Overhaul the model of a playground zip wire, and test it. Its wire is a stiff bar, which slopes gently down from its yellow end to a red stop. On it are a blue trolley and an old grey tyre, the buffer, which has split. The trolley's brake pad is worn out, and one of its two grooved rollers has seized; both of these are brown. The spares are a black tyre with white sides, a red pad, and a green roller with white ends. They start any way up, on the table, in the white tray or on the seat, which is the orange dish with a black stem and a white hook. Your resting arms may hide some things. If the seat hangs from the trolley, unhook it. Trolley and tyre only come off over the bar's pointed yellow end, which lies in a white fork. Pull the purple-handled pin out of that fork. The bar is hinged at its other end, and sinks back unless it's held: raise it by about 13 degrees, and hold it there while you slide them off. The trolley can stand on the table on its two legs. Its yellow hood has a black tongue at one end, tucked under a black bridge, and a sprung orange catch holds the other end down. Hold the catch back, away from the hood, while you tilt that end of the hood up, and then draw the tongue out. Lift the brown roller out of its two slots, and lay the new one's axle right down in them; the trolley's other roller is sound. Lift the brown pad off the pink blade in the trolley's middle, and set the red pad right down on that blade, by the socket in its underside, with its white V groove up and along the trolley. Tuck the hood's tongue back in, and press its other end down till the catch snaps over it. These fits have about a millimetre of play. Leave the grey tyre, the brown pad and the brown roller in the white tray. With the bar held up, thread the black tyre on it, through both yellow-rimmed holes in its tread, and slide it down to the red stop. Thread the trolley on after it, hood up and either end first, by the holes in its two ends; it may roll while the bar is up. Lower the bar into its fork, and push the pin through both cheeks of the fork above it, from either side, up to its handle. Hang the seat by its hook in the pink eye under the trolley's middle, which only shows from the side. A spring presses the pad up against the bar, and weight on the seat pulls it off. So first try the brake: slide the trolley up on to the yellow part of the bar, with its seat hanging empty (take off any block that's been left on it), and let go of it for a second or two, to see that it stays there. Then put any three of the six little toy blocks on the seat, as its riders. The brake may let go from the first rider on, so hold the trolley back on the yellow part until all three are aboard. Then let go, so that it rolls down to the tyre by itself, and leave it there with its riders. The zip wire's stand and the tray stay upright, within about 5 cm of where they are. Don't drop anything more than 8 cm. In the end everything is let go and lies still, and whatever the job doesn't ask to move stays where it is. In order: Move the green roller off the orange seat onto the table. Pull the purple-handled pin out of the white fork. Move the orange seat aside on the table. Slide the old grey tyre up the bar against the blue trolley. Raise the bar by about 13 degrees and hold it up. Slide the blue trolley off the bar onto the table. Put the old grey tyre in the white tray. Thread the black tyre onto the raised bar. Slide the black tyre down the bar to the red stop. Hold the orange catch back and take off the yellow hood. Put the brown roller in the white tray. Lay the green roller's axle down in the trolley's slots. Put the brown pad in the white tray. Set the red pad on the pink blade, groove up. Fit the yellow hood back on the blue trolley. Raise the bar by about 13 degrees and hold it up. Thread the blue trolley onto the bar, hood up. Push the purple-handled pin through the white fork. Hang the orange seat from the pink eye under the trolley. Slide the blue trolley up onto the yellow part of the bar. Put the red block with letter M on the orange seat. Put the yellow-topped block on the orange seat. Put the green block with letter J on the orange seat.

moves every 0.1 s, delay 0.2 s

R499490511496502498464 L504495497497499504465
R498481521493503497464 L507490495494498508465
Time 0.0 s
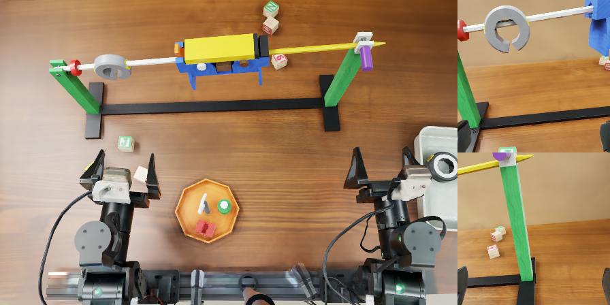C573 R566679304496503600600506504095 L445682301508502600599508491095

R494468532487503495483 L515471492491501512483
R492451537488503493500 L517451492491502514500
R490444539488502493500 L518444492491504515500
R490447538486502493500 L517445494490504515500
R489447538487501493500 L515449495490504515500
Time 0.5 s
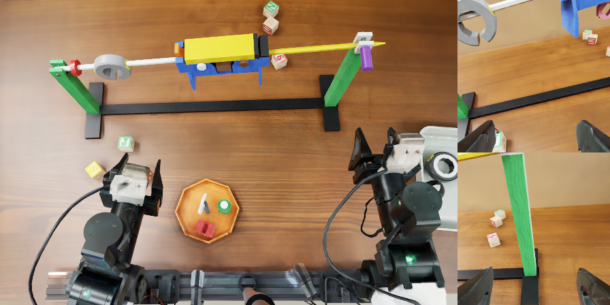C573 R562675314495524597600503505060 L454678297517522596596517479060

R487444539489500494500 L516451496490505514500
R489449532494500496500 L515457496489505513500
R491457525498501498500 L517460497489505511500
R496469514 L519465497489505510500
R498476509504501500500 L520470497489506509500
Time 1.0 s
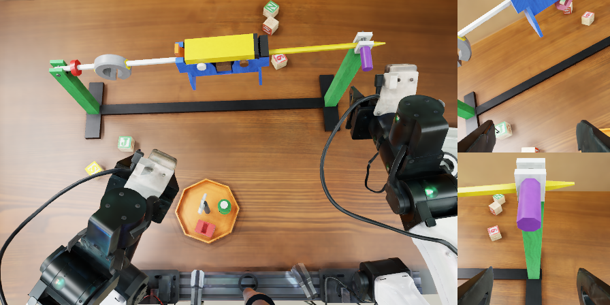C573 R557662327496550587600497506060 L462663292521548585586531460060

R500482505503501501500 L522479496488507508500
R499484504503501501500 L524485495488508508500
R499483504504501501500 L524493495488509508500
R499483504504501501500 L523498495488510508500
R499486504503501501500 L522504495487510509500
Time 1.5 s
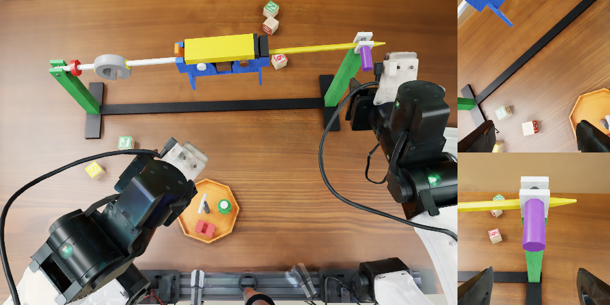C573 R556659329497550586600496506060 L471657289518572567571537440060

R499492503 L523508495486511510500
R500497501 L522512496485512511500
L521515496485512511500
L521518496485512511500
L521519496485512510500
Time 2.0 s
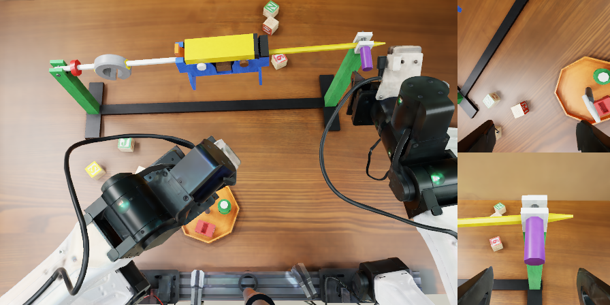C573 R556655330497548588600497505060 L477664288509587547557534426060

L521522497484512510500
L521525497483512511500
L522528496483512511500
L522531496483512511500
L523532496484511510500
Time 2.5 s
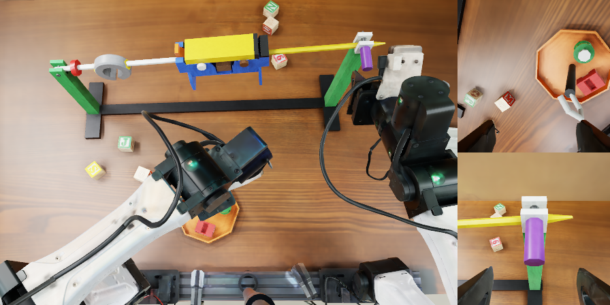C573 R556655330497548588600497505060 L483676286495597524540524412060

L523532497485510509500
L520523497489508506500
L519519498491507505500
L519515499493506503500
L518515499493505503500
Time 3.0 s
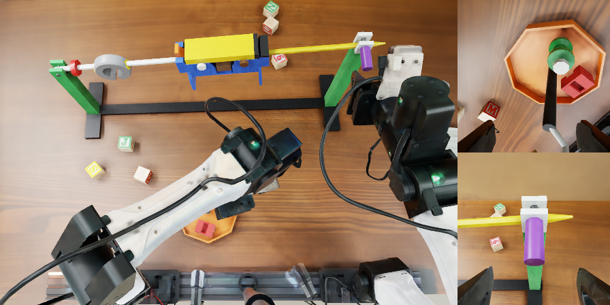C573 R556655330497548588600497505060 L490690285480598506526511404060

L516513499493504503500
L515510499495503502500
L514508499496503501500
L513506499496503501500
L512505500497502501500
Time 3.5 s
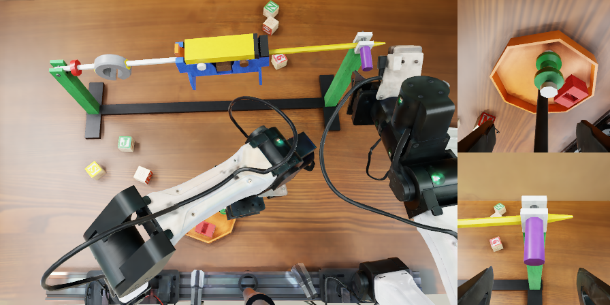C573 R556655330497548588600497505060 L494697285473596498521504402060

L512506500497502502500
L511505499497502502500
L511504500497502501500
L510503500
L509501501
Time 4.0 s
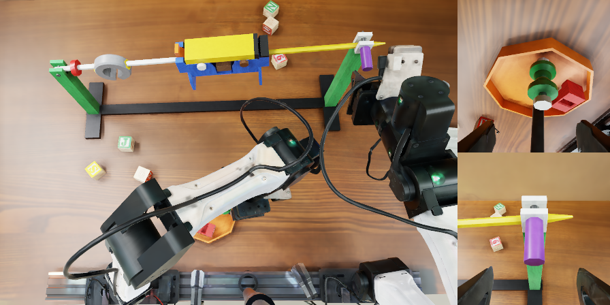C573 R556655330497548588600497505060 L496700284469595495518501402060

L508500500
L508500501
L508500501
L508500501
L506500500
L503500500
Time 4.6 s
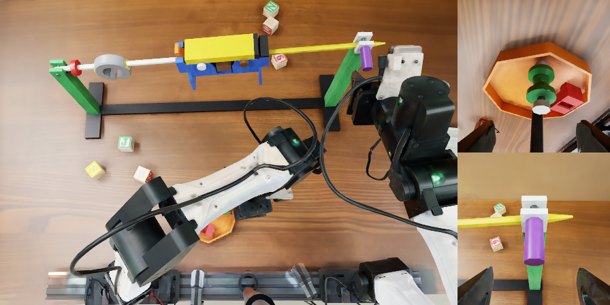C573 R556655330497548588600497505060 L497700284469595495518500402060

hold
hold
hold
R501502509 L491509498499500502500
R502503517 L483517496499499504500
R502505521 L477522494499499505500
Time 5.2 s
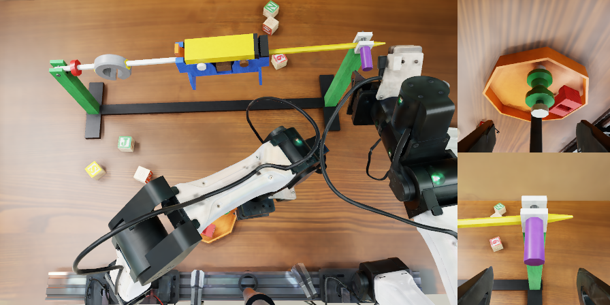C573 R556655330497548588600497505060 L498700284469595494517500401060

R501504515 L480516495499499504500
R500501512 L484513497
R499498512 L486513499
R499499513 L485513498500500501500
R499501512 L486510497
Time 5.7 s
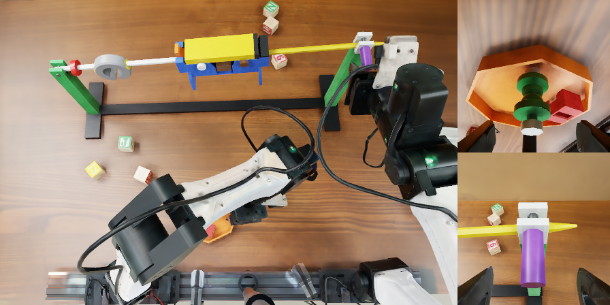C573 R556657336498549587600497505060 L494708282466594492517498401060

R500501510 L488508498
R500499507 L491507500
R501499505 L494507502502499499500
R501498504 L495507503503499498500
R501499504 L494507502
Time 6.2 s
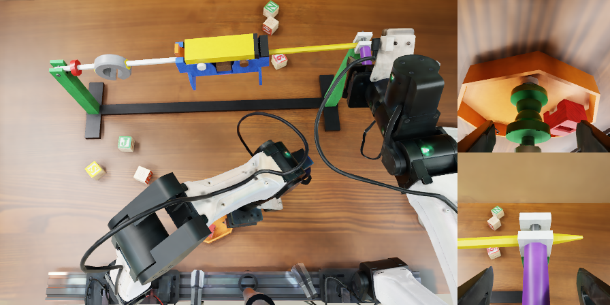C573 R555657339498549587600497505060 L493712281466594492516497401060

R500499504 L492505501
R500499503 L492502501
R500500502 L491502501
L492501501
L492501501
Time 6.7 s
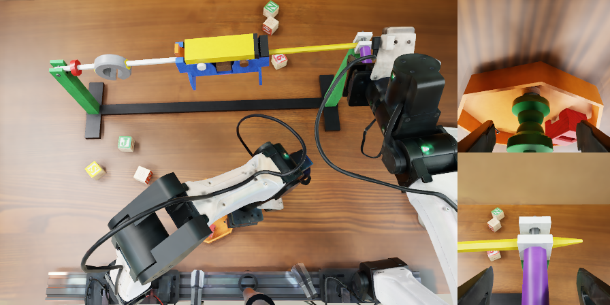C573 R556657339497549587600497505060 L493713281468594493516498401060

L492501501
L493500502
L496498502
L499497502
L500497502
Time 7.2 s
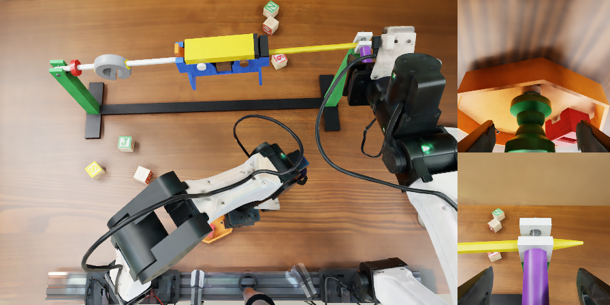C573 R555657340497548588600497505060 L491714281466594492517498402060

hold
hold
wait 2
R502500500500501499495 L500501499500501500495
R502500500500501498495 L500501499500501499495
R502500500500501499490 L500500499500501500490
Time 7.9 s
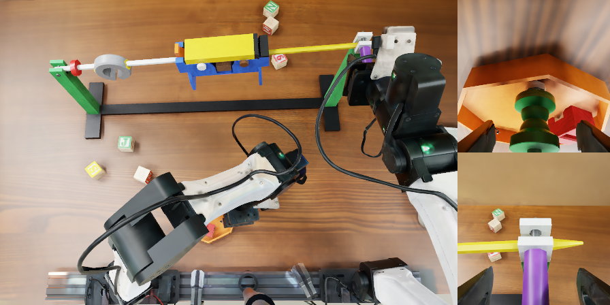C573 R555657340497548588600497505058 L491714282467594493517499401059

R502500500500501499490 L501499499500500500490
R501500500500501499490 L501500500500500500490
R501500500500501499490 L502500500500500499490
R501500500500501499490 L502500500500500499490
R502500500500501499490 L502499500500500499490
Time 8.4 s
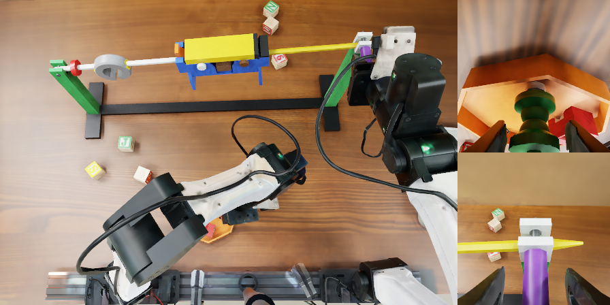C573 R555657340497548588600497506041 L491714282467594494516499401042

R501500500500501499490 L505485503502498498490
R501500500500500500490 L508470506504496497490
R500500500500500500490 L510469507505495497490
R498506493498499500490 L512472513511489496495
R496512487497498500490 L508477515514484498495
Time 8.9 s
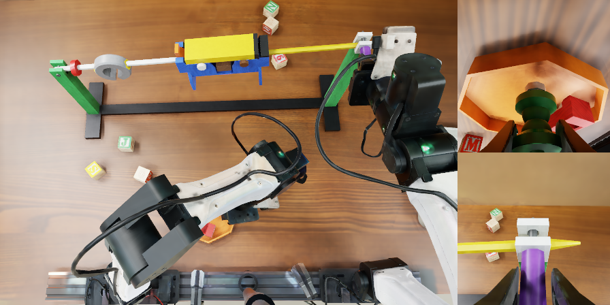C573 R556657340498548588600496505020 L492708282469595495518500402030

R497508485498499500492 L506480522516480500495
R499504484499499500492 L506481528518478500505
R500502486499500500495 L504483533519477499500
R499501489500500500505 L501486534519476500500
R499501491 L498488533519476501500
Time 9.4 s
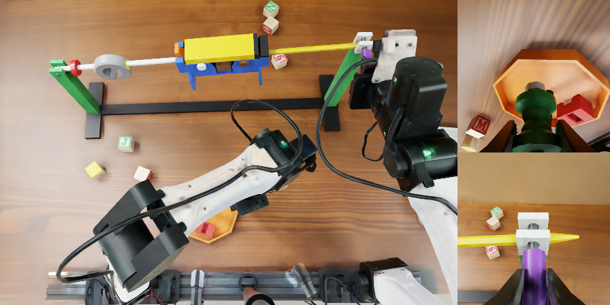C573 R556657338498549587600496505017 L495701288471596504535514407030

R499502492 L498489532519476501500
R499502492 L496491532518476501500
R499502492 L495493533518476500500
R499502494 L492494532518475501500
R499502497 L490495530518475501500
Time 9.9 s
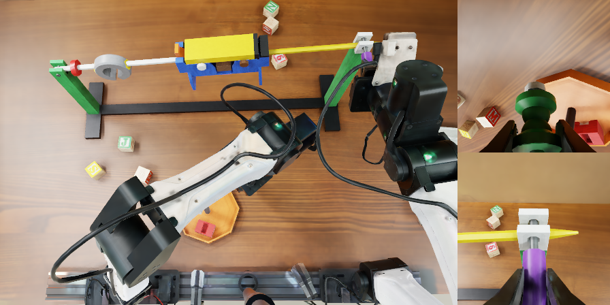C573 R556657336498549587600495505017 L494695299472594518559532426030

R499502499 L484497525518476502500
R500502499 L479500520517476503500
L477499518518476503500
L475498516518476503500
L474496516519476502500
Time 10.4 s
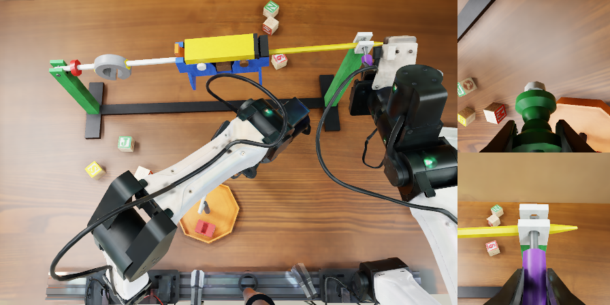C573 R556657335498548588600495505017 L490693307465590528576544453030

L472494515520476502500
L470492513521476502500
L470492511521477501500
L469493509521477501500
L467494507521477502500
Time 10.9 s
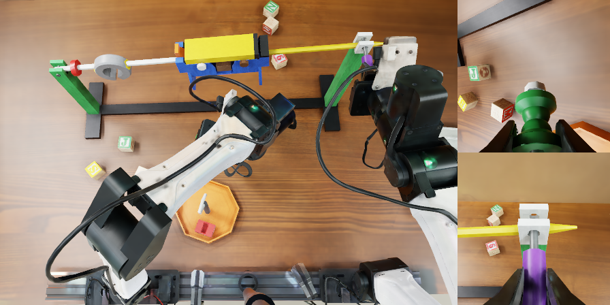C573 R556657335498548588600495505017 L480693312454582535585552489030

L465495505521477502500
L465495503522477502500
L463495501522477503500
L463495500522477503500
L461496498522477503500
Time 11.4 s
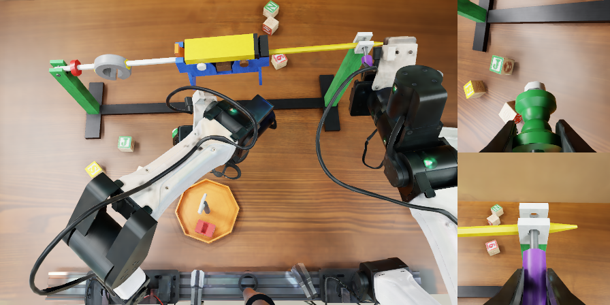C573 R556657335498548588600495505017 L470693312445574539583552520030

L460497497522478503500
L458498494522479504500
L457498492522479504500
L455499489521480505500
L455499488521480505500
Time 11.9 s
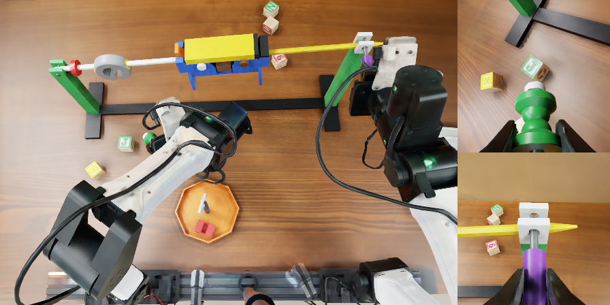C573 R556657335498548588600495505017 L456694310433564538572544553030

L467498492516486505500
L467499491515487506500
L464501488515487506500
L464502486513488506500
L464502485511489507500
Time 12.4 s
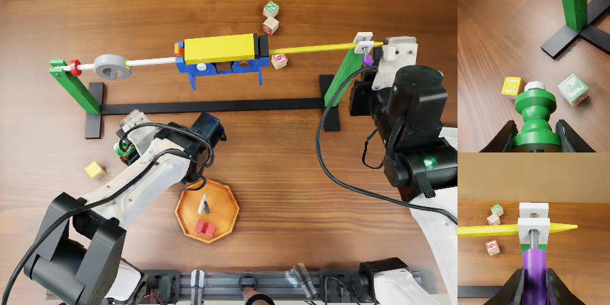C573 R556657335498548588600495505017 L442696306424555534558533575030

L463503483511490507500
L460505480510489507500
L460506478507491508500
L461508477504492509500
L461509475501493509500
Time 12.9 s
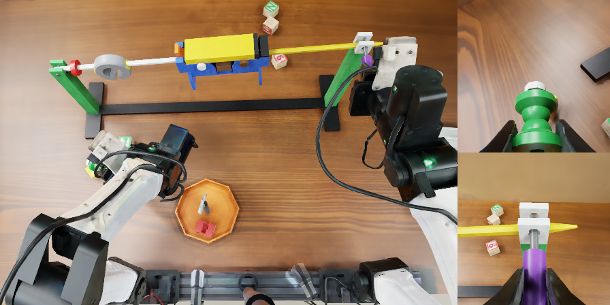C573 R556657335498548588600495505017 L427700299417548530543521588030

L471505481498496508500
L472507479497496508500
L471511478499495508500
L466516472498493508500
L468520470497493506500
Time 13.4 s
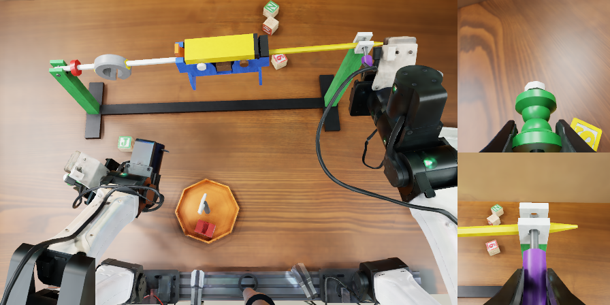C573 R556657335498548588600495505017 L414706292413541525532510594030

L473522471496494504500
L479522474494495503500
L487517481492498501500
L492519484492498501500
L494519487494497502500
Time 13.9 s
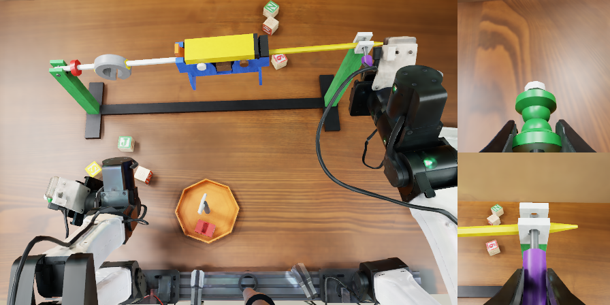C573 R556657335498548588600495505017 L403712285409536520522502598030

L494520486494496502500
L494517485495496502500
L495513486496496503500
L496509487495497502500
L497508490496498502500
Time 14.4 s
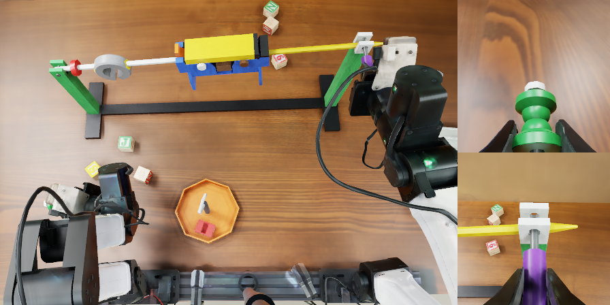C573 R556657335498548588600495505017 L401718283408535517519501598030

L497508493498498502500
L498511494497498502500
L498511493496498502500
L499507492496498502500
L499504491496498502500
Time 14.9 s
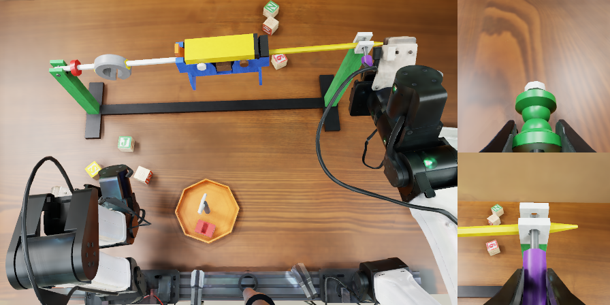C573 R556657335498548588600495505017 L401721284408534518518499598030

L499502491496498502500
L499502491496498502500
L499502492496498502500
L499502493497499501500
L499501496
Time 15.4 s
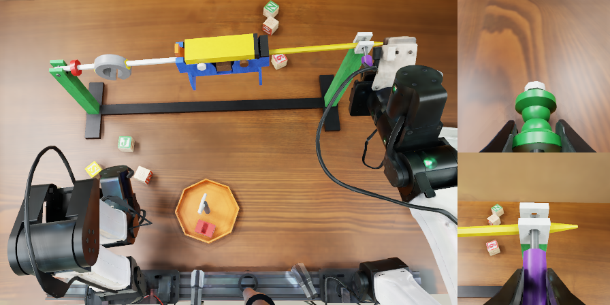C573 R556657335498548588600495505017 L400722283407534517518500598030

L499501498
hold
hold
hold
hold
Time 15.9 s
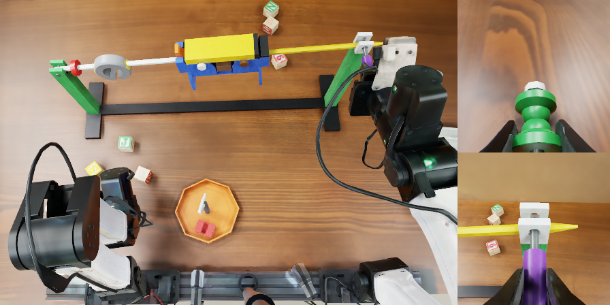C573 R556657335498548587600495505017 L400722282407533515517502599030

hold
R500499493 L502488510506500500530
R501498486501500501500 L503477519512500500530
R501499481 L508465522515500500517
R501499478500499500500 L512461520515500500500
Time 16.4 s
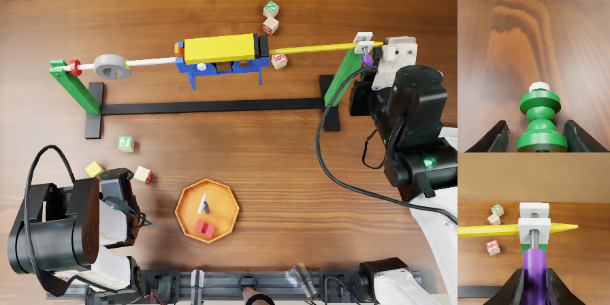C573 R556657335498548588600496505017 L400722281407534514517505598050

R501499484 L515460517509506498500
R499497491 L516461519506510496500
R499496495 L516458522502515495500
R499497496 L517457525499518494500
R499497496 L515463523498517495500
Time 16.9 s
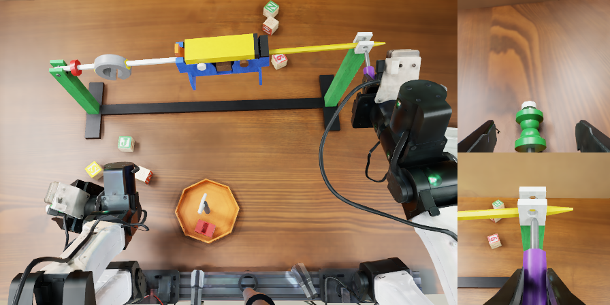C573 R556658330497549587600496505017 L404708283408535520523504597059

R499497496 L517463521497519495500
R499497496 L520462517495521495500
R499497497 L519463516497519495500
R499499499 L522462514497521494500
L526462509495523493500
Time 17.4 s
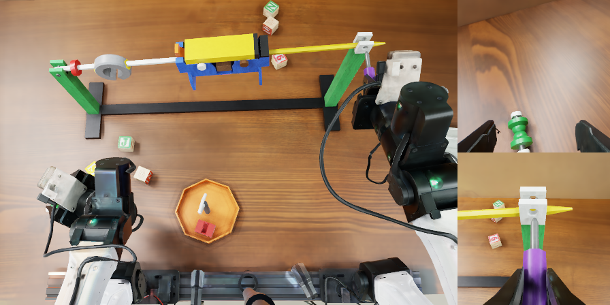C573 R556657329497548588600496505017 L409694286416541535542509590059

L522470508498518493500
L524470506499519493500
L528473500496521492500
L534470497496524491500
L536470496497525490500
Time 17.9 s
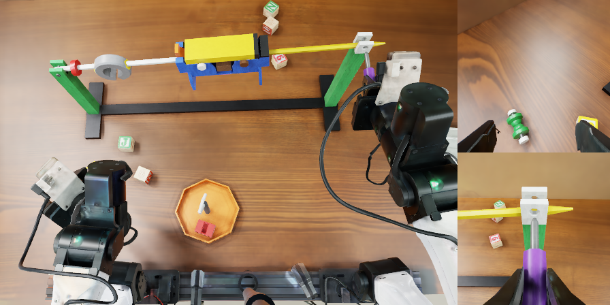C573 R556657329497548588600496506017 L415682285427549548561515578059

L538476493497524489500
L538479491497523488500
L540483491497522487500
L540486490497520486500
L542490489495519485500
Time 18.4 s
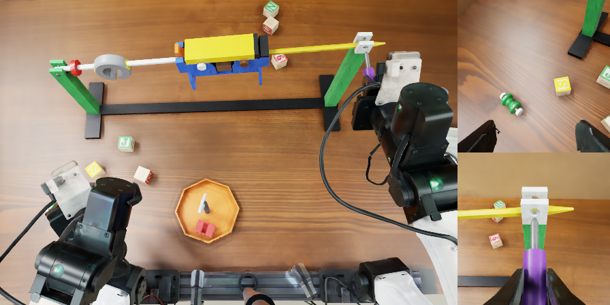C573 R556657329497548588600496506017 L427674279449561560584519551059

L543493488494518485500
L544497489492518486500
L543499488492517487500
L544501488491518488500
L546503488490519488500
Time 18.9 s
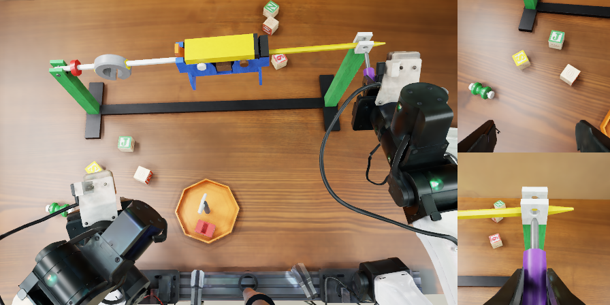C573 R556657329497548588600496506017 L441672274475572565597516519059

L546507488489519490500
L548510489489520492500
L548511490489521494500
L543512491489520496500
L535512491490518498500
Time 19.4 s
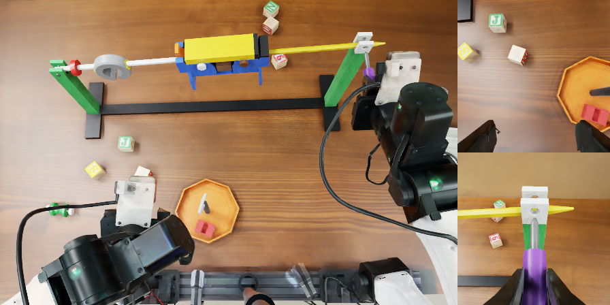C573 R556657329497548588600496506017 L458675272499580560599508491059

L529509492492515499500
L525506493493513498500
L522503494495510498500
L519500494495508497500
L516499495496507497500
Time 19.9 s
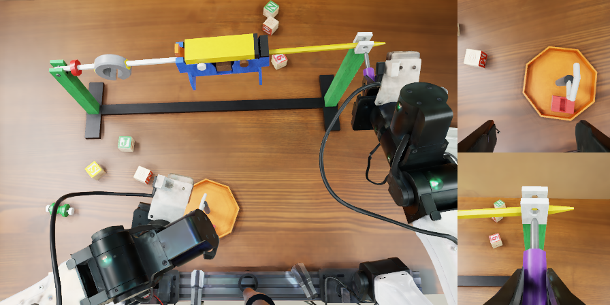C573 R556657329497548588600496506017 L470677272511584553596504474059

L516497496497506496500
L515495496497506495500
L514496497497505496500
L514497498498504497500
L513496498498504498500
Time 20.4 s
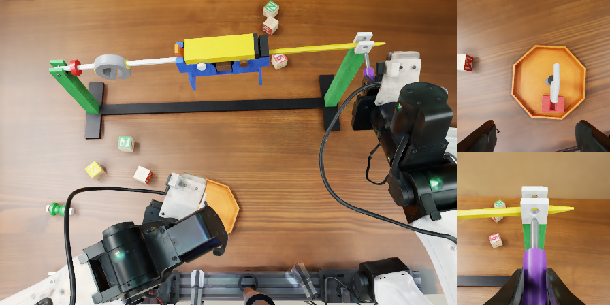C573 R556657329497548588600496506017 L474679272514585550595503468059

L510495498498503497500
L508494498499502496500
L508492497499502495500
L508492497499502496500
L507493497499502496500
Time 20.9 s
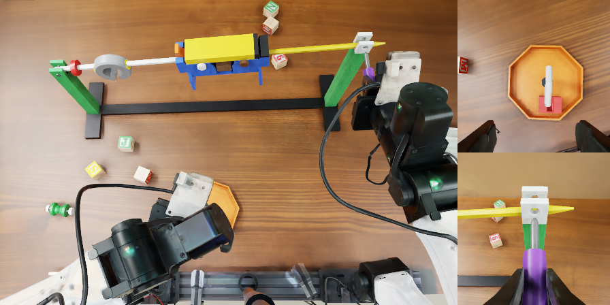C573 R556657329497548588600496506017 L476680272514586549594504466059

L506493497499501496500
L504496498
L503497498
L501499499
hold
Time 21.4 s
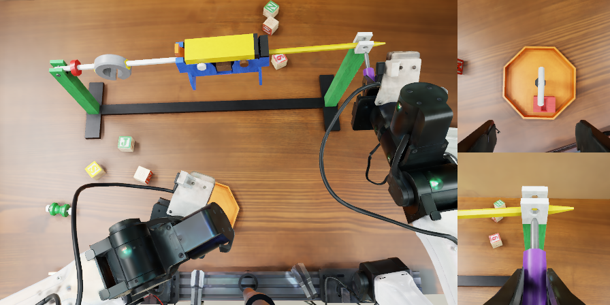C573 R556657329497548588600496506017 L478678272517586548594501465059

hold
hold
R500500486 L498514504499500503495
R501501472501499500500 L496529508498499505495
R502500472 L493531506497500506491
R508514481501499500500 L490533503496500508493
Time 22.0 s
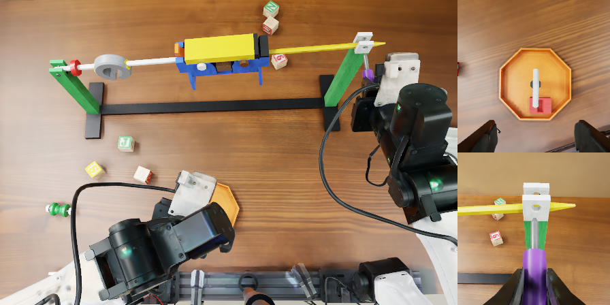C573 R555657325496549587600496507017 L480679273520585549594498465055

R512533491 L495528505497501505500
R514547493497497499500 L496529506498501505500
R514546498498497500500 L497525506498501504500
R512542504498496500500 L499520506499501503500
R510542507497497500500 L501515507499500501500
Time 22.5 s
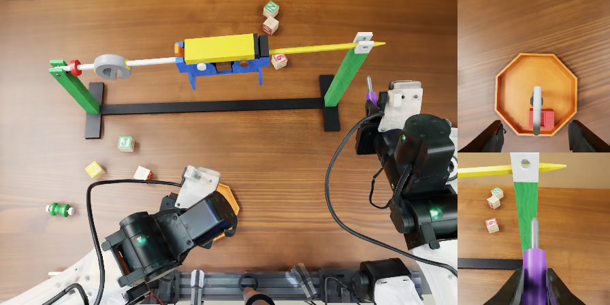C573 R560666321496548588600495507017 L480686276518586548594500465048

R507535505497497500500 L499515504
R507538505497497501500 L496514501498500503500
R510539508498498501500 L494514499498500504500
R512544509497499501500 L493513498498500504500
R508535503496499501500 L493513498498500504500
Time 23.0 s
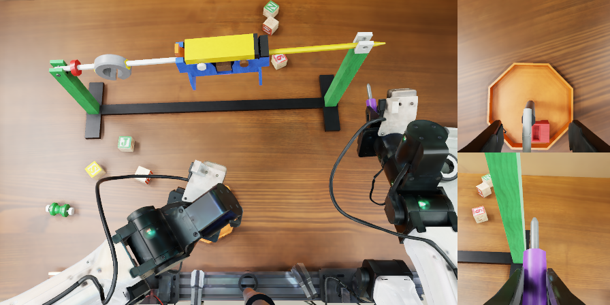C573 R564679324495548587600495508017 L483688279520585549594499465048

R507535503496499501500 L493513498498500504500
R509534507 L493513498498500504500
R512544508497500502500 L494510499499500503500
R509542502496500502500 L496506500
R508540501496500502500 L498503500
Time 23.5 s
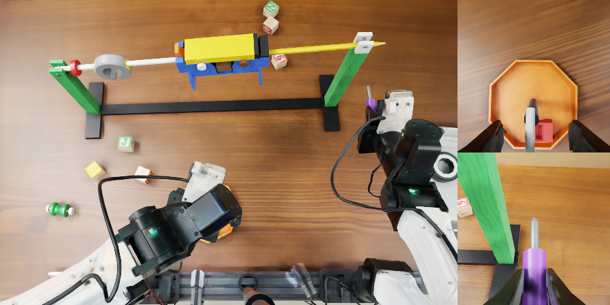C573 R569692329496549587600495507017 L482690279518586548594500465048

R509539503
R510544503497501502500
R507539499496501502500
R504534497497500501500
R503527497
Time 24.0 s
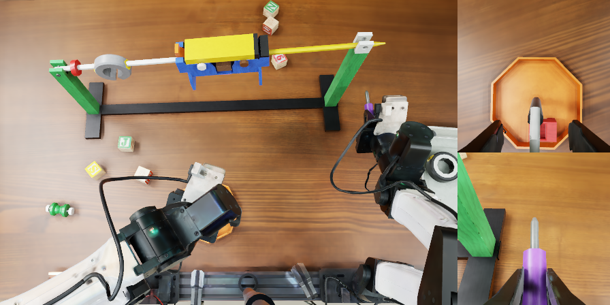C573 R573708333497551586600496506017 L481691279517586547593501465048

R503527496
R503525494
R502519495
R502515495499500501500
R502513495
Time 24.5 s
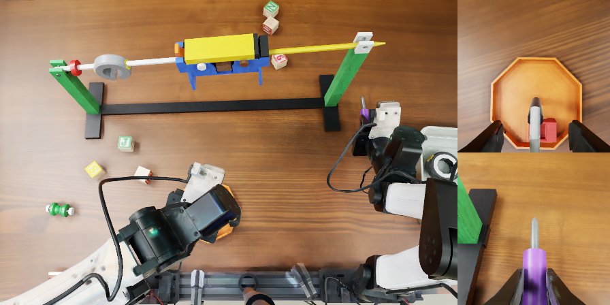C573 R574717334497551586600496506017 L481691279517586548593501465048

R501513495500500501500
R502514495
R502514495500500501500
R501512494
R501509494
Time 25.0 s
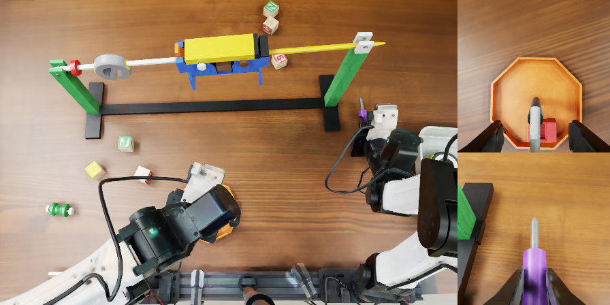C573 R574721335497549587600496505017 L481691279517586548593501465048

R501506493
R501504494
R501504494
R501504495
R501504495
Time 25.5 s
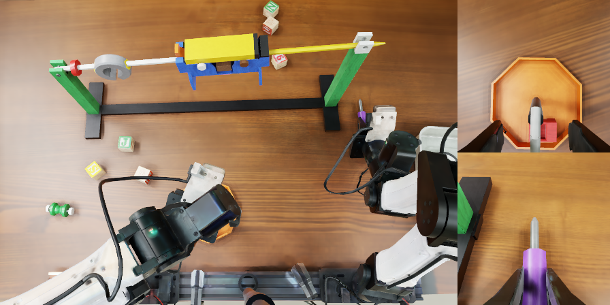C573 R574722335497549587600496505017 L481691279517586548594501465048

R501502497
R500500499
hold
hold
R500491500502500500534 L500500500499500500493
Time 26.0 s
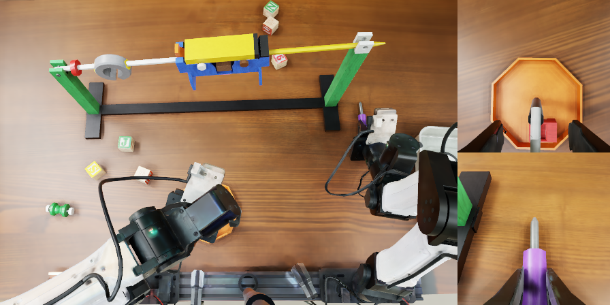C573 R574723334497550587600497506017 L481691279517586548594501465048

R500483499503500500534 L500500500499500500493
R500473490503500499518 L501499500499500500486
R501465482504499497500 L501500500499500500486
R501461477505497491500 L501499500499500500486
R500461477504494486500 L501499500500500500486
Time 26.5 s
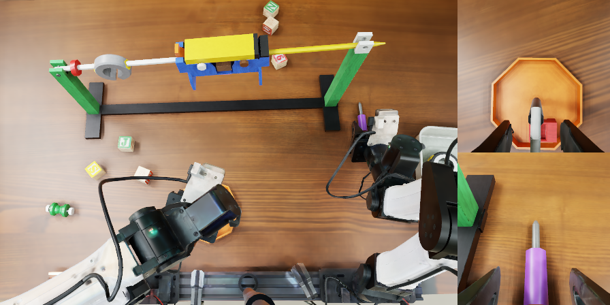C573 R574720331497550587600497506050 L481691279517586548594501465033

R496458487504492482500 L501499500500500500486
R494453497506492480500 L501499500500500500488
R494457504506493482500 L501499500500500500491
R493454508506493480500 L501498500500500499493
R491451508505492478500 L501498500500500499495
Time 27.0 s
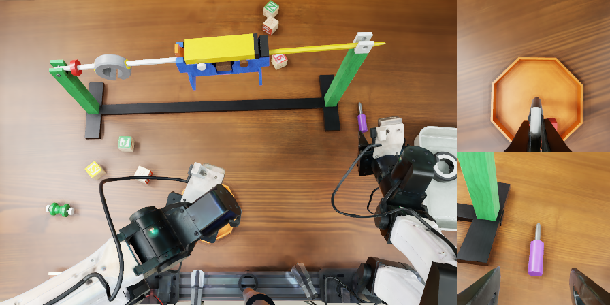C573 R573707322497550587597482514050 L481691279517586548594502465008

R488450507504491476500 L503483501501500498495
R488450508505490474500 L505468503502500497495
R489452508505490474500 L506454504502502496495
R489454508504491474500 L505449503503504496495
R491457508505492476500 L491457504502506497495
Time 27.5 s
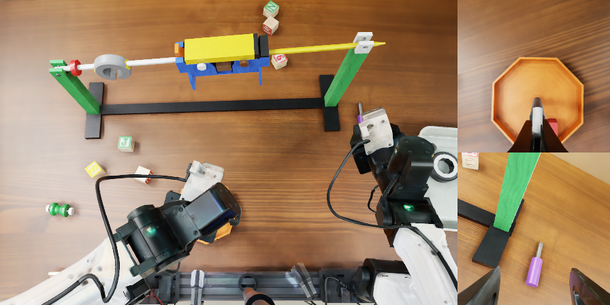C573 R566695321496553585585457531050 L481684279517586547593501464006

R493459508505493478500 L479465507503507498495
R495463506505494481500 L473471506503509499495
R494465507504494482500 L471476507503510499495
R493466507504494482500 L469481509503511500495
R492467507503494482500 L468485510503511501495
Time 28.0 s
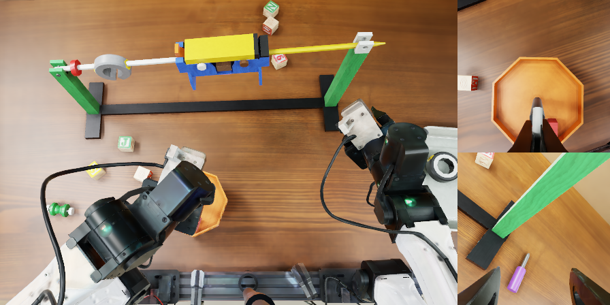C573 R562687322498554584568440541050 L473672281518586548593501463006

R493469507503494483500 L469487510503512501495
R493469507503494483500 L470489512502512500495
R493468506503494483500 L471490512502512500495
R495472505503496487500 L484491509503512499495
R495472505503496488500 L484492510503512499495
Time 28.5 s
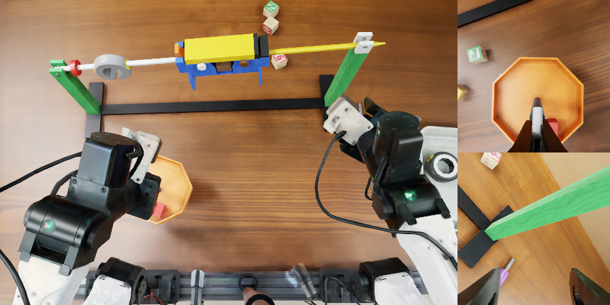C573 R559680324499555583550428548050 L455668287516586549594503465006

R494471505503496487500 L478494511503509499495
R491468506503495486500 L470493515503507500495
R494470505504496488500 L479493512503508500495
R494470505504496488500 L478493512503508499495
R493470504503496487500 L474494513504506499495
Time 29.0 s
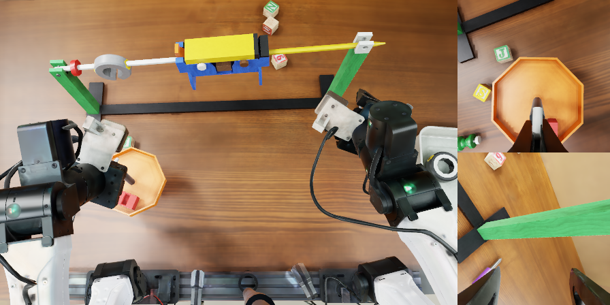C573 R555674325500556583534422553050 L441668292516586548593503464006

R490466505503495486500 L468493515504505499495
R494471505504497490500 L481493512505506499495
R495470505504497490500 L480493513505506500495
R493469503503497488500 L475493514505505500495
R489464504503495487500 L466494517505503500495
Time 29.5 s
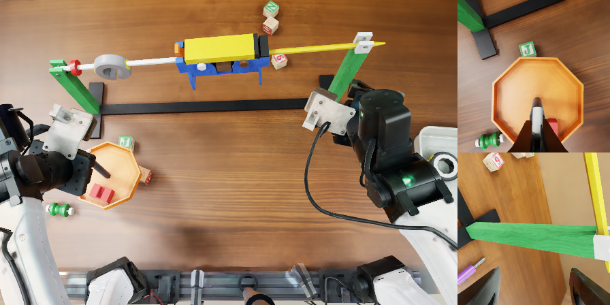C573 R552668326502556583519419555050 L428669296516587546593502464006

R493468504504497490500 L478495513505504500495
R493468503504497490500 L477495514505504500495
R491467502503497489500 L472494516506504500495
R487462503503495488500 L463497518505502500495
R491465503504497491500 L473498515505503500495
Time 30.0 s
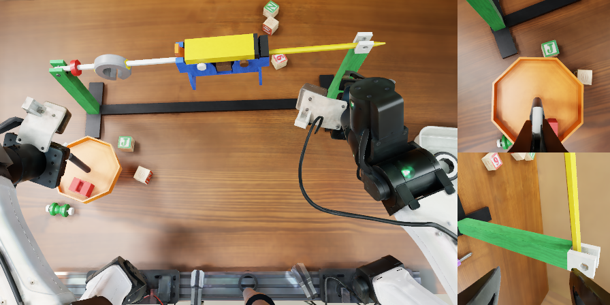C573 R548661327503557582504418557050 L416669300516587546593502465006

R493472502503498492500 L473498516505503500495
R494477500502498493500 L469497517505503500495
R492478499501497493500 L462500518505502500495
R494479499502498495500 L472500515505503500495
R496481500503499496500 L473502514505503501495
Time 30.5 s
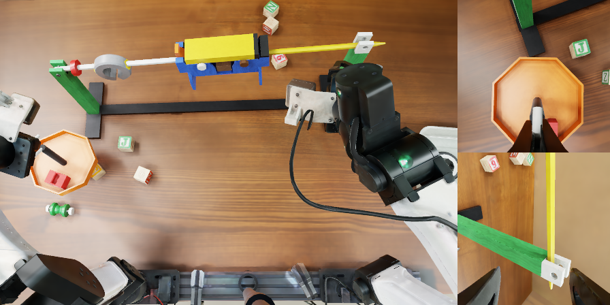C573 R544655328503558581491419558050 L402672304515587546594502466006

R498484499502500497500 L470503516505503501495
R499486499 L463506518505502500495
R499485500 L475505513505502500495
R500485500503501499500 L483511510504502499495
R500485499503501499500 L490513508504501499495
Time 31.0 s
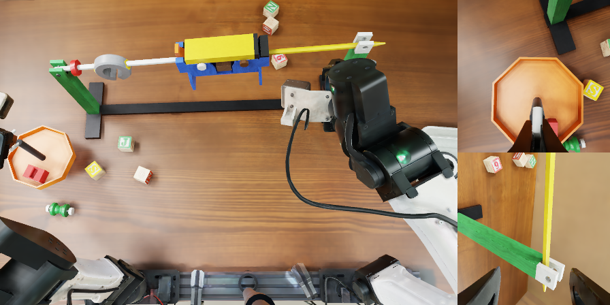C573 R542653328503559580487421559050 L387677309515588546594502466006

R500486499503501499500 L490519507503501498495
R500486499503501499500 L494520504502501496495
R501488500 L500522502501501495495
R501493499 L503520502501501496495
R501497499 L505517501502501496495
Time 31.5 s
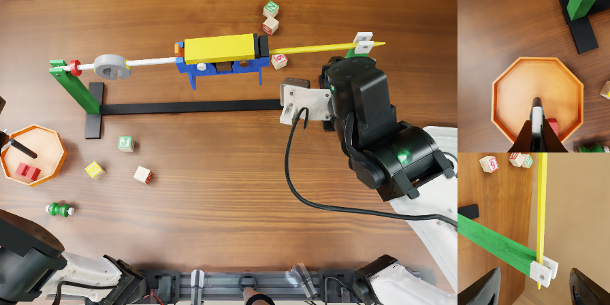C573 R542651328504558581486420558050 L382682311513587547594504467006

L505515501502501496495
L505514501502501496495
L505514501502501496495
L505512501501501496495
L505511501501501496495
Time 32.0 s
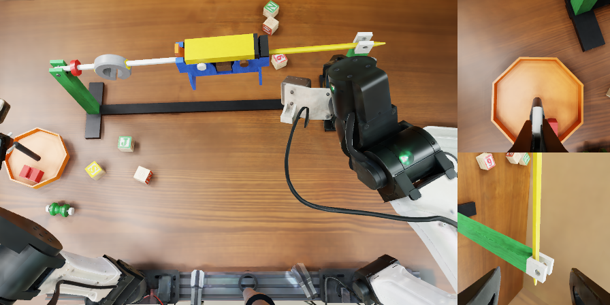C573 R542650328505557582486419557050 L381686311514587547594503467006

L504511502502501497495
L505510502502501497495
L506508501502501496495
L506506501502501496495
L505505501502501496495
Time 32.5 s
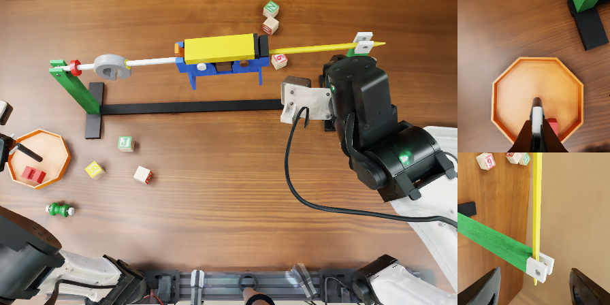C573 R542650328505557582486419557050 L381689311514587547594503467006

L505505501502501496495
L505505501502501497495
L505505501501501497495
L503503501
hold
hold
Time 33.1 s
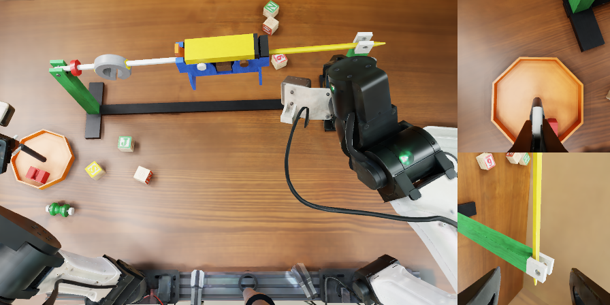C573 R542650328505557582486419557050 L382690311517586548594501466006

hold
hold
hold
hold
L497486501502500502540
L494471502503501505540
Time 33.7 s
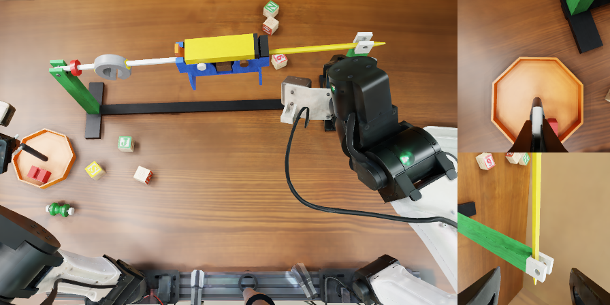C573 R543650328505557582486419557050 L382690311517586548594500466006

L493457497503499505540
L490446493504498505540
L493447490503490505540
L495450491504483506522
L507460495503478503507
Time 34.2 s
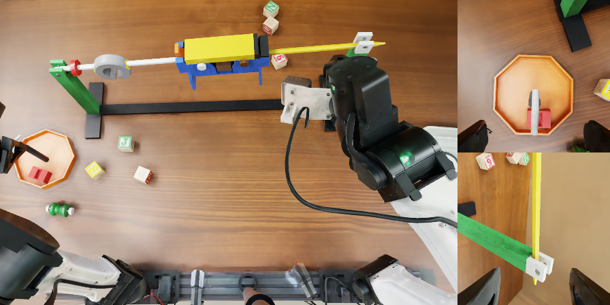C573 R543650328505557582486419557050 L382682308518586548595498467079

L516469497503474500500
L523481501504472497500
L529491505505471494500
L528494506507471492500
L526495506509470491500
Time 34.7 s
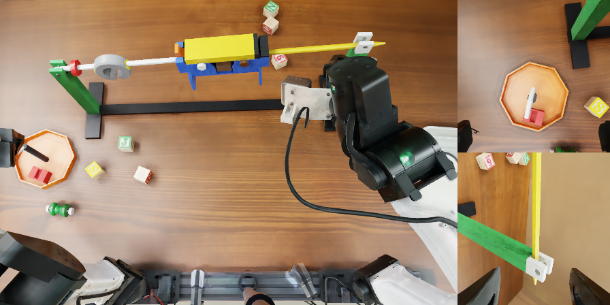C573 R543650328505557582486419557050 L387670308503582557600502491093

L523495506511471490500
L523496506512472489500
L521497505512473488500
L520498505513474486500
L518498505514475485500
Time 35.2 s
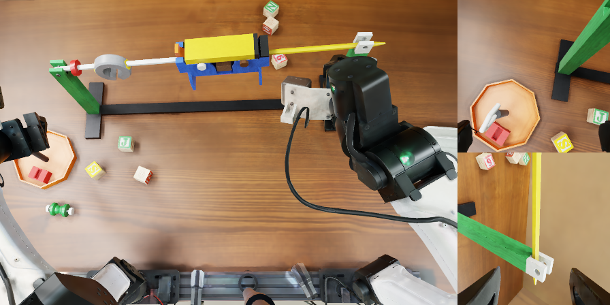C573 R543650328505557582486419557050 L397670312492573568598492520093

L518499505514476484500
L517499505515478483500
L516499505515479482500
L516500504515480481500
L516500505516482480500
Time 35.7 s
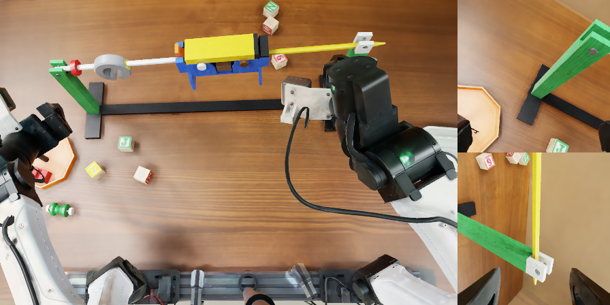C573 R543650328505557582486419557050 L406670316486559579587470538093

L515500505516483479500
L515500505515484478500
L515501505515485477500
L515500505515486477500
L514501505515487476500
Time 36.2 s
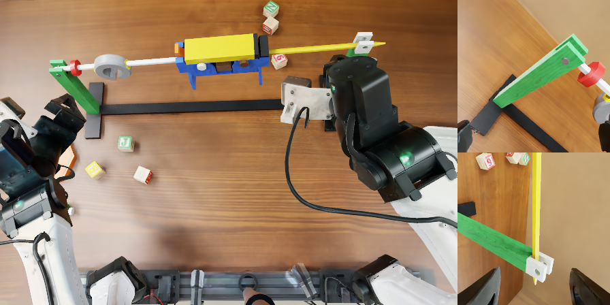C573 R543650328505557582486419557050 L414671319485544589570442541093

L514501505515488475500
L515503506514489474500
L515504506513490474500
L515504507513491474500
L515505507512491473500
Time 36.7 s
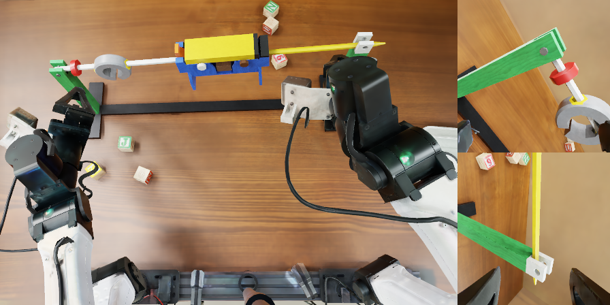C573 R543650328505557582486419557050 L421672323487528595547417531093

L516508508511492472500
L516508508511493472500
L515506508510494474500
L513505506508495476500
L510504505506495480500
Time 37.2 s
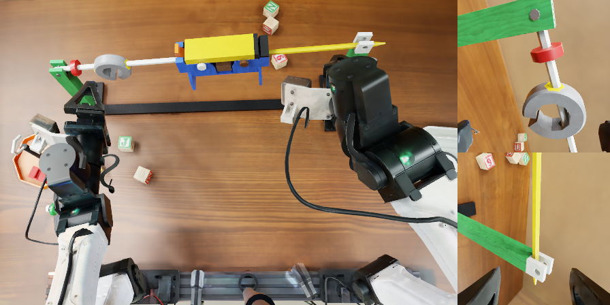C573 R543650328505557582486419557050 L431673327491513599519403514093

L508501503505496484500
L506500502504497488500
L504499502504497491500
L504499502504498493500
L505499501504498494500
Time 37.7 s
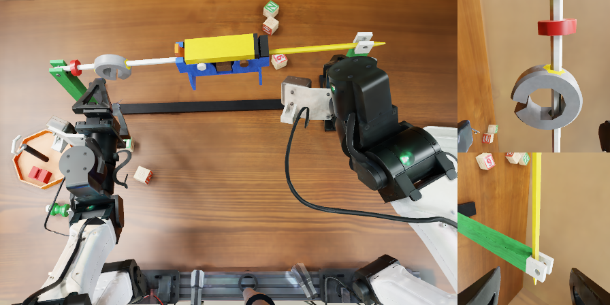C573 R543650328505557582486419557050 L437673330493505600499400505093

L504499501503498495500
L504499500503498496500
L501499500502498497500
L499500499501498497500
L498500499500497498500
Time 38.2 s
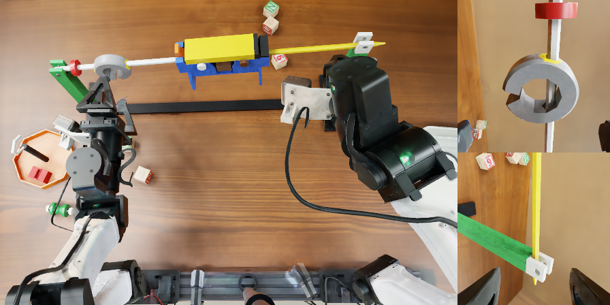C573 R543650328505557582486419557050 L439673331495501600495400501093

L498499499500497498500
L498499499501497498500
L498499499501497498500
L498499499
L498500499
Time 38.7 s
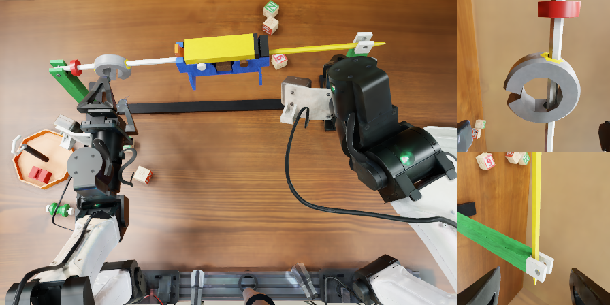C573 R543650328505557582486419557050 L439673331495501600494400501093

hold
hold
hold
hold
hold
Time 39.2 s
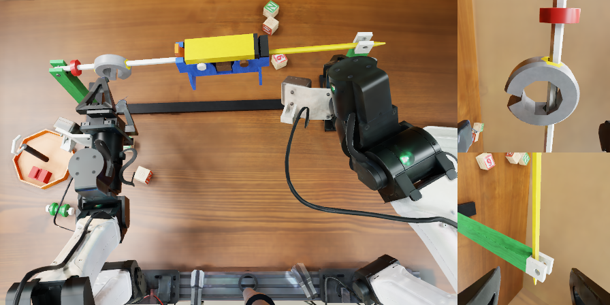C573 R543650328505557582486419557050 L439673331492501600492400501093

L501493512501501500500
L500488521502501501500
L500483526503501501500
L499478527505500501500
L500481525505500501500
L499486522503500501500
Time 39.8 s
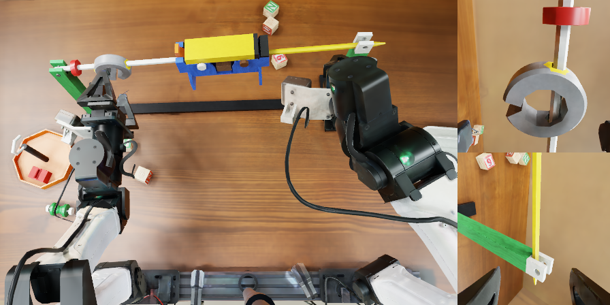C573 R543650328505557582486419557050 L439673335493502600492400501093

L499488518
L499489515
L499493514
L499495513501500500500
L499495513
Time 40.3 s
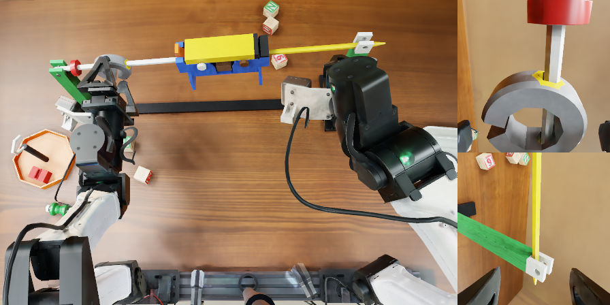C573 R543650328505557582486419557050 L439672341493501600492400500093

L500494513501500500500
L500495511
L499492509
L499490508
L499488507
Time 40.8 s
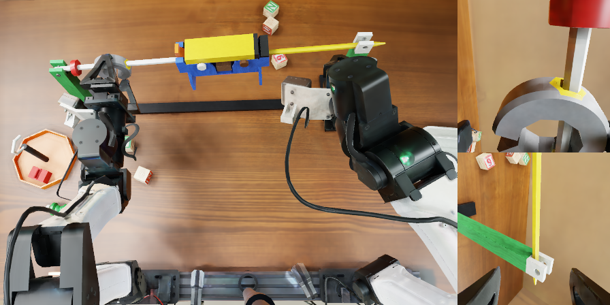C573 R543650328505557582486419557050 L439674343493503600492400503093

L499488507
L499488507
L499492506
L499497503
hold
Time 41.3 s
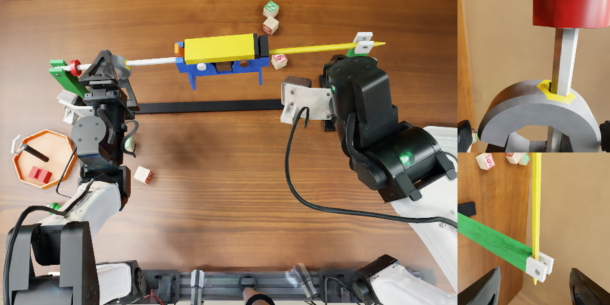C573 R543650328505557582486419557050 L439672345493501600492400500093

hold
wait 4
L500500500499500501495
L500500500499500501495
L500500500500500501490
L500498500501500501490
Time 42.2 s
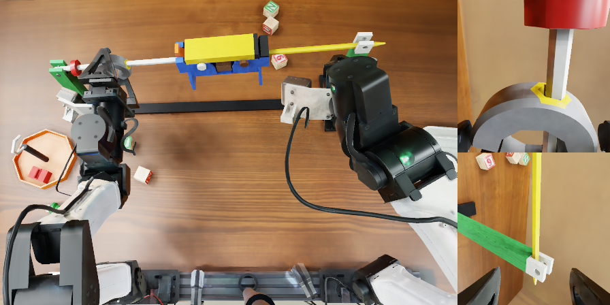C573 R543650328505557582486419557050 L439672345493501600492400501090

L500499500500500501490
L500499500500500501490
L499499500500499501490
L497499499500499500490
L509496499500497500490
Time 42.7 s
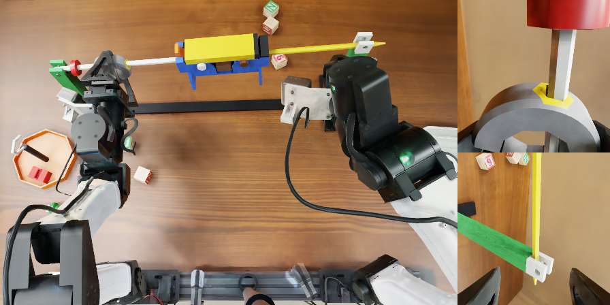C573 R543650328505557582486419557050 L439672345493501600492400501073

L522494499500497500495
L534495500500497500495
L537498501500497500495
L523499501500496500505
L522501501499495500500
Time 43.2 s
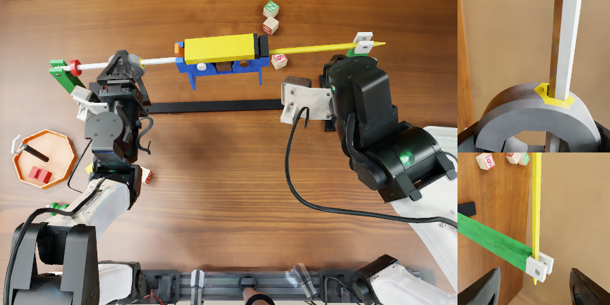C573 R543650328505557582486419557050 L448671345493502600493400501071

L527501501499495500500
L523500501499497500500
L524501502498496500500
L528501502498496501500
L525501501499497500500
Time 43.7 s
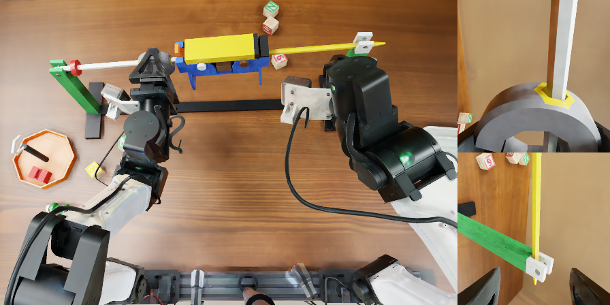C573 R543650328505557582486419557050 L461670346493501600493400501071

L526501501
L530500501
L526500501
L530500501
L532501501
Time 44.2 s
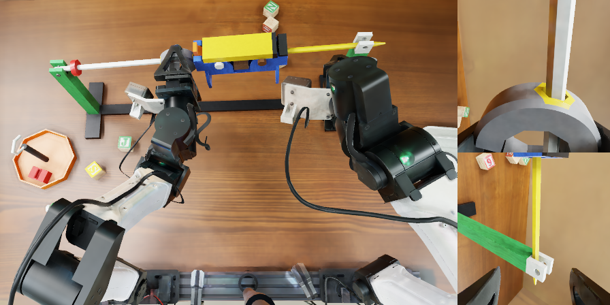C573 R543650328505557582486419557050 L474668346491501600493400500071

L528501501499499501500
L529501501
L525501501
L526501501
L521501500
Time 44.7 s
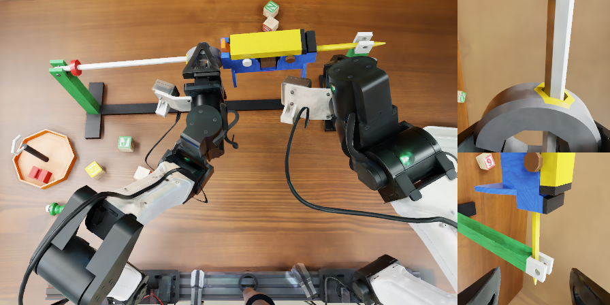C573 R543650328505557582486419557050 L486667347490501600494400500071

L517501500499501500500
L515501500
L515501500
L515500499500502500500
L514500499
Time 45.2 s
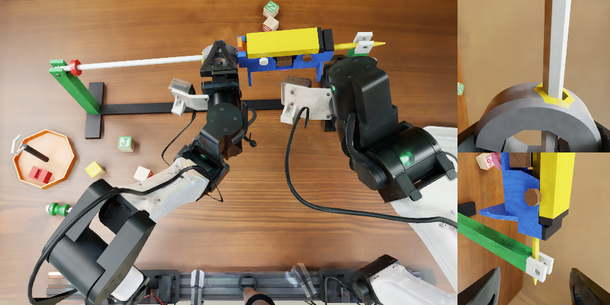C573 R543650328505557582486419557050 L493666347490501599494400501071

L514500499
L514499500500502499500
L514499500
L511499500
L509500500
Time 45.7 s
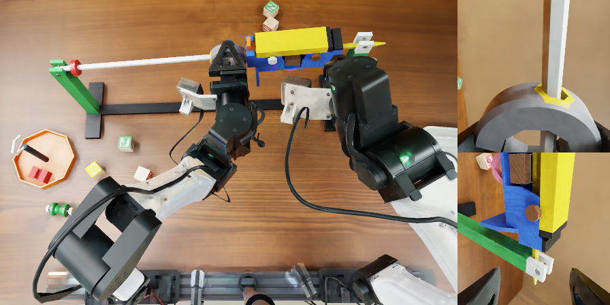C573 R543650328505557582486419557050 L497666347491501600494400500071

L507500500
L507500500
L507500500
L507500500
L506500499
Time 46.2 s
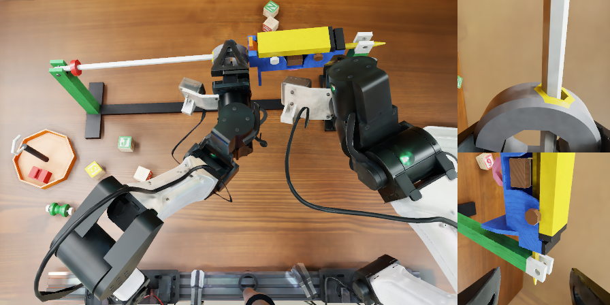C573 R543650328505557582486419557050 L498666347491501600494400500071

L504500499
L503500500
L503500500
L503500500
hold
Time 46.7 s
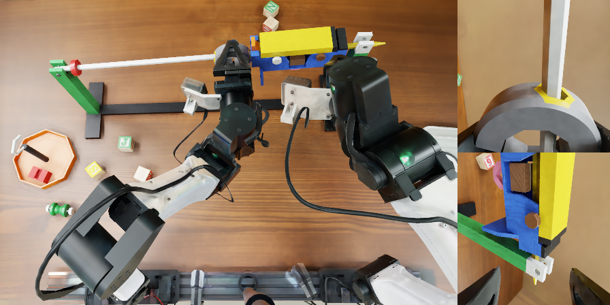C573 R543650328505557582486419557050 L499666347491501600493400500071

hold
hold
hold
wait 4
R498500500500498501540 L500501500501500500523
R496501500499497502540 L500501500501500500523
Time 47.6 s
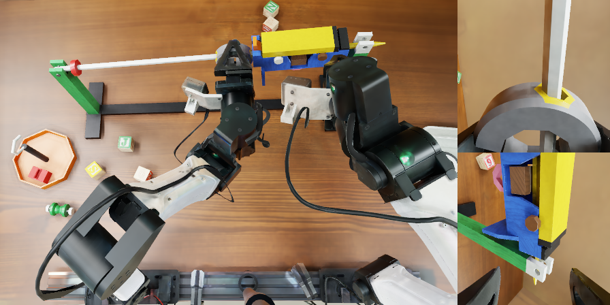C573 R543650328505557582486419557050 L499666347492501600493400500071

R496501500499498502524 L498501500500500501514
R498500500500499501506 L496502500
L495501500
L494500499500498501500
R501500501 L490503485
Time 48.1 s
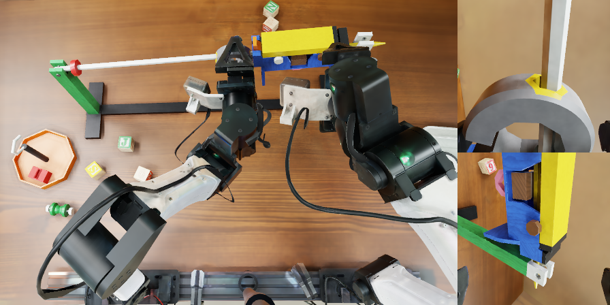C573 R542650327503558582486419558094 L500665346494500600492400500093

R501501501 L486507471499499501500
L484507470
R495503506501503501500 L472500478500500501500
R488506510501505501500 L460498486501501500500
R488508510500505501500 L462499489
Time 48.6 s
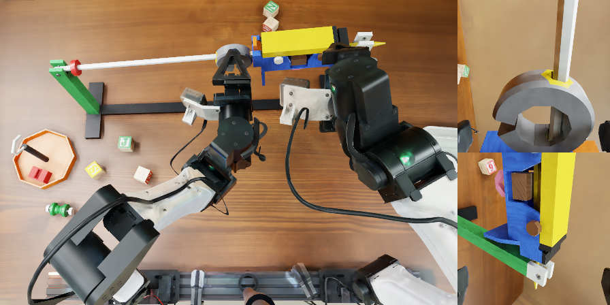C573 R541650328502557582487419557094 L498667340496501600494400501093

R481513514500505500500 L461501494500502501500
R474511516501505501500 L462505497499503501500
R474510515501504500500 L464507497498502502500
R474509515501504500500 L468506500498502501500
R476504515502504500500 L472506502499503501500
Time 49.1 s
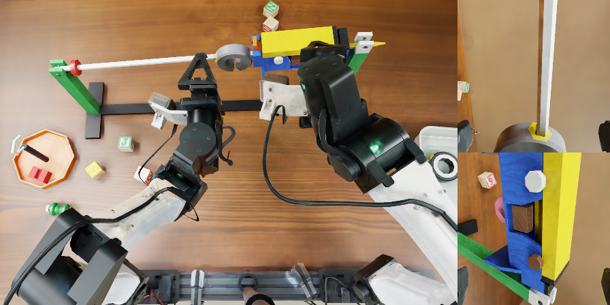C573 R533655331502558581487420558094 L483666339495501600493400501093

R476501514503503501500 L472506504
R483501511503503500500 L480506501
R489500508502503500500 L485502501500501500500
R492498507502503500500 L487500501
R492498507502503500500 L486499502501499500500
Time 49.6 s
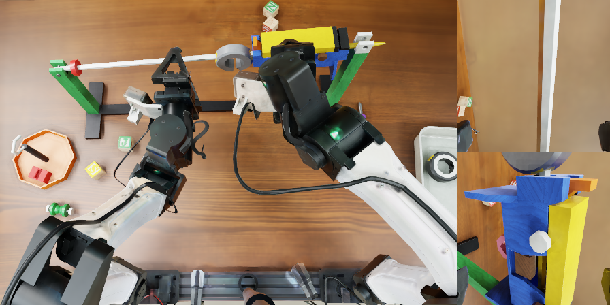C573 R523659335502558581487420558094 L472668342496502600493400502093

R492498507 L487498502
R493499507501502499500 L489497502501498500500
R494498506 L489497503
R494499505 L489496504501497500500
R494499505 L489495505501497500500
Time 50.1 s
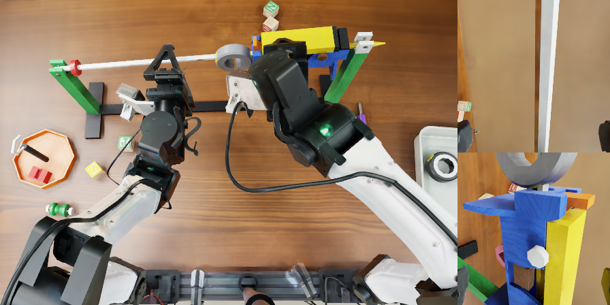C573 R521659336503558581487420558094 L469667344495502600493400502093

R495500505 L492495504
R497499505 L493498503
R498499504 L495500502
R498498504 L495500501
R498498504 L495499501
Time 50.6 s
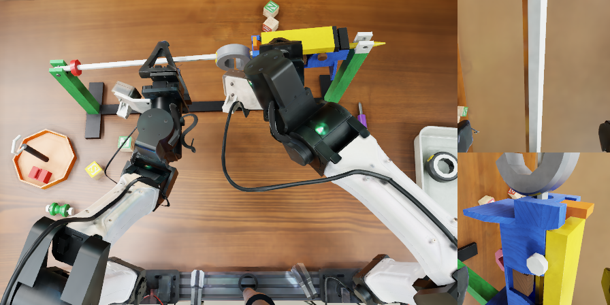C573 R519659336503558581486420558094 L467666345494501600493400501093

R499499503 L495499501
L497499501
L498499501
hold
hold
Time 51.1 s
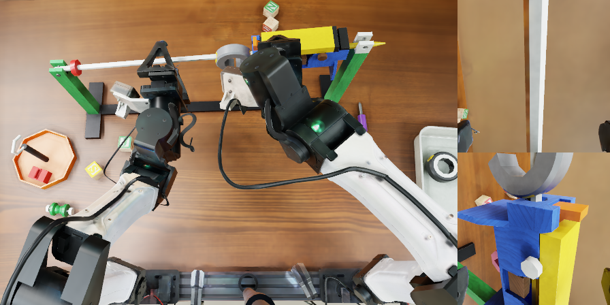C573 R519659337504557582487419557094 L466666345493501600493400501093

hold
hold
R501508509498497499500 L500500500500500500495
R501514516497496499500 L500500500500500500495
R499515516497495499500 L500500500500500500490
R501513517498497499500 L500500500500500500490
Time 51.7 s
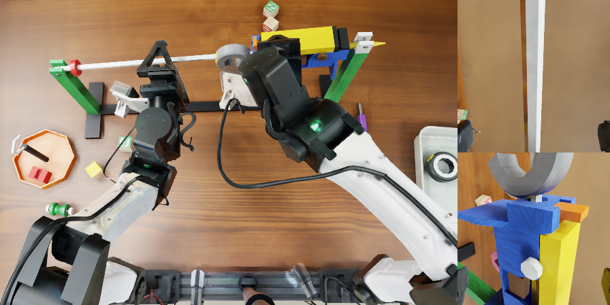C573 R519659338504558582487419558094 L466666345492501600493400500090

R500510515 L500500500500500500490
R501509515 L500500500500500500490
R501508513 L500500500500500500490
R501505512 L500500500500500500490
R500504511500499501500 L500500500500500500490
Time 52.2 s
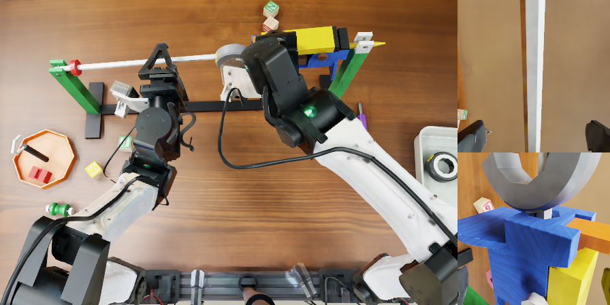C573 R519664344504559581485421559094 L466666345492501600493400500072

R500503511 L500500500500500500490
R500503511 L500500500500500500490
R501502511501500502500 L500500500500500500490
R501501508 L500500500500500500490
R501500506 L500500500500500500490
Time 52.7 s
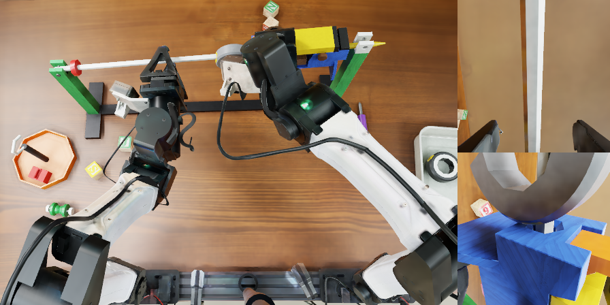C573 R519666347505559581485421559094 L466666345492501600493400500053

R501499504 L500500500500500500490
R501499504 L500500500500500500490
R501499504 L500500500500500500490
R501499504 L500500500500500500490
R501500503 L500500500500500500490
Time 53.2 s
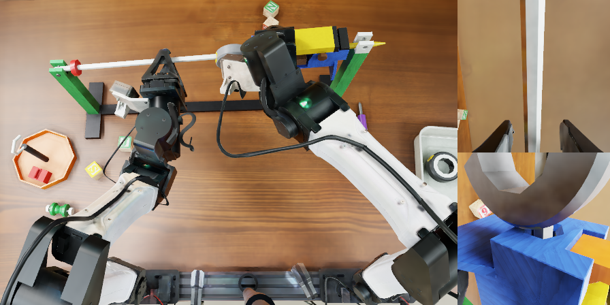C573 R519667348505559581486420559094 L466666345492501600493400500034

L500500500500500500490
L500500500500500500490
L500500500500500500490
L500500500500500500492
L500499500501500500493
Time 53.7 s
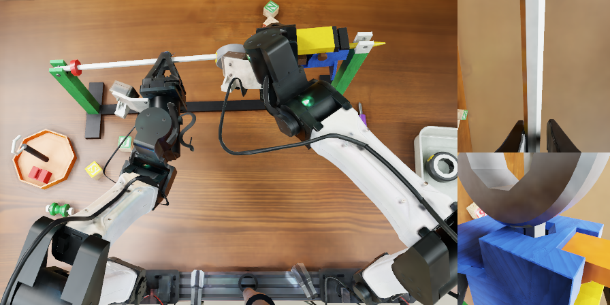C573 R519666349503559581487420558094 L466666345492501600493400501015

L500498499501500499495
L500498499501500499495
R500500500500500499495 L500498499501500500495
R500500500500500499495 L500498499501500500505
R500500500500500500490
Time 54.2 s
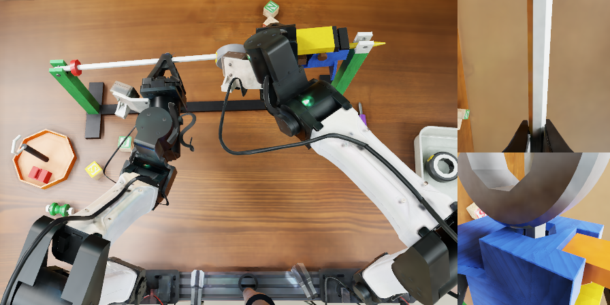C573 R519667349503559581486420558093 L466667345493502600493400501010

R501499500500500500490
R500499500500500500490
R500499500500500500490
R501500500500500499490 L500498499
R501500500500500499490 L500497499501500499500
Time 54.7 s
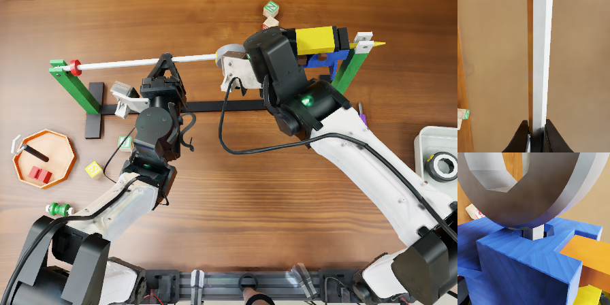C573 R519666349503558581486420558078 L466667345492502600493400501010

R499489498500501494495 L499490498501500494500
R497477496500501490495 L498482497502501489500
R496464498502501488495 L497475497502501486500
R496453499505501485505 L496469497503501483500
R494449500506500484500 L496467498503500482500
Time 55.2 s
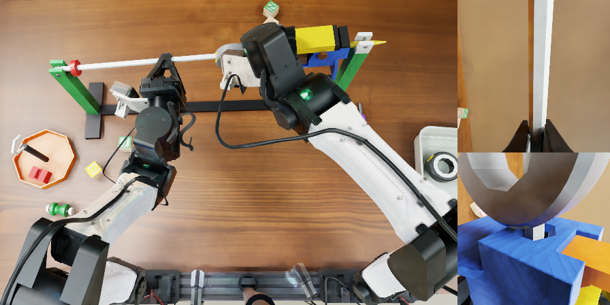C573 R519664349506562578485423562077 L466666345493502600491400502010

R493447500507500484500 L495466498503500482500
R491449499507498485500 L495470499503500485500
R490452498506497486500 L495474501503499488500
R508464498504496490500 L496480501502499492500
R525474498503496493500 L497486501502500494500
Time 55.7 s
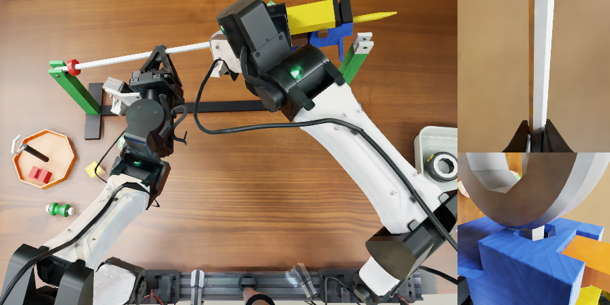C573 R516649348515561578474426562077 L464658345493503600477403502010

R526482497502496495500 L498489500501500496500
R537479496502496494500 L498490500501500496500
R550475497502498493500 L498490500501500496500
R552473497503500492500 L498490500501500496500
R561470496504502491500 L497489500502499497500
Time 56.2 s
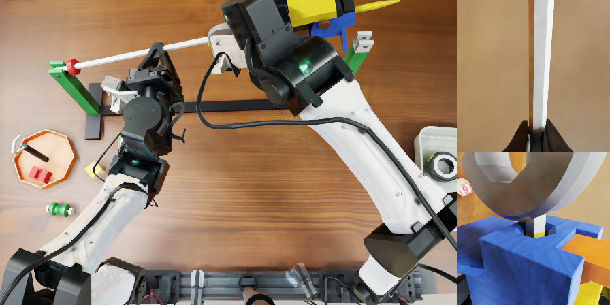C573 R517646349510562578471427561077 L464657345493503600474404501010

R555473495504500492500 L497491500502499497500
R542481494503500493500 L498493500
R541483493501499494500 L498493500
R540484493500498496500 L498493500
R534487493500498497500 L499494500
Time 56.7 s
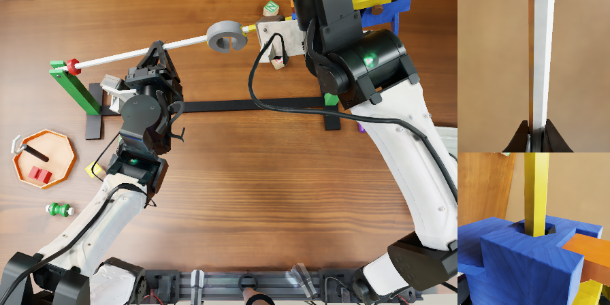C573 R538638350514559579468427561077 L464656345494504600472404502010

R535480493502499498500 L499494500
R533475493504499499500 L499494500
R532471493505498500500 L499494500
R537469493505499500500 L499494500
R541468494504499499500 L499494500
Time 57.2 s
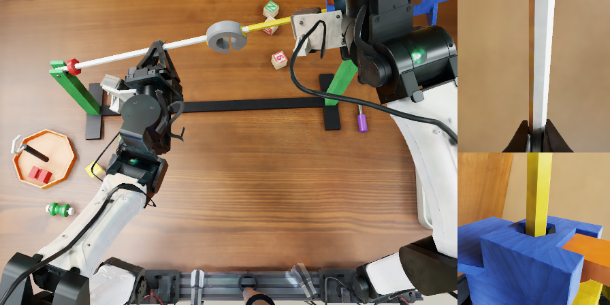C573 R550634351514560579467428561077 L464656345494504600472404502010

R533472493504499499500 L499495500
R530475495504498499500 L499496500
R526481496503497499500 L500497500
R529482497502498499500 L500498500
R522485497
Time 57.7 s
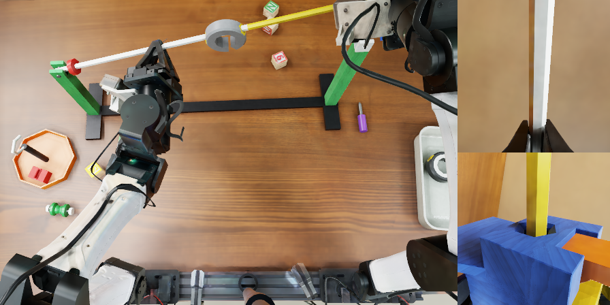C573 R565628351514559580468427560077 L464655345494503600471404502010

R516487498502499498500
R511490499
R512490499502500499500
R512490498
R511490498
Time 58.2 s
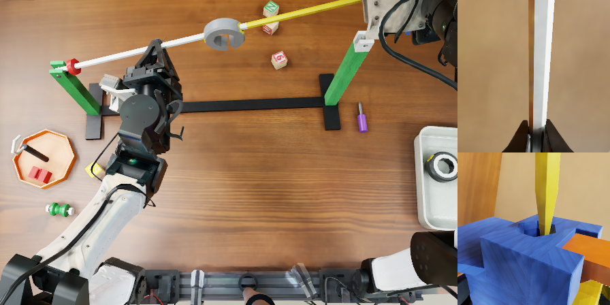C573 R572625351514558580468426559077 L464654345494503600470405501010

R509489498
R508488498503500499500 L501502500
R507487497503500499500 L502503500
R505488497503500499500 L502503500
R502488497503500500500 L502503500
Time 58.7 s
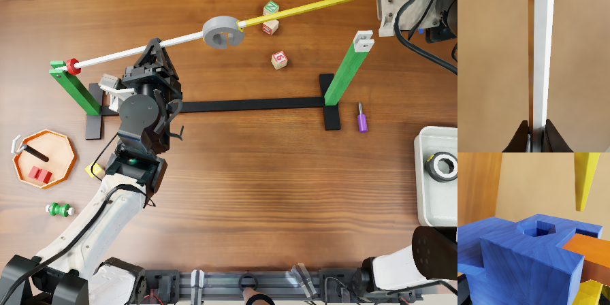C573 R578624351517559579469427561077 L463654345493502600469405500010

R500490497503499500500 L502503500
R499490497503499500500 L502503500
R500491497 L501503500
R500491497 L501503500
R500491497 L501503500
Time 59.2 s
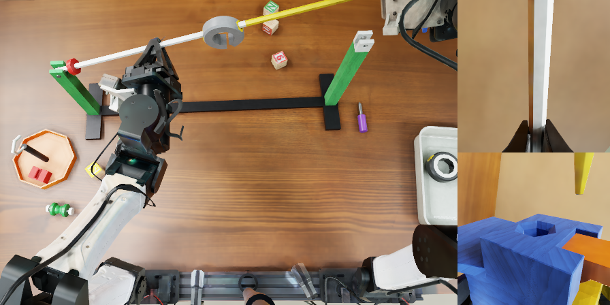C573 R578624351517558579469426560077 L463654345493502600469405500010

R500491497 L501503500
R499491497 L501503500
R500492497 L501503500
R500493498 L501503500
R500494497 L501503500
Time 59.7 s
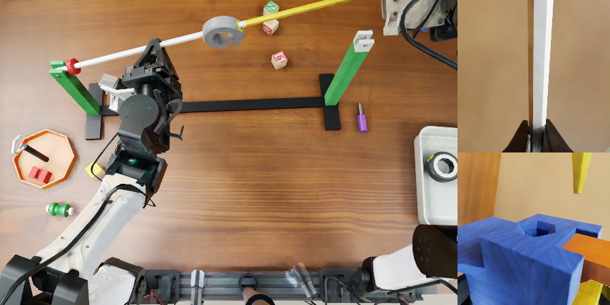C573 R578623351516558580469426560077 L463654345493502600469405500010

R500495497 L501502500
R500496498 L501502500
R500498499 L500502500
L500502500
hold
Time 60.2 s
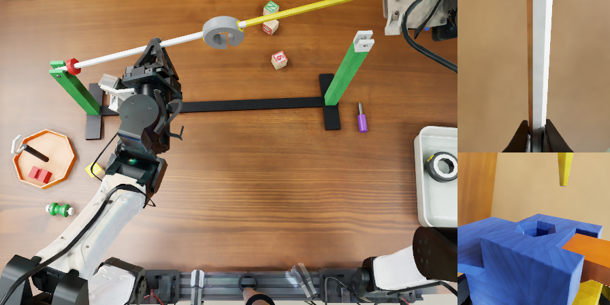C573 R578622350516557581469425559077 L463654345493502600469405500010

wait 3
R507504492498500502500
R515507483497500504500
R507515473497501505500
R493526467496502506500
R482533468496502507500
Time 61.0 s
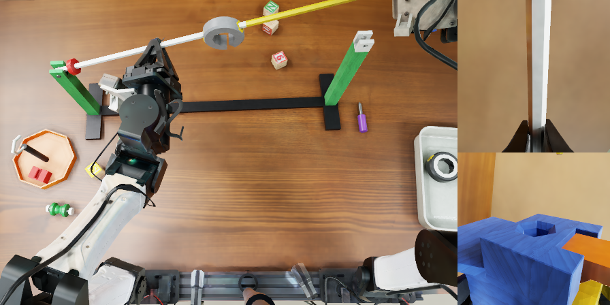C573 R582621347517556581471424558077 L463654345493502600470405500010

R477539472495502508500
R477544476494503508500
R478546478494504507500
R486537486494504505500
R486537487494504504500
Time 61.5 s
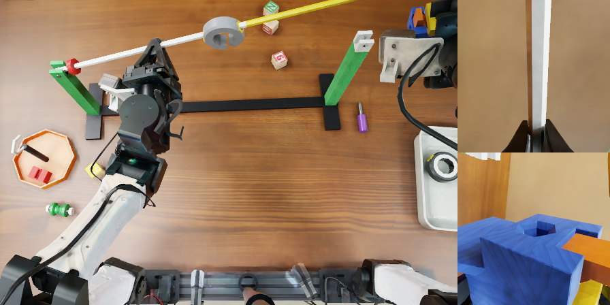C573 R575629334512557582477422558077 L463654345493502600470405500010

R484539486495505504500
R479546481494504504500
R486537487494505503500
R487536488495505503500
R484540487495505503500
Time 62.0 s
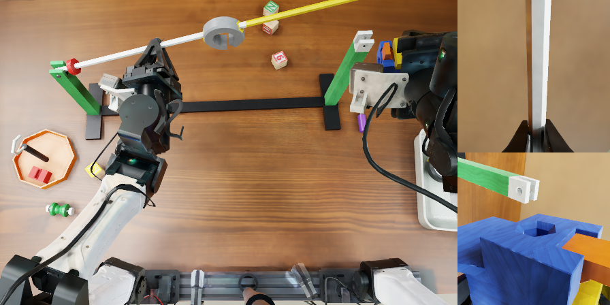C573 R566639326509559581481422559077 L463654345493502600470405500010

R479547483494505503500
R486538488495505502500
R487537490496506502500
R485540489497506502500
R479546485496505502500
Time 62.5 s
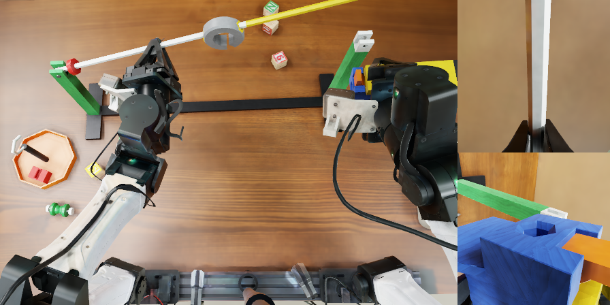C573 R557648321506560580485421560077 L463654345493502600470404500010

R487538489495505501500
R488538490496506500500
R485539490497506500500
R479546486497505500500
R488539490496506499500
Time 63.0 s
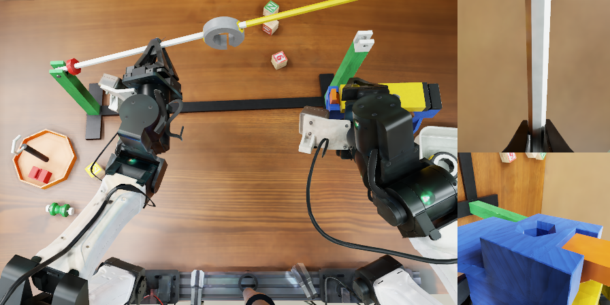C573 R548658317503559580489420559077 L463654345493502600470404500010

R489538491497506498500
R486540492498506498500
R481549489497504497500
R487546491496505496500
R488545491496505496500
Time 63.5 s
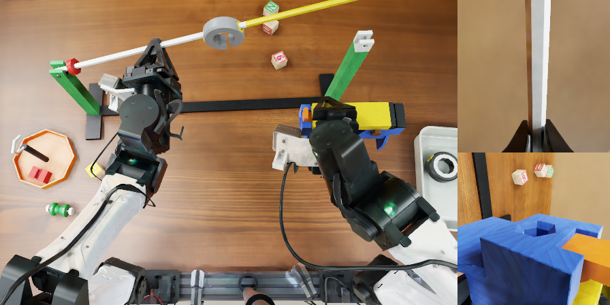C573 R538668313499559581492419558077 L463654345493502600470404500011

R485545491498505496500
R481549490498504496500
R490543491497505495500
R492543492498505495500
R489543492500504496500
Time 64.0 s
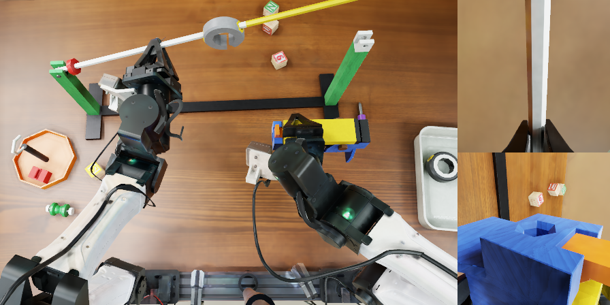C573 R527680310497559580493420559077 L463654345493502600470404500011

R485550490499503494500
R494544490498504493500
R495543491498503493500
R492542492499502494500
R489546491498500493500
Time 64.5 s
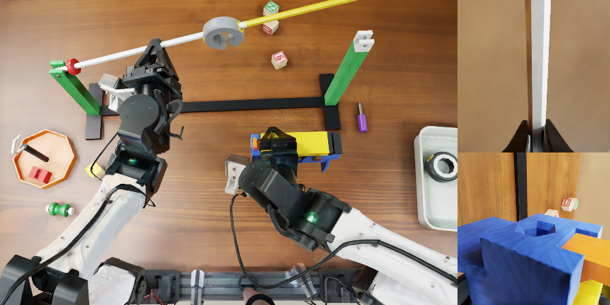C573 R517691308494559581494419558077 L463654345493502600470404500011

R494546490498500491500
R501542493499502492500
R507538495499503493500
R511536495499503493500
R512533495499503492500
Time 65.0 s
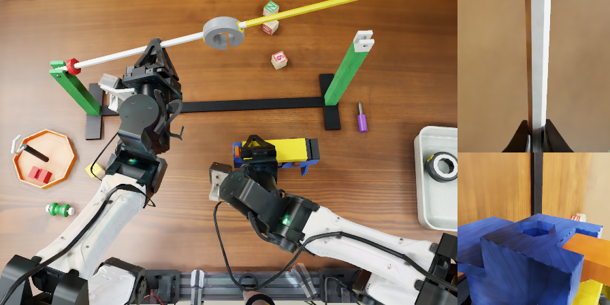C573 R508700308491558581493419558077 L463654345493502600470404500011

R513531495499503492500
R513529494499503492500
R512526495500503493500
R510524496500503494500
R509524497500503494500
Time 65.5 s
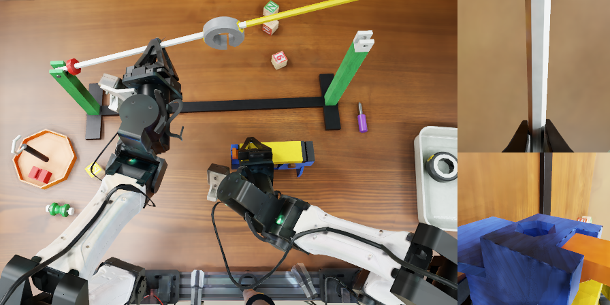C573 R507705308490558581495419558077 L463654345493502600470404500011

R510523496500503494500
R512522495499503493500
R514521494499503492500
R515520493499503492500
R515520493499503492500
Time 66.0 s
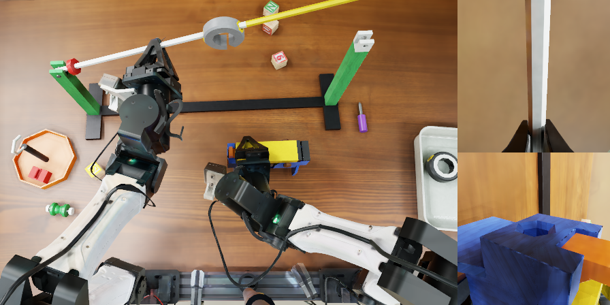C573 R505707309489556582497418556077 L463654345493502600470404500011

R515520493499503492500
R512516495499502494500
R508509497500502496500
R504503499
R502501500
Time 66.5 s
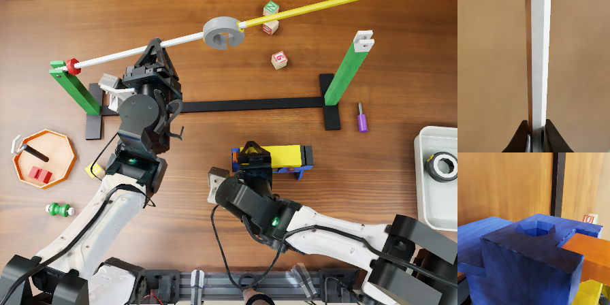C573 R508711308494558581493418557077 L463654345493502600470404500011

hold
hold
hold
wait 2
R496488500501500503518
R492474501502501506518
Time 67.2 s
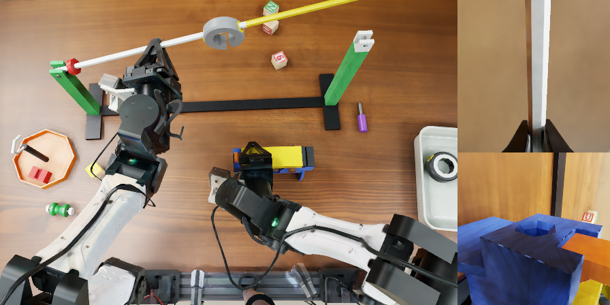C573 R509711308495557582493418557077 L463654345493502600470404500011

R492468489502501507511
R489463479503500509500
R493470472502494506500
R499478472501490502500
R498479479503484501500
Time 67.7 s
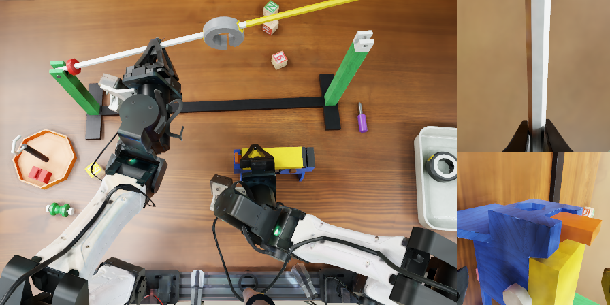C573 R510706302496557582490418557094 L463654345493502600470404500011

R496482484505478500500
R493478489510477499500
R491477490513476496500
R491475492516478493500
R492474493518479491500
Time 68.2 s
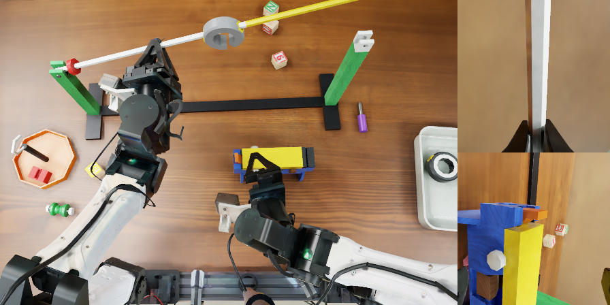C573 R509695296478546586486411544094 L463654345493502600470404500011

R492467497520481490500
R492462501521483489500
R488453509520486490500
R485446514519488492500
R480442526518489494500
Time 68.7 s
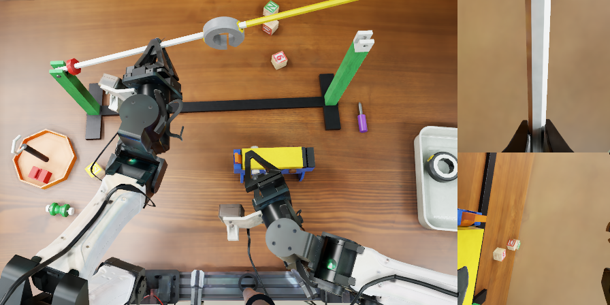C573 R508681297463524590476404516094 L464654345493502600470404500011

R475433535518488497500
R476447538514489497500
R477461536511489496500
R478468535509489497500
R481474522507489499500
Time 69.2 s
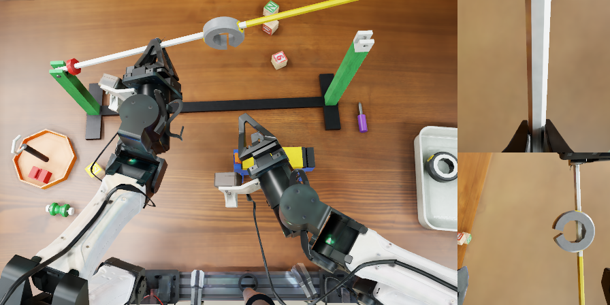C573 R506663312462509592468405497094 L464654345493502600470404500011

R483473522507491501500
R485472524506492502500
R487472528506494503500
R488473524506494503500
R488476516505493502500
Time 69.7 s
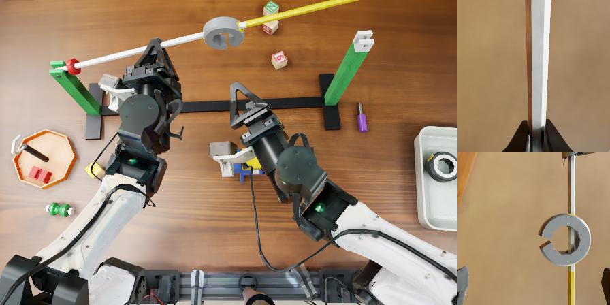C573 R503658325460506591465407491094 L464654345493502600470404500011

R489478514505494502500
R491479513504495502500
R492482512504495502500
R493482511504496502500
R492482510503496502500
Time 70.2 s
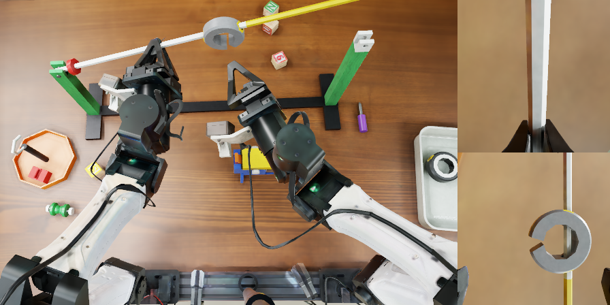C573 R502655332460504591466407489094 L464654345493502600470404500011

R492481510503496502500
R493481508504495502500
R494485507503496501500
R493487507502496501500
R493486505502496501500
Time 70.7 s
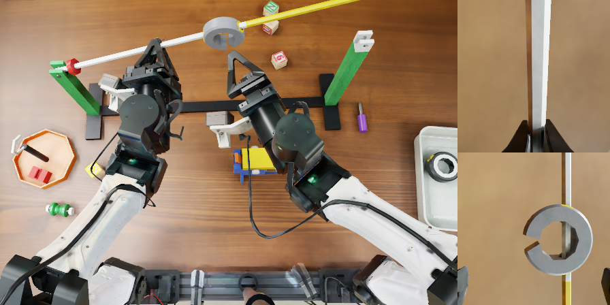C573 R502654335461503592466407489094 L464654345493502600470404500011

R494485504503496502500
R494486502503495502500
R494486502503495502500
R493486502503495502500
R493486502503495502500
R494488501502496501500
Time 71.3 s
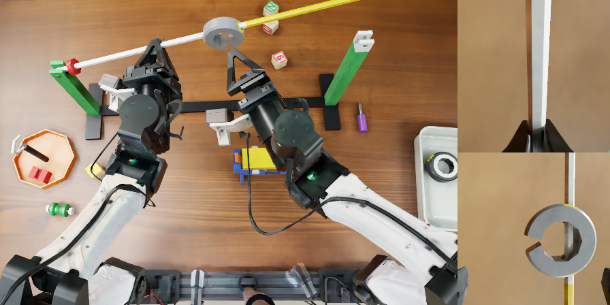C573 R502654337461504592465407489094 L464654345493502600470404500011

R496492500502497501500
R498496500
hold
hold
hold
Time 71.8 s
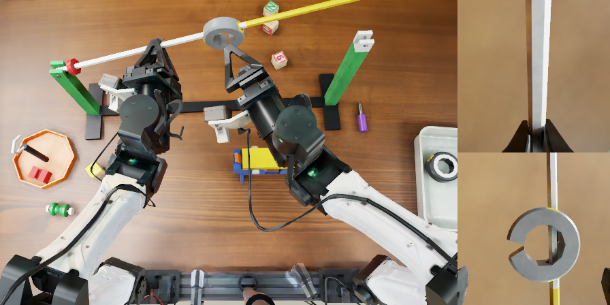C573 R500651337457501590467407485094 L464654345493502600470404500011

hold
R494499510
R489498517499501500500
R490498516
R492498514
R494499513
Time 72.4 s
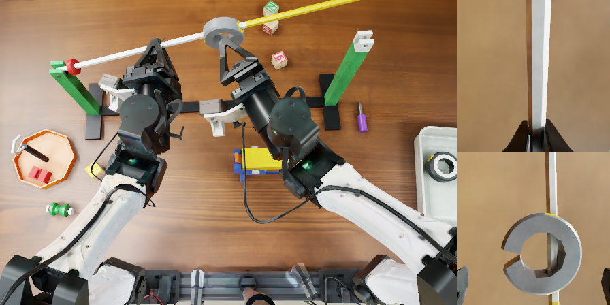C573 R497650341457501590467407485094 L464654345493502600470404500011

R493501514
R494503511
R495502509
R496501508
R497501508
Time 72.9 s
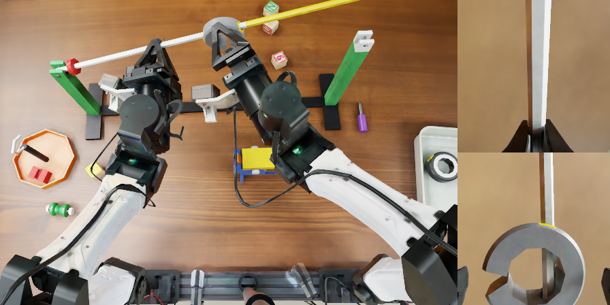C573 R495649346457500590468407485094 L464654345493502600470404500011

R497501507
R496502507
R497502506
R498503503
R499504501
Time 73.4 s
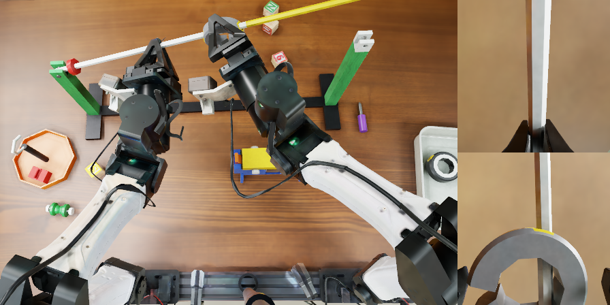C573 R494648349457500590468407485094 L464654345493502600470404500011

R499504501
R499504500
R500504500
R500503500
R500502500
hold
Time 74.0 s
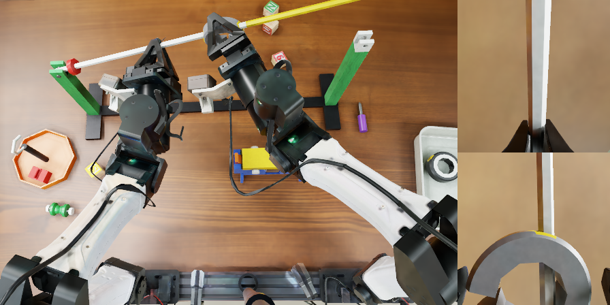C573 R494648350457501590467407486094 L464654345493502600470404500011

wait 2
R500501500500500500495
R500501500500500500495
R500501500500500500490
R500501500500500500490
R500501500500500500490
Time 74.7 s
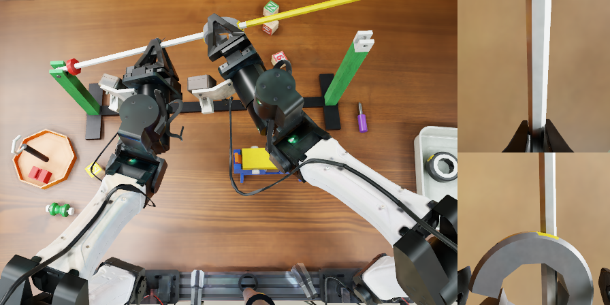C573 R494648350457502590467407486088 L464654345493502600470404500010

R500501500501500500490
R500499499501500501490
R499498498501499501490
R514499495500498500490
R529499493499497499495
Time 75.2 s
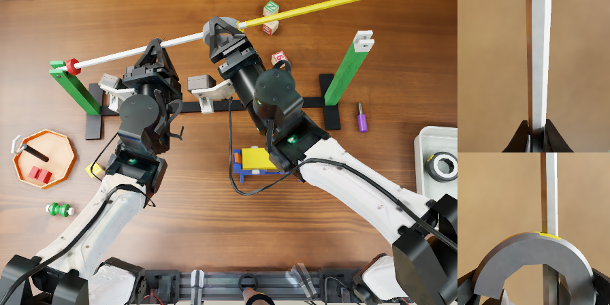C573 R494649350457502590467407486073 L464654345493502600470404500010

R528499492499498499495
R534495493499499499495
R534494493499498499505
R534493493
R536492493 L500498500
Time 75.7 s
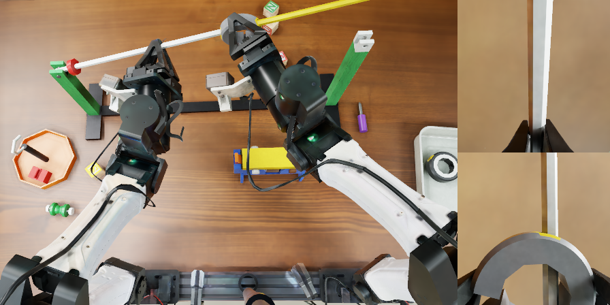C573 R504646350455502590467407486073 L464655345494503600471404501010

R537492493 L500498500
R533493492 L499498500
R538481494501498500500 L499498501
R542471494503497501500 L500498500
R545468495504497501500 L500498500
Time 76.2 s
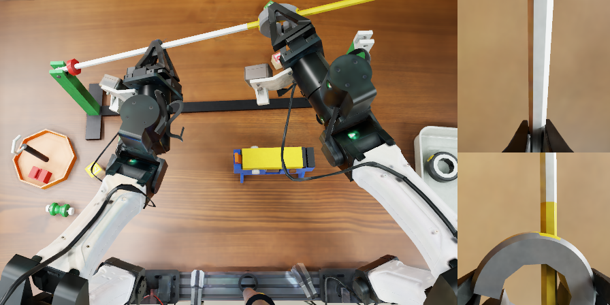C573 R519642351456502590467407486073 L464655345494503600471404501010

R542468495504497501500 L499497500
R531473493504496501500 L499497500
R530474493504496500500 L500498500
R533473494503497500500 L500498500
R531474494503497500500 L500498500
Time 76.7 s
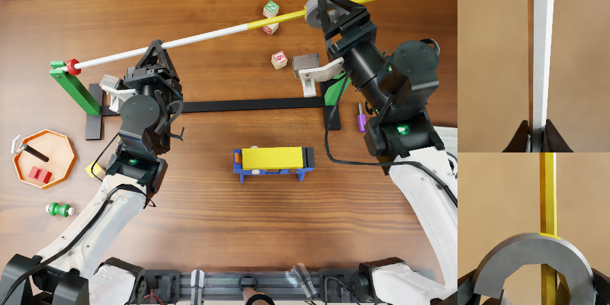C573 R537636352456503590468406487073 L464655345494503600471404501010

R533475495504498500500 L500498500
R535478496503498500500 L500498500
R531480497502498500500
R531480498
R530482498501497500500
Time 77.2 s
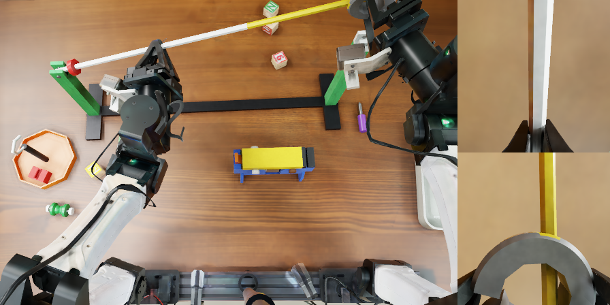C573 R554630352456502590468406487073 L464655345494503600470404501010

R530483499501497500500
R531482498500499502500
R532482497499500503500
R530484497498501504500
R527495491495505506500
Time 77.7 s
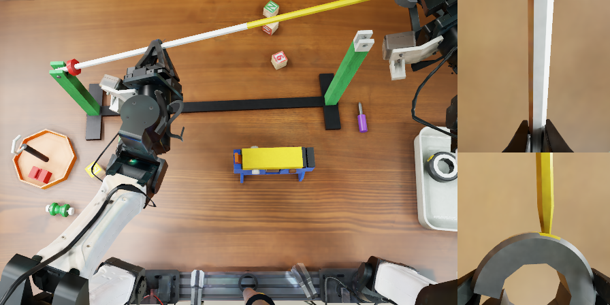C573 R570625353458503591469406488073 L464655345493503600470404501010

R526509485491508508500
R517508486493507507500
R517510480493509507500
R519518476491511508500
R520521478491511508500
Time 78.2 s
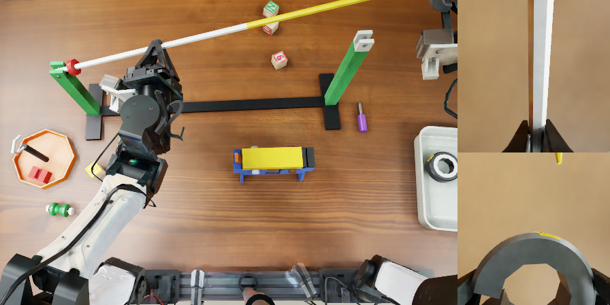C573 R582625350465508593476403499073 L464655345493503600470404501010

R520524478490512509500
R521528476488513510500
R518525477489512508500
R518525476489513508500
R518528474488514510500
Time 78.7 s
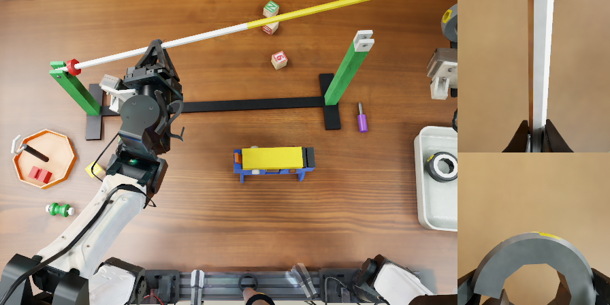C573 R590634341477518596488402516073 L464655345493503600470404501010

R515524479490512508500
R515526478489512509500
R516530476487514510500
R512525480490511508500
R512524480490512508500
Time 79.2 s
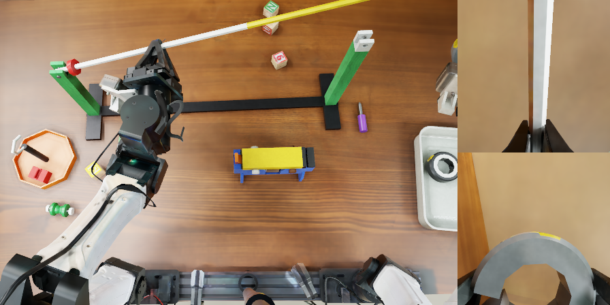C573 R596643333488531594504405531073 L464655345493503600470404501010

R513528476487514510500
R516529473486516511500
R518524473487517510500
R518523474486517510500
R517523475486517510500
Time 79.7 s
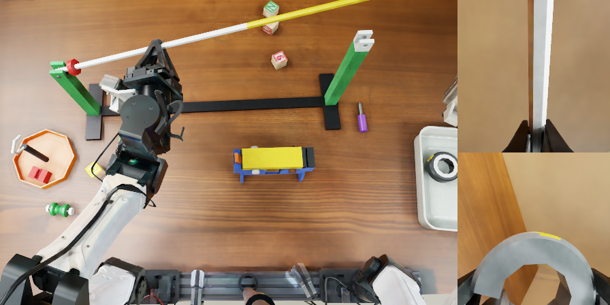C573 R601652324498546589523414545073 L464655345493503600470404501010

R517523476486517510500
R518523477486518510500
R518524477486518510500
R518525476485518510500
R518525475485517510500
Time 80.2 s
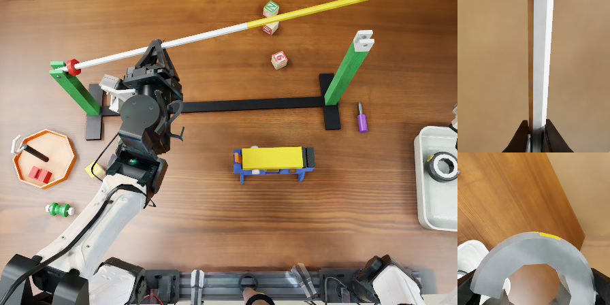C573 R606664313506566575548432555073 L464654345493503600470405501010

R518526475485517510500
R515528475486516510500
R511530475486514510500
R507523481489510507500
R505527480489510507500
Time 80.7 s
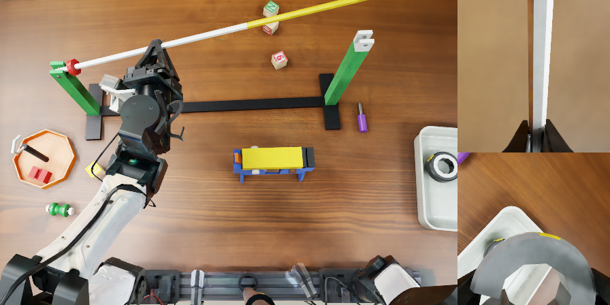C573 R612676302508582557570455555073 L464654345493503600470405501010

R504533476487511509500
R501533477488509509500
R501538474486510510500
R502539472485511511500
R502535474487510510500
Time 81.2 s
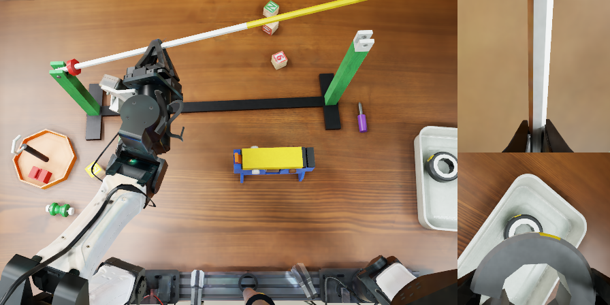C573 R615685296506589545581470550073 L464654345493503600470405501010

R502538474487510510500
R501540474487511510500
R500537476487510509500
R499540478488509509500
R500541481489509509500
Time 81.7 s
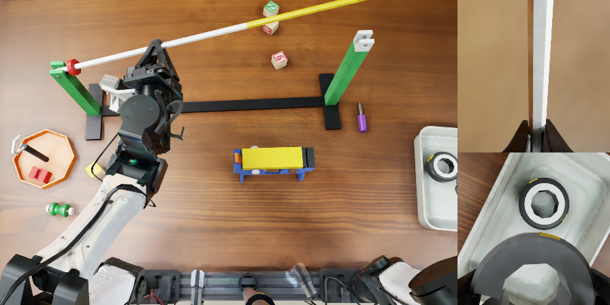C573 R618697287499595530590488541073 L464654345493503600470405501010

R497534484491507507500
R494532488493504506500
R493529492496502504500
R492530492496501504500
R491528492496501504500
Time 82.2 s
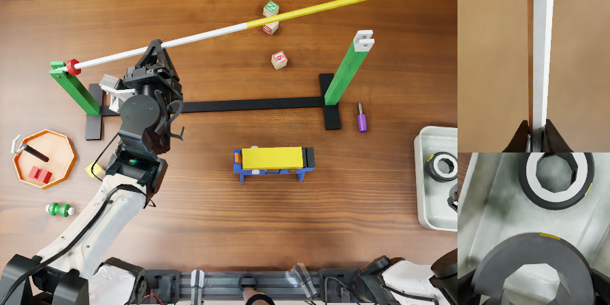C573 R620709283493597522594499533073 L464654345493503600470405501010

R493523494497500502500
R494519494
R493517494
R493516494498500502500
R495514495499500501500
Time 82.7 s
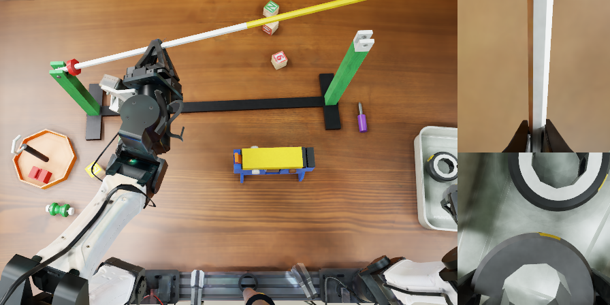C573 R620717283492598521595501532073 L464654345493503600470405501010

R496512496
R496511497499500500500
R495510497
R493508495
R491508494498499502500
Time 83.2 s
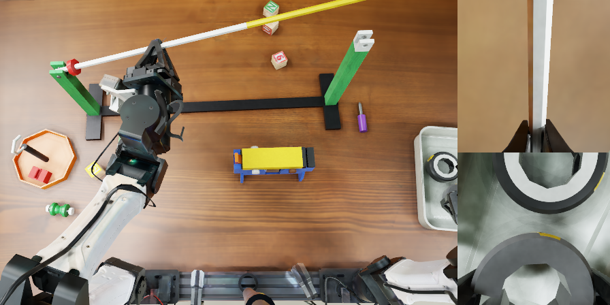C573 R622719284494597522595498532073 L464654345493503600470405500010

R491507494498499502500
R491507494498499502500
R491507494
R493505496
R497503498
hold
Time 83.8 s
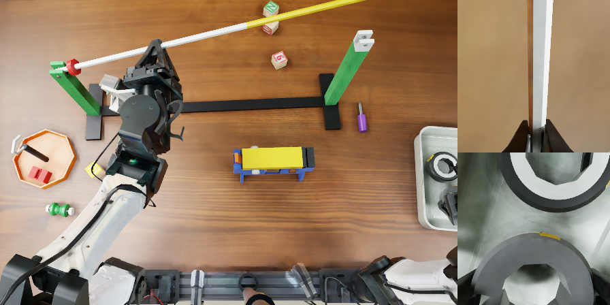C573 R620721283493598521595500532073 L464654345493503600470405500010

hold
hold
R505488504501500498517
R511475507503500496517
R511461507503499495510
R513448508504498493500
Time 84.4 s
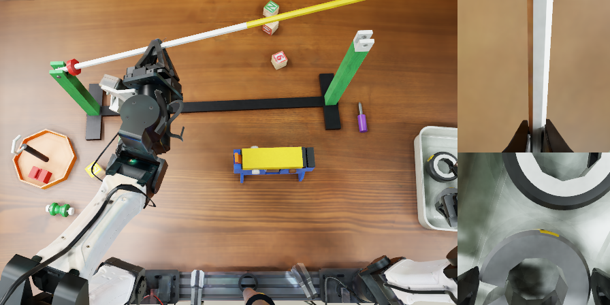C573 R619721283492598519595502532088 L464654345493503600470405500010

R510449513504491493500
R507456517503483495500
R505472522502478496500
R505483527502474496500
R504494527501474497500
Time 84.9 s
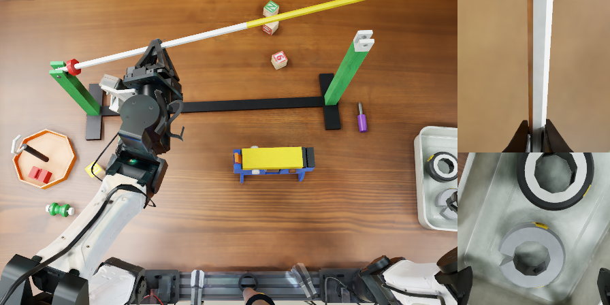C573 R621707285492598520592499540088 L464654345493503600470405500010

R503497525500474498500
R504497525501474497500
R505498525501474497500
R504496518501481497500
R504496516501485498500
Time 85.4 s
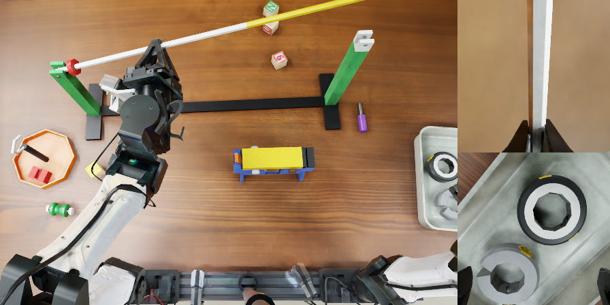C573 R622707294487598516572498569088 L464654345493503600470405500010

R504495516501487498500
R504496518501488498500
R503496516501489498500
R503495512501492499500
R502497510500494499500
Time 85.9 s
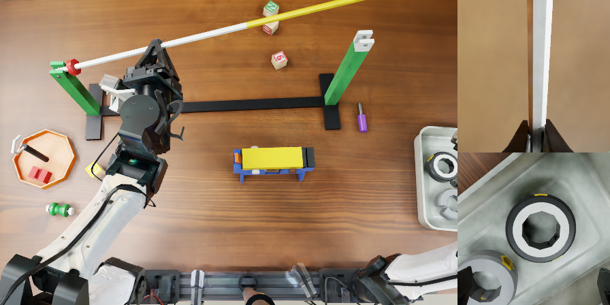C573 R622708298485598514561498579088 L464654345493503600470405500010

R501499509499495500500
R500501509499496501500
R501500509499497500500
R502497507
R503495507
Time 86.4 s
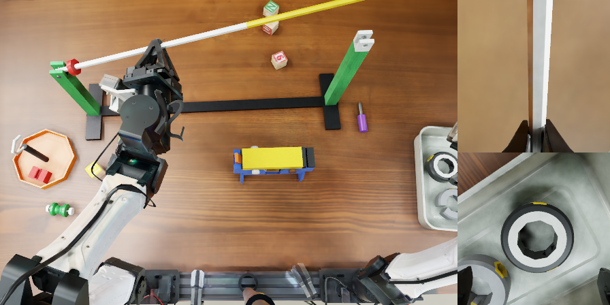C573 R622710300483598511556500583088 L464654345493503600470405500010

R503494506
R503494506
R503494506
R503494506
R502495505
R501498502
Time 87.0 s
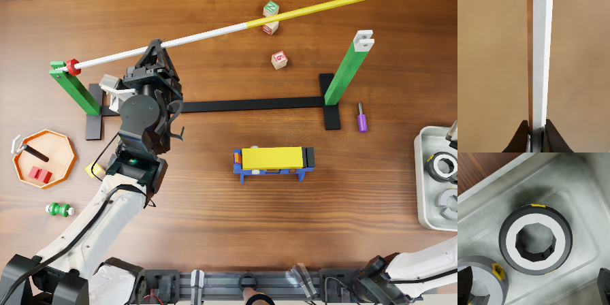C573 R622710301484598511555500584088 L464654345493503600470405500010

hold
hold
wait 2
R495512497499502501507
R491521495498504502507
R487528492496505504500
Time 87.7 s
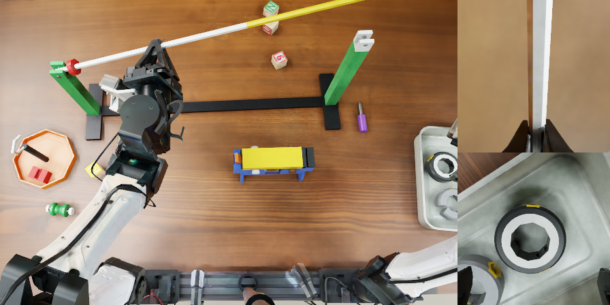C573 R623709302484598511554499584090 L464654345493503600470404500010

R485530490495505504500
R488527493496504503500
R489523494497504502500
R491520494497503502500
R491516493497503502500
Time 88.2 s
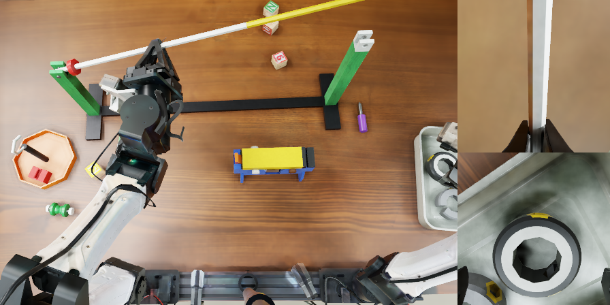C573 R620717302483598510556501583094 L464654345493503600470404500010

R493514495498502501500
R495512498499502500500
R496513499500501500500
R496514499
R495513497499501501500
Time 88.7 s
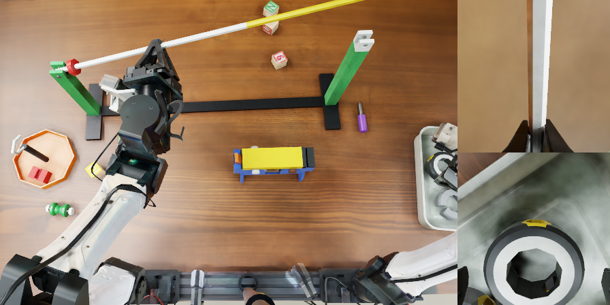C573 R620720303485598510557500582094 L464654345493503600470404500010

R494511496
R494508495
R493508494
R494508494
R494508494
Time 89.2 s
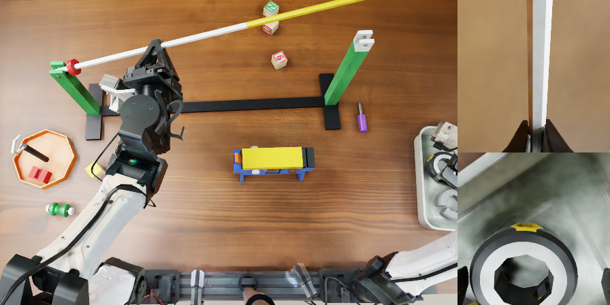C573 R621721304486598511556499583094 L464654345493503600470404500010

R495505495
R497503497
R499501499
hold
hold
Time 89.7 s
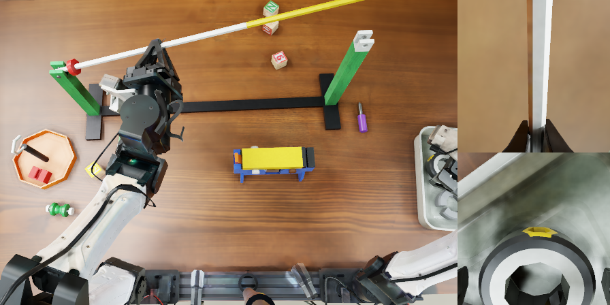C573 R619723303484598510557501582094 L464654345493503600470404500010

hold
R500500500500500500495
R500500500500500500495
R500500500500500500490
R500500500500500500490
R500500500500500500490
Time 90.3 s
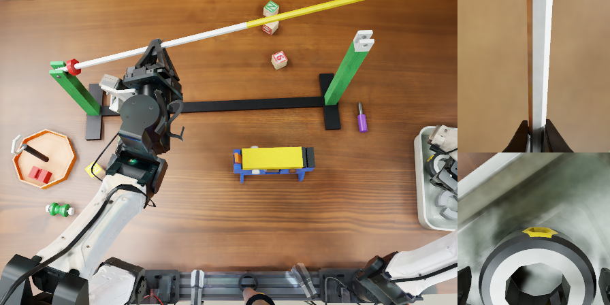C573 R619723303484598510558501582088 L464654345493503600470404500010

R500500500500500499490
R500499500501500499490
R500498500501500499490
R503479504502500498490
R507459509504500497495
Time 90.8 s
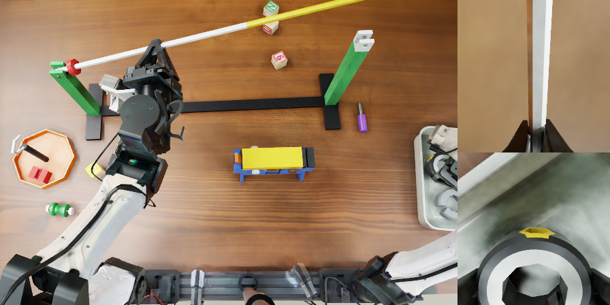C573 R619723303485598510557500582072 L464654345493503600470404500010

R508442512511497495495
R512430519519495492495
R500423524524492491505
R490421530526489492500
R486422531526488492500
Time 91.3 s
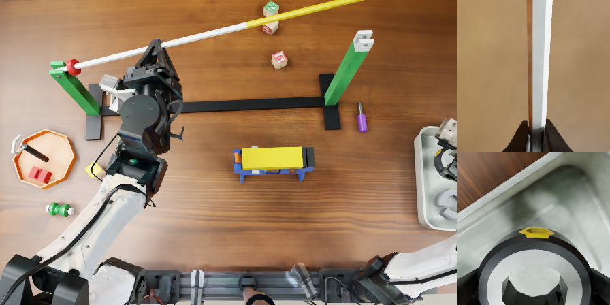C573 R619711304487598515556495583072 L464654345493503600470404500010

R483423532527488492500
R483426531527488491500
R484428529527488491500
R485430528528488491500
R484431527528488491500
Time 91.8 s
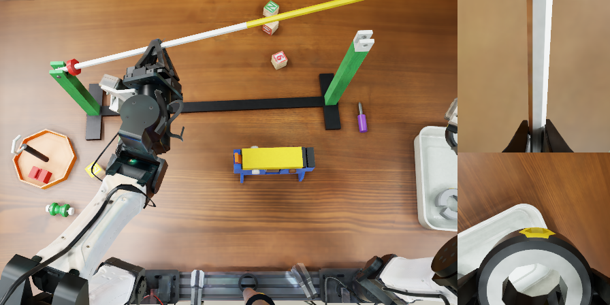C573 R614688313494591540543466583072 L464654345493503600470404500010

R481441523525487492500
R478449520524487494500
R478449519524488494500
R477450517523488494500
R476451516523488495500
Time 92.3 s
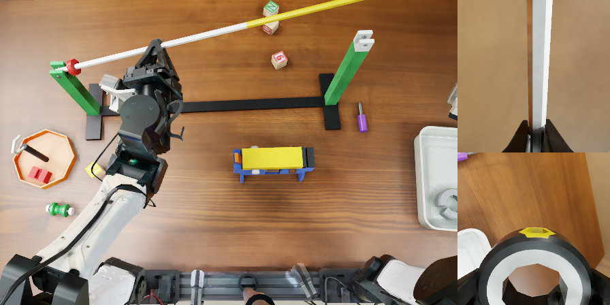C573 R610670323497576565527438573072 L464654345493503600470404500010

R476452516522489496500
R475453516522489496500
R474453516522489495500
R474452515521489495500
R473452515521489495500
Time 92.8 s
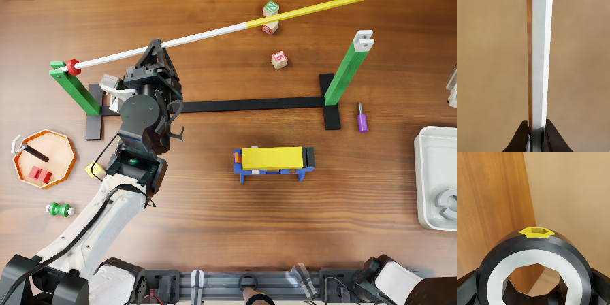C573 R604653332495553584510416554072 L464654345493503600470404500010

R473446516521490495500
R473440517522490494500
R472438518522492493500
R471434519523493492500
R468448518520494494500
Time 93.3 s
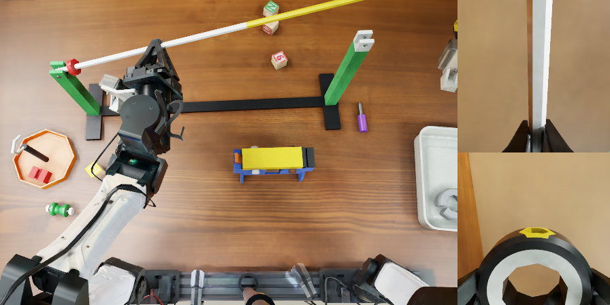C573 R596636343488529595495404528072 L464654345493503600470404500010

R471467515515496495500
R481482510509499498500
R485492504506501499500
R487497500505502499500
R487498498504501499500
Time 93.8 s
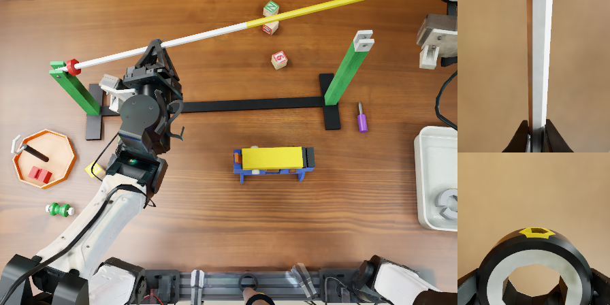C573 R582621350479507597485401504072 L464654345493502600470404500010

R489494495504502499500
R492490494504502499500
R493490494504502499500
R494490494504502499500
R494492495503501500500
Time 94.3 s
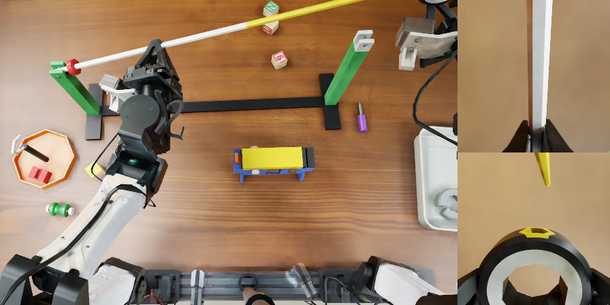C573 R577625352477507597484401503072 L464654345493502600470404500010

R494491495503501500500
R496490494503501500500
R497490494503502500500
R499488494504502500500
R500487494504502500500
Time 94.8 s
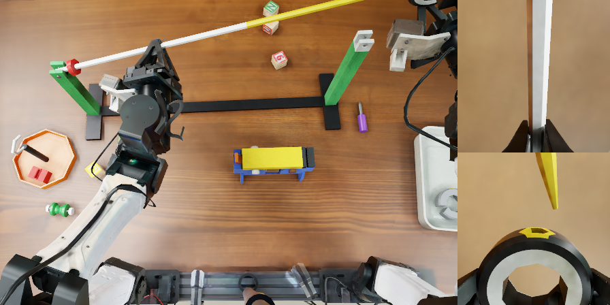C573 R574626352477507597485401504072 L464654345493502600470404500010

R501487494504502499500
R501487493503501499500
R501487493503501499500
R501488494503501500500
R501492497
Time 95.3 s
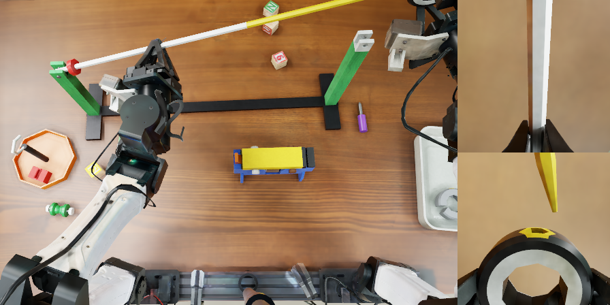C573 R574626352477506597484401503072 L464654345493502600470404500010

R502496499
R502498501
hold
hold
R501498501
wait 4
R498499501
R496499501
R495499501501499500500
R492499501
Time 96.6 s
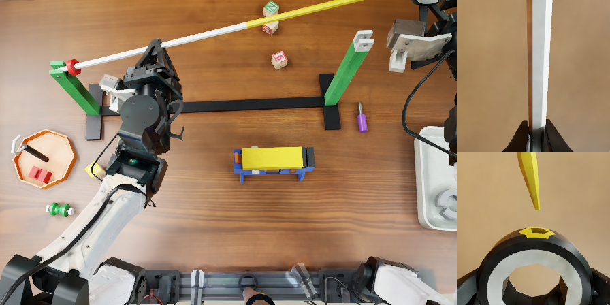C573 R574624351478504598485401501072 L464654345493502600470404500010

R493501501
R495502501
R497502500
R497503500
R497503500
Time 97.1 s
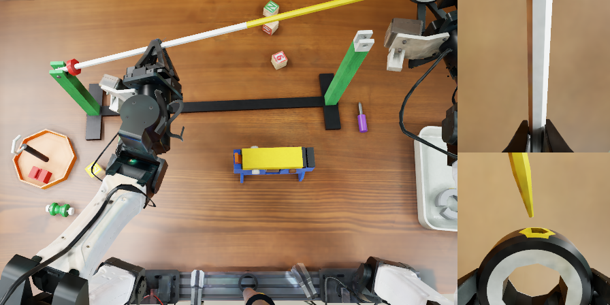C573 R572623351478503597484401500072 L464654345493502600470404500010

R497503500
R497503500
R498503500
R499503500
R500503500
R500503500
R500503500
R500503500
R500503500
R500502500
hold
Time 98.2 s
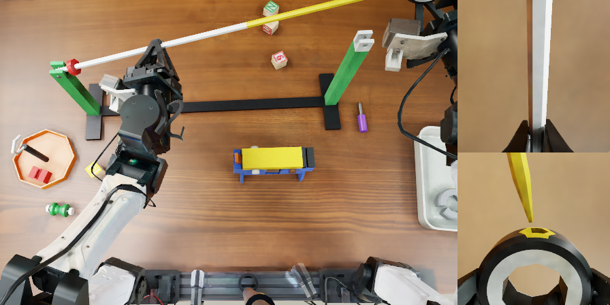C573 R572623351477503597484401500072 L464654345493502600470404500010

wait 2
R497501500
R494503500500501501500
R492503499
R493502499
R496498498
R495498497
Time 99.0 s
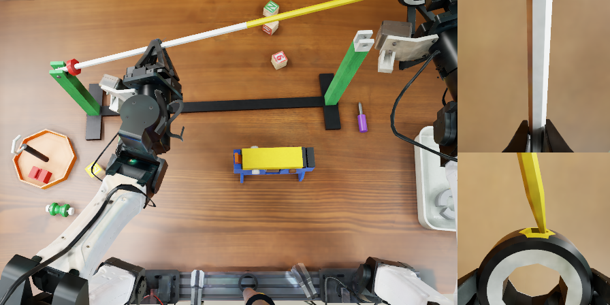C573 R569625352477504597485401501072 L464654345493502600470404500010

R494498497
R493499497501500500500
R497498498
R499497498
R500497498
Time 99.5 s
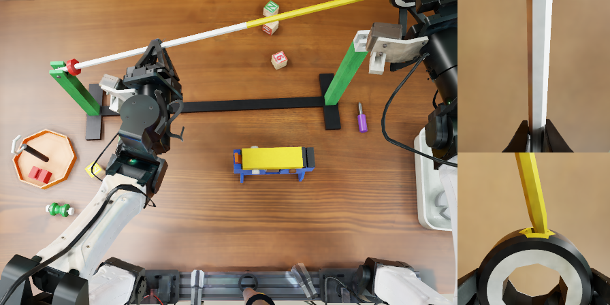C573 R566626351477504597485401501072 L464654345493503600470404500010

R500497498
R500497498
R500497498
R500497498
R500498499
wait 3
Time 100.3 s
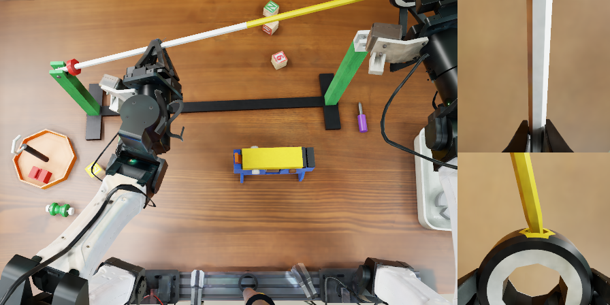C573 R566625351478503597485401500072 L464654345493503600470404500010

R495502500
R490504500500501500500
R485506499
R485506499
R485506499
R486506500
R487507500500503500500
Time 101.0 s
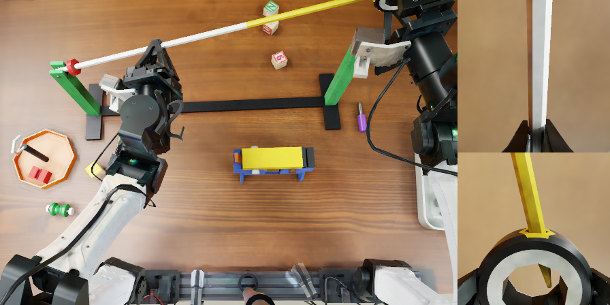C573 R560627351476503597485401500072 L464654345493503600470404500010

R487507500500504500500
R480512502499504500500
R474516503498505500500
R481515504498505500500
R480517505498505499500
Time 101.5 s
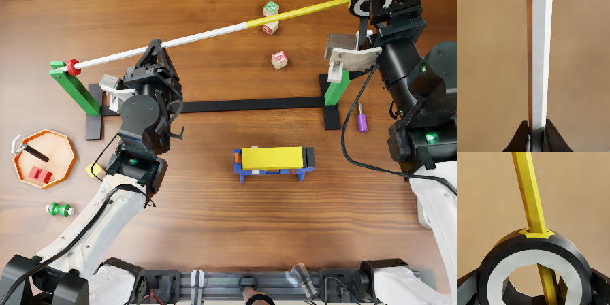C573 R550630350477503597485401499072 L464654345493502600470404500010

R475520505498504499500
R471522505497503499500
R470523505497503499500
R469522505497504499500
R470522504497504499500
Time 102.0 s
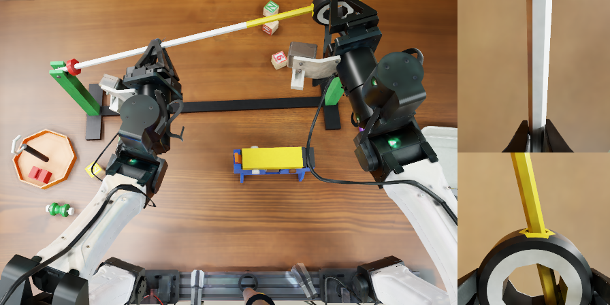C573 R537634350477502597485401499072 L464654345493502600470405500010

R470520504498504499500
R473516505499504499500
R475514505499503499500
R480512505498503499500
R485508504499502499500
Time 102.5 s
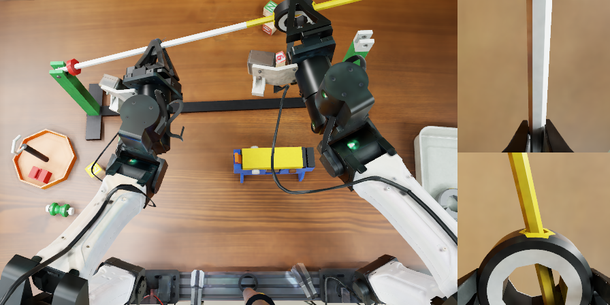C573 R522639349478502597485401499072 L464654345493502600470405500010

R487505503
R486505503
R487504503500500500500
R486504503
R485505502499498499500
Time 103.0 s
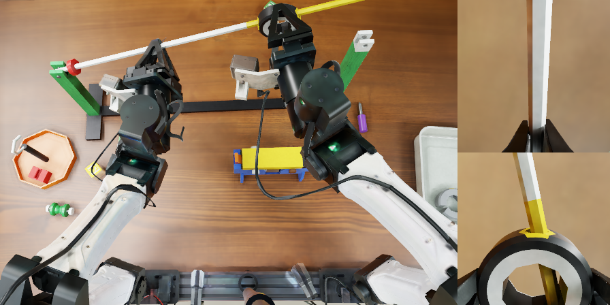C573 R518642349480502598485401499072 L464654345493503600470404500010

R485504501
R484504501499497499500
R484504501499497499500
R485503501499496499500
R485503500499496499500
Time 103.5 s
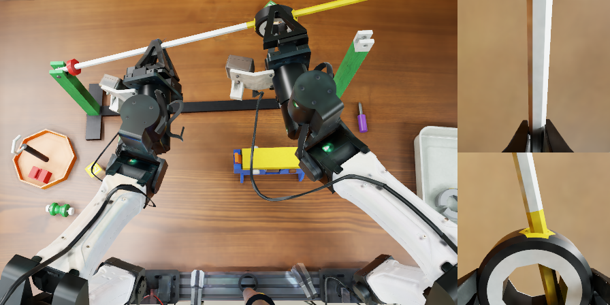C573 R516642349481502598485401499072 L464654345493503600471404501010

R484503500499496499500
R484503500499496499500
R485503500499495499500
R489501501499496499500
R494499502
R497498502
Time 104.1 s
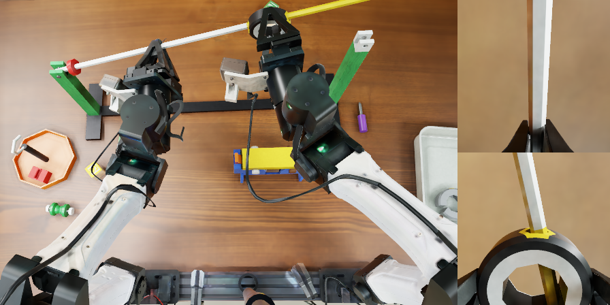C573 R513643348480503598485401499072 L464654345493503600471404501010

R500498502
R502497502
R503498502
R503498501
R503498501
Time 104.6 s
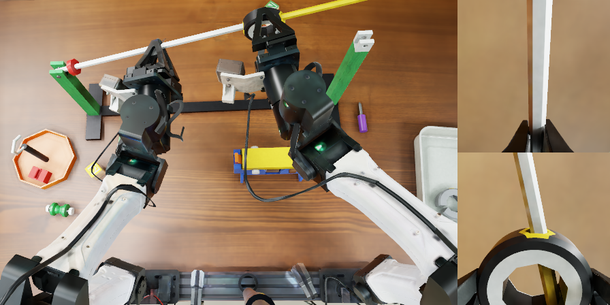C573 R511644348477504597485401500072 L464654345493503600471404501010

R503498501
R503498501
R502498501
R502498500
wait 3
R501499500501500500523
R501499500501500500523
R500499500500500500513
hold
hold
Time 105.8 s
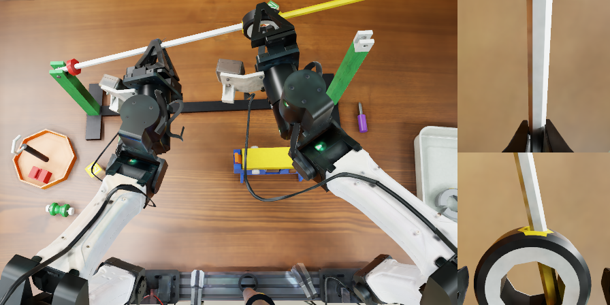C573 R511644348477503597484401500094 L464654345493502600470404500010

hold
R501499499501501501500
R502498499
R507504486499501500500
R512511473498501499500
R514514471497502499500
R513515466495502500500
R512517463493501501500
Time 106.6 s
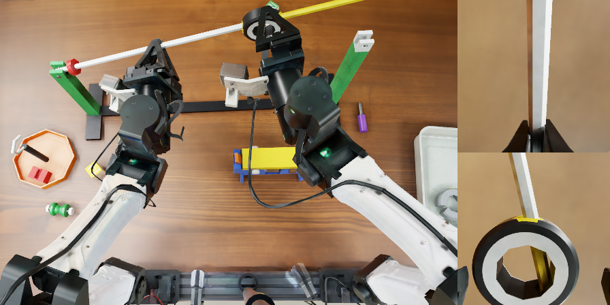C573 R513642345477502597485401498094 L464654345493502600470404500010

R512512460487499504500
R512503461483497508500
R517508470480498509500
R519508478480499511500
R517513483479499510500
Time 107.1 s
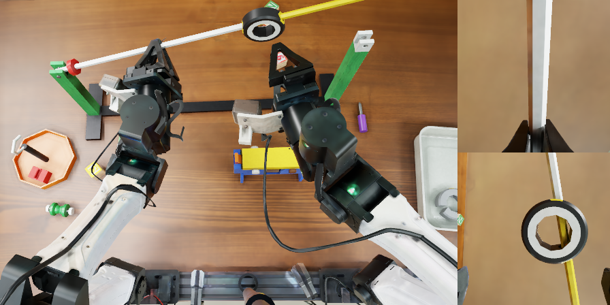C573 R519647328475522594483403518094 L464654345493502600470404500010

R515516485478498509500
R511517488477498509500
R509518490478497509500
R508517491478497509500
R508520490476496507500
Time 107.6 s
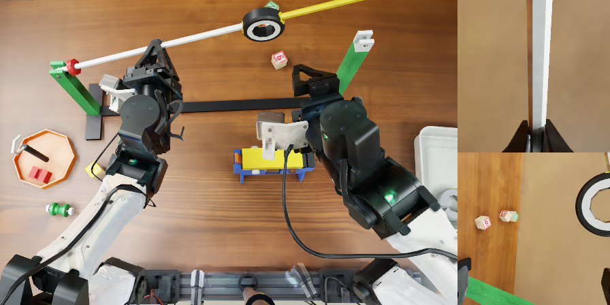C573 R527655320473549583488413548094 L464654345493502600470404500010

R507521491476495506500
R506520491477495506500
R507520491477495506500
R508520491476495506500
R509520492477494506500
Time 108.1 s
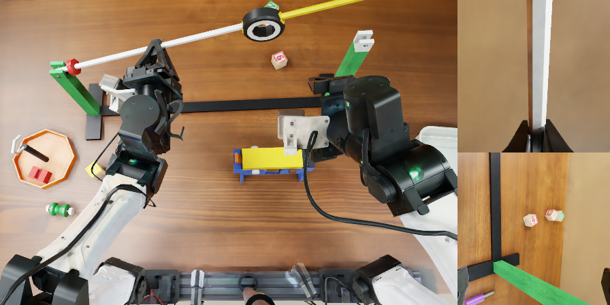C573 R534662316470571564491431572094 L464654345493502600470404500010

R509520492477494507500
R510521491478494507500
R510522491478494507500
R513523490478494506500
R515525490479494506500
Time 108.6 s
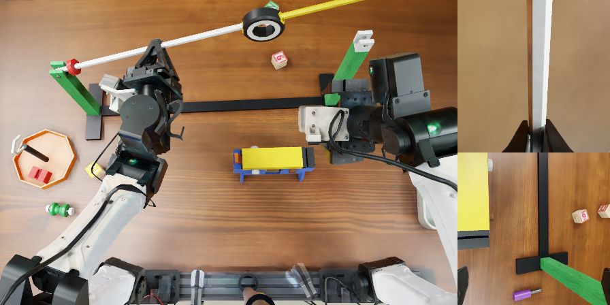C573 R541670312465586537494459591094 L464654345493502600470404500010

R508517493487495505500
R507514494490495504500
R508513492490496503500
R512516492489497503500
R510516493490498502500
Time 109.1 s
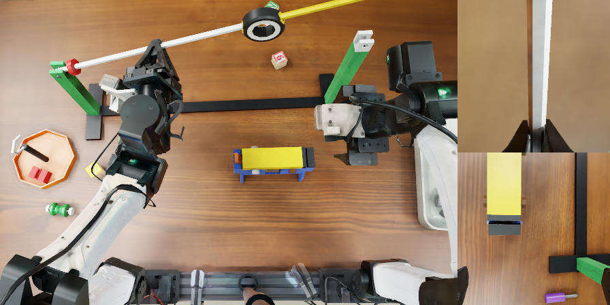C573 R548677309461591515493480598094 L464654345493502600470404500010

R507512494492498502500
R505510494493498502500
R504509495493499502500
R504509495494500502500
R503509495494501503500
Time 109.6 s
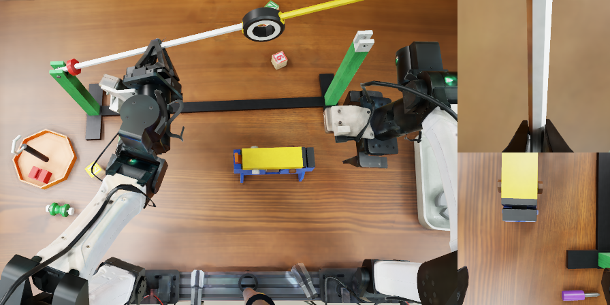C573 R552681307461592506492491599094 L464654345493502600470404500010

R504509494493501503500
R502509493493501503500
R500508494494500502500
R499507494495500502500
R499506494495500502500
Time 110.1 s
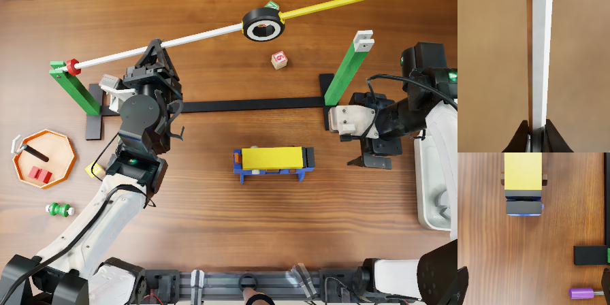C573 R554683307461592502494495600094 L464654345493502600470404500010

R499506495495500502500
R499506495495500502500
R498506495496500502500
R498504497497500502500
R498503496
R499503497
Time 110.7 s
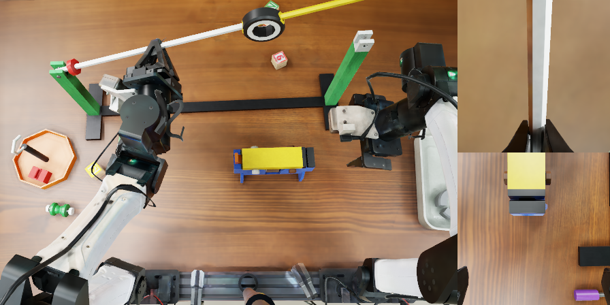C573 R554684306460592500494497600094 L464654345493502600470404500010

R500503497
R500503497
R500503498
R500502498
R500502498
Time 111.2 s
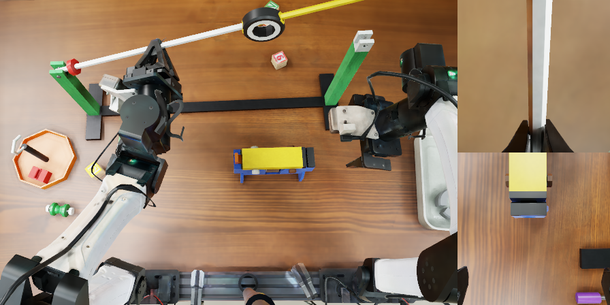C573 R554684306459591499494498600094 L464654345493502600470404500010

hold
hold
hold
hold
L502512499498500505500
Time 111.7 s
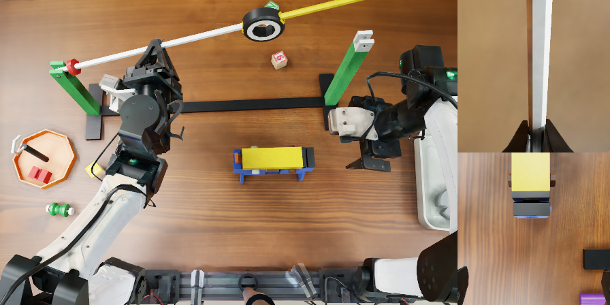C573 R554684305459591498494499600094 L464654345493502600470404500010

L504521498497500509500
L504529498495500512500
L504534498494500513500
L504535497493500513500
L504536498493500514500
L504535498493500514500
L504535498493501514500
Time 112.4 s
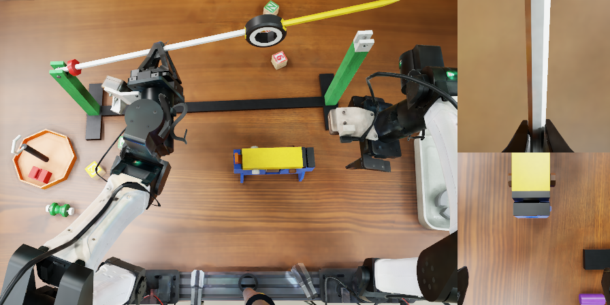C573 R554684305459591498494499600094 L464657345492501600476403499011

L504534498494501514500
L504533499494501514500
L503527500495500512500
L502521501497500510500
L502518500497500508500
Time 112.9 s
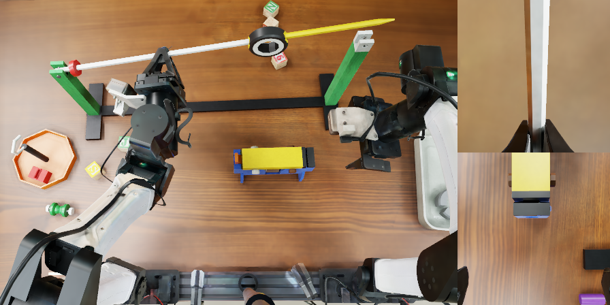C573 R554684305459591498494499600094 L465661345492500600485401499011

L502517499497501507500
L502516498496501506500
L501516498496501506500
L501515498496500506500
L501515498496500506500
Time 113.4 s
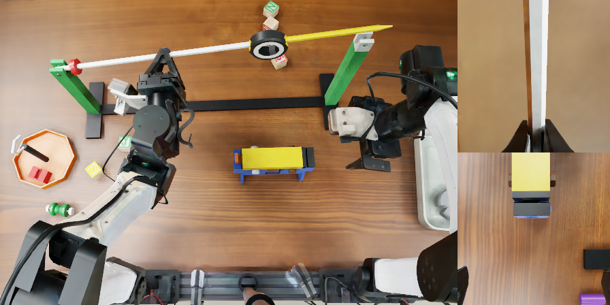C573 R554684305459591498494499600094 L466663346492499600488401498011

L501514498497500505500
L501512498497500504500
L501510498497500503500
L500507499
L500505499
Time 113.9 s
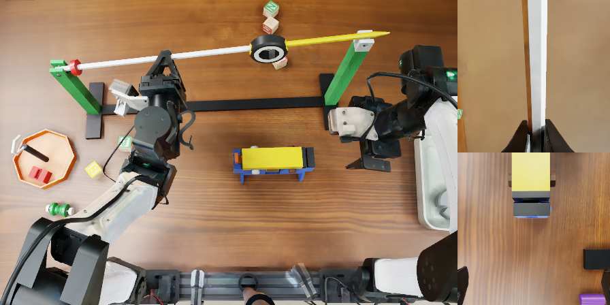C573 R554684305459591498494499600094 L466665346493500600492400499011

L500503500
L500502500
hold
hold
L500500500500500498540
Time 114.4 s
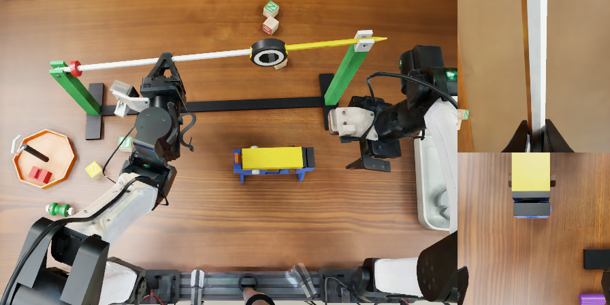C573 R554684305459591498494499600094 L466666345493501600495400501011

L500500500500500498540
L500500500500500496540
L500500500501500495540
L500500500501500495535
L500501500500500496515
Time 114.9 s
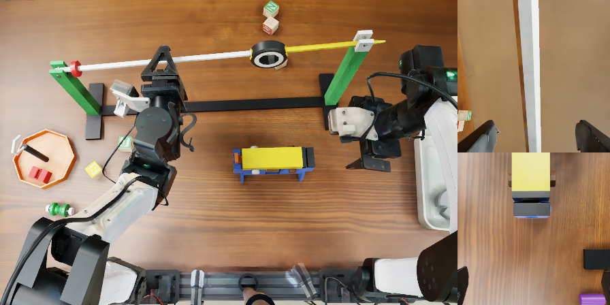C573 R554684305459591498494499600094 L466666345493501600497400501069

L500503500
L500503500
L500503500
L500503500
L500503500
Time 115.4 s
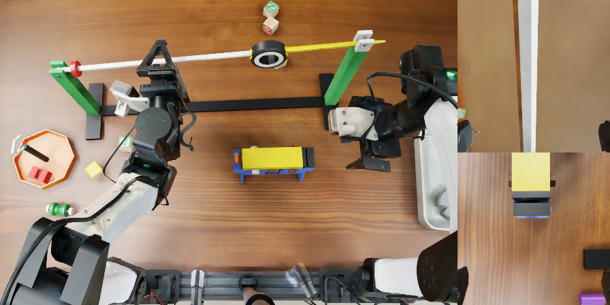C573 R554684305459591498494499600094 L466665345493500600493400500093

L500503500
L500503500
L500503500
L498502500
L497503500499499501500
L509494499501497500500
L521486498503495499500
L533486495503495498500
L534487494503494498500
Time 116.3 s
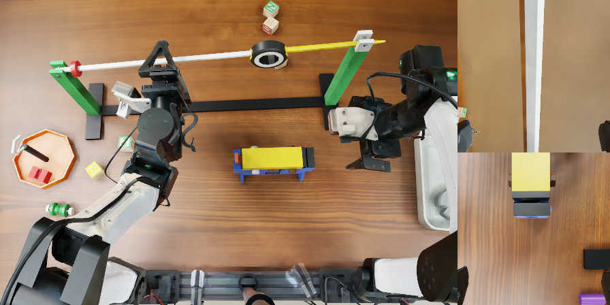C573 R554684305459591498494499600094 L469666344493501600493400501093

L531490493503494498500
L530491494503494498500
L532489495503494498500
L535488496503495498500
L536488497502495498500
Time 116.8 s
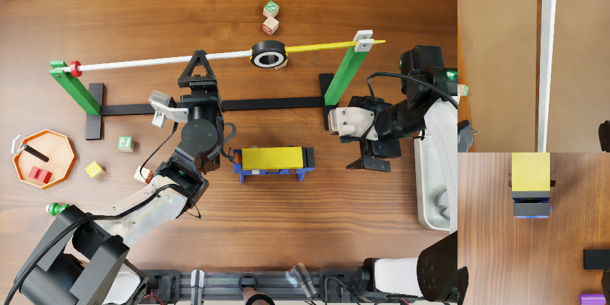C573 R554684305459591498494499600094 L486666340493501600493400501093

L536489499502496498500
L535489501502496499500
L536490503501497499500
L537490504
L536488504502498498500
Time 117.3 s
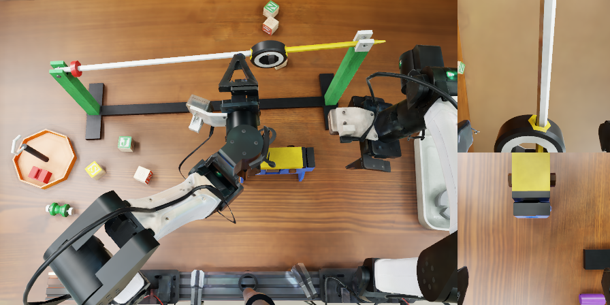C573 R554684305459591498494499600094 L503665337493500600493400500093

L523489504502498498500
L514491512
L509491518501499499500
L510490521
L508491520502501498500
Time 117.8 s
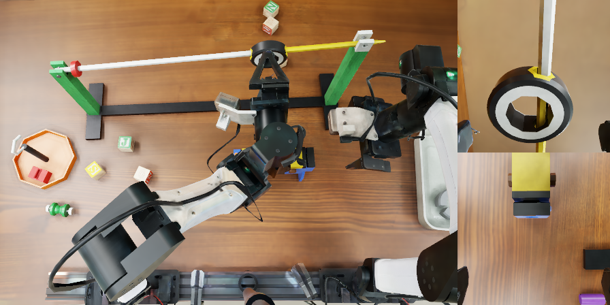C573 R554684305459591498494499600094 L515664338493500600493400500093

L505491517
L502495515501501499500
L501496514
L499497514501499499500
L498498514
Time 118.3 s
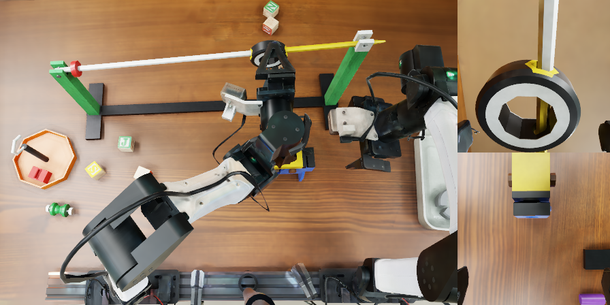C573 R554684305459591498494499600094 L517663342493500600493400500093

L498499514501499500500
L498497513
L500495511
L501493509
L501492508
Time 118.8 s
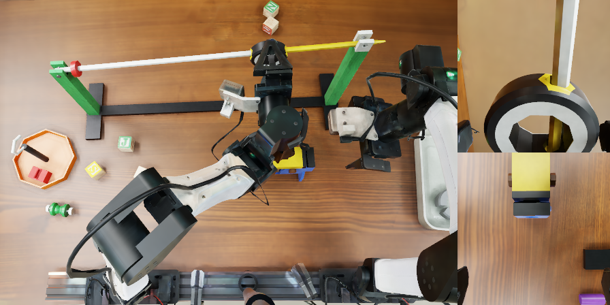C573 R554684305459591498494499600094 L516666345491502600494400501093

L501491508
L501492508
L501493506
L501497503
hold
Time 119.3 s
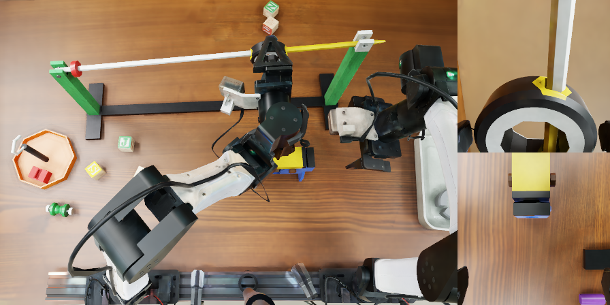C573 R554684305459591498494499600094 L516665346491501600493400500093

hold
hold
hold
hold
hold
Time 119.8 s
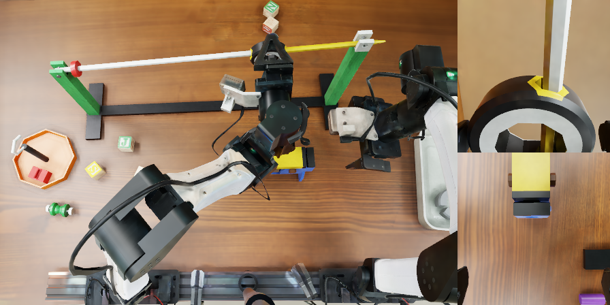C573 R554684305459591498494499600094 L517664347492500600493400499093

L499500500499500500495
L499500500499499500495
L499499500500500500490
L499499500500500499490
L499500499500500500490
L500500499500500500490
L500499499500500499490
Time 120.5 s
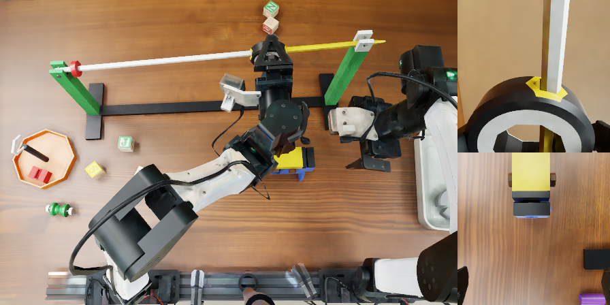C573 R554684305459591498494499600094 L517664347492500600493400500079

L500498499500501499490
L486502496500501500490
L472506493499502500495
L468507491499502500495
L462505491499501500495
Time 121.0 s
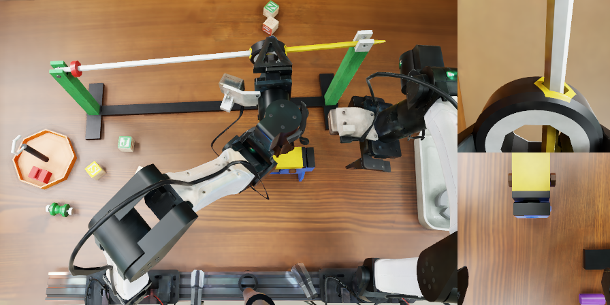C573 R554684305459591498494499600094 L515665347493500600494400500072

L462505492500502500505
L460506492
L459507492
L459507492499503501500
L460508492499503502500
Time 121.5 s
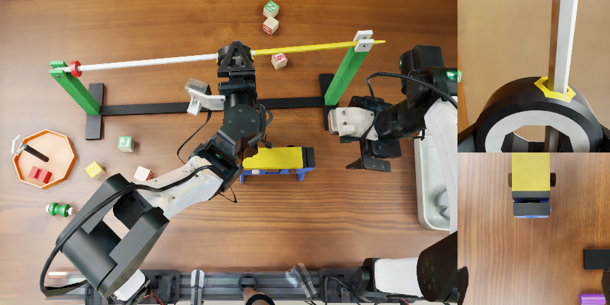C573 R554684305459591498494499600094 L497667346492500600493400500072

L460508492499503501500
L461508491499504501500
L463508491499504501500
L463508491499504501500
L464509492499504501500
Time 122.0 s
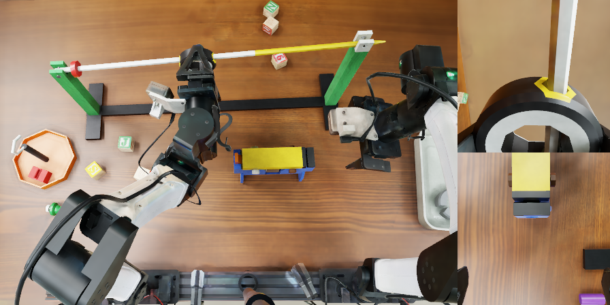C573 R554684305459591498494499600094 L480668346492501600494400501072

L466509492499504501500
L466509492499504501500
L465509491500505500500
L466508491500505500500
L468504493500505500500
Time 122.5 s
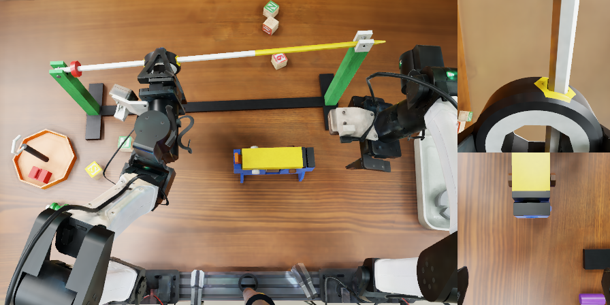C573 R554684305459591498494499600094 L463670345492501600493400501072

L468500495501505500500
L468496496502504500500
L483497495502505500500
L483499495501503500500
L481500495
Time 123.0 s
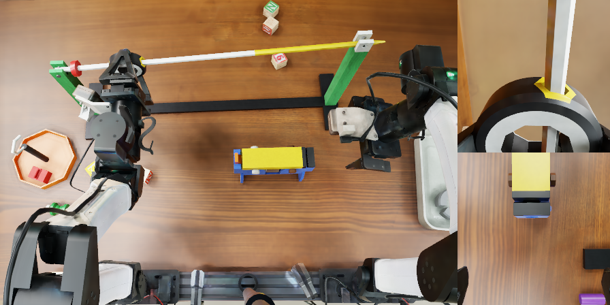C573 R554684305459591498494499600094 L446671345494501600493400500072

L477501495
L481502496501500500500
L486502496
L488502497500499500500
L490502496
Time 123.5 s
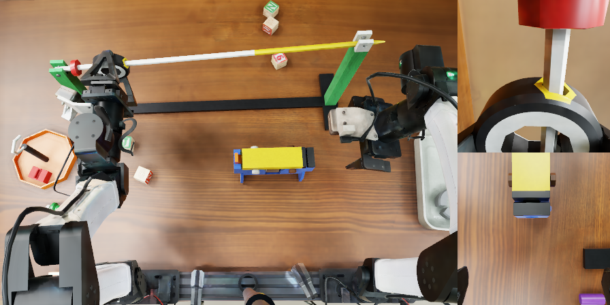C573 R554684305459591498494499600094 L438671345495501600493400501072

L490502497500498500500
L490502497
L490502497500497500500
L490503497
L493502497
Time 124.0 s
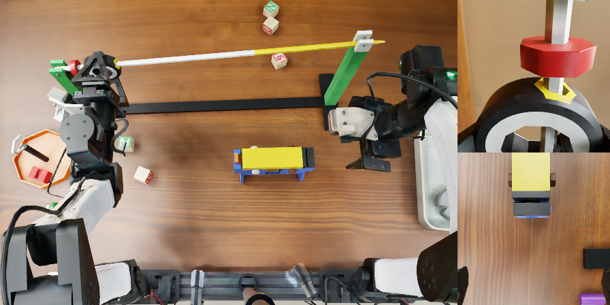C573 R554684305459591498494499600094 L434672345493501600493400501072

L495502497
L498501498
L499501498
L499501498
L499501498
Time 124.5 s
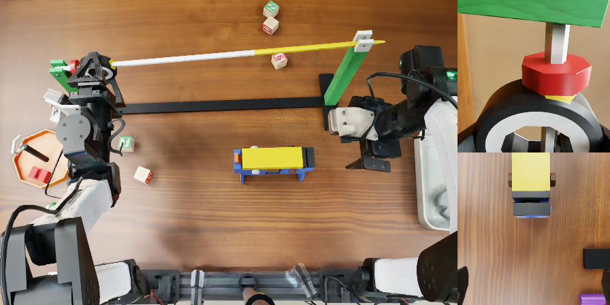C573 R554684305459591498494499600094 L432672345492501600493400501072

L499501498
L499502498
L499502498
L499502498
L499501498
L499501499
hold
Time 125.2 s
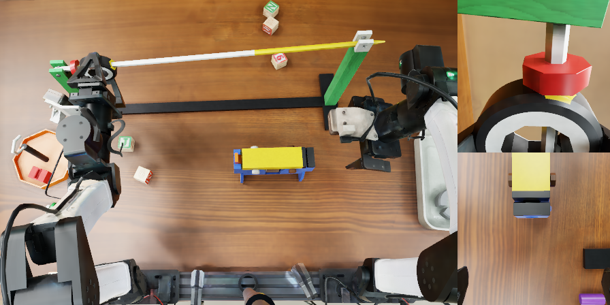C573 R554684305459591498494499600094 L432672345492501600493400500072

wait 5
R485501500500502500495 L500501499500500500523
R470502500500504500495 L500501499500500500523
R470501498499505500494 L501499500500500500513
R468504497497506500500 L502496501
R465507498497506500500 L502495500
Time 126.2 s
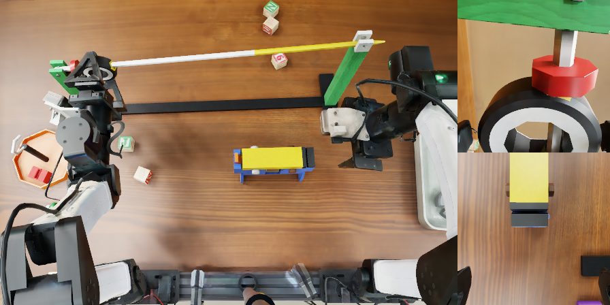C573 R549685305459591499493498600089 L432673344492502600493400501093

R460510497497504500500 L502494500
R462510495497502500500 L503493486502501500500
R465511495498499500500 L505493472
R478509496 L506495462500502504500
R490508498497501499500 L506497461499504508500
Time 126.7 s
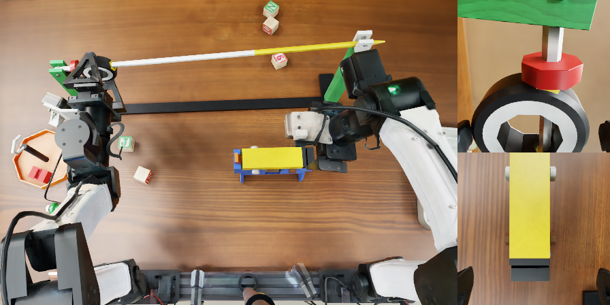C573 R534687305459591500493497600087 L432671341492500600493400500093

R497507500497502499500 L508501469496507514500
R498507501497502499500 L511504477493510519500
R498507501 L515496484493511524500
R498506501 L517487487495513526500
R498506501 L518484490497514527500
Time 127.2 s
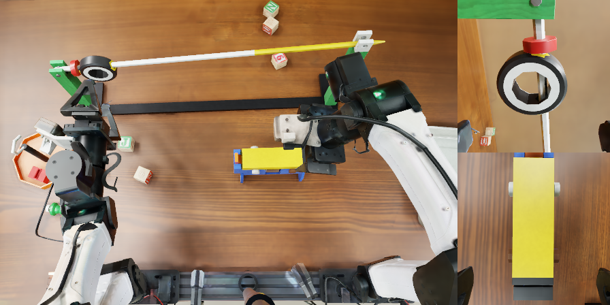C573 R530687304459591499493498600087 L433671327494506600504400506093

R498504500 L517481493499515527500
L521484494498516527500
L524488494498518527500
L524487495499519527500
L523487496499519526500
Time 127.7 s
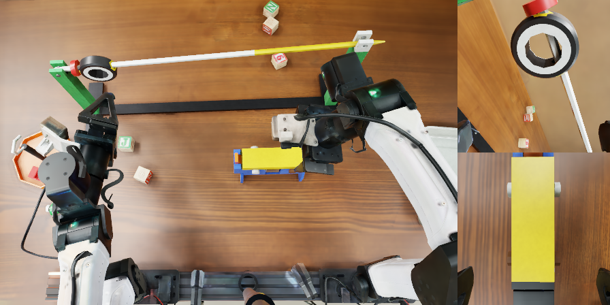C573 R530689304459591498494500600087 L438673320507521598536408517093

L523487497500520526500
L523487498501521525500
L522489498501521524500
L522491499500522524500
L521492499501523523500
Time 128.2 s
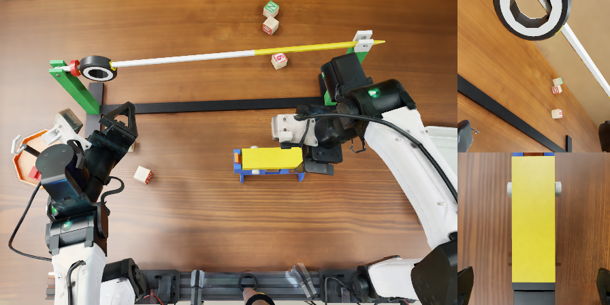C573 R530689304459591498494500600087 L443675317519532593561422514093

L521490500502523523500
L521492499502524521500
L521491500503525521500
L520491500504525520500
L521491500504526519500
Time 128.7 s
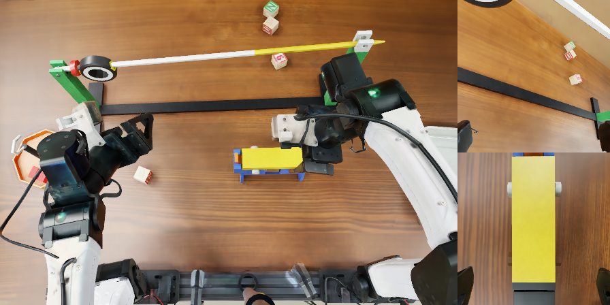C573 R530689304459591498494500600087 L449676315531543585581441501093

L521492499504526518500
L521490500505527518500
L521490500506528517500
L521491501507528516500
L522492500507528514500
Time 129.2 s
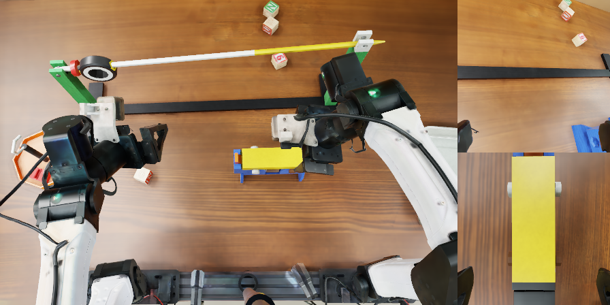C573 R530689304459591498494500600087 L454678313543554572589459478093

L522493500507529513500
L522493500507529512500
L523492500507529511500
L524492499508530510500
L524493500509530509500
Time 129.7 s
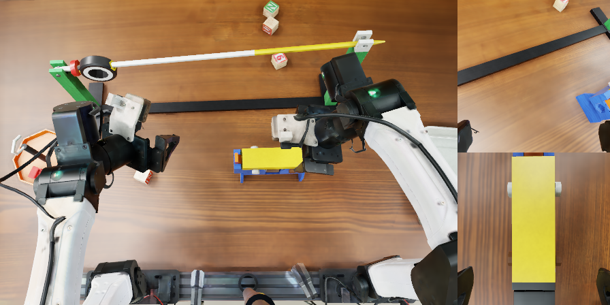C573 R530689304459591498494500600087 L459680312553562558583475451093

L524494499509530508500
L525494499508530507500
L526494499509530505500
L526494499509530504500
L527495497509530503500
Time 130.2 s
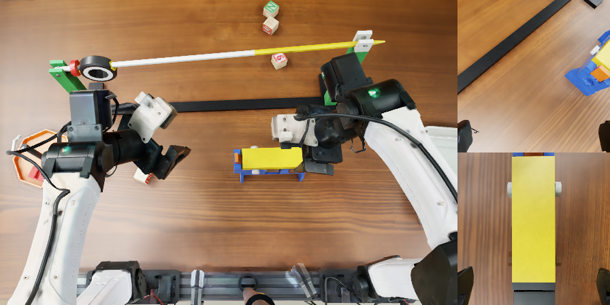C573 R530689304459591498494500600087 L467681311562568539562488422093

L529495497509530502500
L531496495509530501500
L531498494508529499500
L524496496506522498500
L521497496505518497500
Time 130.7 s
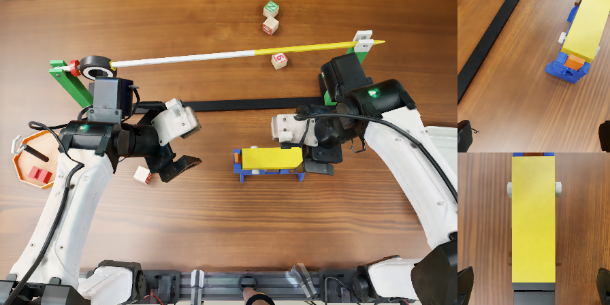C573 R530689304459591498494500600087 L474683309568570522535495407093

L520496495504516497500
L521497494503515496500
L519498495502514496500
L517496497502512496500
L516496497501510496500
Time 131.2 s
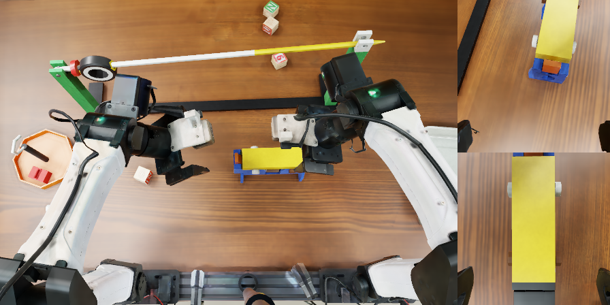C573 R530689304459591498494500600087 L480686306570570511516499401093

L516495498501509496500
L516496497501509496500
L515496498500508496500
L513495499500507496500
L511494500500506496500
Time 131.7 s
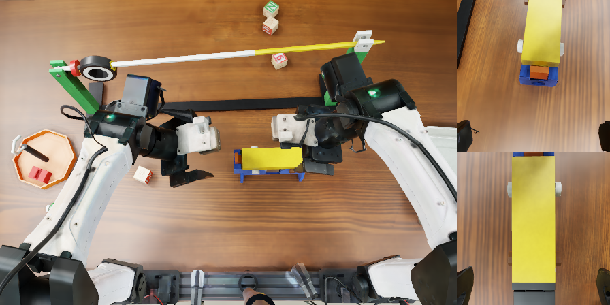C573 R530689304459591498494500600087 L483687305571570505507500400093

L510492501500505496500
L510491501500504495500
L510492501500503495500
L509492501500503496500
L507494501500502497500
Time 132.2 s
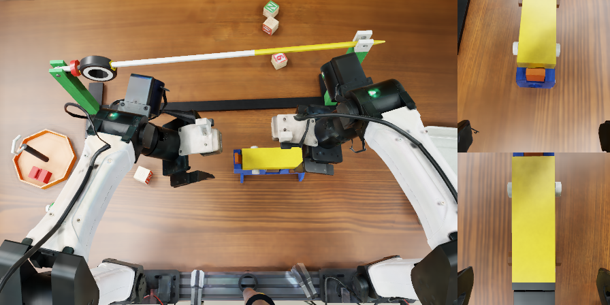C573 R530689304459591498494500600087 L484688304571570503503501400093

L505496500
L503498500
hold
hold
hold
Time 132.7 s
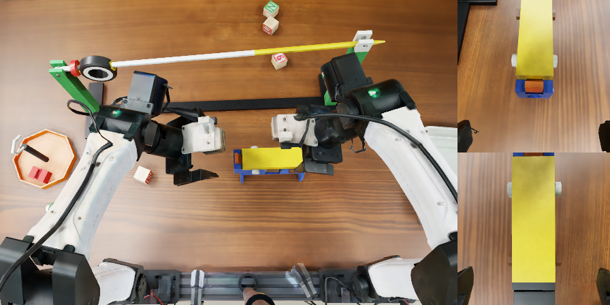C573 R530689304459591498494500600087 L486686305574568501501501400093

hold
R497508500 L504514498497498502495
R494515499 L507525496495497503495
R494517497 L506530494492495504490
R494518497 L506531491491495504490
R493517498 L509525495494496503490
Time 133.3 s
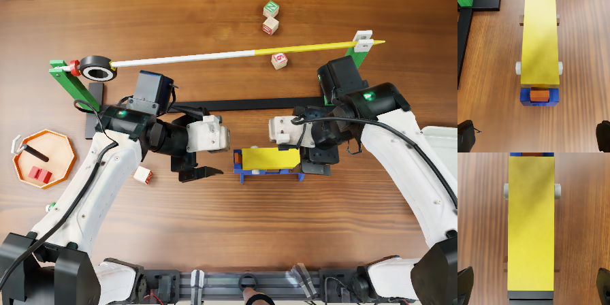C573 R528692304459591498492499600087 L489688306574567502501502400087

R494516498498502499500 L510522496496497502490
R496511498498503499500 L505519495495497503490
R497508499 L502517495496498503490
R497507499 L502514496498499502492
R497508499499501500500 L503514497
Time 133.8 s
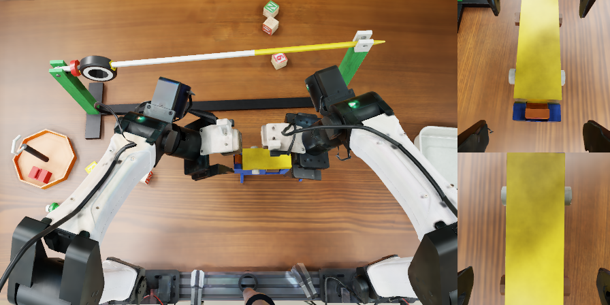C573 R525698304459591498492499600087 L494693306574567501502499400068

R498508500 L503514496499500502500
R497508500 L503514496
R496507500 L503514496499500502500
R497505499 L501513496
R499503499 L498513495498499503500
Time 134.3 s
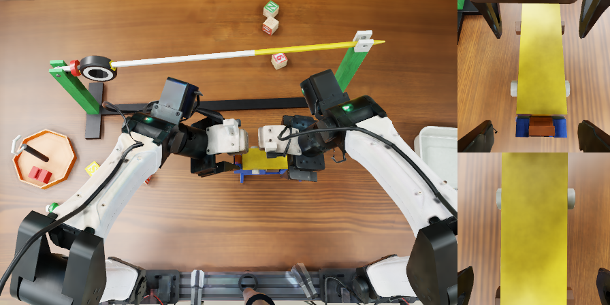C573 R524702304459591498492499600087 L498693307575566501499502400062

L496513495497498503500
L495513496497498503500
L495513496497498503500
L495512496497498503500
L495510496498498502500
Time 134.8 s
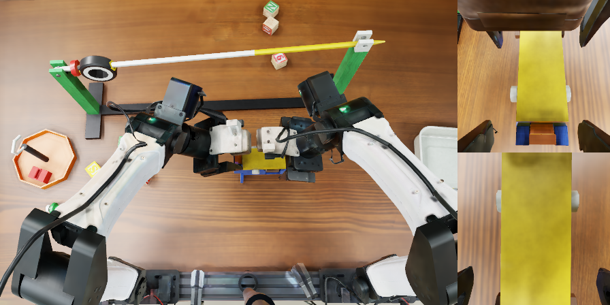C573 R523702303459591497493500600087 L498694307575566501499502400062

L497506498
L498503499
hold
hold
hold
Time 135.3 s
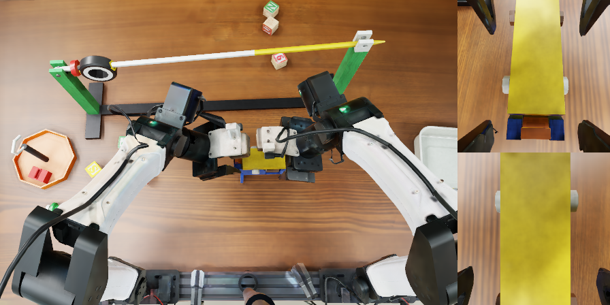C573 R523702303459591497494500600087 L497697305574567500500500400062

R500500500501499500491 L500499500501500500491
R500500500501499500491 L500498500501500500491
R500500500501500500482 L500498500500500500482
R500499501501500500482 L500498500500500500482
R501499500501500500482 L500498500501500500482
R500498500501500500482 L500498500500500500482
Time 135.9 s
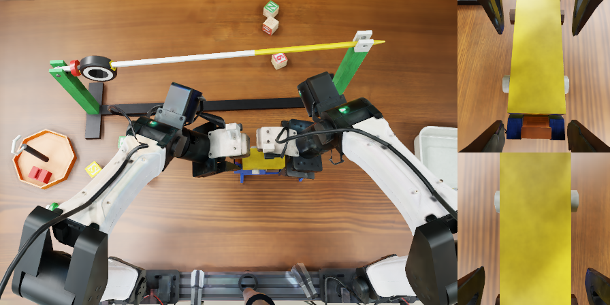C573 R523703303459591497494500600067 L497697305574568500501500400043

R500498500500500500482 L500498500500500500482
R500498501501500500482 L500498500500500500483
R500498501501500500482 L500498501501501500486
R500498500501500500491 L500498500501501500487
R500498500500500500491 L495497501501501499491
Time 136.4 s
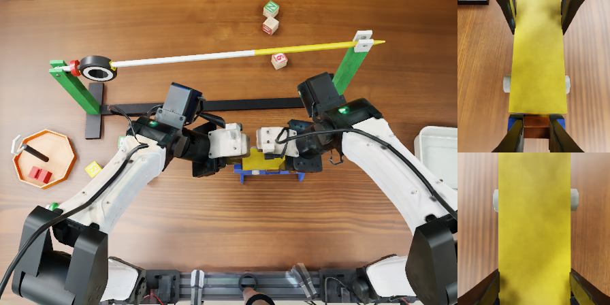C573 R523703303459591498494500600044 L497697305574568500501500400019

R500498500500500500491 L490497501502501499491
R500498501 L490497502502501499491
R500498501 L491498502501500499490
R501498501 L494498501
R501498501 L496498501
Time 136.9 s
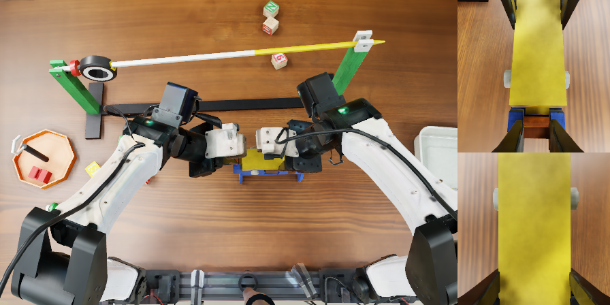C573 R523703303459591497493500600044 L495697305573568500501500400019

R500498501501499501490 L496498501
R499497501 L496498501
R499492501501498507490 L496498501
R500487502502498513490 L497498501
R499485501502498516490 L498498502
R500487500502498517490
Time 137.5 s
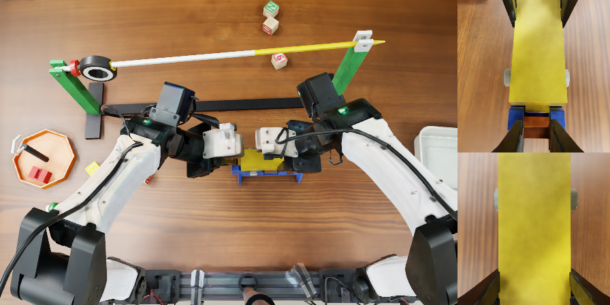C573 R522702303456590497493500600044 L494697305574567500501499400019

R500491499501498516490
R499492499500499516490 L500503501
R496492499500499515490 L500503500
R493492499500499514490 L500502500
R491492498500500513490 L500502500
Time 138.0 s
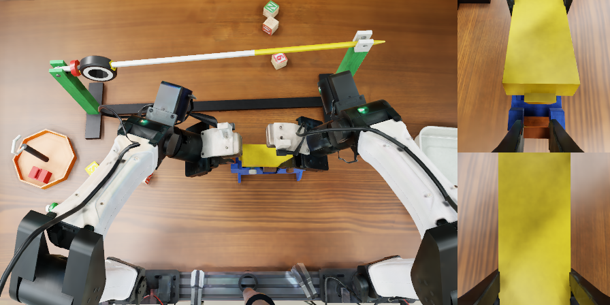C573 R522698303440580497493498600044 L494696305574567500501500400019

R491492498499501513490 L500502500
R491492498499501512490 L501502499
R490490497499500512490 L501501499
R491488498499500510490
R493485499500500508490
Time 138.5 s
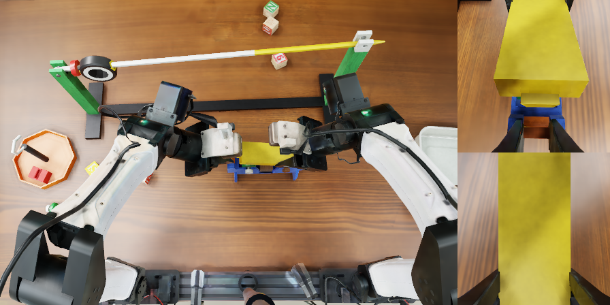C573 R520697304432573498493497600044 L493696306574568501501501400019

R494484501500501507490 L502500499
R495484503501501506490
R496485501500501506490
R497487499499500505490
R497489500498500504490 L502499500
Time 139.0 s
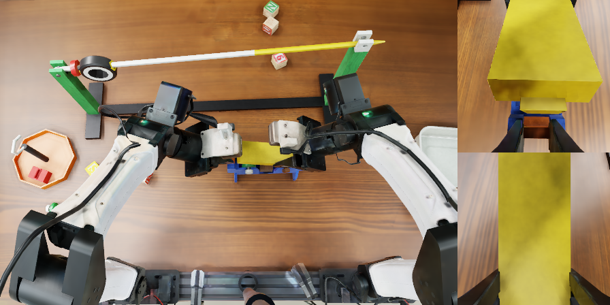C573 R519695303429571498493497600044 L493697306574568501501501400019

R496490502499501504490 L502499500
R496489505501501505490 L502499500
R496490505501501505490 L502499500
R496491504501500505490 L502498500
R496490504501500505490 L502498500
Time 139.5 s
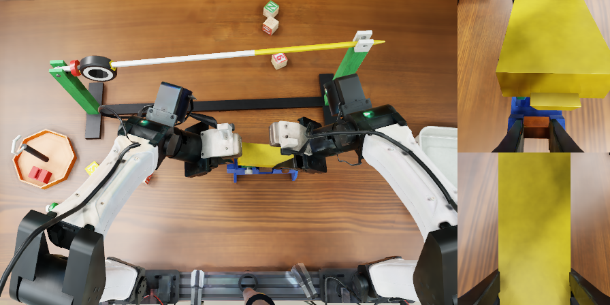C573 R519695302429571496493499600044 L493697306573568501501501400019

R496491504501500504490 L501498500
R497493504501500503490 L501498500
R499497502 L501498500
L501498500
hold
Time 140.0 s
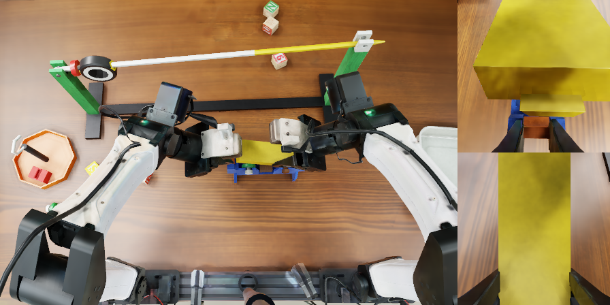C573 R518693303427568496493498600044 L493697305573568501501500400019

hold
hold
R500491499501500497490 L501498501501501500540
R500482499501501495490 L501497501502502500540
R499485485499502491490 L493485506505502500540
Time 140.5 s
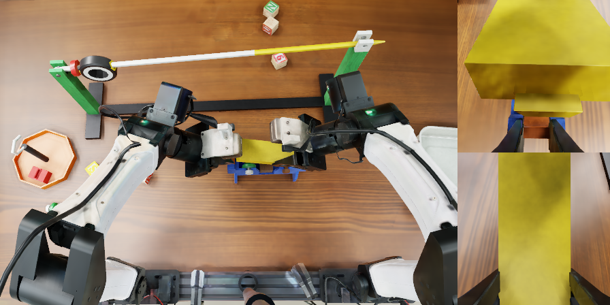C573 R518692303426568497494498600044 L494697305574567500501500400027

R498495472497503488490 L484474510507501501537
R498505467495503487490 L482470513510501501528
R498520464495505485490 L477469512510499502510
R499535460494505483490 L473471506507498504500
R499537463495505483490 L472476504505497505500
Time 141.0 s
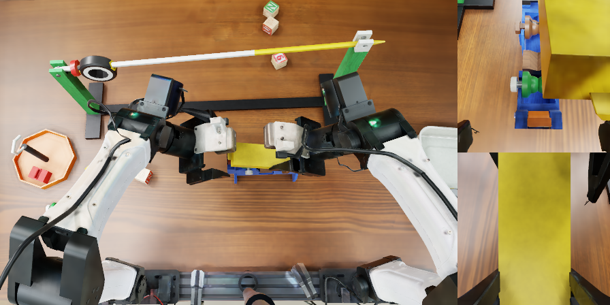C573 R516684297431572499495496600044 L491690306576565500500500400093

R501537468496506484490 L467486500503494507500
R502538471497506484490 L461497495500490510500
R503537473497505484490 L461503493499489511500
R504540473497505484490 L458508491497487513500
R503543472499504484490 L455514486493485513500
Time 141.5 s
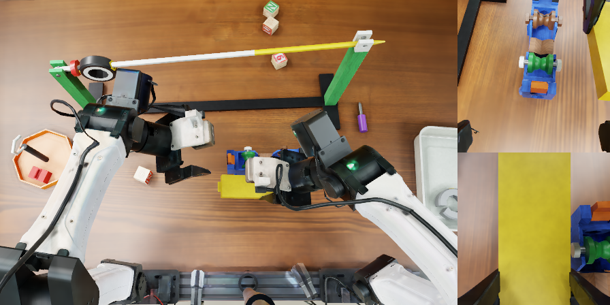C573 R511693284441581499495498600044 L480683305574567506509498400093

R506538476498504486490 L461516487493487512500
R507540477498503486490 L462516487493487512500
R506542478499502487490 L462516486492485512500
R507544475498501487490 L462516486492485511500
R509550477497501486490 L459517484492483512500
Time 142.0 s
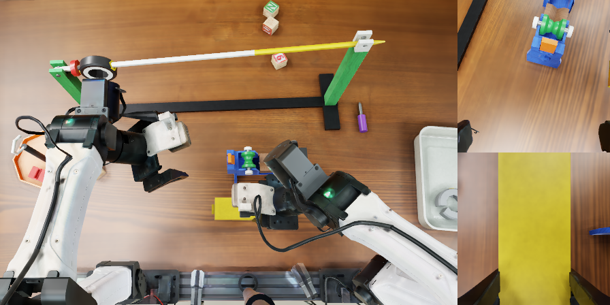C573 R507704274450587498494499600044 L466684302566574515529493404093

R509553479497501487490 L456519482490481513500
R512544484497501488490 L466517484492486512500
R513538489498502490490 L464518483491485512500
R509533497501502494490 L459520481489482513500
R511529496500501493490 L466517483491485511500
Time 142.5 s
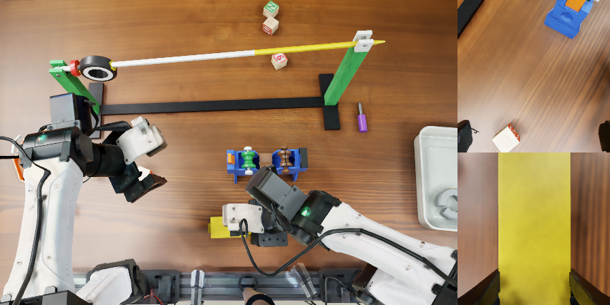C573 R506716269456590496493501600044 L455686299557580521547490412093

R513525495500500493490 L464518482490484512500
R508518497501500495490 L460519480489481513500
R509517497501500495490 L453522478488477514500
R512517495500500493490 L451523476487477515500
R513517493499500493490 L463518480489484512500
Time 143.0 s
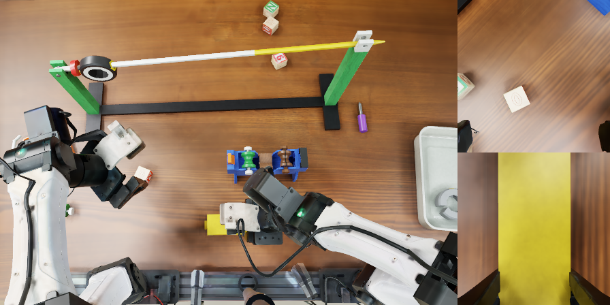C573 R503719270454589498494499600044 L442690296544586527567489426093

R513517493499500493490 L463518480489484512500
R513517493499500493490 L460520479489483512500
R513517493499500493490 L464520479489485511500
R511513495500500494490 L463520477488486510500
R507507498500500496490 L460522476487485510500
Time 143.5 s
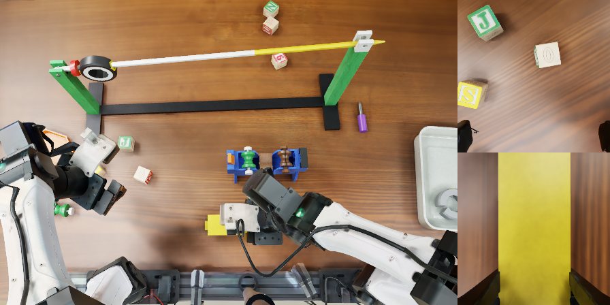C573 R504721270455589498494500600044 L429694292529591528583490445093

R504503500 L461523476487486509500
R502502499 L460522475488486509500
R502502499 L459519475488487509500
R502501499 L460518475489488509500
R501501499 L470515479490492507500
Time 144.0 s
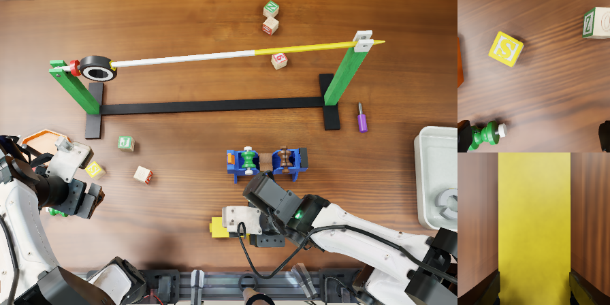C573 R506723269459591498494499600044 L415699288517595526593494464093

L474512481491494506500
L476510482492496506500
L476508483492496506500
L478506485493497506500
L480505487493498506500
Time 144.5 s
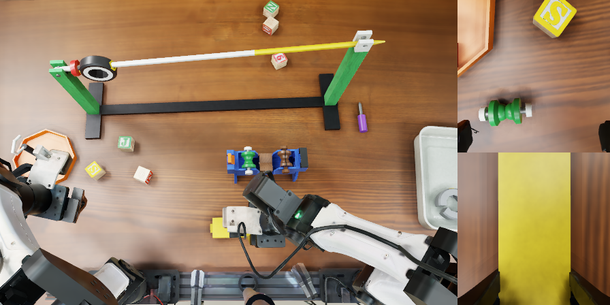C573 R507724269459591498494500600044 L405703284510597524597496476093

L480503489494498506500
L482502490494499506500
L482502489495499506500
L483502489495498505500
L483503487494498505500
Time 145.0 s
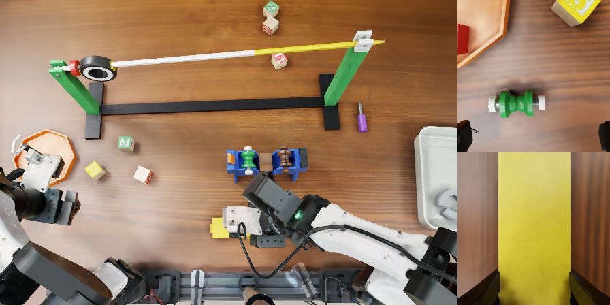C573 R507724269460591498494500600044 L401705282508597522598496480093

L486503489494499504500
L487501490495500505500
L488500492495500505500
L489500492495501505500
L490500492495501505500
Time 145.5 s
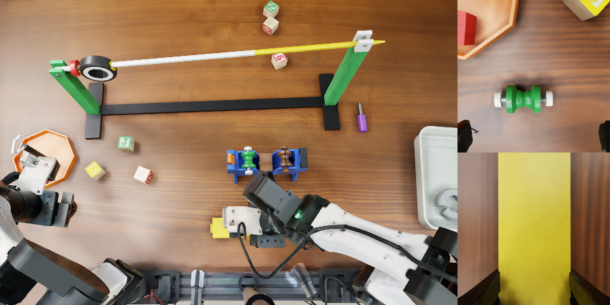C573 R507724269460591498494500600044 L400705281508597522599496483093

L490500492495501505500
L491500493496500504500
L493500495497500503500
L496500497
hold
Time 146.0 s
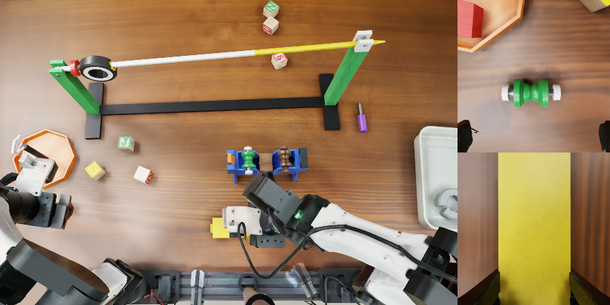C573 R507724269460591498494500600044 L398705280505598519599499483093

hold
hold
hold
R496487505502500502537 L507513499499499498500
R493475511504500505537 L513527498497498496500
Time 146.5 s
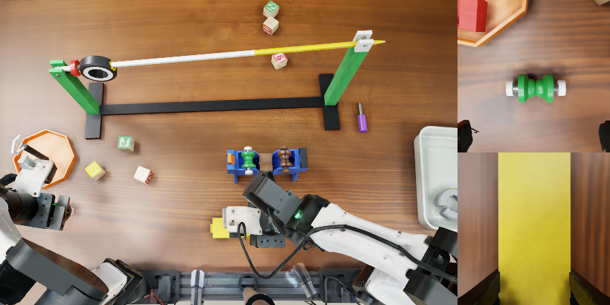C573 R507724269460591498494500600044 L397705279503598518599500483093

R489471514506499506522 L518530495496498494500
R491460513506498508500 L520535492495498493500
R498455508504498507500 L514534495497498495500
R504451515506499504500 L508529499498499497500
R505451524508499502500 L505522501499499498500
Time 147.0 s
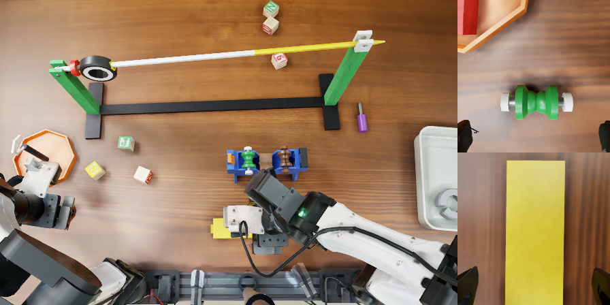C573 R508718269460592496492501600080 L396713280503598518599500484093

R506457529510499500500 L502516503500499500500
R508460532509499497500 L507512500
R511460534509499494500 L512511496498499497500
R511459538509499493500 L513509494498499496500
R513465541508498491500 L513509494498499496500
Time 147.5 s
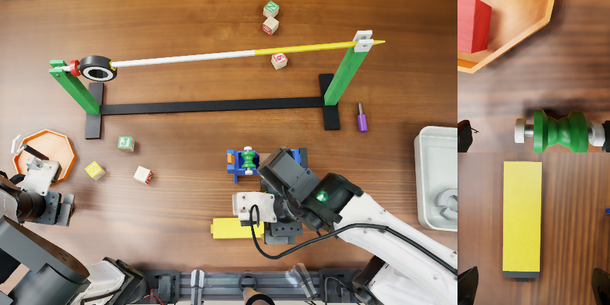C573 R514703274464593498492500600080 L393718283500598520599503484093

R514469544507498491500 L513508495498499496500
R515472544506498490500 L513508495498499496500
R516483544505498492500 L510506496498500497500
R516492542505498495500 L507504498
R516499536504498496500 L504502499
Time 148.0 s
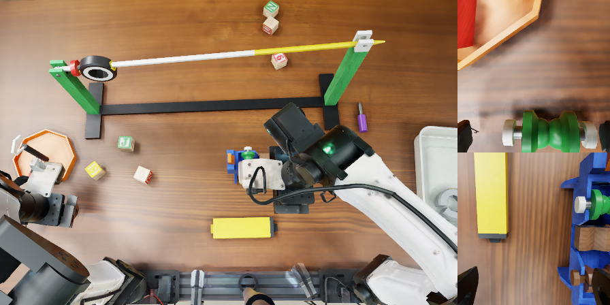C573 R520691287476597498492500600080 L395720282502598519599501485093

R514499529504497496500 L502501499
R510497525504497497500
R508496520504498498500
R508496517503500498500
R508496515503501498500
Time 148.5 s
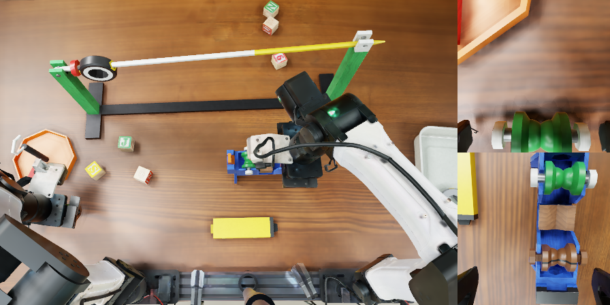C573 R525692298480598498490500600080 L396720281503598518599500485093

R508496515502502497500
R508496515502503497500
R508496515502503498500
R509497515502503498500
R507496513502502498500
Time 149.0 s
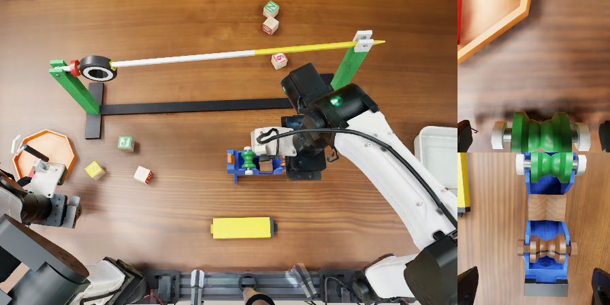C573 R527692301482598497492501600080 L396720281503598518599500485093

R504496511503501498500
R503495509503501498500
R503495508503501499500
R502495508503501499500
R502495508503501499500
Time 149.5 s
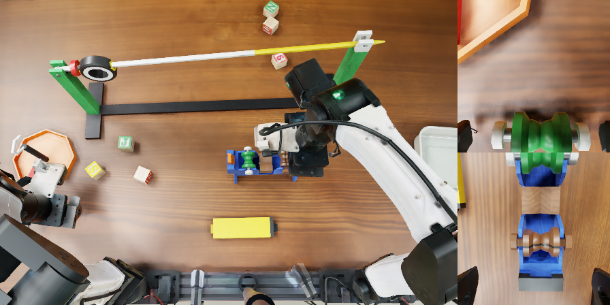C573 R528693302483598496493503600080 L396720281503598518599500485093

R502496507
R502498504
R502499502
hold
hold
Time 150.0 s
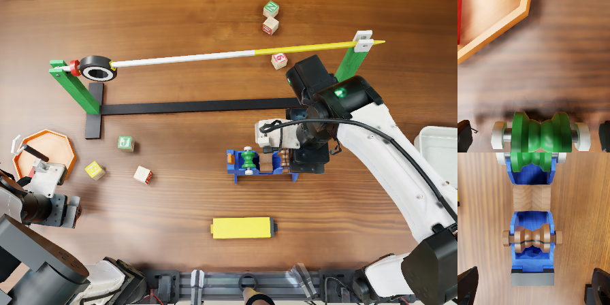C573 R529692304483599499494500600080 L396720281503598518599500485093

hold
hold
R498513495499500499515
R496523491497500499515
R496531486496500498507
R499526485495500498500
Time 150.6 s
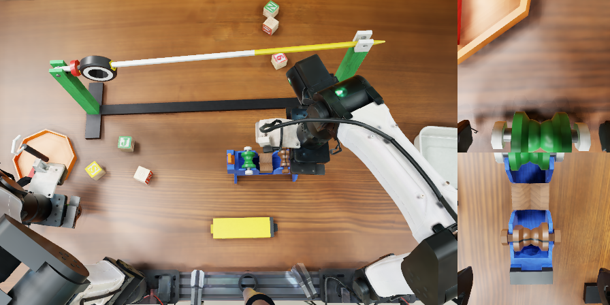C573 R529692305483599500494499600091 L396720281503598518599500485093

R498524487496500498500
R497522490
R497523489497499499500
R498522489497499498500
R498518490497499499500
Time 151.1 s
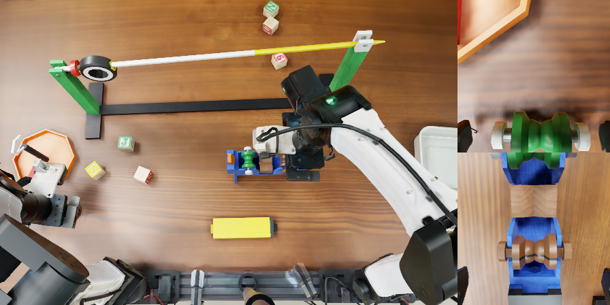C573 R528699303484599498494501600094 L396720281503598518599500485093

R498515492
R497514494499500500500
R496514496
R496515496500499500500
R497514495
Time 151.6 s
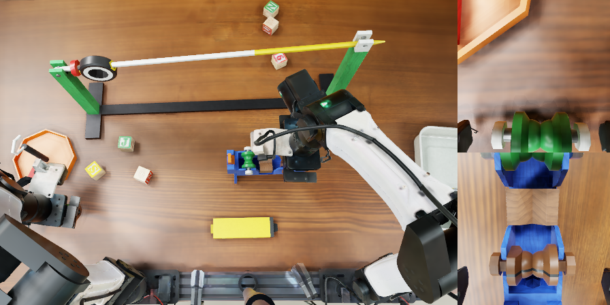C573 R527703304484599499493500600094 L396720281503598518599500485093

R499512492
R500510491
R500510491
R500510491
R500507492
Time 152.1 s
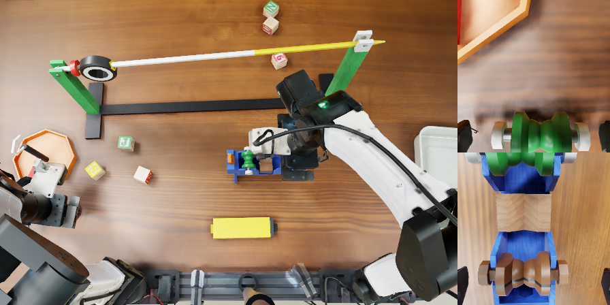C573 R527704305483599500493499600094 L396720281503598518599500485093

R500504496
R500501498
R500500499
hold
hold
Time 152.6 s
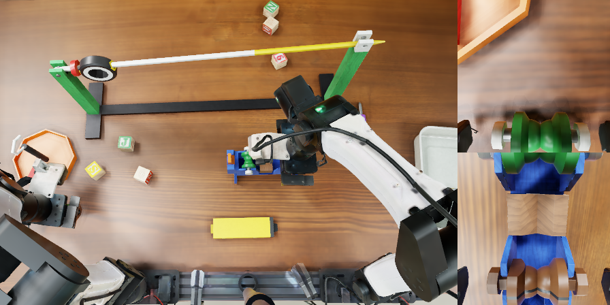C573 R527707303484599498492500600094 L396720281503598518599500485093

R499500500500501500495 L500500500500500500495
R499500500500501500495 L500500500500500500495
R500499500500500500490 L500500500500500500490
R500499501500500500490 L500500500500500500490
R500500501500500500490 L500500500500500500490
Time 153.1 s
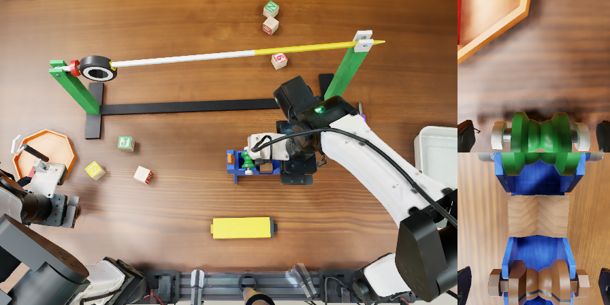C573 R526707303484599498493501600088 L396720281503598518599500485087

R500500501500500500490 L500500500500500500490
R500499501500500500490 L500499501500500500490
R500499501500500500490 L499499501500500500490
R498485505502500502490 L494479505502500503490
R496471509505500503490 L489458509504500505490
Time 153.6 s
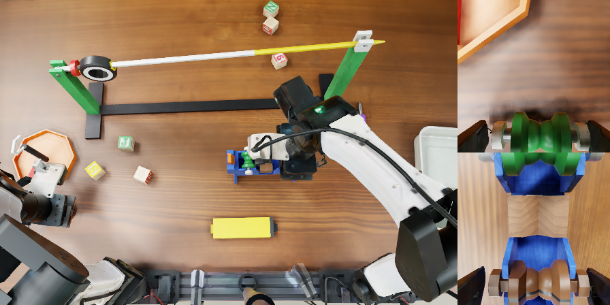C573 R526707303484599498493501600069 L396720281503598518599500485068

R495456510505500503490 L497444516508505507490
R495446510506500503490 L505438523512510508490
R499447510507502504495 L522453519509511505495
R503453509507505504495 L529469515506509503495
R507458507505506503495 L533479512504506501495
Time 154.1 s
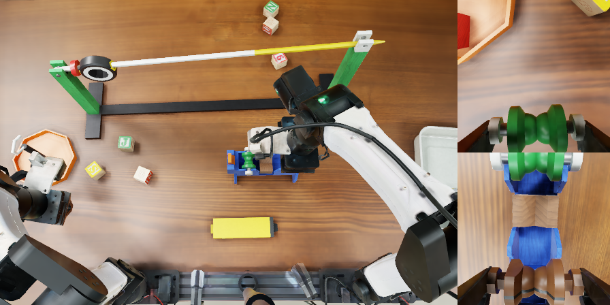C573 R526697303485599497493501600060 L401707282505598519598499479060

R506467506505505503505 L522485508503502501505
R518474504504507502500 L522483509503501502500
R530479499502509501500 L526480512504503503500
R539480497502511500500 L531474515505505505500
R528484498502507500500 L518479512504502505500
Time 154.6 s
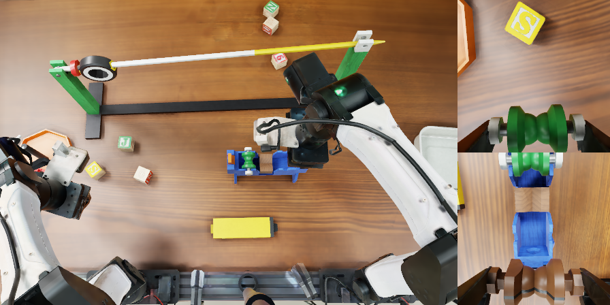C573 R530688303484599499498501600060 L414700286508597521594500466060

R530489496501508500500 L518480512504502505500
R535494495500509499500 L522479514505504505500
R544495495500512499500 L529475517506507505500
R533494495501508500500 L519477515507503505500
R532496495501509500500 L520480515506503504500
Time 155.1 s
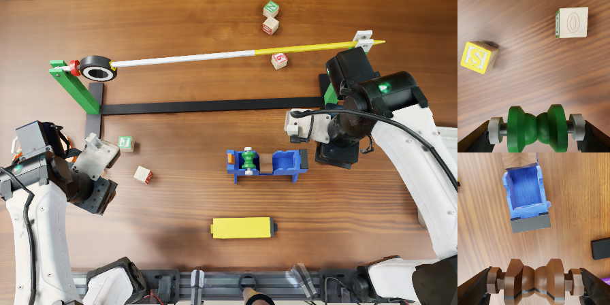C573 R543684303485599501515501599060 L428696288510598520588500453060

R534498494500510499500 L526481515505506504500
R540499494500513499500 L533479517505509503500
R530498494500509499500 L523481516506505503500
R529498495501509499500 L523483517506504503500
R530499496501510500500 L527483518506506503500
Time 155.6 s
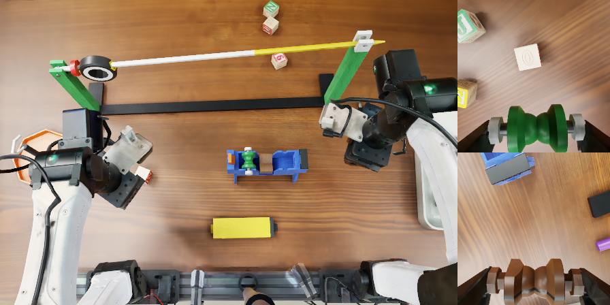C573 R557684303487599503532501595060 L442692292512597520580503439060

R536500496501513499500 L533481521507509502500
R536502496500514499500 L535481521507510502500
R536503496500514499500 L537481521508510502500
R535504497500514499500 L538481522508511502500
R536506497500514499500 L538481522508510502500
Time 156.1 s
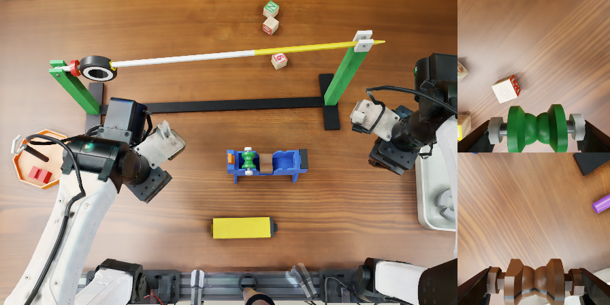C573 R570686302488599504549503587060 L456689295515597519567504426060

R536507497499514499500 L538482522509510501500
R535509497498515499500 L539482522509510501500
R537509499499515499500 L540482521508511501500
R539508501500515499500 L541482521508512501500
R540506501501516498500 L541483521508512500500
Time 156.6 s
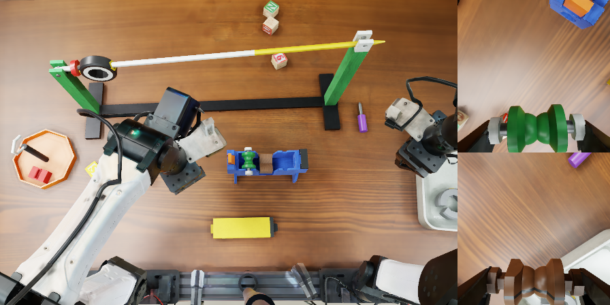C573 R585688301490599505566502575060 L473687299517597519550508414060

R541506502501516498500 L541484520508512500500
R543505503502516498500 L543484520508512500500
R546504505502516497500 L544485519508513500500
R535499506503512497500 L533486517508509500500
R535502506503511497500 L532487516508509500500
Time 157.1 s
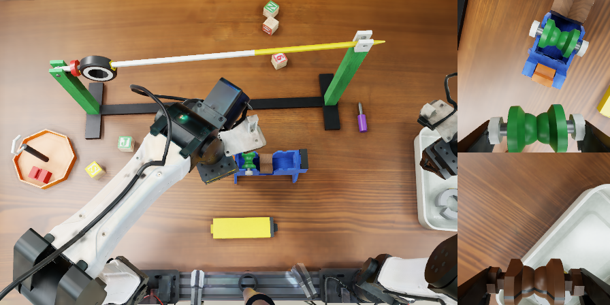C573 R600693301492600506581503559060 L490685303520597517533510406060

R538506505503512497500 L537486517508509499500
R544511504502514498500 L544487517507511499500
R533506502501511498500 L533488514506508499500
R527509502501509498500 L533490513506508499500
R524514502502509498500 L537491513507509499500
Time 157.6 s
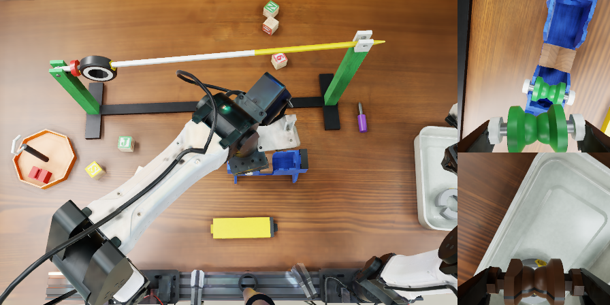C573 R614699301495600507590502544060 L505684306522596517518513403060

R525521500501510499500 L544492514507510499500
R515529496498508501500 L538501509507510500500
R505533493497506502500 L530504507506508500500
R499532492497504502500 L523505506506507499500
R499520493498503502500 L516499508506504499500
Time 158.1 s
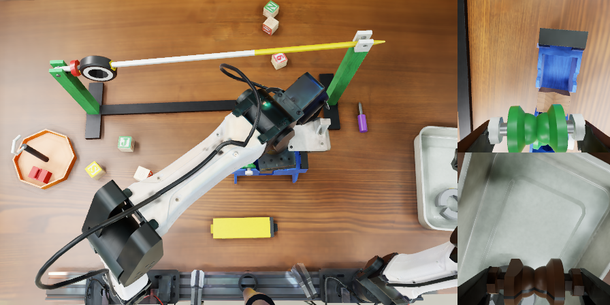C573 R622707302498600509594499535060 L519686307524596515505514401060

R500516494498503501500 L510500506505502499500
R502514497 L506502504504500499500
R502515496 L505506503504500499500
R501514496 L501510500
R501512496 L500509499
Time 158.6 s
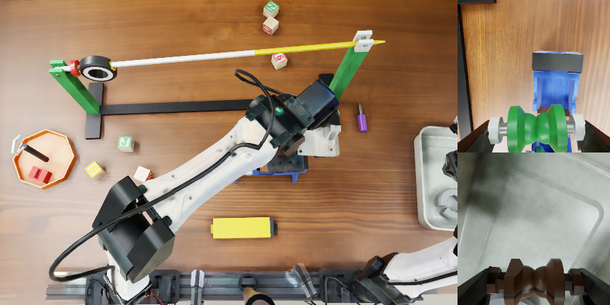C573 R622715302497600507594500533060 L524689308526595516500516401060

R501510496 L501504500503499501500
R501510496 L501502501503499501500
R501510496 L502502502503498500500
R501510497500501500500 L501504502503498500500
R501508496 L501503502503497500500
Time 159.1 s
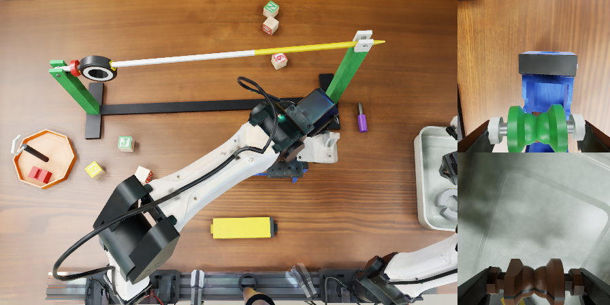C573 R622719302497600507594500533060 L524694306525596515499516401060

R500505496 L501500503503497500500
R501503496 L501498504503497499500
R501503497 L501497505503498499500
R501503497 L501497504503498499500
R501503497 L501496504503498499500
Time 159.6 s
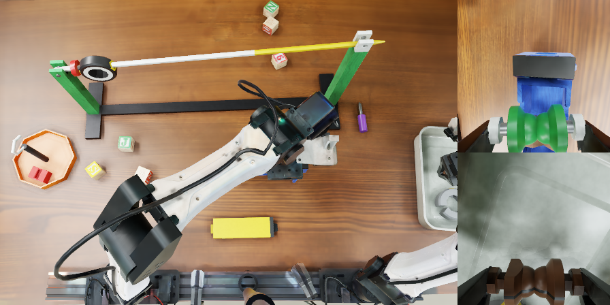C573 R622720302497600507594500533060 L524695305524596515499516401060

R501502497 L500497503502498500500
R501502498 L500496502
L501496502
L501497501
L501496501
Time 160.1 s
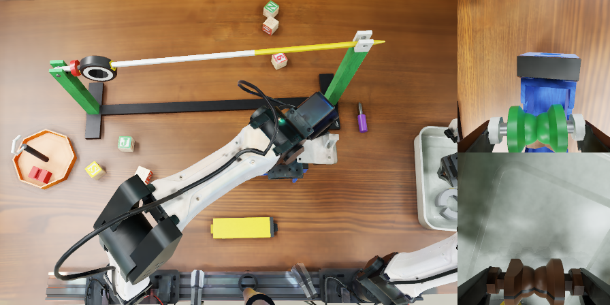C573 R622721301497600507595500532060 L524695306524596516501517401060

L501497501
L501497501
L501497501
L501497501
L501497501
L501497501
R504489504502500499526 L500499501500502499500
R507480508503500497526 L499501501
R508478509504500497514 L499501501500503499500
R509471511504500496500 L499503499500504500500
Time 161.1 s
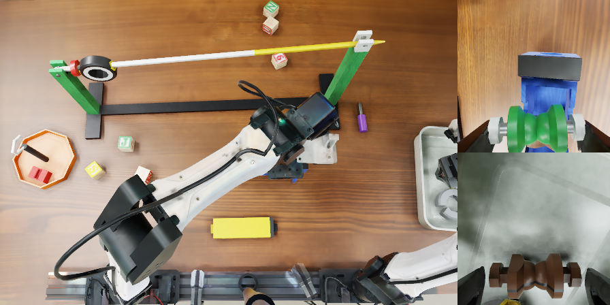C573 R622721301497600507595501532078 L524695306524596517501517401060

R508468509504500496500 L498504498499505500500
R508466509505500496500 L498505497499505500500
R508467509505500495500 L498505496498505500500
R508469509505500495500 L497506496498504500500
R506472507504500496500 L497507494497503500500
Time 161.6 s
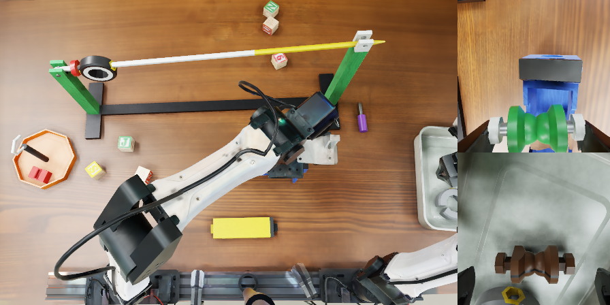C573 R622717301496600506595502532085 L524695307525595517498518402060

R503475504503500497500 L497509493497503500500
R502477503503500498500 L498509492498503500500
R501477503502500498500 L498509491498503500500
R504478505503500497500 L497507492
R506479507504500496500 L497504494
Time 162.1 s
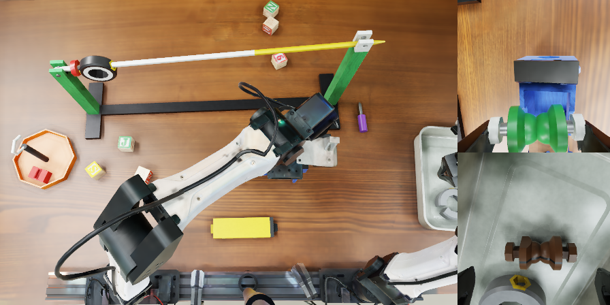C573 R621714300494600504595504532085 L524697306525595516496518402060

R506480508505500496500 L498503495
R506480508505500496500 L498502495
R506480507505500496500 L498502495
R506480507505500496500 L498502496
R505483507504500496500 L499501497
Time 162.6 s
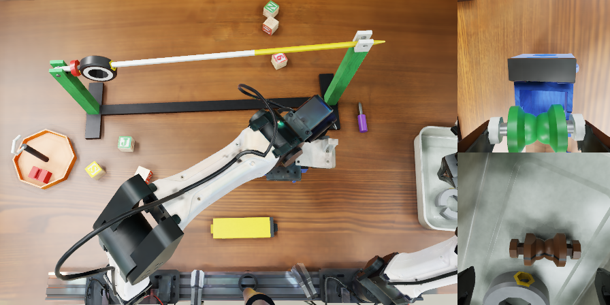C573 R621713299494600504595505532085 L524698305525596516495517402060

R503491504
R500498501
hold
hold
hold
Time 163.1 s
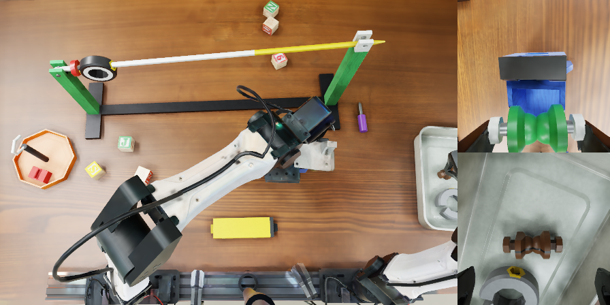C573 R622708301498600508595500532085 L524698304526596514494516402060

L500501499
L501502498
L501504498
L501506497
L500507498499500500500
L499507499498499500500
L499507499497499500500
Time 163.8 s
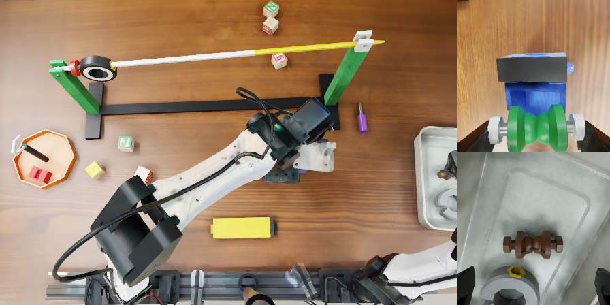C573 R622708301498600508595500532085 L524699304526595515494517402060

L499508500496500501500
L500509499494500501500
L500510500492500501500
L500511501490500501500
L502511503490500501500
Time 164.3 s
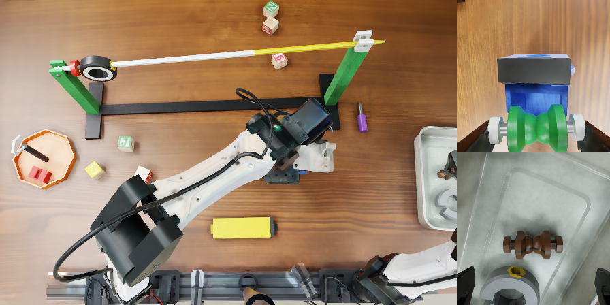C573 R622708301498600508595500532085 L524700304527595512494515401060

L504510504490500500500
L504508504490500500500
L504507504492500500500
L504506504495500500500
L504506504
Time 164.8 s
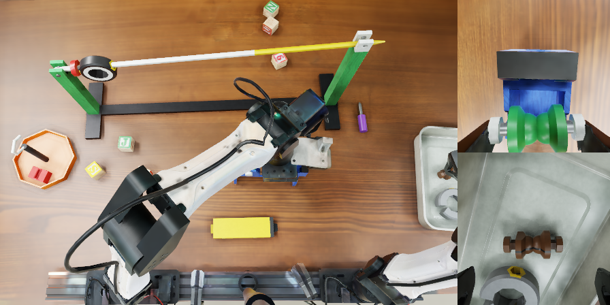C573 R622708301498600508595500532085 L523701304527596502494504400060

L503506504
L503506504
L503506504
L501506503
L500503503
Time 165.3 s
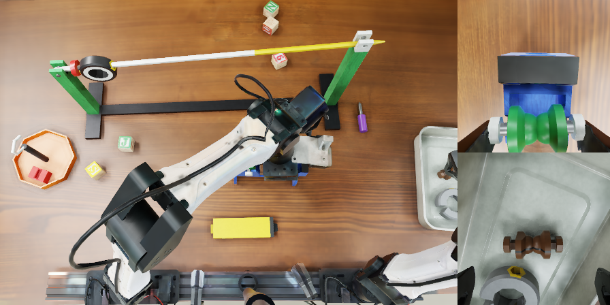C573 R622708301498600508595500532085 L524702304527596499494501400060

L500503502
L500503502
L499502501
L499502501
hold
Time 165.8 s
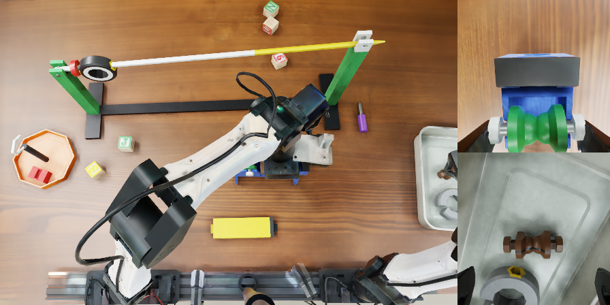C573 R622708301498600508595500532085 L524702305527596498494500400060

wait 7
R500501500500500501495 L499501501500500501516
R500501500500500501495 L499501501500500501516
R500500501500500500490 L500500500500500500510
R500500501500500500490 L501495499
R500501501500500500490 L502493499
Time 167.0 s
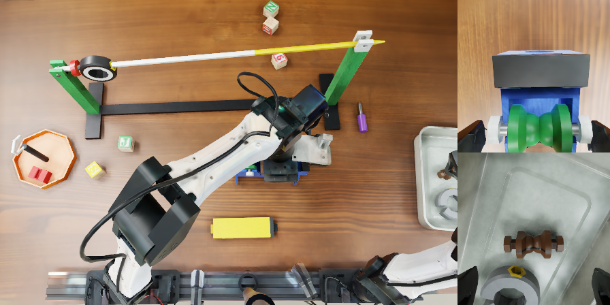C573 R622708301498600507595500532079 L524704305525597498494499400074

R500500500500500500493 L502493499
R500500500 L502478499501499498500
L502463499502498497500
L504463501503498496500
L504464501502490496500
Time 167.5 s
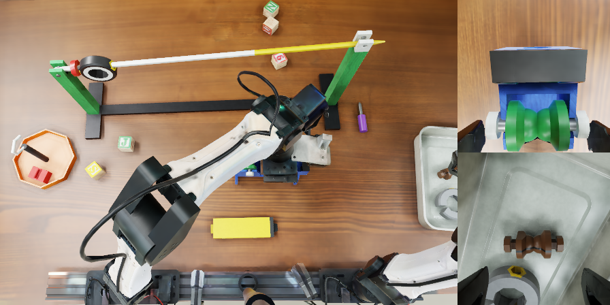C573 R622708301498600507595500532066 L523703305524597497494498400075

L501468499499483497500
L494480496497477500500
L488490495497474501500
L486492495497472501500
L484494494496470500500
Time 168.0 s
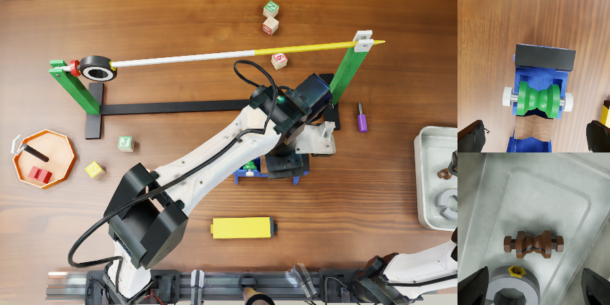C573 R622708301498600507595500532066 L523694305525597499509497400075

L483494494496469499500
L482494495496469499500
L482494494496469499500
L482494494496469499500
L481495493495469498500
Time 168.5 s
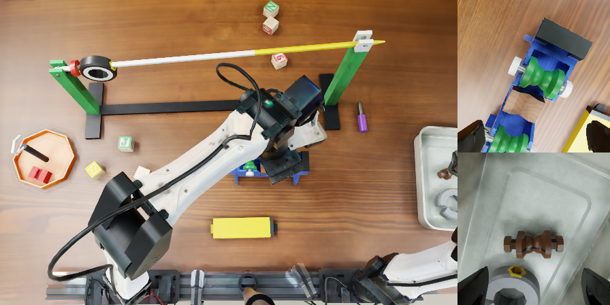C573 R622708301498600507595500532066 L518691303525597504542493409075

L481496493495469498500
R485500498499497501500 L481496493496470498500
R470501496498494502500 L482496493496471498500
R471501494498494502500 L485498494497478499500
R466491494499492501500 L486499495497480499500
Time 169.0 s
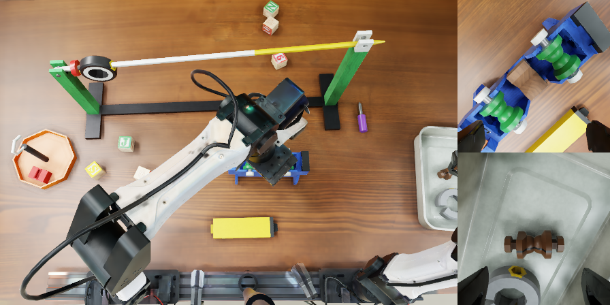C573 R621709301497600507595501533066 L512689301525596508571487430075

R465482495500491500500 L486500494497480499500
R462479496501490500500 L485499494496480499500
R465475500503489498500 L485498494497480499500
R467473501503488498500 L485499494497480499500
R467470503503486498500 L485500493497481499500
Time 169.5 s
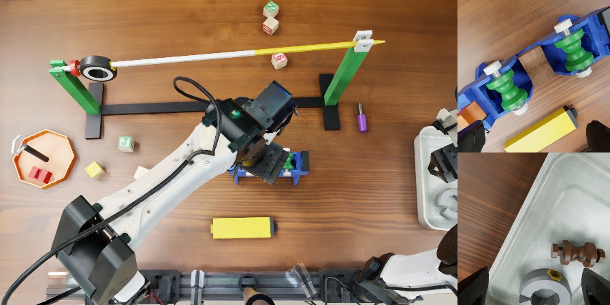C573 R608704300495600504590503544066 L508687299525596510585483450075

R477476503503489498500 L488500495498485500500
R478473506505488498500 L487500495498484499500
R474470505504487498500 L486501494497483499500
R468466505505484498500 L484501494497481499500
R479474506506488498500 L488501495498485500500
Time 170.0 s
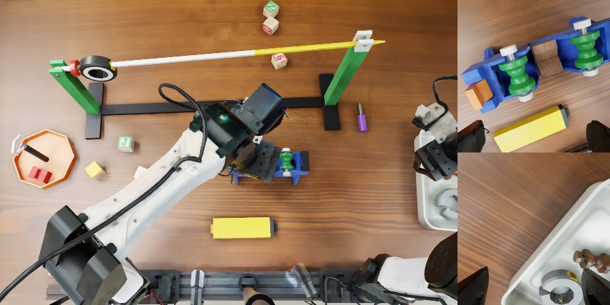C573 R596695300494600503582504557066 L505686298525596511593480468075

R477476504505487498500 L487501495498485500500
R471476502503485499500 L485501494497483500500
R466473502503483499500 L483501494497481499500
R465473504505482499500 L482501493497479499500
R463476503505481499500 L480502491496478500500
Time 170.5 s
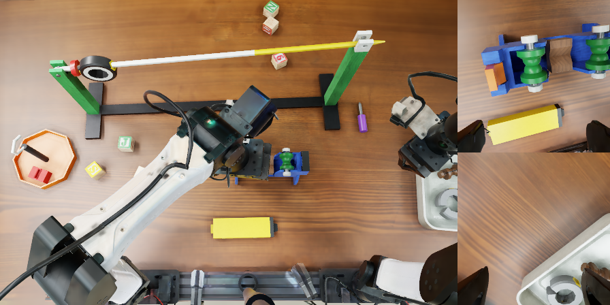C573 R583686301493600501569504572066 L501685296524596513597477489075

R467480502504483499500 L482502492496480500500
R465485501503484500500 L481502492496479500500
R462489501503484500500 L480503491495478500500
R465492500502485500500 L481503491496480501500
R466500499501486500500 L481503491496481500500
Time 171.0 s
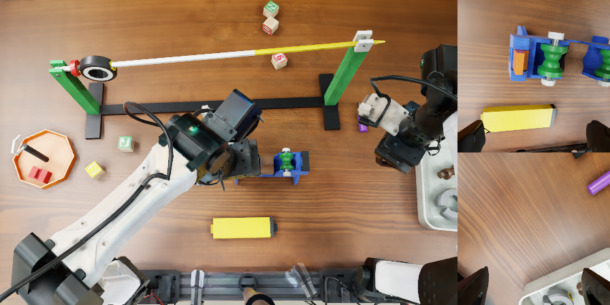C573 R568681302493600500550503587066 L496684295524596515596474513075

R465508497500487500500 L481504491496481500500
R462515495498486500500 L480504491496480500500
R463522495498486499500 L481504490496480500500
R464528494497487499500 L480504490495480500500
R464529494497487499500 L480504491495480500500
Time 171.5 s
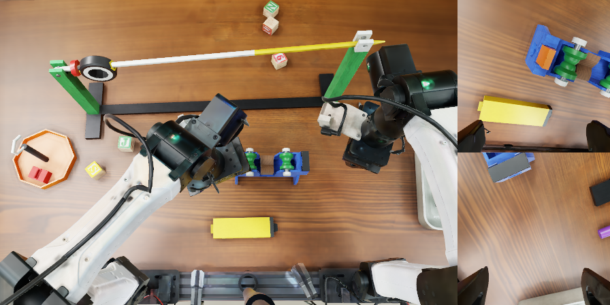C573 R553682301493600499530503595066 L491682293523596518590472535075

R477522494497492499500 L484505493496485501500
R478522494497493499500 L485505492496485501500
R474524495498492499500 L483506491496484501500
R467530494498490499500 L480505490496482500500
R478524493497493498500 L484505491497486501500
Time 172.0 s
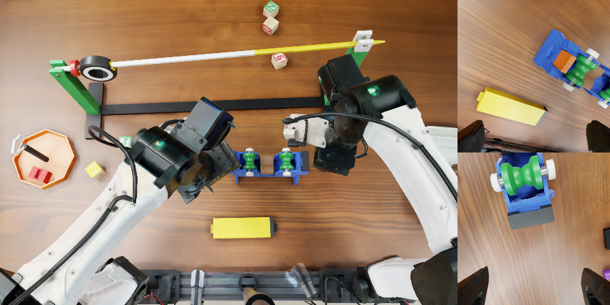C573 R540690302493600498515503599066 L487682292522596518580472552075

R477518495499494499500 L483505491496485501500
R471514500501493500500 L482506491496484501500
R463515501501492500500 L479506490495482500500
R464509502502492501500 L478505488495479498500
R465499506504494502500 L477505486493476497500
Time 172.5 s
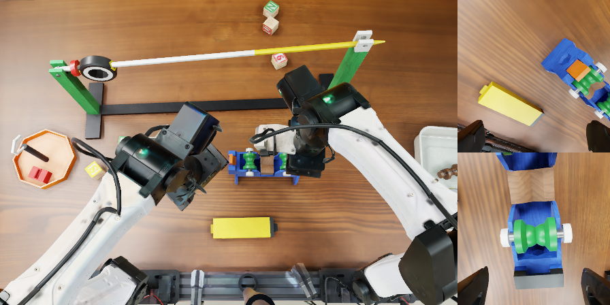C573 R529697301494600496505504600066 L483681290521596520570471565075

R476494507505496503500 L476504485492474496500
R485495506504498502500 L476504485492473495500
R493498504 L475504485493473495500
R495498504 L474505484493474495500
R495498504 L473505485493474495500
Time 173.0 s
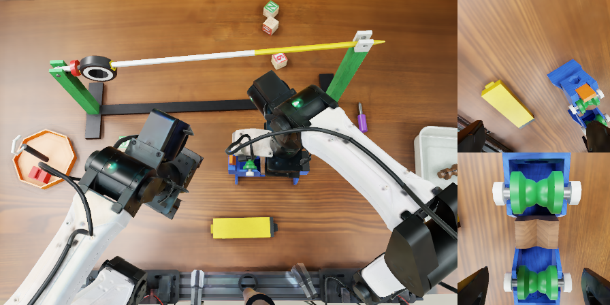C573 R520698302493600497498502600066 L472679287519596522542472586075

R496498504 L473505485492475495500
R496499503 L472505484492475495500
R498500501 L472506484493476495500
L471506484494478494500
L471506485494480494500
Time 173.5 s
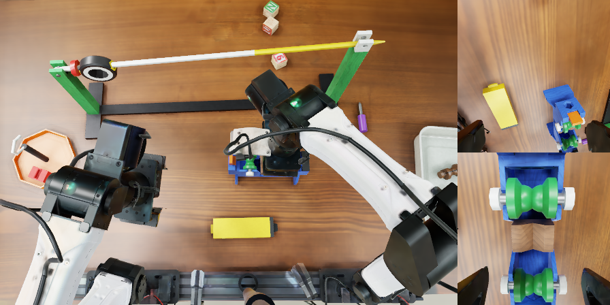C573 R519698302493600499497501600066 L461677284517596524511474596075

L469501488496481494500
L468496491498483494500
L466496492499484494500
L464496494500485494500
L476497497501492496500
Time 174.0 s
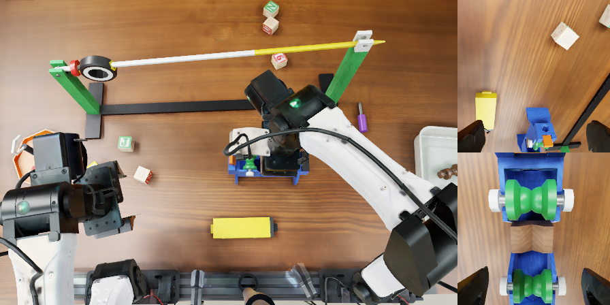C573 R519698303493600499497501600066 L445676280515596524475480595075

L476499497500493496500
L471500496499490495500
L474500497499491496500
L472502498500491496500
L469502499500489496500
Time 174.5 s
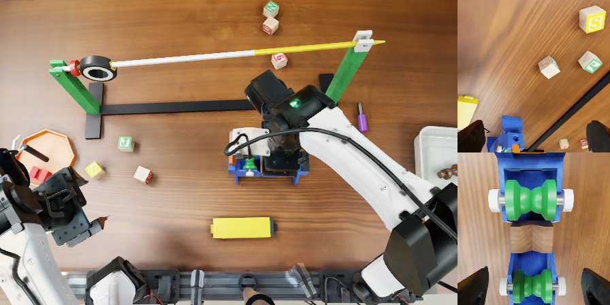C573 R519698303493600499497501600066 L431676278513595527452483586075

L467503499500489496500
L467506501499488495500
L464508503499486495500
L468506504500487497500
L468509506500486496500
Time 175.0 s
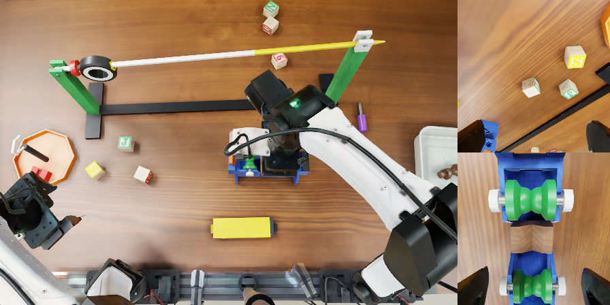C573 R519698303493600499497501600066 L416678278515596526435490575075

L466513509500483495500
L470513509500484495500
L476518512499484494500
L478521517499484494500
L477527520498483493500
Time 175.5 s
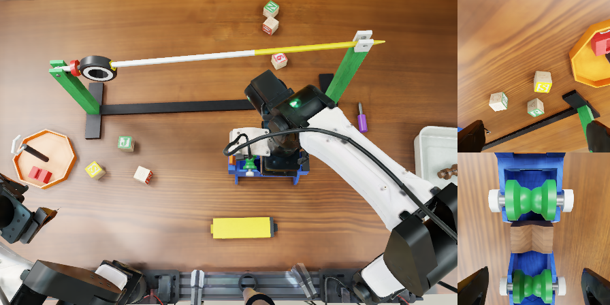C573 R519698303493600499497501600066 L402684280513595527422493562075

L488520514498487493500
L493521516498489493500
L495525522499490494500
L494532526498490493500
L501527518498492492500
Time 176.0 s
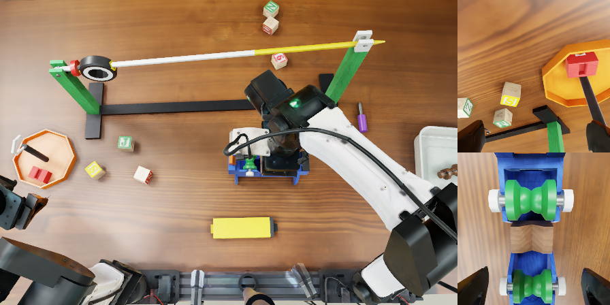C573 R519698303493600499497501600066 L392692287511595529413496548075

L499521514498493493500
L495516513499494496500
L492515515500495497500
L491510514501496498500
L491507513501497499500
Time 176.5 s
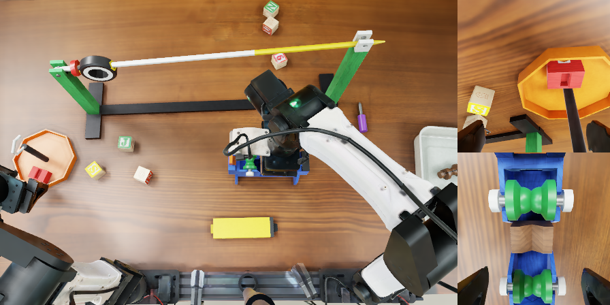C573 R519698303493600499497501600066 L388700294512595529409499541075

L495504511
L496503508
L495503505500498498500
L493503504501497498500
L493503503500497498500
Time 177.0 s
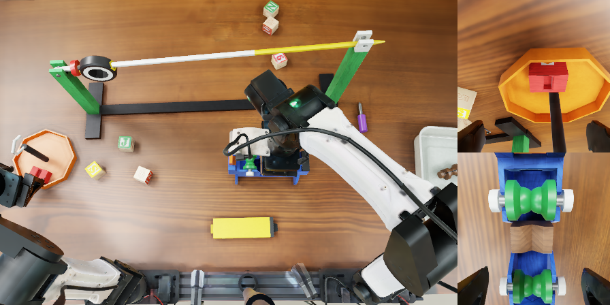C573 R519698303493600499497501600066 L384702297511595530408499538075

L493503503501497498500
L493503502501497499500
L496503501
L498502501
L499502502
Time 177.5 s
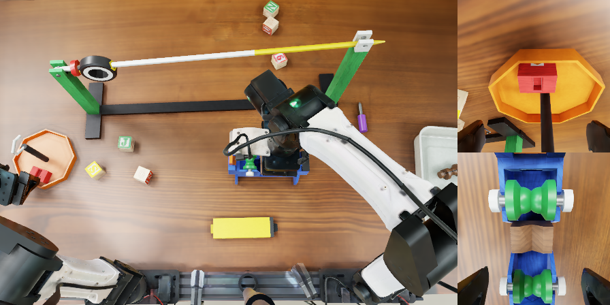C573 R519698303493600499497501600066 L382702298510595530407498537075

L499502502
L499502502
L500503502
L500502501
hold
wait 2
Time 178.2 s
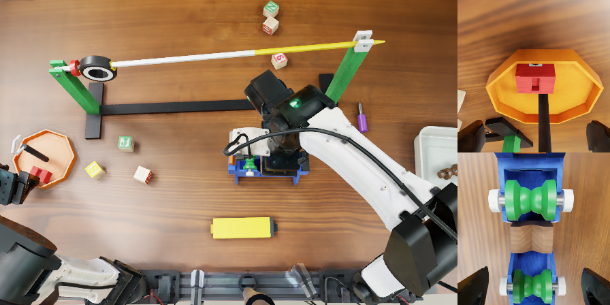C573 R519698303493600499497501600066 L381703298511595531407499536075

R502511496498500499500 L507513502498500498495
R503521493497500498500 L512523504497501496495
R506527488495500497500 L519530502496501494490
R506523488495500496500 L522526499496501494490
R503521491496500497500 L514519502498501497490
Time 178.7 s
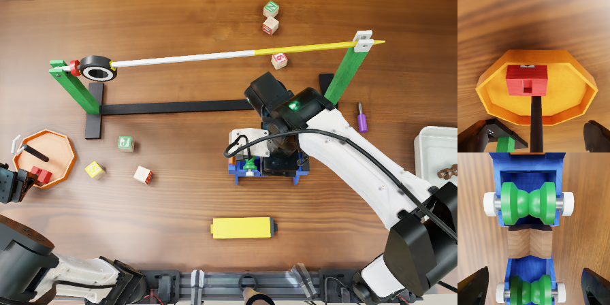C573 R519701302492600500497500600066 L380705300510594531406499534069

R501521494497500498500 L505513505499501500494
R502522494497500498500 L504513506500501500500
R503519494497500498500 L506513504
R501514496 L508510501
R499511499499500499500 L510508499498501498500
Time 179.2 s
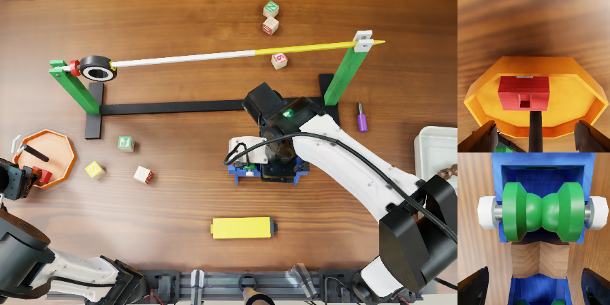C573 R519708301494600498497502600066 L380711303509594532406497534057

R497511500500500500500 L510506499
R497510501 L510506499
R499511500499500500500 L511506498498502498500
R500510499 L511506497498502498500
R502508497 L509505497
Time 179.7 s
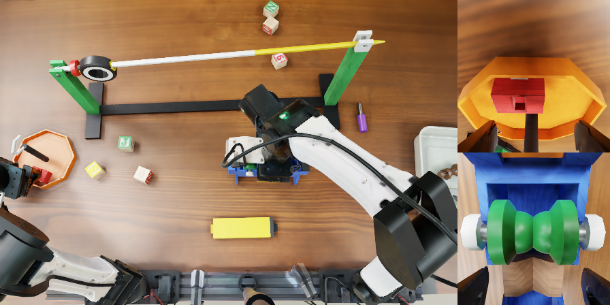C573 R517710303492600500496500600066 L380711303509594532406498533057

R503507495 L506503498
R503507495 L503501499
R503507495
R503507496
R502506496
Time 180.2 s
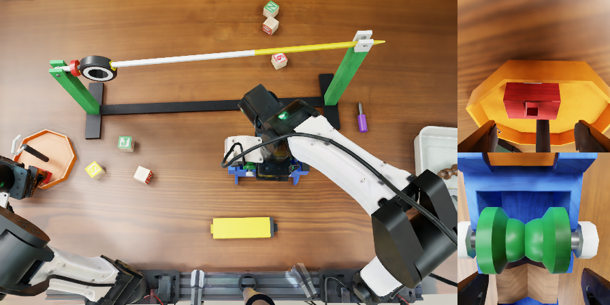C573 R516710303491600501496499600066 L382713303511594531406500535057

R501504498
R501502499
R500500500
hold
hold
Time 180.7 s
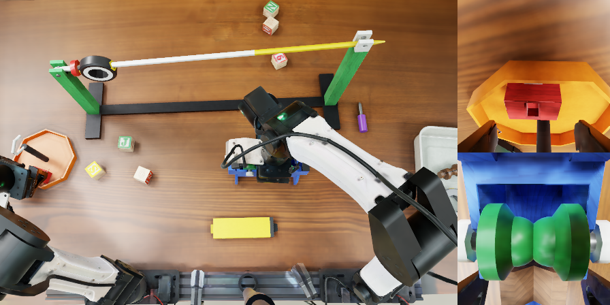C573 R517712302493600499496501600066 L382713303511594531406500535057

R500500500500500500495 L501506501
R500500500500500500495 L502512503
R500500500500500500490 L502515505
R500500500500500500490 L502517506
R500500500500500500490 L502514504
R500500500500500500490 L502511501
R500500500500500500490 L500507500
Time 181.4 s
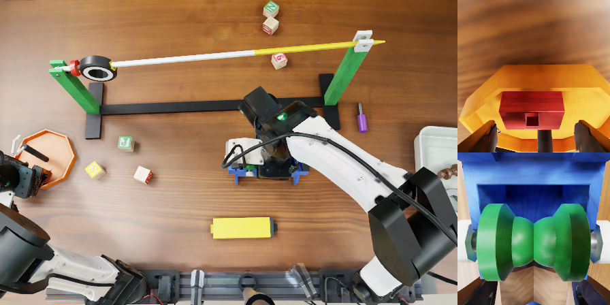C573 R517712302493600499496501600052 L383716304510594531407498536057

R500500500500500500490 L499506501
R497489504502500501490 L499506501
R495481506503500502490 L499506501
R493476508504500503495 L500504500
R492471510505500504495
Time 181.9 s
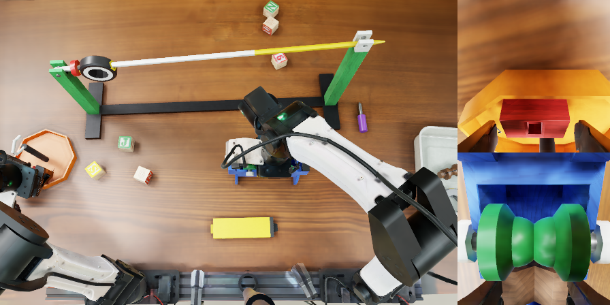C573 R517712302493600499496501600040 L383717304511594531407499536057

R493469509505500504495
R494469508505500504505
R494469507505500504500
R494471508505500504500
R495473506504500503500
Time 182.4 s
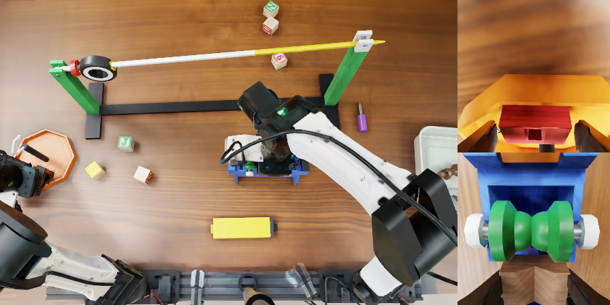C573 R517708302493600498496502600040 L383718304511595531406500535057

R497475503503500503500
R499476501503500502500
R499477502503500502500
R497477504504500503500
R495478506505500504500
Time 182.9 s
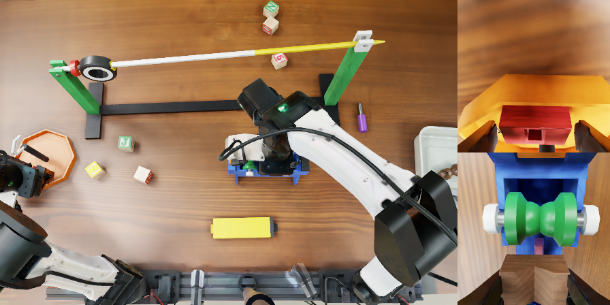C573 R518705301495600495496505600040 L383718304511595531406500535057

R495479507505500504500
R495480506505500504500
R495480507505500504500
R495480506505500504500
R496483505505500503500
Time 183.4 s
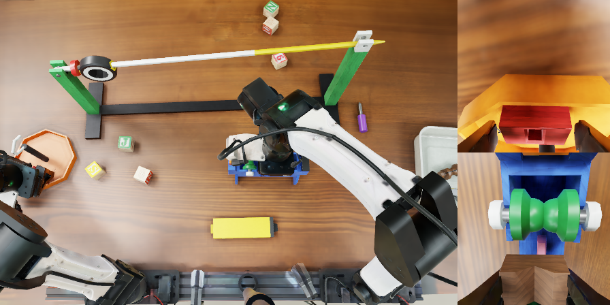C573 R518704301495600495496505600040 L383718304511595531406500535057

R498490503503500502500
R500497501
hold
hold
R504488502500502500500 L500500500500500500495
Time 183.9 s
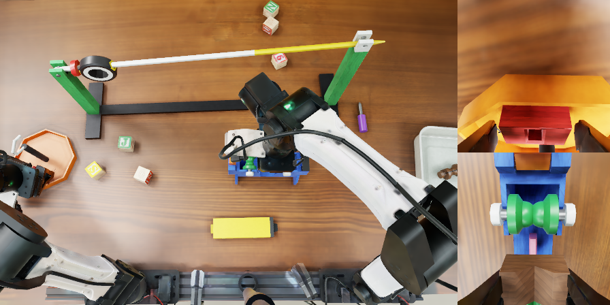C573 R517699302492600499496500600040 L383718304511595531406500535057

R507474504501505500500 L500500500500500500495
R519475504501507500500 L500500500500500500490
R532481503500509500500 L500500500500500500490
R540489500498510498500 L500500500500500500490
R542495500498510498500 L500500500500500500490
R543500500498510499500 L500500500500500500490
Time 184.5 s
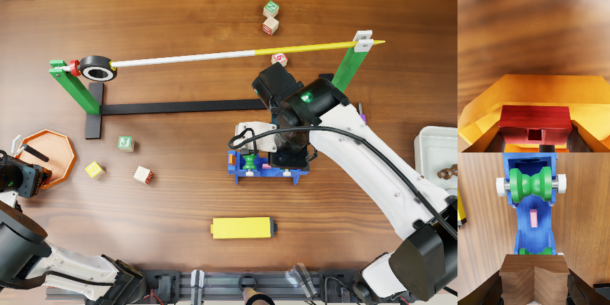C573 R523691302492600499504501600040 L383718304511595531406500535043

R546503498498510498500 L500500500500500500490
R547506497497510498500 L499500500500501500495
R547508497496511498500 L499499501500501501495
R547510497496511499500 L499499501500501501495
R546511497496512499500 L493487499501501503505
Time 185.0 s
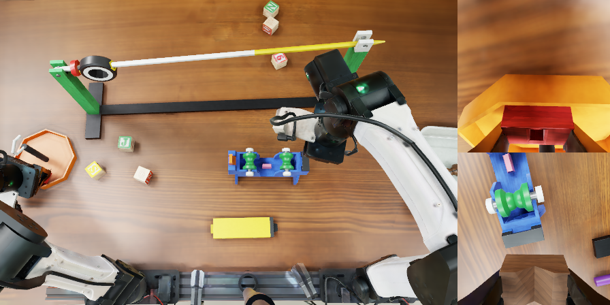C573 R540687305492600502522500598040 L383718304511595531406500535039

R544512498497512499500 L488475497502501504500
R543512499497513500500 L482464496503502507500
R543514497496513500500 L479458495503502510500
R543515497496514500500 L479456492503503512500
R540516498496513500500 L483460489501504512500
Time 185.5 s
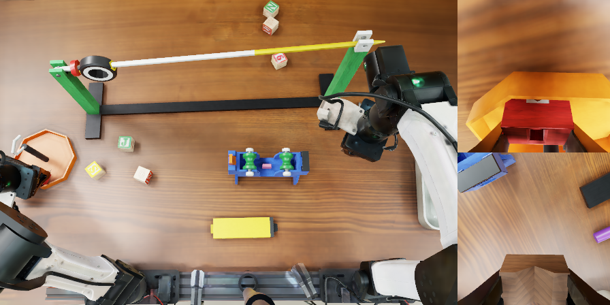C573 R559688306493600502543501590040 L383715303512595529407501536039

R539514502498513500500 L492472485497506512500
R540512505499513500500 L500480481494508513500
R537511507499513500500 L505486479493509513500
R539513507498513501500 L508491477491510513500
R540513508499513501500 L508493479491510513500
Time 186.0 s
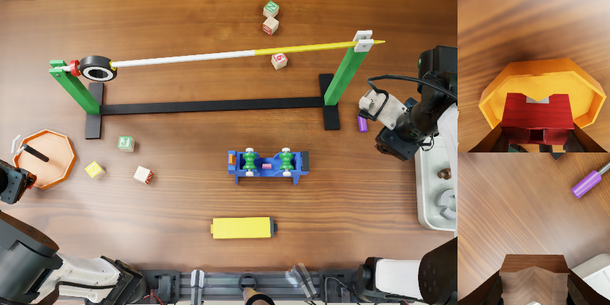C573 R576689307494600504562500579040 L381707298504597526409492542039

R544514509499514500500 L506491480491510514500
R529512507499509500500 L503491485494507511500
R529513506499509501500 L501491487494507512500
R534514506499511501500 L502492487493507513500
R543517507499515501500 L504492485492508514500
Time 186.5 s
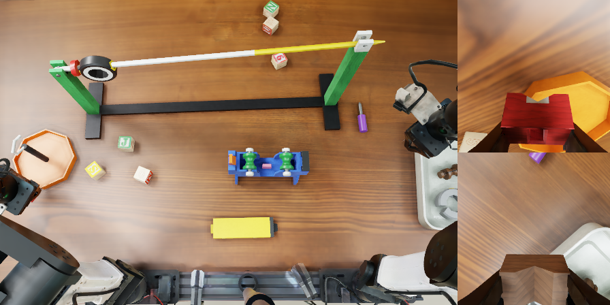C573 R590692309495600505575501566040 L386706292494599516416486552039

R531515505499510501500 L500491488495506512500
R530517504499510501500 L499492489494506512500
R534517505499510501500 L501493489493507513500
R542521506499513501500 L503493488492509514500
R530519504498510501500 L500492489494506512500
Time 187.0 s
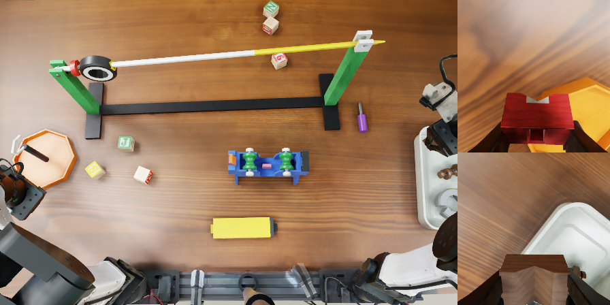C573 R603695311495600506585501553040 L388706288483598509423481560039

R528521503498509501500 L499492490494506512500
R532523504499510501500 L500493490493507513500
R538528504499512500500 L502493489492508514500
R526539498497511502500 L502493488491509516500
R512546495496508503500 L502493488489510518500
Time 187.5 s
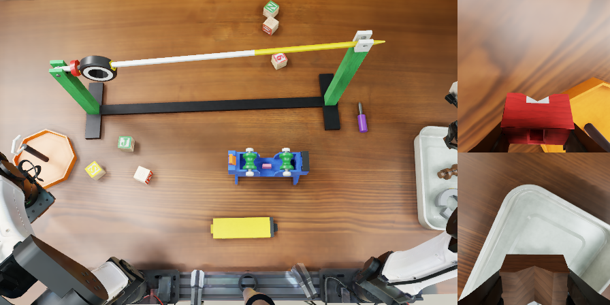C573 R617700313496600507591500541040 L391706286471596503432477569039

R502542491495505504500 L500493489491508516500
R495548486493504505500 L500493489490508517500
R495551488494503504500 L500493488489509519500
R498544492496502503500 L502494488487511521500
R500535495497502502500 L501493488486511522500
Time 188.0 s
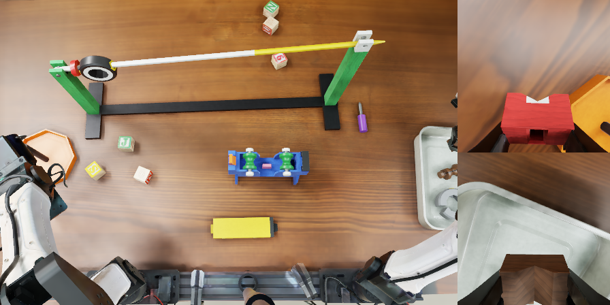C573 R623711314498600509594499534040 L395707284455589498446474580039

R500524495498501501500 L501493489486511522500
R499520493497501502500 L500493490486511523500
R496520489495501503500 L500494491486511523500
R496520489495501503500 L500495491486511523500
R496519489495501503500 L500495493486511523500
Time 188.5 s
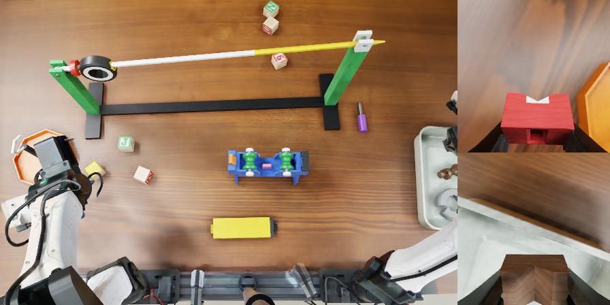C573 R624717316499599511594497533040 L399709282435576496468478592039

R496519489495501503500 L500495494485511523500
R497516490496501503500 L500497495484511523500
R499510494 L499497496484512524500
R500504498 L498498497484512524500
L498499498483512523500
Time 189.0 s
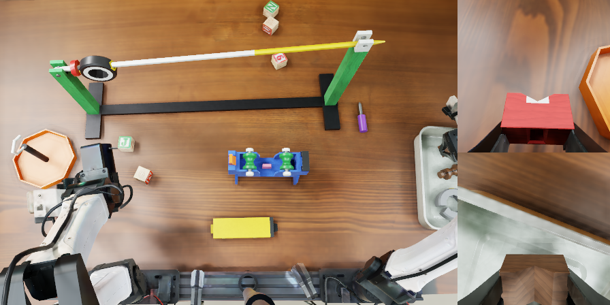C573 R623721314497600507595501533040 L403712282418557499491488599039

L497503497487509519500
L496505496491506514500
L496505495493504511500
L497503495494503508500
L498502496495501506500
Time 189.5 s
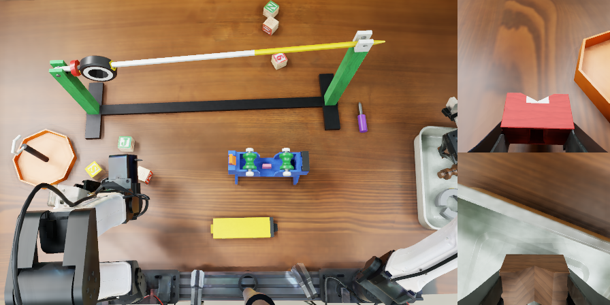C573 R623722314496600507595501532040 L404718283408539506506499600039

L498501497497500505500
L498502500499500504500
L498502500501500504500
L498502499500500504500
L498500497499500504500
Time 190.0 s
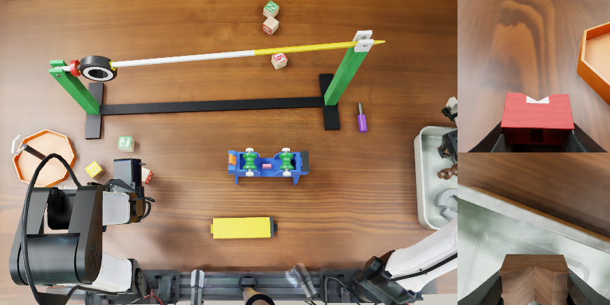C573 R623722314496600507595501532040 L403721283407536507508501600039

L498498498498500503500
L499498498
L499498498
L499498498
L499498498
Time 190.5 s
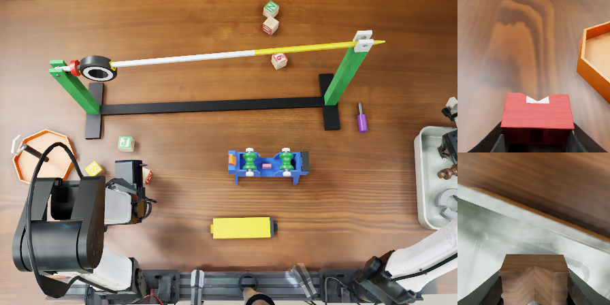C573 R623722314496600507595501532040 L403722283406535507508501600039

L499498498
L499498498
L499498498
L499498499
L499498499
hold
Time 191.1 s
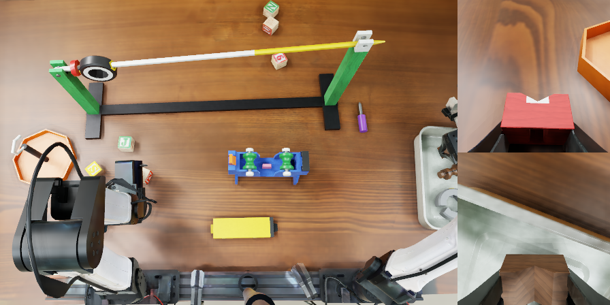C573 R623722314496600507595501532040 L403722282406534507508502600039

hold
hold
hold
R504486504502500498526 L500490508507499500525
R508472509504500496526 L501481516513498500525
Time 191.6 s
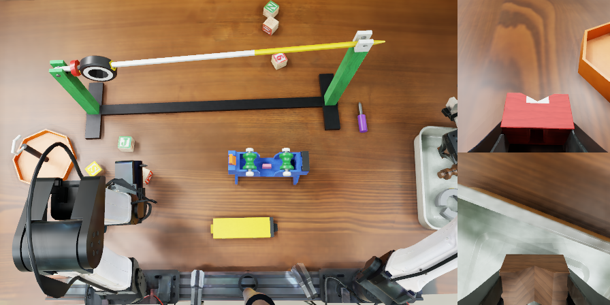C573 R623722314496600507595501532040 L403722282406534507508503600039

R507456509504500496514 L507472517513498499514
R508440510506500495500 L513467516511499498500
R496446503507496495500 L512474515510500492500
R483456496507493496500 L507484515510499487500
R478470490504492498500 L505494513506500485500
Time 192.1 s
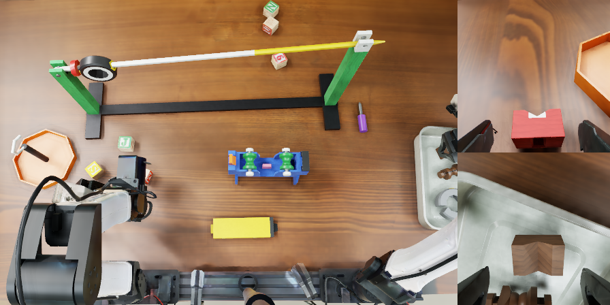C573 R623715313496600505595503532065 L405714282406534506508505600063

R467483483502490500500 L503498511503502482500
R463489482503490500500 L502498510501503480500
R461488480504490499500 L501497511500504480500
R462485484506490498500 L502497513500504480500
R462486484507490499500 L502498513500504480500
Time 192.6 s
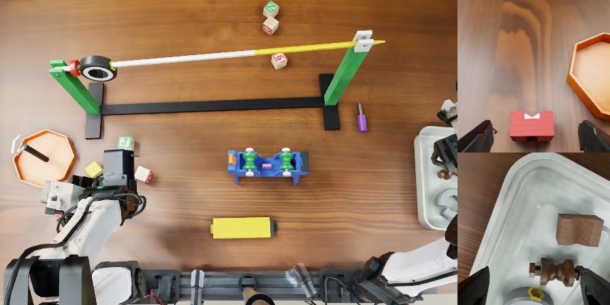C573 R612708306496600506592501539065 L406710283413549507508499600063

R461488484506490500500 L501497513502504480500
R461489484506490501500 L501496514503504480500
R460490485505491501500 L501495514503504480500
R459490483505491502500 L501495515504504480500
R470491489504494502500 L502495516505504485500
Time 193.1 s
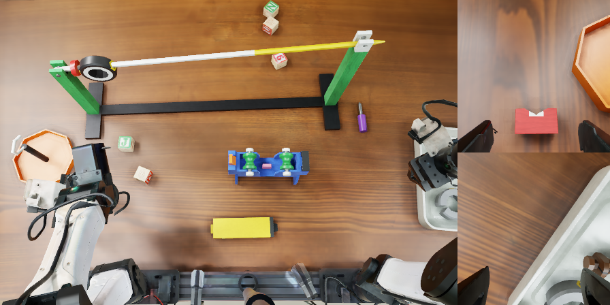C573 R597706297497600508587499549065 L404708282426567505508502600063

R469492488504494502500 L503496515505504485500
R464493486504493503500 L502495514504504484500
R457493483504491503500 L499494514504503482500
R469492489504494503500 L500495515504503487500
R469494489503493504500 L501496515504504486500
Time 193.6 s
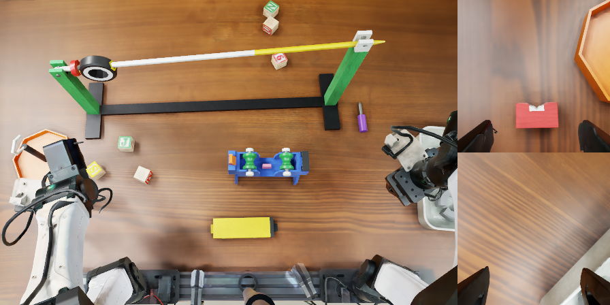C573 R584705291495599511581497559065 L403708282440580504509502600063

R464495487502491504500 L501496513503503484500
R456495485503489504500 L498494513504502483500
R455494486504488504500 L498494515505502482500
R455495486504488505500 L498495515505503481500
R457497486503488505500 L498495516506503482500
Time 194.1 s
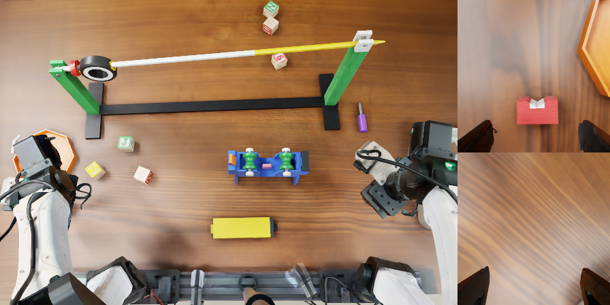C573 R570704286492599512571497570065 L402707282455589502509502600063

R456498486502487506500 L497495516506503482500
R456499486502487506500 L497494515506503481500
R459499488502488506500 L497494515506502483500
R459500489501487506500 L496495516507502483500
R457501489501486506500 L495495515507502482500
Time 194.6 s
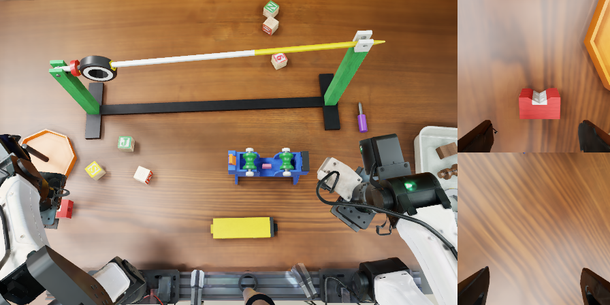C573 R552705280486598512552497586065 L400706282479598500509502600063

R460502488500487505500 L494495514506502483500
R460500489500488506500 L494496515507502484500
R458498492500487506500 L494496515507501484500
R455495493501486507500 L493496514507501484500
R468493496501491506500 L494496514507500489500
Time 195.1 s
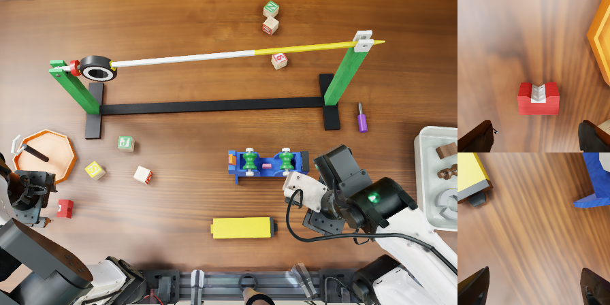C573 R537707277480597511534497594065 L398706282498600499509501600063

R466491497501491507500 L493496514507500489500
R459491497502489508500 L492495512506500488500
R450491495502486508500 L489496512505499486500
R461489497501490507500 L491497512506499490500
R463489497501491507500 L493498511505499491500
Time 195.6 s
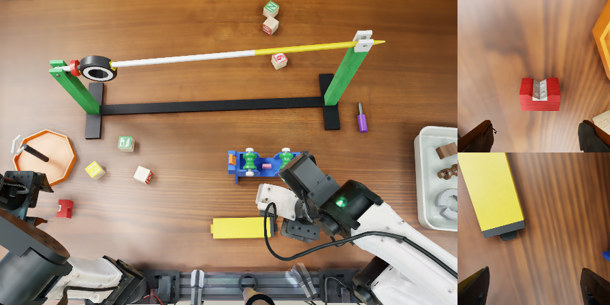C573 R525710274476597506518498598065 L396706282515599497510501600063

R464489496501491508500 L496498508504499491500
R462489495501491508500 L495500507503498492500
R466489495500492507500 L495500507504498493500
R471488497501494506500 L495499508504498495500
R475489497500494506500 L495499510504498496500
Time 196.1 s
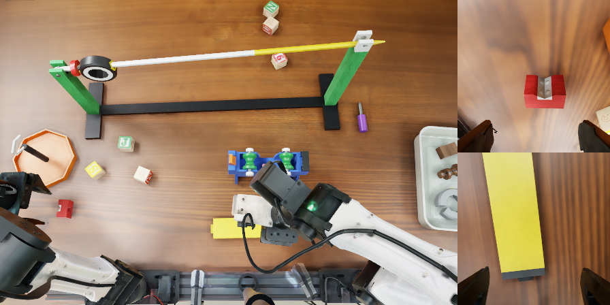C573 R514711272472596502505499600065 L395706281527596495510503599063

R478489497500495506500 L496499510504498497500
R479489497500495506500 L496499510505498497500
R479489497501495506500 L496498509505497498500
R479489497501496506500 L496498509505497498500
R480489498500496505500 L496499509504497498500
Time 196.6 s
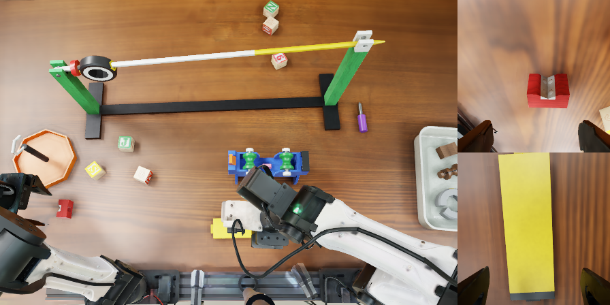C573 R509713270472596500499500600065 L394706280530595493511503599063

R482489499500497505500 L496499510504497498500
R483488499500497505500 L496499510504497498500
R484487500500497506500 L497499508504498498500
R485487501501498506500 L499499505503498499500
R485486501501498506500 L500499503
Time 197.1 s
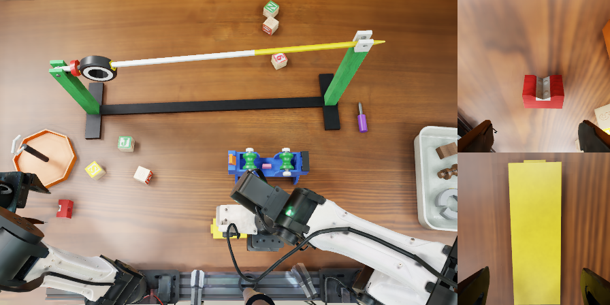C573 R507714268472596498495501600065 L394706282531595496510501600063

R486486501501498505500
R487487501501498505500
R490489501500499504500
R495493500
R497495500
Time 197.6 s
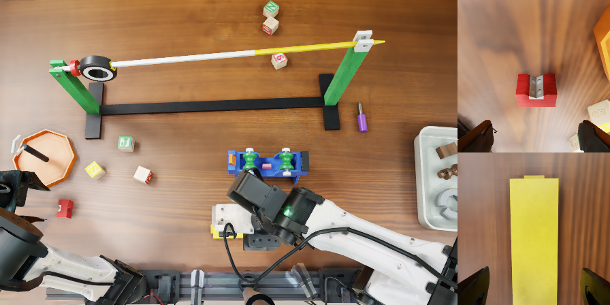C573 R505712269469595499494500600065 L394706283533595498509499600063

R499498499
hold
hold
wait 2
R504513497499500498522 L508511498498499499518
R506523495499500496522 L515520497497498498518
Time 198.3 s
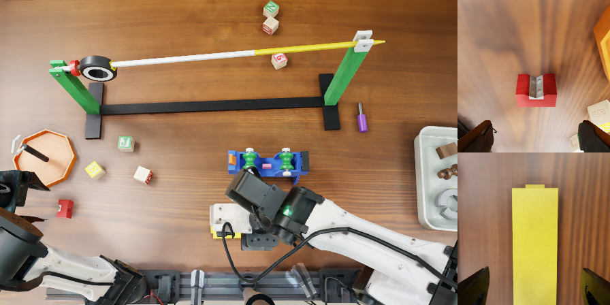C573 R503711269468595498494500600065 L394706283533595498509499600063

R509531493498501495510 L521525495496498496509
R509535492497501494500 L523525494496498496500
R506531495498501495500 L521523496497499496500
R503525497499501496500 L519520496497499497500
R505522497499501496500 L517517496497499497500
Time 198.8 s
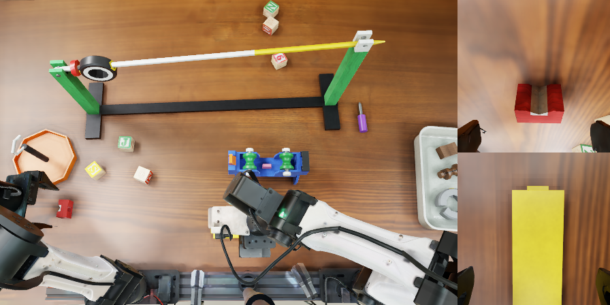C573 R502716268467594498493500600086 L396712282533595498507500600081

R505521497499501496500 L514514498498499497500
R505520498499501497500 L511513499499499498500
R505520498499501497500 L509512499
R505520497499501497500 L510512499499499498500
R505519496499501496500 L510512499
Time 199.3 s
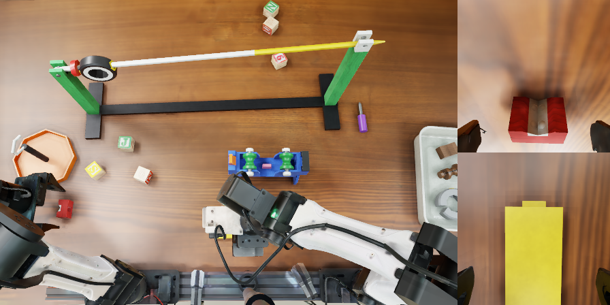C573 R498719269465594499493499600086 L398717282531595498506500600081

R507519496499501496500 L510511498499499497500
R508517497499501496500 L511509498499500497500
R510515497499501496500 L511508497499500497500
R511515497499501495500 L512507497499500497500
R511514497499501496500 L511506497499500497500
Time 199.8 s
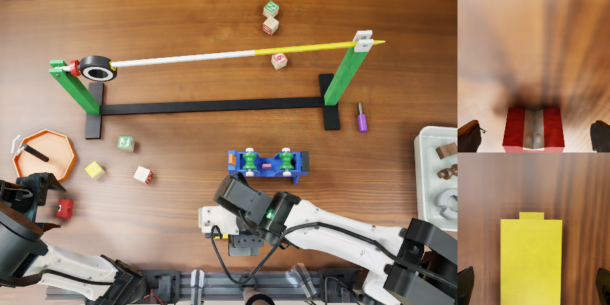C573 R496720269464593499493498600086 L397719283530595499505499600081

R511514497499501496500 L511506497499500497500
R510512497499501496500 L511505497499500497500
R506507499 L509504498
R503503501 L505502500
R501501501 L502501500
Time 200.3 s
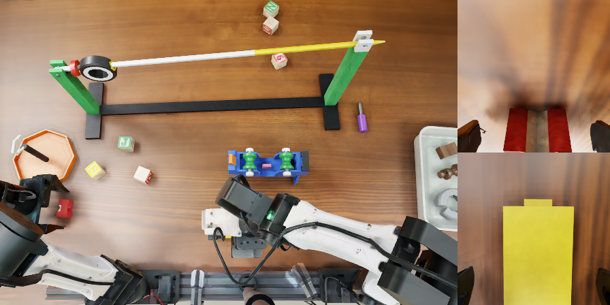C573 R498723268467594497493500600086 L399720282532595499506499600081

hold
hold
hold
L500501500499500500495
L500501500499500500495
L500501499499500500490
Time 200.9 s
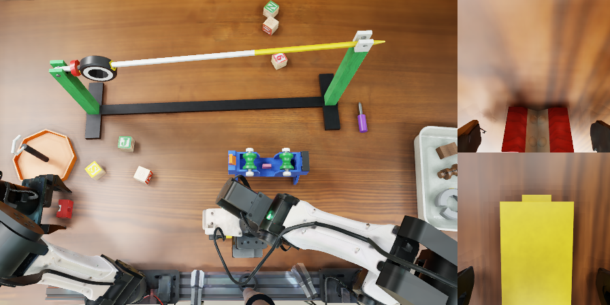C573 R499724268468595498494500600086 L400720282533594499505499600080

L499500499500500500490
L499500499500500500490
L499500499500500500490
L499500500500500500490
L499500500500500500490
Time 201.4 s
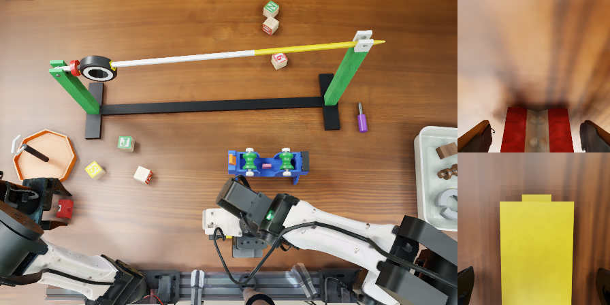C573 R499724268468595498494500600086 L400720282533594499505500600063

L499499500500500500490
L498499501500500501490
L493484504502500503490
L488469507503500505490
L491465501501500509490
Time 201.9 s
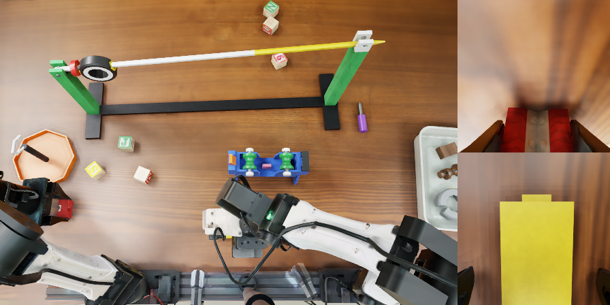C573 R499724268468595498494500600086 L400720282533594498505500600044

L494466495499500514490
L495470491498499520495
L496474491498499523495
L497477491499499526495
L495478491499498528505
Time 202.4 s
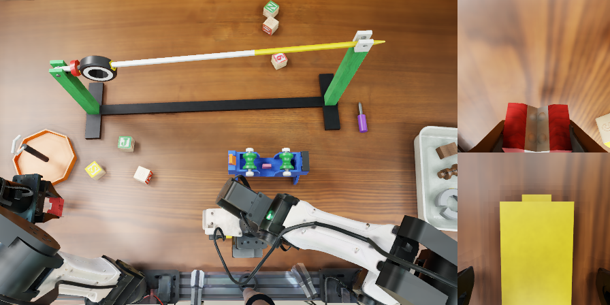C573 R499724268468595498494500600086 L399710282522598499505500600040

L496480490498498528500
L495481489498497528500
L495483489498496528500
L494484489498496528500
L493485489498495528500
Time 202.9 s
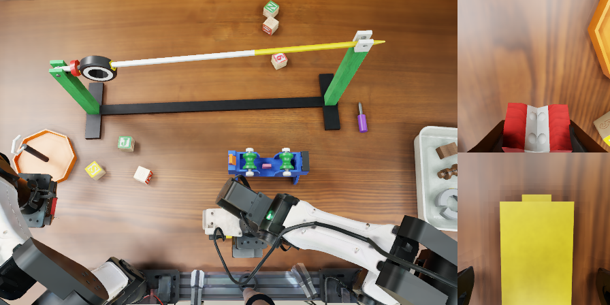C573 R499724268468595498494500600086 L400703280487599502507499600040

L493486489499495529500
L493490490499495529500
L492493491499495530500
L491498492499495530500
L491500492499495530500
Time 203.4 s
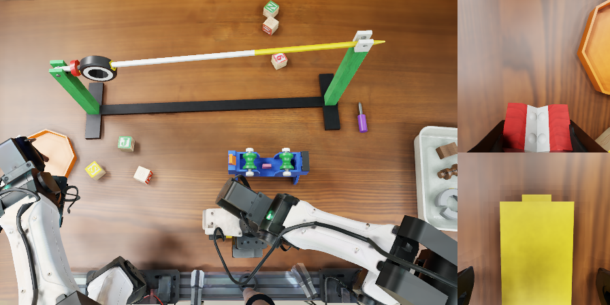C573 R499724268468595498494500600086 L402700280455589504508499600040

L491502492498495531500
L491503492498495531500
L491503492498495531500
L491504491498495531500
L492506492498496532500
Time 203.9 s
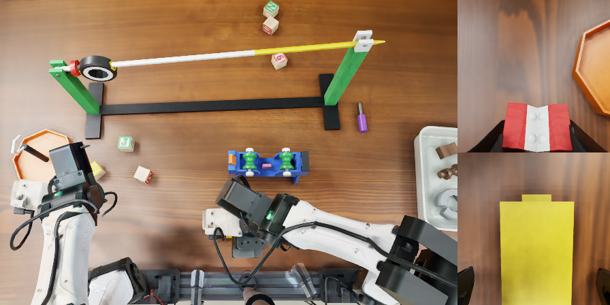C573 R499724268468595498494500600086 L402706281427568506509501600040

L493507493498497532500
L495509492497497525500
L496507491497498518500
L497505494499498512500
L498504495499499509500
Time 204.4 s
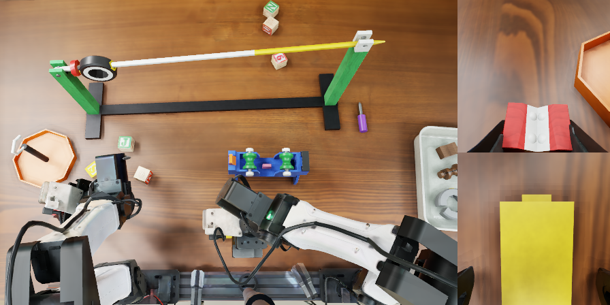C573 R499724268468595498494500600086 L402715282410543506509504600040

L499502496499499507500
L499502496500500506500
L499501498501499505500
L499502497500499505500
L498502498500499504500
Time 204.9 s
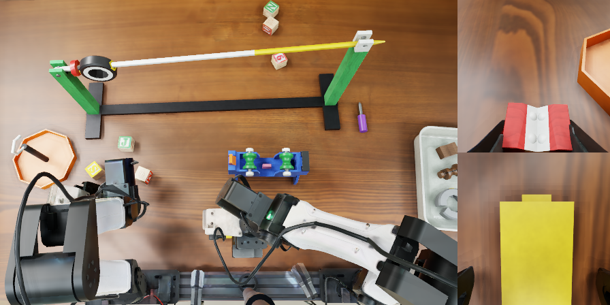C573 R499724268468595498494500600086 L402719282407537507508503600040

L498502498501499504500
L498500497500499504500
L498499496499499504500
L498496496499499504500
L498495496499499504500
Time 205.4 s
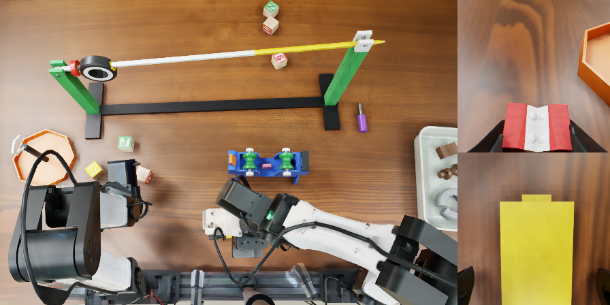C573 R499724268468595498494500600086 L402722283407537507508502600040

L498495496499500504500
L498495496499500504500
L499496496499500503500
L499496498
L500497500
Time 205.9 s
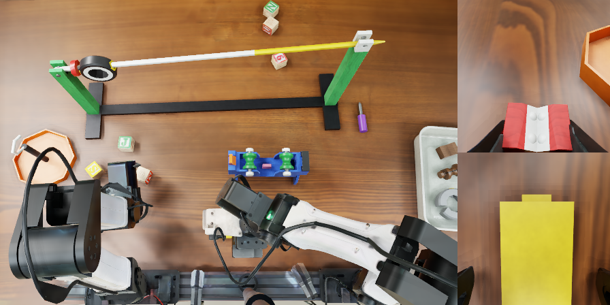C573 R499724268468595498494500600086 L401722282406535507508501600040

L500498501
hold
hold
hold
hold
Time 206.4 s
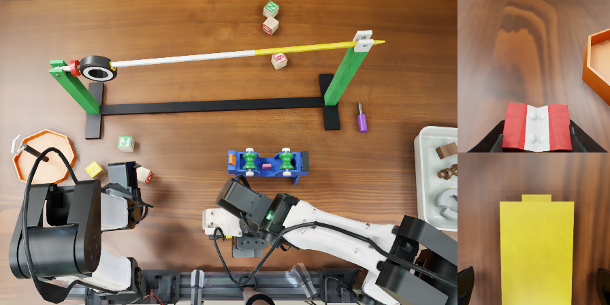C573 R499724268468595498494500600086 L401721281406533507508503600040

L500490508505499500524
L500481516510498500524
L506472517511499499514
L512468516510499498500
L512475510507500491500
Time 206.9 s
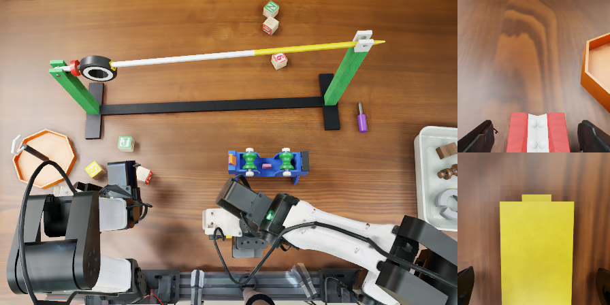C573 R499724268468595498494500600086 L402718282406533507508503600062

L509484510507499484500
L506492510505500477500
L506497510502502474500
L505499510500503472500
L505500510500504472500
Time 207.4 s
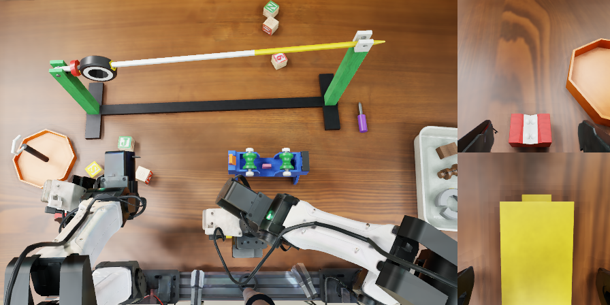C573 R499724268468595498494500600086 L405709283411546508509501600063

L504500511500504471500
L505499511500505471500
L505500512501505471500
L505500513501505471500
L504499513502505472500
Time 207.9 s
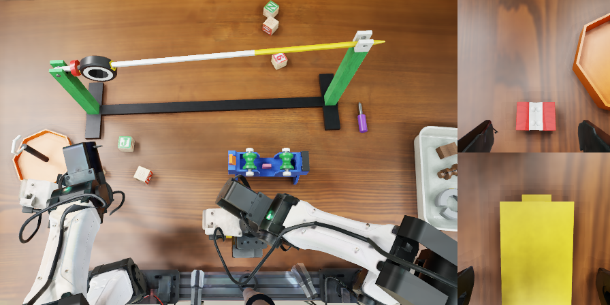C573 R499724268468595498494500600086 L404707282430572505508502600063

L504499513502505472500
L504498512503505472500
L503497513503504472500
L501495513504504473500
L499494513505503473500
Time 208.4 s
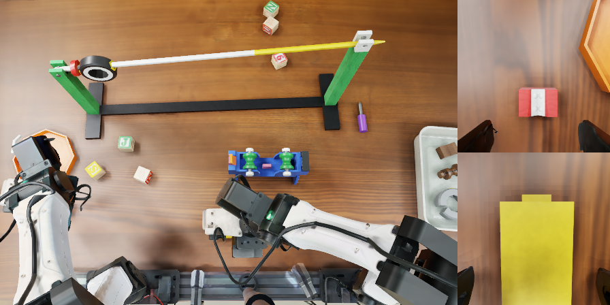C573 R499724268468595498494500600086 L403706281458591502509502600063

L500496510504502479500
L501498509503501484500
L503500505502499488500
L501500504501498490500
L499499505502498493500
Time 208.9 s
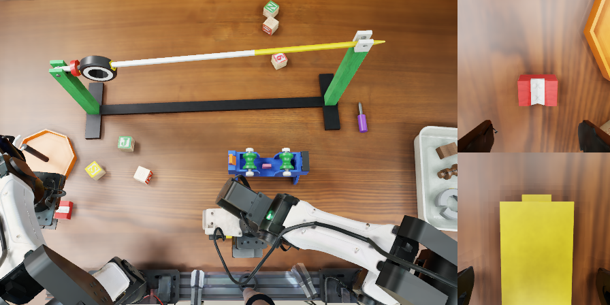C573 R499724268468595498494500600086 L402705281482598500510501600063

L498498506503498495500
L498497506503498496500
L499496507503498496500
L498496507503499497500
L498497507503499497500
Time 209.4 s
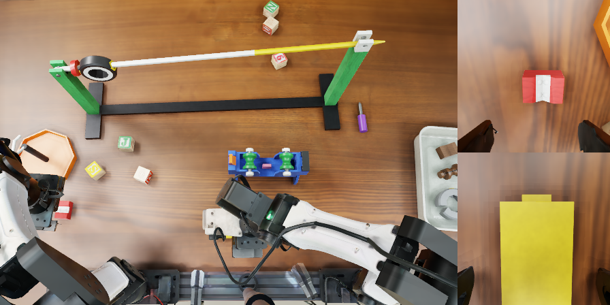C573 R499724268468595498494500600086 L402706280487599499509502600063

L498497507503499497500
L499498506502499498500
L500499504
hold
hold
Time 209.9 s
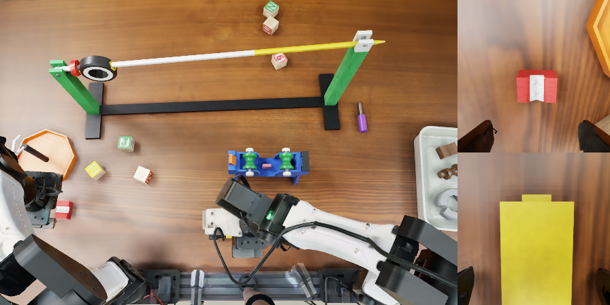C573 R499724268468595498494500600086 L401705282489599501508500600063

hold
hold
L502513496499499499519
L505523493498499498519
L508530489497499496509
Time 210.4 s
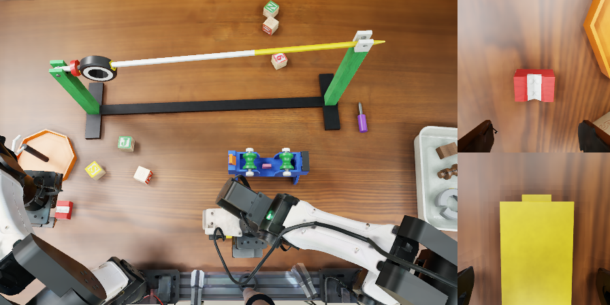C573 R499724268468595498494500600086 L401705282490599501508500600068

L510532487496500496500
L508528490497500497500
L507524491497500498500
L506520491498500498500
L504516493
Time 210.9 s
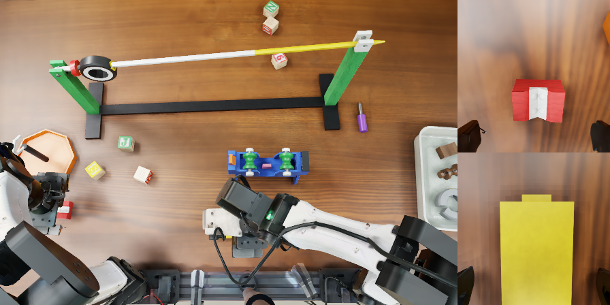C573 R499724268468595498494500600086 L402714281491600500507501600081

L502514495499500499500
L501513497499501500500
L501513497500501500500
L502513497
L503511495
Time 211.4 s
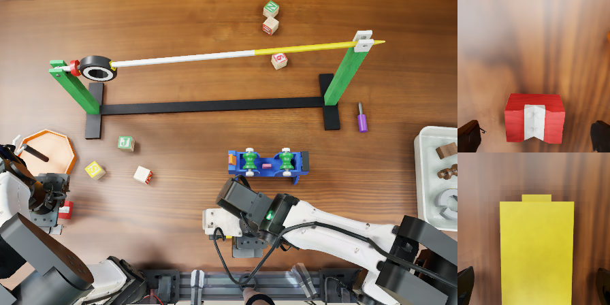C573 R499724268468595498494500600086 L400717282490600501507499600081

L505510493
L505507494
L505507494
L506507494
L506507494
L505506495
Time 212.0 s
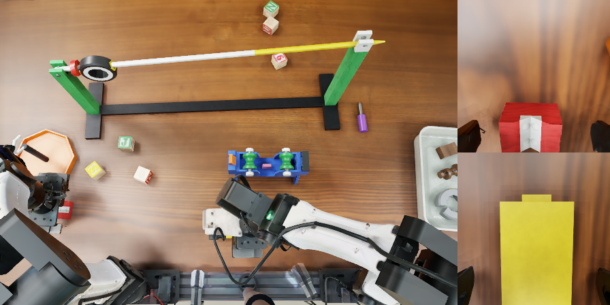C573 R499724268468595498494500600086 L399719283490600501507499600081

L503503497
L501502498
hold
hold
hold
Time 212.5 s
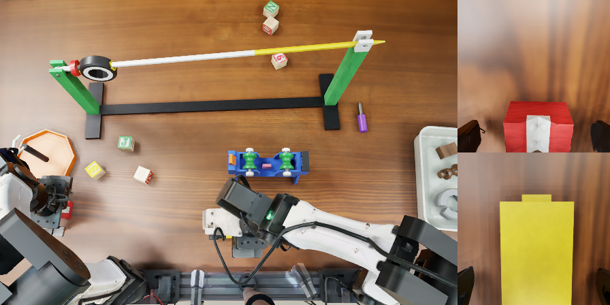C573 R499724268468595498494500600086 L400720281491600500508500600081

hold
L500500500500500501495
L500500500500500501495
L500499500500500501490
L500498501500500501490
L499498501500500501490
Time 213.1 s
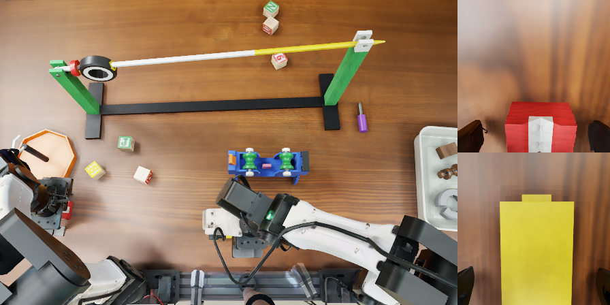C573 R499724268468595498494500600086 L401721281491600500508500600075

L499498501500500501490
L499499501500500501490
L499498501500500501490
L499498501500499501490
L498497501501499501490
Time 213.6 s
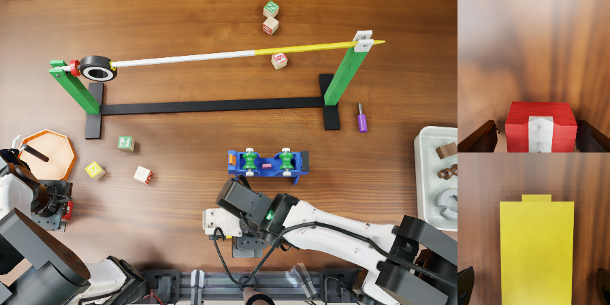C573 R499724268468595498494500600086 L401721281491600500508500600056

L494479505502500503490
L490460509504502504490
L491457513505510505490
L492465515505518505490
L501476511502524503495
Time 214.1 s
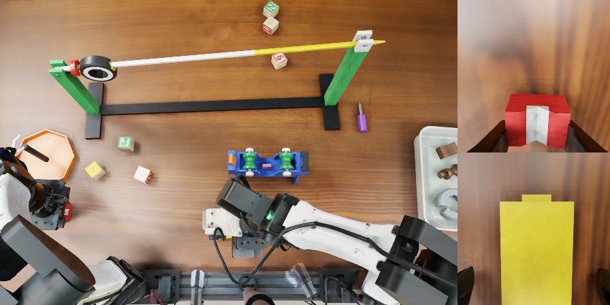C573 R499724268468595498494500600086 L400713282489599502509499600040

L506480508501528501495
L506479509502529502495
L506477510503529502505
L509478511503530502500
L510479511503530501500
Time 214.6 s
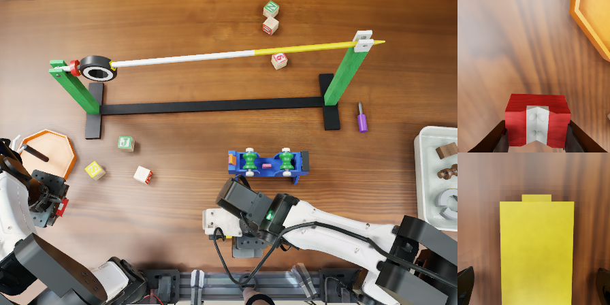C573 R499724268468595498494500600086 L402707282490599504535500594039

L512479511503530501500
L512479512503529501500
L513480512503529501500
L513480512503529501500
L514481512503529500500
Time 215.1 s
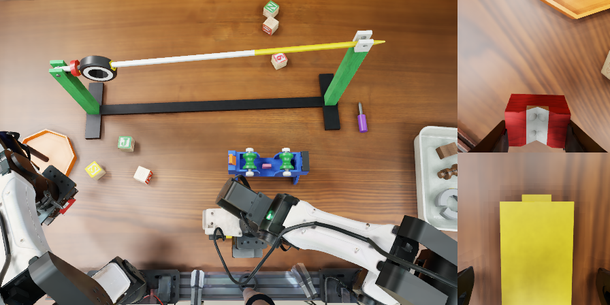C573 R499724268468595498494500600086 L408701282491599506565502576039

L515481513503529500500
L516481513503529500500
L517481513504529500500
L517481512504528500500
L518481512504528500500
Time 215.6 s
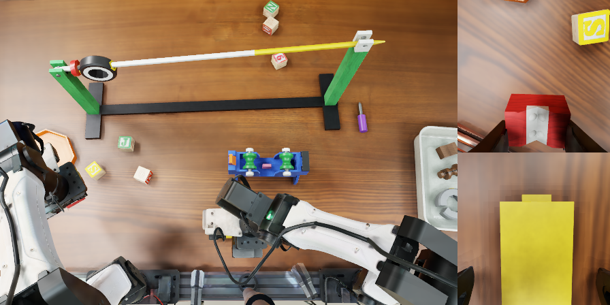C573 R499724268468595498494500600086 L414697284493599507587503549039

L519481513504528499500
L520481513503528499500
L521481513503528499500
L521482513504528499500
L522482513504528499500
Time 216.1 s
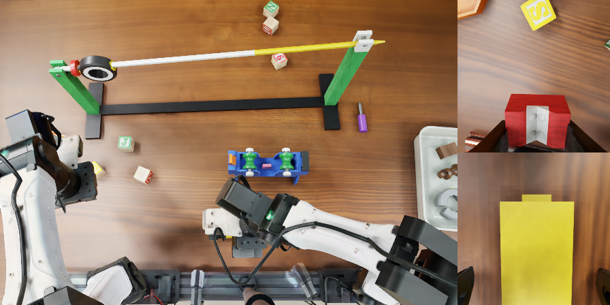C573 R499724268468595498494500600086 L421692286496600508599503516039

L524482512504528498500
L526483513503528498500
L527484513502527498500
L528483513502527497500
L529484513501526497500
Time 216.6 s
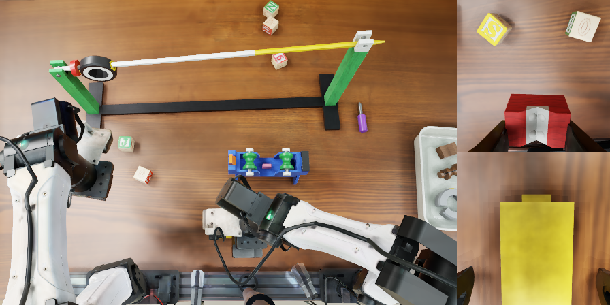C573 R499724268468595498494500600086 L430688288499600509598503480039

L531485514501527497500
L533486514501527497500
L536486513501526497500
L538485514501526497500
L541486514500526497500
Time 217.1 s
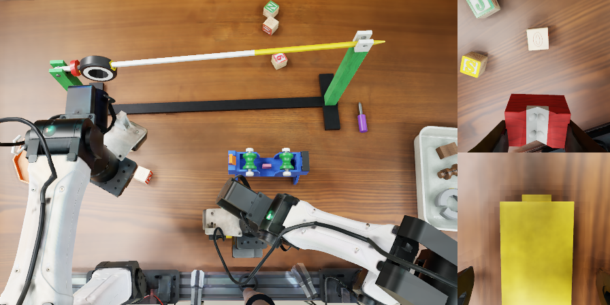C573 R499724268468595498494500600086 L441683292502600509585503448039

L543486515500526497500
L546487514500524496500
L547488514500523496500
L538490511499517496500
L538492510499516497500
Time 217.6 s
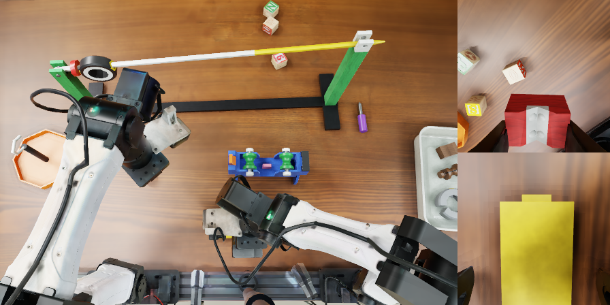C573 R499724268468595498494500600086 L456679297505600508562503422039

L541492510499516497500
L544492511499517497500
L545494511499516497500
L546495511499515497500
L548496510499515497500
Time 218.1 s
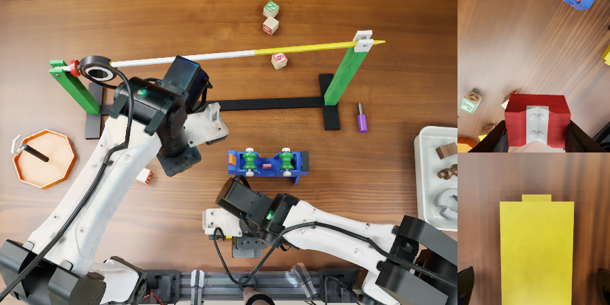C573 R499724268468595498494500600086 L472677301507600506543503410039

L535497506498511497500
L535499505498510497500
L539499505498511497500
L548501506499513497500
L536502504498510498500
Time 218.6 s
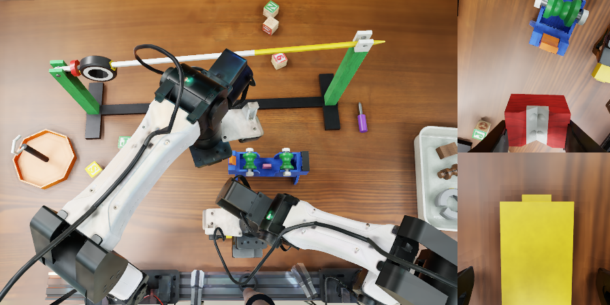C573 R499724268468595498494500600086 L486676304507600504528502404039

L535504502498510497500
L539505503499510497500
L547508502499512497500
L537507501499510497500
L531516496498509498500
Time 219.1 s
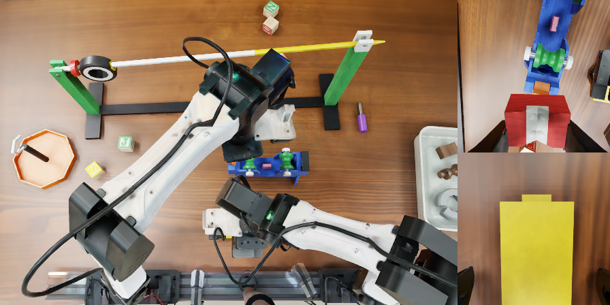C573 R499724268468595498494500600086 L501678306508600504515503401039

L529522493497510498500
L528527490496511499500
L519533489495509500500
L511533491496507500500
L505526492496505500500
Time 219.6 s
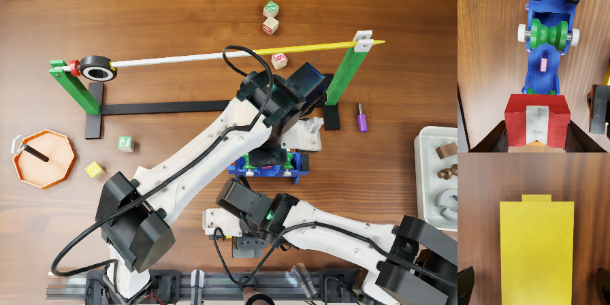C573 R499724268468595498494500600086 L512684305510599504503503400039

L504522493496504500500
L504519494496503500500
L504518494496503500500
L504517494496502500500
L504517494496502500500
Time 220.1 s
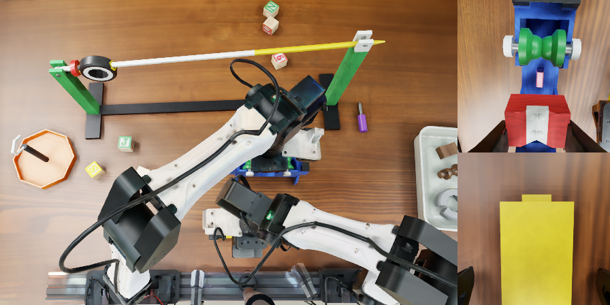C573 R499724268468595498494500600086 L513692305510599503500503400039

L504517494496502500500
L504517494496502500500
L504516494495502500500
L504514494495502501500
L504512494496502500500
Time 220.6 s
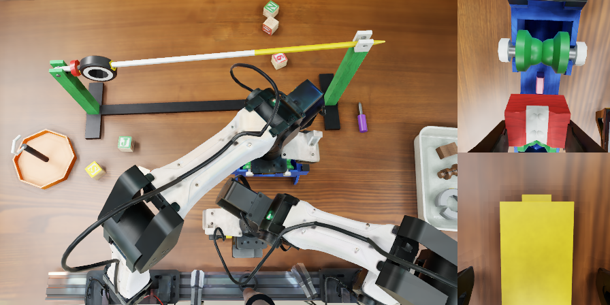C573 R499724268468595498494500600086 L513696305510599503500503400039

L504510495496502500500
L504509494496502500500
L504508494496502500500
L504508495496502500500
L504507495497502500500
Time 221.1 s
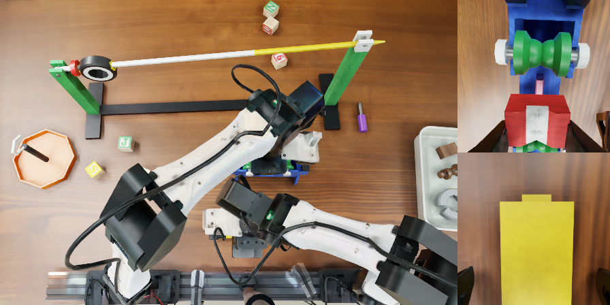C573 R499724268468595498494500600086 L513697305509600502499502400039

L503504497
L502501498
hold
hold
hold
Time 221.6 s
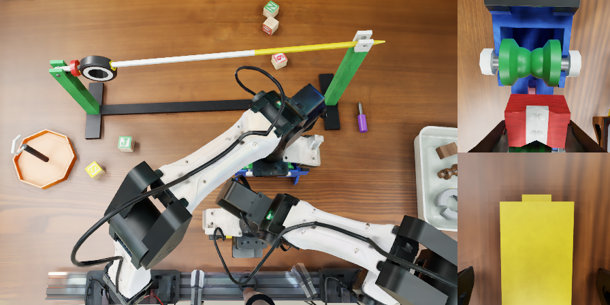C573 R499724268468595498494500600086 L514699303509600499498500400039

L499500503500500498500
L498500506501500497500
L498504505
L496506503
L495507503
L495506503499498500500
L496505503
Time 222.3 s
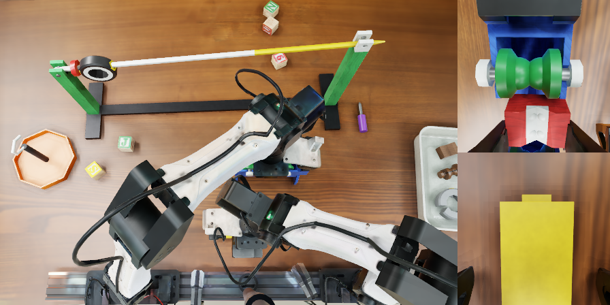C573 R499724268468595498494500600086 L515701304511599499496500400039

L497507503
L497508504
L497508503
L497506503
L497503503
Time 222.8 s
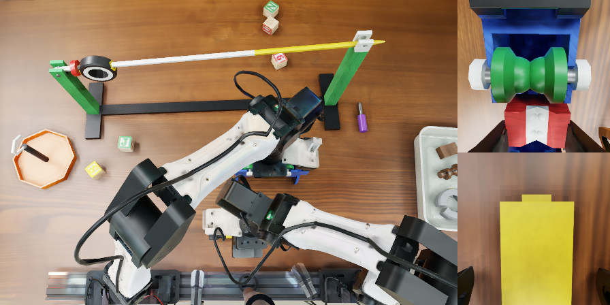C573 R499724268468595498494500600086 L515703304511599499496499400039

L497502503
L497502503
L497502503
L497502502
L497501501
hold
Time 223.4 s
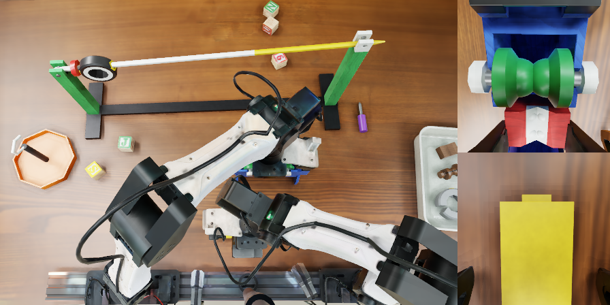C573 R499724268468595498494500600086 L515704304511599499497499400039

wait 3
L500501500
L500503500
L500504500
L500504500
L500503500
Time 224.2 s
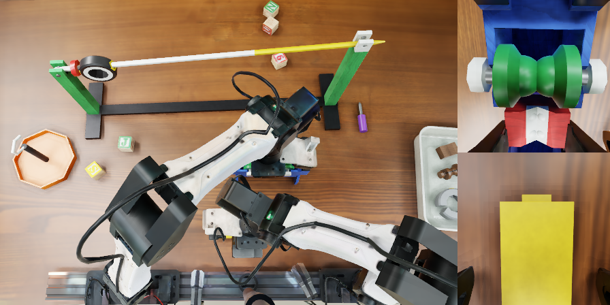C573 R499724268468595498494500600086 L514705305511599499497499400039

L500502500
L500502500
hold
hold
hold
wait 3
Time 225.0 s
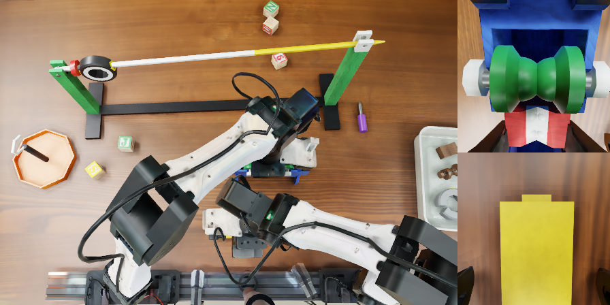C573 R499724268468595498494500600086 L514706305511599499497499400039

L500500500501500500537
L500500500501500500537
L499500500500500500520
hold
hold
hold
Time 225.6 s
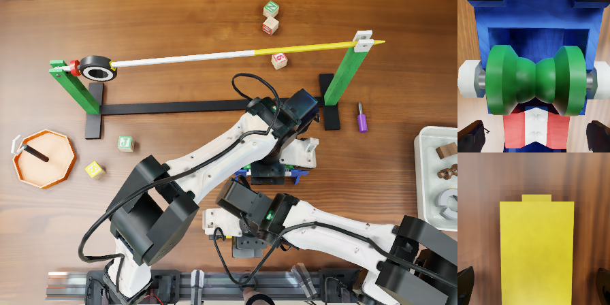C573 R499724268468595498494500600086 L514707304511599499497499400075

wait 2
L501498501
L501497501
L504476503502499498500
L507455506504499496500
L510444507503497492500
L512442506502495490500
L509450503497490487500
L510458503494486483500
L509462503492483481500
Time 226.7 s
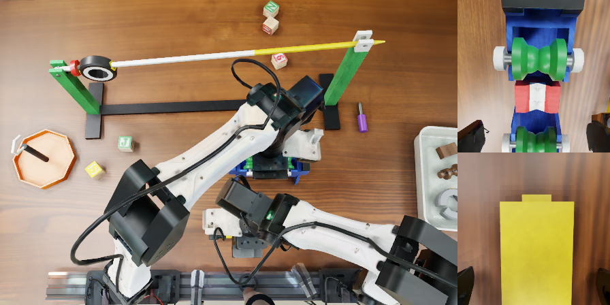C573 R499724268468595498494500600086 L515695305513599497500497400075

L509462502490482480500
L509459502490481480500
L509458502490481479500
L506462500489481480500
L504467497487482481500
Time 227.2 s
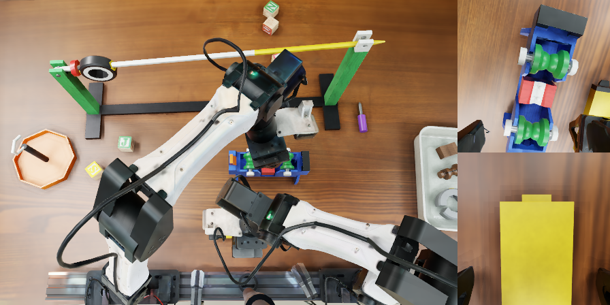C573 R499724268468595498494500600086 L514688308530595490520483404075

L503468497487482481500
L502469497487482481500
L501469496487482481500
L500468496487482481500
L498467496486482481500
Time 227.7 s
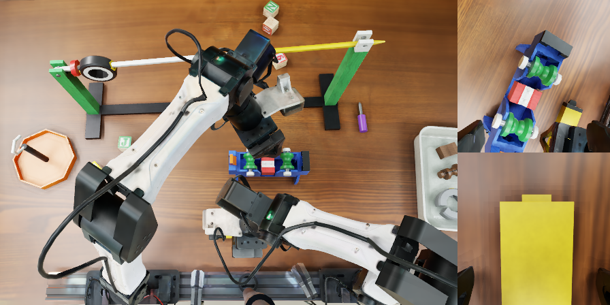C573 R499724268468595498494500600086 L513680310551585486538463415075

L496467497486482481500
L494467497486482481500
L493468496486483481500
L490469495486483481500
L488470494486483481500
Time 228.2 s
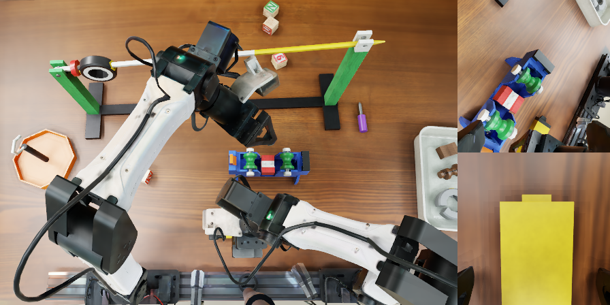C573 R499724268468595498494500600086 L508673312570571490548443434075

L484474493486483481500
L481477492486484481500
L477486489486484481500
L475493487486485481500
L475505483486486483500
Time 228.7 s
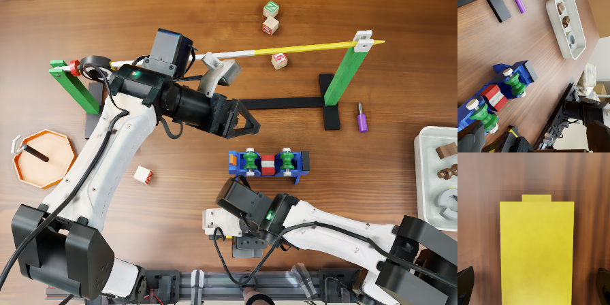C573 R499724268468595498494500600086 L500669313584554500549425456075

L477512482487487484500
L483512483489490486500
L487514484490493488500
L490513486493495489500
L492513487494496491500
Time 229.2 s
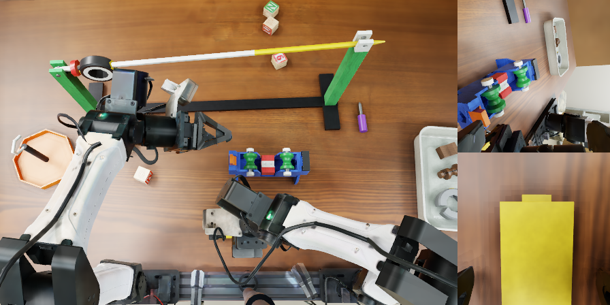C573 R499724268468595498494500600086 L488677309591541512542412478075

L493510489496496492500
L495505491498497493500
L495502492498498494500
L496499493499499495500
L496498495501499495500
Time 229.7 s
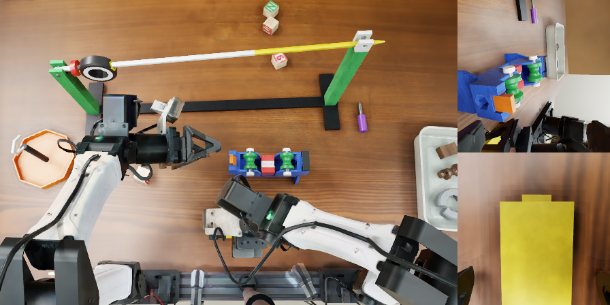C573 R499724268468595498494500600086 L484686305592535517537408488075

L497498496501499496500
L497498496501499496500
L497498496501499496500
L497497496501500496500
L499495496501500496500
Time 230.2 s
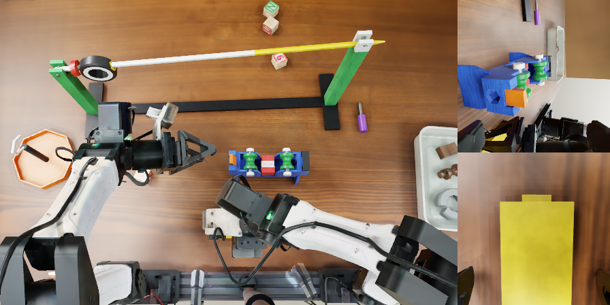C573 R499724268468595498494500600086 L482689304592534519536407491075

L501494497502501497500
L502494496502501497500
L502493497502501497500
L502493497502501497500
L501492497502501497500
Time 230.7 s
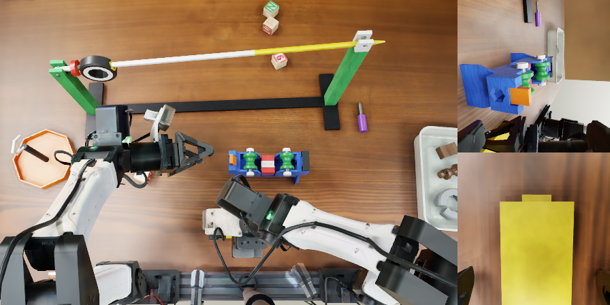C573 R499724268468595498494500600086 L481690304592533521535407491075

L501493498
L501496498
L501498499
hold
hold
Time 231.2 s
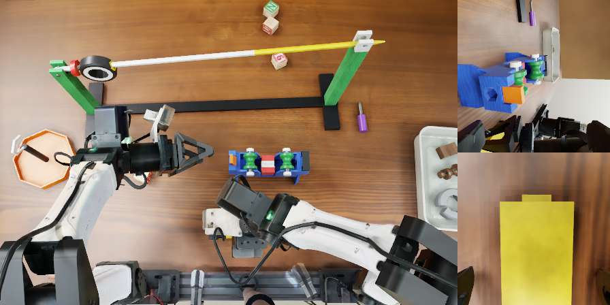C573 R499724268468595498494500600086 L481688303593530520533406490075

hold
R500500500500500500491
R500500500500500500491
R500500500500500500482
R500500500500500500482
R500500500500500500482
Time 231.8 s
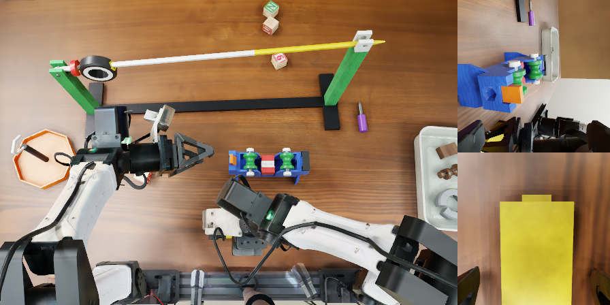C573 R499724268468595498494500600075 L481688303593530520532406490075

R500500500500500500482
R500500500500500500482
R500500500500500500482
R500499500501500500482
R499498501501500501491
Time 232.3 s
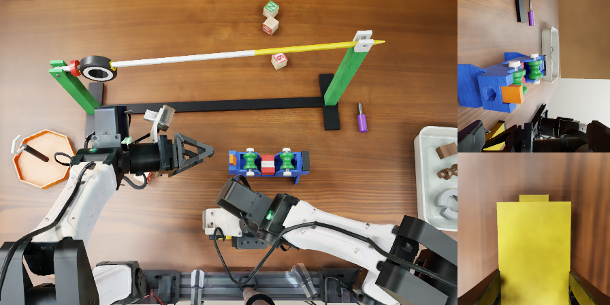C573 R499724268468595498494500600044 L481688303593530520532406490075

R494478503502500503491
R488459506503499506491
R487441509503498510490
R485431513503496516490
R494430516501495518490
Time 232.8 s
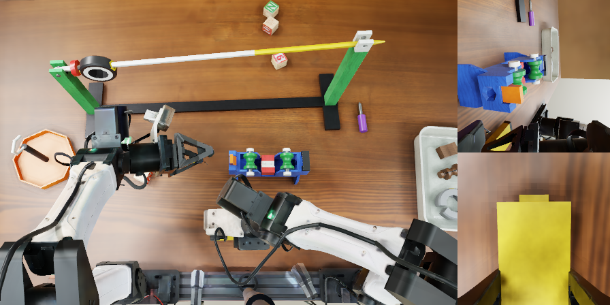C573 R499719268468595497493501600044 L481688303593530520532406490075

R501431522501495519490
R503432528501495522490
R504433530502494525490
R506437533502494526490
R508441534501494526490
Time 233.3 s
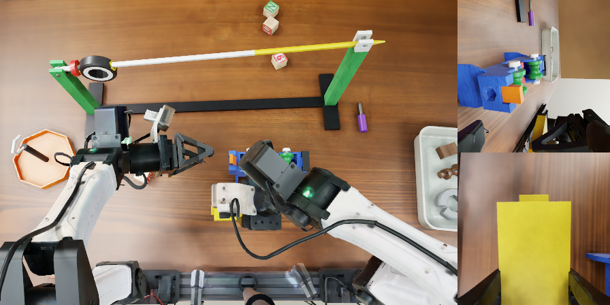C573 R501695277450587498494499600044 L481688303593530520532406490075

R510443538502494527490
R511445540503494527490
R512462538502494523490
R512476535502495520490
R509485526502495516490
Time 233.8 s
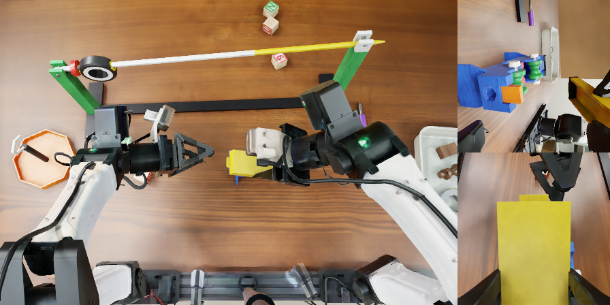C573 R509677295428569501498497600044 L481688303593530520532406490075

R506499513501496511490
R503508503501497508490
R503516499500499505490
R504520495497500503490
R503518496497500501490
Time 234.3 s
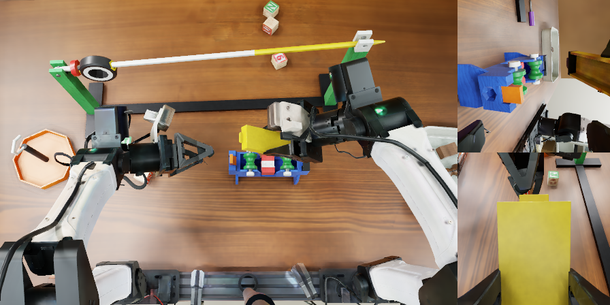C573 R513677304419559500497495600044 L481688303593530520532406490075

R501515497498499500490
R501515498499499499490
R501515498499500498490
R501514498499500497490
R502512498499500497490
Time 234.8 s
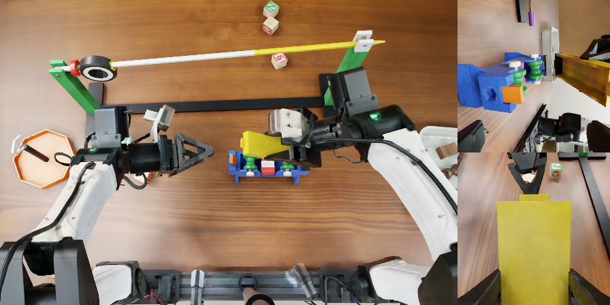C573 R514683304419559500497496600044 L481688303593530520532406490075

R501512498498500496490
R499513497497500494490
R497513497497500493490
R498510497497501495490
R499506499498501497490
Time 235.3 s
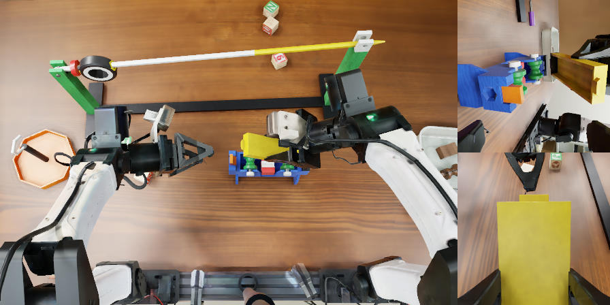C573 R514686304422562500497496600044 L481688303593530520532406490075

R500504499
R500503499
R499502498
R499502498
R499502498
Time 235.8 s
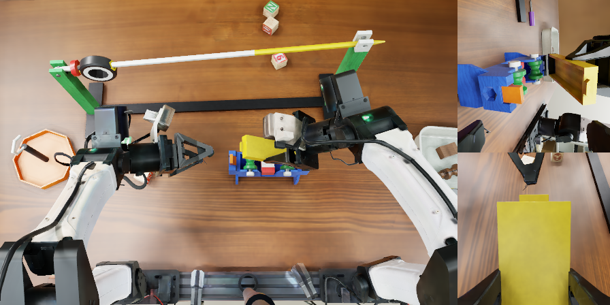C573 R514687303424565500497497600044 L481688303593530520532406490075

R500502499
hold
hold
hold
hold
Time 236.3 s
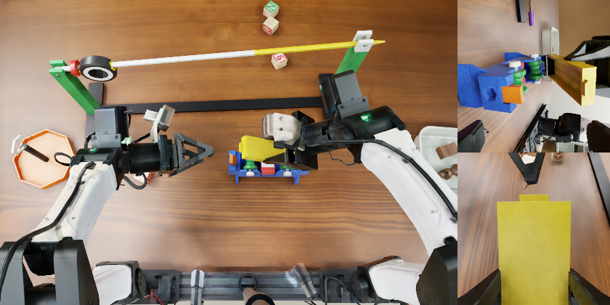C573 R513688303424565499498498600044 L481688303593530520532406490075

R500508496499501496490
R500515494498501493490
R501518493498501492490
R502516496499502493490
R502514498500501493490
R501513499500500494490
R502512500500500494490
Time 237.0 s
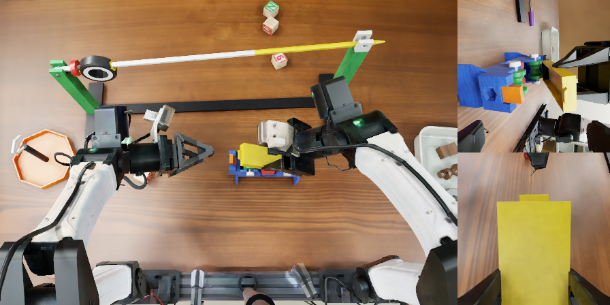C573 R513692301429570498498501600044 L481688303593530520532406490075

R500507503501500494490
R499503506502500494490
R499503506502500495490
R500502506502500497490
R500501506
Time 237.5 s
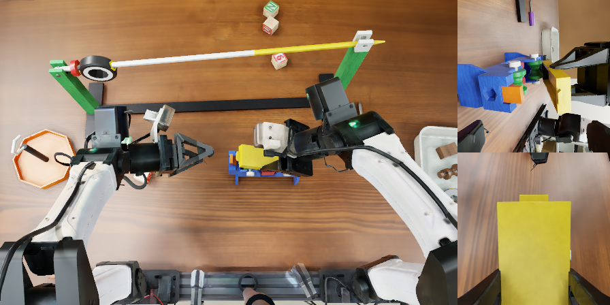C573 R513693301432573498497500600044 L481688303593530520532406490075

R500501506
R500501506
R500501506
R500501504
R501501503
R501501502
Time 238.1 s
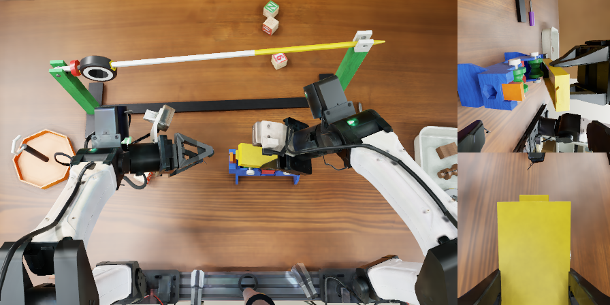C573 R512693301433574499498499600044 L481688303593530520532406490075

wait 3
R502499501
R502497502500501500490
R502497502
R502497501
R502497501
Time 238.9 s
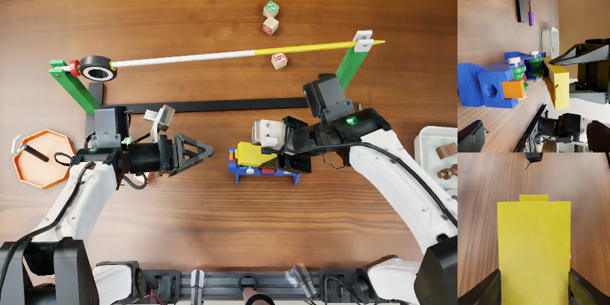C573 R512693302433574499498499600044 L481688303593530520532406490075

R502497501
R501497501
R501497500
R501497500
R501497501
R500497501
R498495500
R498495500
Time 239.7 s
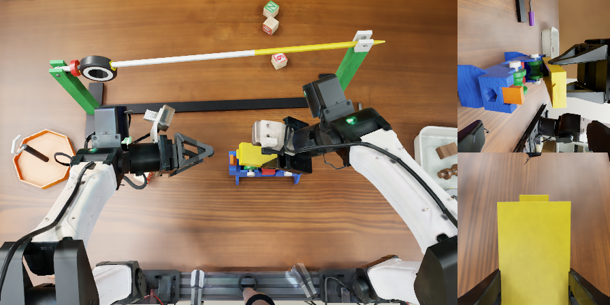C573 R513694302434576499498499600044 L481688303593530520532406490075

R498495500
R498495500
R501502501501498500490
R505507502502497497490
R505508502502497497490
R503509501502497496490
R502508499501498494490
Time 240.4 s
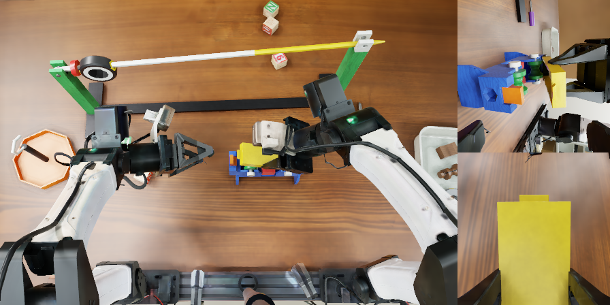C573 R513694302435576499496498600044 L481688303593530520532406490075

R502509499500500492490
R503510501499501491490
R503511501500501490490
R503511501500501489490
R504513501500501487490
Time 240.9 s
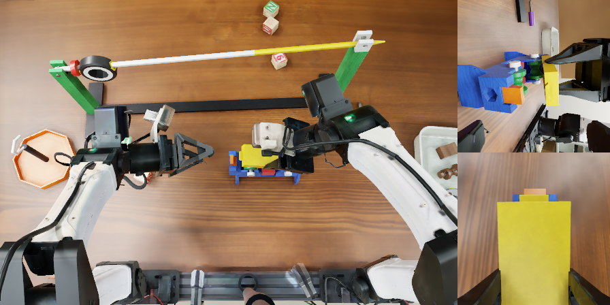C573 R514696302439579498495498600044 L481688303593530520532406490075

R505514501500502486490
R506514502501502486490
R507515502501502486490
R506512501500502488490
R506509501500502490490
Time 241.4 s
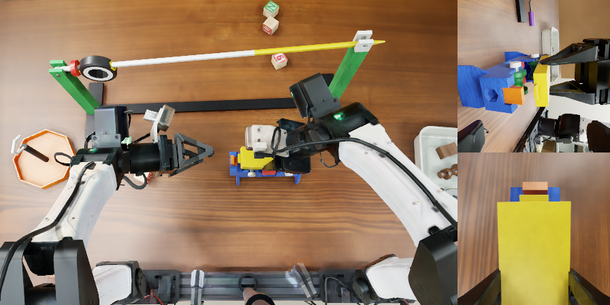C573 R514698302448585498494499600044 L481688303593530520532406490075

R505507501500502492490
R504506501500502494490
R503505501500502495490
R502505501500501496490
R502504501500501496490
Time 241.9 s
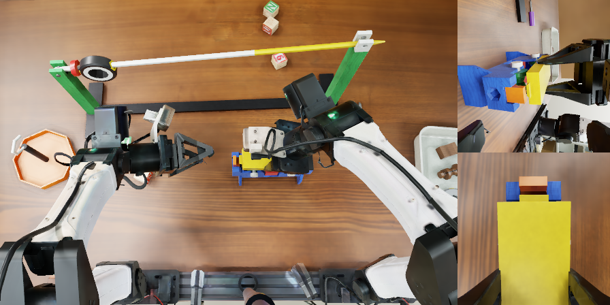C573 R515699302454589498495499600044 L481688303593530520532406490075

R502504501500501497490
R502503500
R502503500
R501502500
hold
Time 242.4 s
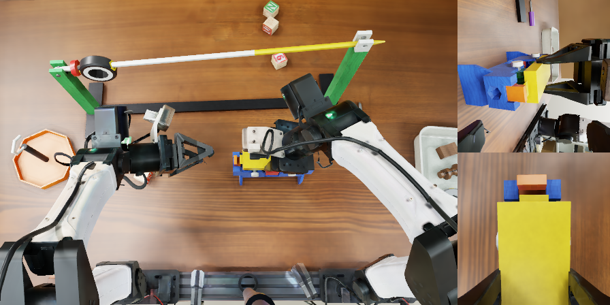C573 R515700302456590499495499600044 L481688303593530520532406490075

hold
R507506496499500499490
R513510493499500497490
R513511492498499497490
R513511491498499496490
R513510492499499496490
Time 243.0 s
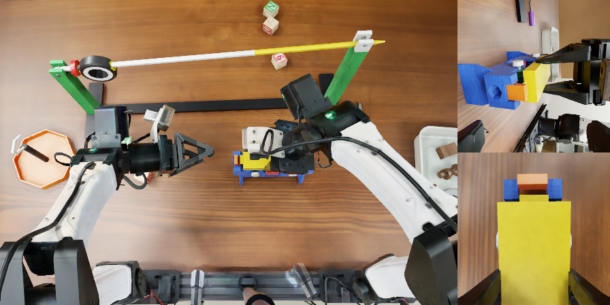C573 R516700302457590499496499600044 L481688303593530520532406490075

R515513493498499495490
R516515492497499494490
R511510496499498494490
R506506500501498495490
R506507500501499493490
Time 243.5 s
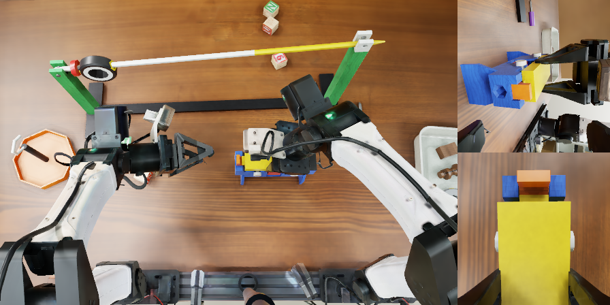C573 R517700302458591499495499600044 L481688303593530520532406490075

R506508500500501492490
R505508500500501493490
R504509500500500493490
R504509500500500494490
R505508499500500495490
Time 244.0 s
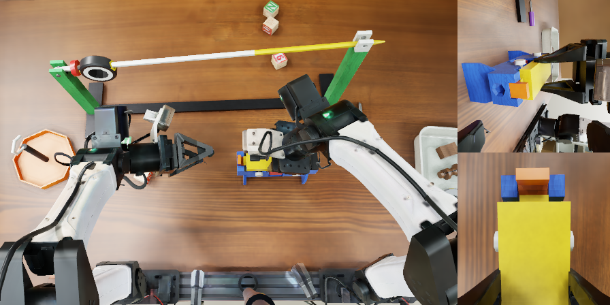C573 R517701302462593499495499600044 L481688303593530520532406490075

R506509498499500495490
R506509498499500495490
R506509498499500495490
R505508499500500495490
R505508499500500496490
R504504499
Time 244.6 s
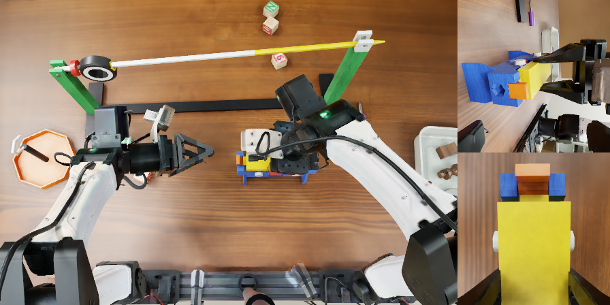C573 R517702302465594499495499600044 L481688303593530520532406490075

R504504498
R504504498
R504504498
R504504498
R504504498
R504504498
R504504498
R504504498
R504504498
R504504498499500498540 L496498506495493499495
R504504498499500498540 L492495512491486498495
R500500498499500501535 L488493514488480496491
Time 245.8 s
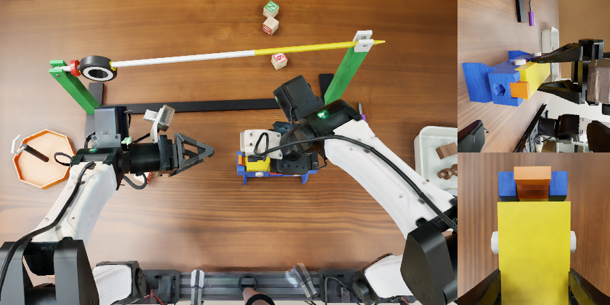C573 R518703302467594499495499600052 L481688304593530521532406489075

R493492499500499506513 L485496512485476493493
R496479500501499507506 L486497512485474491500
R501467501501499508500 L487498511486473490500
R502458501505500504500 L487499512486472489500
R499452507512501500500 L485501513487471489500
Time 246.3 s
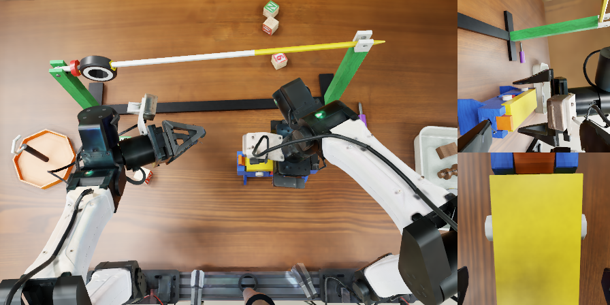C573 R522705300474596495495504600094 L477679312586520547529405489065

R495463503516501494500 L483503514488470489500
R495477497518502489500 L483503515490470489500
R495486494519502487500 L482503515492469489500
R498491493521504486500 L480503516494469489500
R500495496523505487500 L479503516494468490500
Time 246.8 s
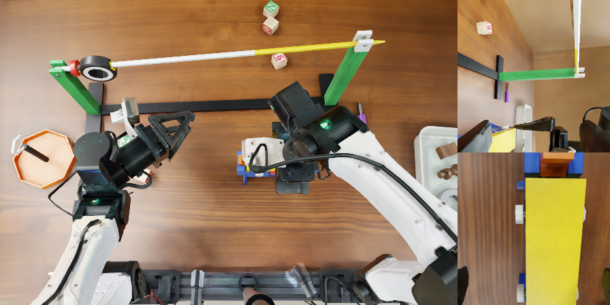C573 R522696298481598507493492599094 L474674316571512570520402497065

R501496500525505489500 L477504516495468490500
R502497504526506491500 L477497519497467490500
R503498507527506492500 L476492521498467490500
R502499508527506494500 L476492522498467490500
R502500509527506496500 L475489522500467490500
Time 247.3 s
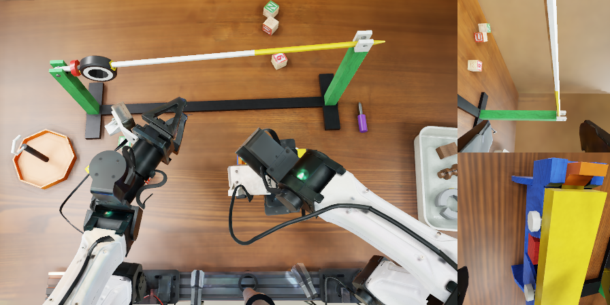C573 R519698294499593536487464592094 L472669321544505590507400502065

R501500510528506499500 L475489524501467490500
R500500510528506500500 L475492525500467491500
R499502508527506501500 L479495527500468492500
R497504507527506502500 L482495528500470493500
R494501506522505503500 L484498529500477495500
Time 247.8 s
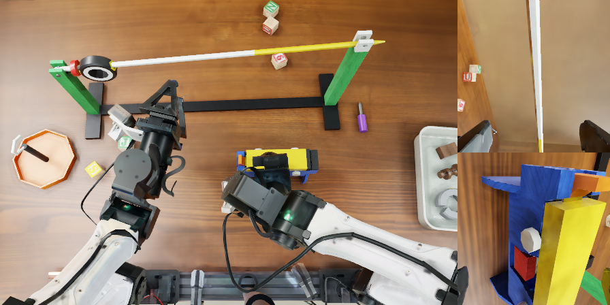C573 R517703295502579562486439578094 L470666328516500599497400501065

R493498506517504503500 L486500527500484497500
R491493506513504505500 L489501523499490498500
R493493504510503504500 L493501517499494499500
R496495502507502503500 L492502515499495499500
R497496502505502503500 L492505514499496499500
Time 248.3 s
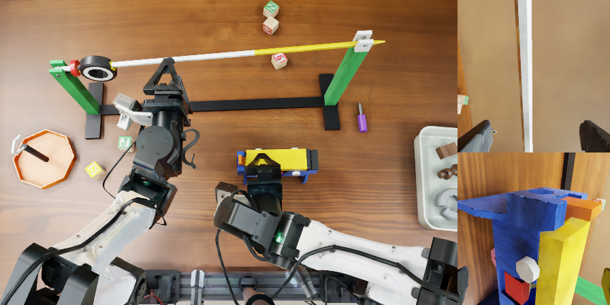C573 R513705297501562578491422562094 L469664338497499600493400499065

R497496502503502503500 L492506513499496499500
R497496502503502503500 L493505512499497499500
R496496501503501503500 L493505512499497500500
R496496501503501503500 L494504511
R497497501502501502500 L495504510
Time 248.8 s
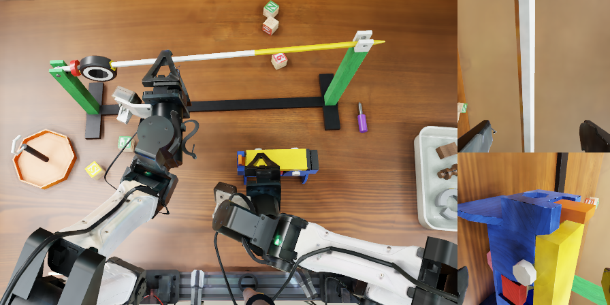C573 R513705297501559580492420559094 L468665342494500600493400499065

R497497501 L496504509
R497498501 L496504507
R497497501 L497504505
R498497501 L497503504
R498498501 L498503504
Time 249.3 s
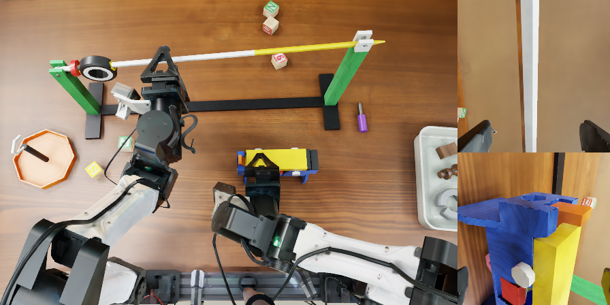C573 R512705297501558581493419558094 L467666344493500600493400499065

R498498501 L498503504
R498498500 L498503503
R498498500 L498501502
R498498500
R499498501
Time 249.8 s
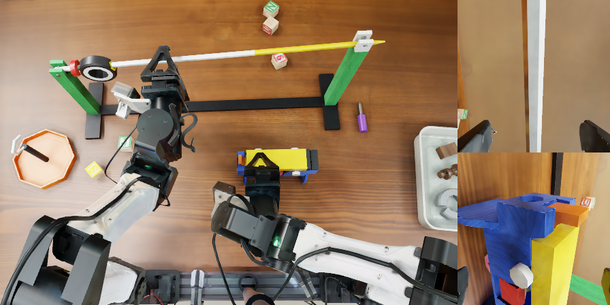C573 R512705298501558582494419558094 L466666345492501600493400500065

R499498501
R499498501
R499498501
R499498501
R499509510499499499500 L500500500500500500495
R499520519497497497500 L500500500500500500495
R501525523498499496500 L500500500500500500490
R506527521498500496500 L500500500499500500490
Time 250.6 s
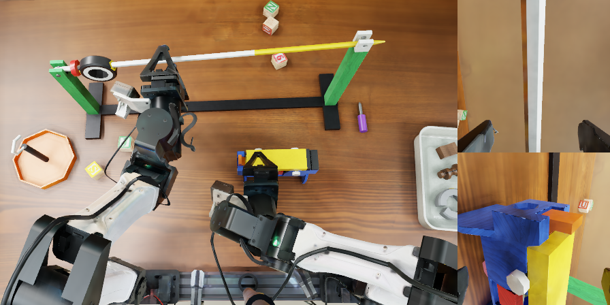C573 R510704300499557582496418556094 L466666345492500600493400500062

R507522511498499496500 L500500500499500500490
R510518503497499495500 L500500500500500500490
R510515497496498495500 L500500499500500500490
R509514496496498496500 L500501499500500500490
R509513496496499496500 L500500499500500499490
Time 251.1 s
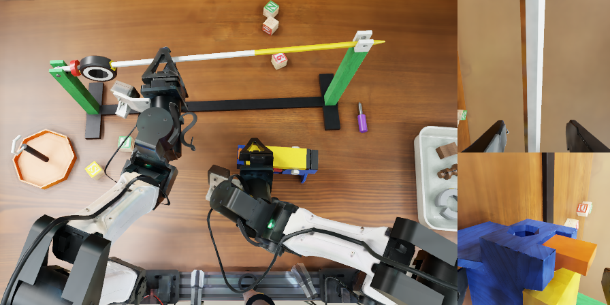C573 R509708307500555584498416555094 L466666345492501600493400500043

R509513496497499496500 L500499499500500498490
R507510497497499497500 L499489498501500493490
R505508498 L498481497501500490490
R502504499 L498476497503500490490
R500502499 L497471497505500489490
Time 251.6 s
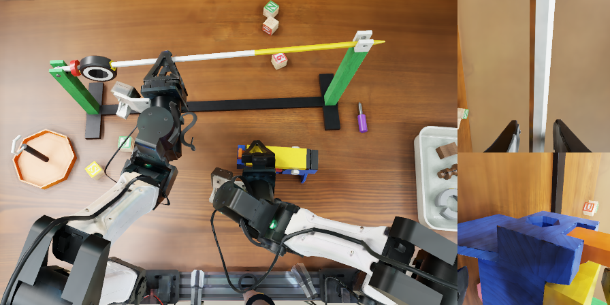C573 R511711306500557582495418557094 L466667345492503600491400502024

L496471498505500489491
L495466498506500489493
L495462498508500489494
L495462498508499489495
L495466498508499490495
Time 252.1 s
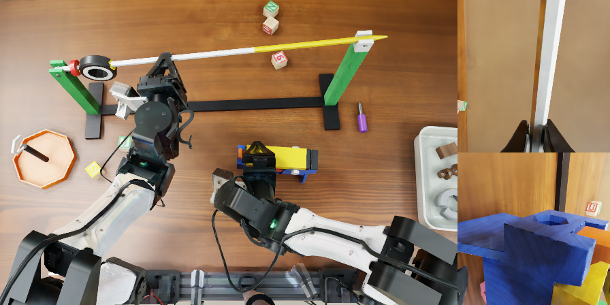C573 R511711306500558582494419558094 L466665345493508599483402506012

L495467499508499489505
L494468500507499489500
L493467501506498489500
L494470500506498490500
L494472500507498491500
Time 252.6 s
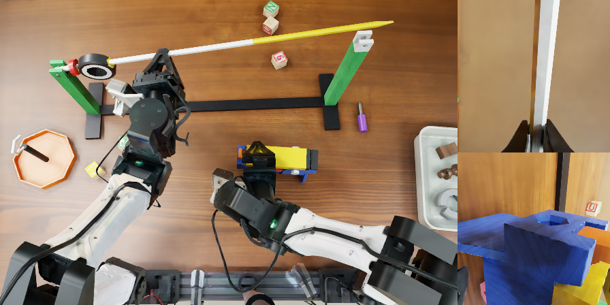C573 R511711306500558582494419558094 L465661345494507600479402506011

L495475500507498492500
L495476500507498493500
L495477500507498493500
L495478500506498493500
L496479500506498494500
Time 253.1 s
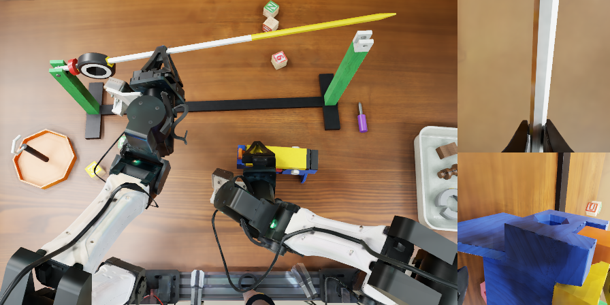C573 R511712306500558582494419558094 L465659345494507600476403506011

L496482501505498495500
L497486501504499497500
L498490500503499499500
L499493500
L500497500
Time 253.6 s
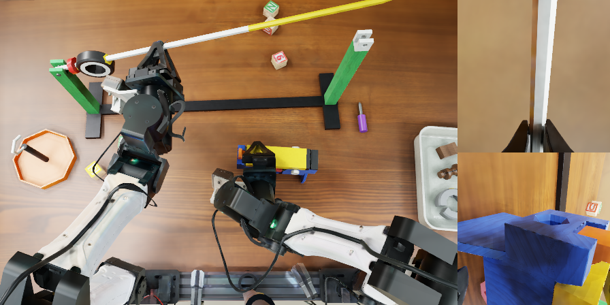C573 R511712306500558581494419558094 L464656345493504600471404502011

hold
hold
L502502500
L502503500499501503500
L502503500
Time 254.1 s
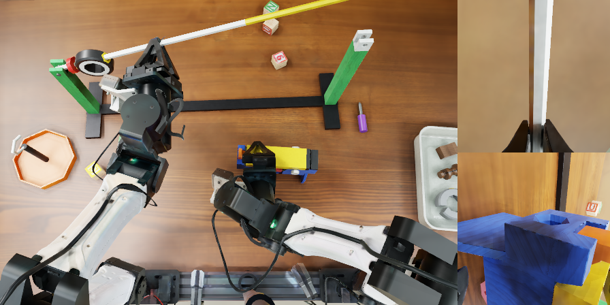C573 R511712306500558581494419558094 L463654345492502600469405499010

L502503500
L502503500
L502503500
L502503500
R497494506502504503500 L501503500
R494489512503508505500 L501503500
R495491511503508504500 L501503500
R497493509502506503500 L501502500
R502498506501504501500 L501503500
R503500505500503500500 L501502500
R501499505 L501502499
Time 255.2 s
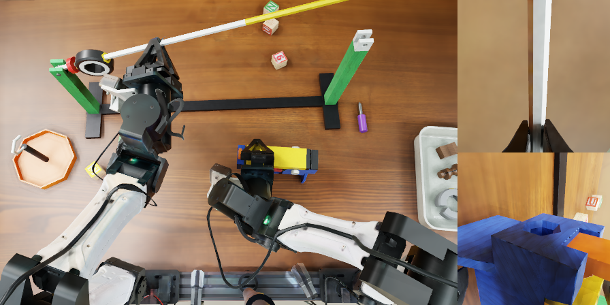C573 R511712307505558581498419558094 L463654345492502600469405499010

R500497505 L501502500
R499496505 L501502500
R498495504 L501502500
R498495504 L501502500
R498495504 L500502500
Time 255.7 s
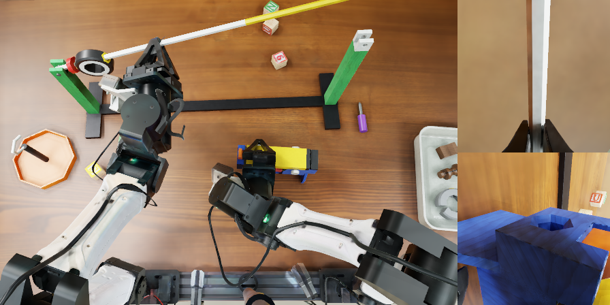C573 R512713308507559581498419559094 L463654345492502600470405499010

R498495504
R498496503
R498497502
R499498501
hold
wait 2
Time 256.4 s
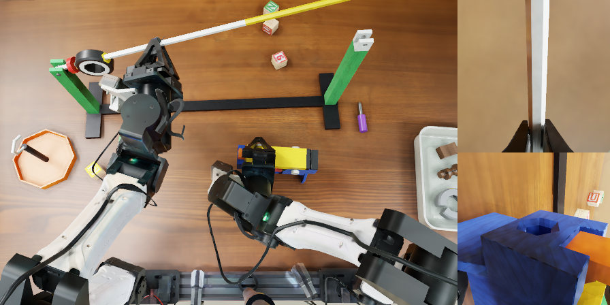C573 R512712309507558581499419558094 L464654345492502600470404500010

hold
R500500500500500500495
R500500500500500500495
R499500500500500500490
R499500500500500500490
R500500500500500500490
R500500500500500500490
R500500500500500500490
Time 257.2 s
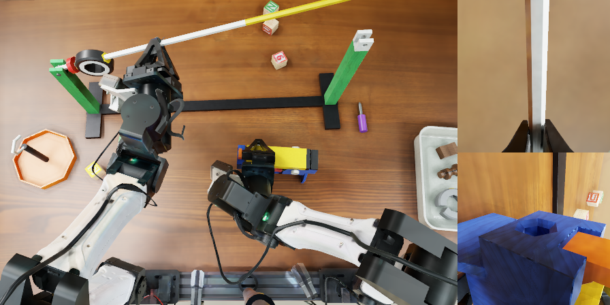C573 R511712309507558581499418558080 L464654345492502600471404500010

R500499500500500500490
R499483500501499501495
R498468500501499502495
R504453499498497500495
R507441500496495501505
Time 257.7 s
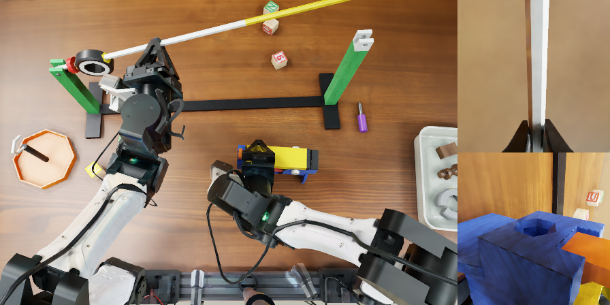C573 R512711308508559581498419559077 L464654345492502600471404500010

R518436504496494500500
R527437506497493498500
R534440508498492496500
R535441510498491495500
R534441512499490494500
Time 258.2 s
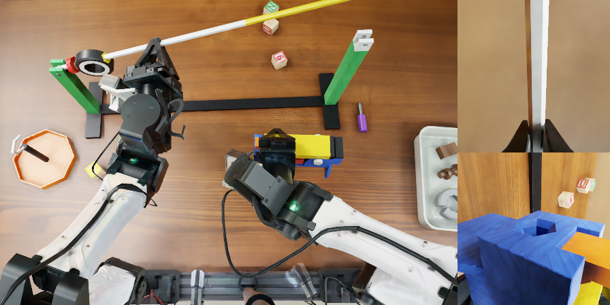C573 R522692308509565575494425566077 L464654345492502600471404500010

R532441514501489494500
R531442515502488493500
R532442516502488493500
R531443519503488492500
R530445521503487492500
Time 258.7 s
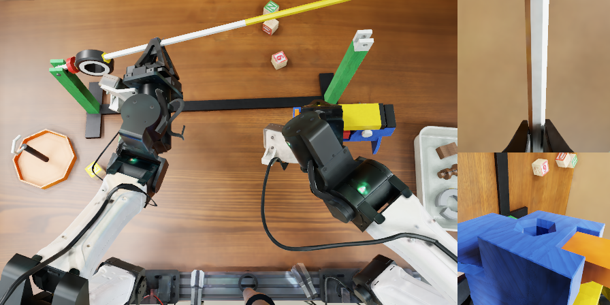C573 R539670315510566574487427567077 L464654345492502600471404500010

R529445522503487492500
R529446523503488493500
R528449526503488493500
R528450527503488493500
R527450530504489493500
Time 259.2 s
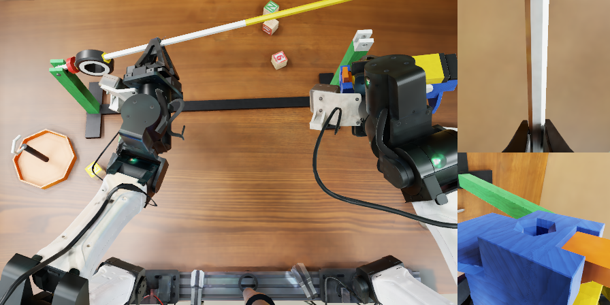C573 R557649325513563576480426564077 L464654345492502600471404500010

R527450532504489494500
R527452535504490494500
R528454537504490495500
R526457538505491495500
R524458538506492495500
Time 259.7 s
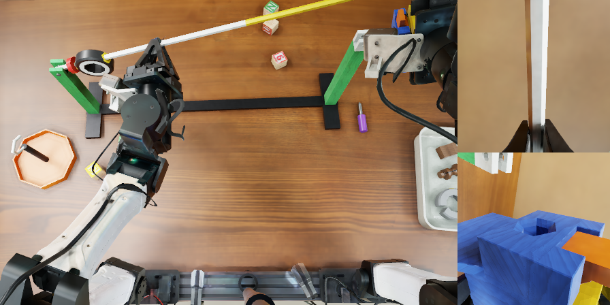C573 R574630339515561578473427562077 L464654345492502600471404500010

R506474526504494496500
R490489515503495497500
R482499504501497498500
R481498502502497498500
R485496500502498499500
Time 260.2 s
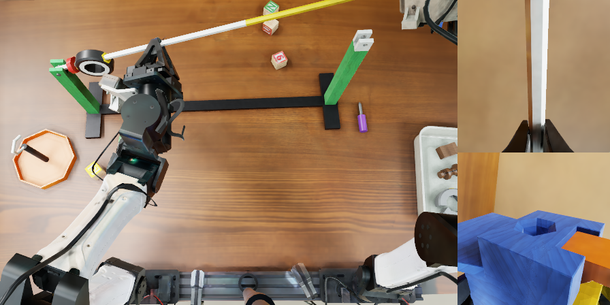C573 R583622352517558579470426560077 L464654345492502600471404500010

R489497498502499499500
R489495496
R487495495503498499500
R487492494503498499500
R489492493503498500500
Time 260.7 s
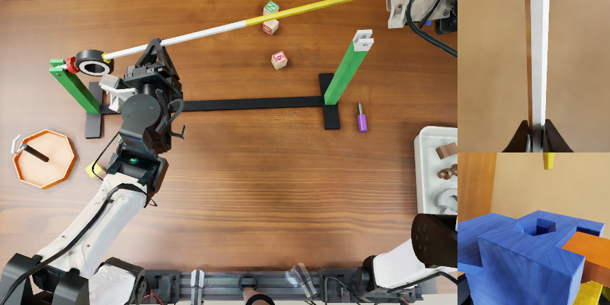C573 R579622353516557580468426559077 L464654345492502600471404500010

R492490491503499500500
R494490491503499500500
R494490491503498499500
R494490492503498499500
R494490491503498499500
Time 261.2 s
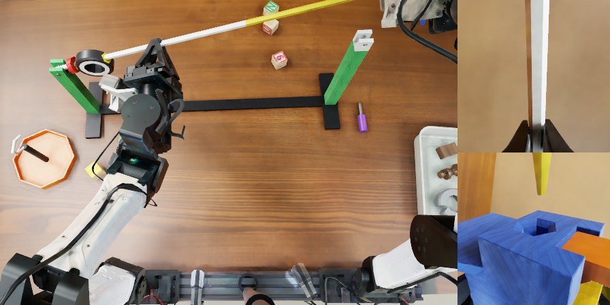C573 R578622354517557580469426559077 L464654345492502600471404500010

R495490492503498499500
R497492495
R499497498
R499502501
R499504502
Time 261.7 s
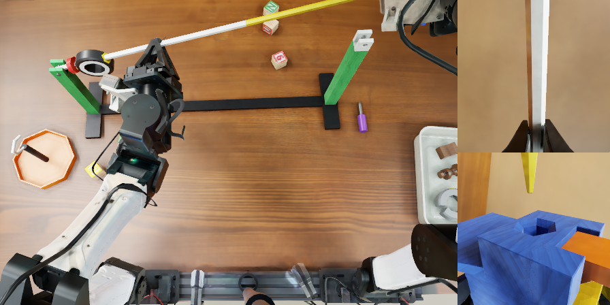C573 R576619351516554582468424556077 L464654345492502600471404500010

R499502502
R500501502
hold
hold
hold
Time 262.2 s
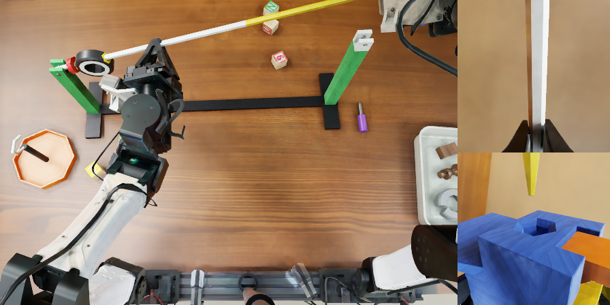C573 R576620351516555582467424557077 L464654345492502600471404500010

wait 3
R498502501
R496503500
R494504499500501501500
R494506499
R496506497
R499502496
R500500496
R501499496
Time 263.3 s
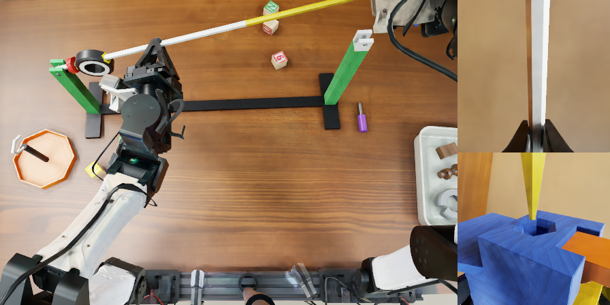C573 R574621352515555582466425557077 L464654345492502600471404500010

R500499496
R500499496
R500498495
R500496496
R500496496
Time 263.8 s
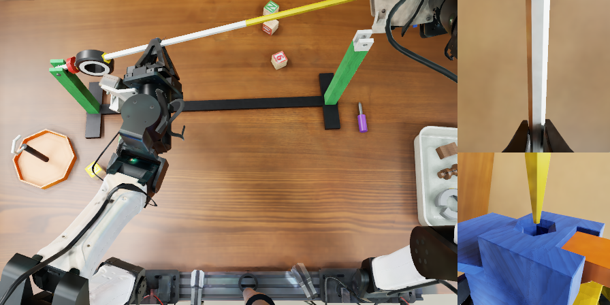C573 R574622352516556582467425558077 L464654345492502600471404500010

R500497498
hold
hold
hold
hold
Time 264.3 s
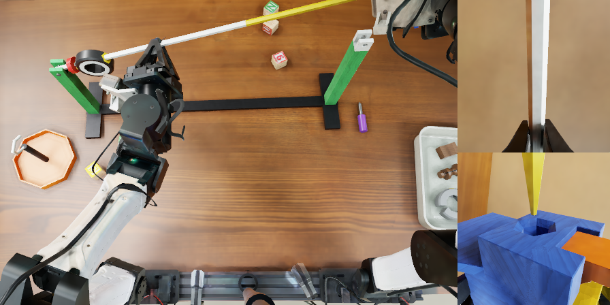C573 R574621351516555582468424557077 L464654345492502600471404500010

hold
R497502500
R494503500500501499500
R492504500
R493504498
R496501497
R496499497
R495498497
R495499498
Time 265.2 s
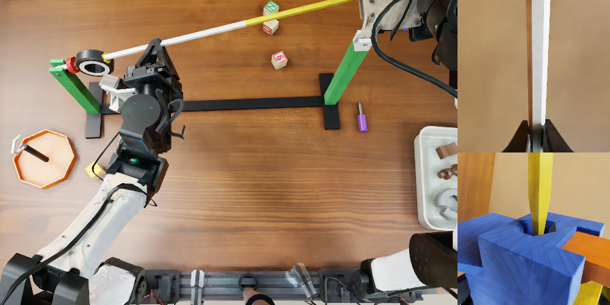C573 R570623351516555582467425557077 L464654345492502600471404500010

R497500498
hold
R502499498
R502498498
R502498498
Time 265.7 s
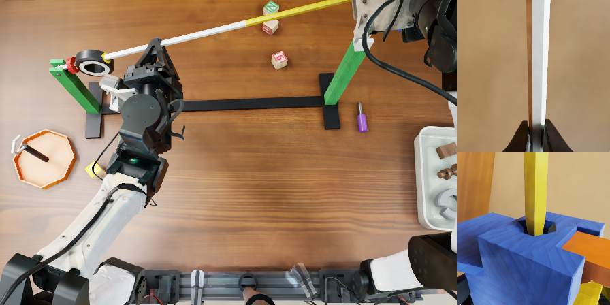C573 R568623351517555582467425557077 L464654345492502600471404500010

R501498498
hold
hold
hold
hold
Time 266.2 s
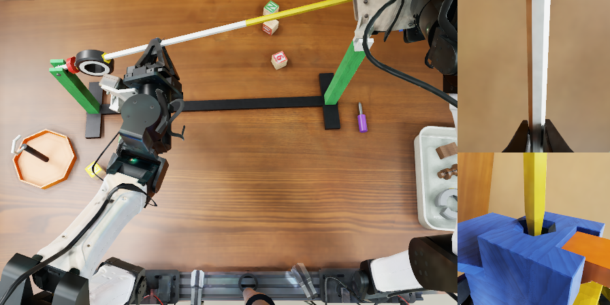C573 R569623351517554582468424557077 L464654345492502600470404500010

R494503499
R487507499500501500500
R482509499
R481510499
R484508498
R489505498
R492504499
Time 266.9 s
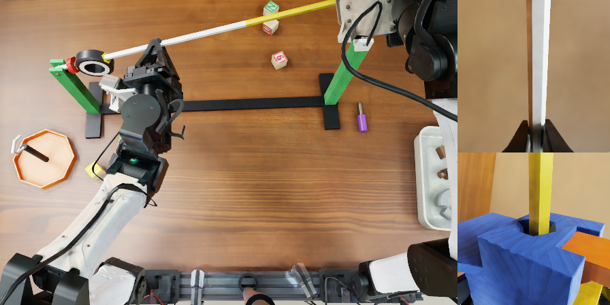C573 R562626351517555582467425557077 L464654345492502600470404500010

R492504499
R492504499499500500500
R492505499
R491505500
R491505500
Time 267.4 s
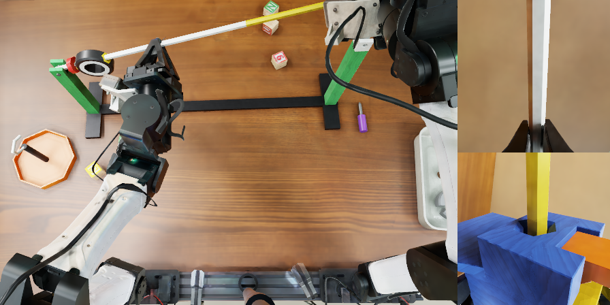C573 R559627351518554582468424557077 L464654345492502600470404500010

R492505500
R492506500498497500500
R492506500498497500500
R493505500498497500500
R494505500498497500500
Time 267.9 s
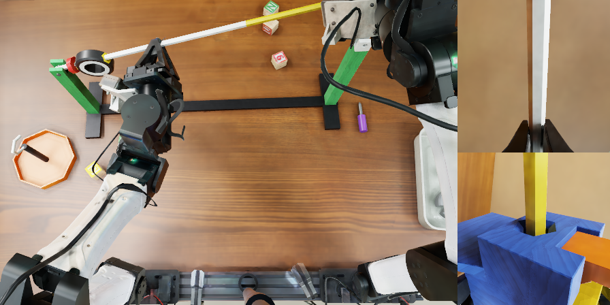C573 R559627350520553582469424557077 L464654345492502600470404500010

R495504500498497500500
R495504500498497500500
R496504500
R496504500
R496504500
R497503500
R497503500
R498503500
R498503500
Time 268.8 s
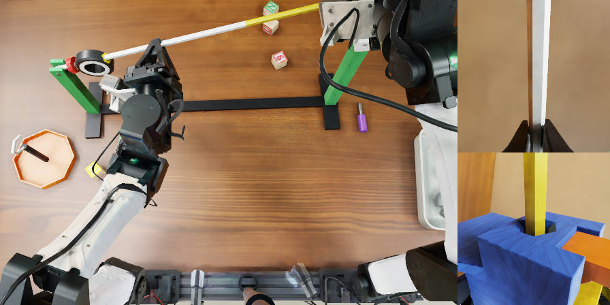C573 R558627350518554582468424557077 L464654345492502600470404500010

R499502500
R499502501
hold
hold
hold
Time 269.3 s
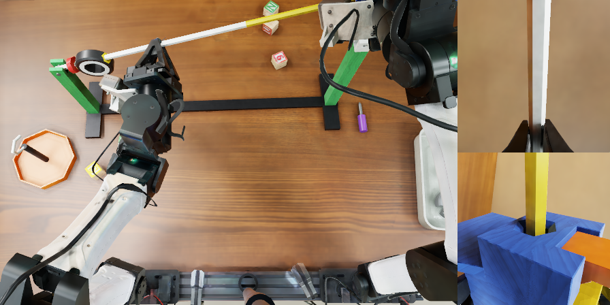C573 R557627350517554582468424557077 L464654345492502600471404500010

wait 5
R502499501
R502499501
R502498500
R500500500501502500500
R497501500
R494502500
R492503500501502501500
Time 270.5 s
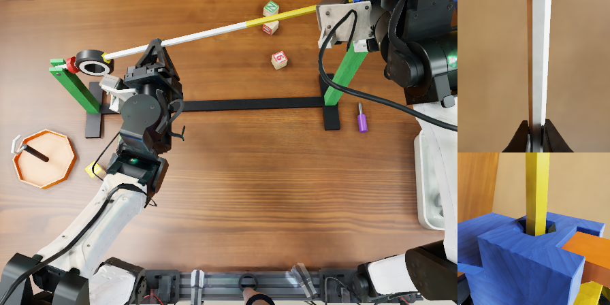C573 R557628350517555582467425557077 L464654345492503600471404500010

R495502500501503501500
R497502500501503501500
R497502500501503500500
R498502500502503500500
R499502500501503500500
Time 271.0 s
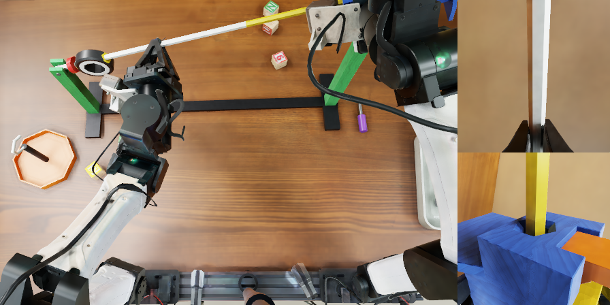C573 R553629350515555582466425557077 L464654345492502600471404500010

R501501500501503501500
R505499500502504501500
R505499500502504500500
R505500500501504500500
R505499500501504500500
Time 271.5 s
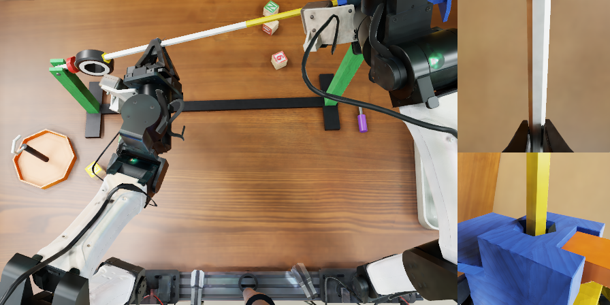C573 R551629350515555582466425557077 L464654345492502600471404500010

R505499500501503500500
R505499500501503500500
R504500500
R504498500
R503498499
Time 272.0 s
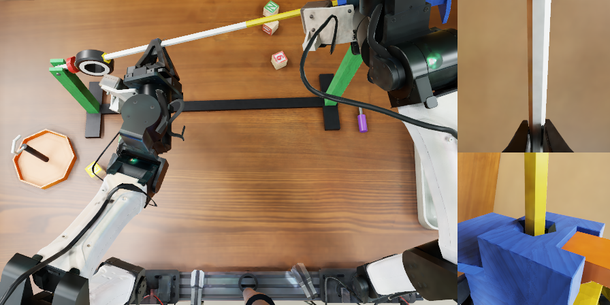C573 R551630350516555582467425557077 L464654345492503600471404500010

R503498499
R502498499
R502498499
R501498499
hold
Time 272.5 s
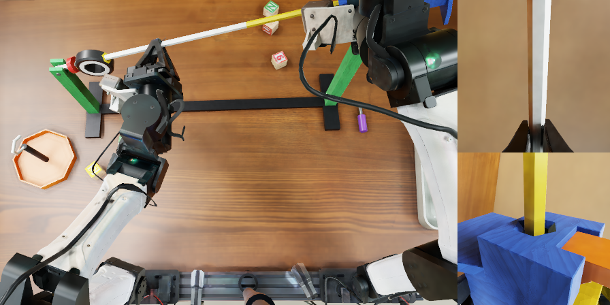C573 R552630350518555582468425557077 L464654345492503600471404500010

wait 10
R492502500
R484505500501501500500
R477508499
R472510499
R471505501501500501500
R465501501501499503500
R457507502500497503500
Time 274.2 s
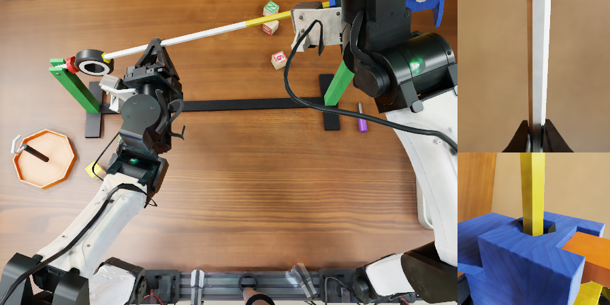C573 R548629350521552583469423556077 L464654345492502600470405500010

R451513502498496503500
R445517502498496503500 L502502500
R440519503498496504500 L502502500
R451515504499497503500 L502502500
R454513503499498504500 L502502500
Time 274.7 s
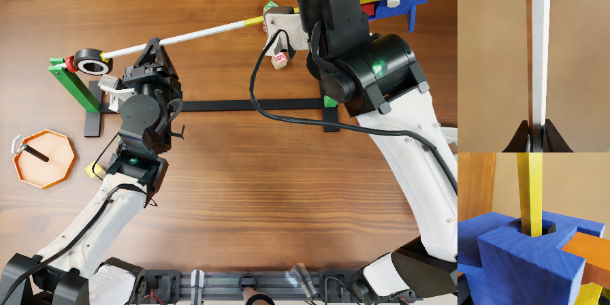C573 R535633349522551583469423556077 L463654345491502600470405499010

R457511503500500503500 L502501500
R464507503
R459509503
R457509502
R463507503
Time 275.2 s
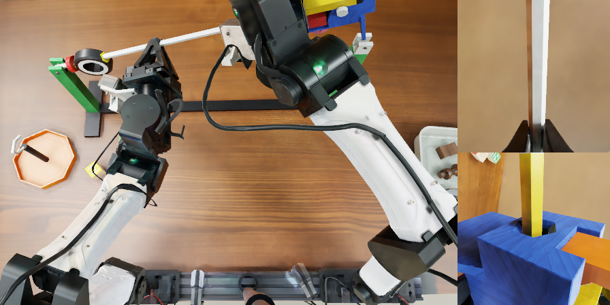C573 R521638349519553582468424557077 L463654345491502600470405499010

R462507501501499503500 L501502500
R463505499501499503500 L500502500
R475514500500499506500 L503517498497500506500
R486524501499498509500 L506532496495500510500
R493522501498498508500 L504532496494499510500
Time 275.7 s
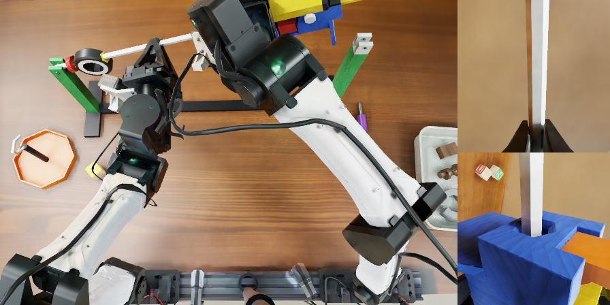C573 R510641349518554582468424557077 L463654345491502600470404499010

R496524500497498509500 L505534496494500511500
R498524500498498510500 L506534496495500512500
R500528500498498511500 L506536496495500513500
R500530500497498511500 L505537496494501513500
R498521500497498508500 L504532496494501510500
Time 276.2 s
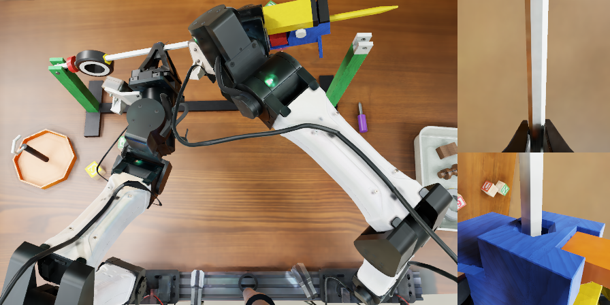C573 R508651349513555583474421556077 L464658345491501600479402499011

R497520500497498508500 L504528497495501509500
R497518500498498508500 L503524498497500509500
R498518500499498508500 L503522499497500508500
R497512500499498506500 L503518498497500507500
R496510499498498504500 L502514497498500505500
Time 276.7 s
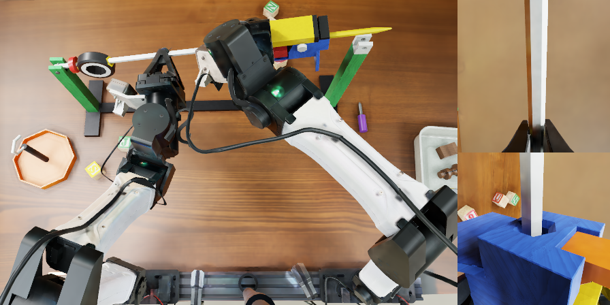C573 R509660349508557582482420557077 L465663346492501600488401500011

R496509499499499504500 L502512497499500503500
R496509500499499504500 L502510498
R496510500499499503500 L502508498
R496510500499499503500 L501506498
R496511500 L501505498501500501500
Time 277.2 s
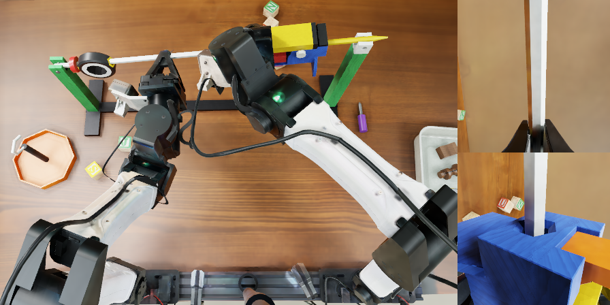C573 R509664349506557582484420557077 L466665346492502600492400501011

R496510500 L501504498
R497508500 L501503498
R497506500 L501502498
R498505500 L501501498
R498505500 L501501498
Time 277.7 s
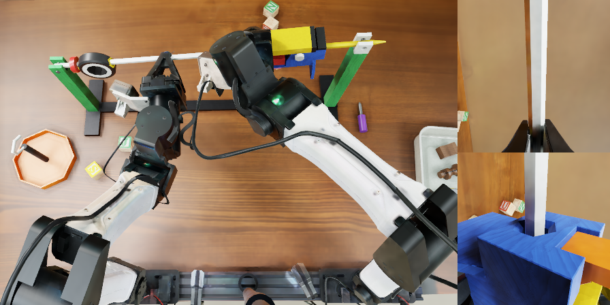C573 R509666349505557582485419557077 L466666346492502600494400501011

R498504500 L501501498
R498503500 L501501498
R498503501
R498502501
R499502501
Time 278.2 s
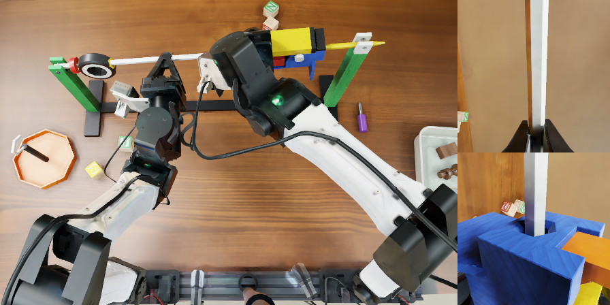C573 R509666349505557582486419557077 L466667346491501600494400500011

R499502501
R499502501
R499502501
R499502501
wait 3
R499501500500500500518 L501500500500500499540
R499501500500500500518 L501500500500500499540
R500501500500501499511 L496503501498499499525
R502502499 L492504502498498500505
R502502499 L493504502
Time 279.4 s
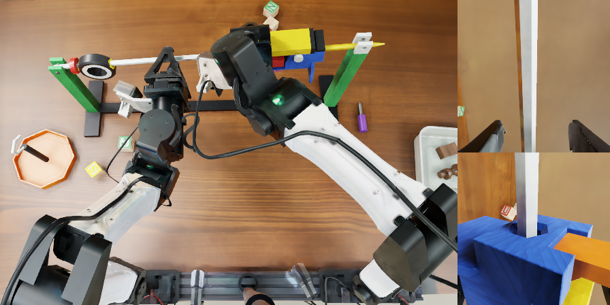C573 R508666349503557582486419557094 L468665345494499600493400499050

R501502500 L494503501
R502502500 L494503501
R502502500 L496502501
R502500500 L498501501
R502499500500501500500
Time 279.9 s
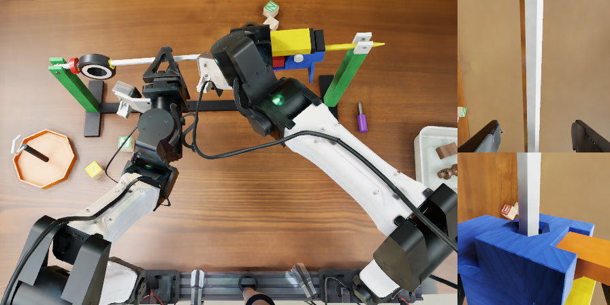C573 R508666349503557582486419557094 L467666345493500600493400500053

R500491488501501500500 L498499500
R498483476502502500500 L498498499500499500500
R498469471504502502500 L498496487
R496454470506502507500 L498493475502499500500
R498454477507502508500 L499495473
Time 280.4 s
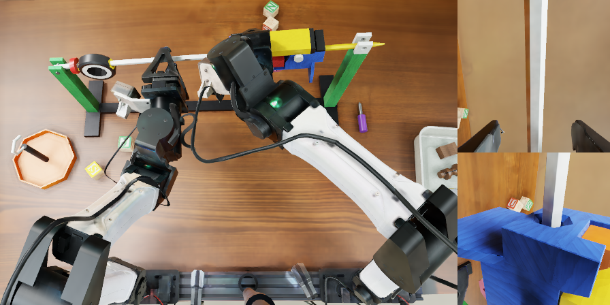C573 R509666344507559580483421559094 L466666344493501600493400501053

R503468475506504511500 L501499475498499506500
R510486469503506512500 L501504475495500512500
R511496472500505510500 L500502480497500511500
R518509476499506513500 L496500484497500514500
R525518480500508516500 L494505487493501517500
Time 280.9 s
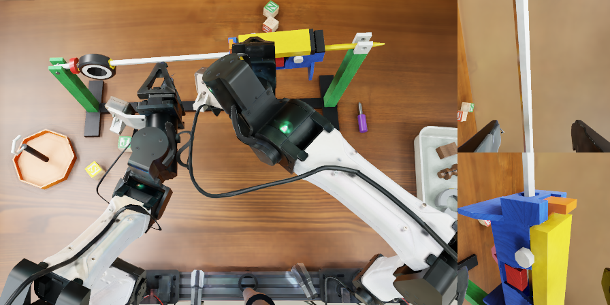C573 R509657334505556583491418556094 L465664335493502600497400501053

R524518482500507516500 L494505489494502517500
R525518484500507518500 L494501487495503517500
R528520486500507519500 L492505486493503519500
R526522487499506517500 L493504487494504518500
R526523489498507519500 L492496487495504518500
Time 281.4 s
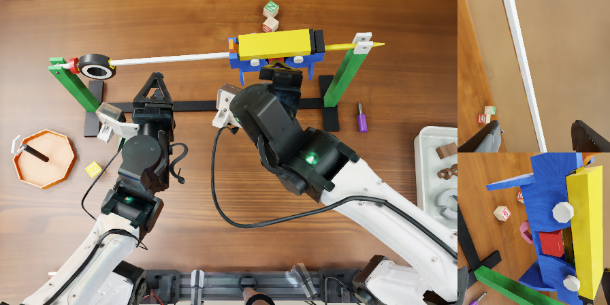C573 R517664327503556583510417555094 L462664329494509599514401510053

R527525490499508521500 L491492486495505520500
R521521492499506517500 L494487490498505516500
R521522492499506518500 L493484490499506517500
R523524493499508521500 L492490488495507519500
R528529493498510523500 L489494484493508522500
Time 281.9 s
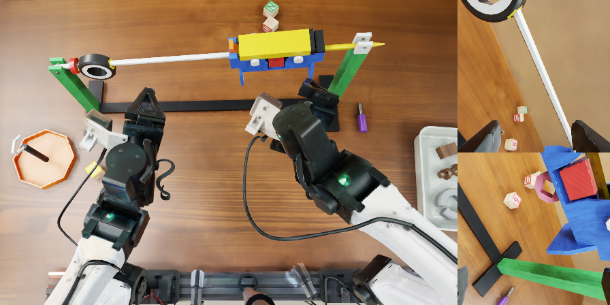C573 R529673324501555584535422551094 L457665322495519598537409519053

R527529493499510525500 L490493484493510523500
R525529494499509526500 L490495484493512523500
R524531494499509526500 L491497484493514523500
R522531495499509526500 L492498485493516523500
R521533495498508526500 L493498485493517523500
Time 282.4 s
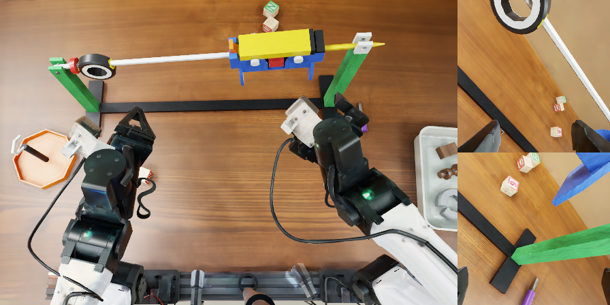C573 R542682322501554584561433542094 L450669314496533594558424530053

R520535495497508525500 L494500486492519522500
R519537495497508525500 L494502486492521522500
R510527495497504519500 L498495493497518516500
R510529494497504519500 L499497494497519515500
R513532495498505520500 L497501492495520515500
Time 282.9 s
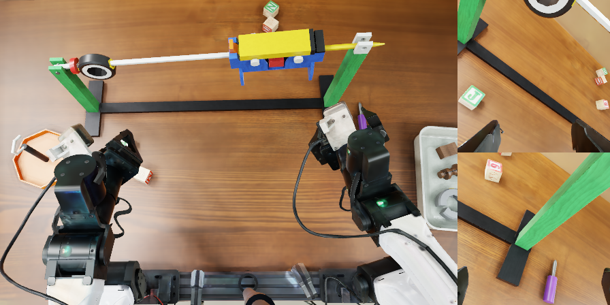C573 R553694322500553585583453529094 L443675305500549587579446530053

R519541493497506521500 L493506490494522515500
R519545492495506522500 L492506491495524515500
R512537492496503519500 L496503494497523513500
R512535491497503518500 L496503495499525512500
R514534491498503518500 L492504494500526512500
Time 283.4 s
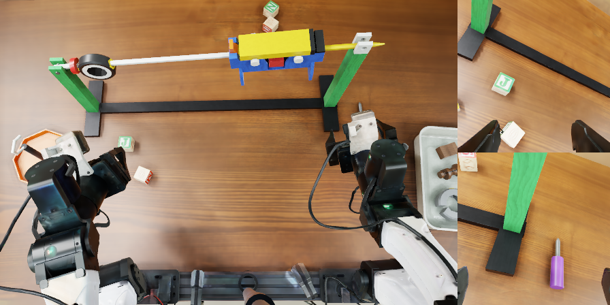C573 R563705323500552586595473517094 L437681299507560579590461522053

R513533490497503516500 L492504495501524511500
R512527490498502514500 L489507495503526510500
R514518493502502512500 L485510493504528510500
R509512493501501509500 L488505497505524508500
R500512491499499507500 L487506498508525508500
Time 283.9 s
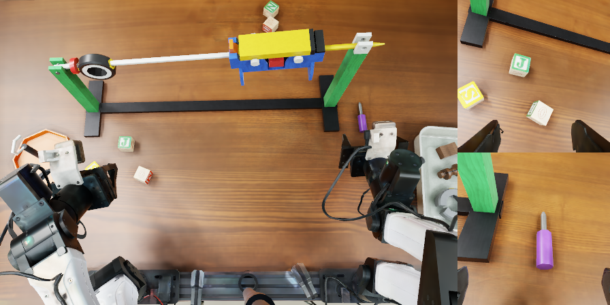C573 R572714322500549587599489506094 L430688294517568571595470506053

R496505494500498505500 L482508497510524507500
R497505494500498504500 L483505498510521507500
R496504494500498503500 L482510499513521506500
R495504494499497503500 L477512498516520505500
R495504494499497503500 L479510499515518505500
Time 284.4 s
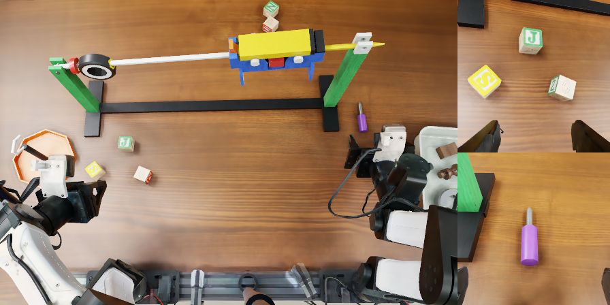C573 R576716322500548588600494503094 L423696289532568566594469487053

R495503495499498503500 L476511501518517505500
R494503495499498502500 L471512503521514505500
R495503496 L471513503520512504500
R497501497 L469510507522509505500
R498500499 L462506511525506505500
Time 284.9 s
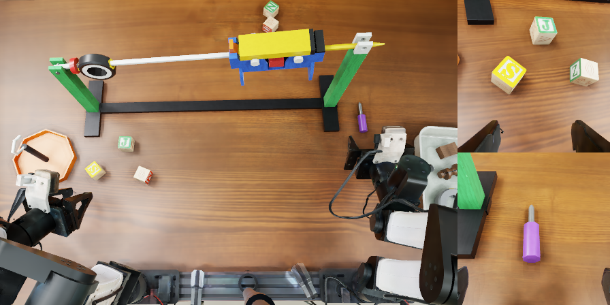C573 R575717321499549587600496504094 L413705286543558569590469470053

L467504511522504504500
L467497517523502505500
L465489522524499505500
L467489521521498504500
L469484524521496503500
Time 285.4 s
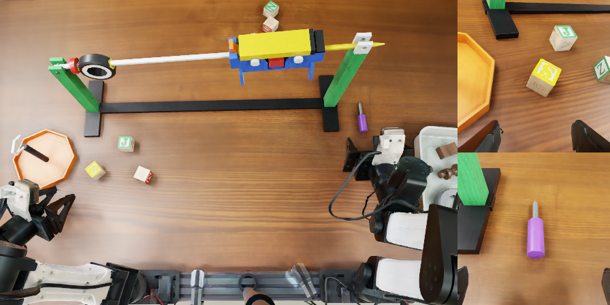C573 R574717320497549587600497505094 L401710289547542578588477459053

L470480527520496503500
L472478528519496503500
L475480525518495502500
L479483521515496501500
L480486518513496500500
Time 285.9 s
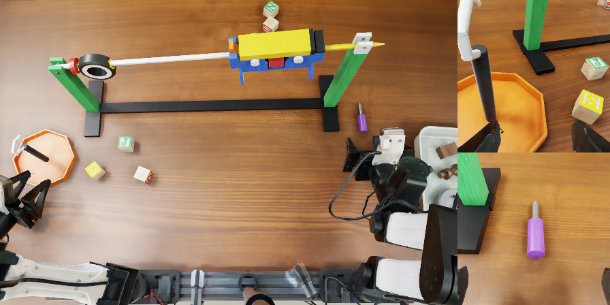C573 R574717320497549587600497505094 L389704296541526587591490460053

L483488516511497500500
L487491514509497499500
L489497510508498499500
L490500506506498499500
L490503505506498500500
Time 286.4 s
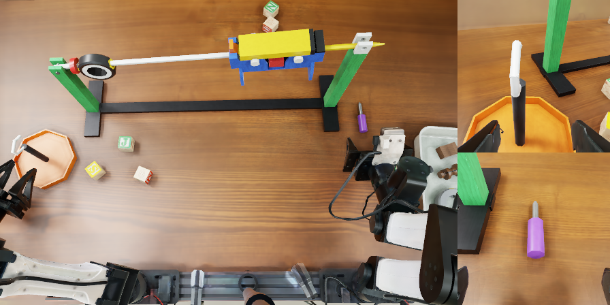C573 R574717320497549587600497505094 L383700300536517592593498464053

L490503504505498501500
L491503503505498501500
L492503502504498501500
L492504501504498501500
L494504501503499499500
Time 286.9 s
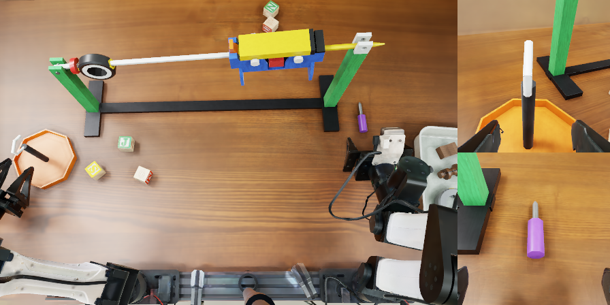C573 R574717321497549587600496505094 L381701301535514593594500465053

L496503502503499498500
L495503502503499500500
L495501503503499500500
L496501502503499500500
L497501502
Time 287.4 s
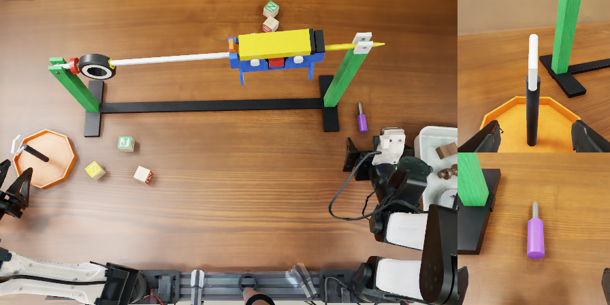C573 R574717321497549587600496505094 L380702301534513593594500466053

L497500502
L497499501
hold
hold
hold
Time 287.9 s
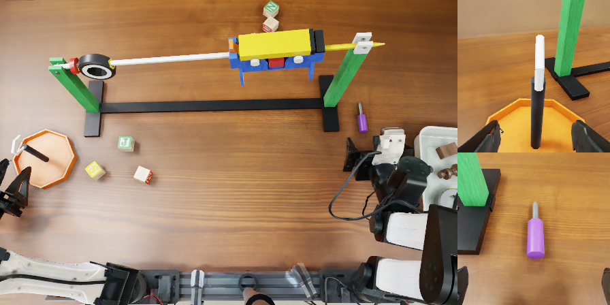C573 R574717321497549587600496505094 L379702301533511594594501466053

hold
R500501514501500500495 L510503507497500493500
R500502525502500499495 L518505513496500487500
R501505528501501499490 L525503512493500480500
R500504529501500500490 L525499513493500481500
R499505527501500500490 L517498512494498487500
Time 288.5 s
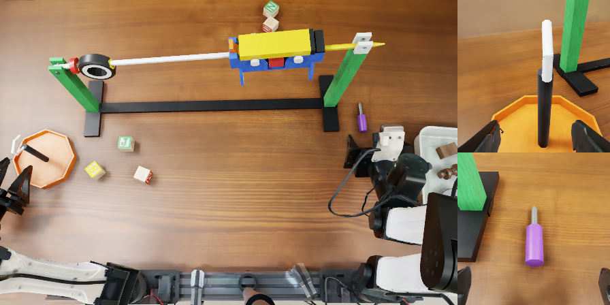C573 R574718324498548588600496505088 L379705303533511594594501467053

R498506525501499500490 L515499510494498488500
R498504519501499500490 L515499506493498486500
R499505513500500501490 L511499506495499491500
R499505511500500501490 L508497507497500497500
R499507510499500501493 L507496508499500500500
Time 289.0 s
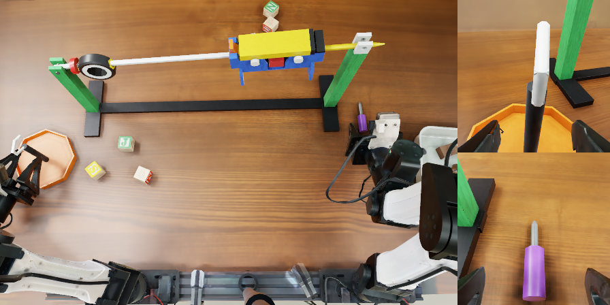C573 R574720331497547588600496506069 L383706308532511594595494468053

R499507510 L506495507500500502500
R499507510 L506496506499500501500
R499507509499499500500 L506496507500500501500
R499506508 L507496505
R499503508 L509498502497500497500
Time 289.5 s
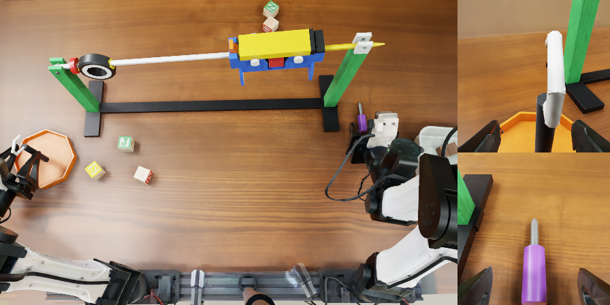C573 R574723332497548588600496505061 L381705312532510594595504468053

R499503507 L509498500497500497500
R499503507 L508497500
R499503507 L507497501
R499503507 L507497501
R499503504 L506498500
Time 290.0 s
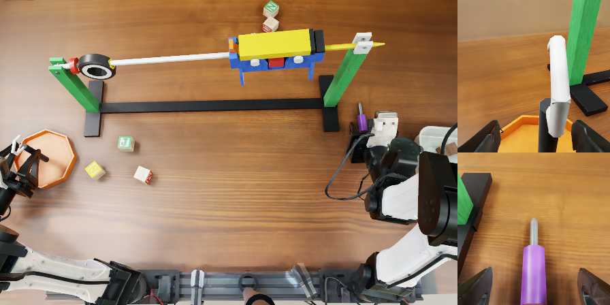C573 R574723333497548588600496505061 L381705312532510594595502468053

R499502502 L504500500
R499502501 L502501499
hold
hold
hold
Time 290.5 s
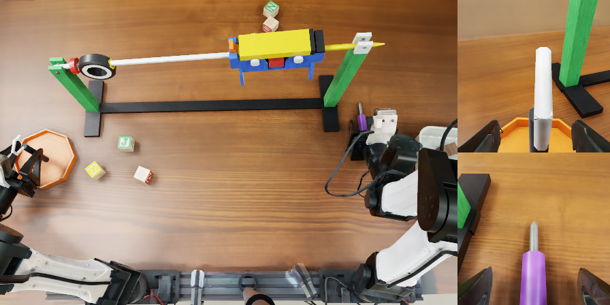C573 R574723334497548587600497506061 L383704312532511594595501468053

hold
R500500500500500500492 L501500500500500500492
R500500500500500500492 L501500500500500500492
R500500500500500500484 L500500500500500500484
R500500500500500500484 L499500501500500500484
R500500500500500500484 L499499501500500500484
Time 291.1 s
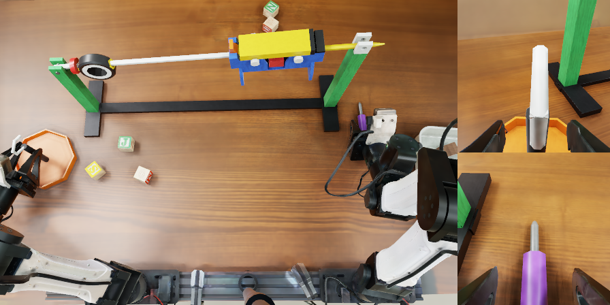C573 R574723334496548587600497506050 L383705312532511594595501468043

R500500500500500500484 L499500501500500500484
R500500500500500500484 L499500501500500500484
R500500500500500500484 L499500500500500500487
R500497501501500500487 L499499500501500501490
R500495502501500500489 L499498501501500501491
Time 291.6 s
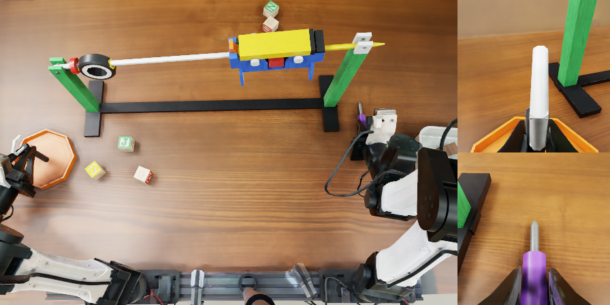C573 R574723334496548587600497506019 L383705312532511594595500468014

R500478502503500500489 L494481502501500504495
R501461502504501500494 L491464503502500506495
R500448500506501500494 L494459505500501509495
R500440501508501499494 L497462506498502511490
R500443500508501499490 L503473505496503511490
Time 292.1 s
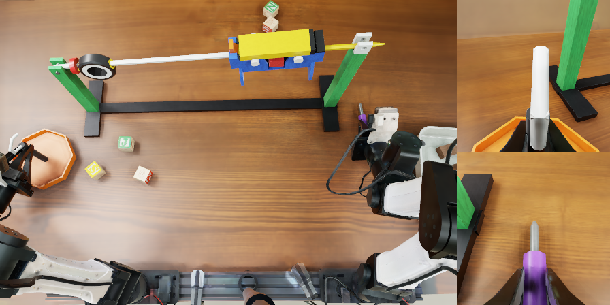C573 R574719333496551586600497506017 L383700312532513594595499468013

R499445496508501500490 L515482504492502509490
R498446493507501500490 L525486504490501506490
R497450491506501500490 L531489503488501503490
R497448491507502500490 L536494502486499499490
R496448489507502501490 L536498502485498499490
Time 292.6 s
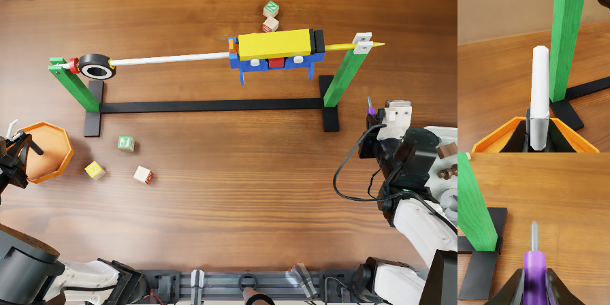C573 R573702329496549587600496507017 L390689314534524591593503465013

R496448487506503501490 L537496503485497500490
R496447487507503501490 L536495503486496501490
R496447487507503501490 L536497502486495502490
R496449486506503501490 L534499501486494502490
R494449487505503501490 L534500502486493504490
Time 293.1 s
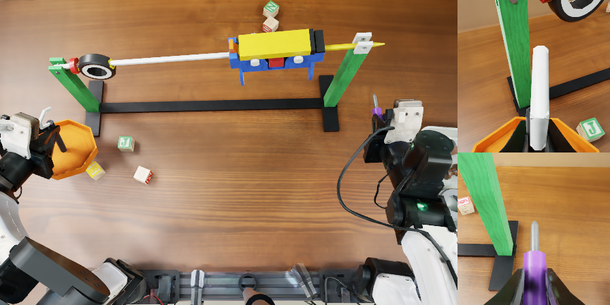C573 R569686322496548588600496506017 L407683316534539586593503462013

R493448488505504501490 L533501502487491505490
R494450490505504501490 L530502502488491505490
R492454497505504501490 L527502502490488506490
R490458504504504501490 L527503504491487507490
R488462507503504501490 L525502504493487507490
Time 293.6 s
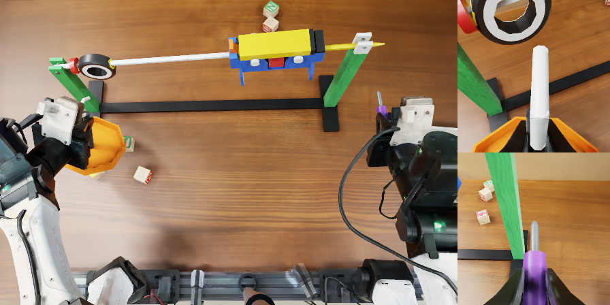C573 R565669317496547588600496506017 L426678318529551581592507463013

R491474513502504501490 L523501505496485508490
R494483517502504501490 L522502505498484508490
R495488518502503501490 L523502505499484508490
R495487517504502501490 L521503506501484507490
R496486516505502501490 L521504507502484507490
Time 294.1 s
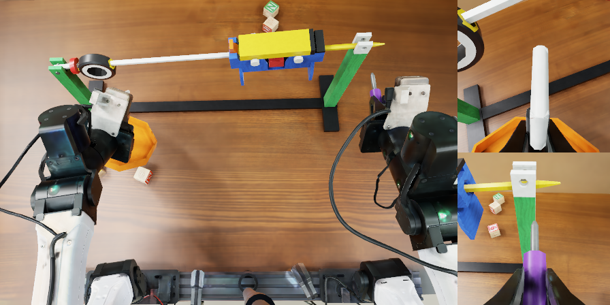C573 R559660321496548588600496507017 L445676320520556580593515466013

R496484515506502501490 L522505507503483506490
R498485510505502502490 L509506506502485505490
R500488506504502502490 L509509505503485504490
R502487503504502502490 L516508506505486504490
R501487503504502502490 L527508506506488504490
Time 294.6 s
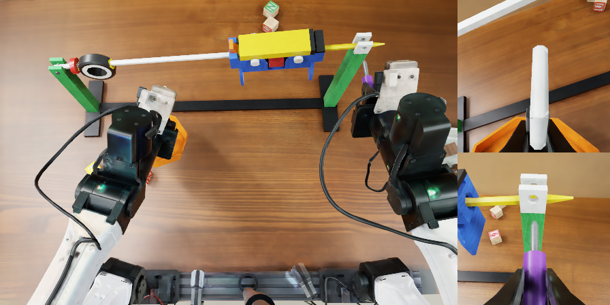C573 R556660327496547588600495507017 L460675322511553584594521474013

R501487503504502502490 L515508504504488504490
R501488502504502501490 L513508504505488503490
R502488502504502501490 L518506505508488502490
R502488502504502501490 L528509505508489501490
R502490501504501502490 L517511503505490502490
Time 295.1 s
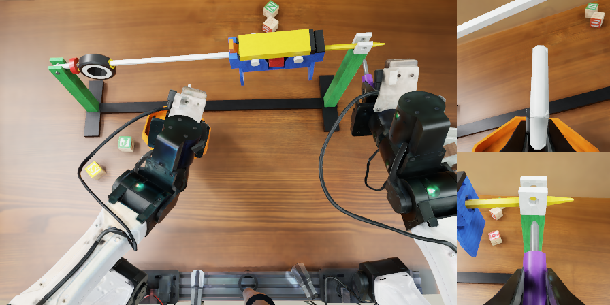C573 R556659327497547588600495506017 L474675323506545589595524482013

R501493500 L516506505507489500490
R501496499 L521498508510490497490
R501498499 L530498509510491497490
R501498499 L520497508508492498490
L522495510509491496490
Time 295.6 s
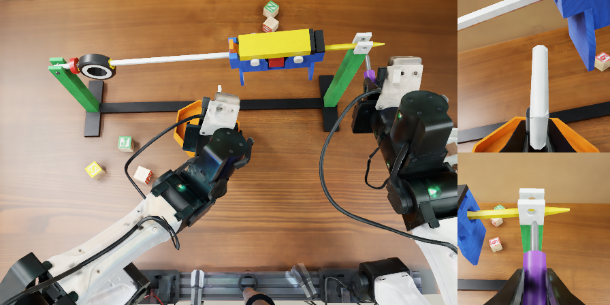C573 R556657328497544590600496505017 L489678323504535594597522488013

L527494510510491494490
L536499510510492494490
L526501508508493496490
L524502509508493496490
L527504510508493494490
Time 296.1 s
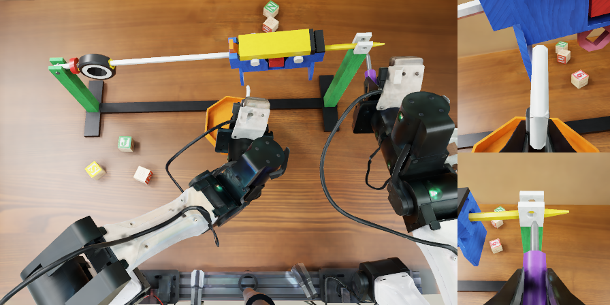C573 R556656328497544590600496505017 L503680325503525597599515493013

L534507510508494493490
L522507507506494496490
L515505514506494496490
L511502521507493496490
L510502519505494497490
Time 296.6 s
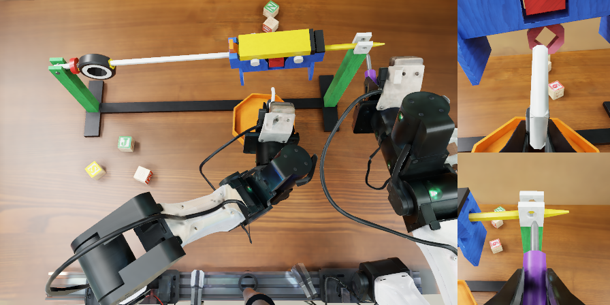C573 R556656328497544590600496505017 L516684327503516599600507495013

L505504519502496500490
L501501520502497501490
L501499522502498500490
L501502519
L500504516
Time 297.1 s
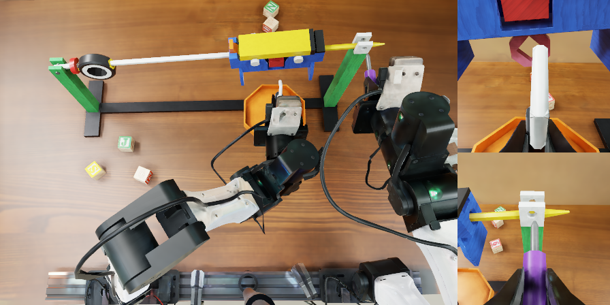C573 R556656328497544590600497505017 L520684332502511599600500498013

L498505515
L496505515500498502490
L495506515500497502490
L497505513500497502490
L498504512500497502490
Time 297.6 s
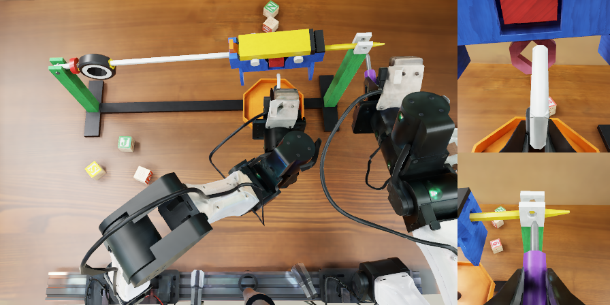C573 R556656328497543590600497505017 L519685336502511599600500498013

L498503511501497502490
L497503510501498502490
L497503509500498502490
L497504508500498502490
L498504508500498502490
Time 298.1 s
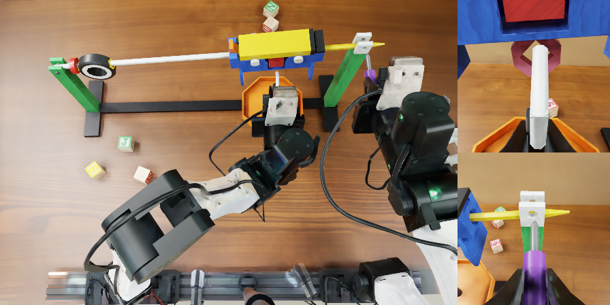C573 R556656328497543590600497505017 L519685337501511599600499499013

L498504508500498502490
L498503507
L499500504
L500499502
hold
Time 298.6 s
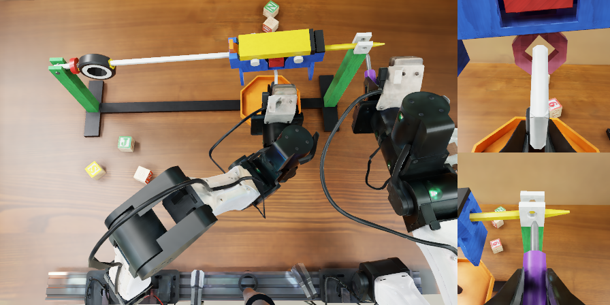C573 R556656328497543590600497505017 L518687338500511599600501500013

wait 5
R500503502498500499490
R499505504496501499490
R499504506496501499490
R499501508496501500490
R499493509
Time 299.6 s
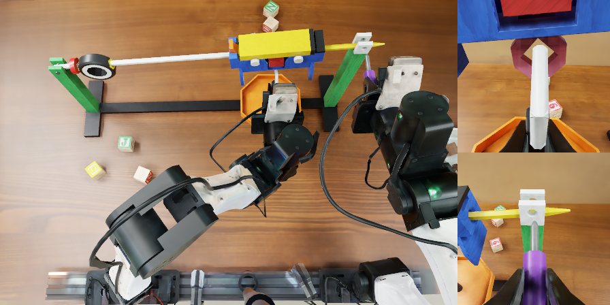C573 R556657328497545589600496505017 L519686339500511599600501500013

R499487509
R499488507
R500490505
R500492503
R500493503
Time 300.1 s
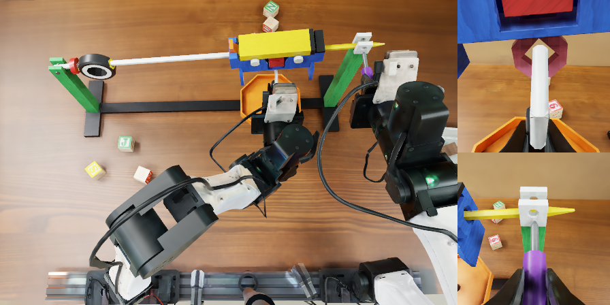C573 R556658330497548588600496506017 L518686339500511599600501500013

R500493503
R500493503
R500494502
R500496501
hold
hold
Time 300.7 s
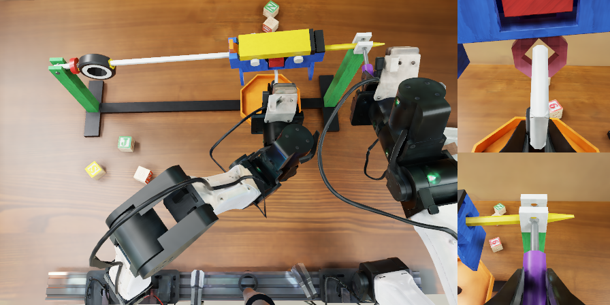C573 R556656331497547588600497505017 L518686339500511599600501500013

hold
hold
R500500503
R499499505
R499500506
R499500506
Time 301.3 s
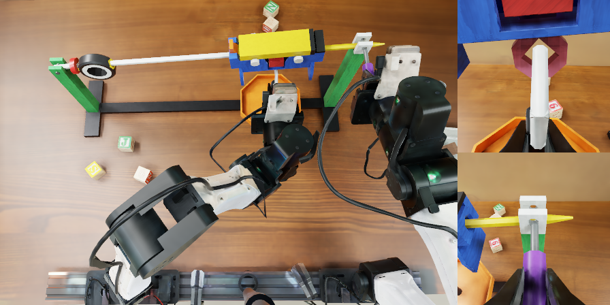C573 R556656332497548588600497505017 L518686339500511599600501500013

R499500504
R499500503
hold
hold
hold
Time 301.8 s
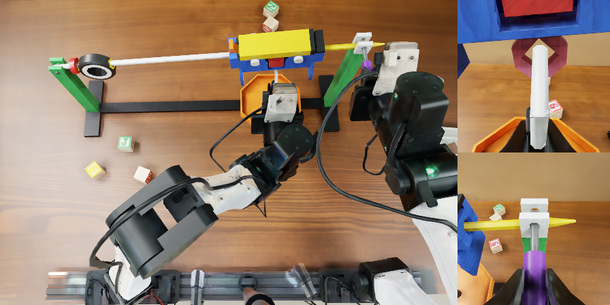C573 R555656333497548588600497505017 L518686339500511599600501500013

hold
hold
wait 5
R502502505
R504503509499501500490
R504503509
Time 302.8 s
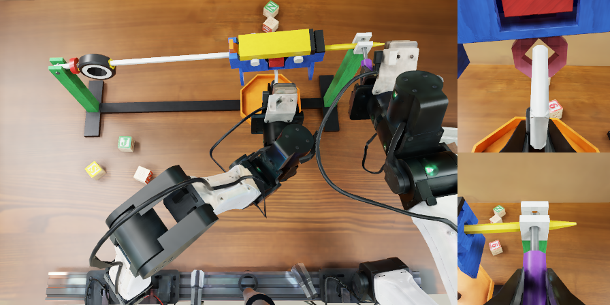C573 R555656333497547588600497505017 L518686339500511599600501500013

R502501509
R501502509
R501502510
R501501509
R501500509
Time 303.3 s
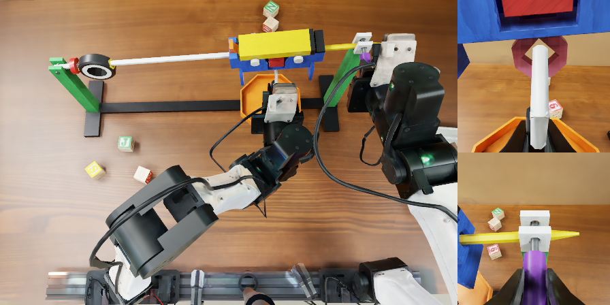C573 R555656337498547588600496504017 L518686339500511599600501500013

R501500509
R501500506
R501500503
hold
hold
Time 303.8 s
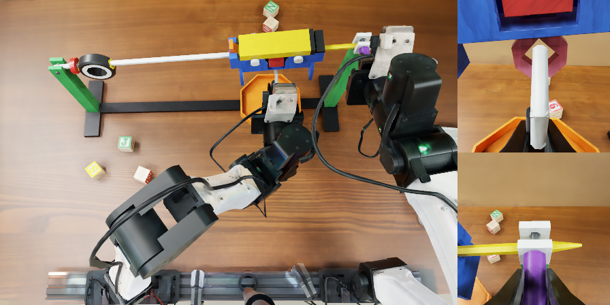C573 R555656340499548588600496503017 L518686339500511599600501500013

hold
hold
hold
hold
hold
hold
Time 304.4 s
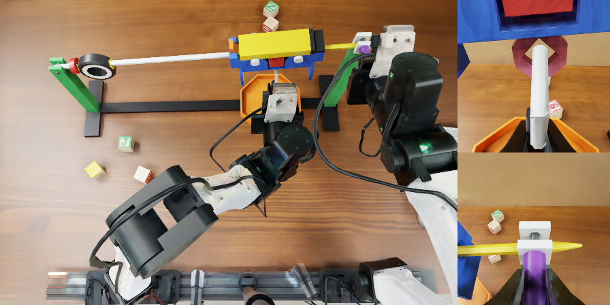C573 R555656340498548588600497504017 L518686339500511599600501500013

hold
R501500500501500499523 L500501504
R501500500501500499523 L501503507
R500500500500500499516 L501503509
L500502509
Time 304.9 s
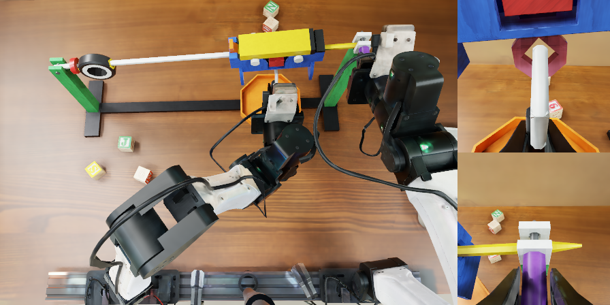C573 R555656340498548588600497504030 L519687339499511599600501500013

R500499499 L501501509
R500498498501500500500 L502501509
R499498489 L502502508
R498499481 L501502507
R498500476500500500500 L501501506
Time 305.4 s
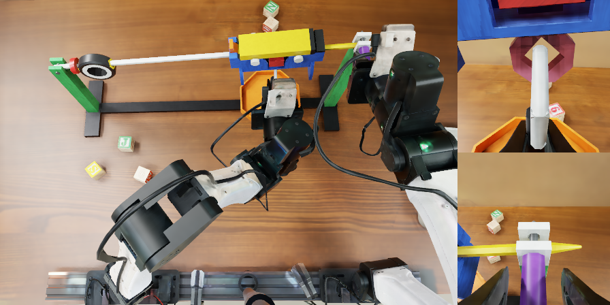C573 R555656340498548588600496504038 L518688342498511599600501502013

R499507476 L502500506
R499513482496500499500 L502500505
R500515485495501500500 L502500503
R500513486496501500500 L502500502
R500510485497501500500 L501500502
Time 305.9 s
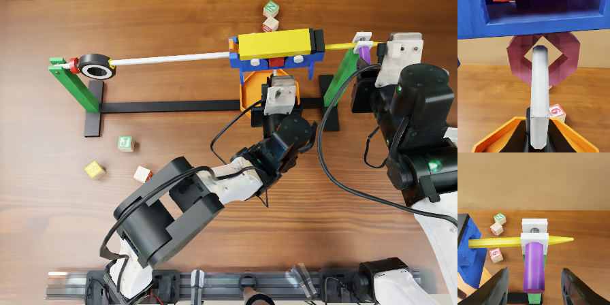C573 R555652335497545589600496505038 L518688344498511599600501502013

R500508485 L501500502
R500509486 L501500502
R500510488
R500510490
R500511492
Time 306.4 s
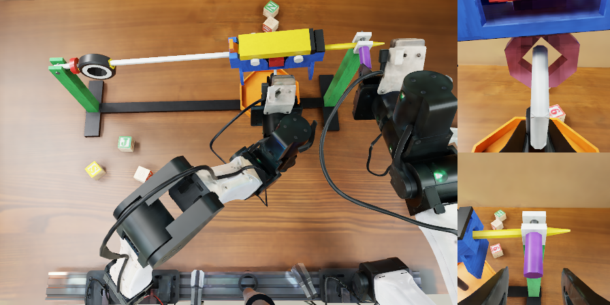C573 R556651331498546589600496505038 L518688344499511599600501501013

R499512493
R499512494
R499512494
R500512494
R500510495
R500507497
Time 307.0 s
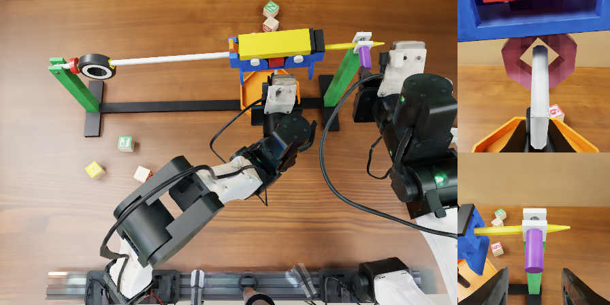C573 R555652330498546589600496505038 L519688344500511599600501500013

R500504499
R500502499
hold
hold
hold
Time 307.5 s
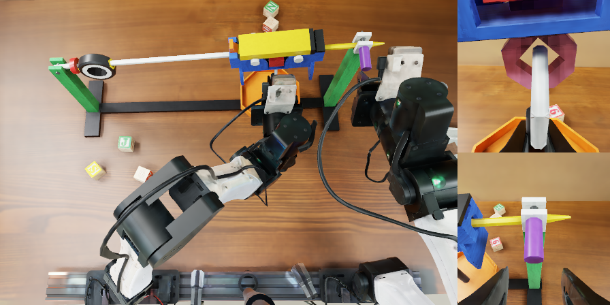C573 R555654329498548588600496504038 L519688344500511599600501500013

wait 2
L500502501
L500504503
L500505504
L499505505
L500504503
L501504501
L502503500
L501502500
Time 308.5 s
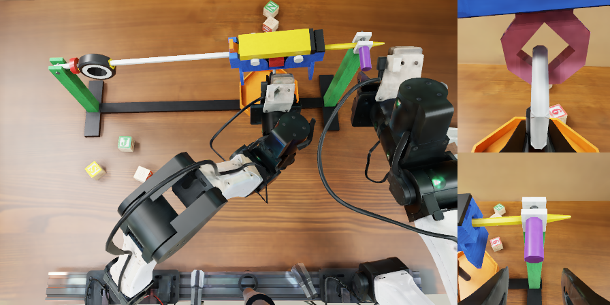C573 R555654329498548588600496504038 L518690346499511599600501501013

L501502499
hold
hold
R495493503502496493540 L501501499500500501540
R490486506503493486540 L501501500500500501540
R485485506502490480535 L501501499500500501534
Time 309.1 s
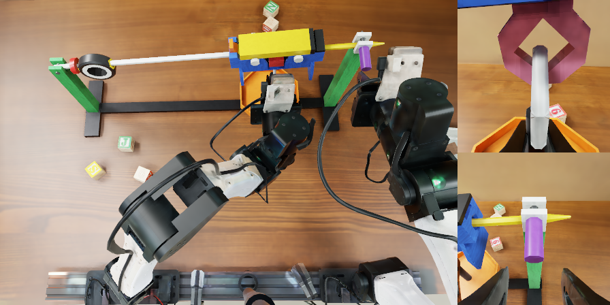C573 R555654329498548588600496504049 L518690346499511599600501501019

R483483505502489477518 L500501499499500501509
R483480504503489477508
R484479503504489477500 L499499499500499500500
R487480504504489477500 L499494485501498498500
R489482504503489477500 L500490470501497497500
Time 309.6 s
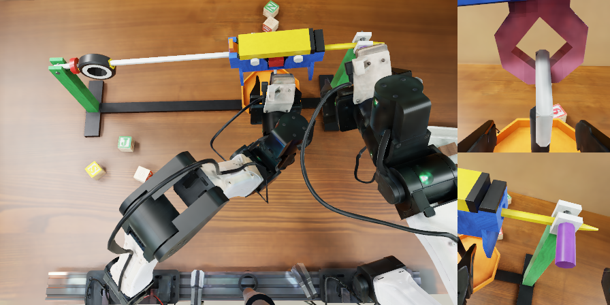C573 R548654328496551586595474520094 L518691346499511599600501501059

R494483505503492483500 L498490471501497497500
R494484506504492483500 L497486465501498495500
R492484506503491481500 L494484463500498494500
R490486507503489478500 L488488458493501495500
R490486509503488477500 L488491455487505495500
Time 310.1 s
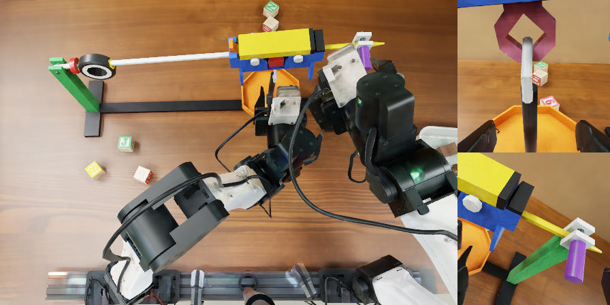C573 R543653328497552585580450534094 L520689336499511599600501501059

R492487510503488478500 L475494464484505494500
R492487510503488478500 L469498472483504493500
R495487508503492485500 L477502482488503493500
R494488509503491484500 L475507485486504495500
R493488510502490482500 L469514482481505500500
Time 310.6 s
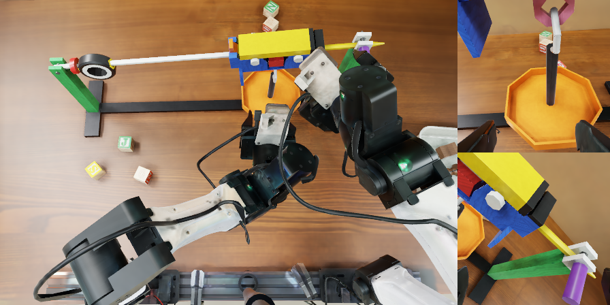C573 R540654329498554584560434544094 L513687323504531595600505494059

R490490512502489479500 L466508483479507501500
R489491513502488478500 L472497488480508498500
R489491513502488477500 L474499489480508498500
R489491514503488477500 L476500489480509499500
R488491514503487477500 L478500490480510499500
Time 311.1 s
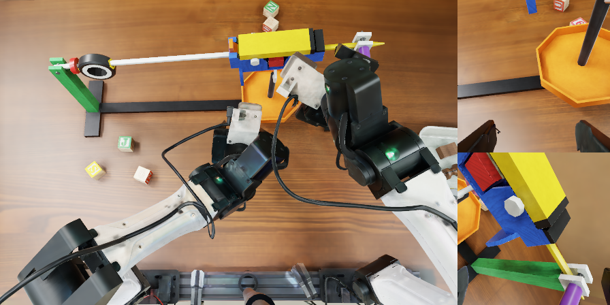C573 R538656332499556583536423553094 L499691319505556583599509488059

R487492515503487477500 L477499490480510499500
R484492516502488478500 L476502491479510500500
R481494515502488478500 L475504491479510501500
R483496512502490483500 L474504491479510501500
R487497507501493487500 L473506491479510501500
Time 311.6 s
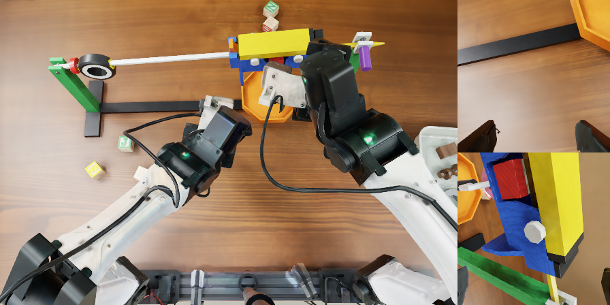C573 R533658335501558581503419558094 L484694315505580560597510478059

R492493506502496492500 L471509491479510502500
R495490506503498496500 L469510490479511502500
R497489507503499498500 L481506493486509500500
R497488507 L480505494488509500500
R497489507 L474506491486508501500
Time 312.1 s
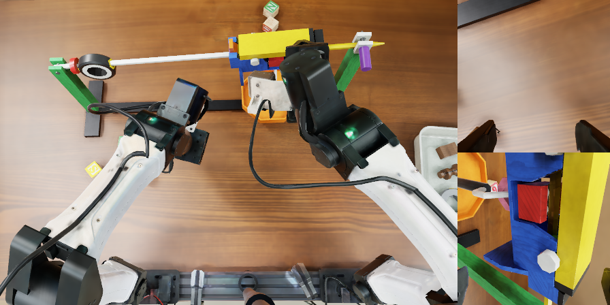C573 R530661336503559580487420559094 L469697313503595532595507470059

R497489507 L472506491487506502500
R497489507 L473508489487506502500
R498491505 L476508488488506501500
R499494503 L477508488489504501500
R499496502 L481507489491504500500
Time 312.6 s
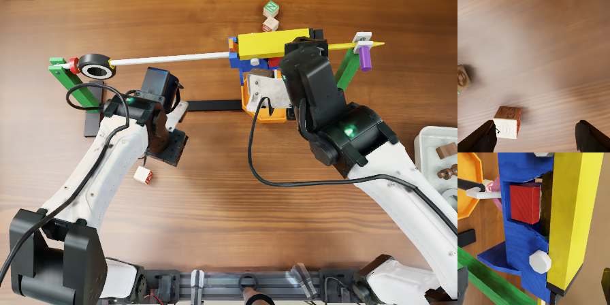C573 R529659337503558581486420558094 L457700310501599513593504463059

R499498501 L487504491494503500500
L489503492495502500500
L490502492495501500500
L490503492495500500500
L491502494496499500500
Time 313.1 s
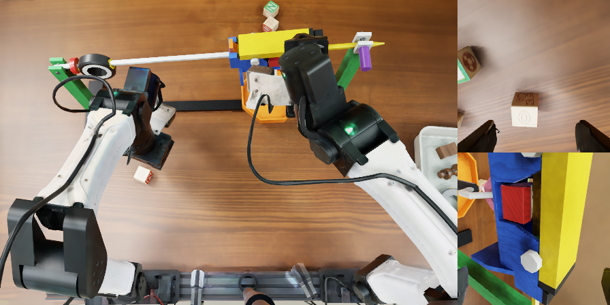C573 R529658337503557582486419557094 L450703308499600504592502460059

L491502494496499500500
L491501494496499500500
L493501494497499500500
L495500496
L496500496
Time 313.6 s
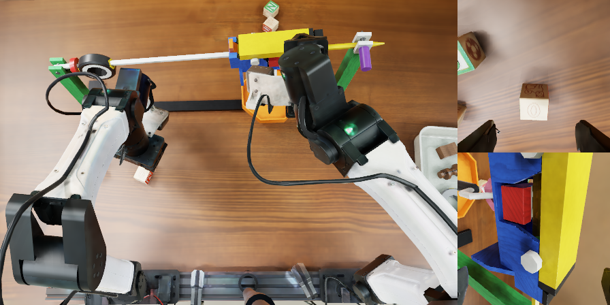C573 R529658337503557582486419557094 L446704306499600499592501461059

L497500496
L498500496
L498500495
L498500495
L499500496
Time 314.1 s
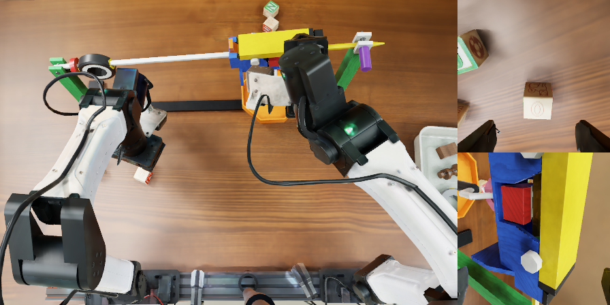C573 R529658337503557582486419557094 L446704306499600498592501461059

L500500496
L500500497
L500500497
L500500498
L500500498
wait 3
R501505509 L499512493498500500513
R501509516499500501500 L499522488496500500513
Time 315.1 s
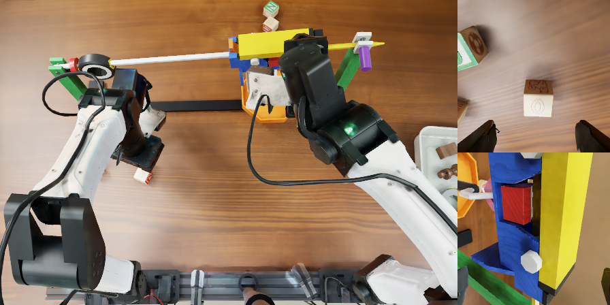C573 R529658337503557582486419557094 L445704306499600497592500461059

R501513518498499501500 L499527487496500500506
R503514518 L500525492
R503511516499499500500 L500523495
R503510513 L500521496
R502509511 L499518497
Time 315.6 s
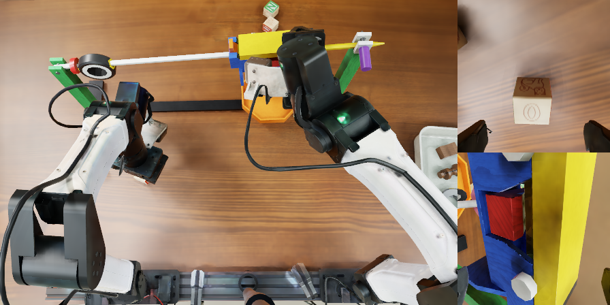C573 R529660343503557582488418556094 L445712301498600494592499461071

R503507508 L499513498
R502506507 L500511502
R501505508 L500511505500501500500
R501506509 L501512506501501500500
R502507509499499499500 L500512506
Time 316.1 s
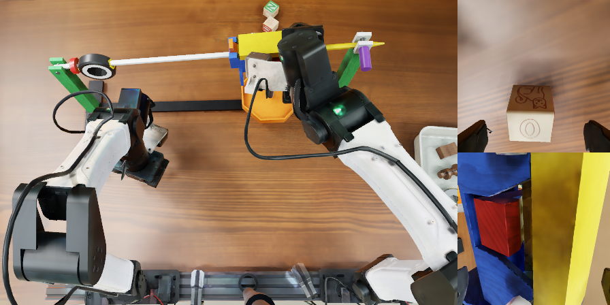C573 R529663347503557582488418557094 L445716301498600494592499462071

R502507508 L500512505500501500500
R502505506 L500510503
R502503504 L500508501
R503502503 L500506500
R503501503 L500506500
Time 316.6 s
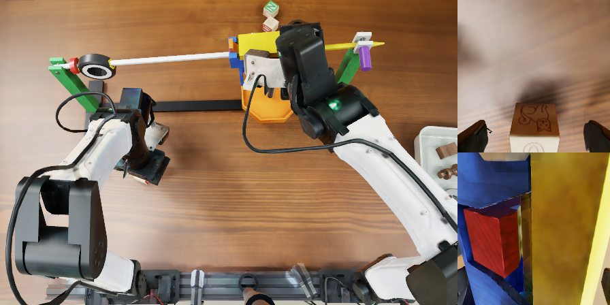C573 R529665349503557582487419557094 L445718303499600496592500462071

R503502502 L500506500
R502502502 L500506500
R501502502 L500505500
L500503500
hold
hold
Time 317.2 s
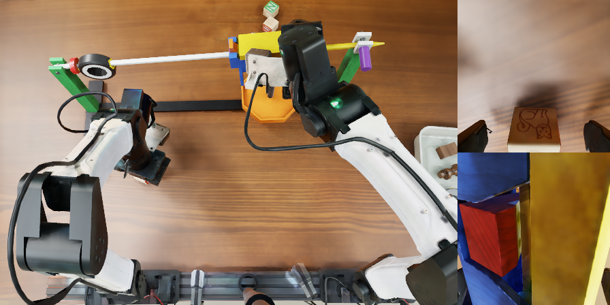C573 R529665350503557582487419557094 L445719303499600495592500461071

hold
hold
R500499500500501500495 L500500500500500500495
R501499500500501500495 L500500500501500500495
R501500500500501500490 L500500500501500500490
R501501499500500500490 L500499500500500500490
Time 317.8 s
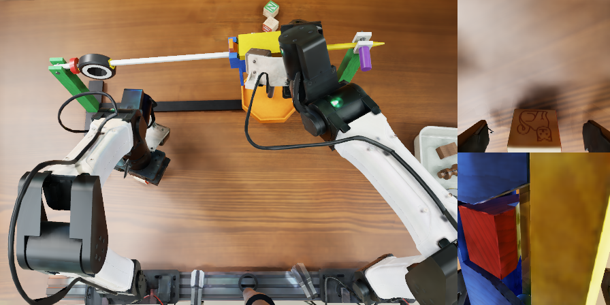C573 R529665350503557582487419557091 L445720303499600496592500461068

R500501499500500500490 L500498501500500500490
R500501499500500500490 L500498501501500500490
R501499499500500500490 L500498501501500500490
R500499499500500500490 L500498501500500500490
R507504496499500499495 L500498502501500500490
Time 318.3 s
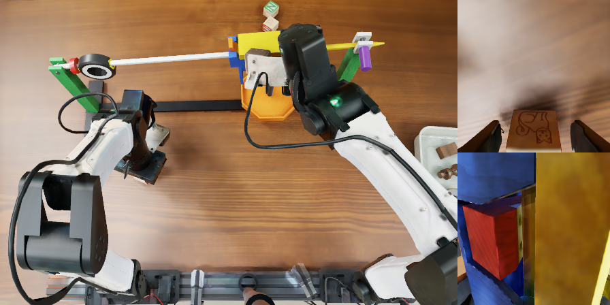C573 R529665350502558582486419558077 L445720302499600495592499461050

R514509493498500498495 L500497503501500500490
R518507493498499499495 L502482504504501500490
R521504495499500499505 L505468506506502500490
R516504495 L506465509508502499490
R514501495 L508467501509498498490
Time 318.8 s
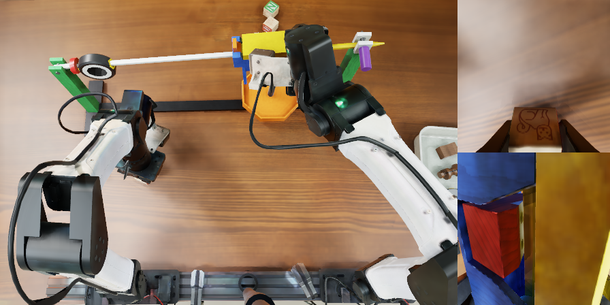C573 R532665350502557582486419557077 L445719301499600495592499461031

R515498497500499499500 L511472485506495496495
R514497497 L511480482504494496495
R518498498 L522484487508492495495
R519497499501502499500 L533485493511492495505
R520497500501503499500 L534485495511492495500
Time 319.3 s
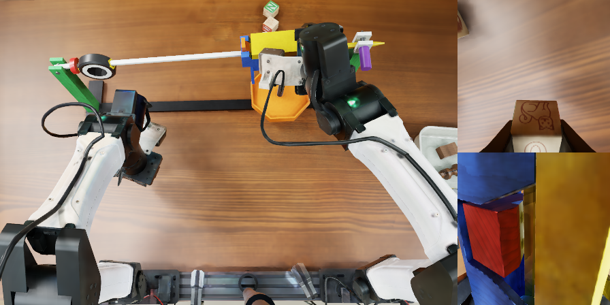C573 R535665350500558581486419558077 L446707298501600504593501463029

R517498499501503499500 L536486503515490496500
R514498498501503499500 L539490506517489497500
R513498498501503499500 L530494503513490498500
R512498498501503499500 L527494504514489498500
R512498498501503499500 L530495508516489498500
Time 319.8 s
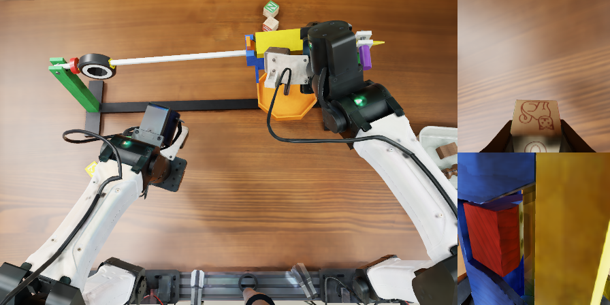C573 R537665350500558581486420558077 L462702298506597523594502466029

R512498498501503499500 L526495506514491499500
R509498498 L525497507515490499500
R505499498 L528499509517490499500
R502499498 L521499507514491499500
R501499498 L520500507514490499500
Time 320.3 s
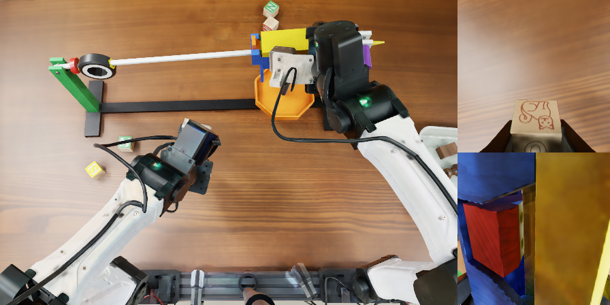C573 R539665350501558581487419558077 L476700300509590542596504472029

L525500510517490499500
L520501508514492500500
L519501508515491500500
L524500510518491499500
L520501508515493500500
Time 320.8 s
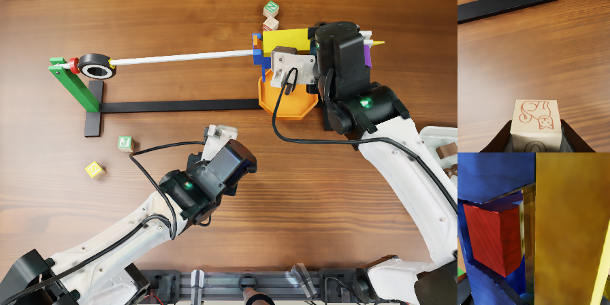C573 R540664350502558582487419557077 L489699303511579560597504477029

L518498508514492500500
L522491512515492498500
L529487513517493497500
L535484515518493496500
L540482516520493495500
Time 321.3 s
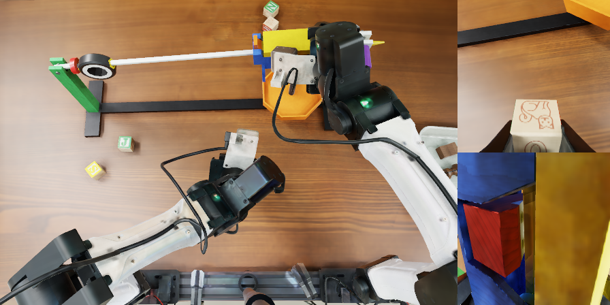C573 R540664350502558582487419557077 L501700306510566574598505482029

L538484514519493495500
L536486512518493497500
L538485512517493498500
L541485512517494498500
L527486509513495498500
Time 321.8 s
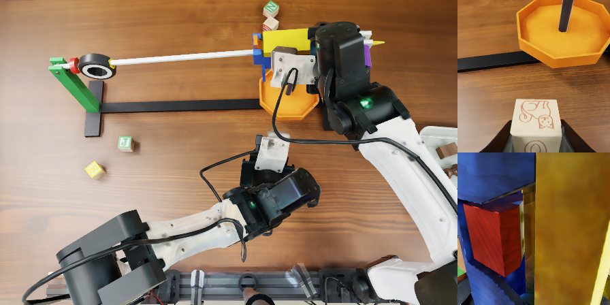C573 R540664350503558582487419557077 L517699310511549587599504486029

L523487507511495499500
L523486507511495498500
L528487506510497497500
L524490504509497499500
L519490504508497500500
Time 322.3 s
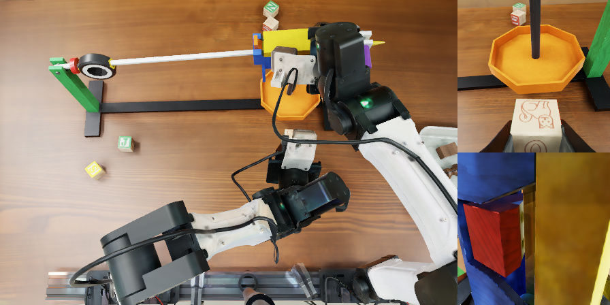C573 R540664350503558582487419557077 L529697313509536593599502490029

L517491503507498500500
L514493502506498500500
L513495502505498500500
L513497502505498500500
L513497502505498499500
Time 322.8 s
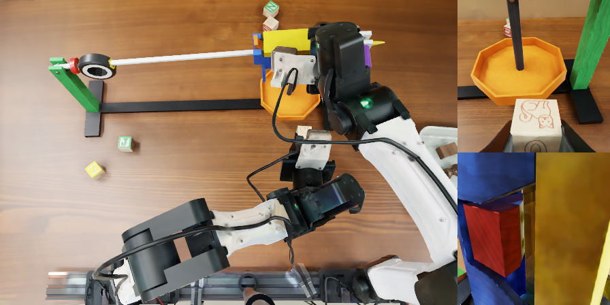C573 R540664350503558582487419557077 L535696314508530595600502491029

L512497501504498499500
L510496500503498500500
L509495500503499499500
L507496499503499499500
L506497499
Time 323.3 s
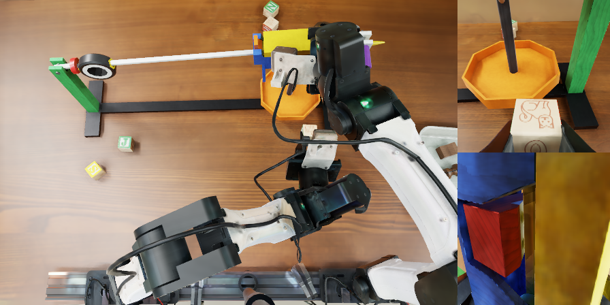C573 R540664350503558582487419557077 L538696315507527596600502493029

L505498499
L505498499
L504497499
L503497500
L502498500
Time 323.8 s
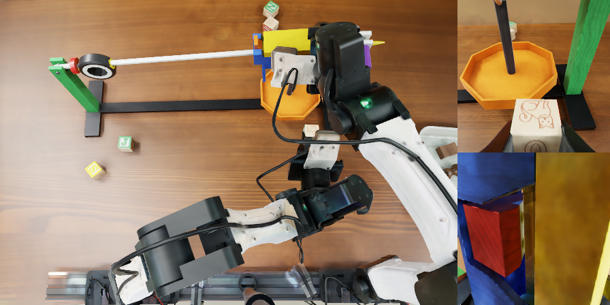C573 R540664350503558582487419557077 L539696315506526596600502493029

L501499500
hold
hold
hold
R500499500500500500518
R500500500500500500518
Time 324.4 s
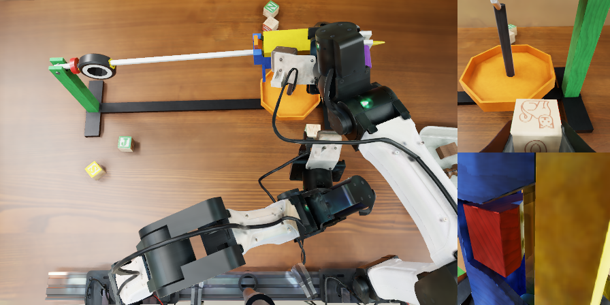C573 R540664350503558582487419557077 L539696315506524597600501494029

R498501501500499500511
R495509503497498500500
R494512503497498500500
R494511503497498500500
R495511503497498500500
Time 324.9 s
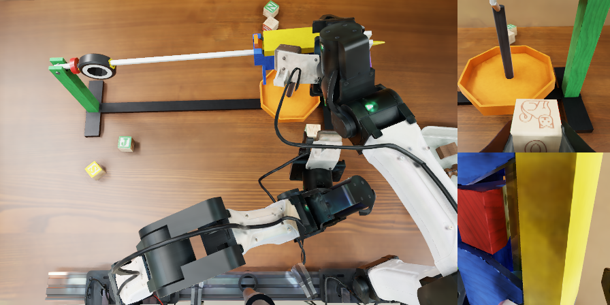C573 R542661349505555583488418555094 L539696315506524597600501494029

R496508503
R497504502
R497500501
R498499500
hold
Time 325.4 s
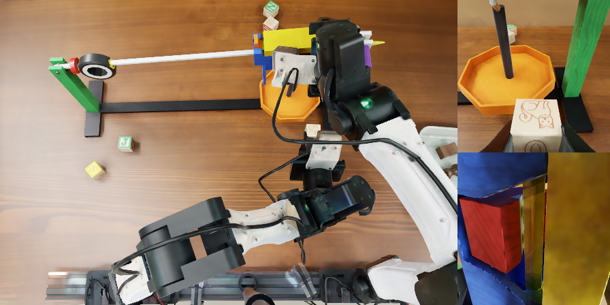C573 R541664350504557582487419557094 L539696315506524597600501494029

hold
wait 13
R500499501500500500495
R501499501500500500495
R500499500500500500490
R499499500500500500490
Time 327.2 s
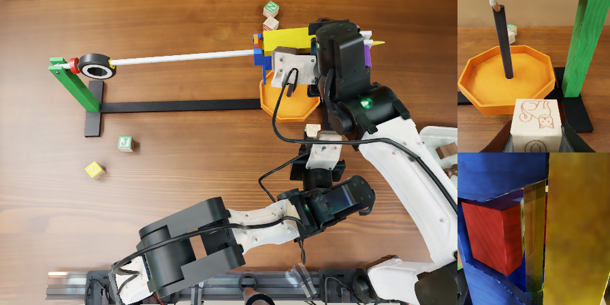C573 R541664350504557582487419557091 L539696315506524597600501494029

R500499500500500501490
R500499500500500501490
R500499500500500500490
R499499500500500500490
R500500500500500500495
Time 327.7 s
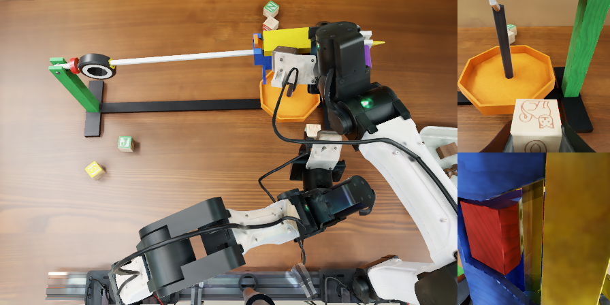C573 R541664350504557582487419557078 L539696315506525597600501493029

R500499500500500500495
R500500500500500500495
R500500500500500500505
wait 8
L500501500
L500501500500500501500
L496503514501496501500
L493505527502492501500
L493507535504490502500
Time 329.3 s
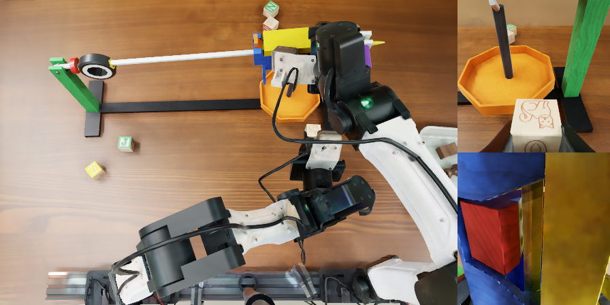C573 R541664350504557582487419557077 L540696315506524597600501493029

L490507540505488502500
L491505538504489503500
L492503536504491503500
L494501534502495502500
L495503532501498502500
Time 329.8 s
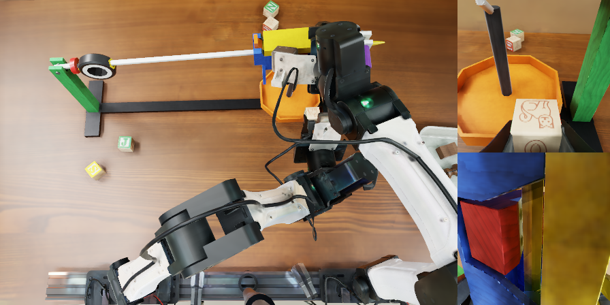C573 R541664350504557582487419557077 L541699327497521598600500503029

L496503523
L496503519500499502500
L495503517
L494501518500498501500
L493501516
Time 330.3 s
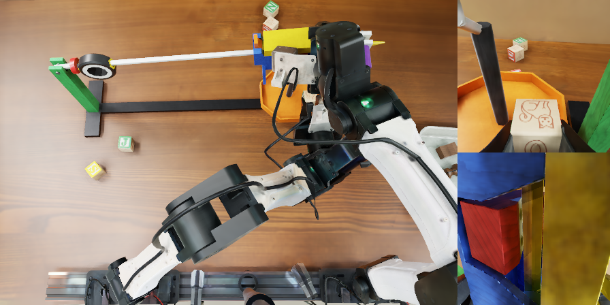C573 R541664350504557582487419557077 L540699337494519598600500506029

L494503512
L495505507
L498508503
L499509501
L501509500500500501500
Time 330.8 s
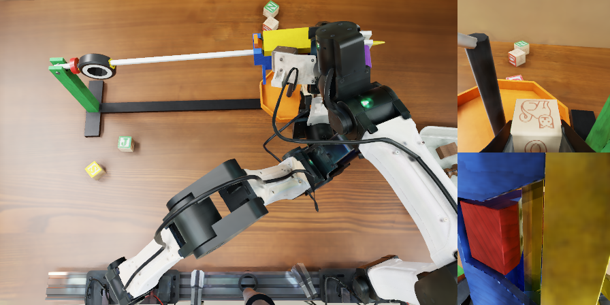C573 R541664350504557582487419557077 L540698340492519598600500508029

L502508499
L502507498
L500505499
L500503499
hold
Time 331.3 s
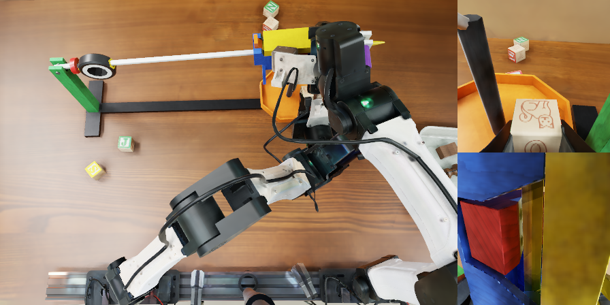C573 R541664350504557582487419557077 L540701340492519598600501508029

hold
hold
hold
hold
hold
hold
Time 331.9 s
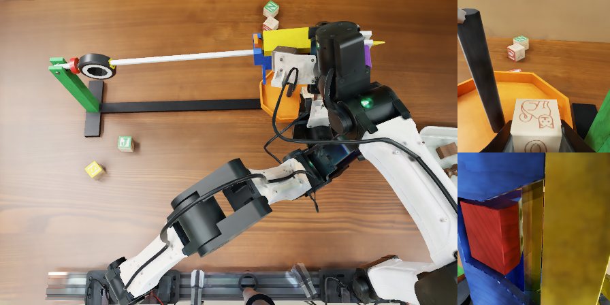C573 R541664350504557582487419557077 L540702340492519598600501508029

hold
L500500500500501500514
L500500501500501500511
L500501500500501500505
L500502500
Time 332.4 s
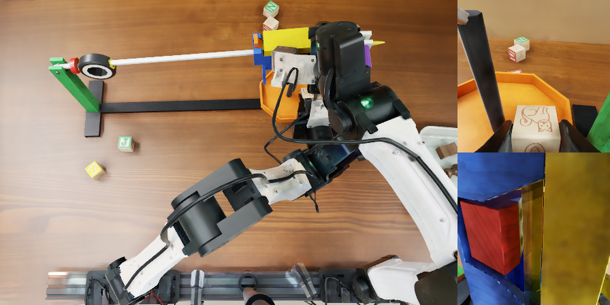C573 R541664350504557582487419557077 L540701340492518598600500508037

L499502500
L499503500
L499503499
L499503499
L499503499
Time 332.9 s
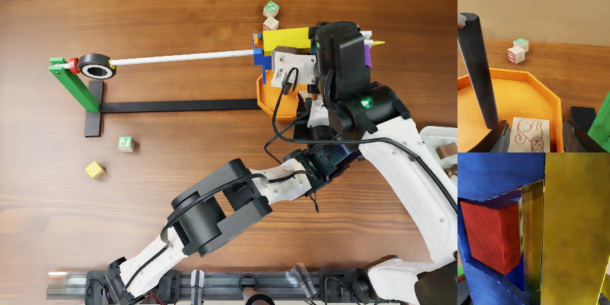C573 R541664350504557582487419557077 L540701340492518598600500508040

L498502499
L495496493500498499500
L493488487502496498500
L495482481502496496500
L496475476503496495500
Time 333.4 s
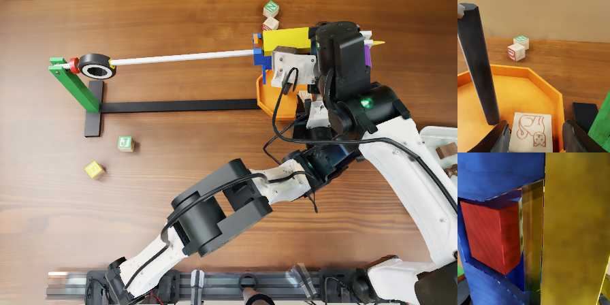C573 R541664350504557582487419557077 L540703340492519598600501508040

L497469469505496492500
L497467463506495490500
L494470458505494489500
L491472457505493488500
L491473469505492487500
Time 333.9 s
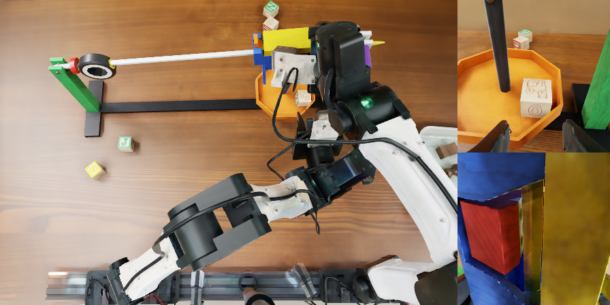C573 R541664350504557582487419557077 L539702327492520598600503508040

L480475477505491487500
L470479480505490487500
L463480480504490488500
L460482484504489488500
L459484489504489488500
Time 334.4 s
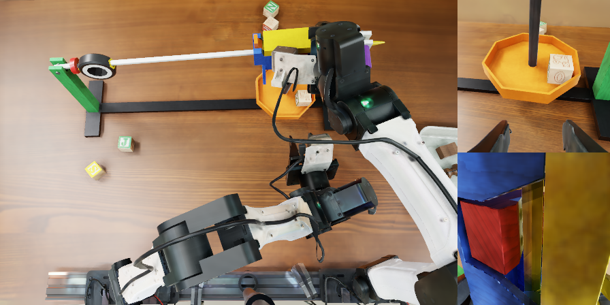C573 R541664350504557582487419557077 L532701314486522597599503513040

L458487493504489488500
L468486496505491490500
L467489496503491491500
L462491496502491492500
L456494495500490491500
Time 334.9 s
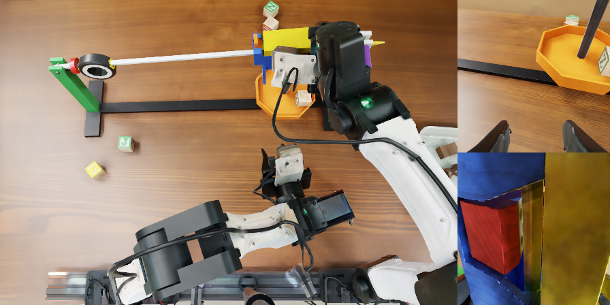C573 R541664350504557582487419557077 L518702309478525594597501522040

L456495495500490491500
L456495495500489492500
L456496495500489493500
L470494497501492492500
L470494497501492493500
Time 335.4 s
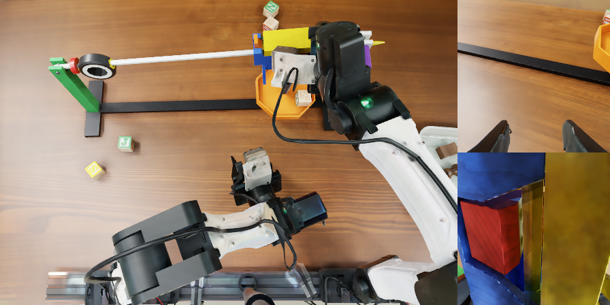C573 R541664350504557582487419557077 L501704306468530590594503533040

L465495496500491495500
L457497496500490496500
L470496498501492495500
L470495498501492495500
L465496497500492495500
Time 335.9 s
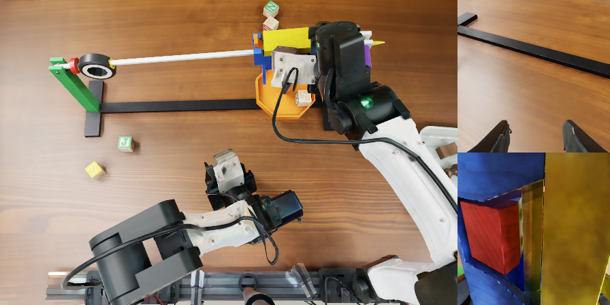C573 R541664350504557582487419557077 L487705304460534585591503542040

L457498496500491496500
L456499496499492497500
L457500496498493499500
L456499495497494501500
L471497497498496501500
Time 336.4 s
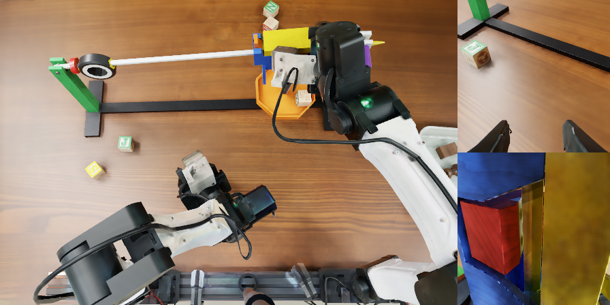C573 R541664350504557582487419557077 L471707302452538579586501552040

L471498497497497501500
L467500497498496501500
L457501495496495502500
L456502494496496502500
L456503493495497502500
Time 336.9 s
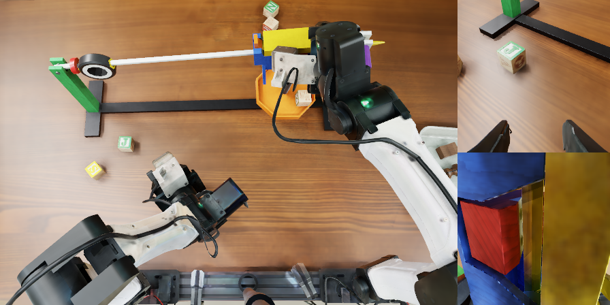C573 R541664350504557582487419557077 L457709300447542573581502558040

L458504492494498503500
L459504492494499504500
L463504493495499503500
L468504494495500503500
L474504495495501503500
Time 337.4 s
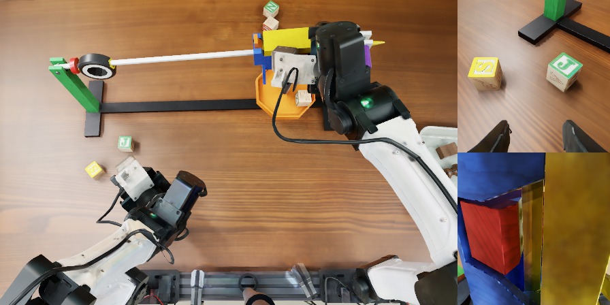C573 R541664350504557582487419557077 L439711298442545568576500565040

L484503496495502503500
L487502496496501502500
L488500497499499501500
L488499498501497500500
L489499498501497500500
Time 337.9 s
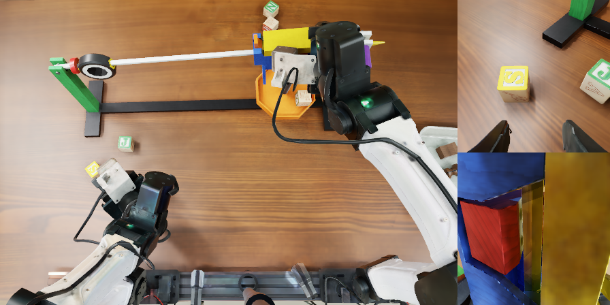C573 R541664350504557582487419557077 L430713297441547565575504566040

L489499497501497499500
L489499497502497499500
L490499498502497499500
L492499498
L494499499
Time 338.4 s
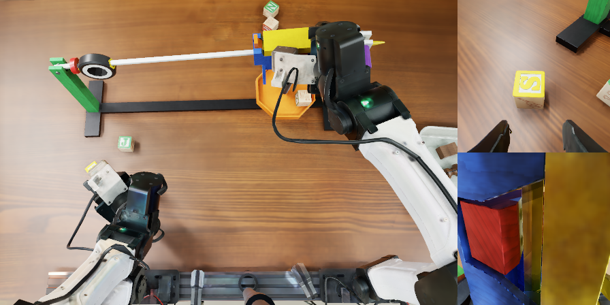C573 R541664350504557582487419557077 L426713296439547564573503568040

L496498500
L497497500
L498497499
L498497499
L497497499
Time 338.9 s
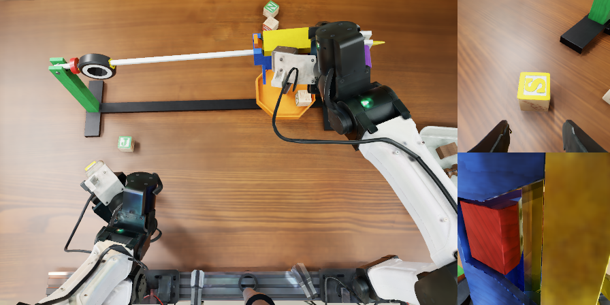C573 R541664350504557582487419557077 L425714296439547563573503568040

L497499498
L498499498
hold
hold
hold
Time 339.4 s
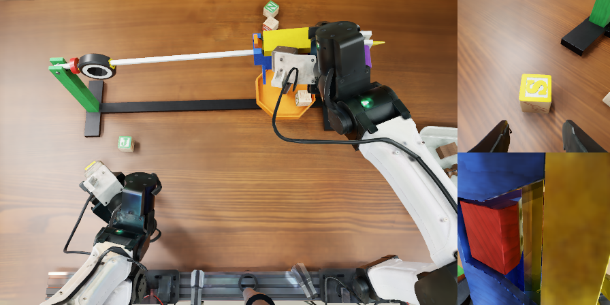C573 R541664350504557582487419557077 L425713296438547563572502569040

hold
L496508504497502501515
L493516508494505502515
L495518506492506502508
L496521504490508501500
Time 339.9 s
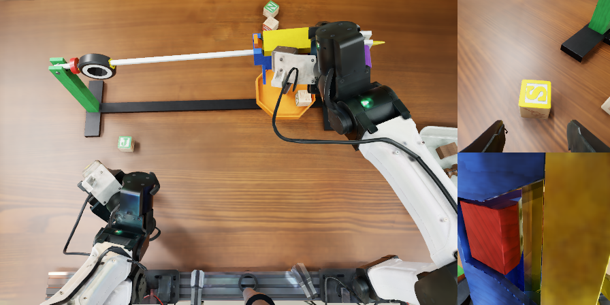C573 R541664350504557582487419557077 L423713297438545564571499570050

L496515508495507499500
L496513510496507499500
L500512505495506499500
L501508505497505499500
L500504507501504499500
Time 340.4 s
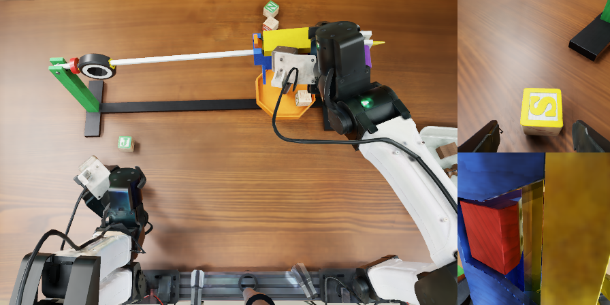C573 R541664350504557582487419557077 L419718299438547563573505568054

L498503508502503499500
L497504506500503499500
L497504506500502498500
L499502507501502498500
L501502507501503499500
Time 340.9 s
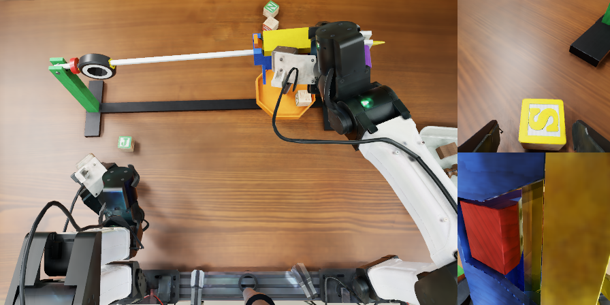C573 R541664350504557582487419557077 L417719301439546564574503568054

L502501507501503499500
L503502504500503499500
L503501504
L503501504
L503501504
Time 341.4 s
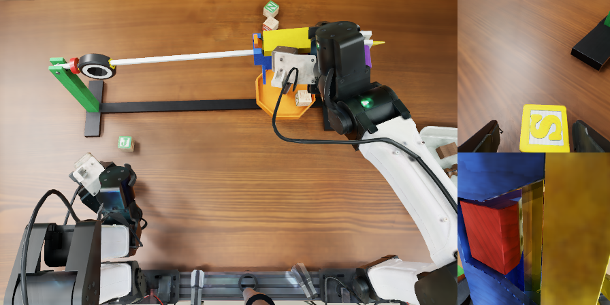C573 R541664350504557582487419557077 L416719302439546565574502568054

L502501503
L502500502
L501499502
hold
hold
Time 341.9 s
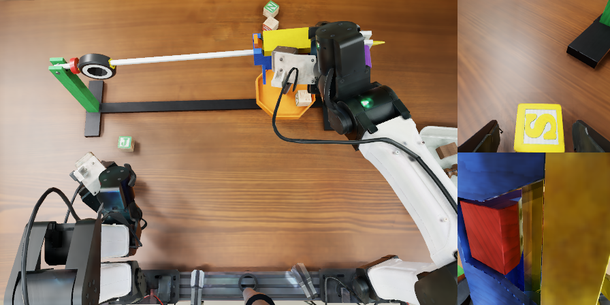C573 R541664350504557582487419557077 L417720303441546566575502566054

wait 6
L500499501500500500495
L500499501500500500495
L500498502501500500490
L500498502501500500490
L500499502501500500490
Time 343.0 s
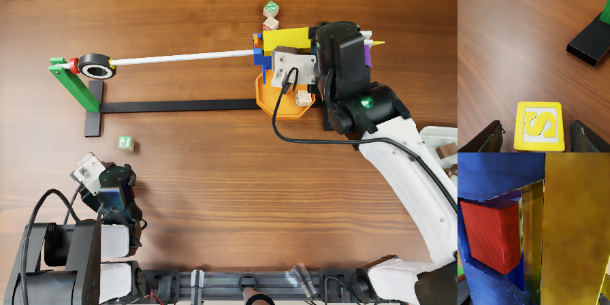C573 R541664350504557582487419557077 L417720303441547566575502566048

L500499502501500500490
L500499501500500500490
L500500500500500500490
L500500500500500500490
L500501500500500500490
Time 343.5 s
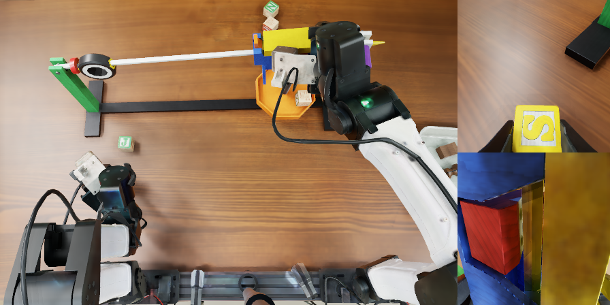C573 R541664350504557582487419557077 L417719303441546566575501566030

L500500500500500500495
L500501499500500500495
L500501499499500500495
L500501499499500500505
hold
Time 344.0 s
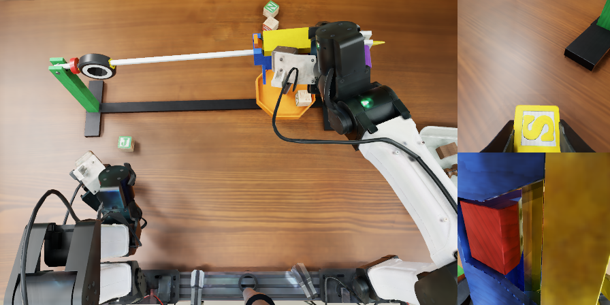C573 R541664350504558582487419557077 L417719303441546566575501566029

hold
L500498501501500500500
L500495502502500500500
L499472508506500501500
L499451514509499501500
L506436515512500501500
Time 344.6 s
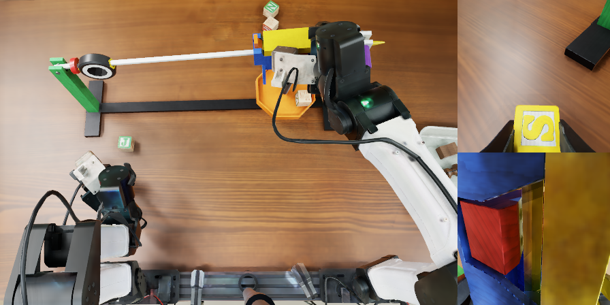C573 R541664350504558582487419557077 L417719303441547566575502566029

L513437509511501501500
L525457504509502501500
L533471506508502501500
L537481506506502501500
L522487502505499501500
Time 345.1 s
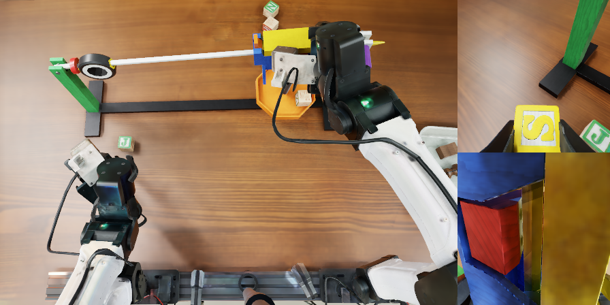C573 R541664350504558582487419557077 L424700306445541573579498561029

L521489503505499501500
L527493504504501501500
L536494506503505502500
L523495504503502501500
L523495504504502501500
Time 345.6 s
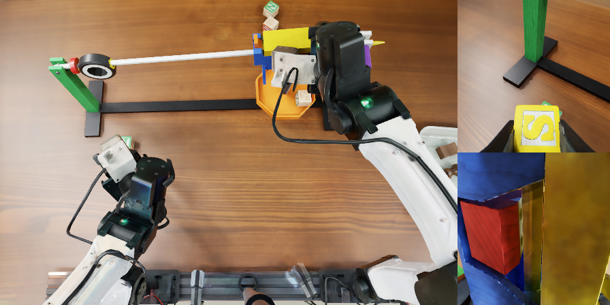C573 R541664350504558582487419557077 L438698307452539579585499552029

L530493506505504501500
L539493508505507501500
L527492506505504500500
L526493506505504500500
L531494506505506501500
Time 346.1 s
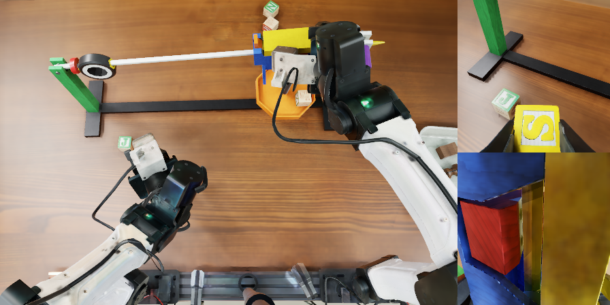C573 R541664350504558582487419557077 L452698309461538584591502542029

L540495507504508502500
L527495505504505502500
L527495505504505502500
L532496505504506502500
L541497506504509503500
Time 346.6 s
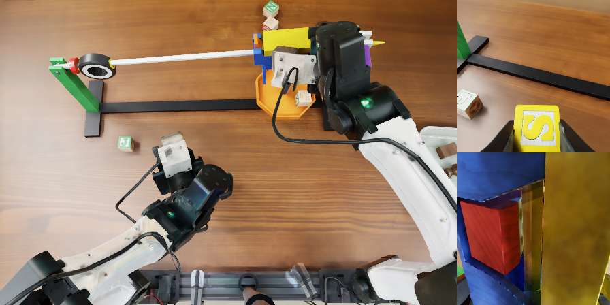C573 R541664350504558582487419557077 L465698311470534589595501531029

L532497505503507503500
L531497505503507503500
L535497506503507502500
L542498506504508502500
L532499504503506503500
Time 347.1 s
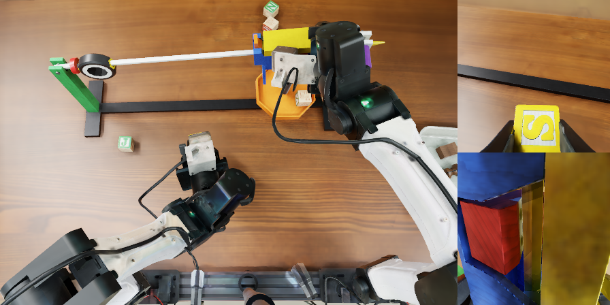C573 R541664350504558582487419557077 L480698313481531593598501519029

L531499503502506503500
L535498504502506502500
L543498505503508501500
L530499503502506501500
L529500503501506501500
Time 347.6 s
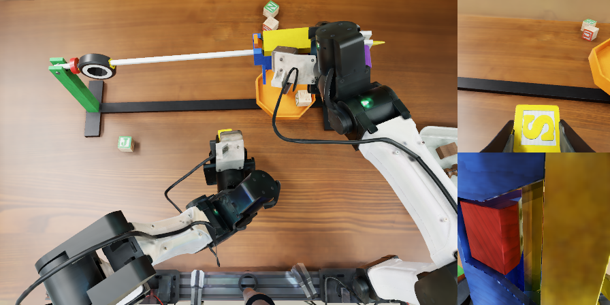C573 R541664350504558582487419557077 L495697315492527596600500508029

L533499504501506500500
L539499504502507500500
L535500502501506500500
L524502501500505501500
L520502501500504501500
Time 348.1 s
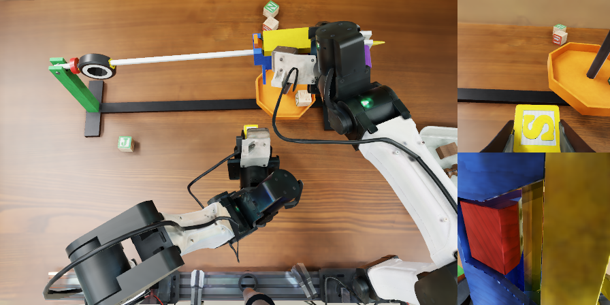C573 R541664350504558582487419557077 L508696317500525597600499501029

L518503501500503501500
L519503500500503501500
L517503500500503501500
L515503500500503501500
L514504500
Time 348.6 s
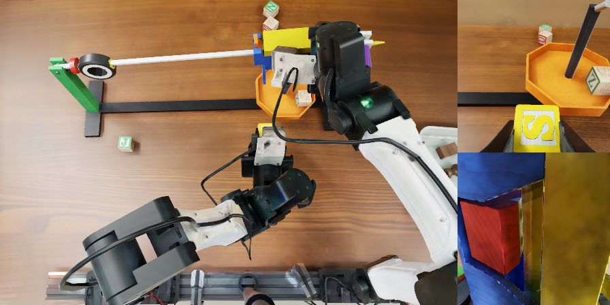C573 R541664350504558582487419557077 L515696318503524597600499497029

L512503500
L512504499
L511505499500502501500
L509505499
L506504499
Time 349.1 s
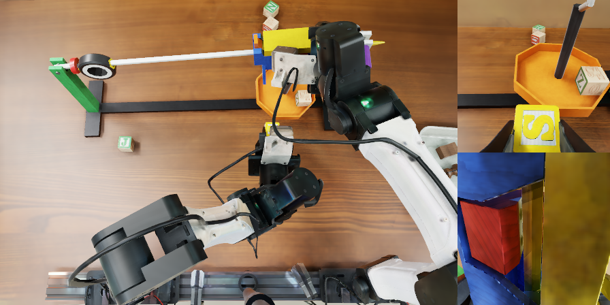C573 R541664350504558582487419557077 L518697318505524597600500495029

L505502499
L505502499
L505502499
L505502499
L505502499
L503501499
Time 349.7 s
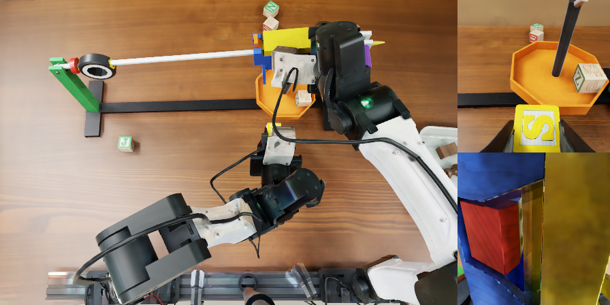C573 R541664350504558582487419557077 L519698318505524597600501495029

hold
hold
hold
L494500513502496503500
L487499526504491506500
L485499534504488508500
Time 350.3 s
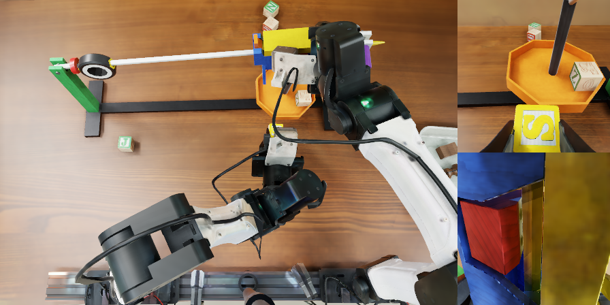C573 R541664350504558582487419557077 L520698318506524597600501494029

L482497538505486508500
L486496536504488506500
L488496534503491505500
L490498533502495504500
L493500530501498502500
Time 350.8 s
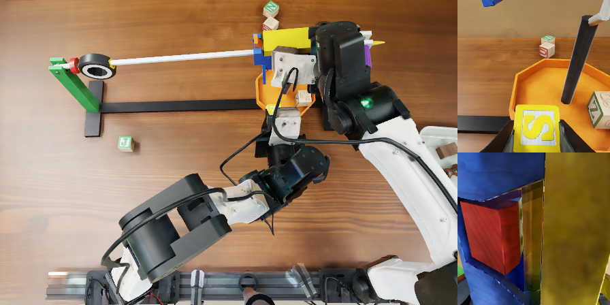C573 R541664350504558582487419557077 L520698331494519598600506505029

L496503521
L499503517
L500501516
L498500517
L496501513
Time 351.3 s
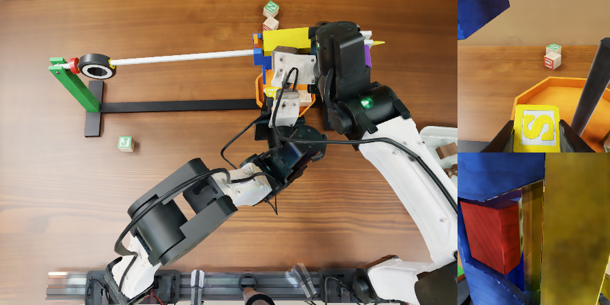C573 R541664350504558582487419557077 L519697340492517598599507507029

L495504508
L496505504
L495507503
L494509503
L494510502
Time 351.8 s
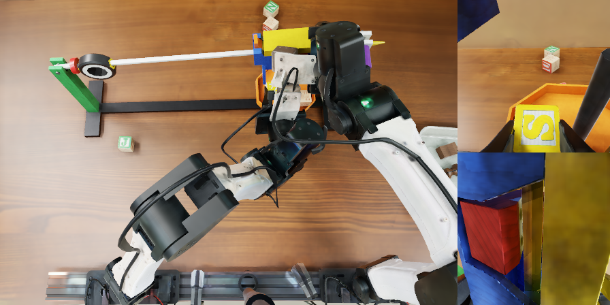C573 R541664350504558582487419557077 L520697343492517598600507507029

L494512502
L493512502
L493510502
L493508502
L493507502
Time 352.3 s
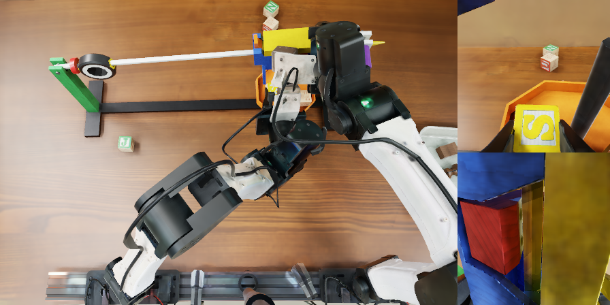C573 R541664350504558582487419557077 L520699343492517598600507507029

L493506502
L493506502
L493506502
L494506502
L495505500
L497504499
L498503499
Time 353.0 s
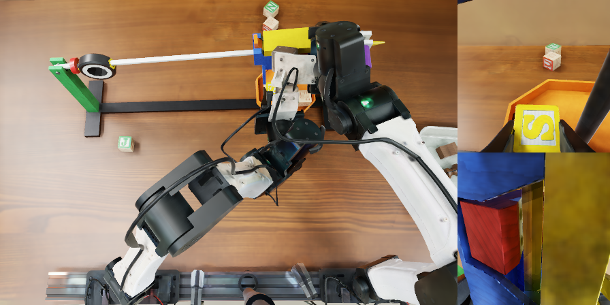C573 R541664350504558582487419557077 L519700344492517598599507507029

L498503498
L498503499
L498502499
hold
hold
hold
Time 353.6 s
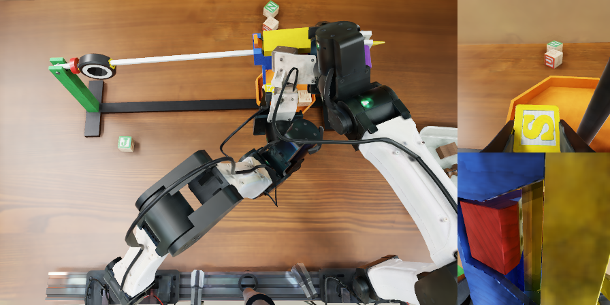C573 R541664350504558582487419557077 L519701343491518598599508507029

hold
L500499500501500499514
L500499500501500499511
L500500500500500500506
hold
hold
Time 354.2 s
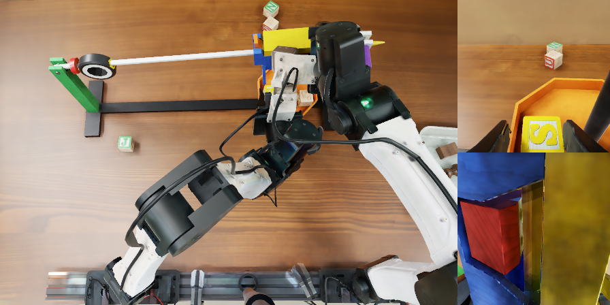C573 R541664350504558582487419557077 L519701343492517598599507507040

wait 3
L500500500
L500499500
L501493491501499498500
L502487482502498497500
L501483475502497496500
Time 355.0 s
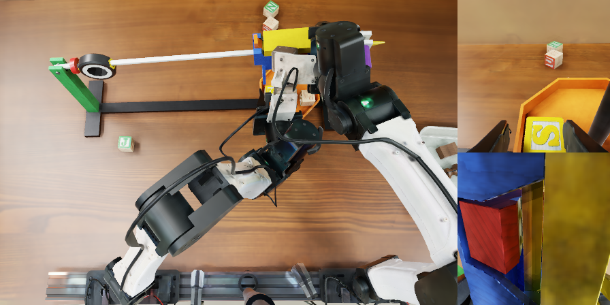C573 R541664350504558582487419557077 L518701343491518598599508507040

L500480472503497496500
L500476466505497493500
L500474460505497492500
L500477470505497492500
L497479469503497492500
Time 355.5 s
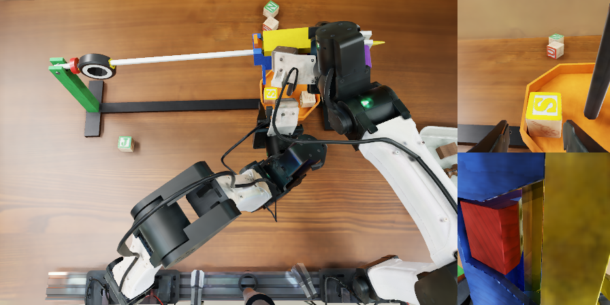C573 R541664350503558582487419557077 L518701334491519598599510507040

L492482465500498494500
L492481472501498493500
L485482482501499490500
L471489490497499493500
L462496490493500496500
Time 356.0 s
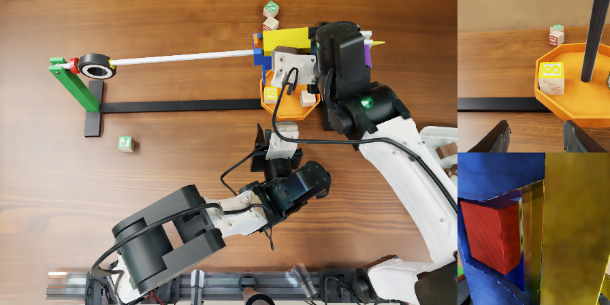C573 R541664350503558582487419557077 L516699321492522597599511506040

L475493496496500494500
L477493497496501494500
L472497495494502497500
L462498495493502498500
L477494497496502497500
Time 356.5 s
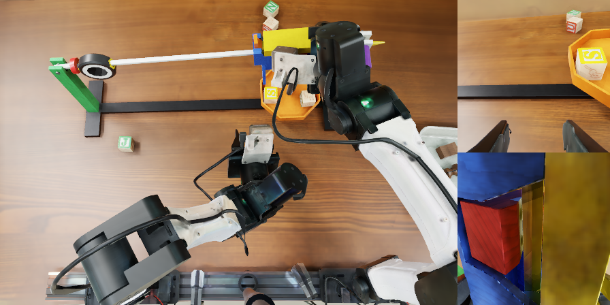C573 R541664350503558582487419557077 L503700318491531595599512505040

L478496496496504497500
L473499495495505498500
L463500494494504498500
L464498495495505496500
L465500494495506496500
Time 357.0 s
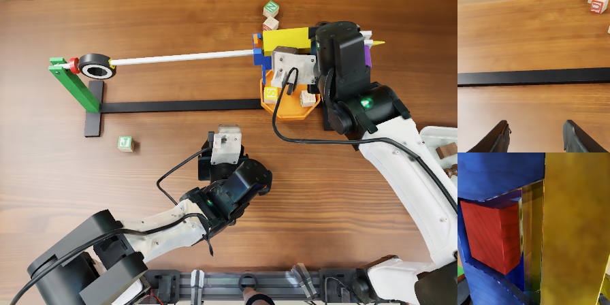C573 R541664350503558582487419557077 L488701316492540591599513503040

L467501494496507496500
L469503493497508496500
L470504492498509496500
L471504492499509496500
L473505492501510496500
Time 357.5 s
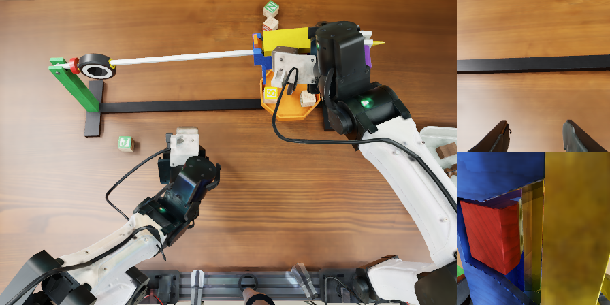C573 R541664350503558582487419557077 L468704314495547588600509501040

L474506492502510497500
L475507492501511497500
L475506492502511498500
L477504493503510498500
L481504494504510498500
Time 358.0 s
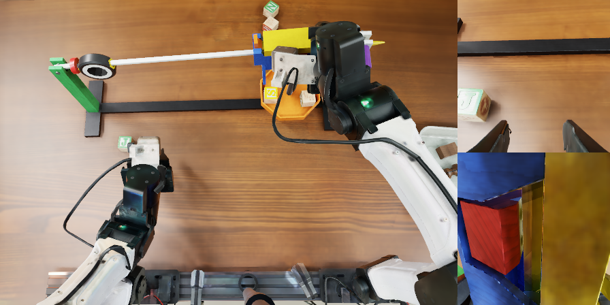C573 R541664350503558582487419557077 L450708310498549587600505500040

L489502496504510498500
L493500497503508498500
L495499498502506499500
L494498499503504499500
L494498500503502499500
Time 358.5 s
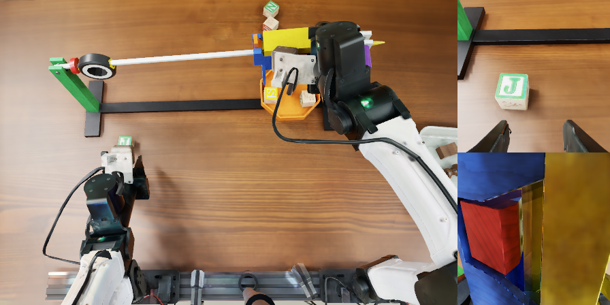C573 R541664350503558582487419557077 L438711307500548588600502498040

L495498500503502499500
L496498500502501500500
L496498500
L496497501502501500500
L495498501502500500500
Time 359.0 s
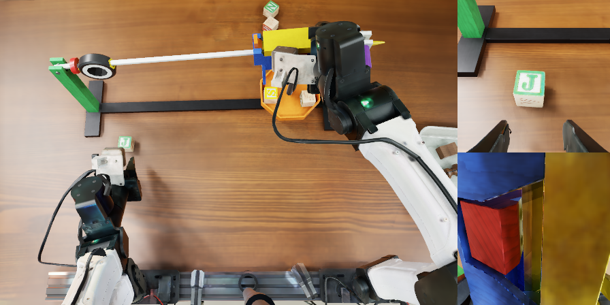C573 R541664350503558582487419557077 L434712306500547588600502500040

L497496501
L500495502503501500500
L502496502503502500500
L502496502502502500500
L502496502
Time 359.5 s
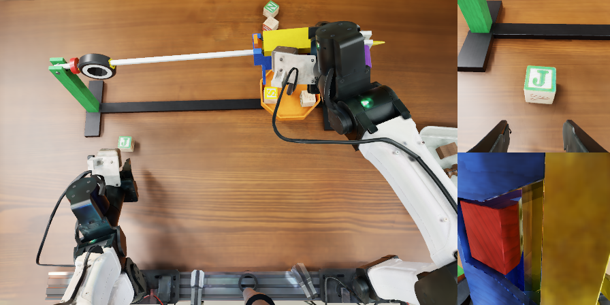C573 R541664350503558582487419557077 L432713306498548588600501501040

L502496502
L501496502
L501496501
L500496501
L500497501
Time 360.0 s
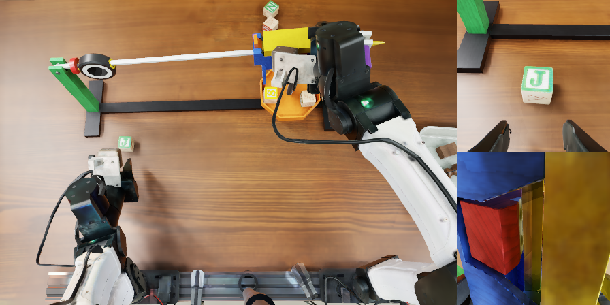C573 R541664350503558582487419557077 L432713306500548588600501500040

hold
hold
hold
L501503513500502500514
L502505523501503500514
L503508524499504499508
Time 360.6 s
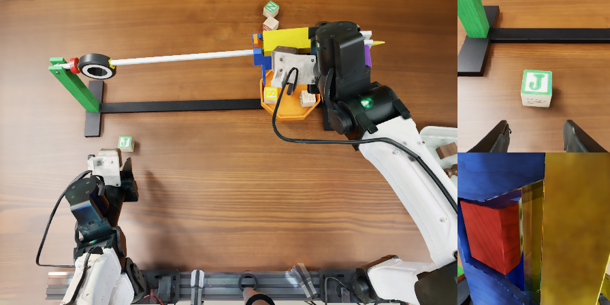C573 R541664350503558582487419557077 L432712307500546589600502499043

L503506523500503499500
L501498526503503501500
L502500523502503500500
L502500519502502500500
L502498515503502500500
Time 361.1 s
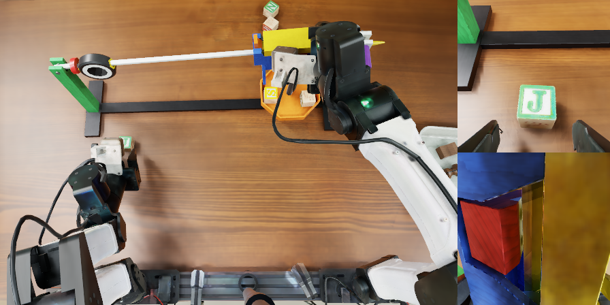C573 R541664350503558582487419557077 L432716314503547588600501497054

L502499513
L501501511
L501503511501501500500
L502504511
L501502511501502500500
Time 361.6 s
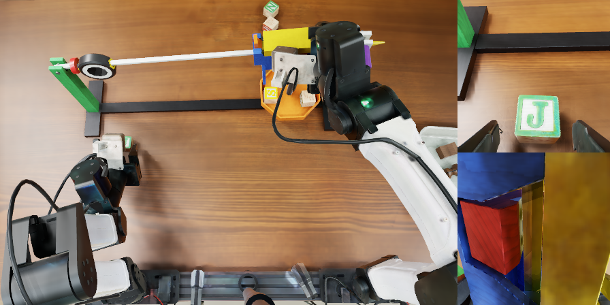C573 R541664350503558582487419557077 L432718317503547588600501496054

L501500509
L501497508
L501496508
L501496508
L501496508
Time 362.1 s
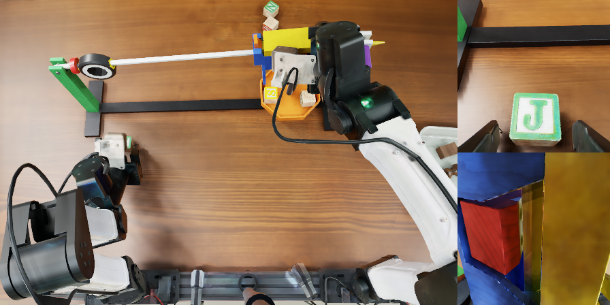C573 R541664350503558582487419557077 L433720317505548588600500495054

L500496506
L501498503
L501499502
hold
hold
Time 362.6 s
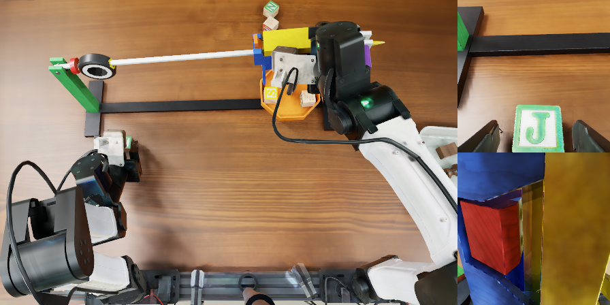C573 R541664350503558582487419557077 L432719319505546588600501494054

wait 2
L500500500500500500495
L500500500500500500495
L500500500500500500490
L500500500500500500490
L500500500500500500490
L500500500500500500490
L500497501501500500490
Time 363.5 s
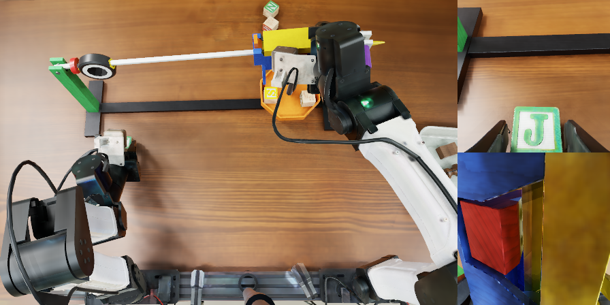C573 R541664350503558582487419557077 L432719319505546588600501494040

L500495502502500501490
L498479502503499501490
L497464502503498501490
L500449502506493501495
L502444504508489501495
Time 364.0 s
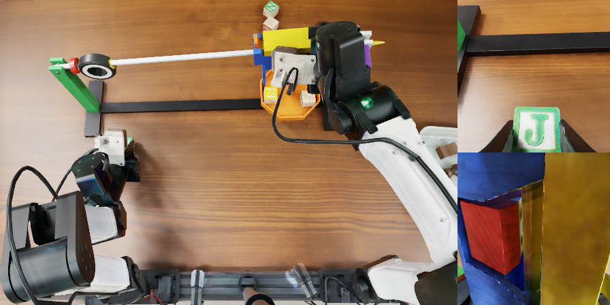C573 R541664350503558582487419557077 L433718319506548587600500493030

L513465499505488500495
L520486495502488500505
L522501491499488500500
L521501494501487500500
L520496499504488500500
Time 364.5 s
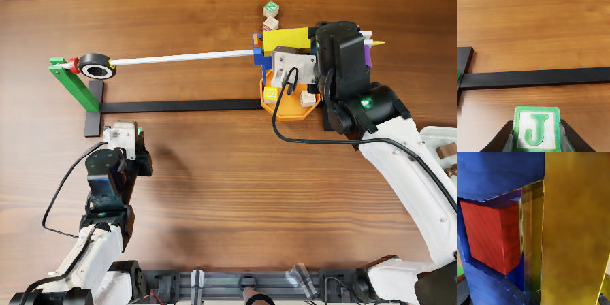C573 R541664350503558582487419557077 L444704319505543590600502493030

L520492503506488500500
L510495502503489500500
L512493503505489500500
L519491505507491500500
L528494504506492500500
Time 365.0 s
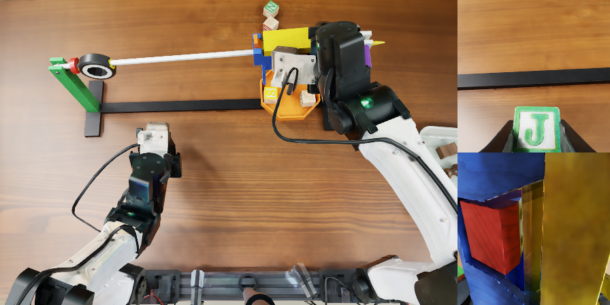C573 R541664350503558582487419557077 L458703319503540592600504495030

L518495503505492500500
L518493503506491500500
L522493502506492500500
L529495502506493500500
L515495502506492500500
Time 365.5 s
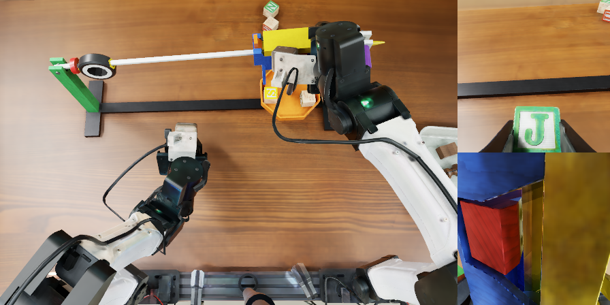C573 R541664350503558582487419557077 L473702319503534594600506495030

L514495503506492500500
L520495502506493500500
L530495502506494499500
L517495502505494499500
L516495502505493499500
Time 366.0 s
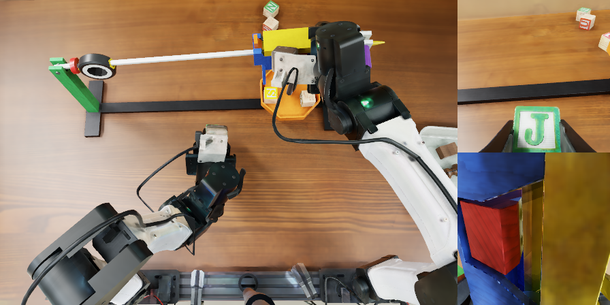C573 R541664350503558582487419557077 L488702319504529596600507494030

L521495502505494500500
L532496501505495500500
L522496501504494500500
L521497501504494500500
L524497501504494501500
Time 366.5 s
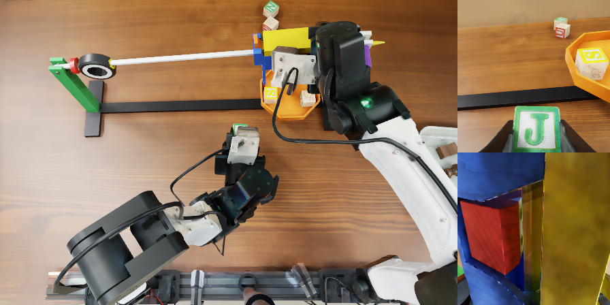C573 R541664350503558582487419557077 L502701320505524597599508493030

L530497500503496501500
L522497500503496501500
L516496501503495500500
L513497501502496500500
L512497501502496500500
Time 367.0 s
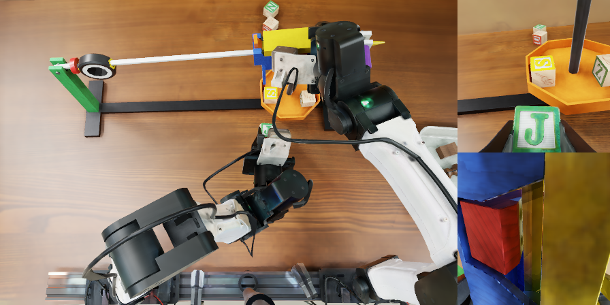C573 R541664350503558582487419557077 L516700319506521598599509492030

L510497501502497500500
L507498501502496500500
L504500500501496500500
L502500500501496501500
L501499501501497500500
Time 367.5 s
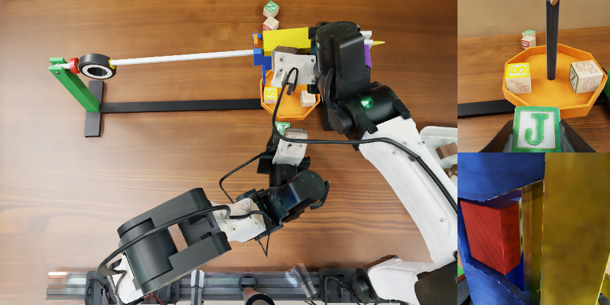C573 R541664350503558582487419557077 L524699319507519598599508491030

L502499501501497500500
L502499501501497500500
L501500500501497500500
L498501500501497501500
L495502501500496501500
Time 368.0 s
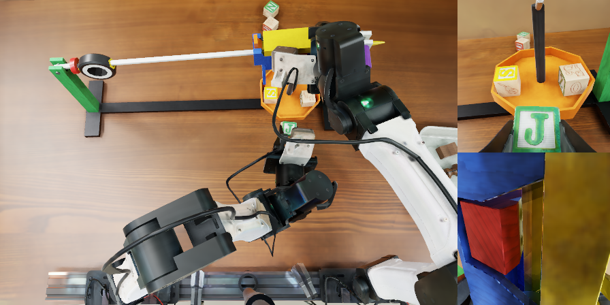C573 R541664350503558582487419557077 L527698319508518598599507491030

L495501501500496501500
L495500501501496501500
L494500501501496500500
L495501501501497500500
L497500501
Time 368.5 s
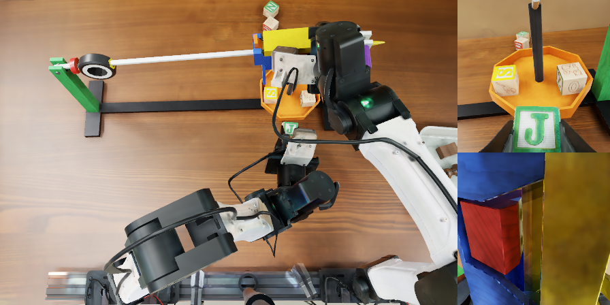C573 R541664350503558582487419557077 L528699319507518598599508491030

L498500500
hold
hold
hold
hold
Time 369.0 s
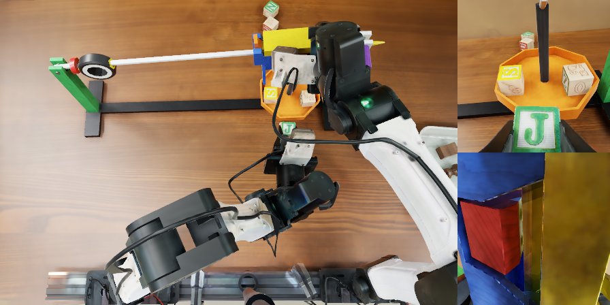C573 R541664350503558582487419557077 L527699319505518598599508494030

L503501513498501496500
L506501525496502492500
L508500534497503493500
L505500537498503496500
L504502525498504499500
L501501521499503500500
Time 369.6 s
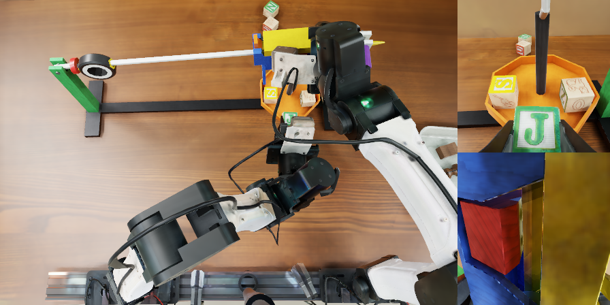C573 R541664350503558582487419557077 L528698326505519598600502494030

L499499520500501499500
L497499522500499499500
L497500516
L499501509
L501503505
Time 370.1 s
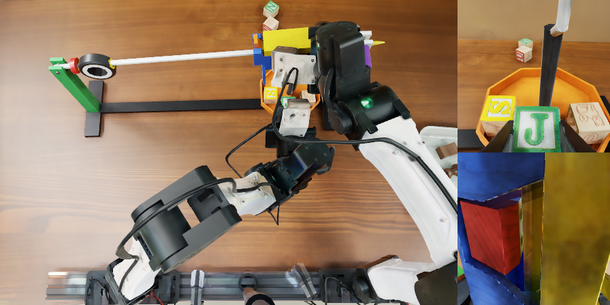C573 R541664350503558582487419557077 L527698335504518598600498496030

L503506502
L505508500499503501500
L506507499500503501500
L506507497500504501500
L504507498499503502500
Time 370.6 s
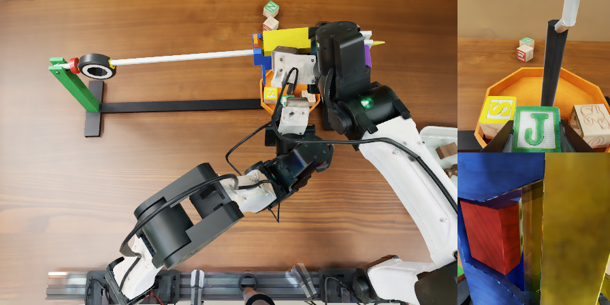C573 R541664350503558582487419557077 L527699336504518598600498496030

L503509498498503503500
L503512498498503504500
L503512499498503503500
L503510499498503503500
L503505499499503502500
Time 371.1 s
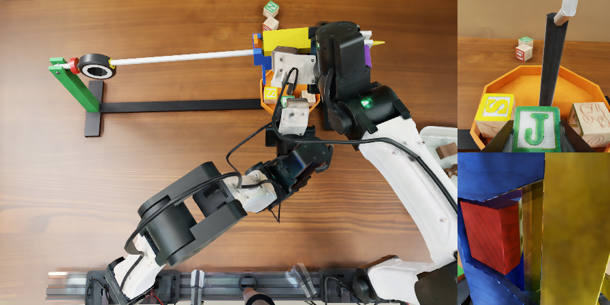C573 R541664350503558582487419557077 L528701336504518598600498496030

L503503499499503502500
L503504499499503502500
L503504499499503502500
L502504499499502502500
L501503499
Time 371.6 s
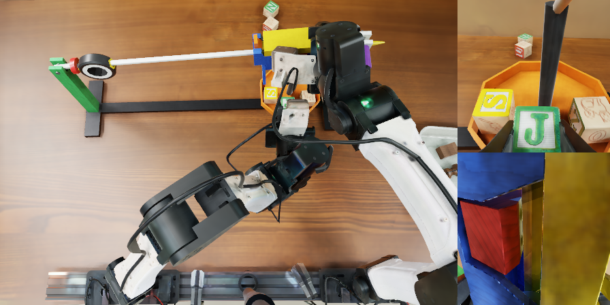C573 R541664350503558582487419557077 L528702336505519598600498495030

L500502499
hold
hold
hold
hold
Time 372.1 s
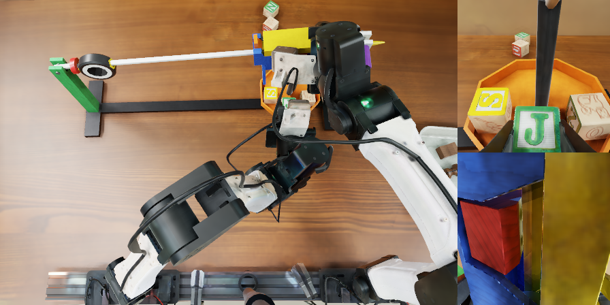C573 R541664350503558582487419557077 L528702336506519598600500494030

hold
hold
L499501499500500500514
L499501499500500500510
L499501499500500500505
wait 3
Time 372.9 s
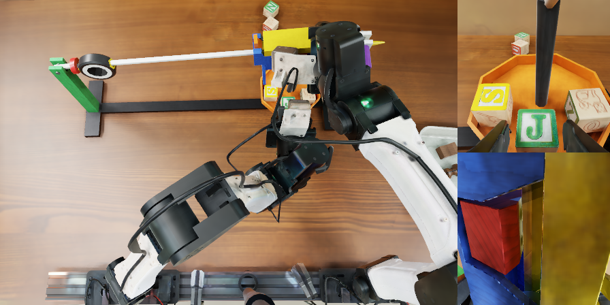C573 R541664350503558582487419557077 L529702335506519598600500494040

hold
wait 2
L499498501
L497492495501498499500
L494486489501496497500
L494482484502496497500
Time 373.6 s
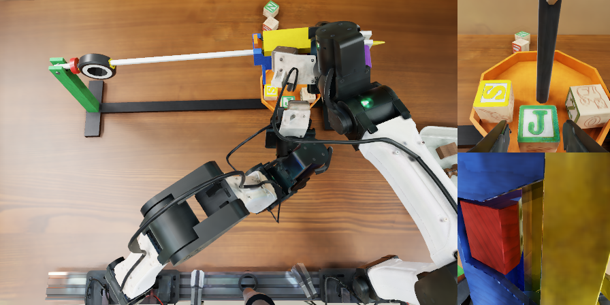C573 R541664350503558582487419557077 L528703335506520598600500493040

L494474483503495495500
L495471479503495494500
L495474477503495494500
L495478477503496494500
L495481486503496494500
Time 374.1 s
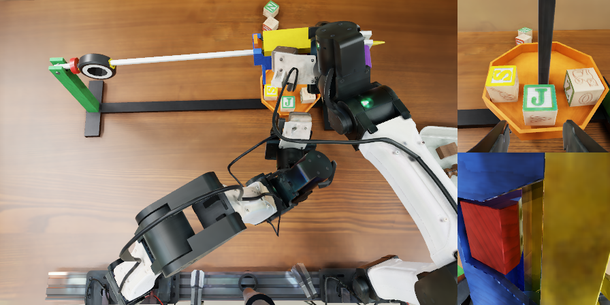C573 R541664350503558582487419557077 L528702327505521598600502494040

L495485489502497496500
L497486491502498497500
L498487490501499497500
L499487491501499497500
L499486493502499497500
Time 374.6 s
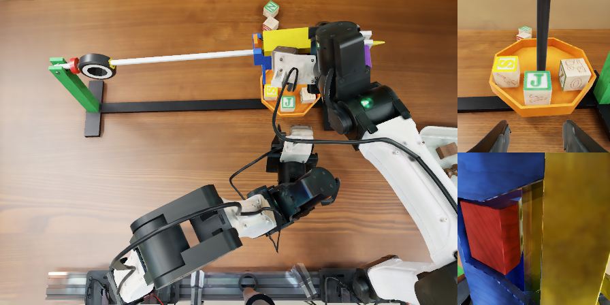C573 R541664350503558582487419557077 L528701320505520598600502494040

L499486493502499497500
L499487493501499497500
L499486494501499497500
L499485497502498496500
L498485500502498496500
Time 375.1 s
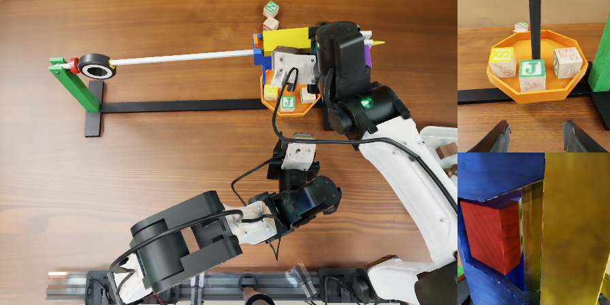C573 R541664350503558582487419557077 L529702316508522597600504491040

L497485501502498496500
L497485501502498496500
L497485501502498496500
L497485501502498496500
L497487501502498497500
L498492501501498498500
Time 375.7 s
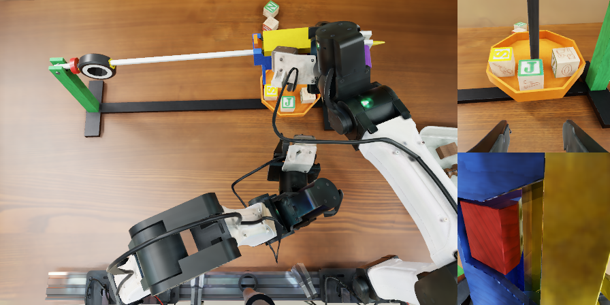C573 R541664350503558582487419557077 L529701316508521597600503492040

L498498501
hold
hold
hold
R500500500500500500518
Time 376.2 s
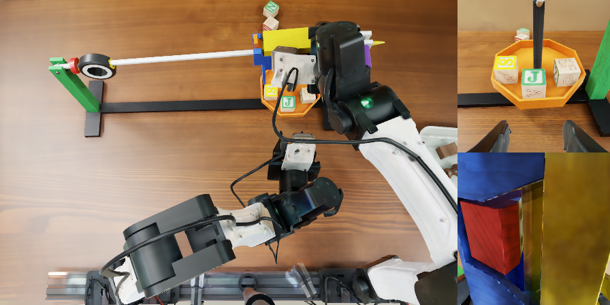C573 R541664350503558582487419557077 L528698316506519598600500493040

R500500500500500500518
R500500500500500500511
hold
hold
hold
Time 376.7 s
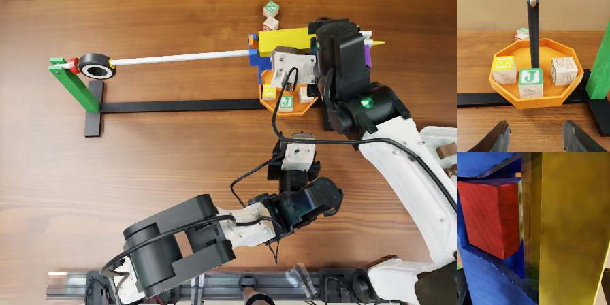C573 R541664350503558582487419557094 L528698316506520598600500493040

R501498500501501501500
R501497500
R500490487
R499482475501503501500
R499470465502503501500
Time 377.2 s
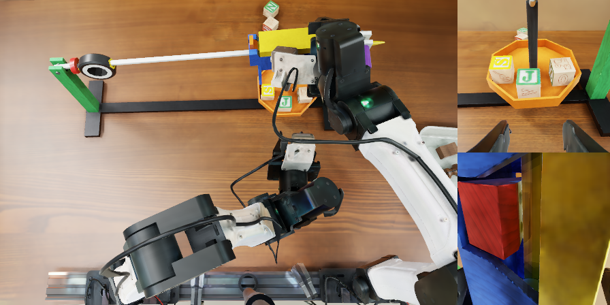C573 R541664350503558582486419558094 L528698316506520598600500493040

R499461463505503502500
R502467473505502502500
R503476484504502502500
R502485490502502501500
R500488491
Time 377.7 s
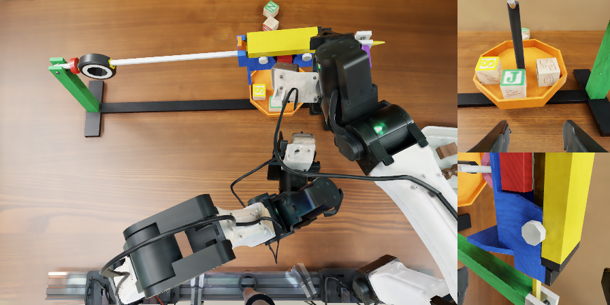C573 R539657338503558581486420558094 L528698316506520598600500493040

R500485491503501501500
R501483491503501502500
R502484493503501502500
R501487496503501502500
R500487498503501502500
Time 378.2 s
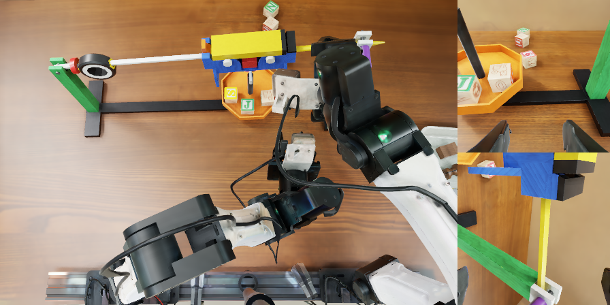C573 R540656334503560580485421559094 L528698316506520598600500493040

R500488498503501502500
R500488498503501502500
R500488498503501502500
R500489499503501501500
R501492499
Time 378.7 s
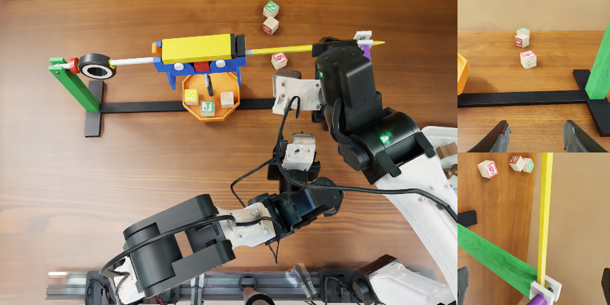C573 R540655334503559581486420559094 L528698316506520598600500493040

R501496500
hold
hold
hold
hold
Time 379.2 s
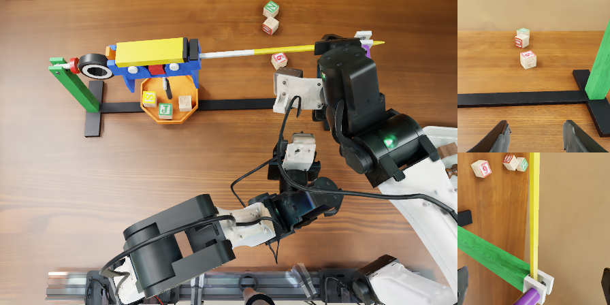C573 R540653333503557582487419557094 L528698316506520598600500493040

hold
hold
hold
hold
hold
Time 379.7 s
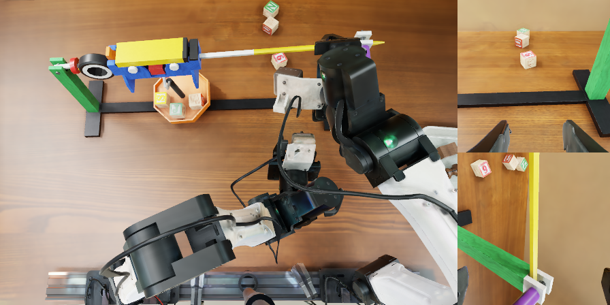C573 R540653333503557582487419557094 L528698316506519598600500493040

hold
hold
hold
hold
hold
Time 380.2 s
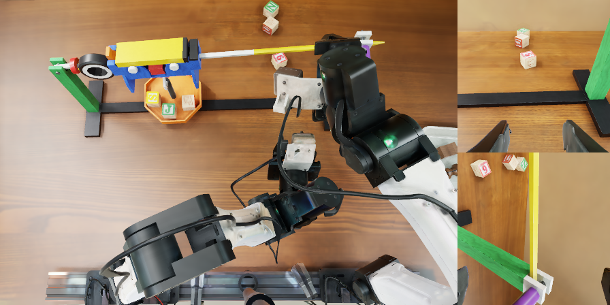C573 R540653333503557582487419557094 L528698316506519598600500493040

hold
hold
hold
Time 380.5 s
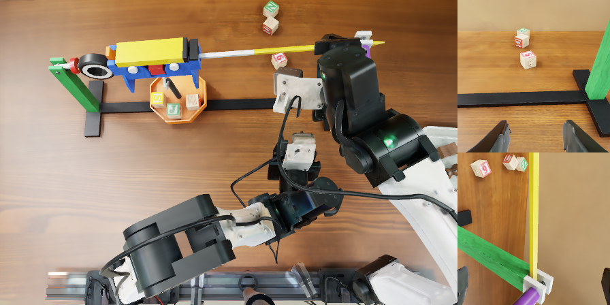C573 R540653333503557582487419557094 L528698316506519598600500493040

hold
hold
hold
hold
hold
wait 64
done
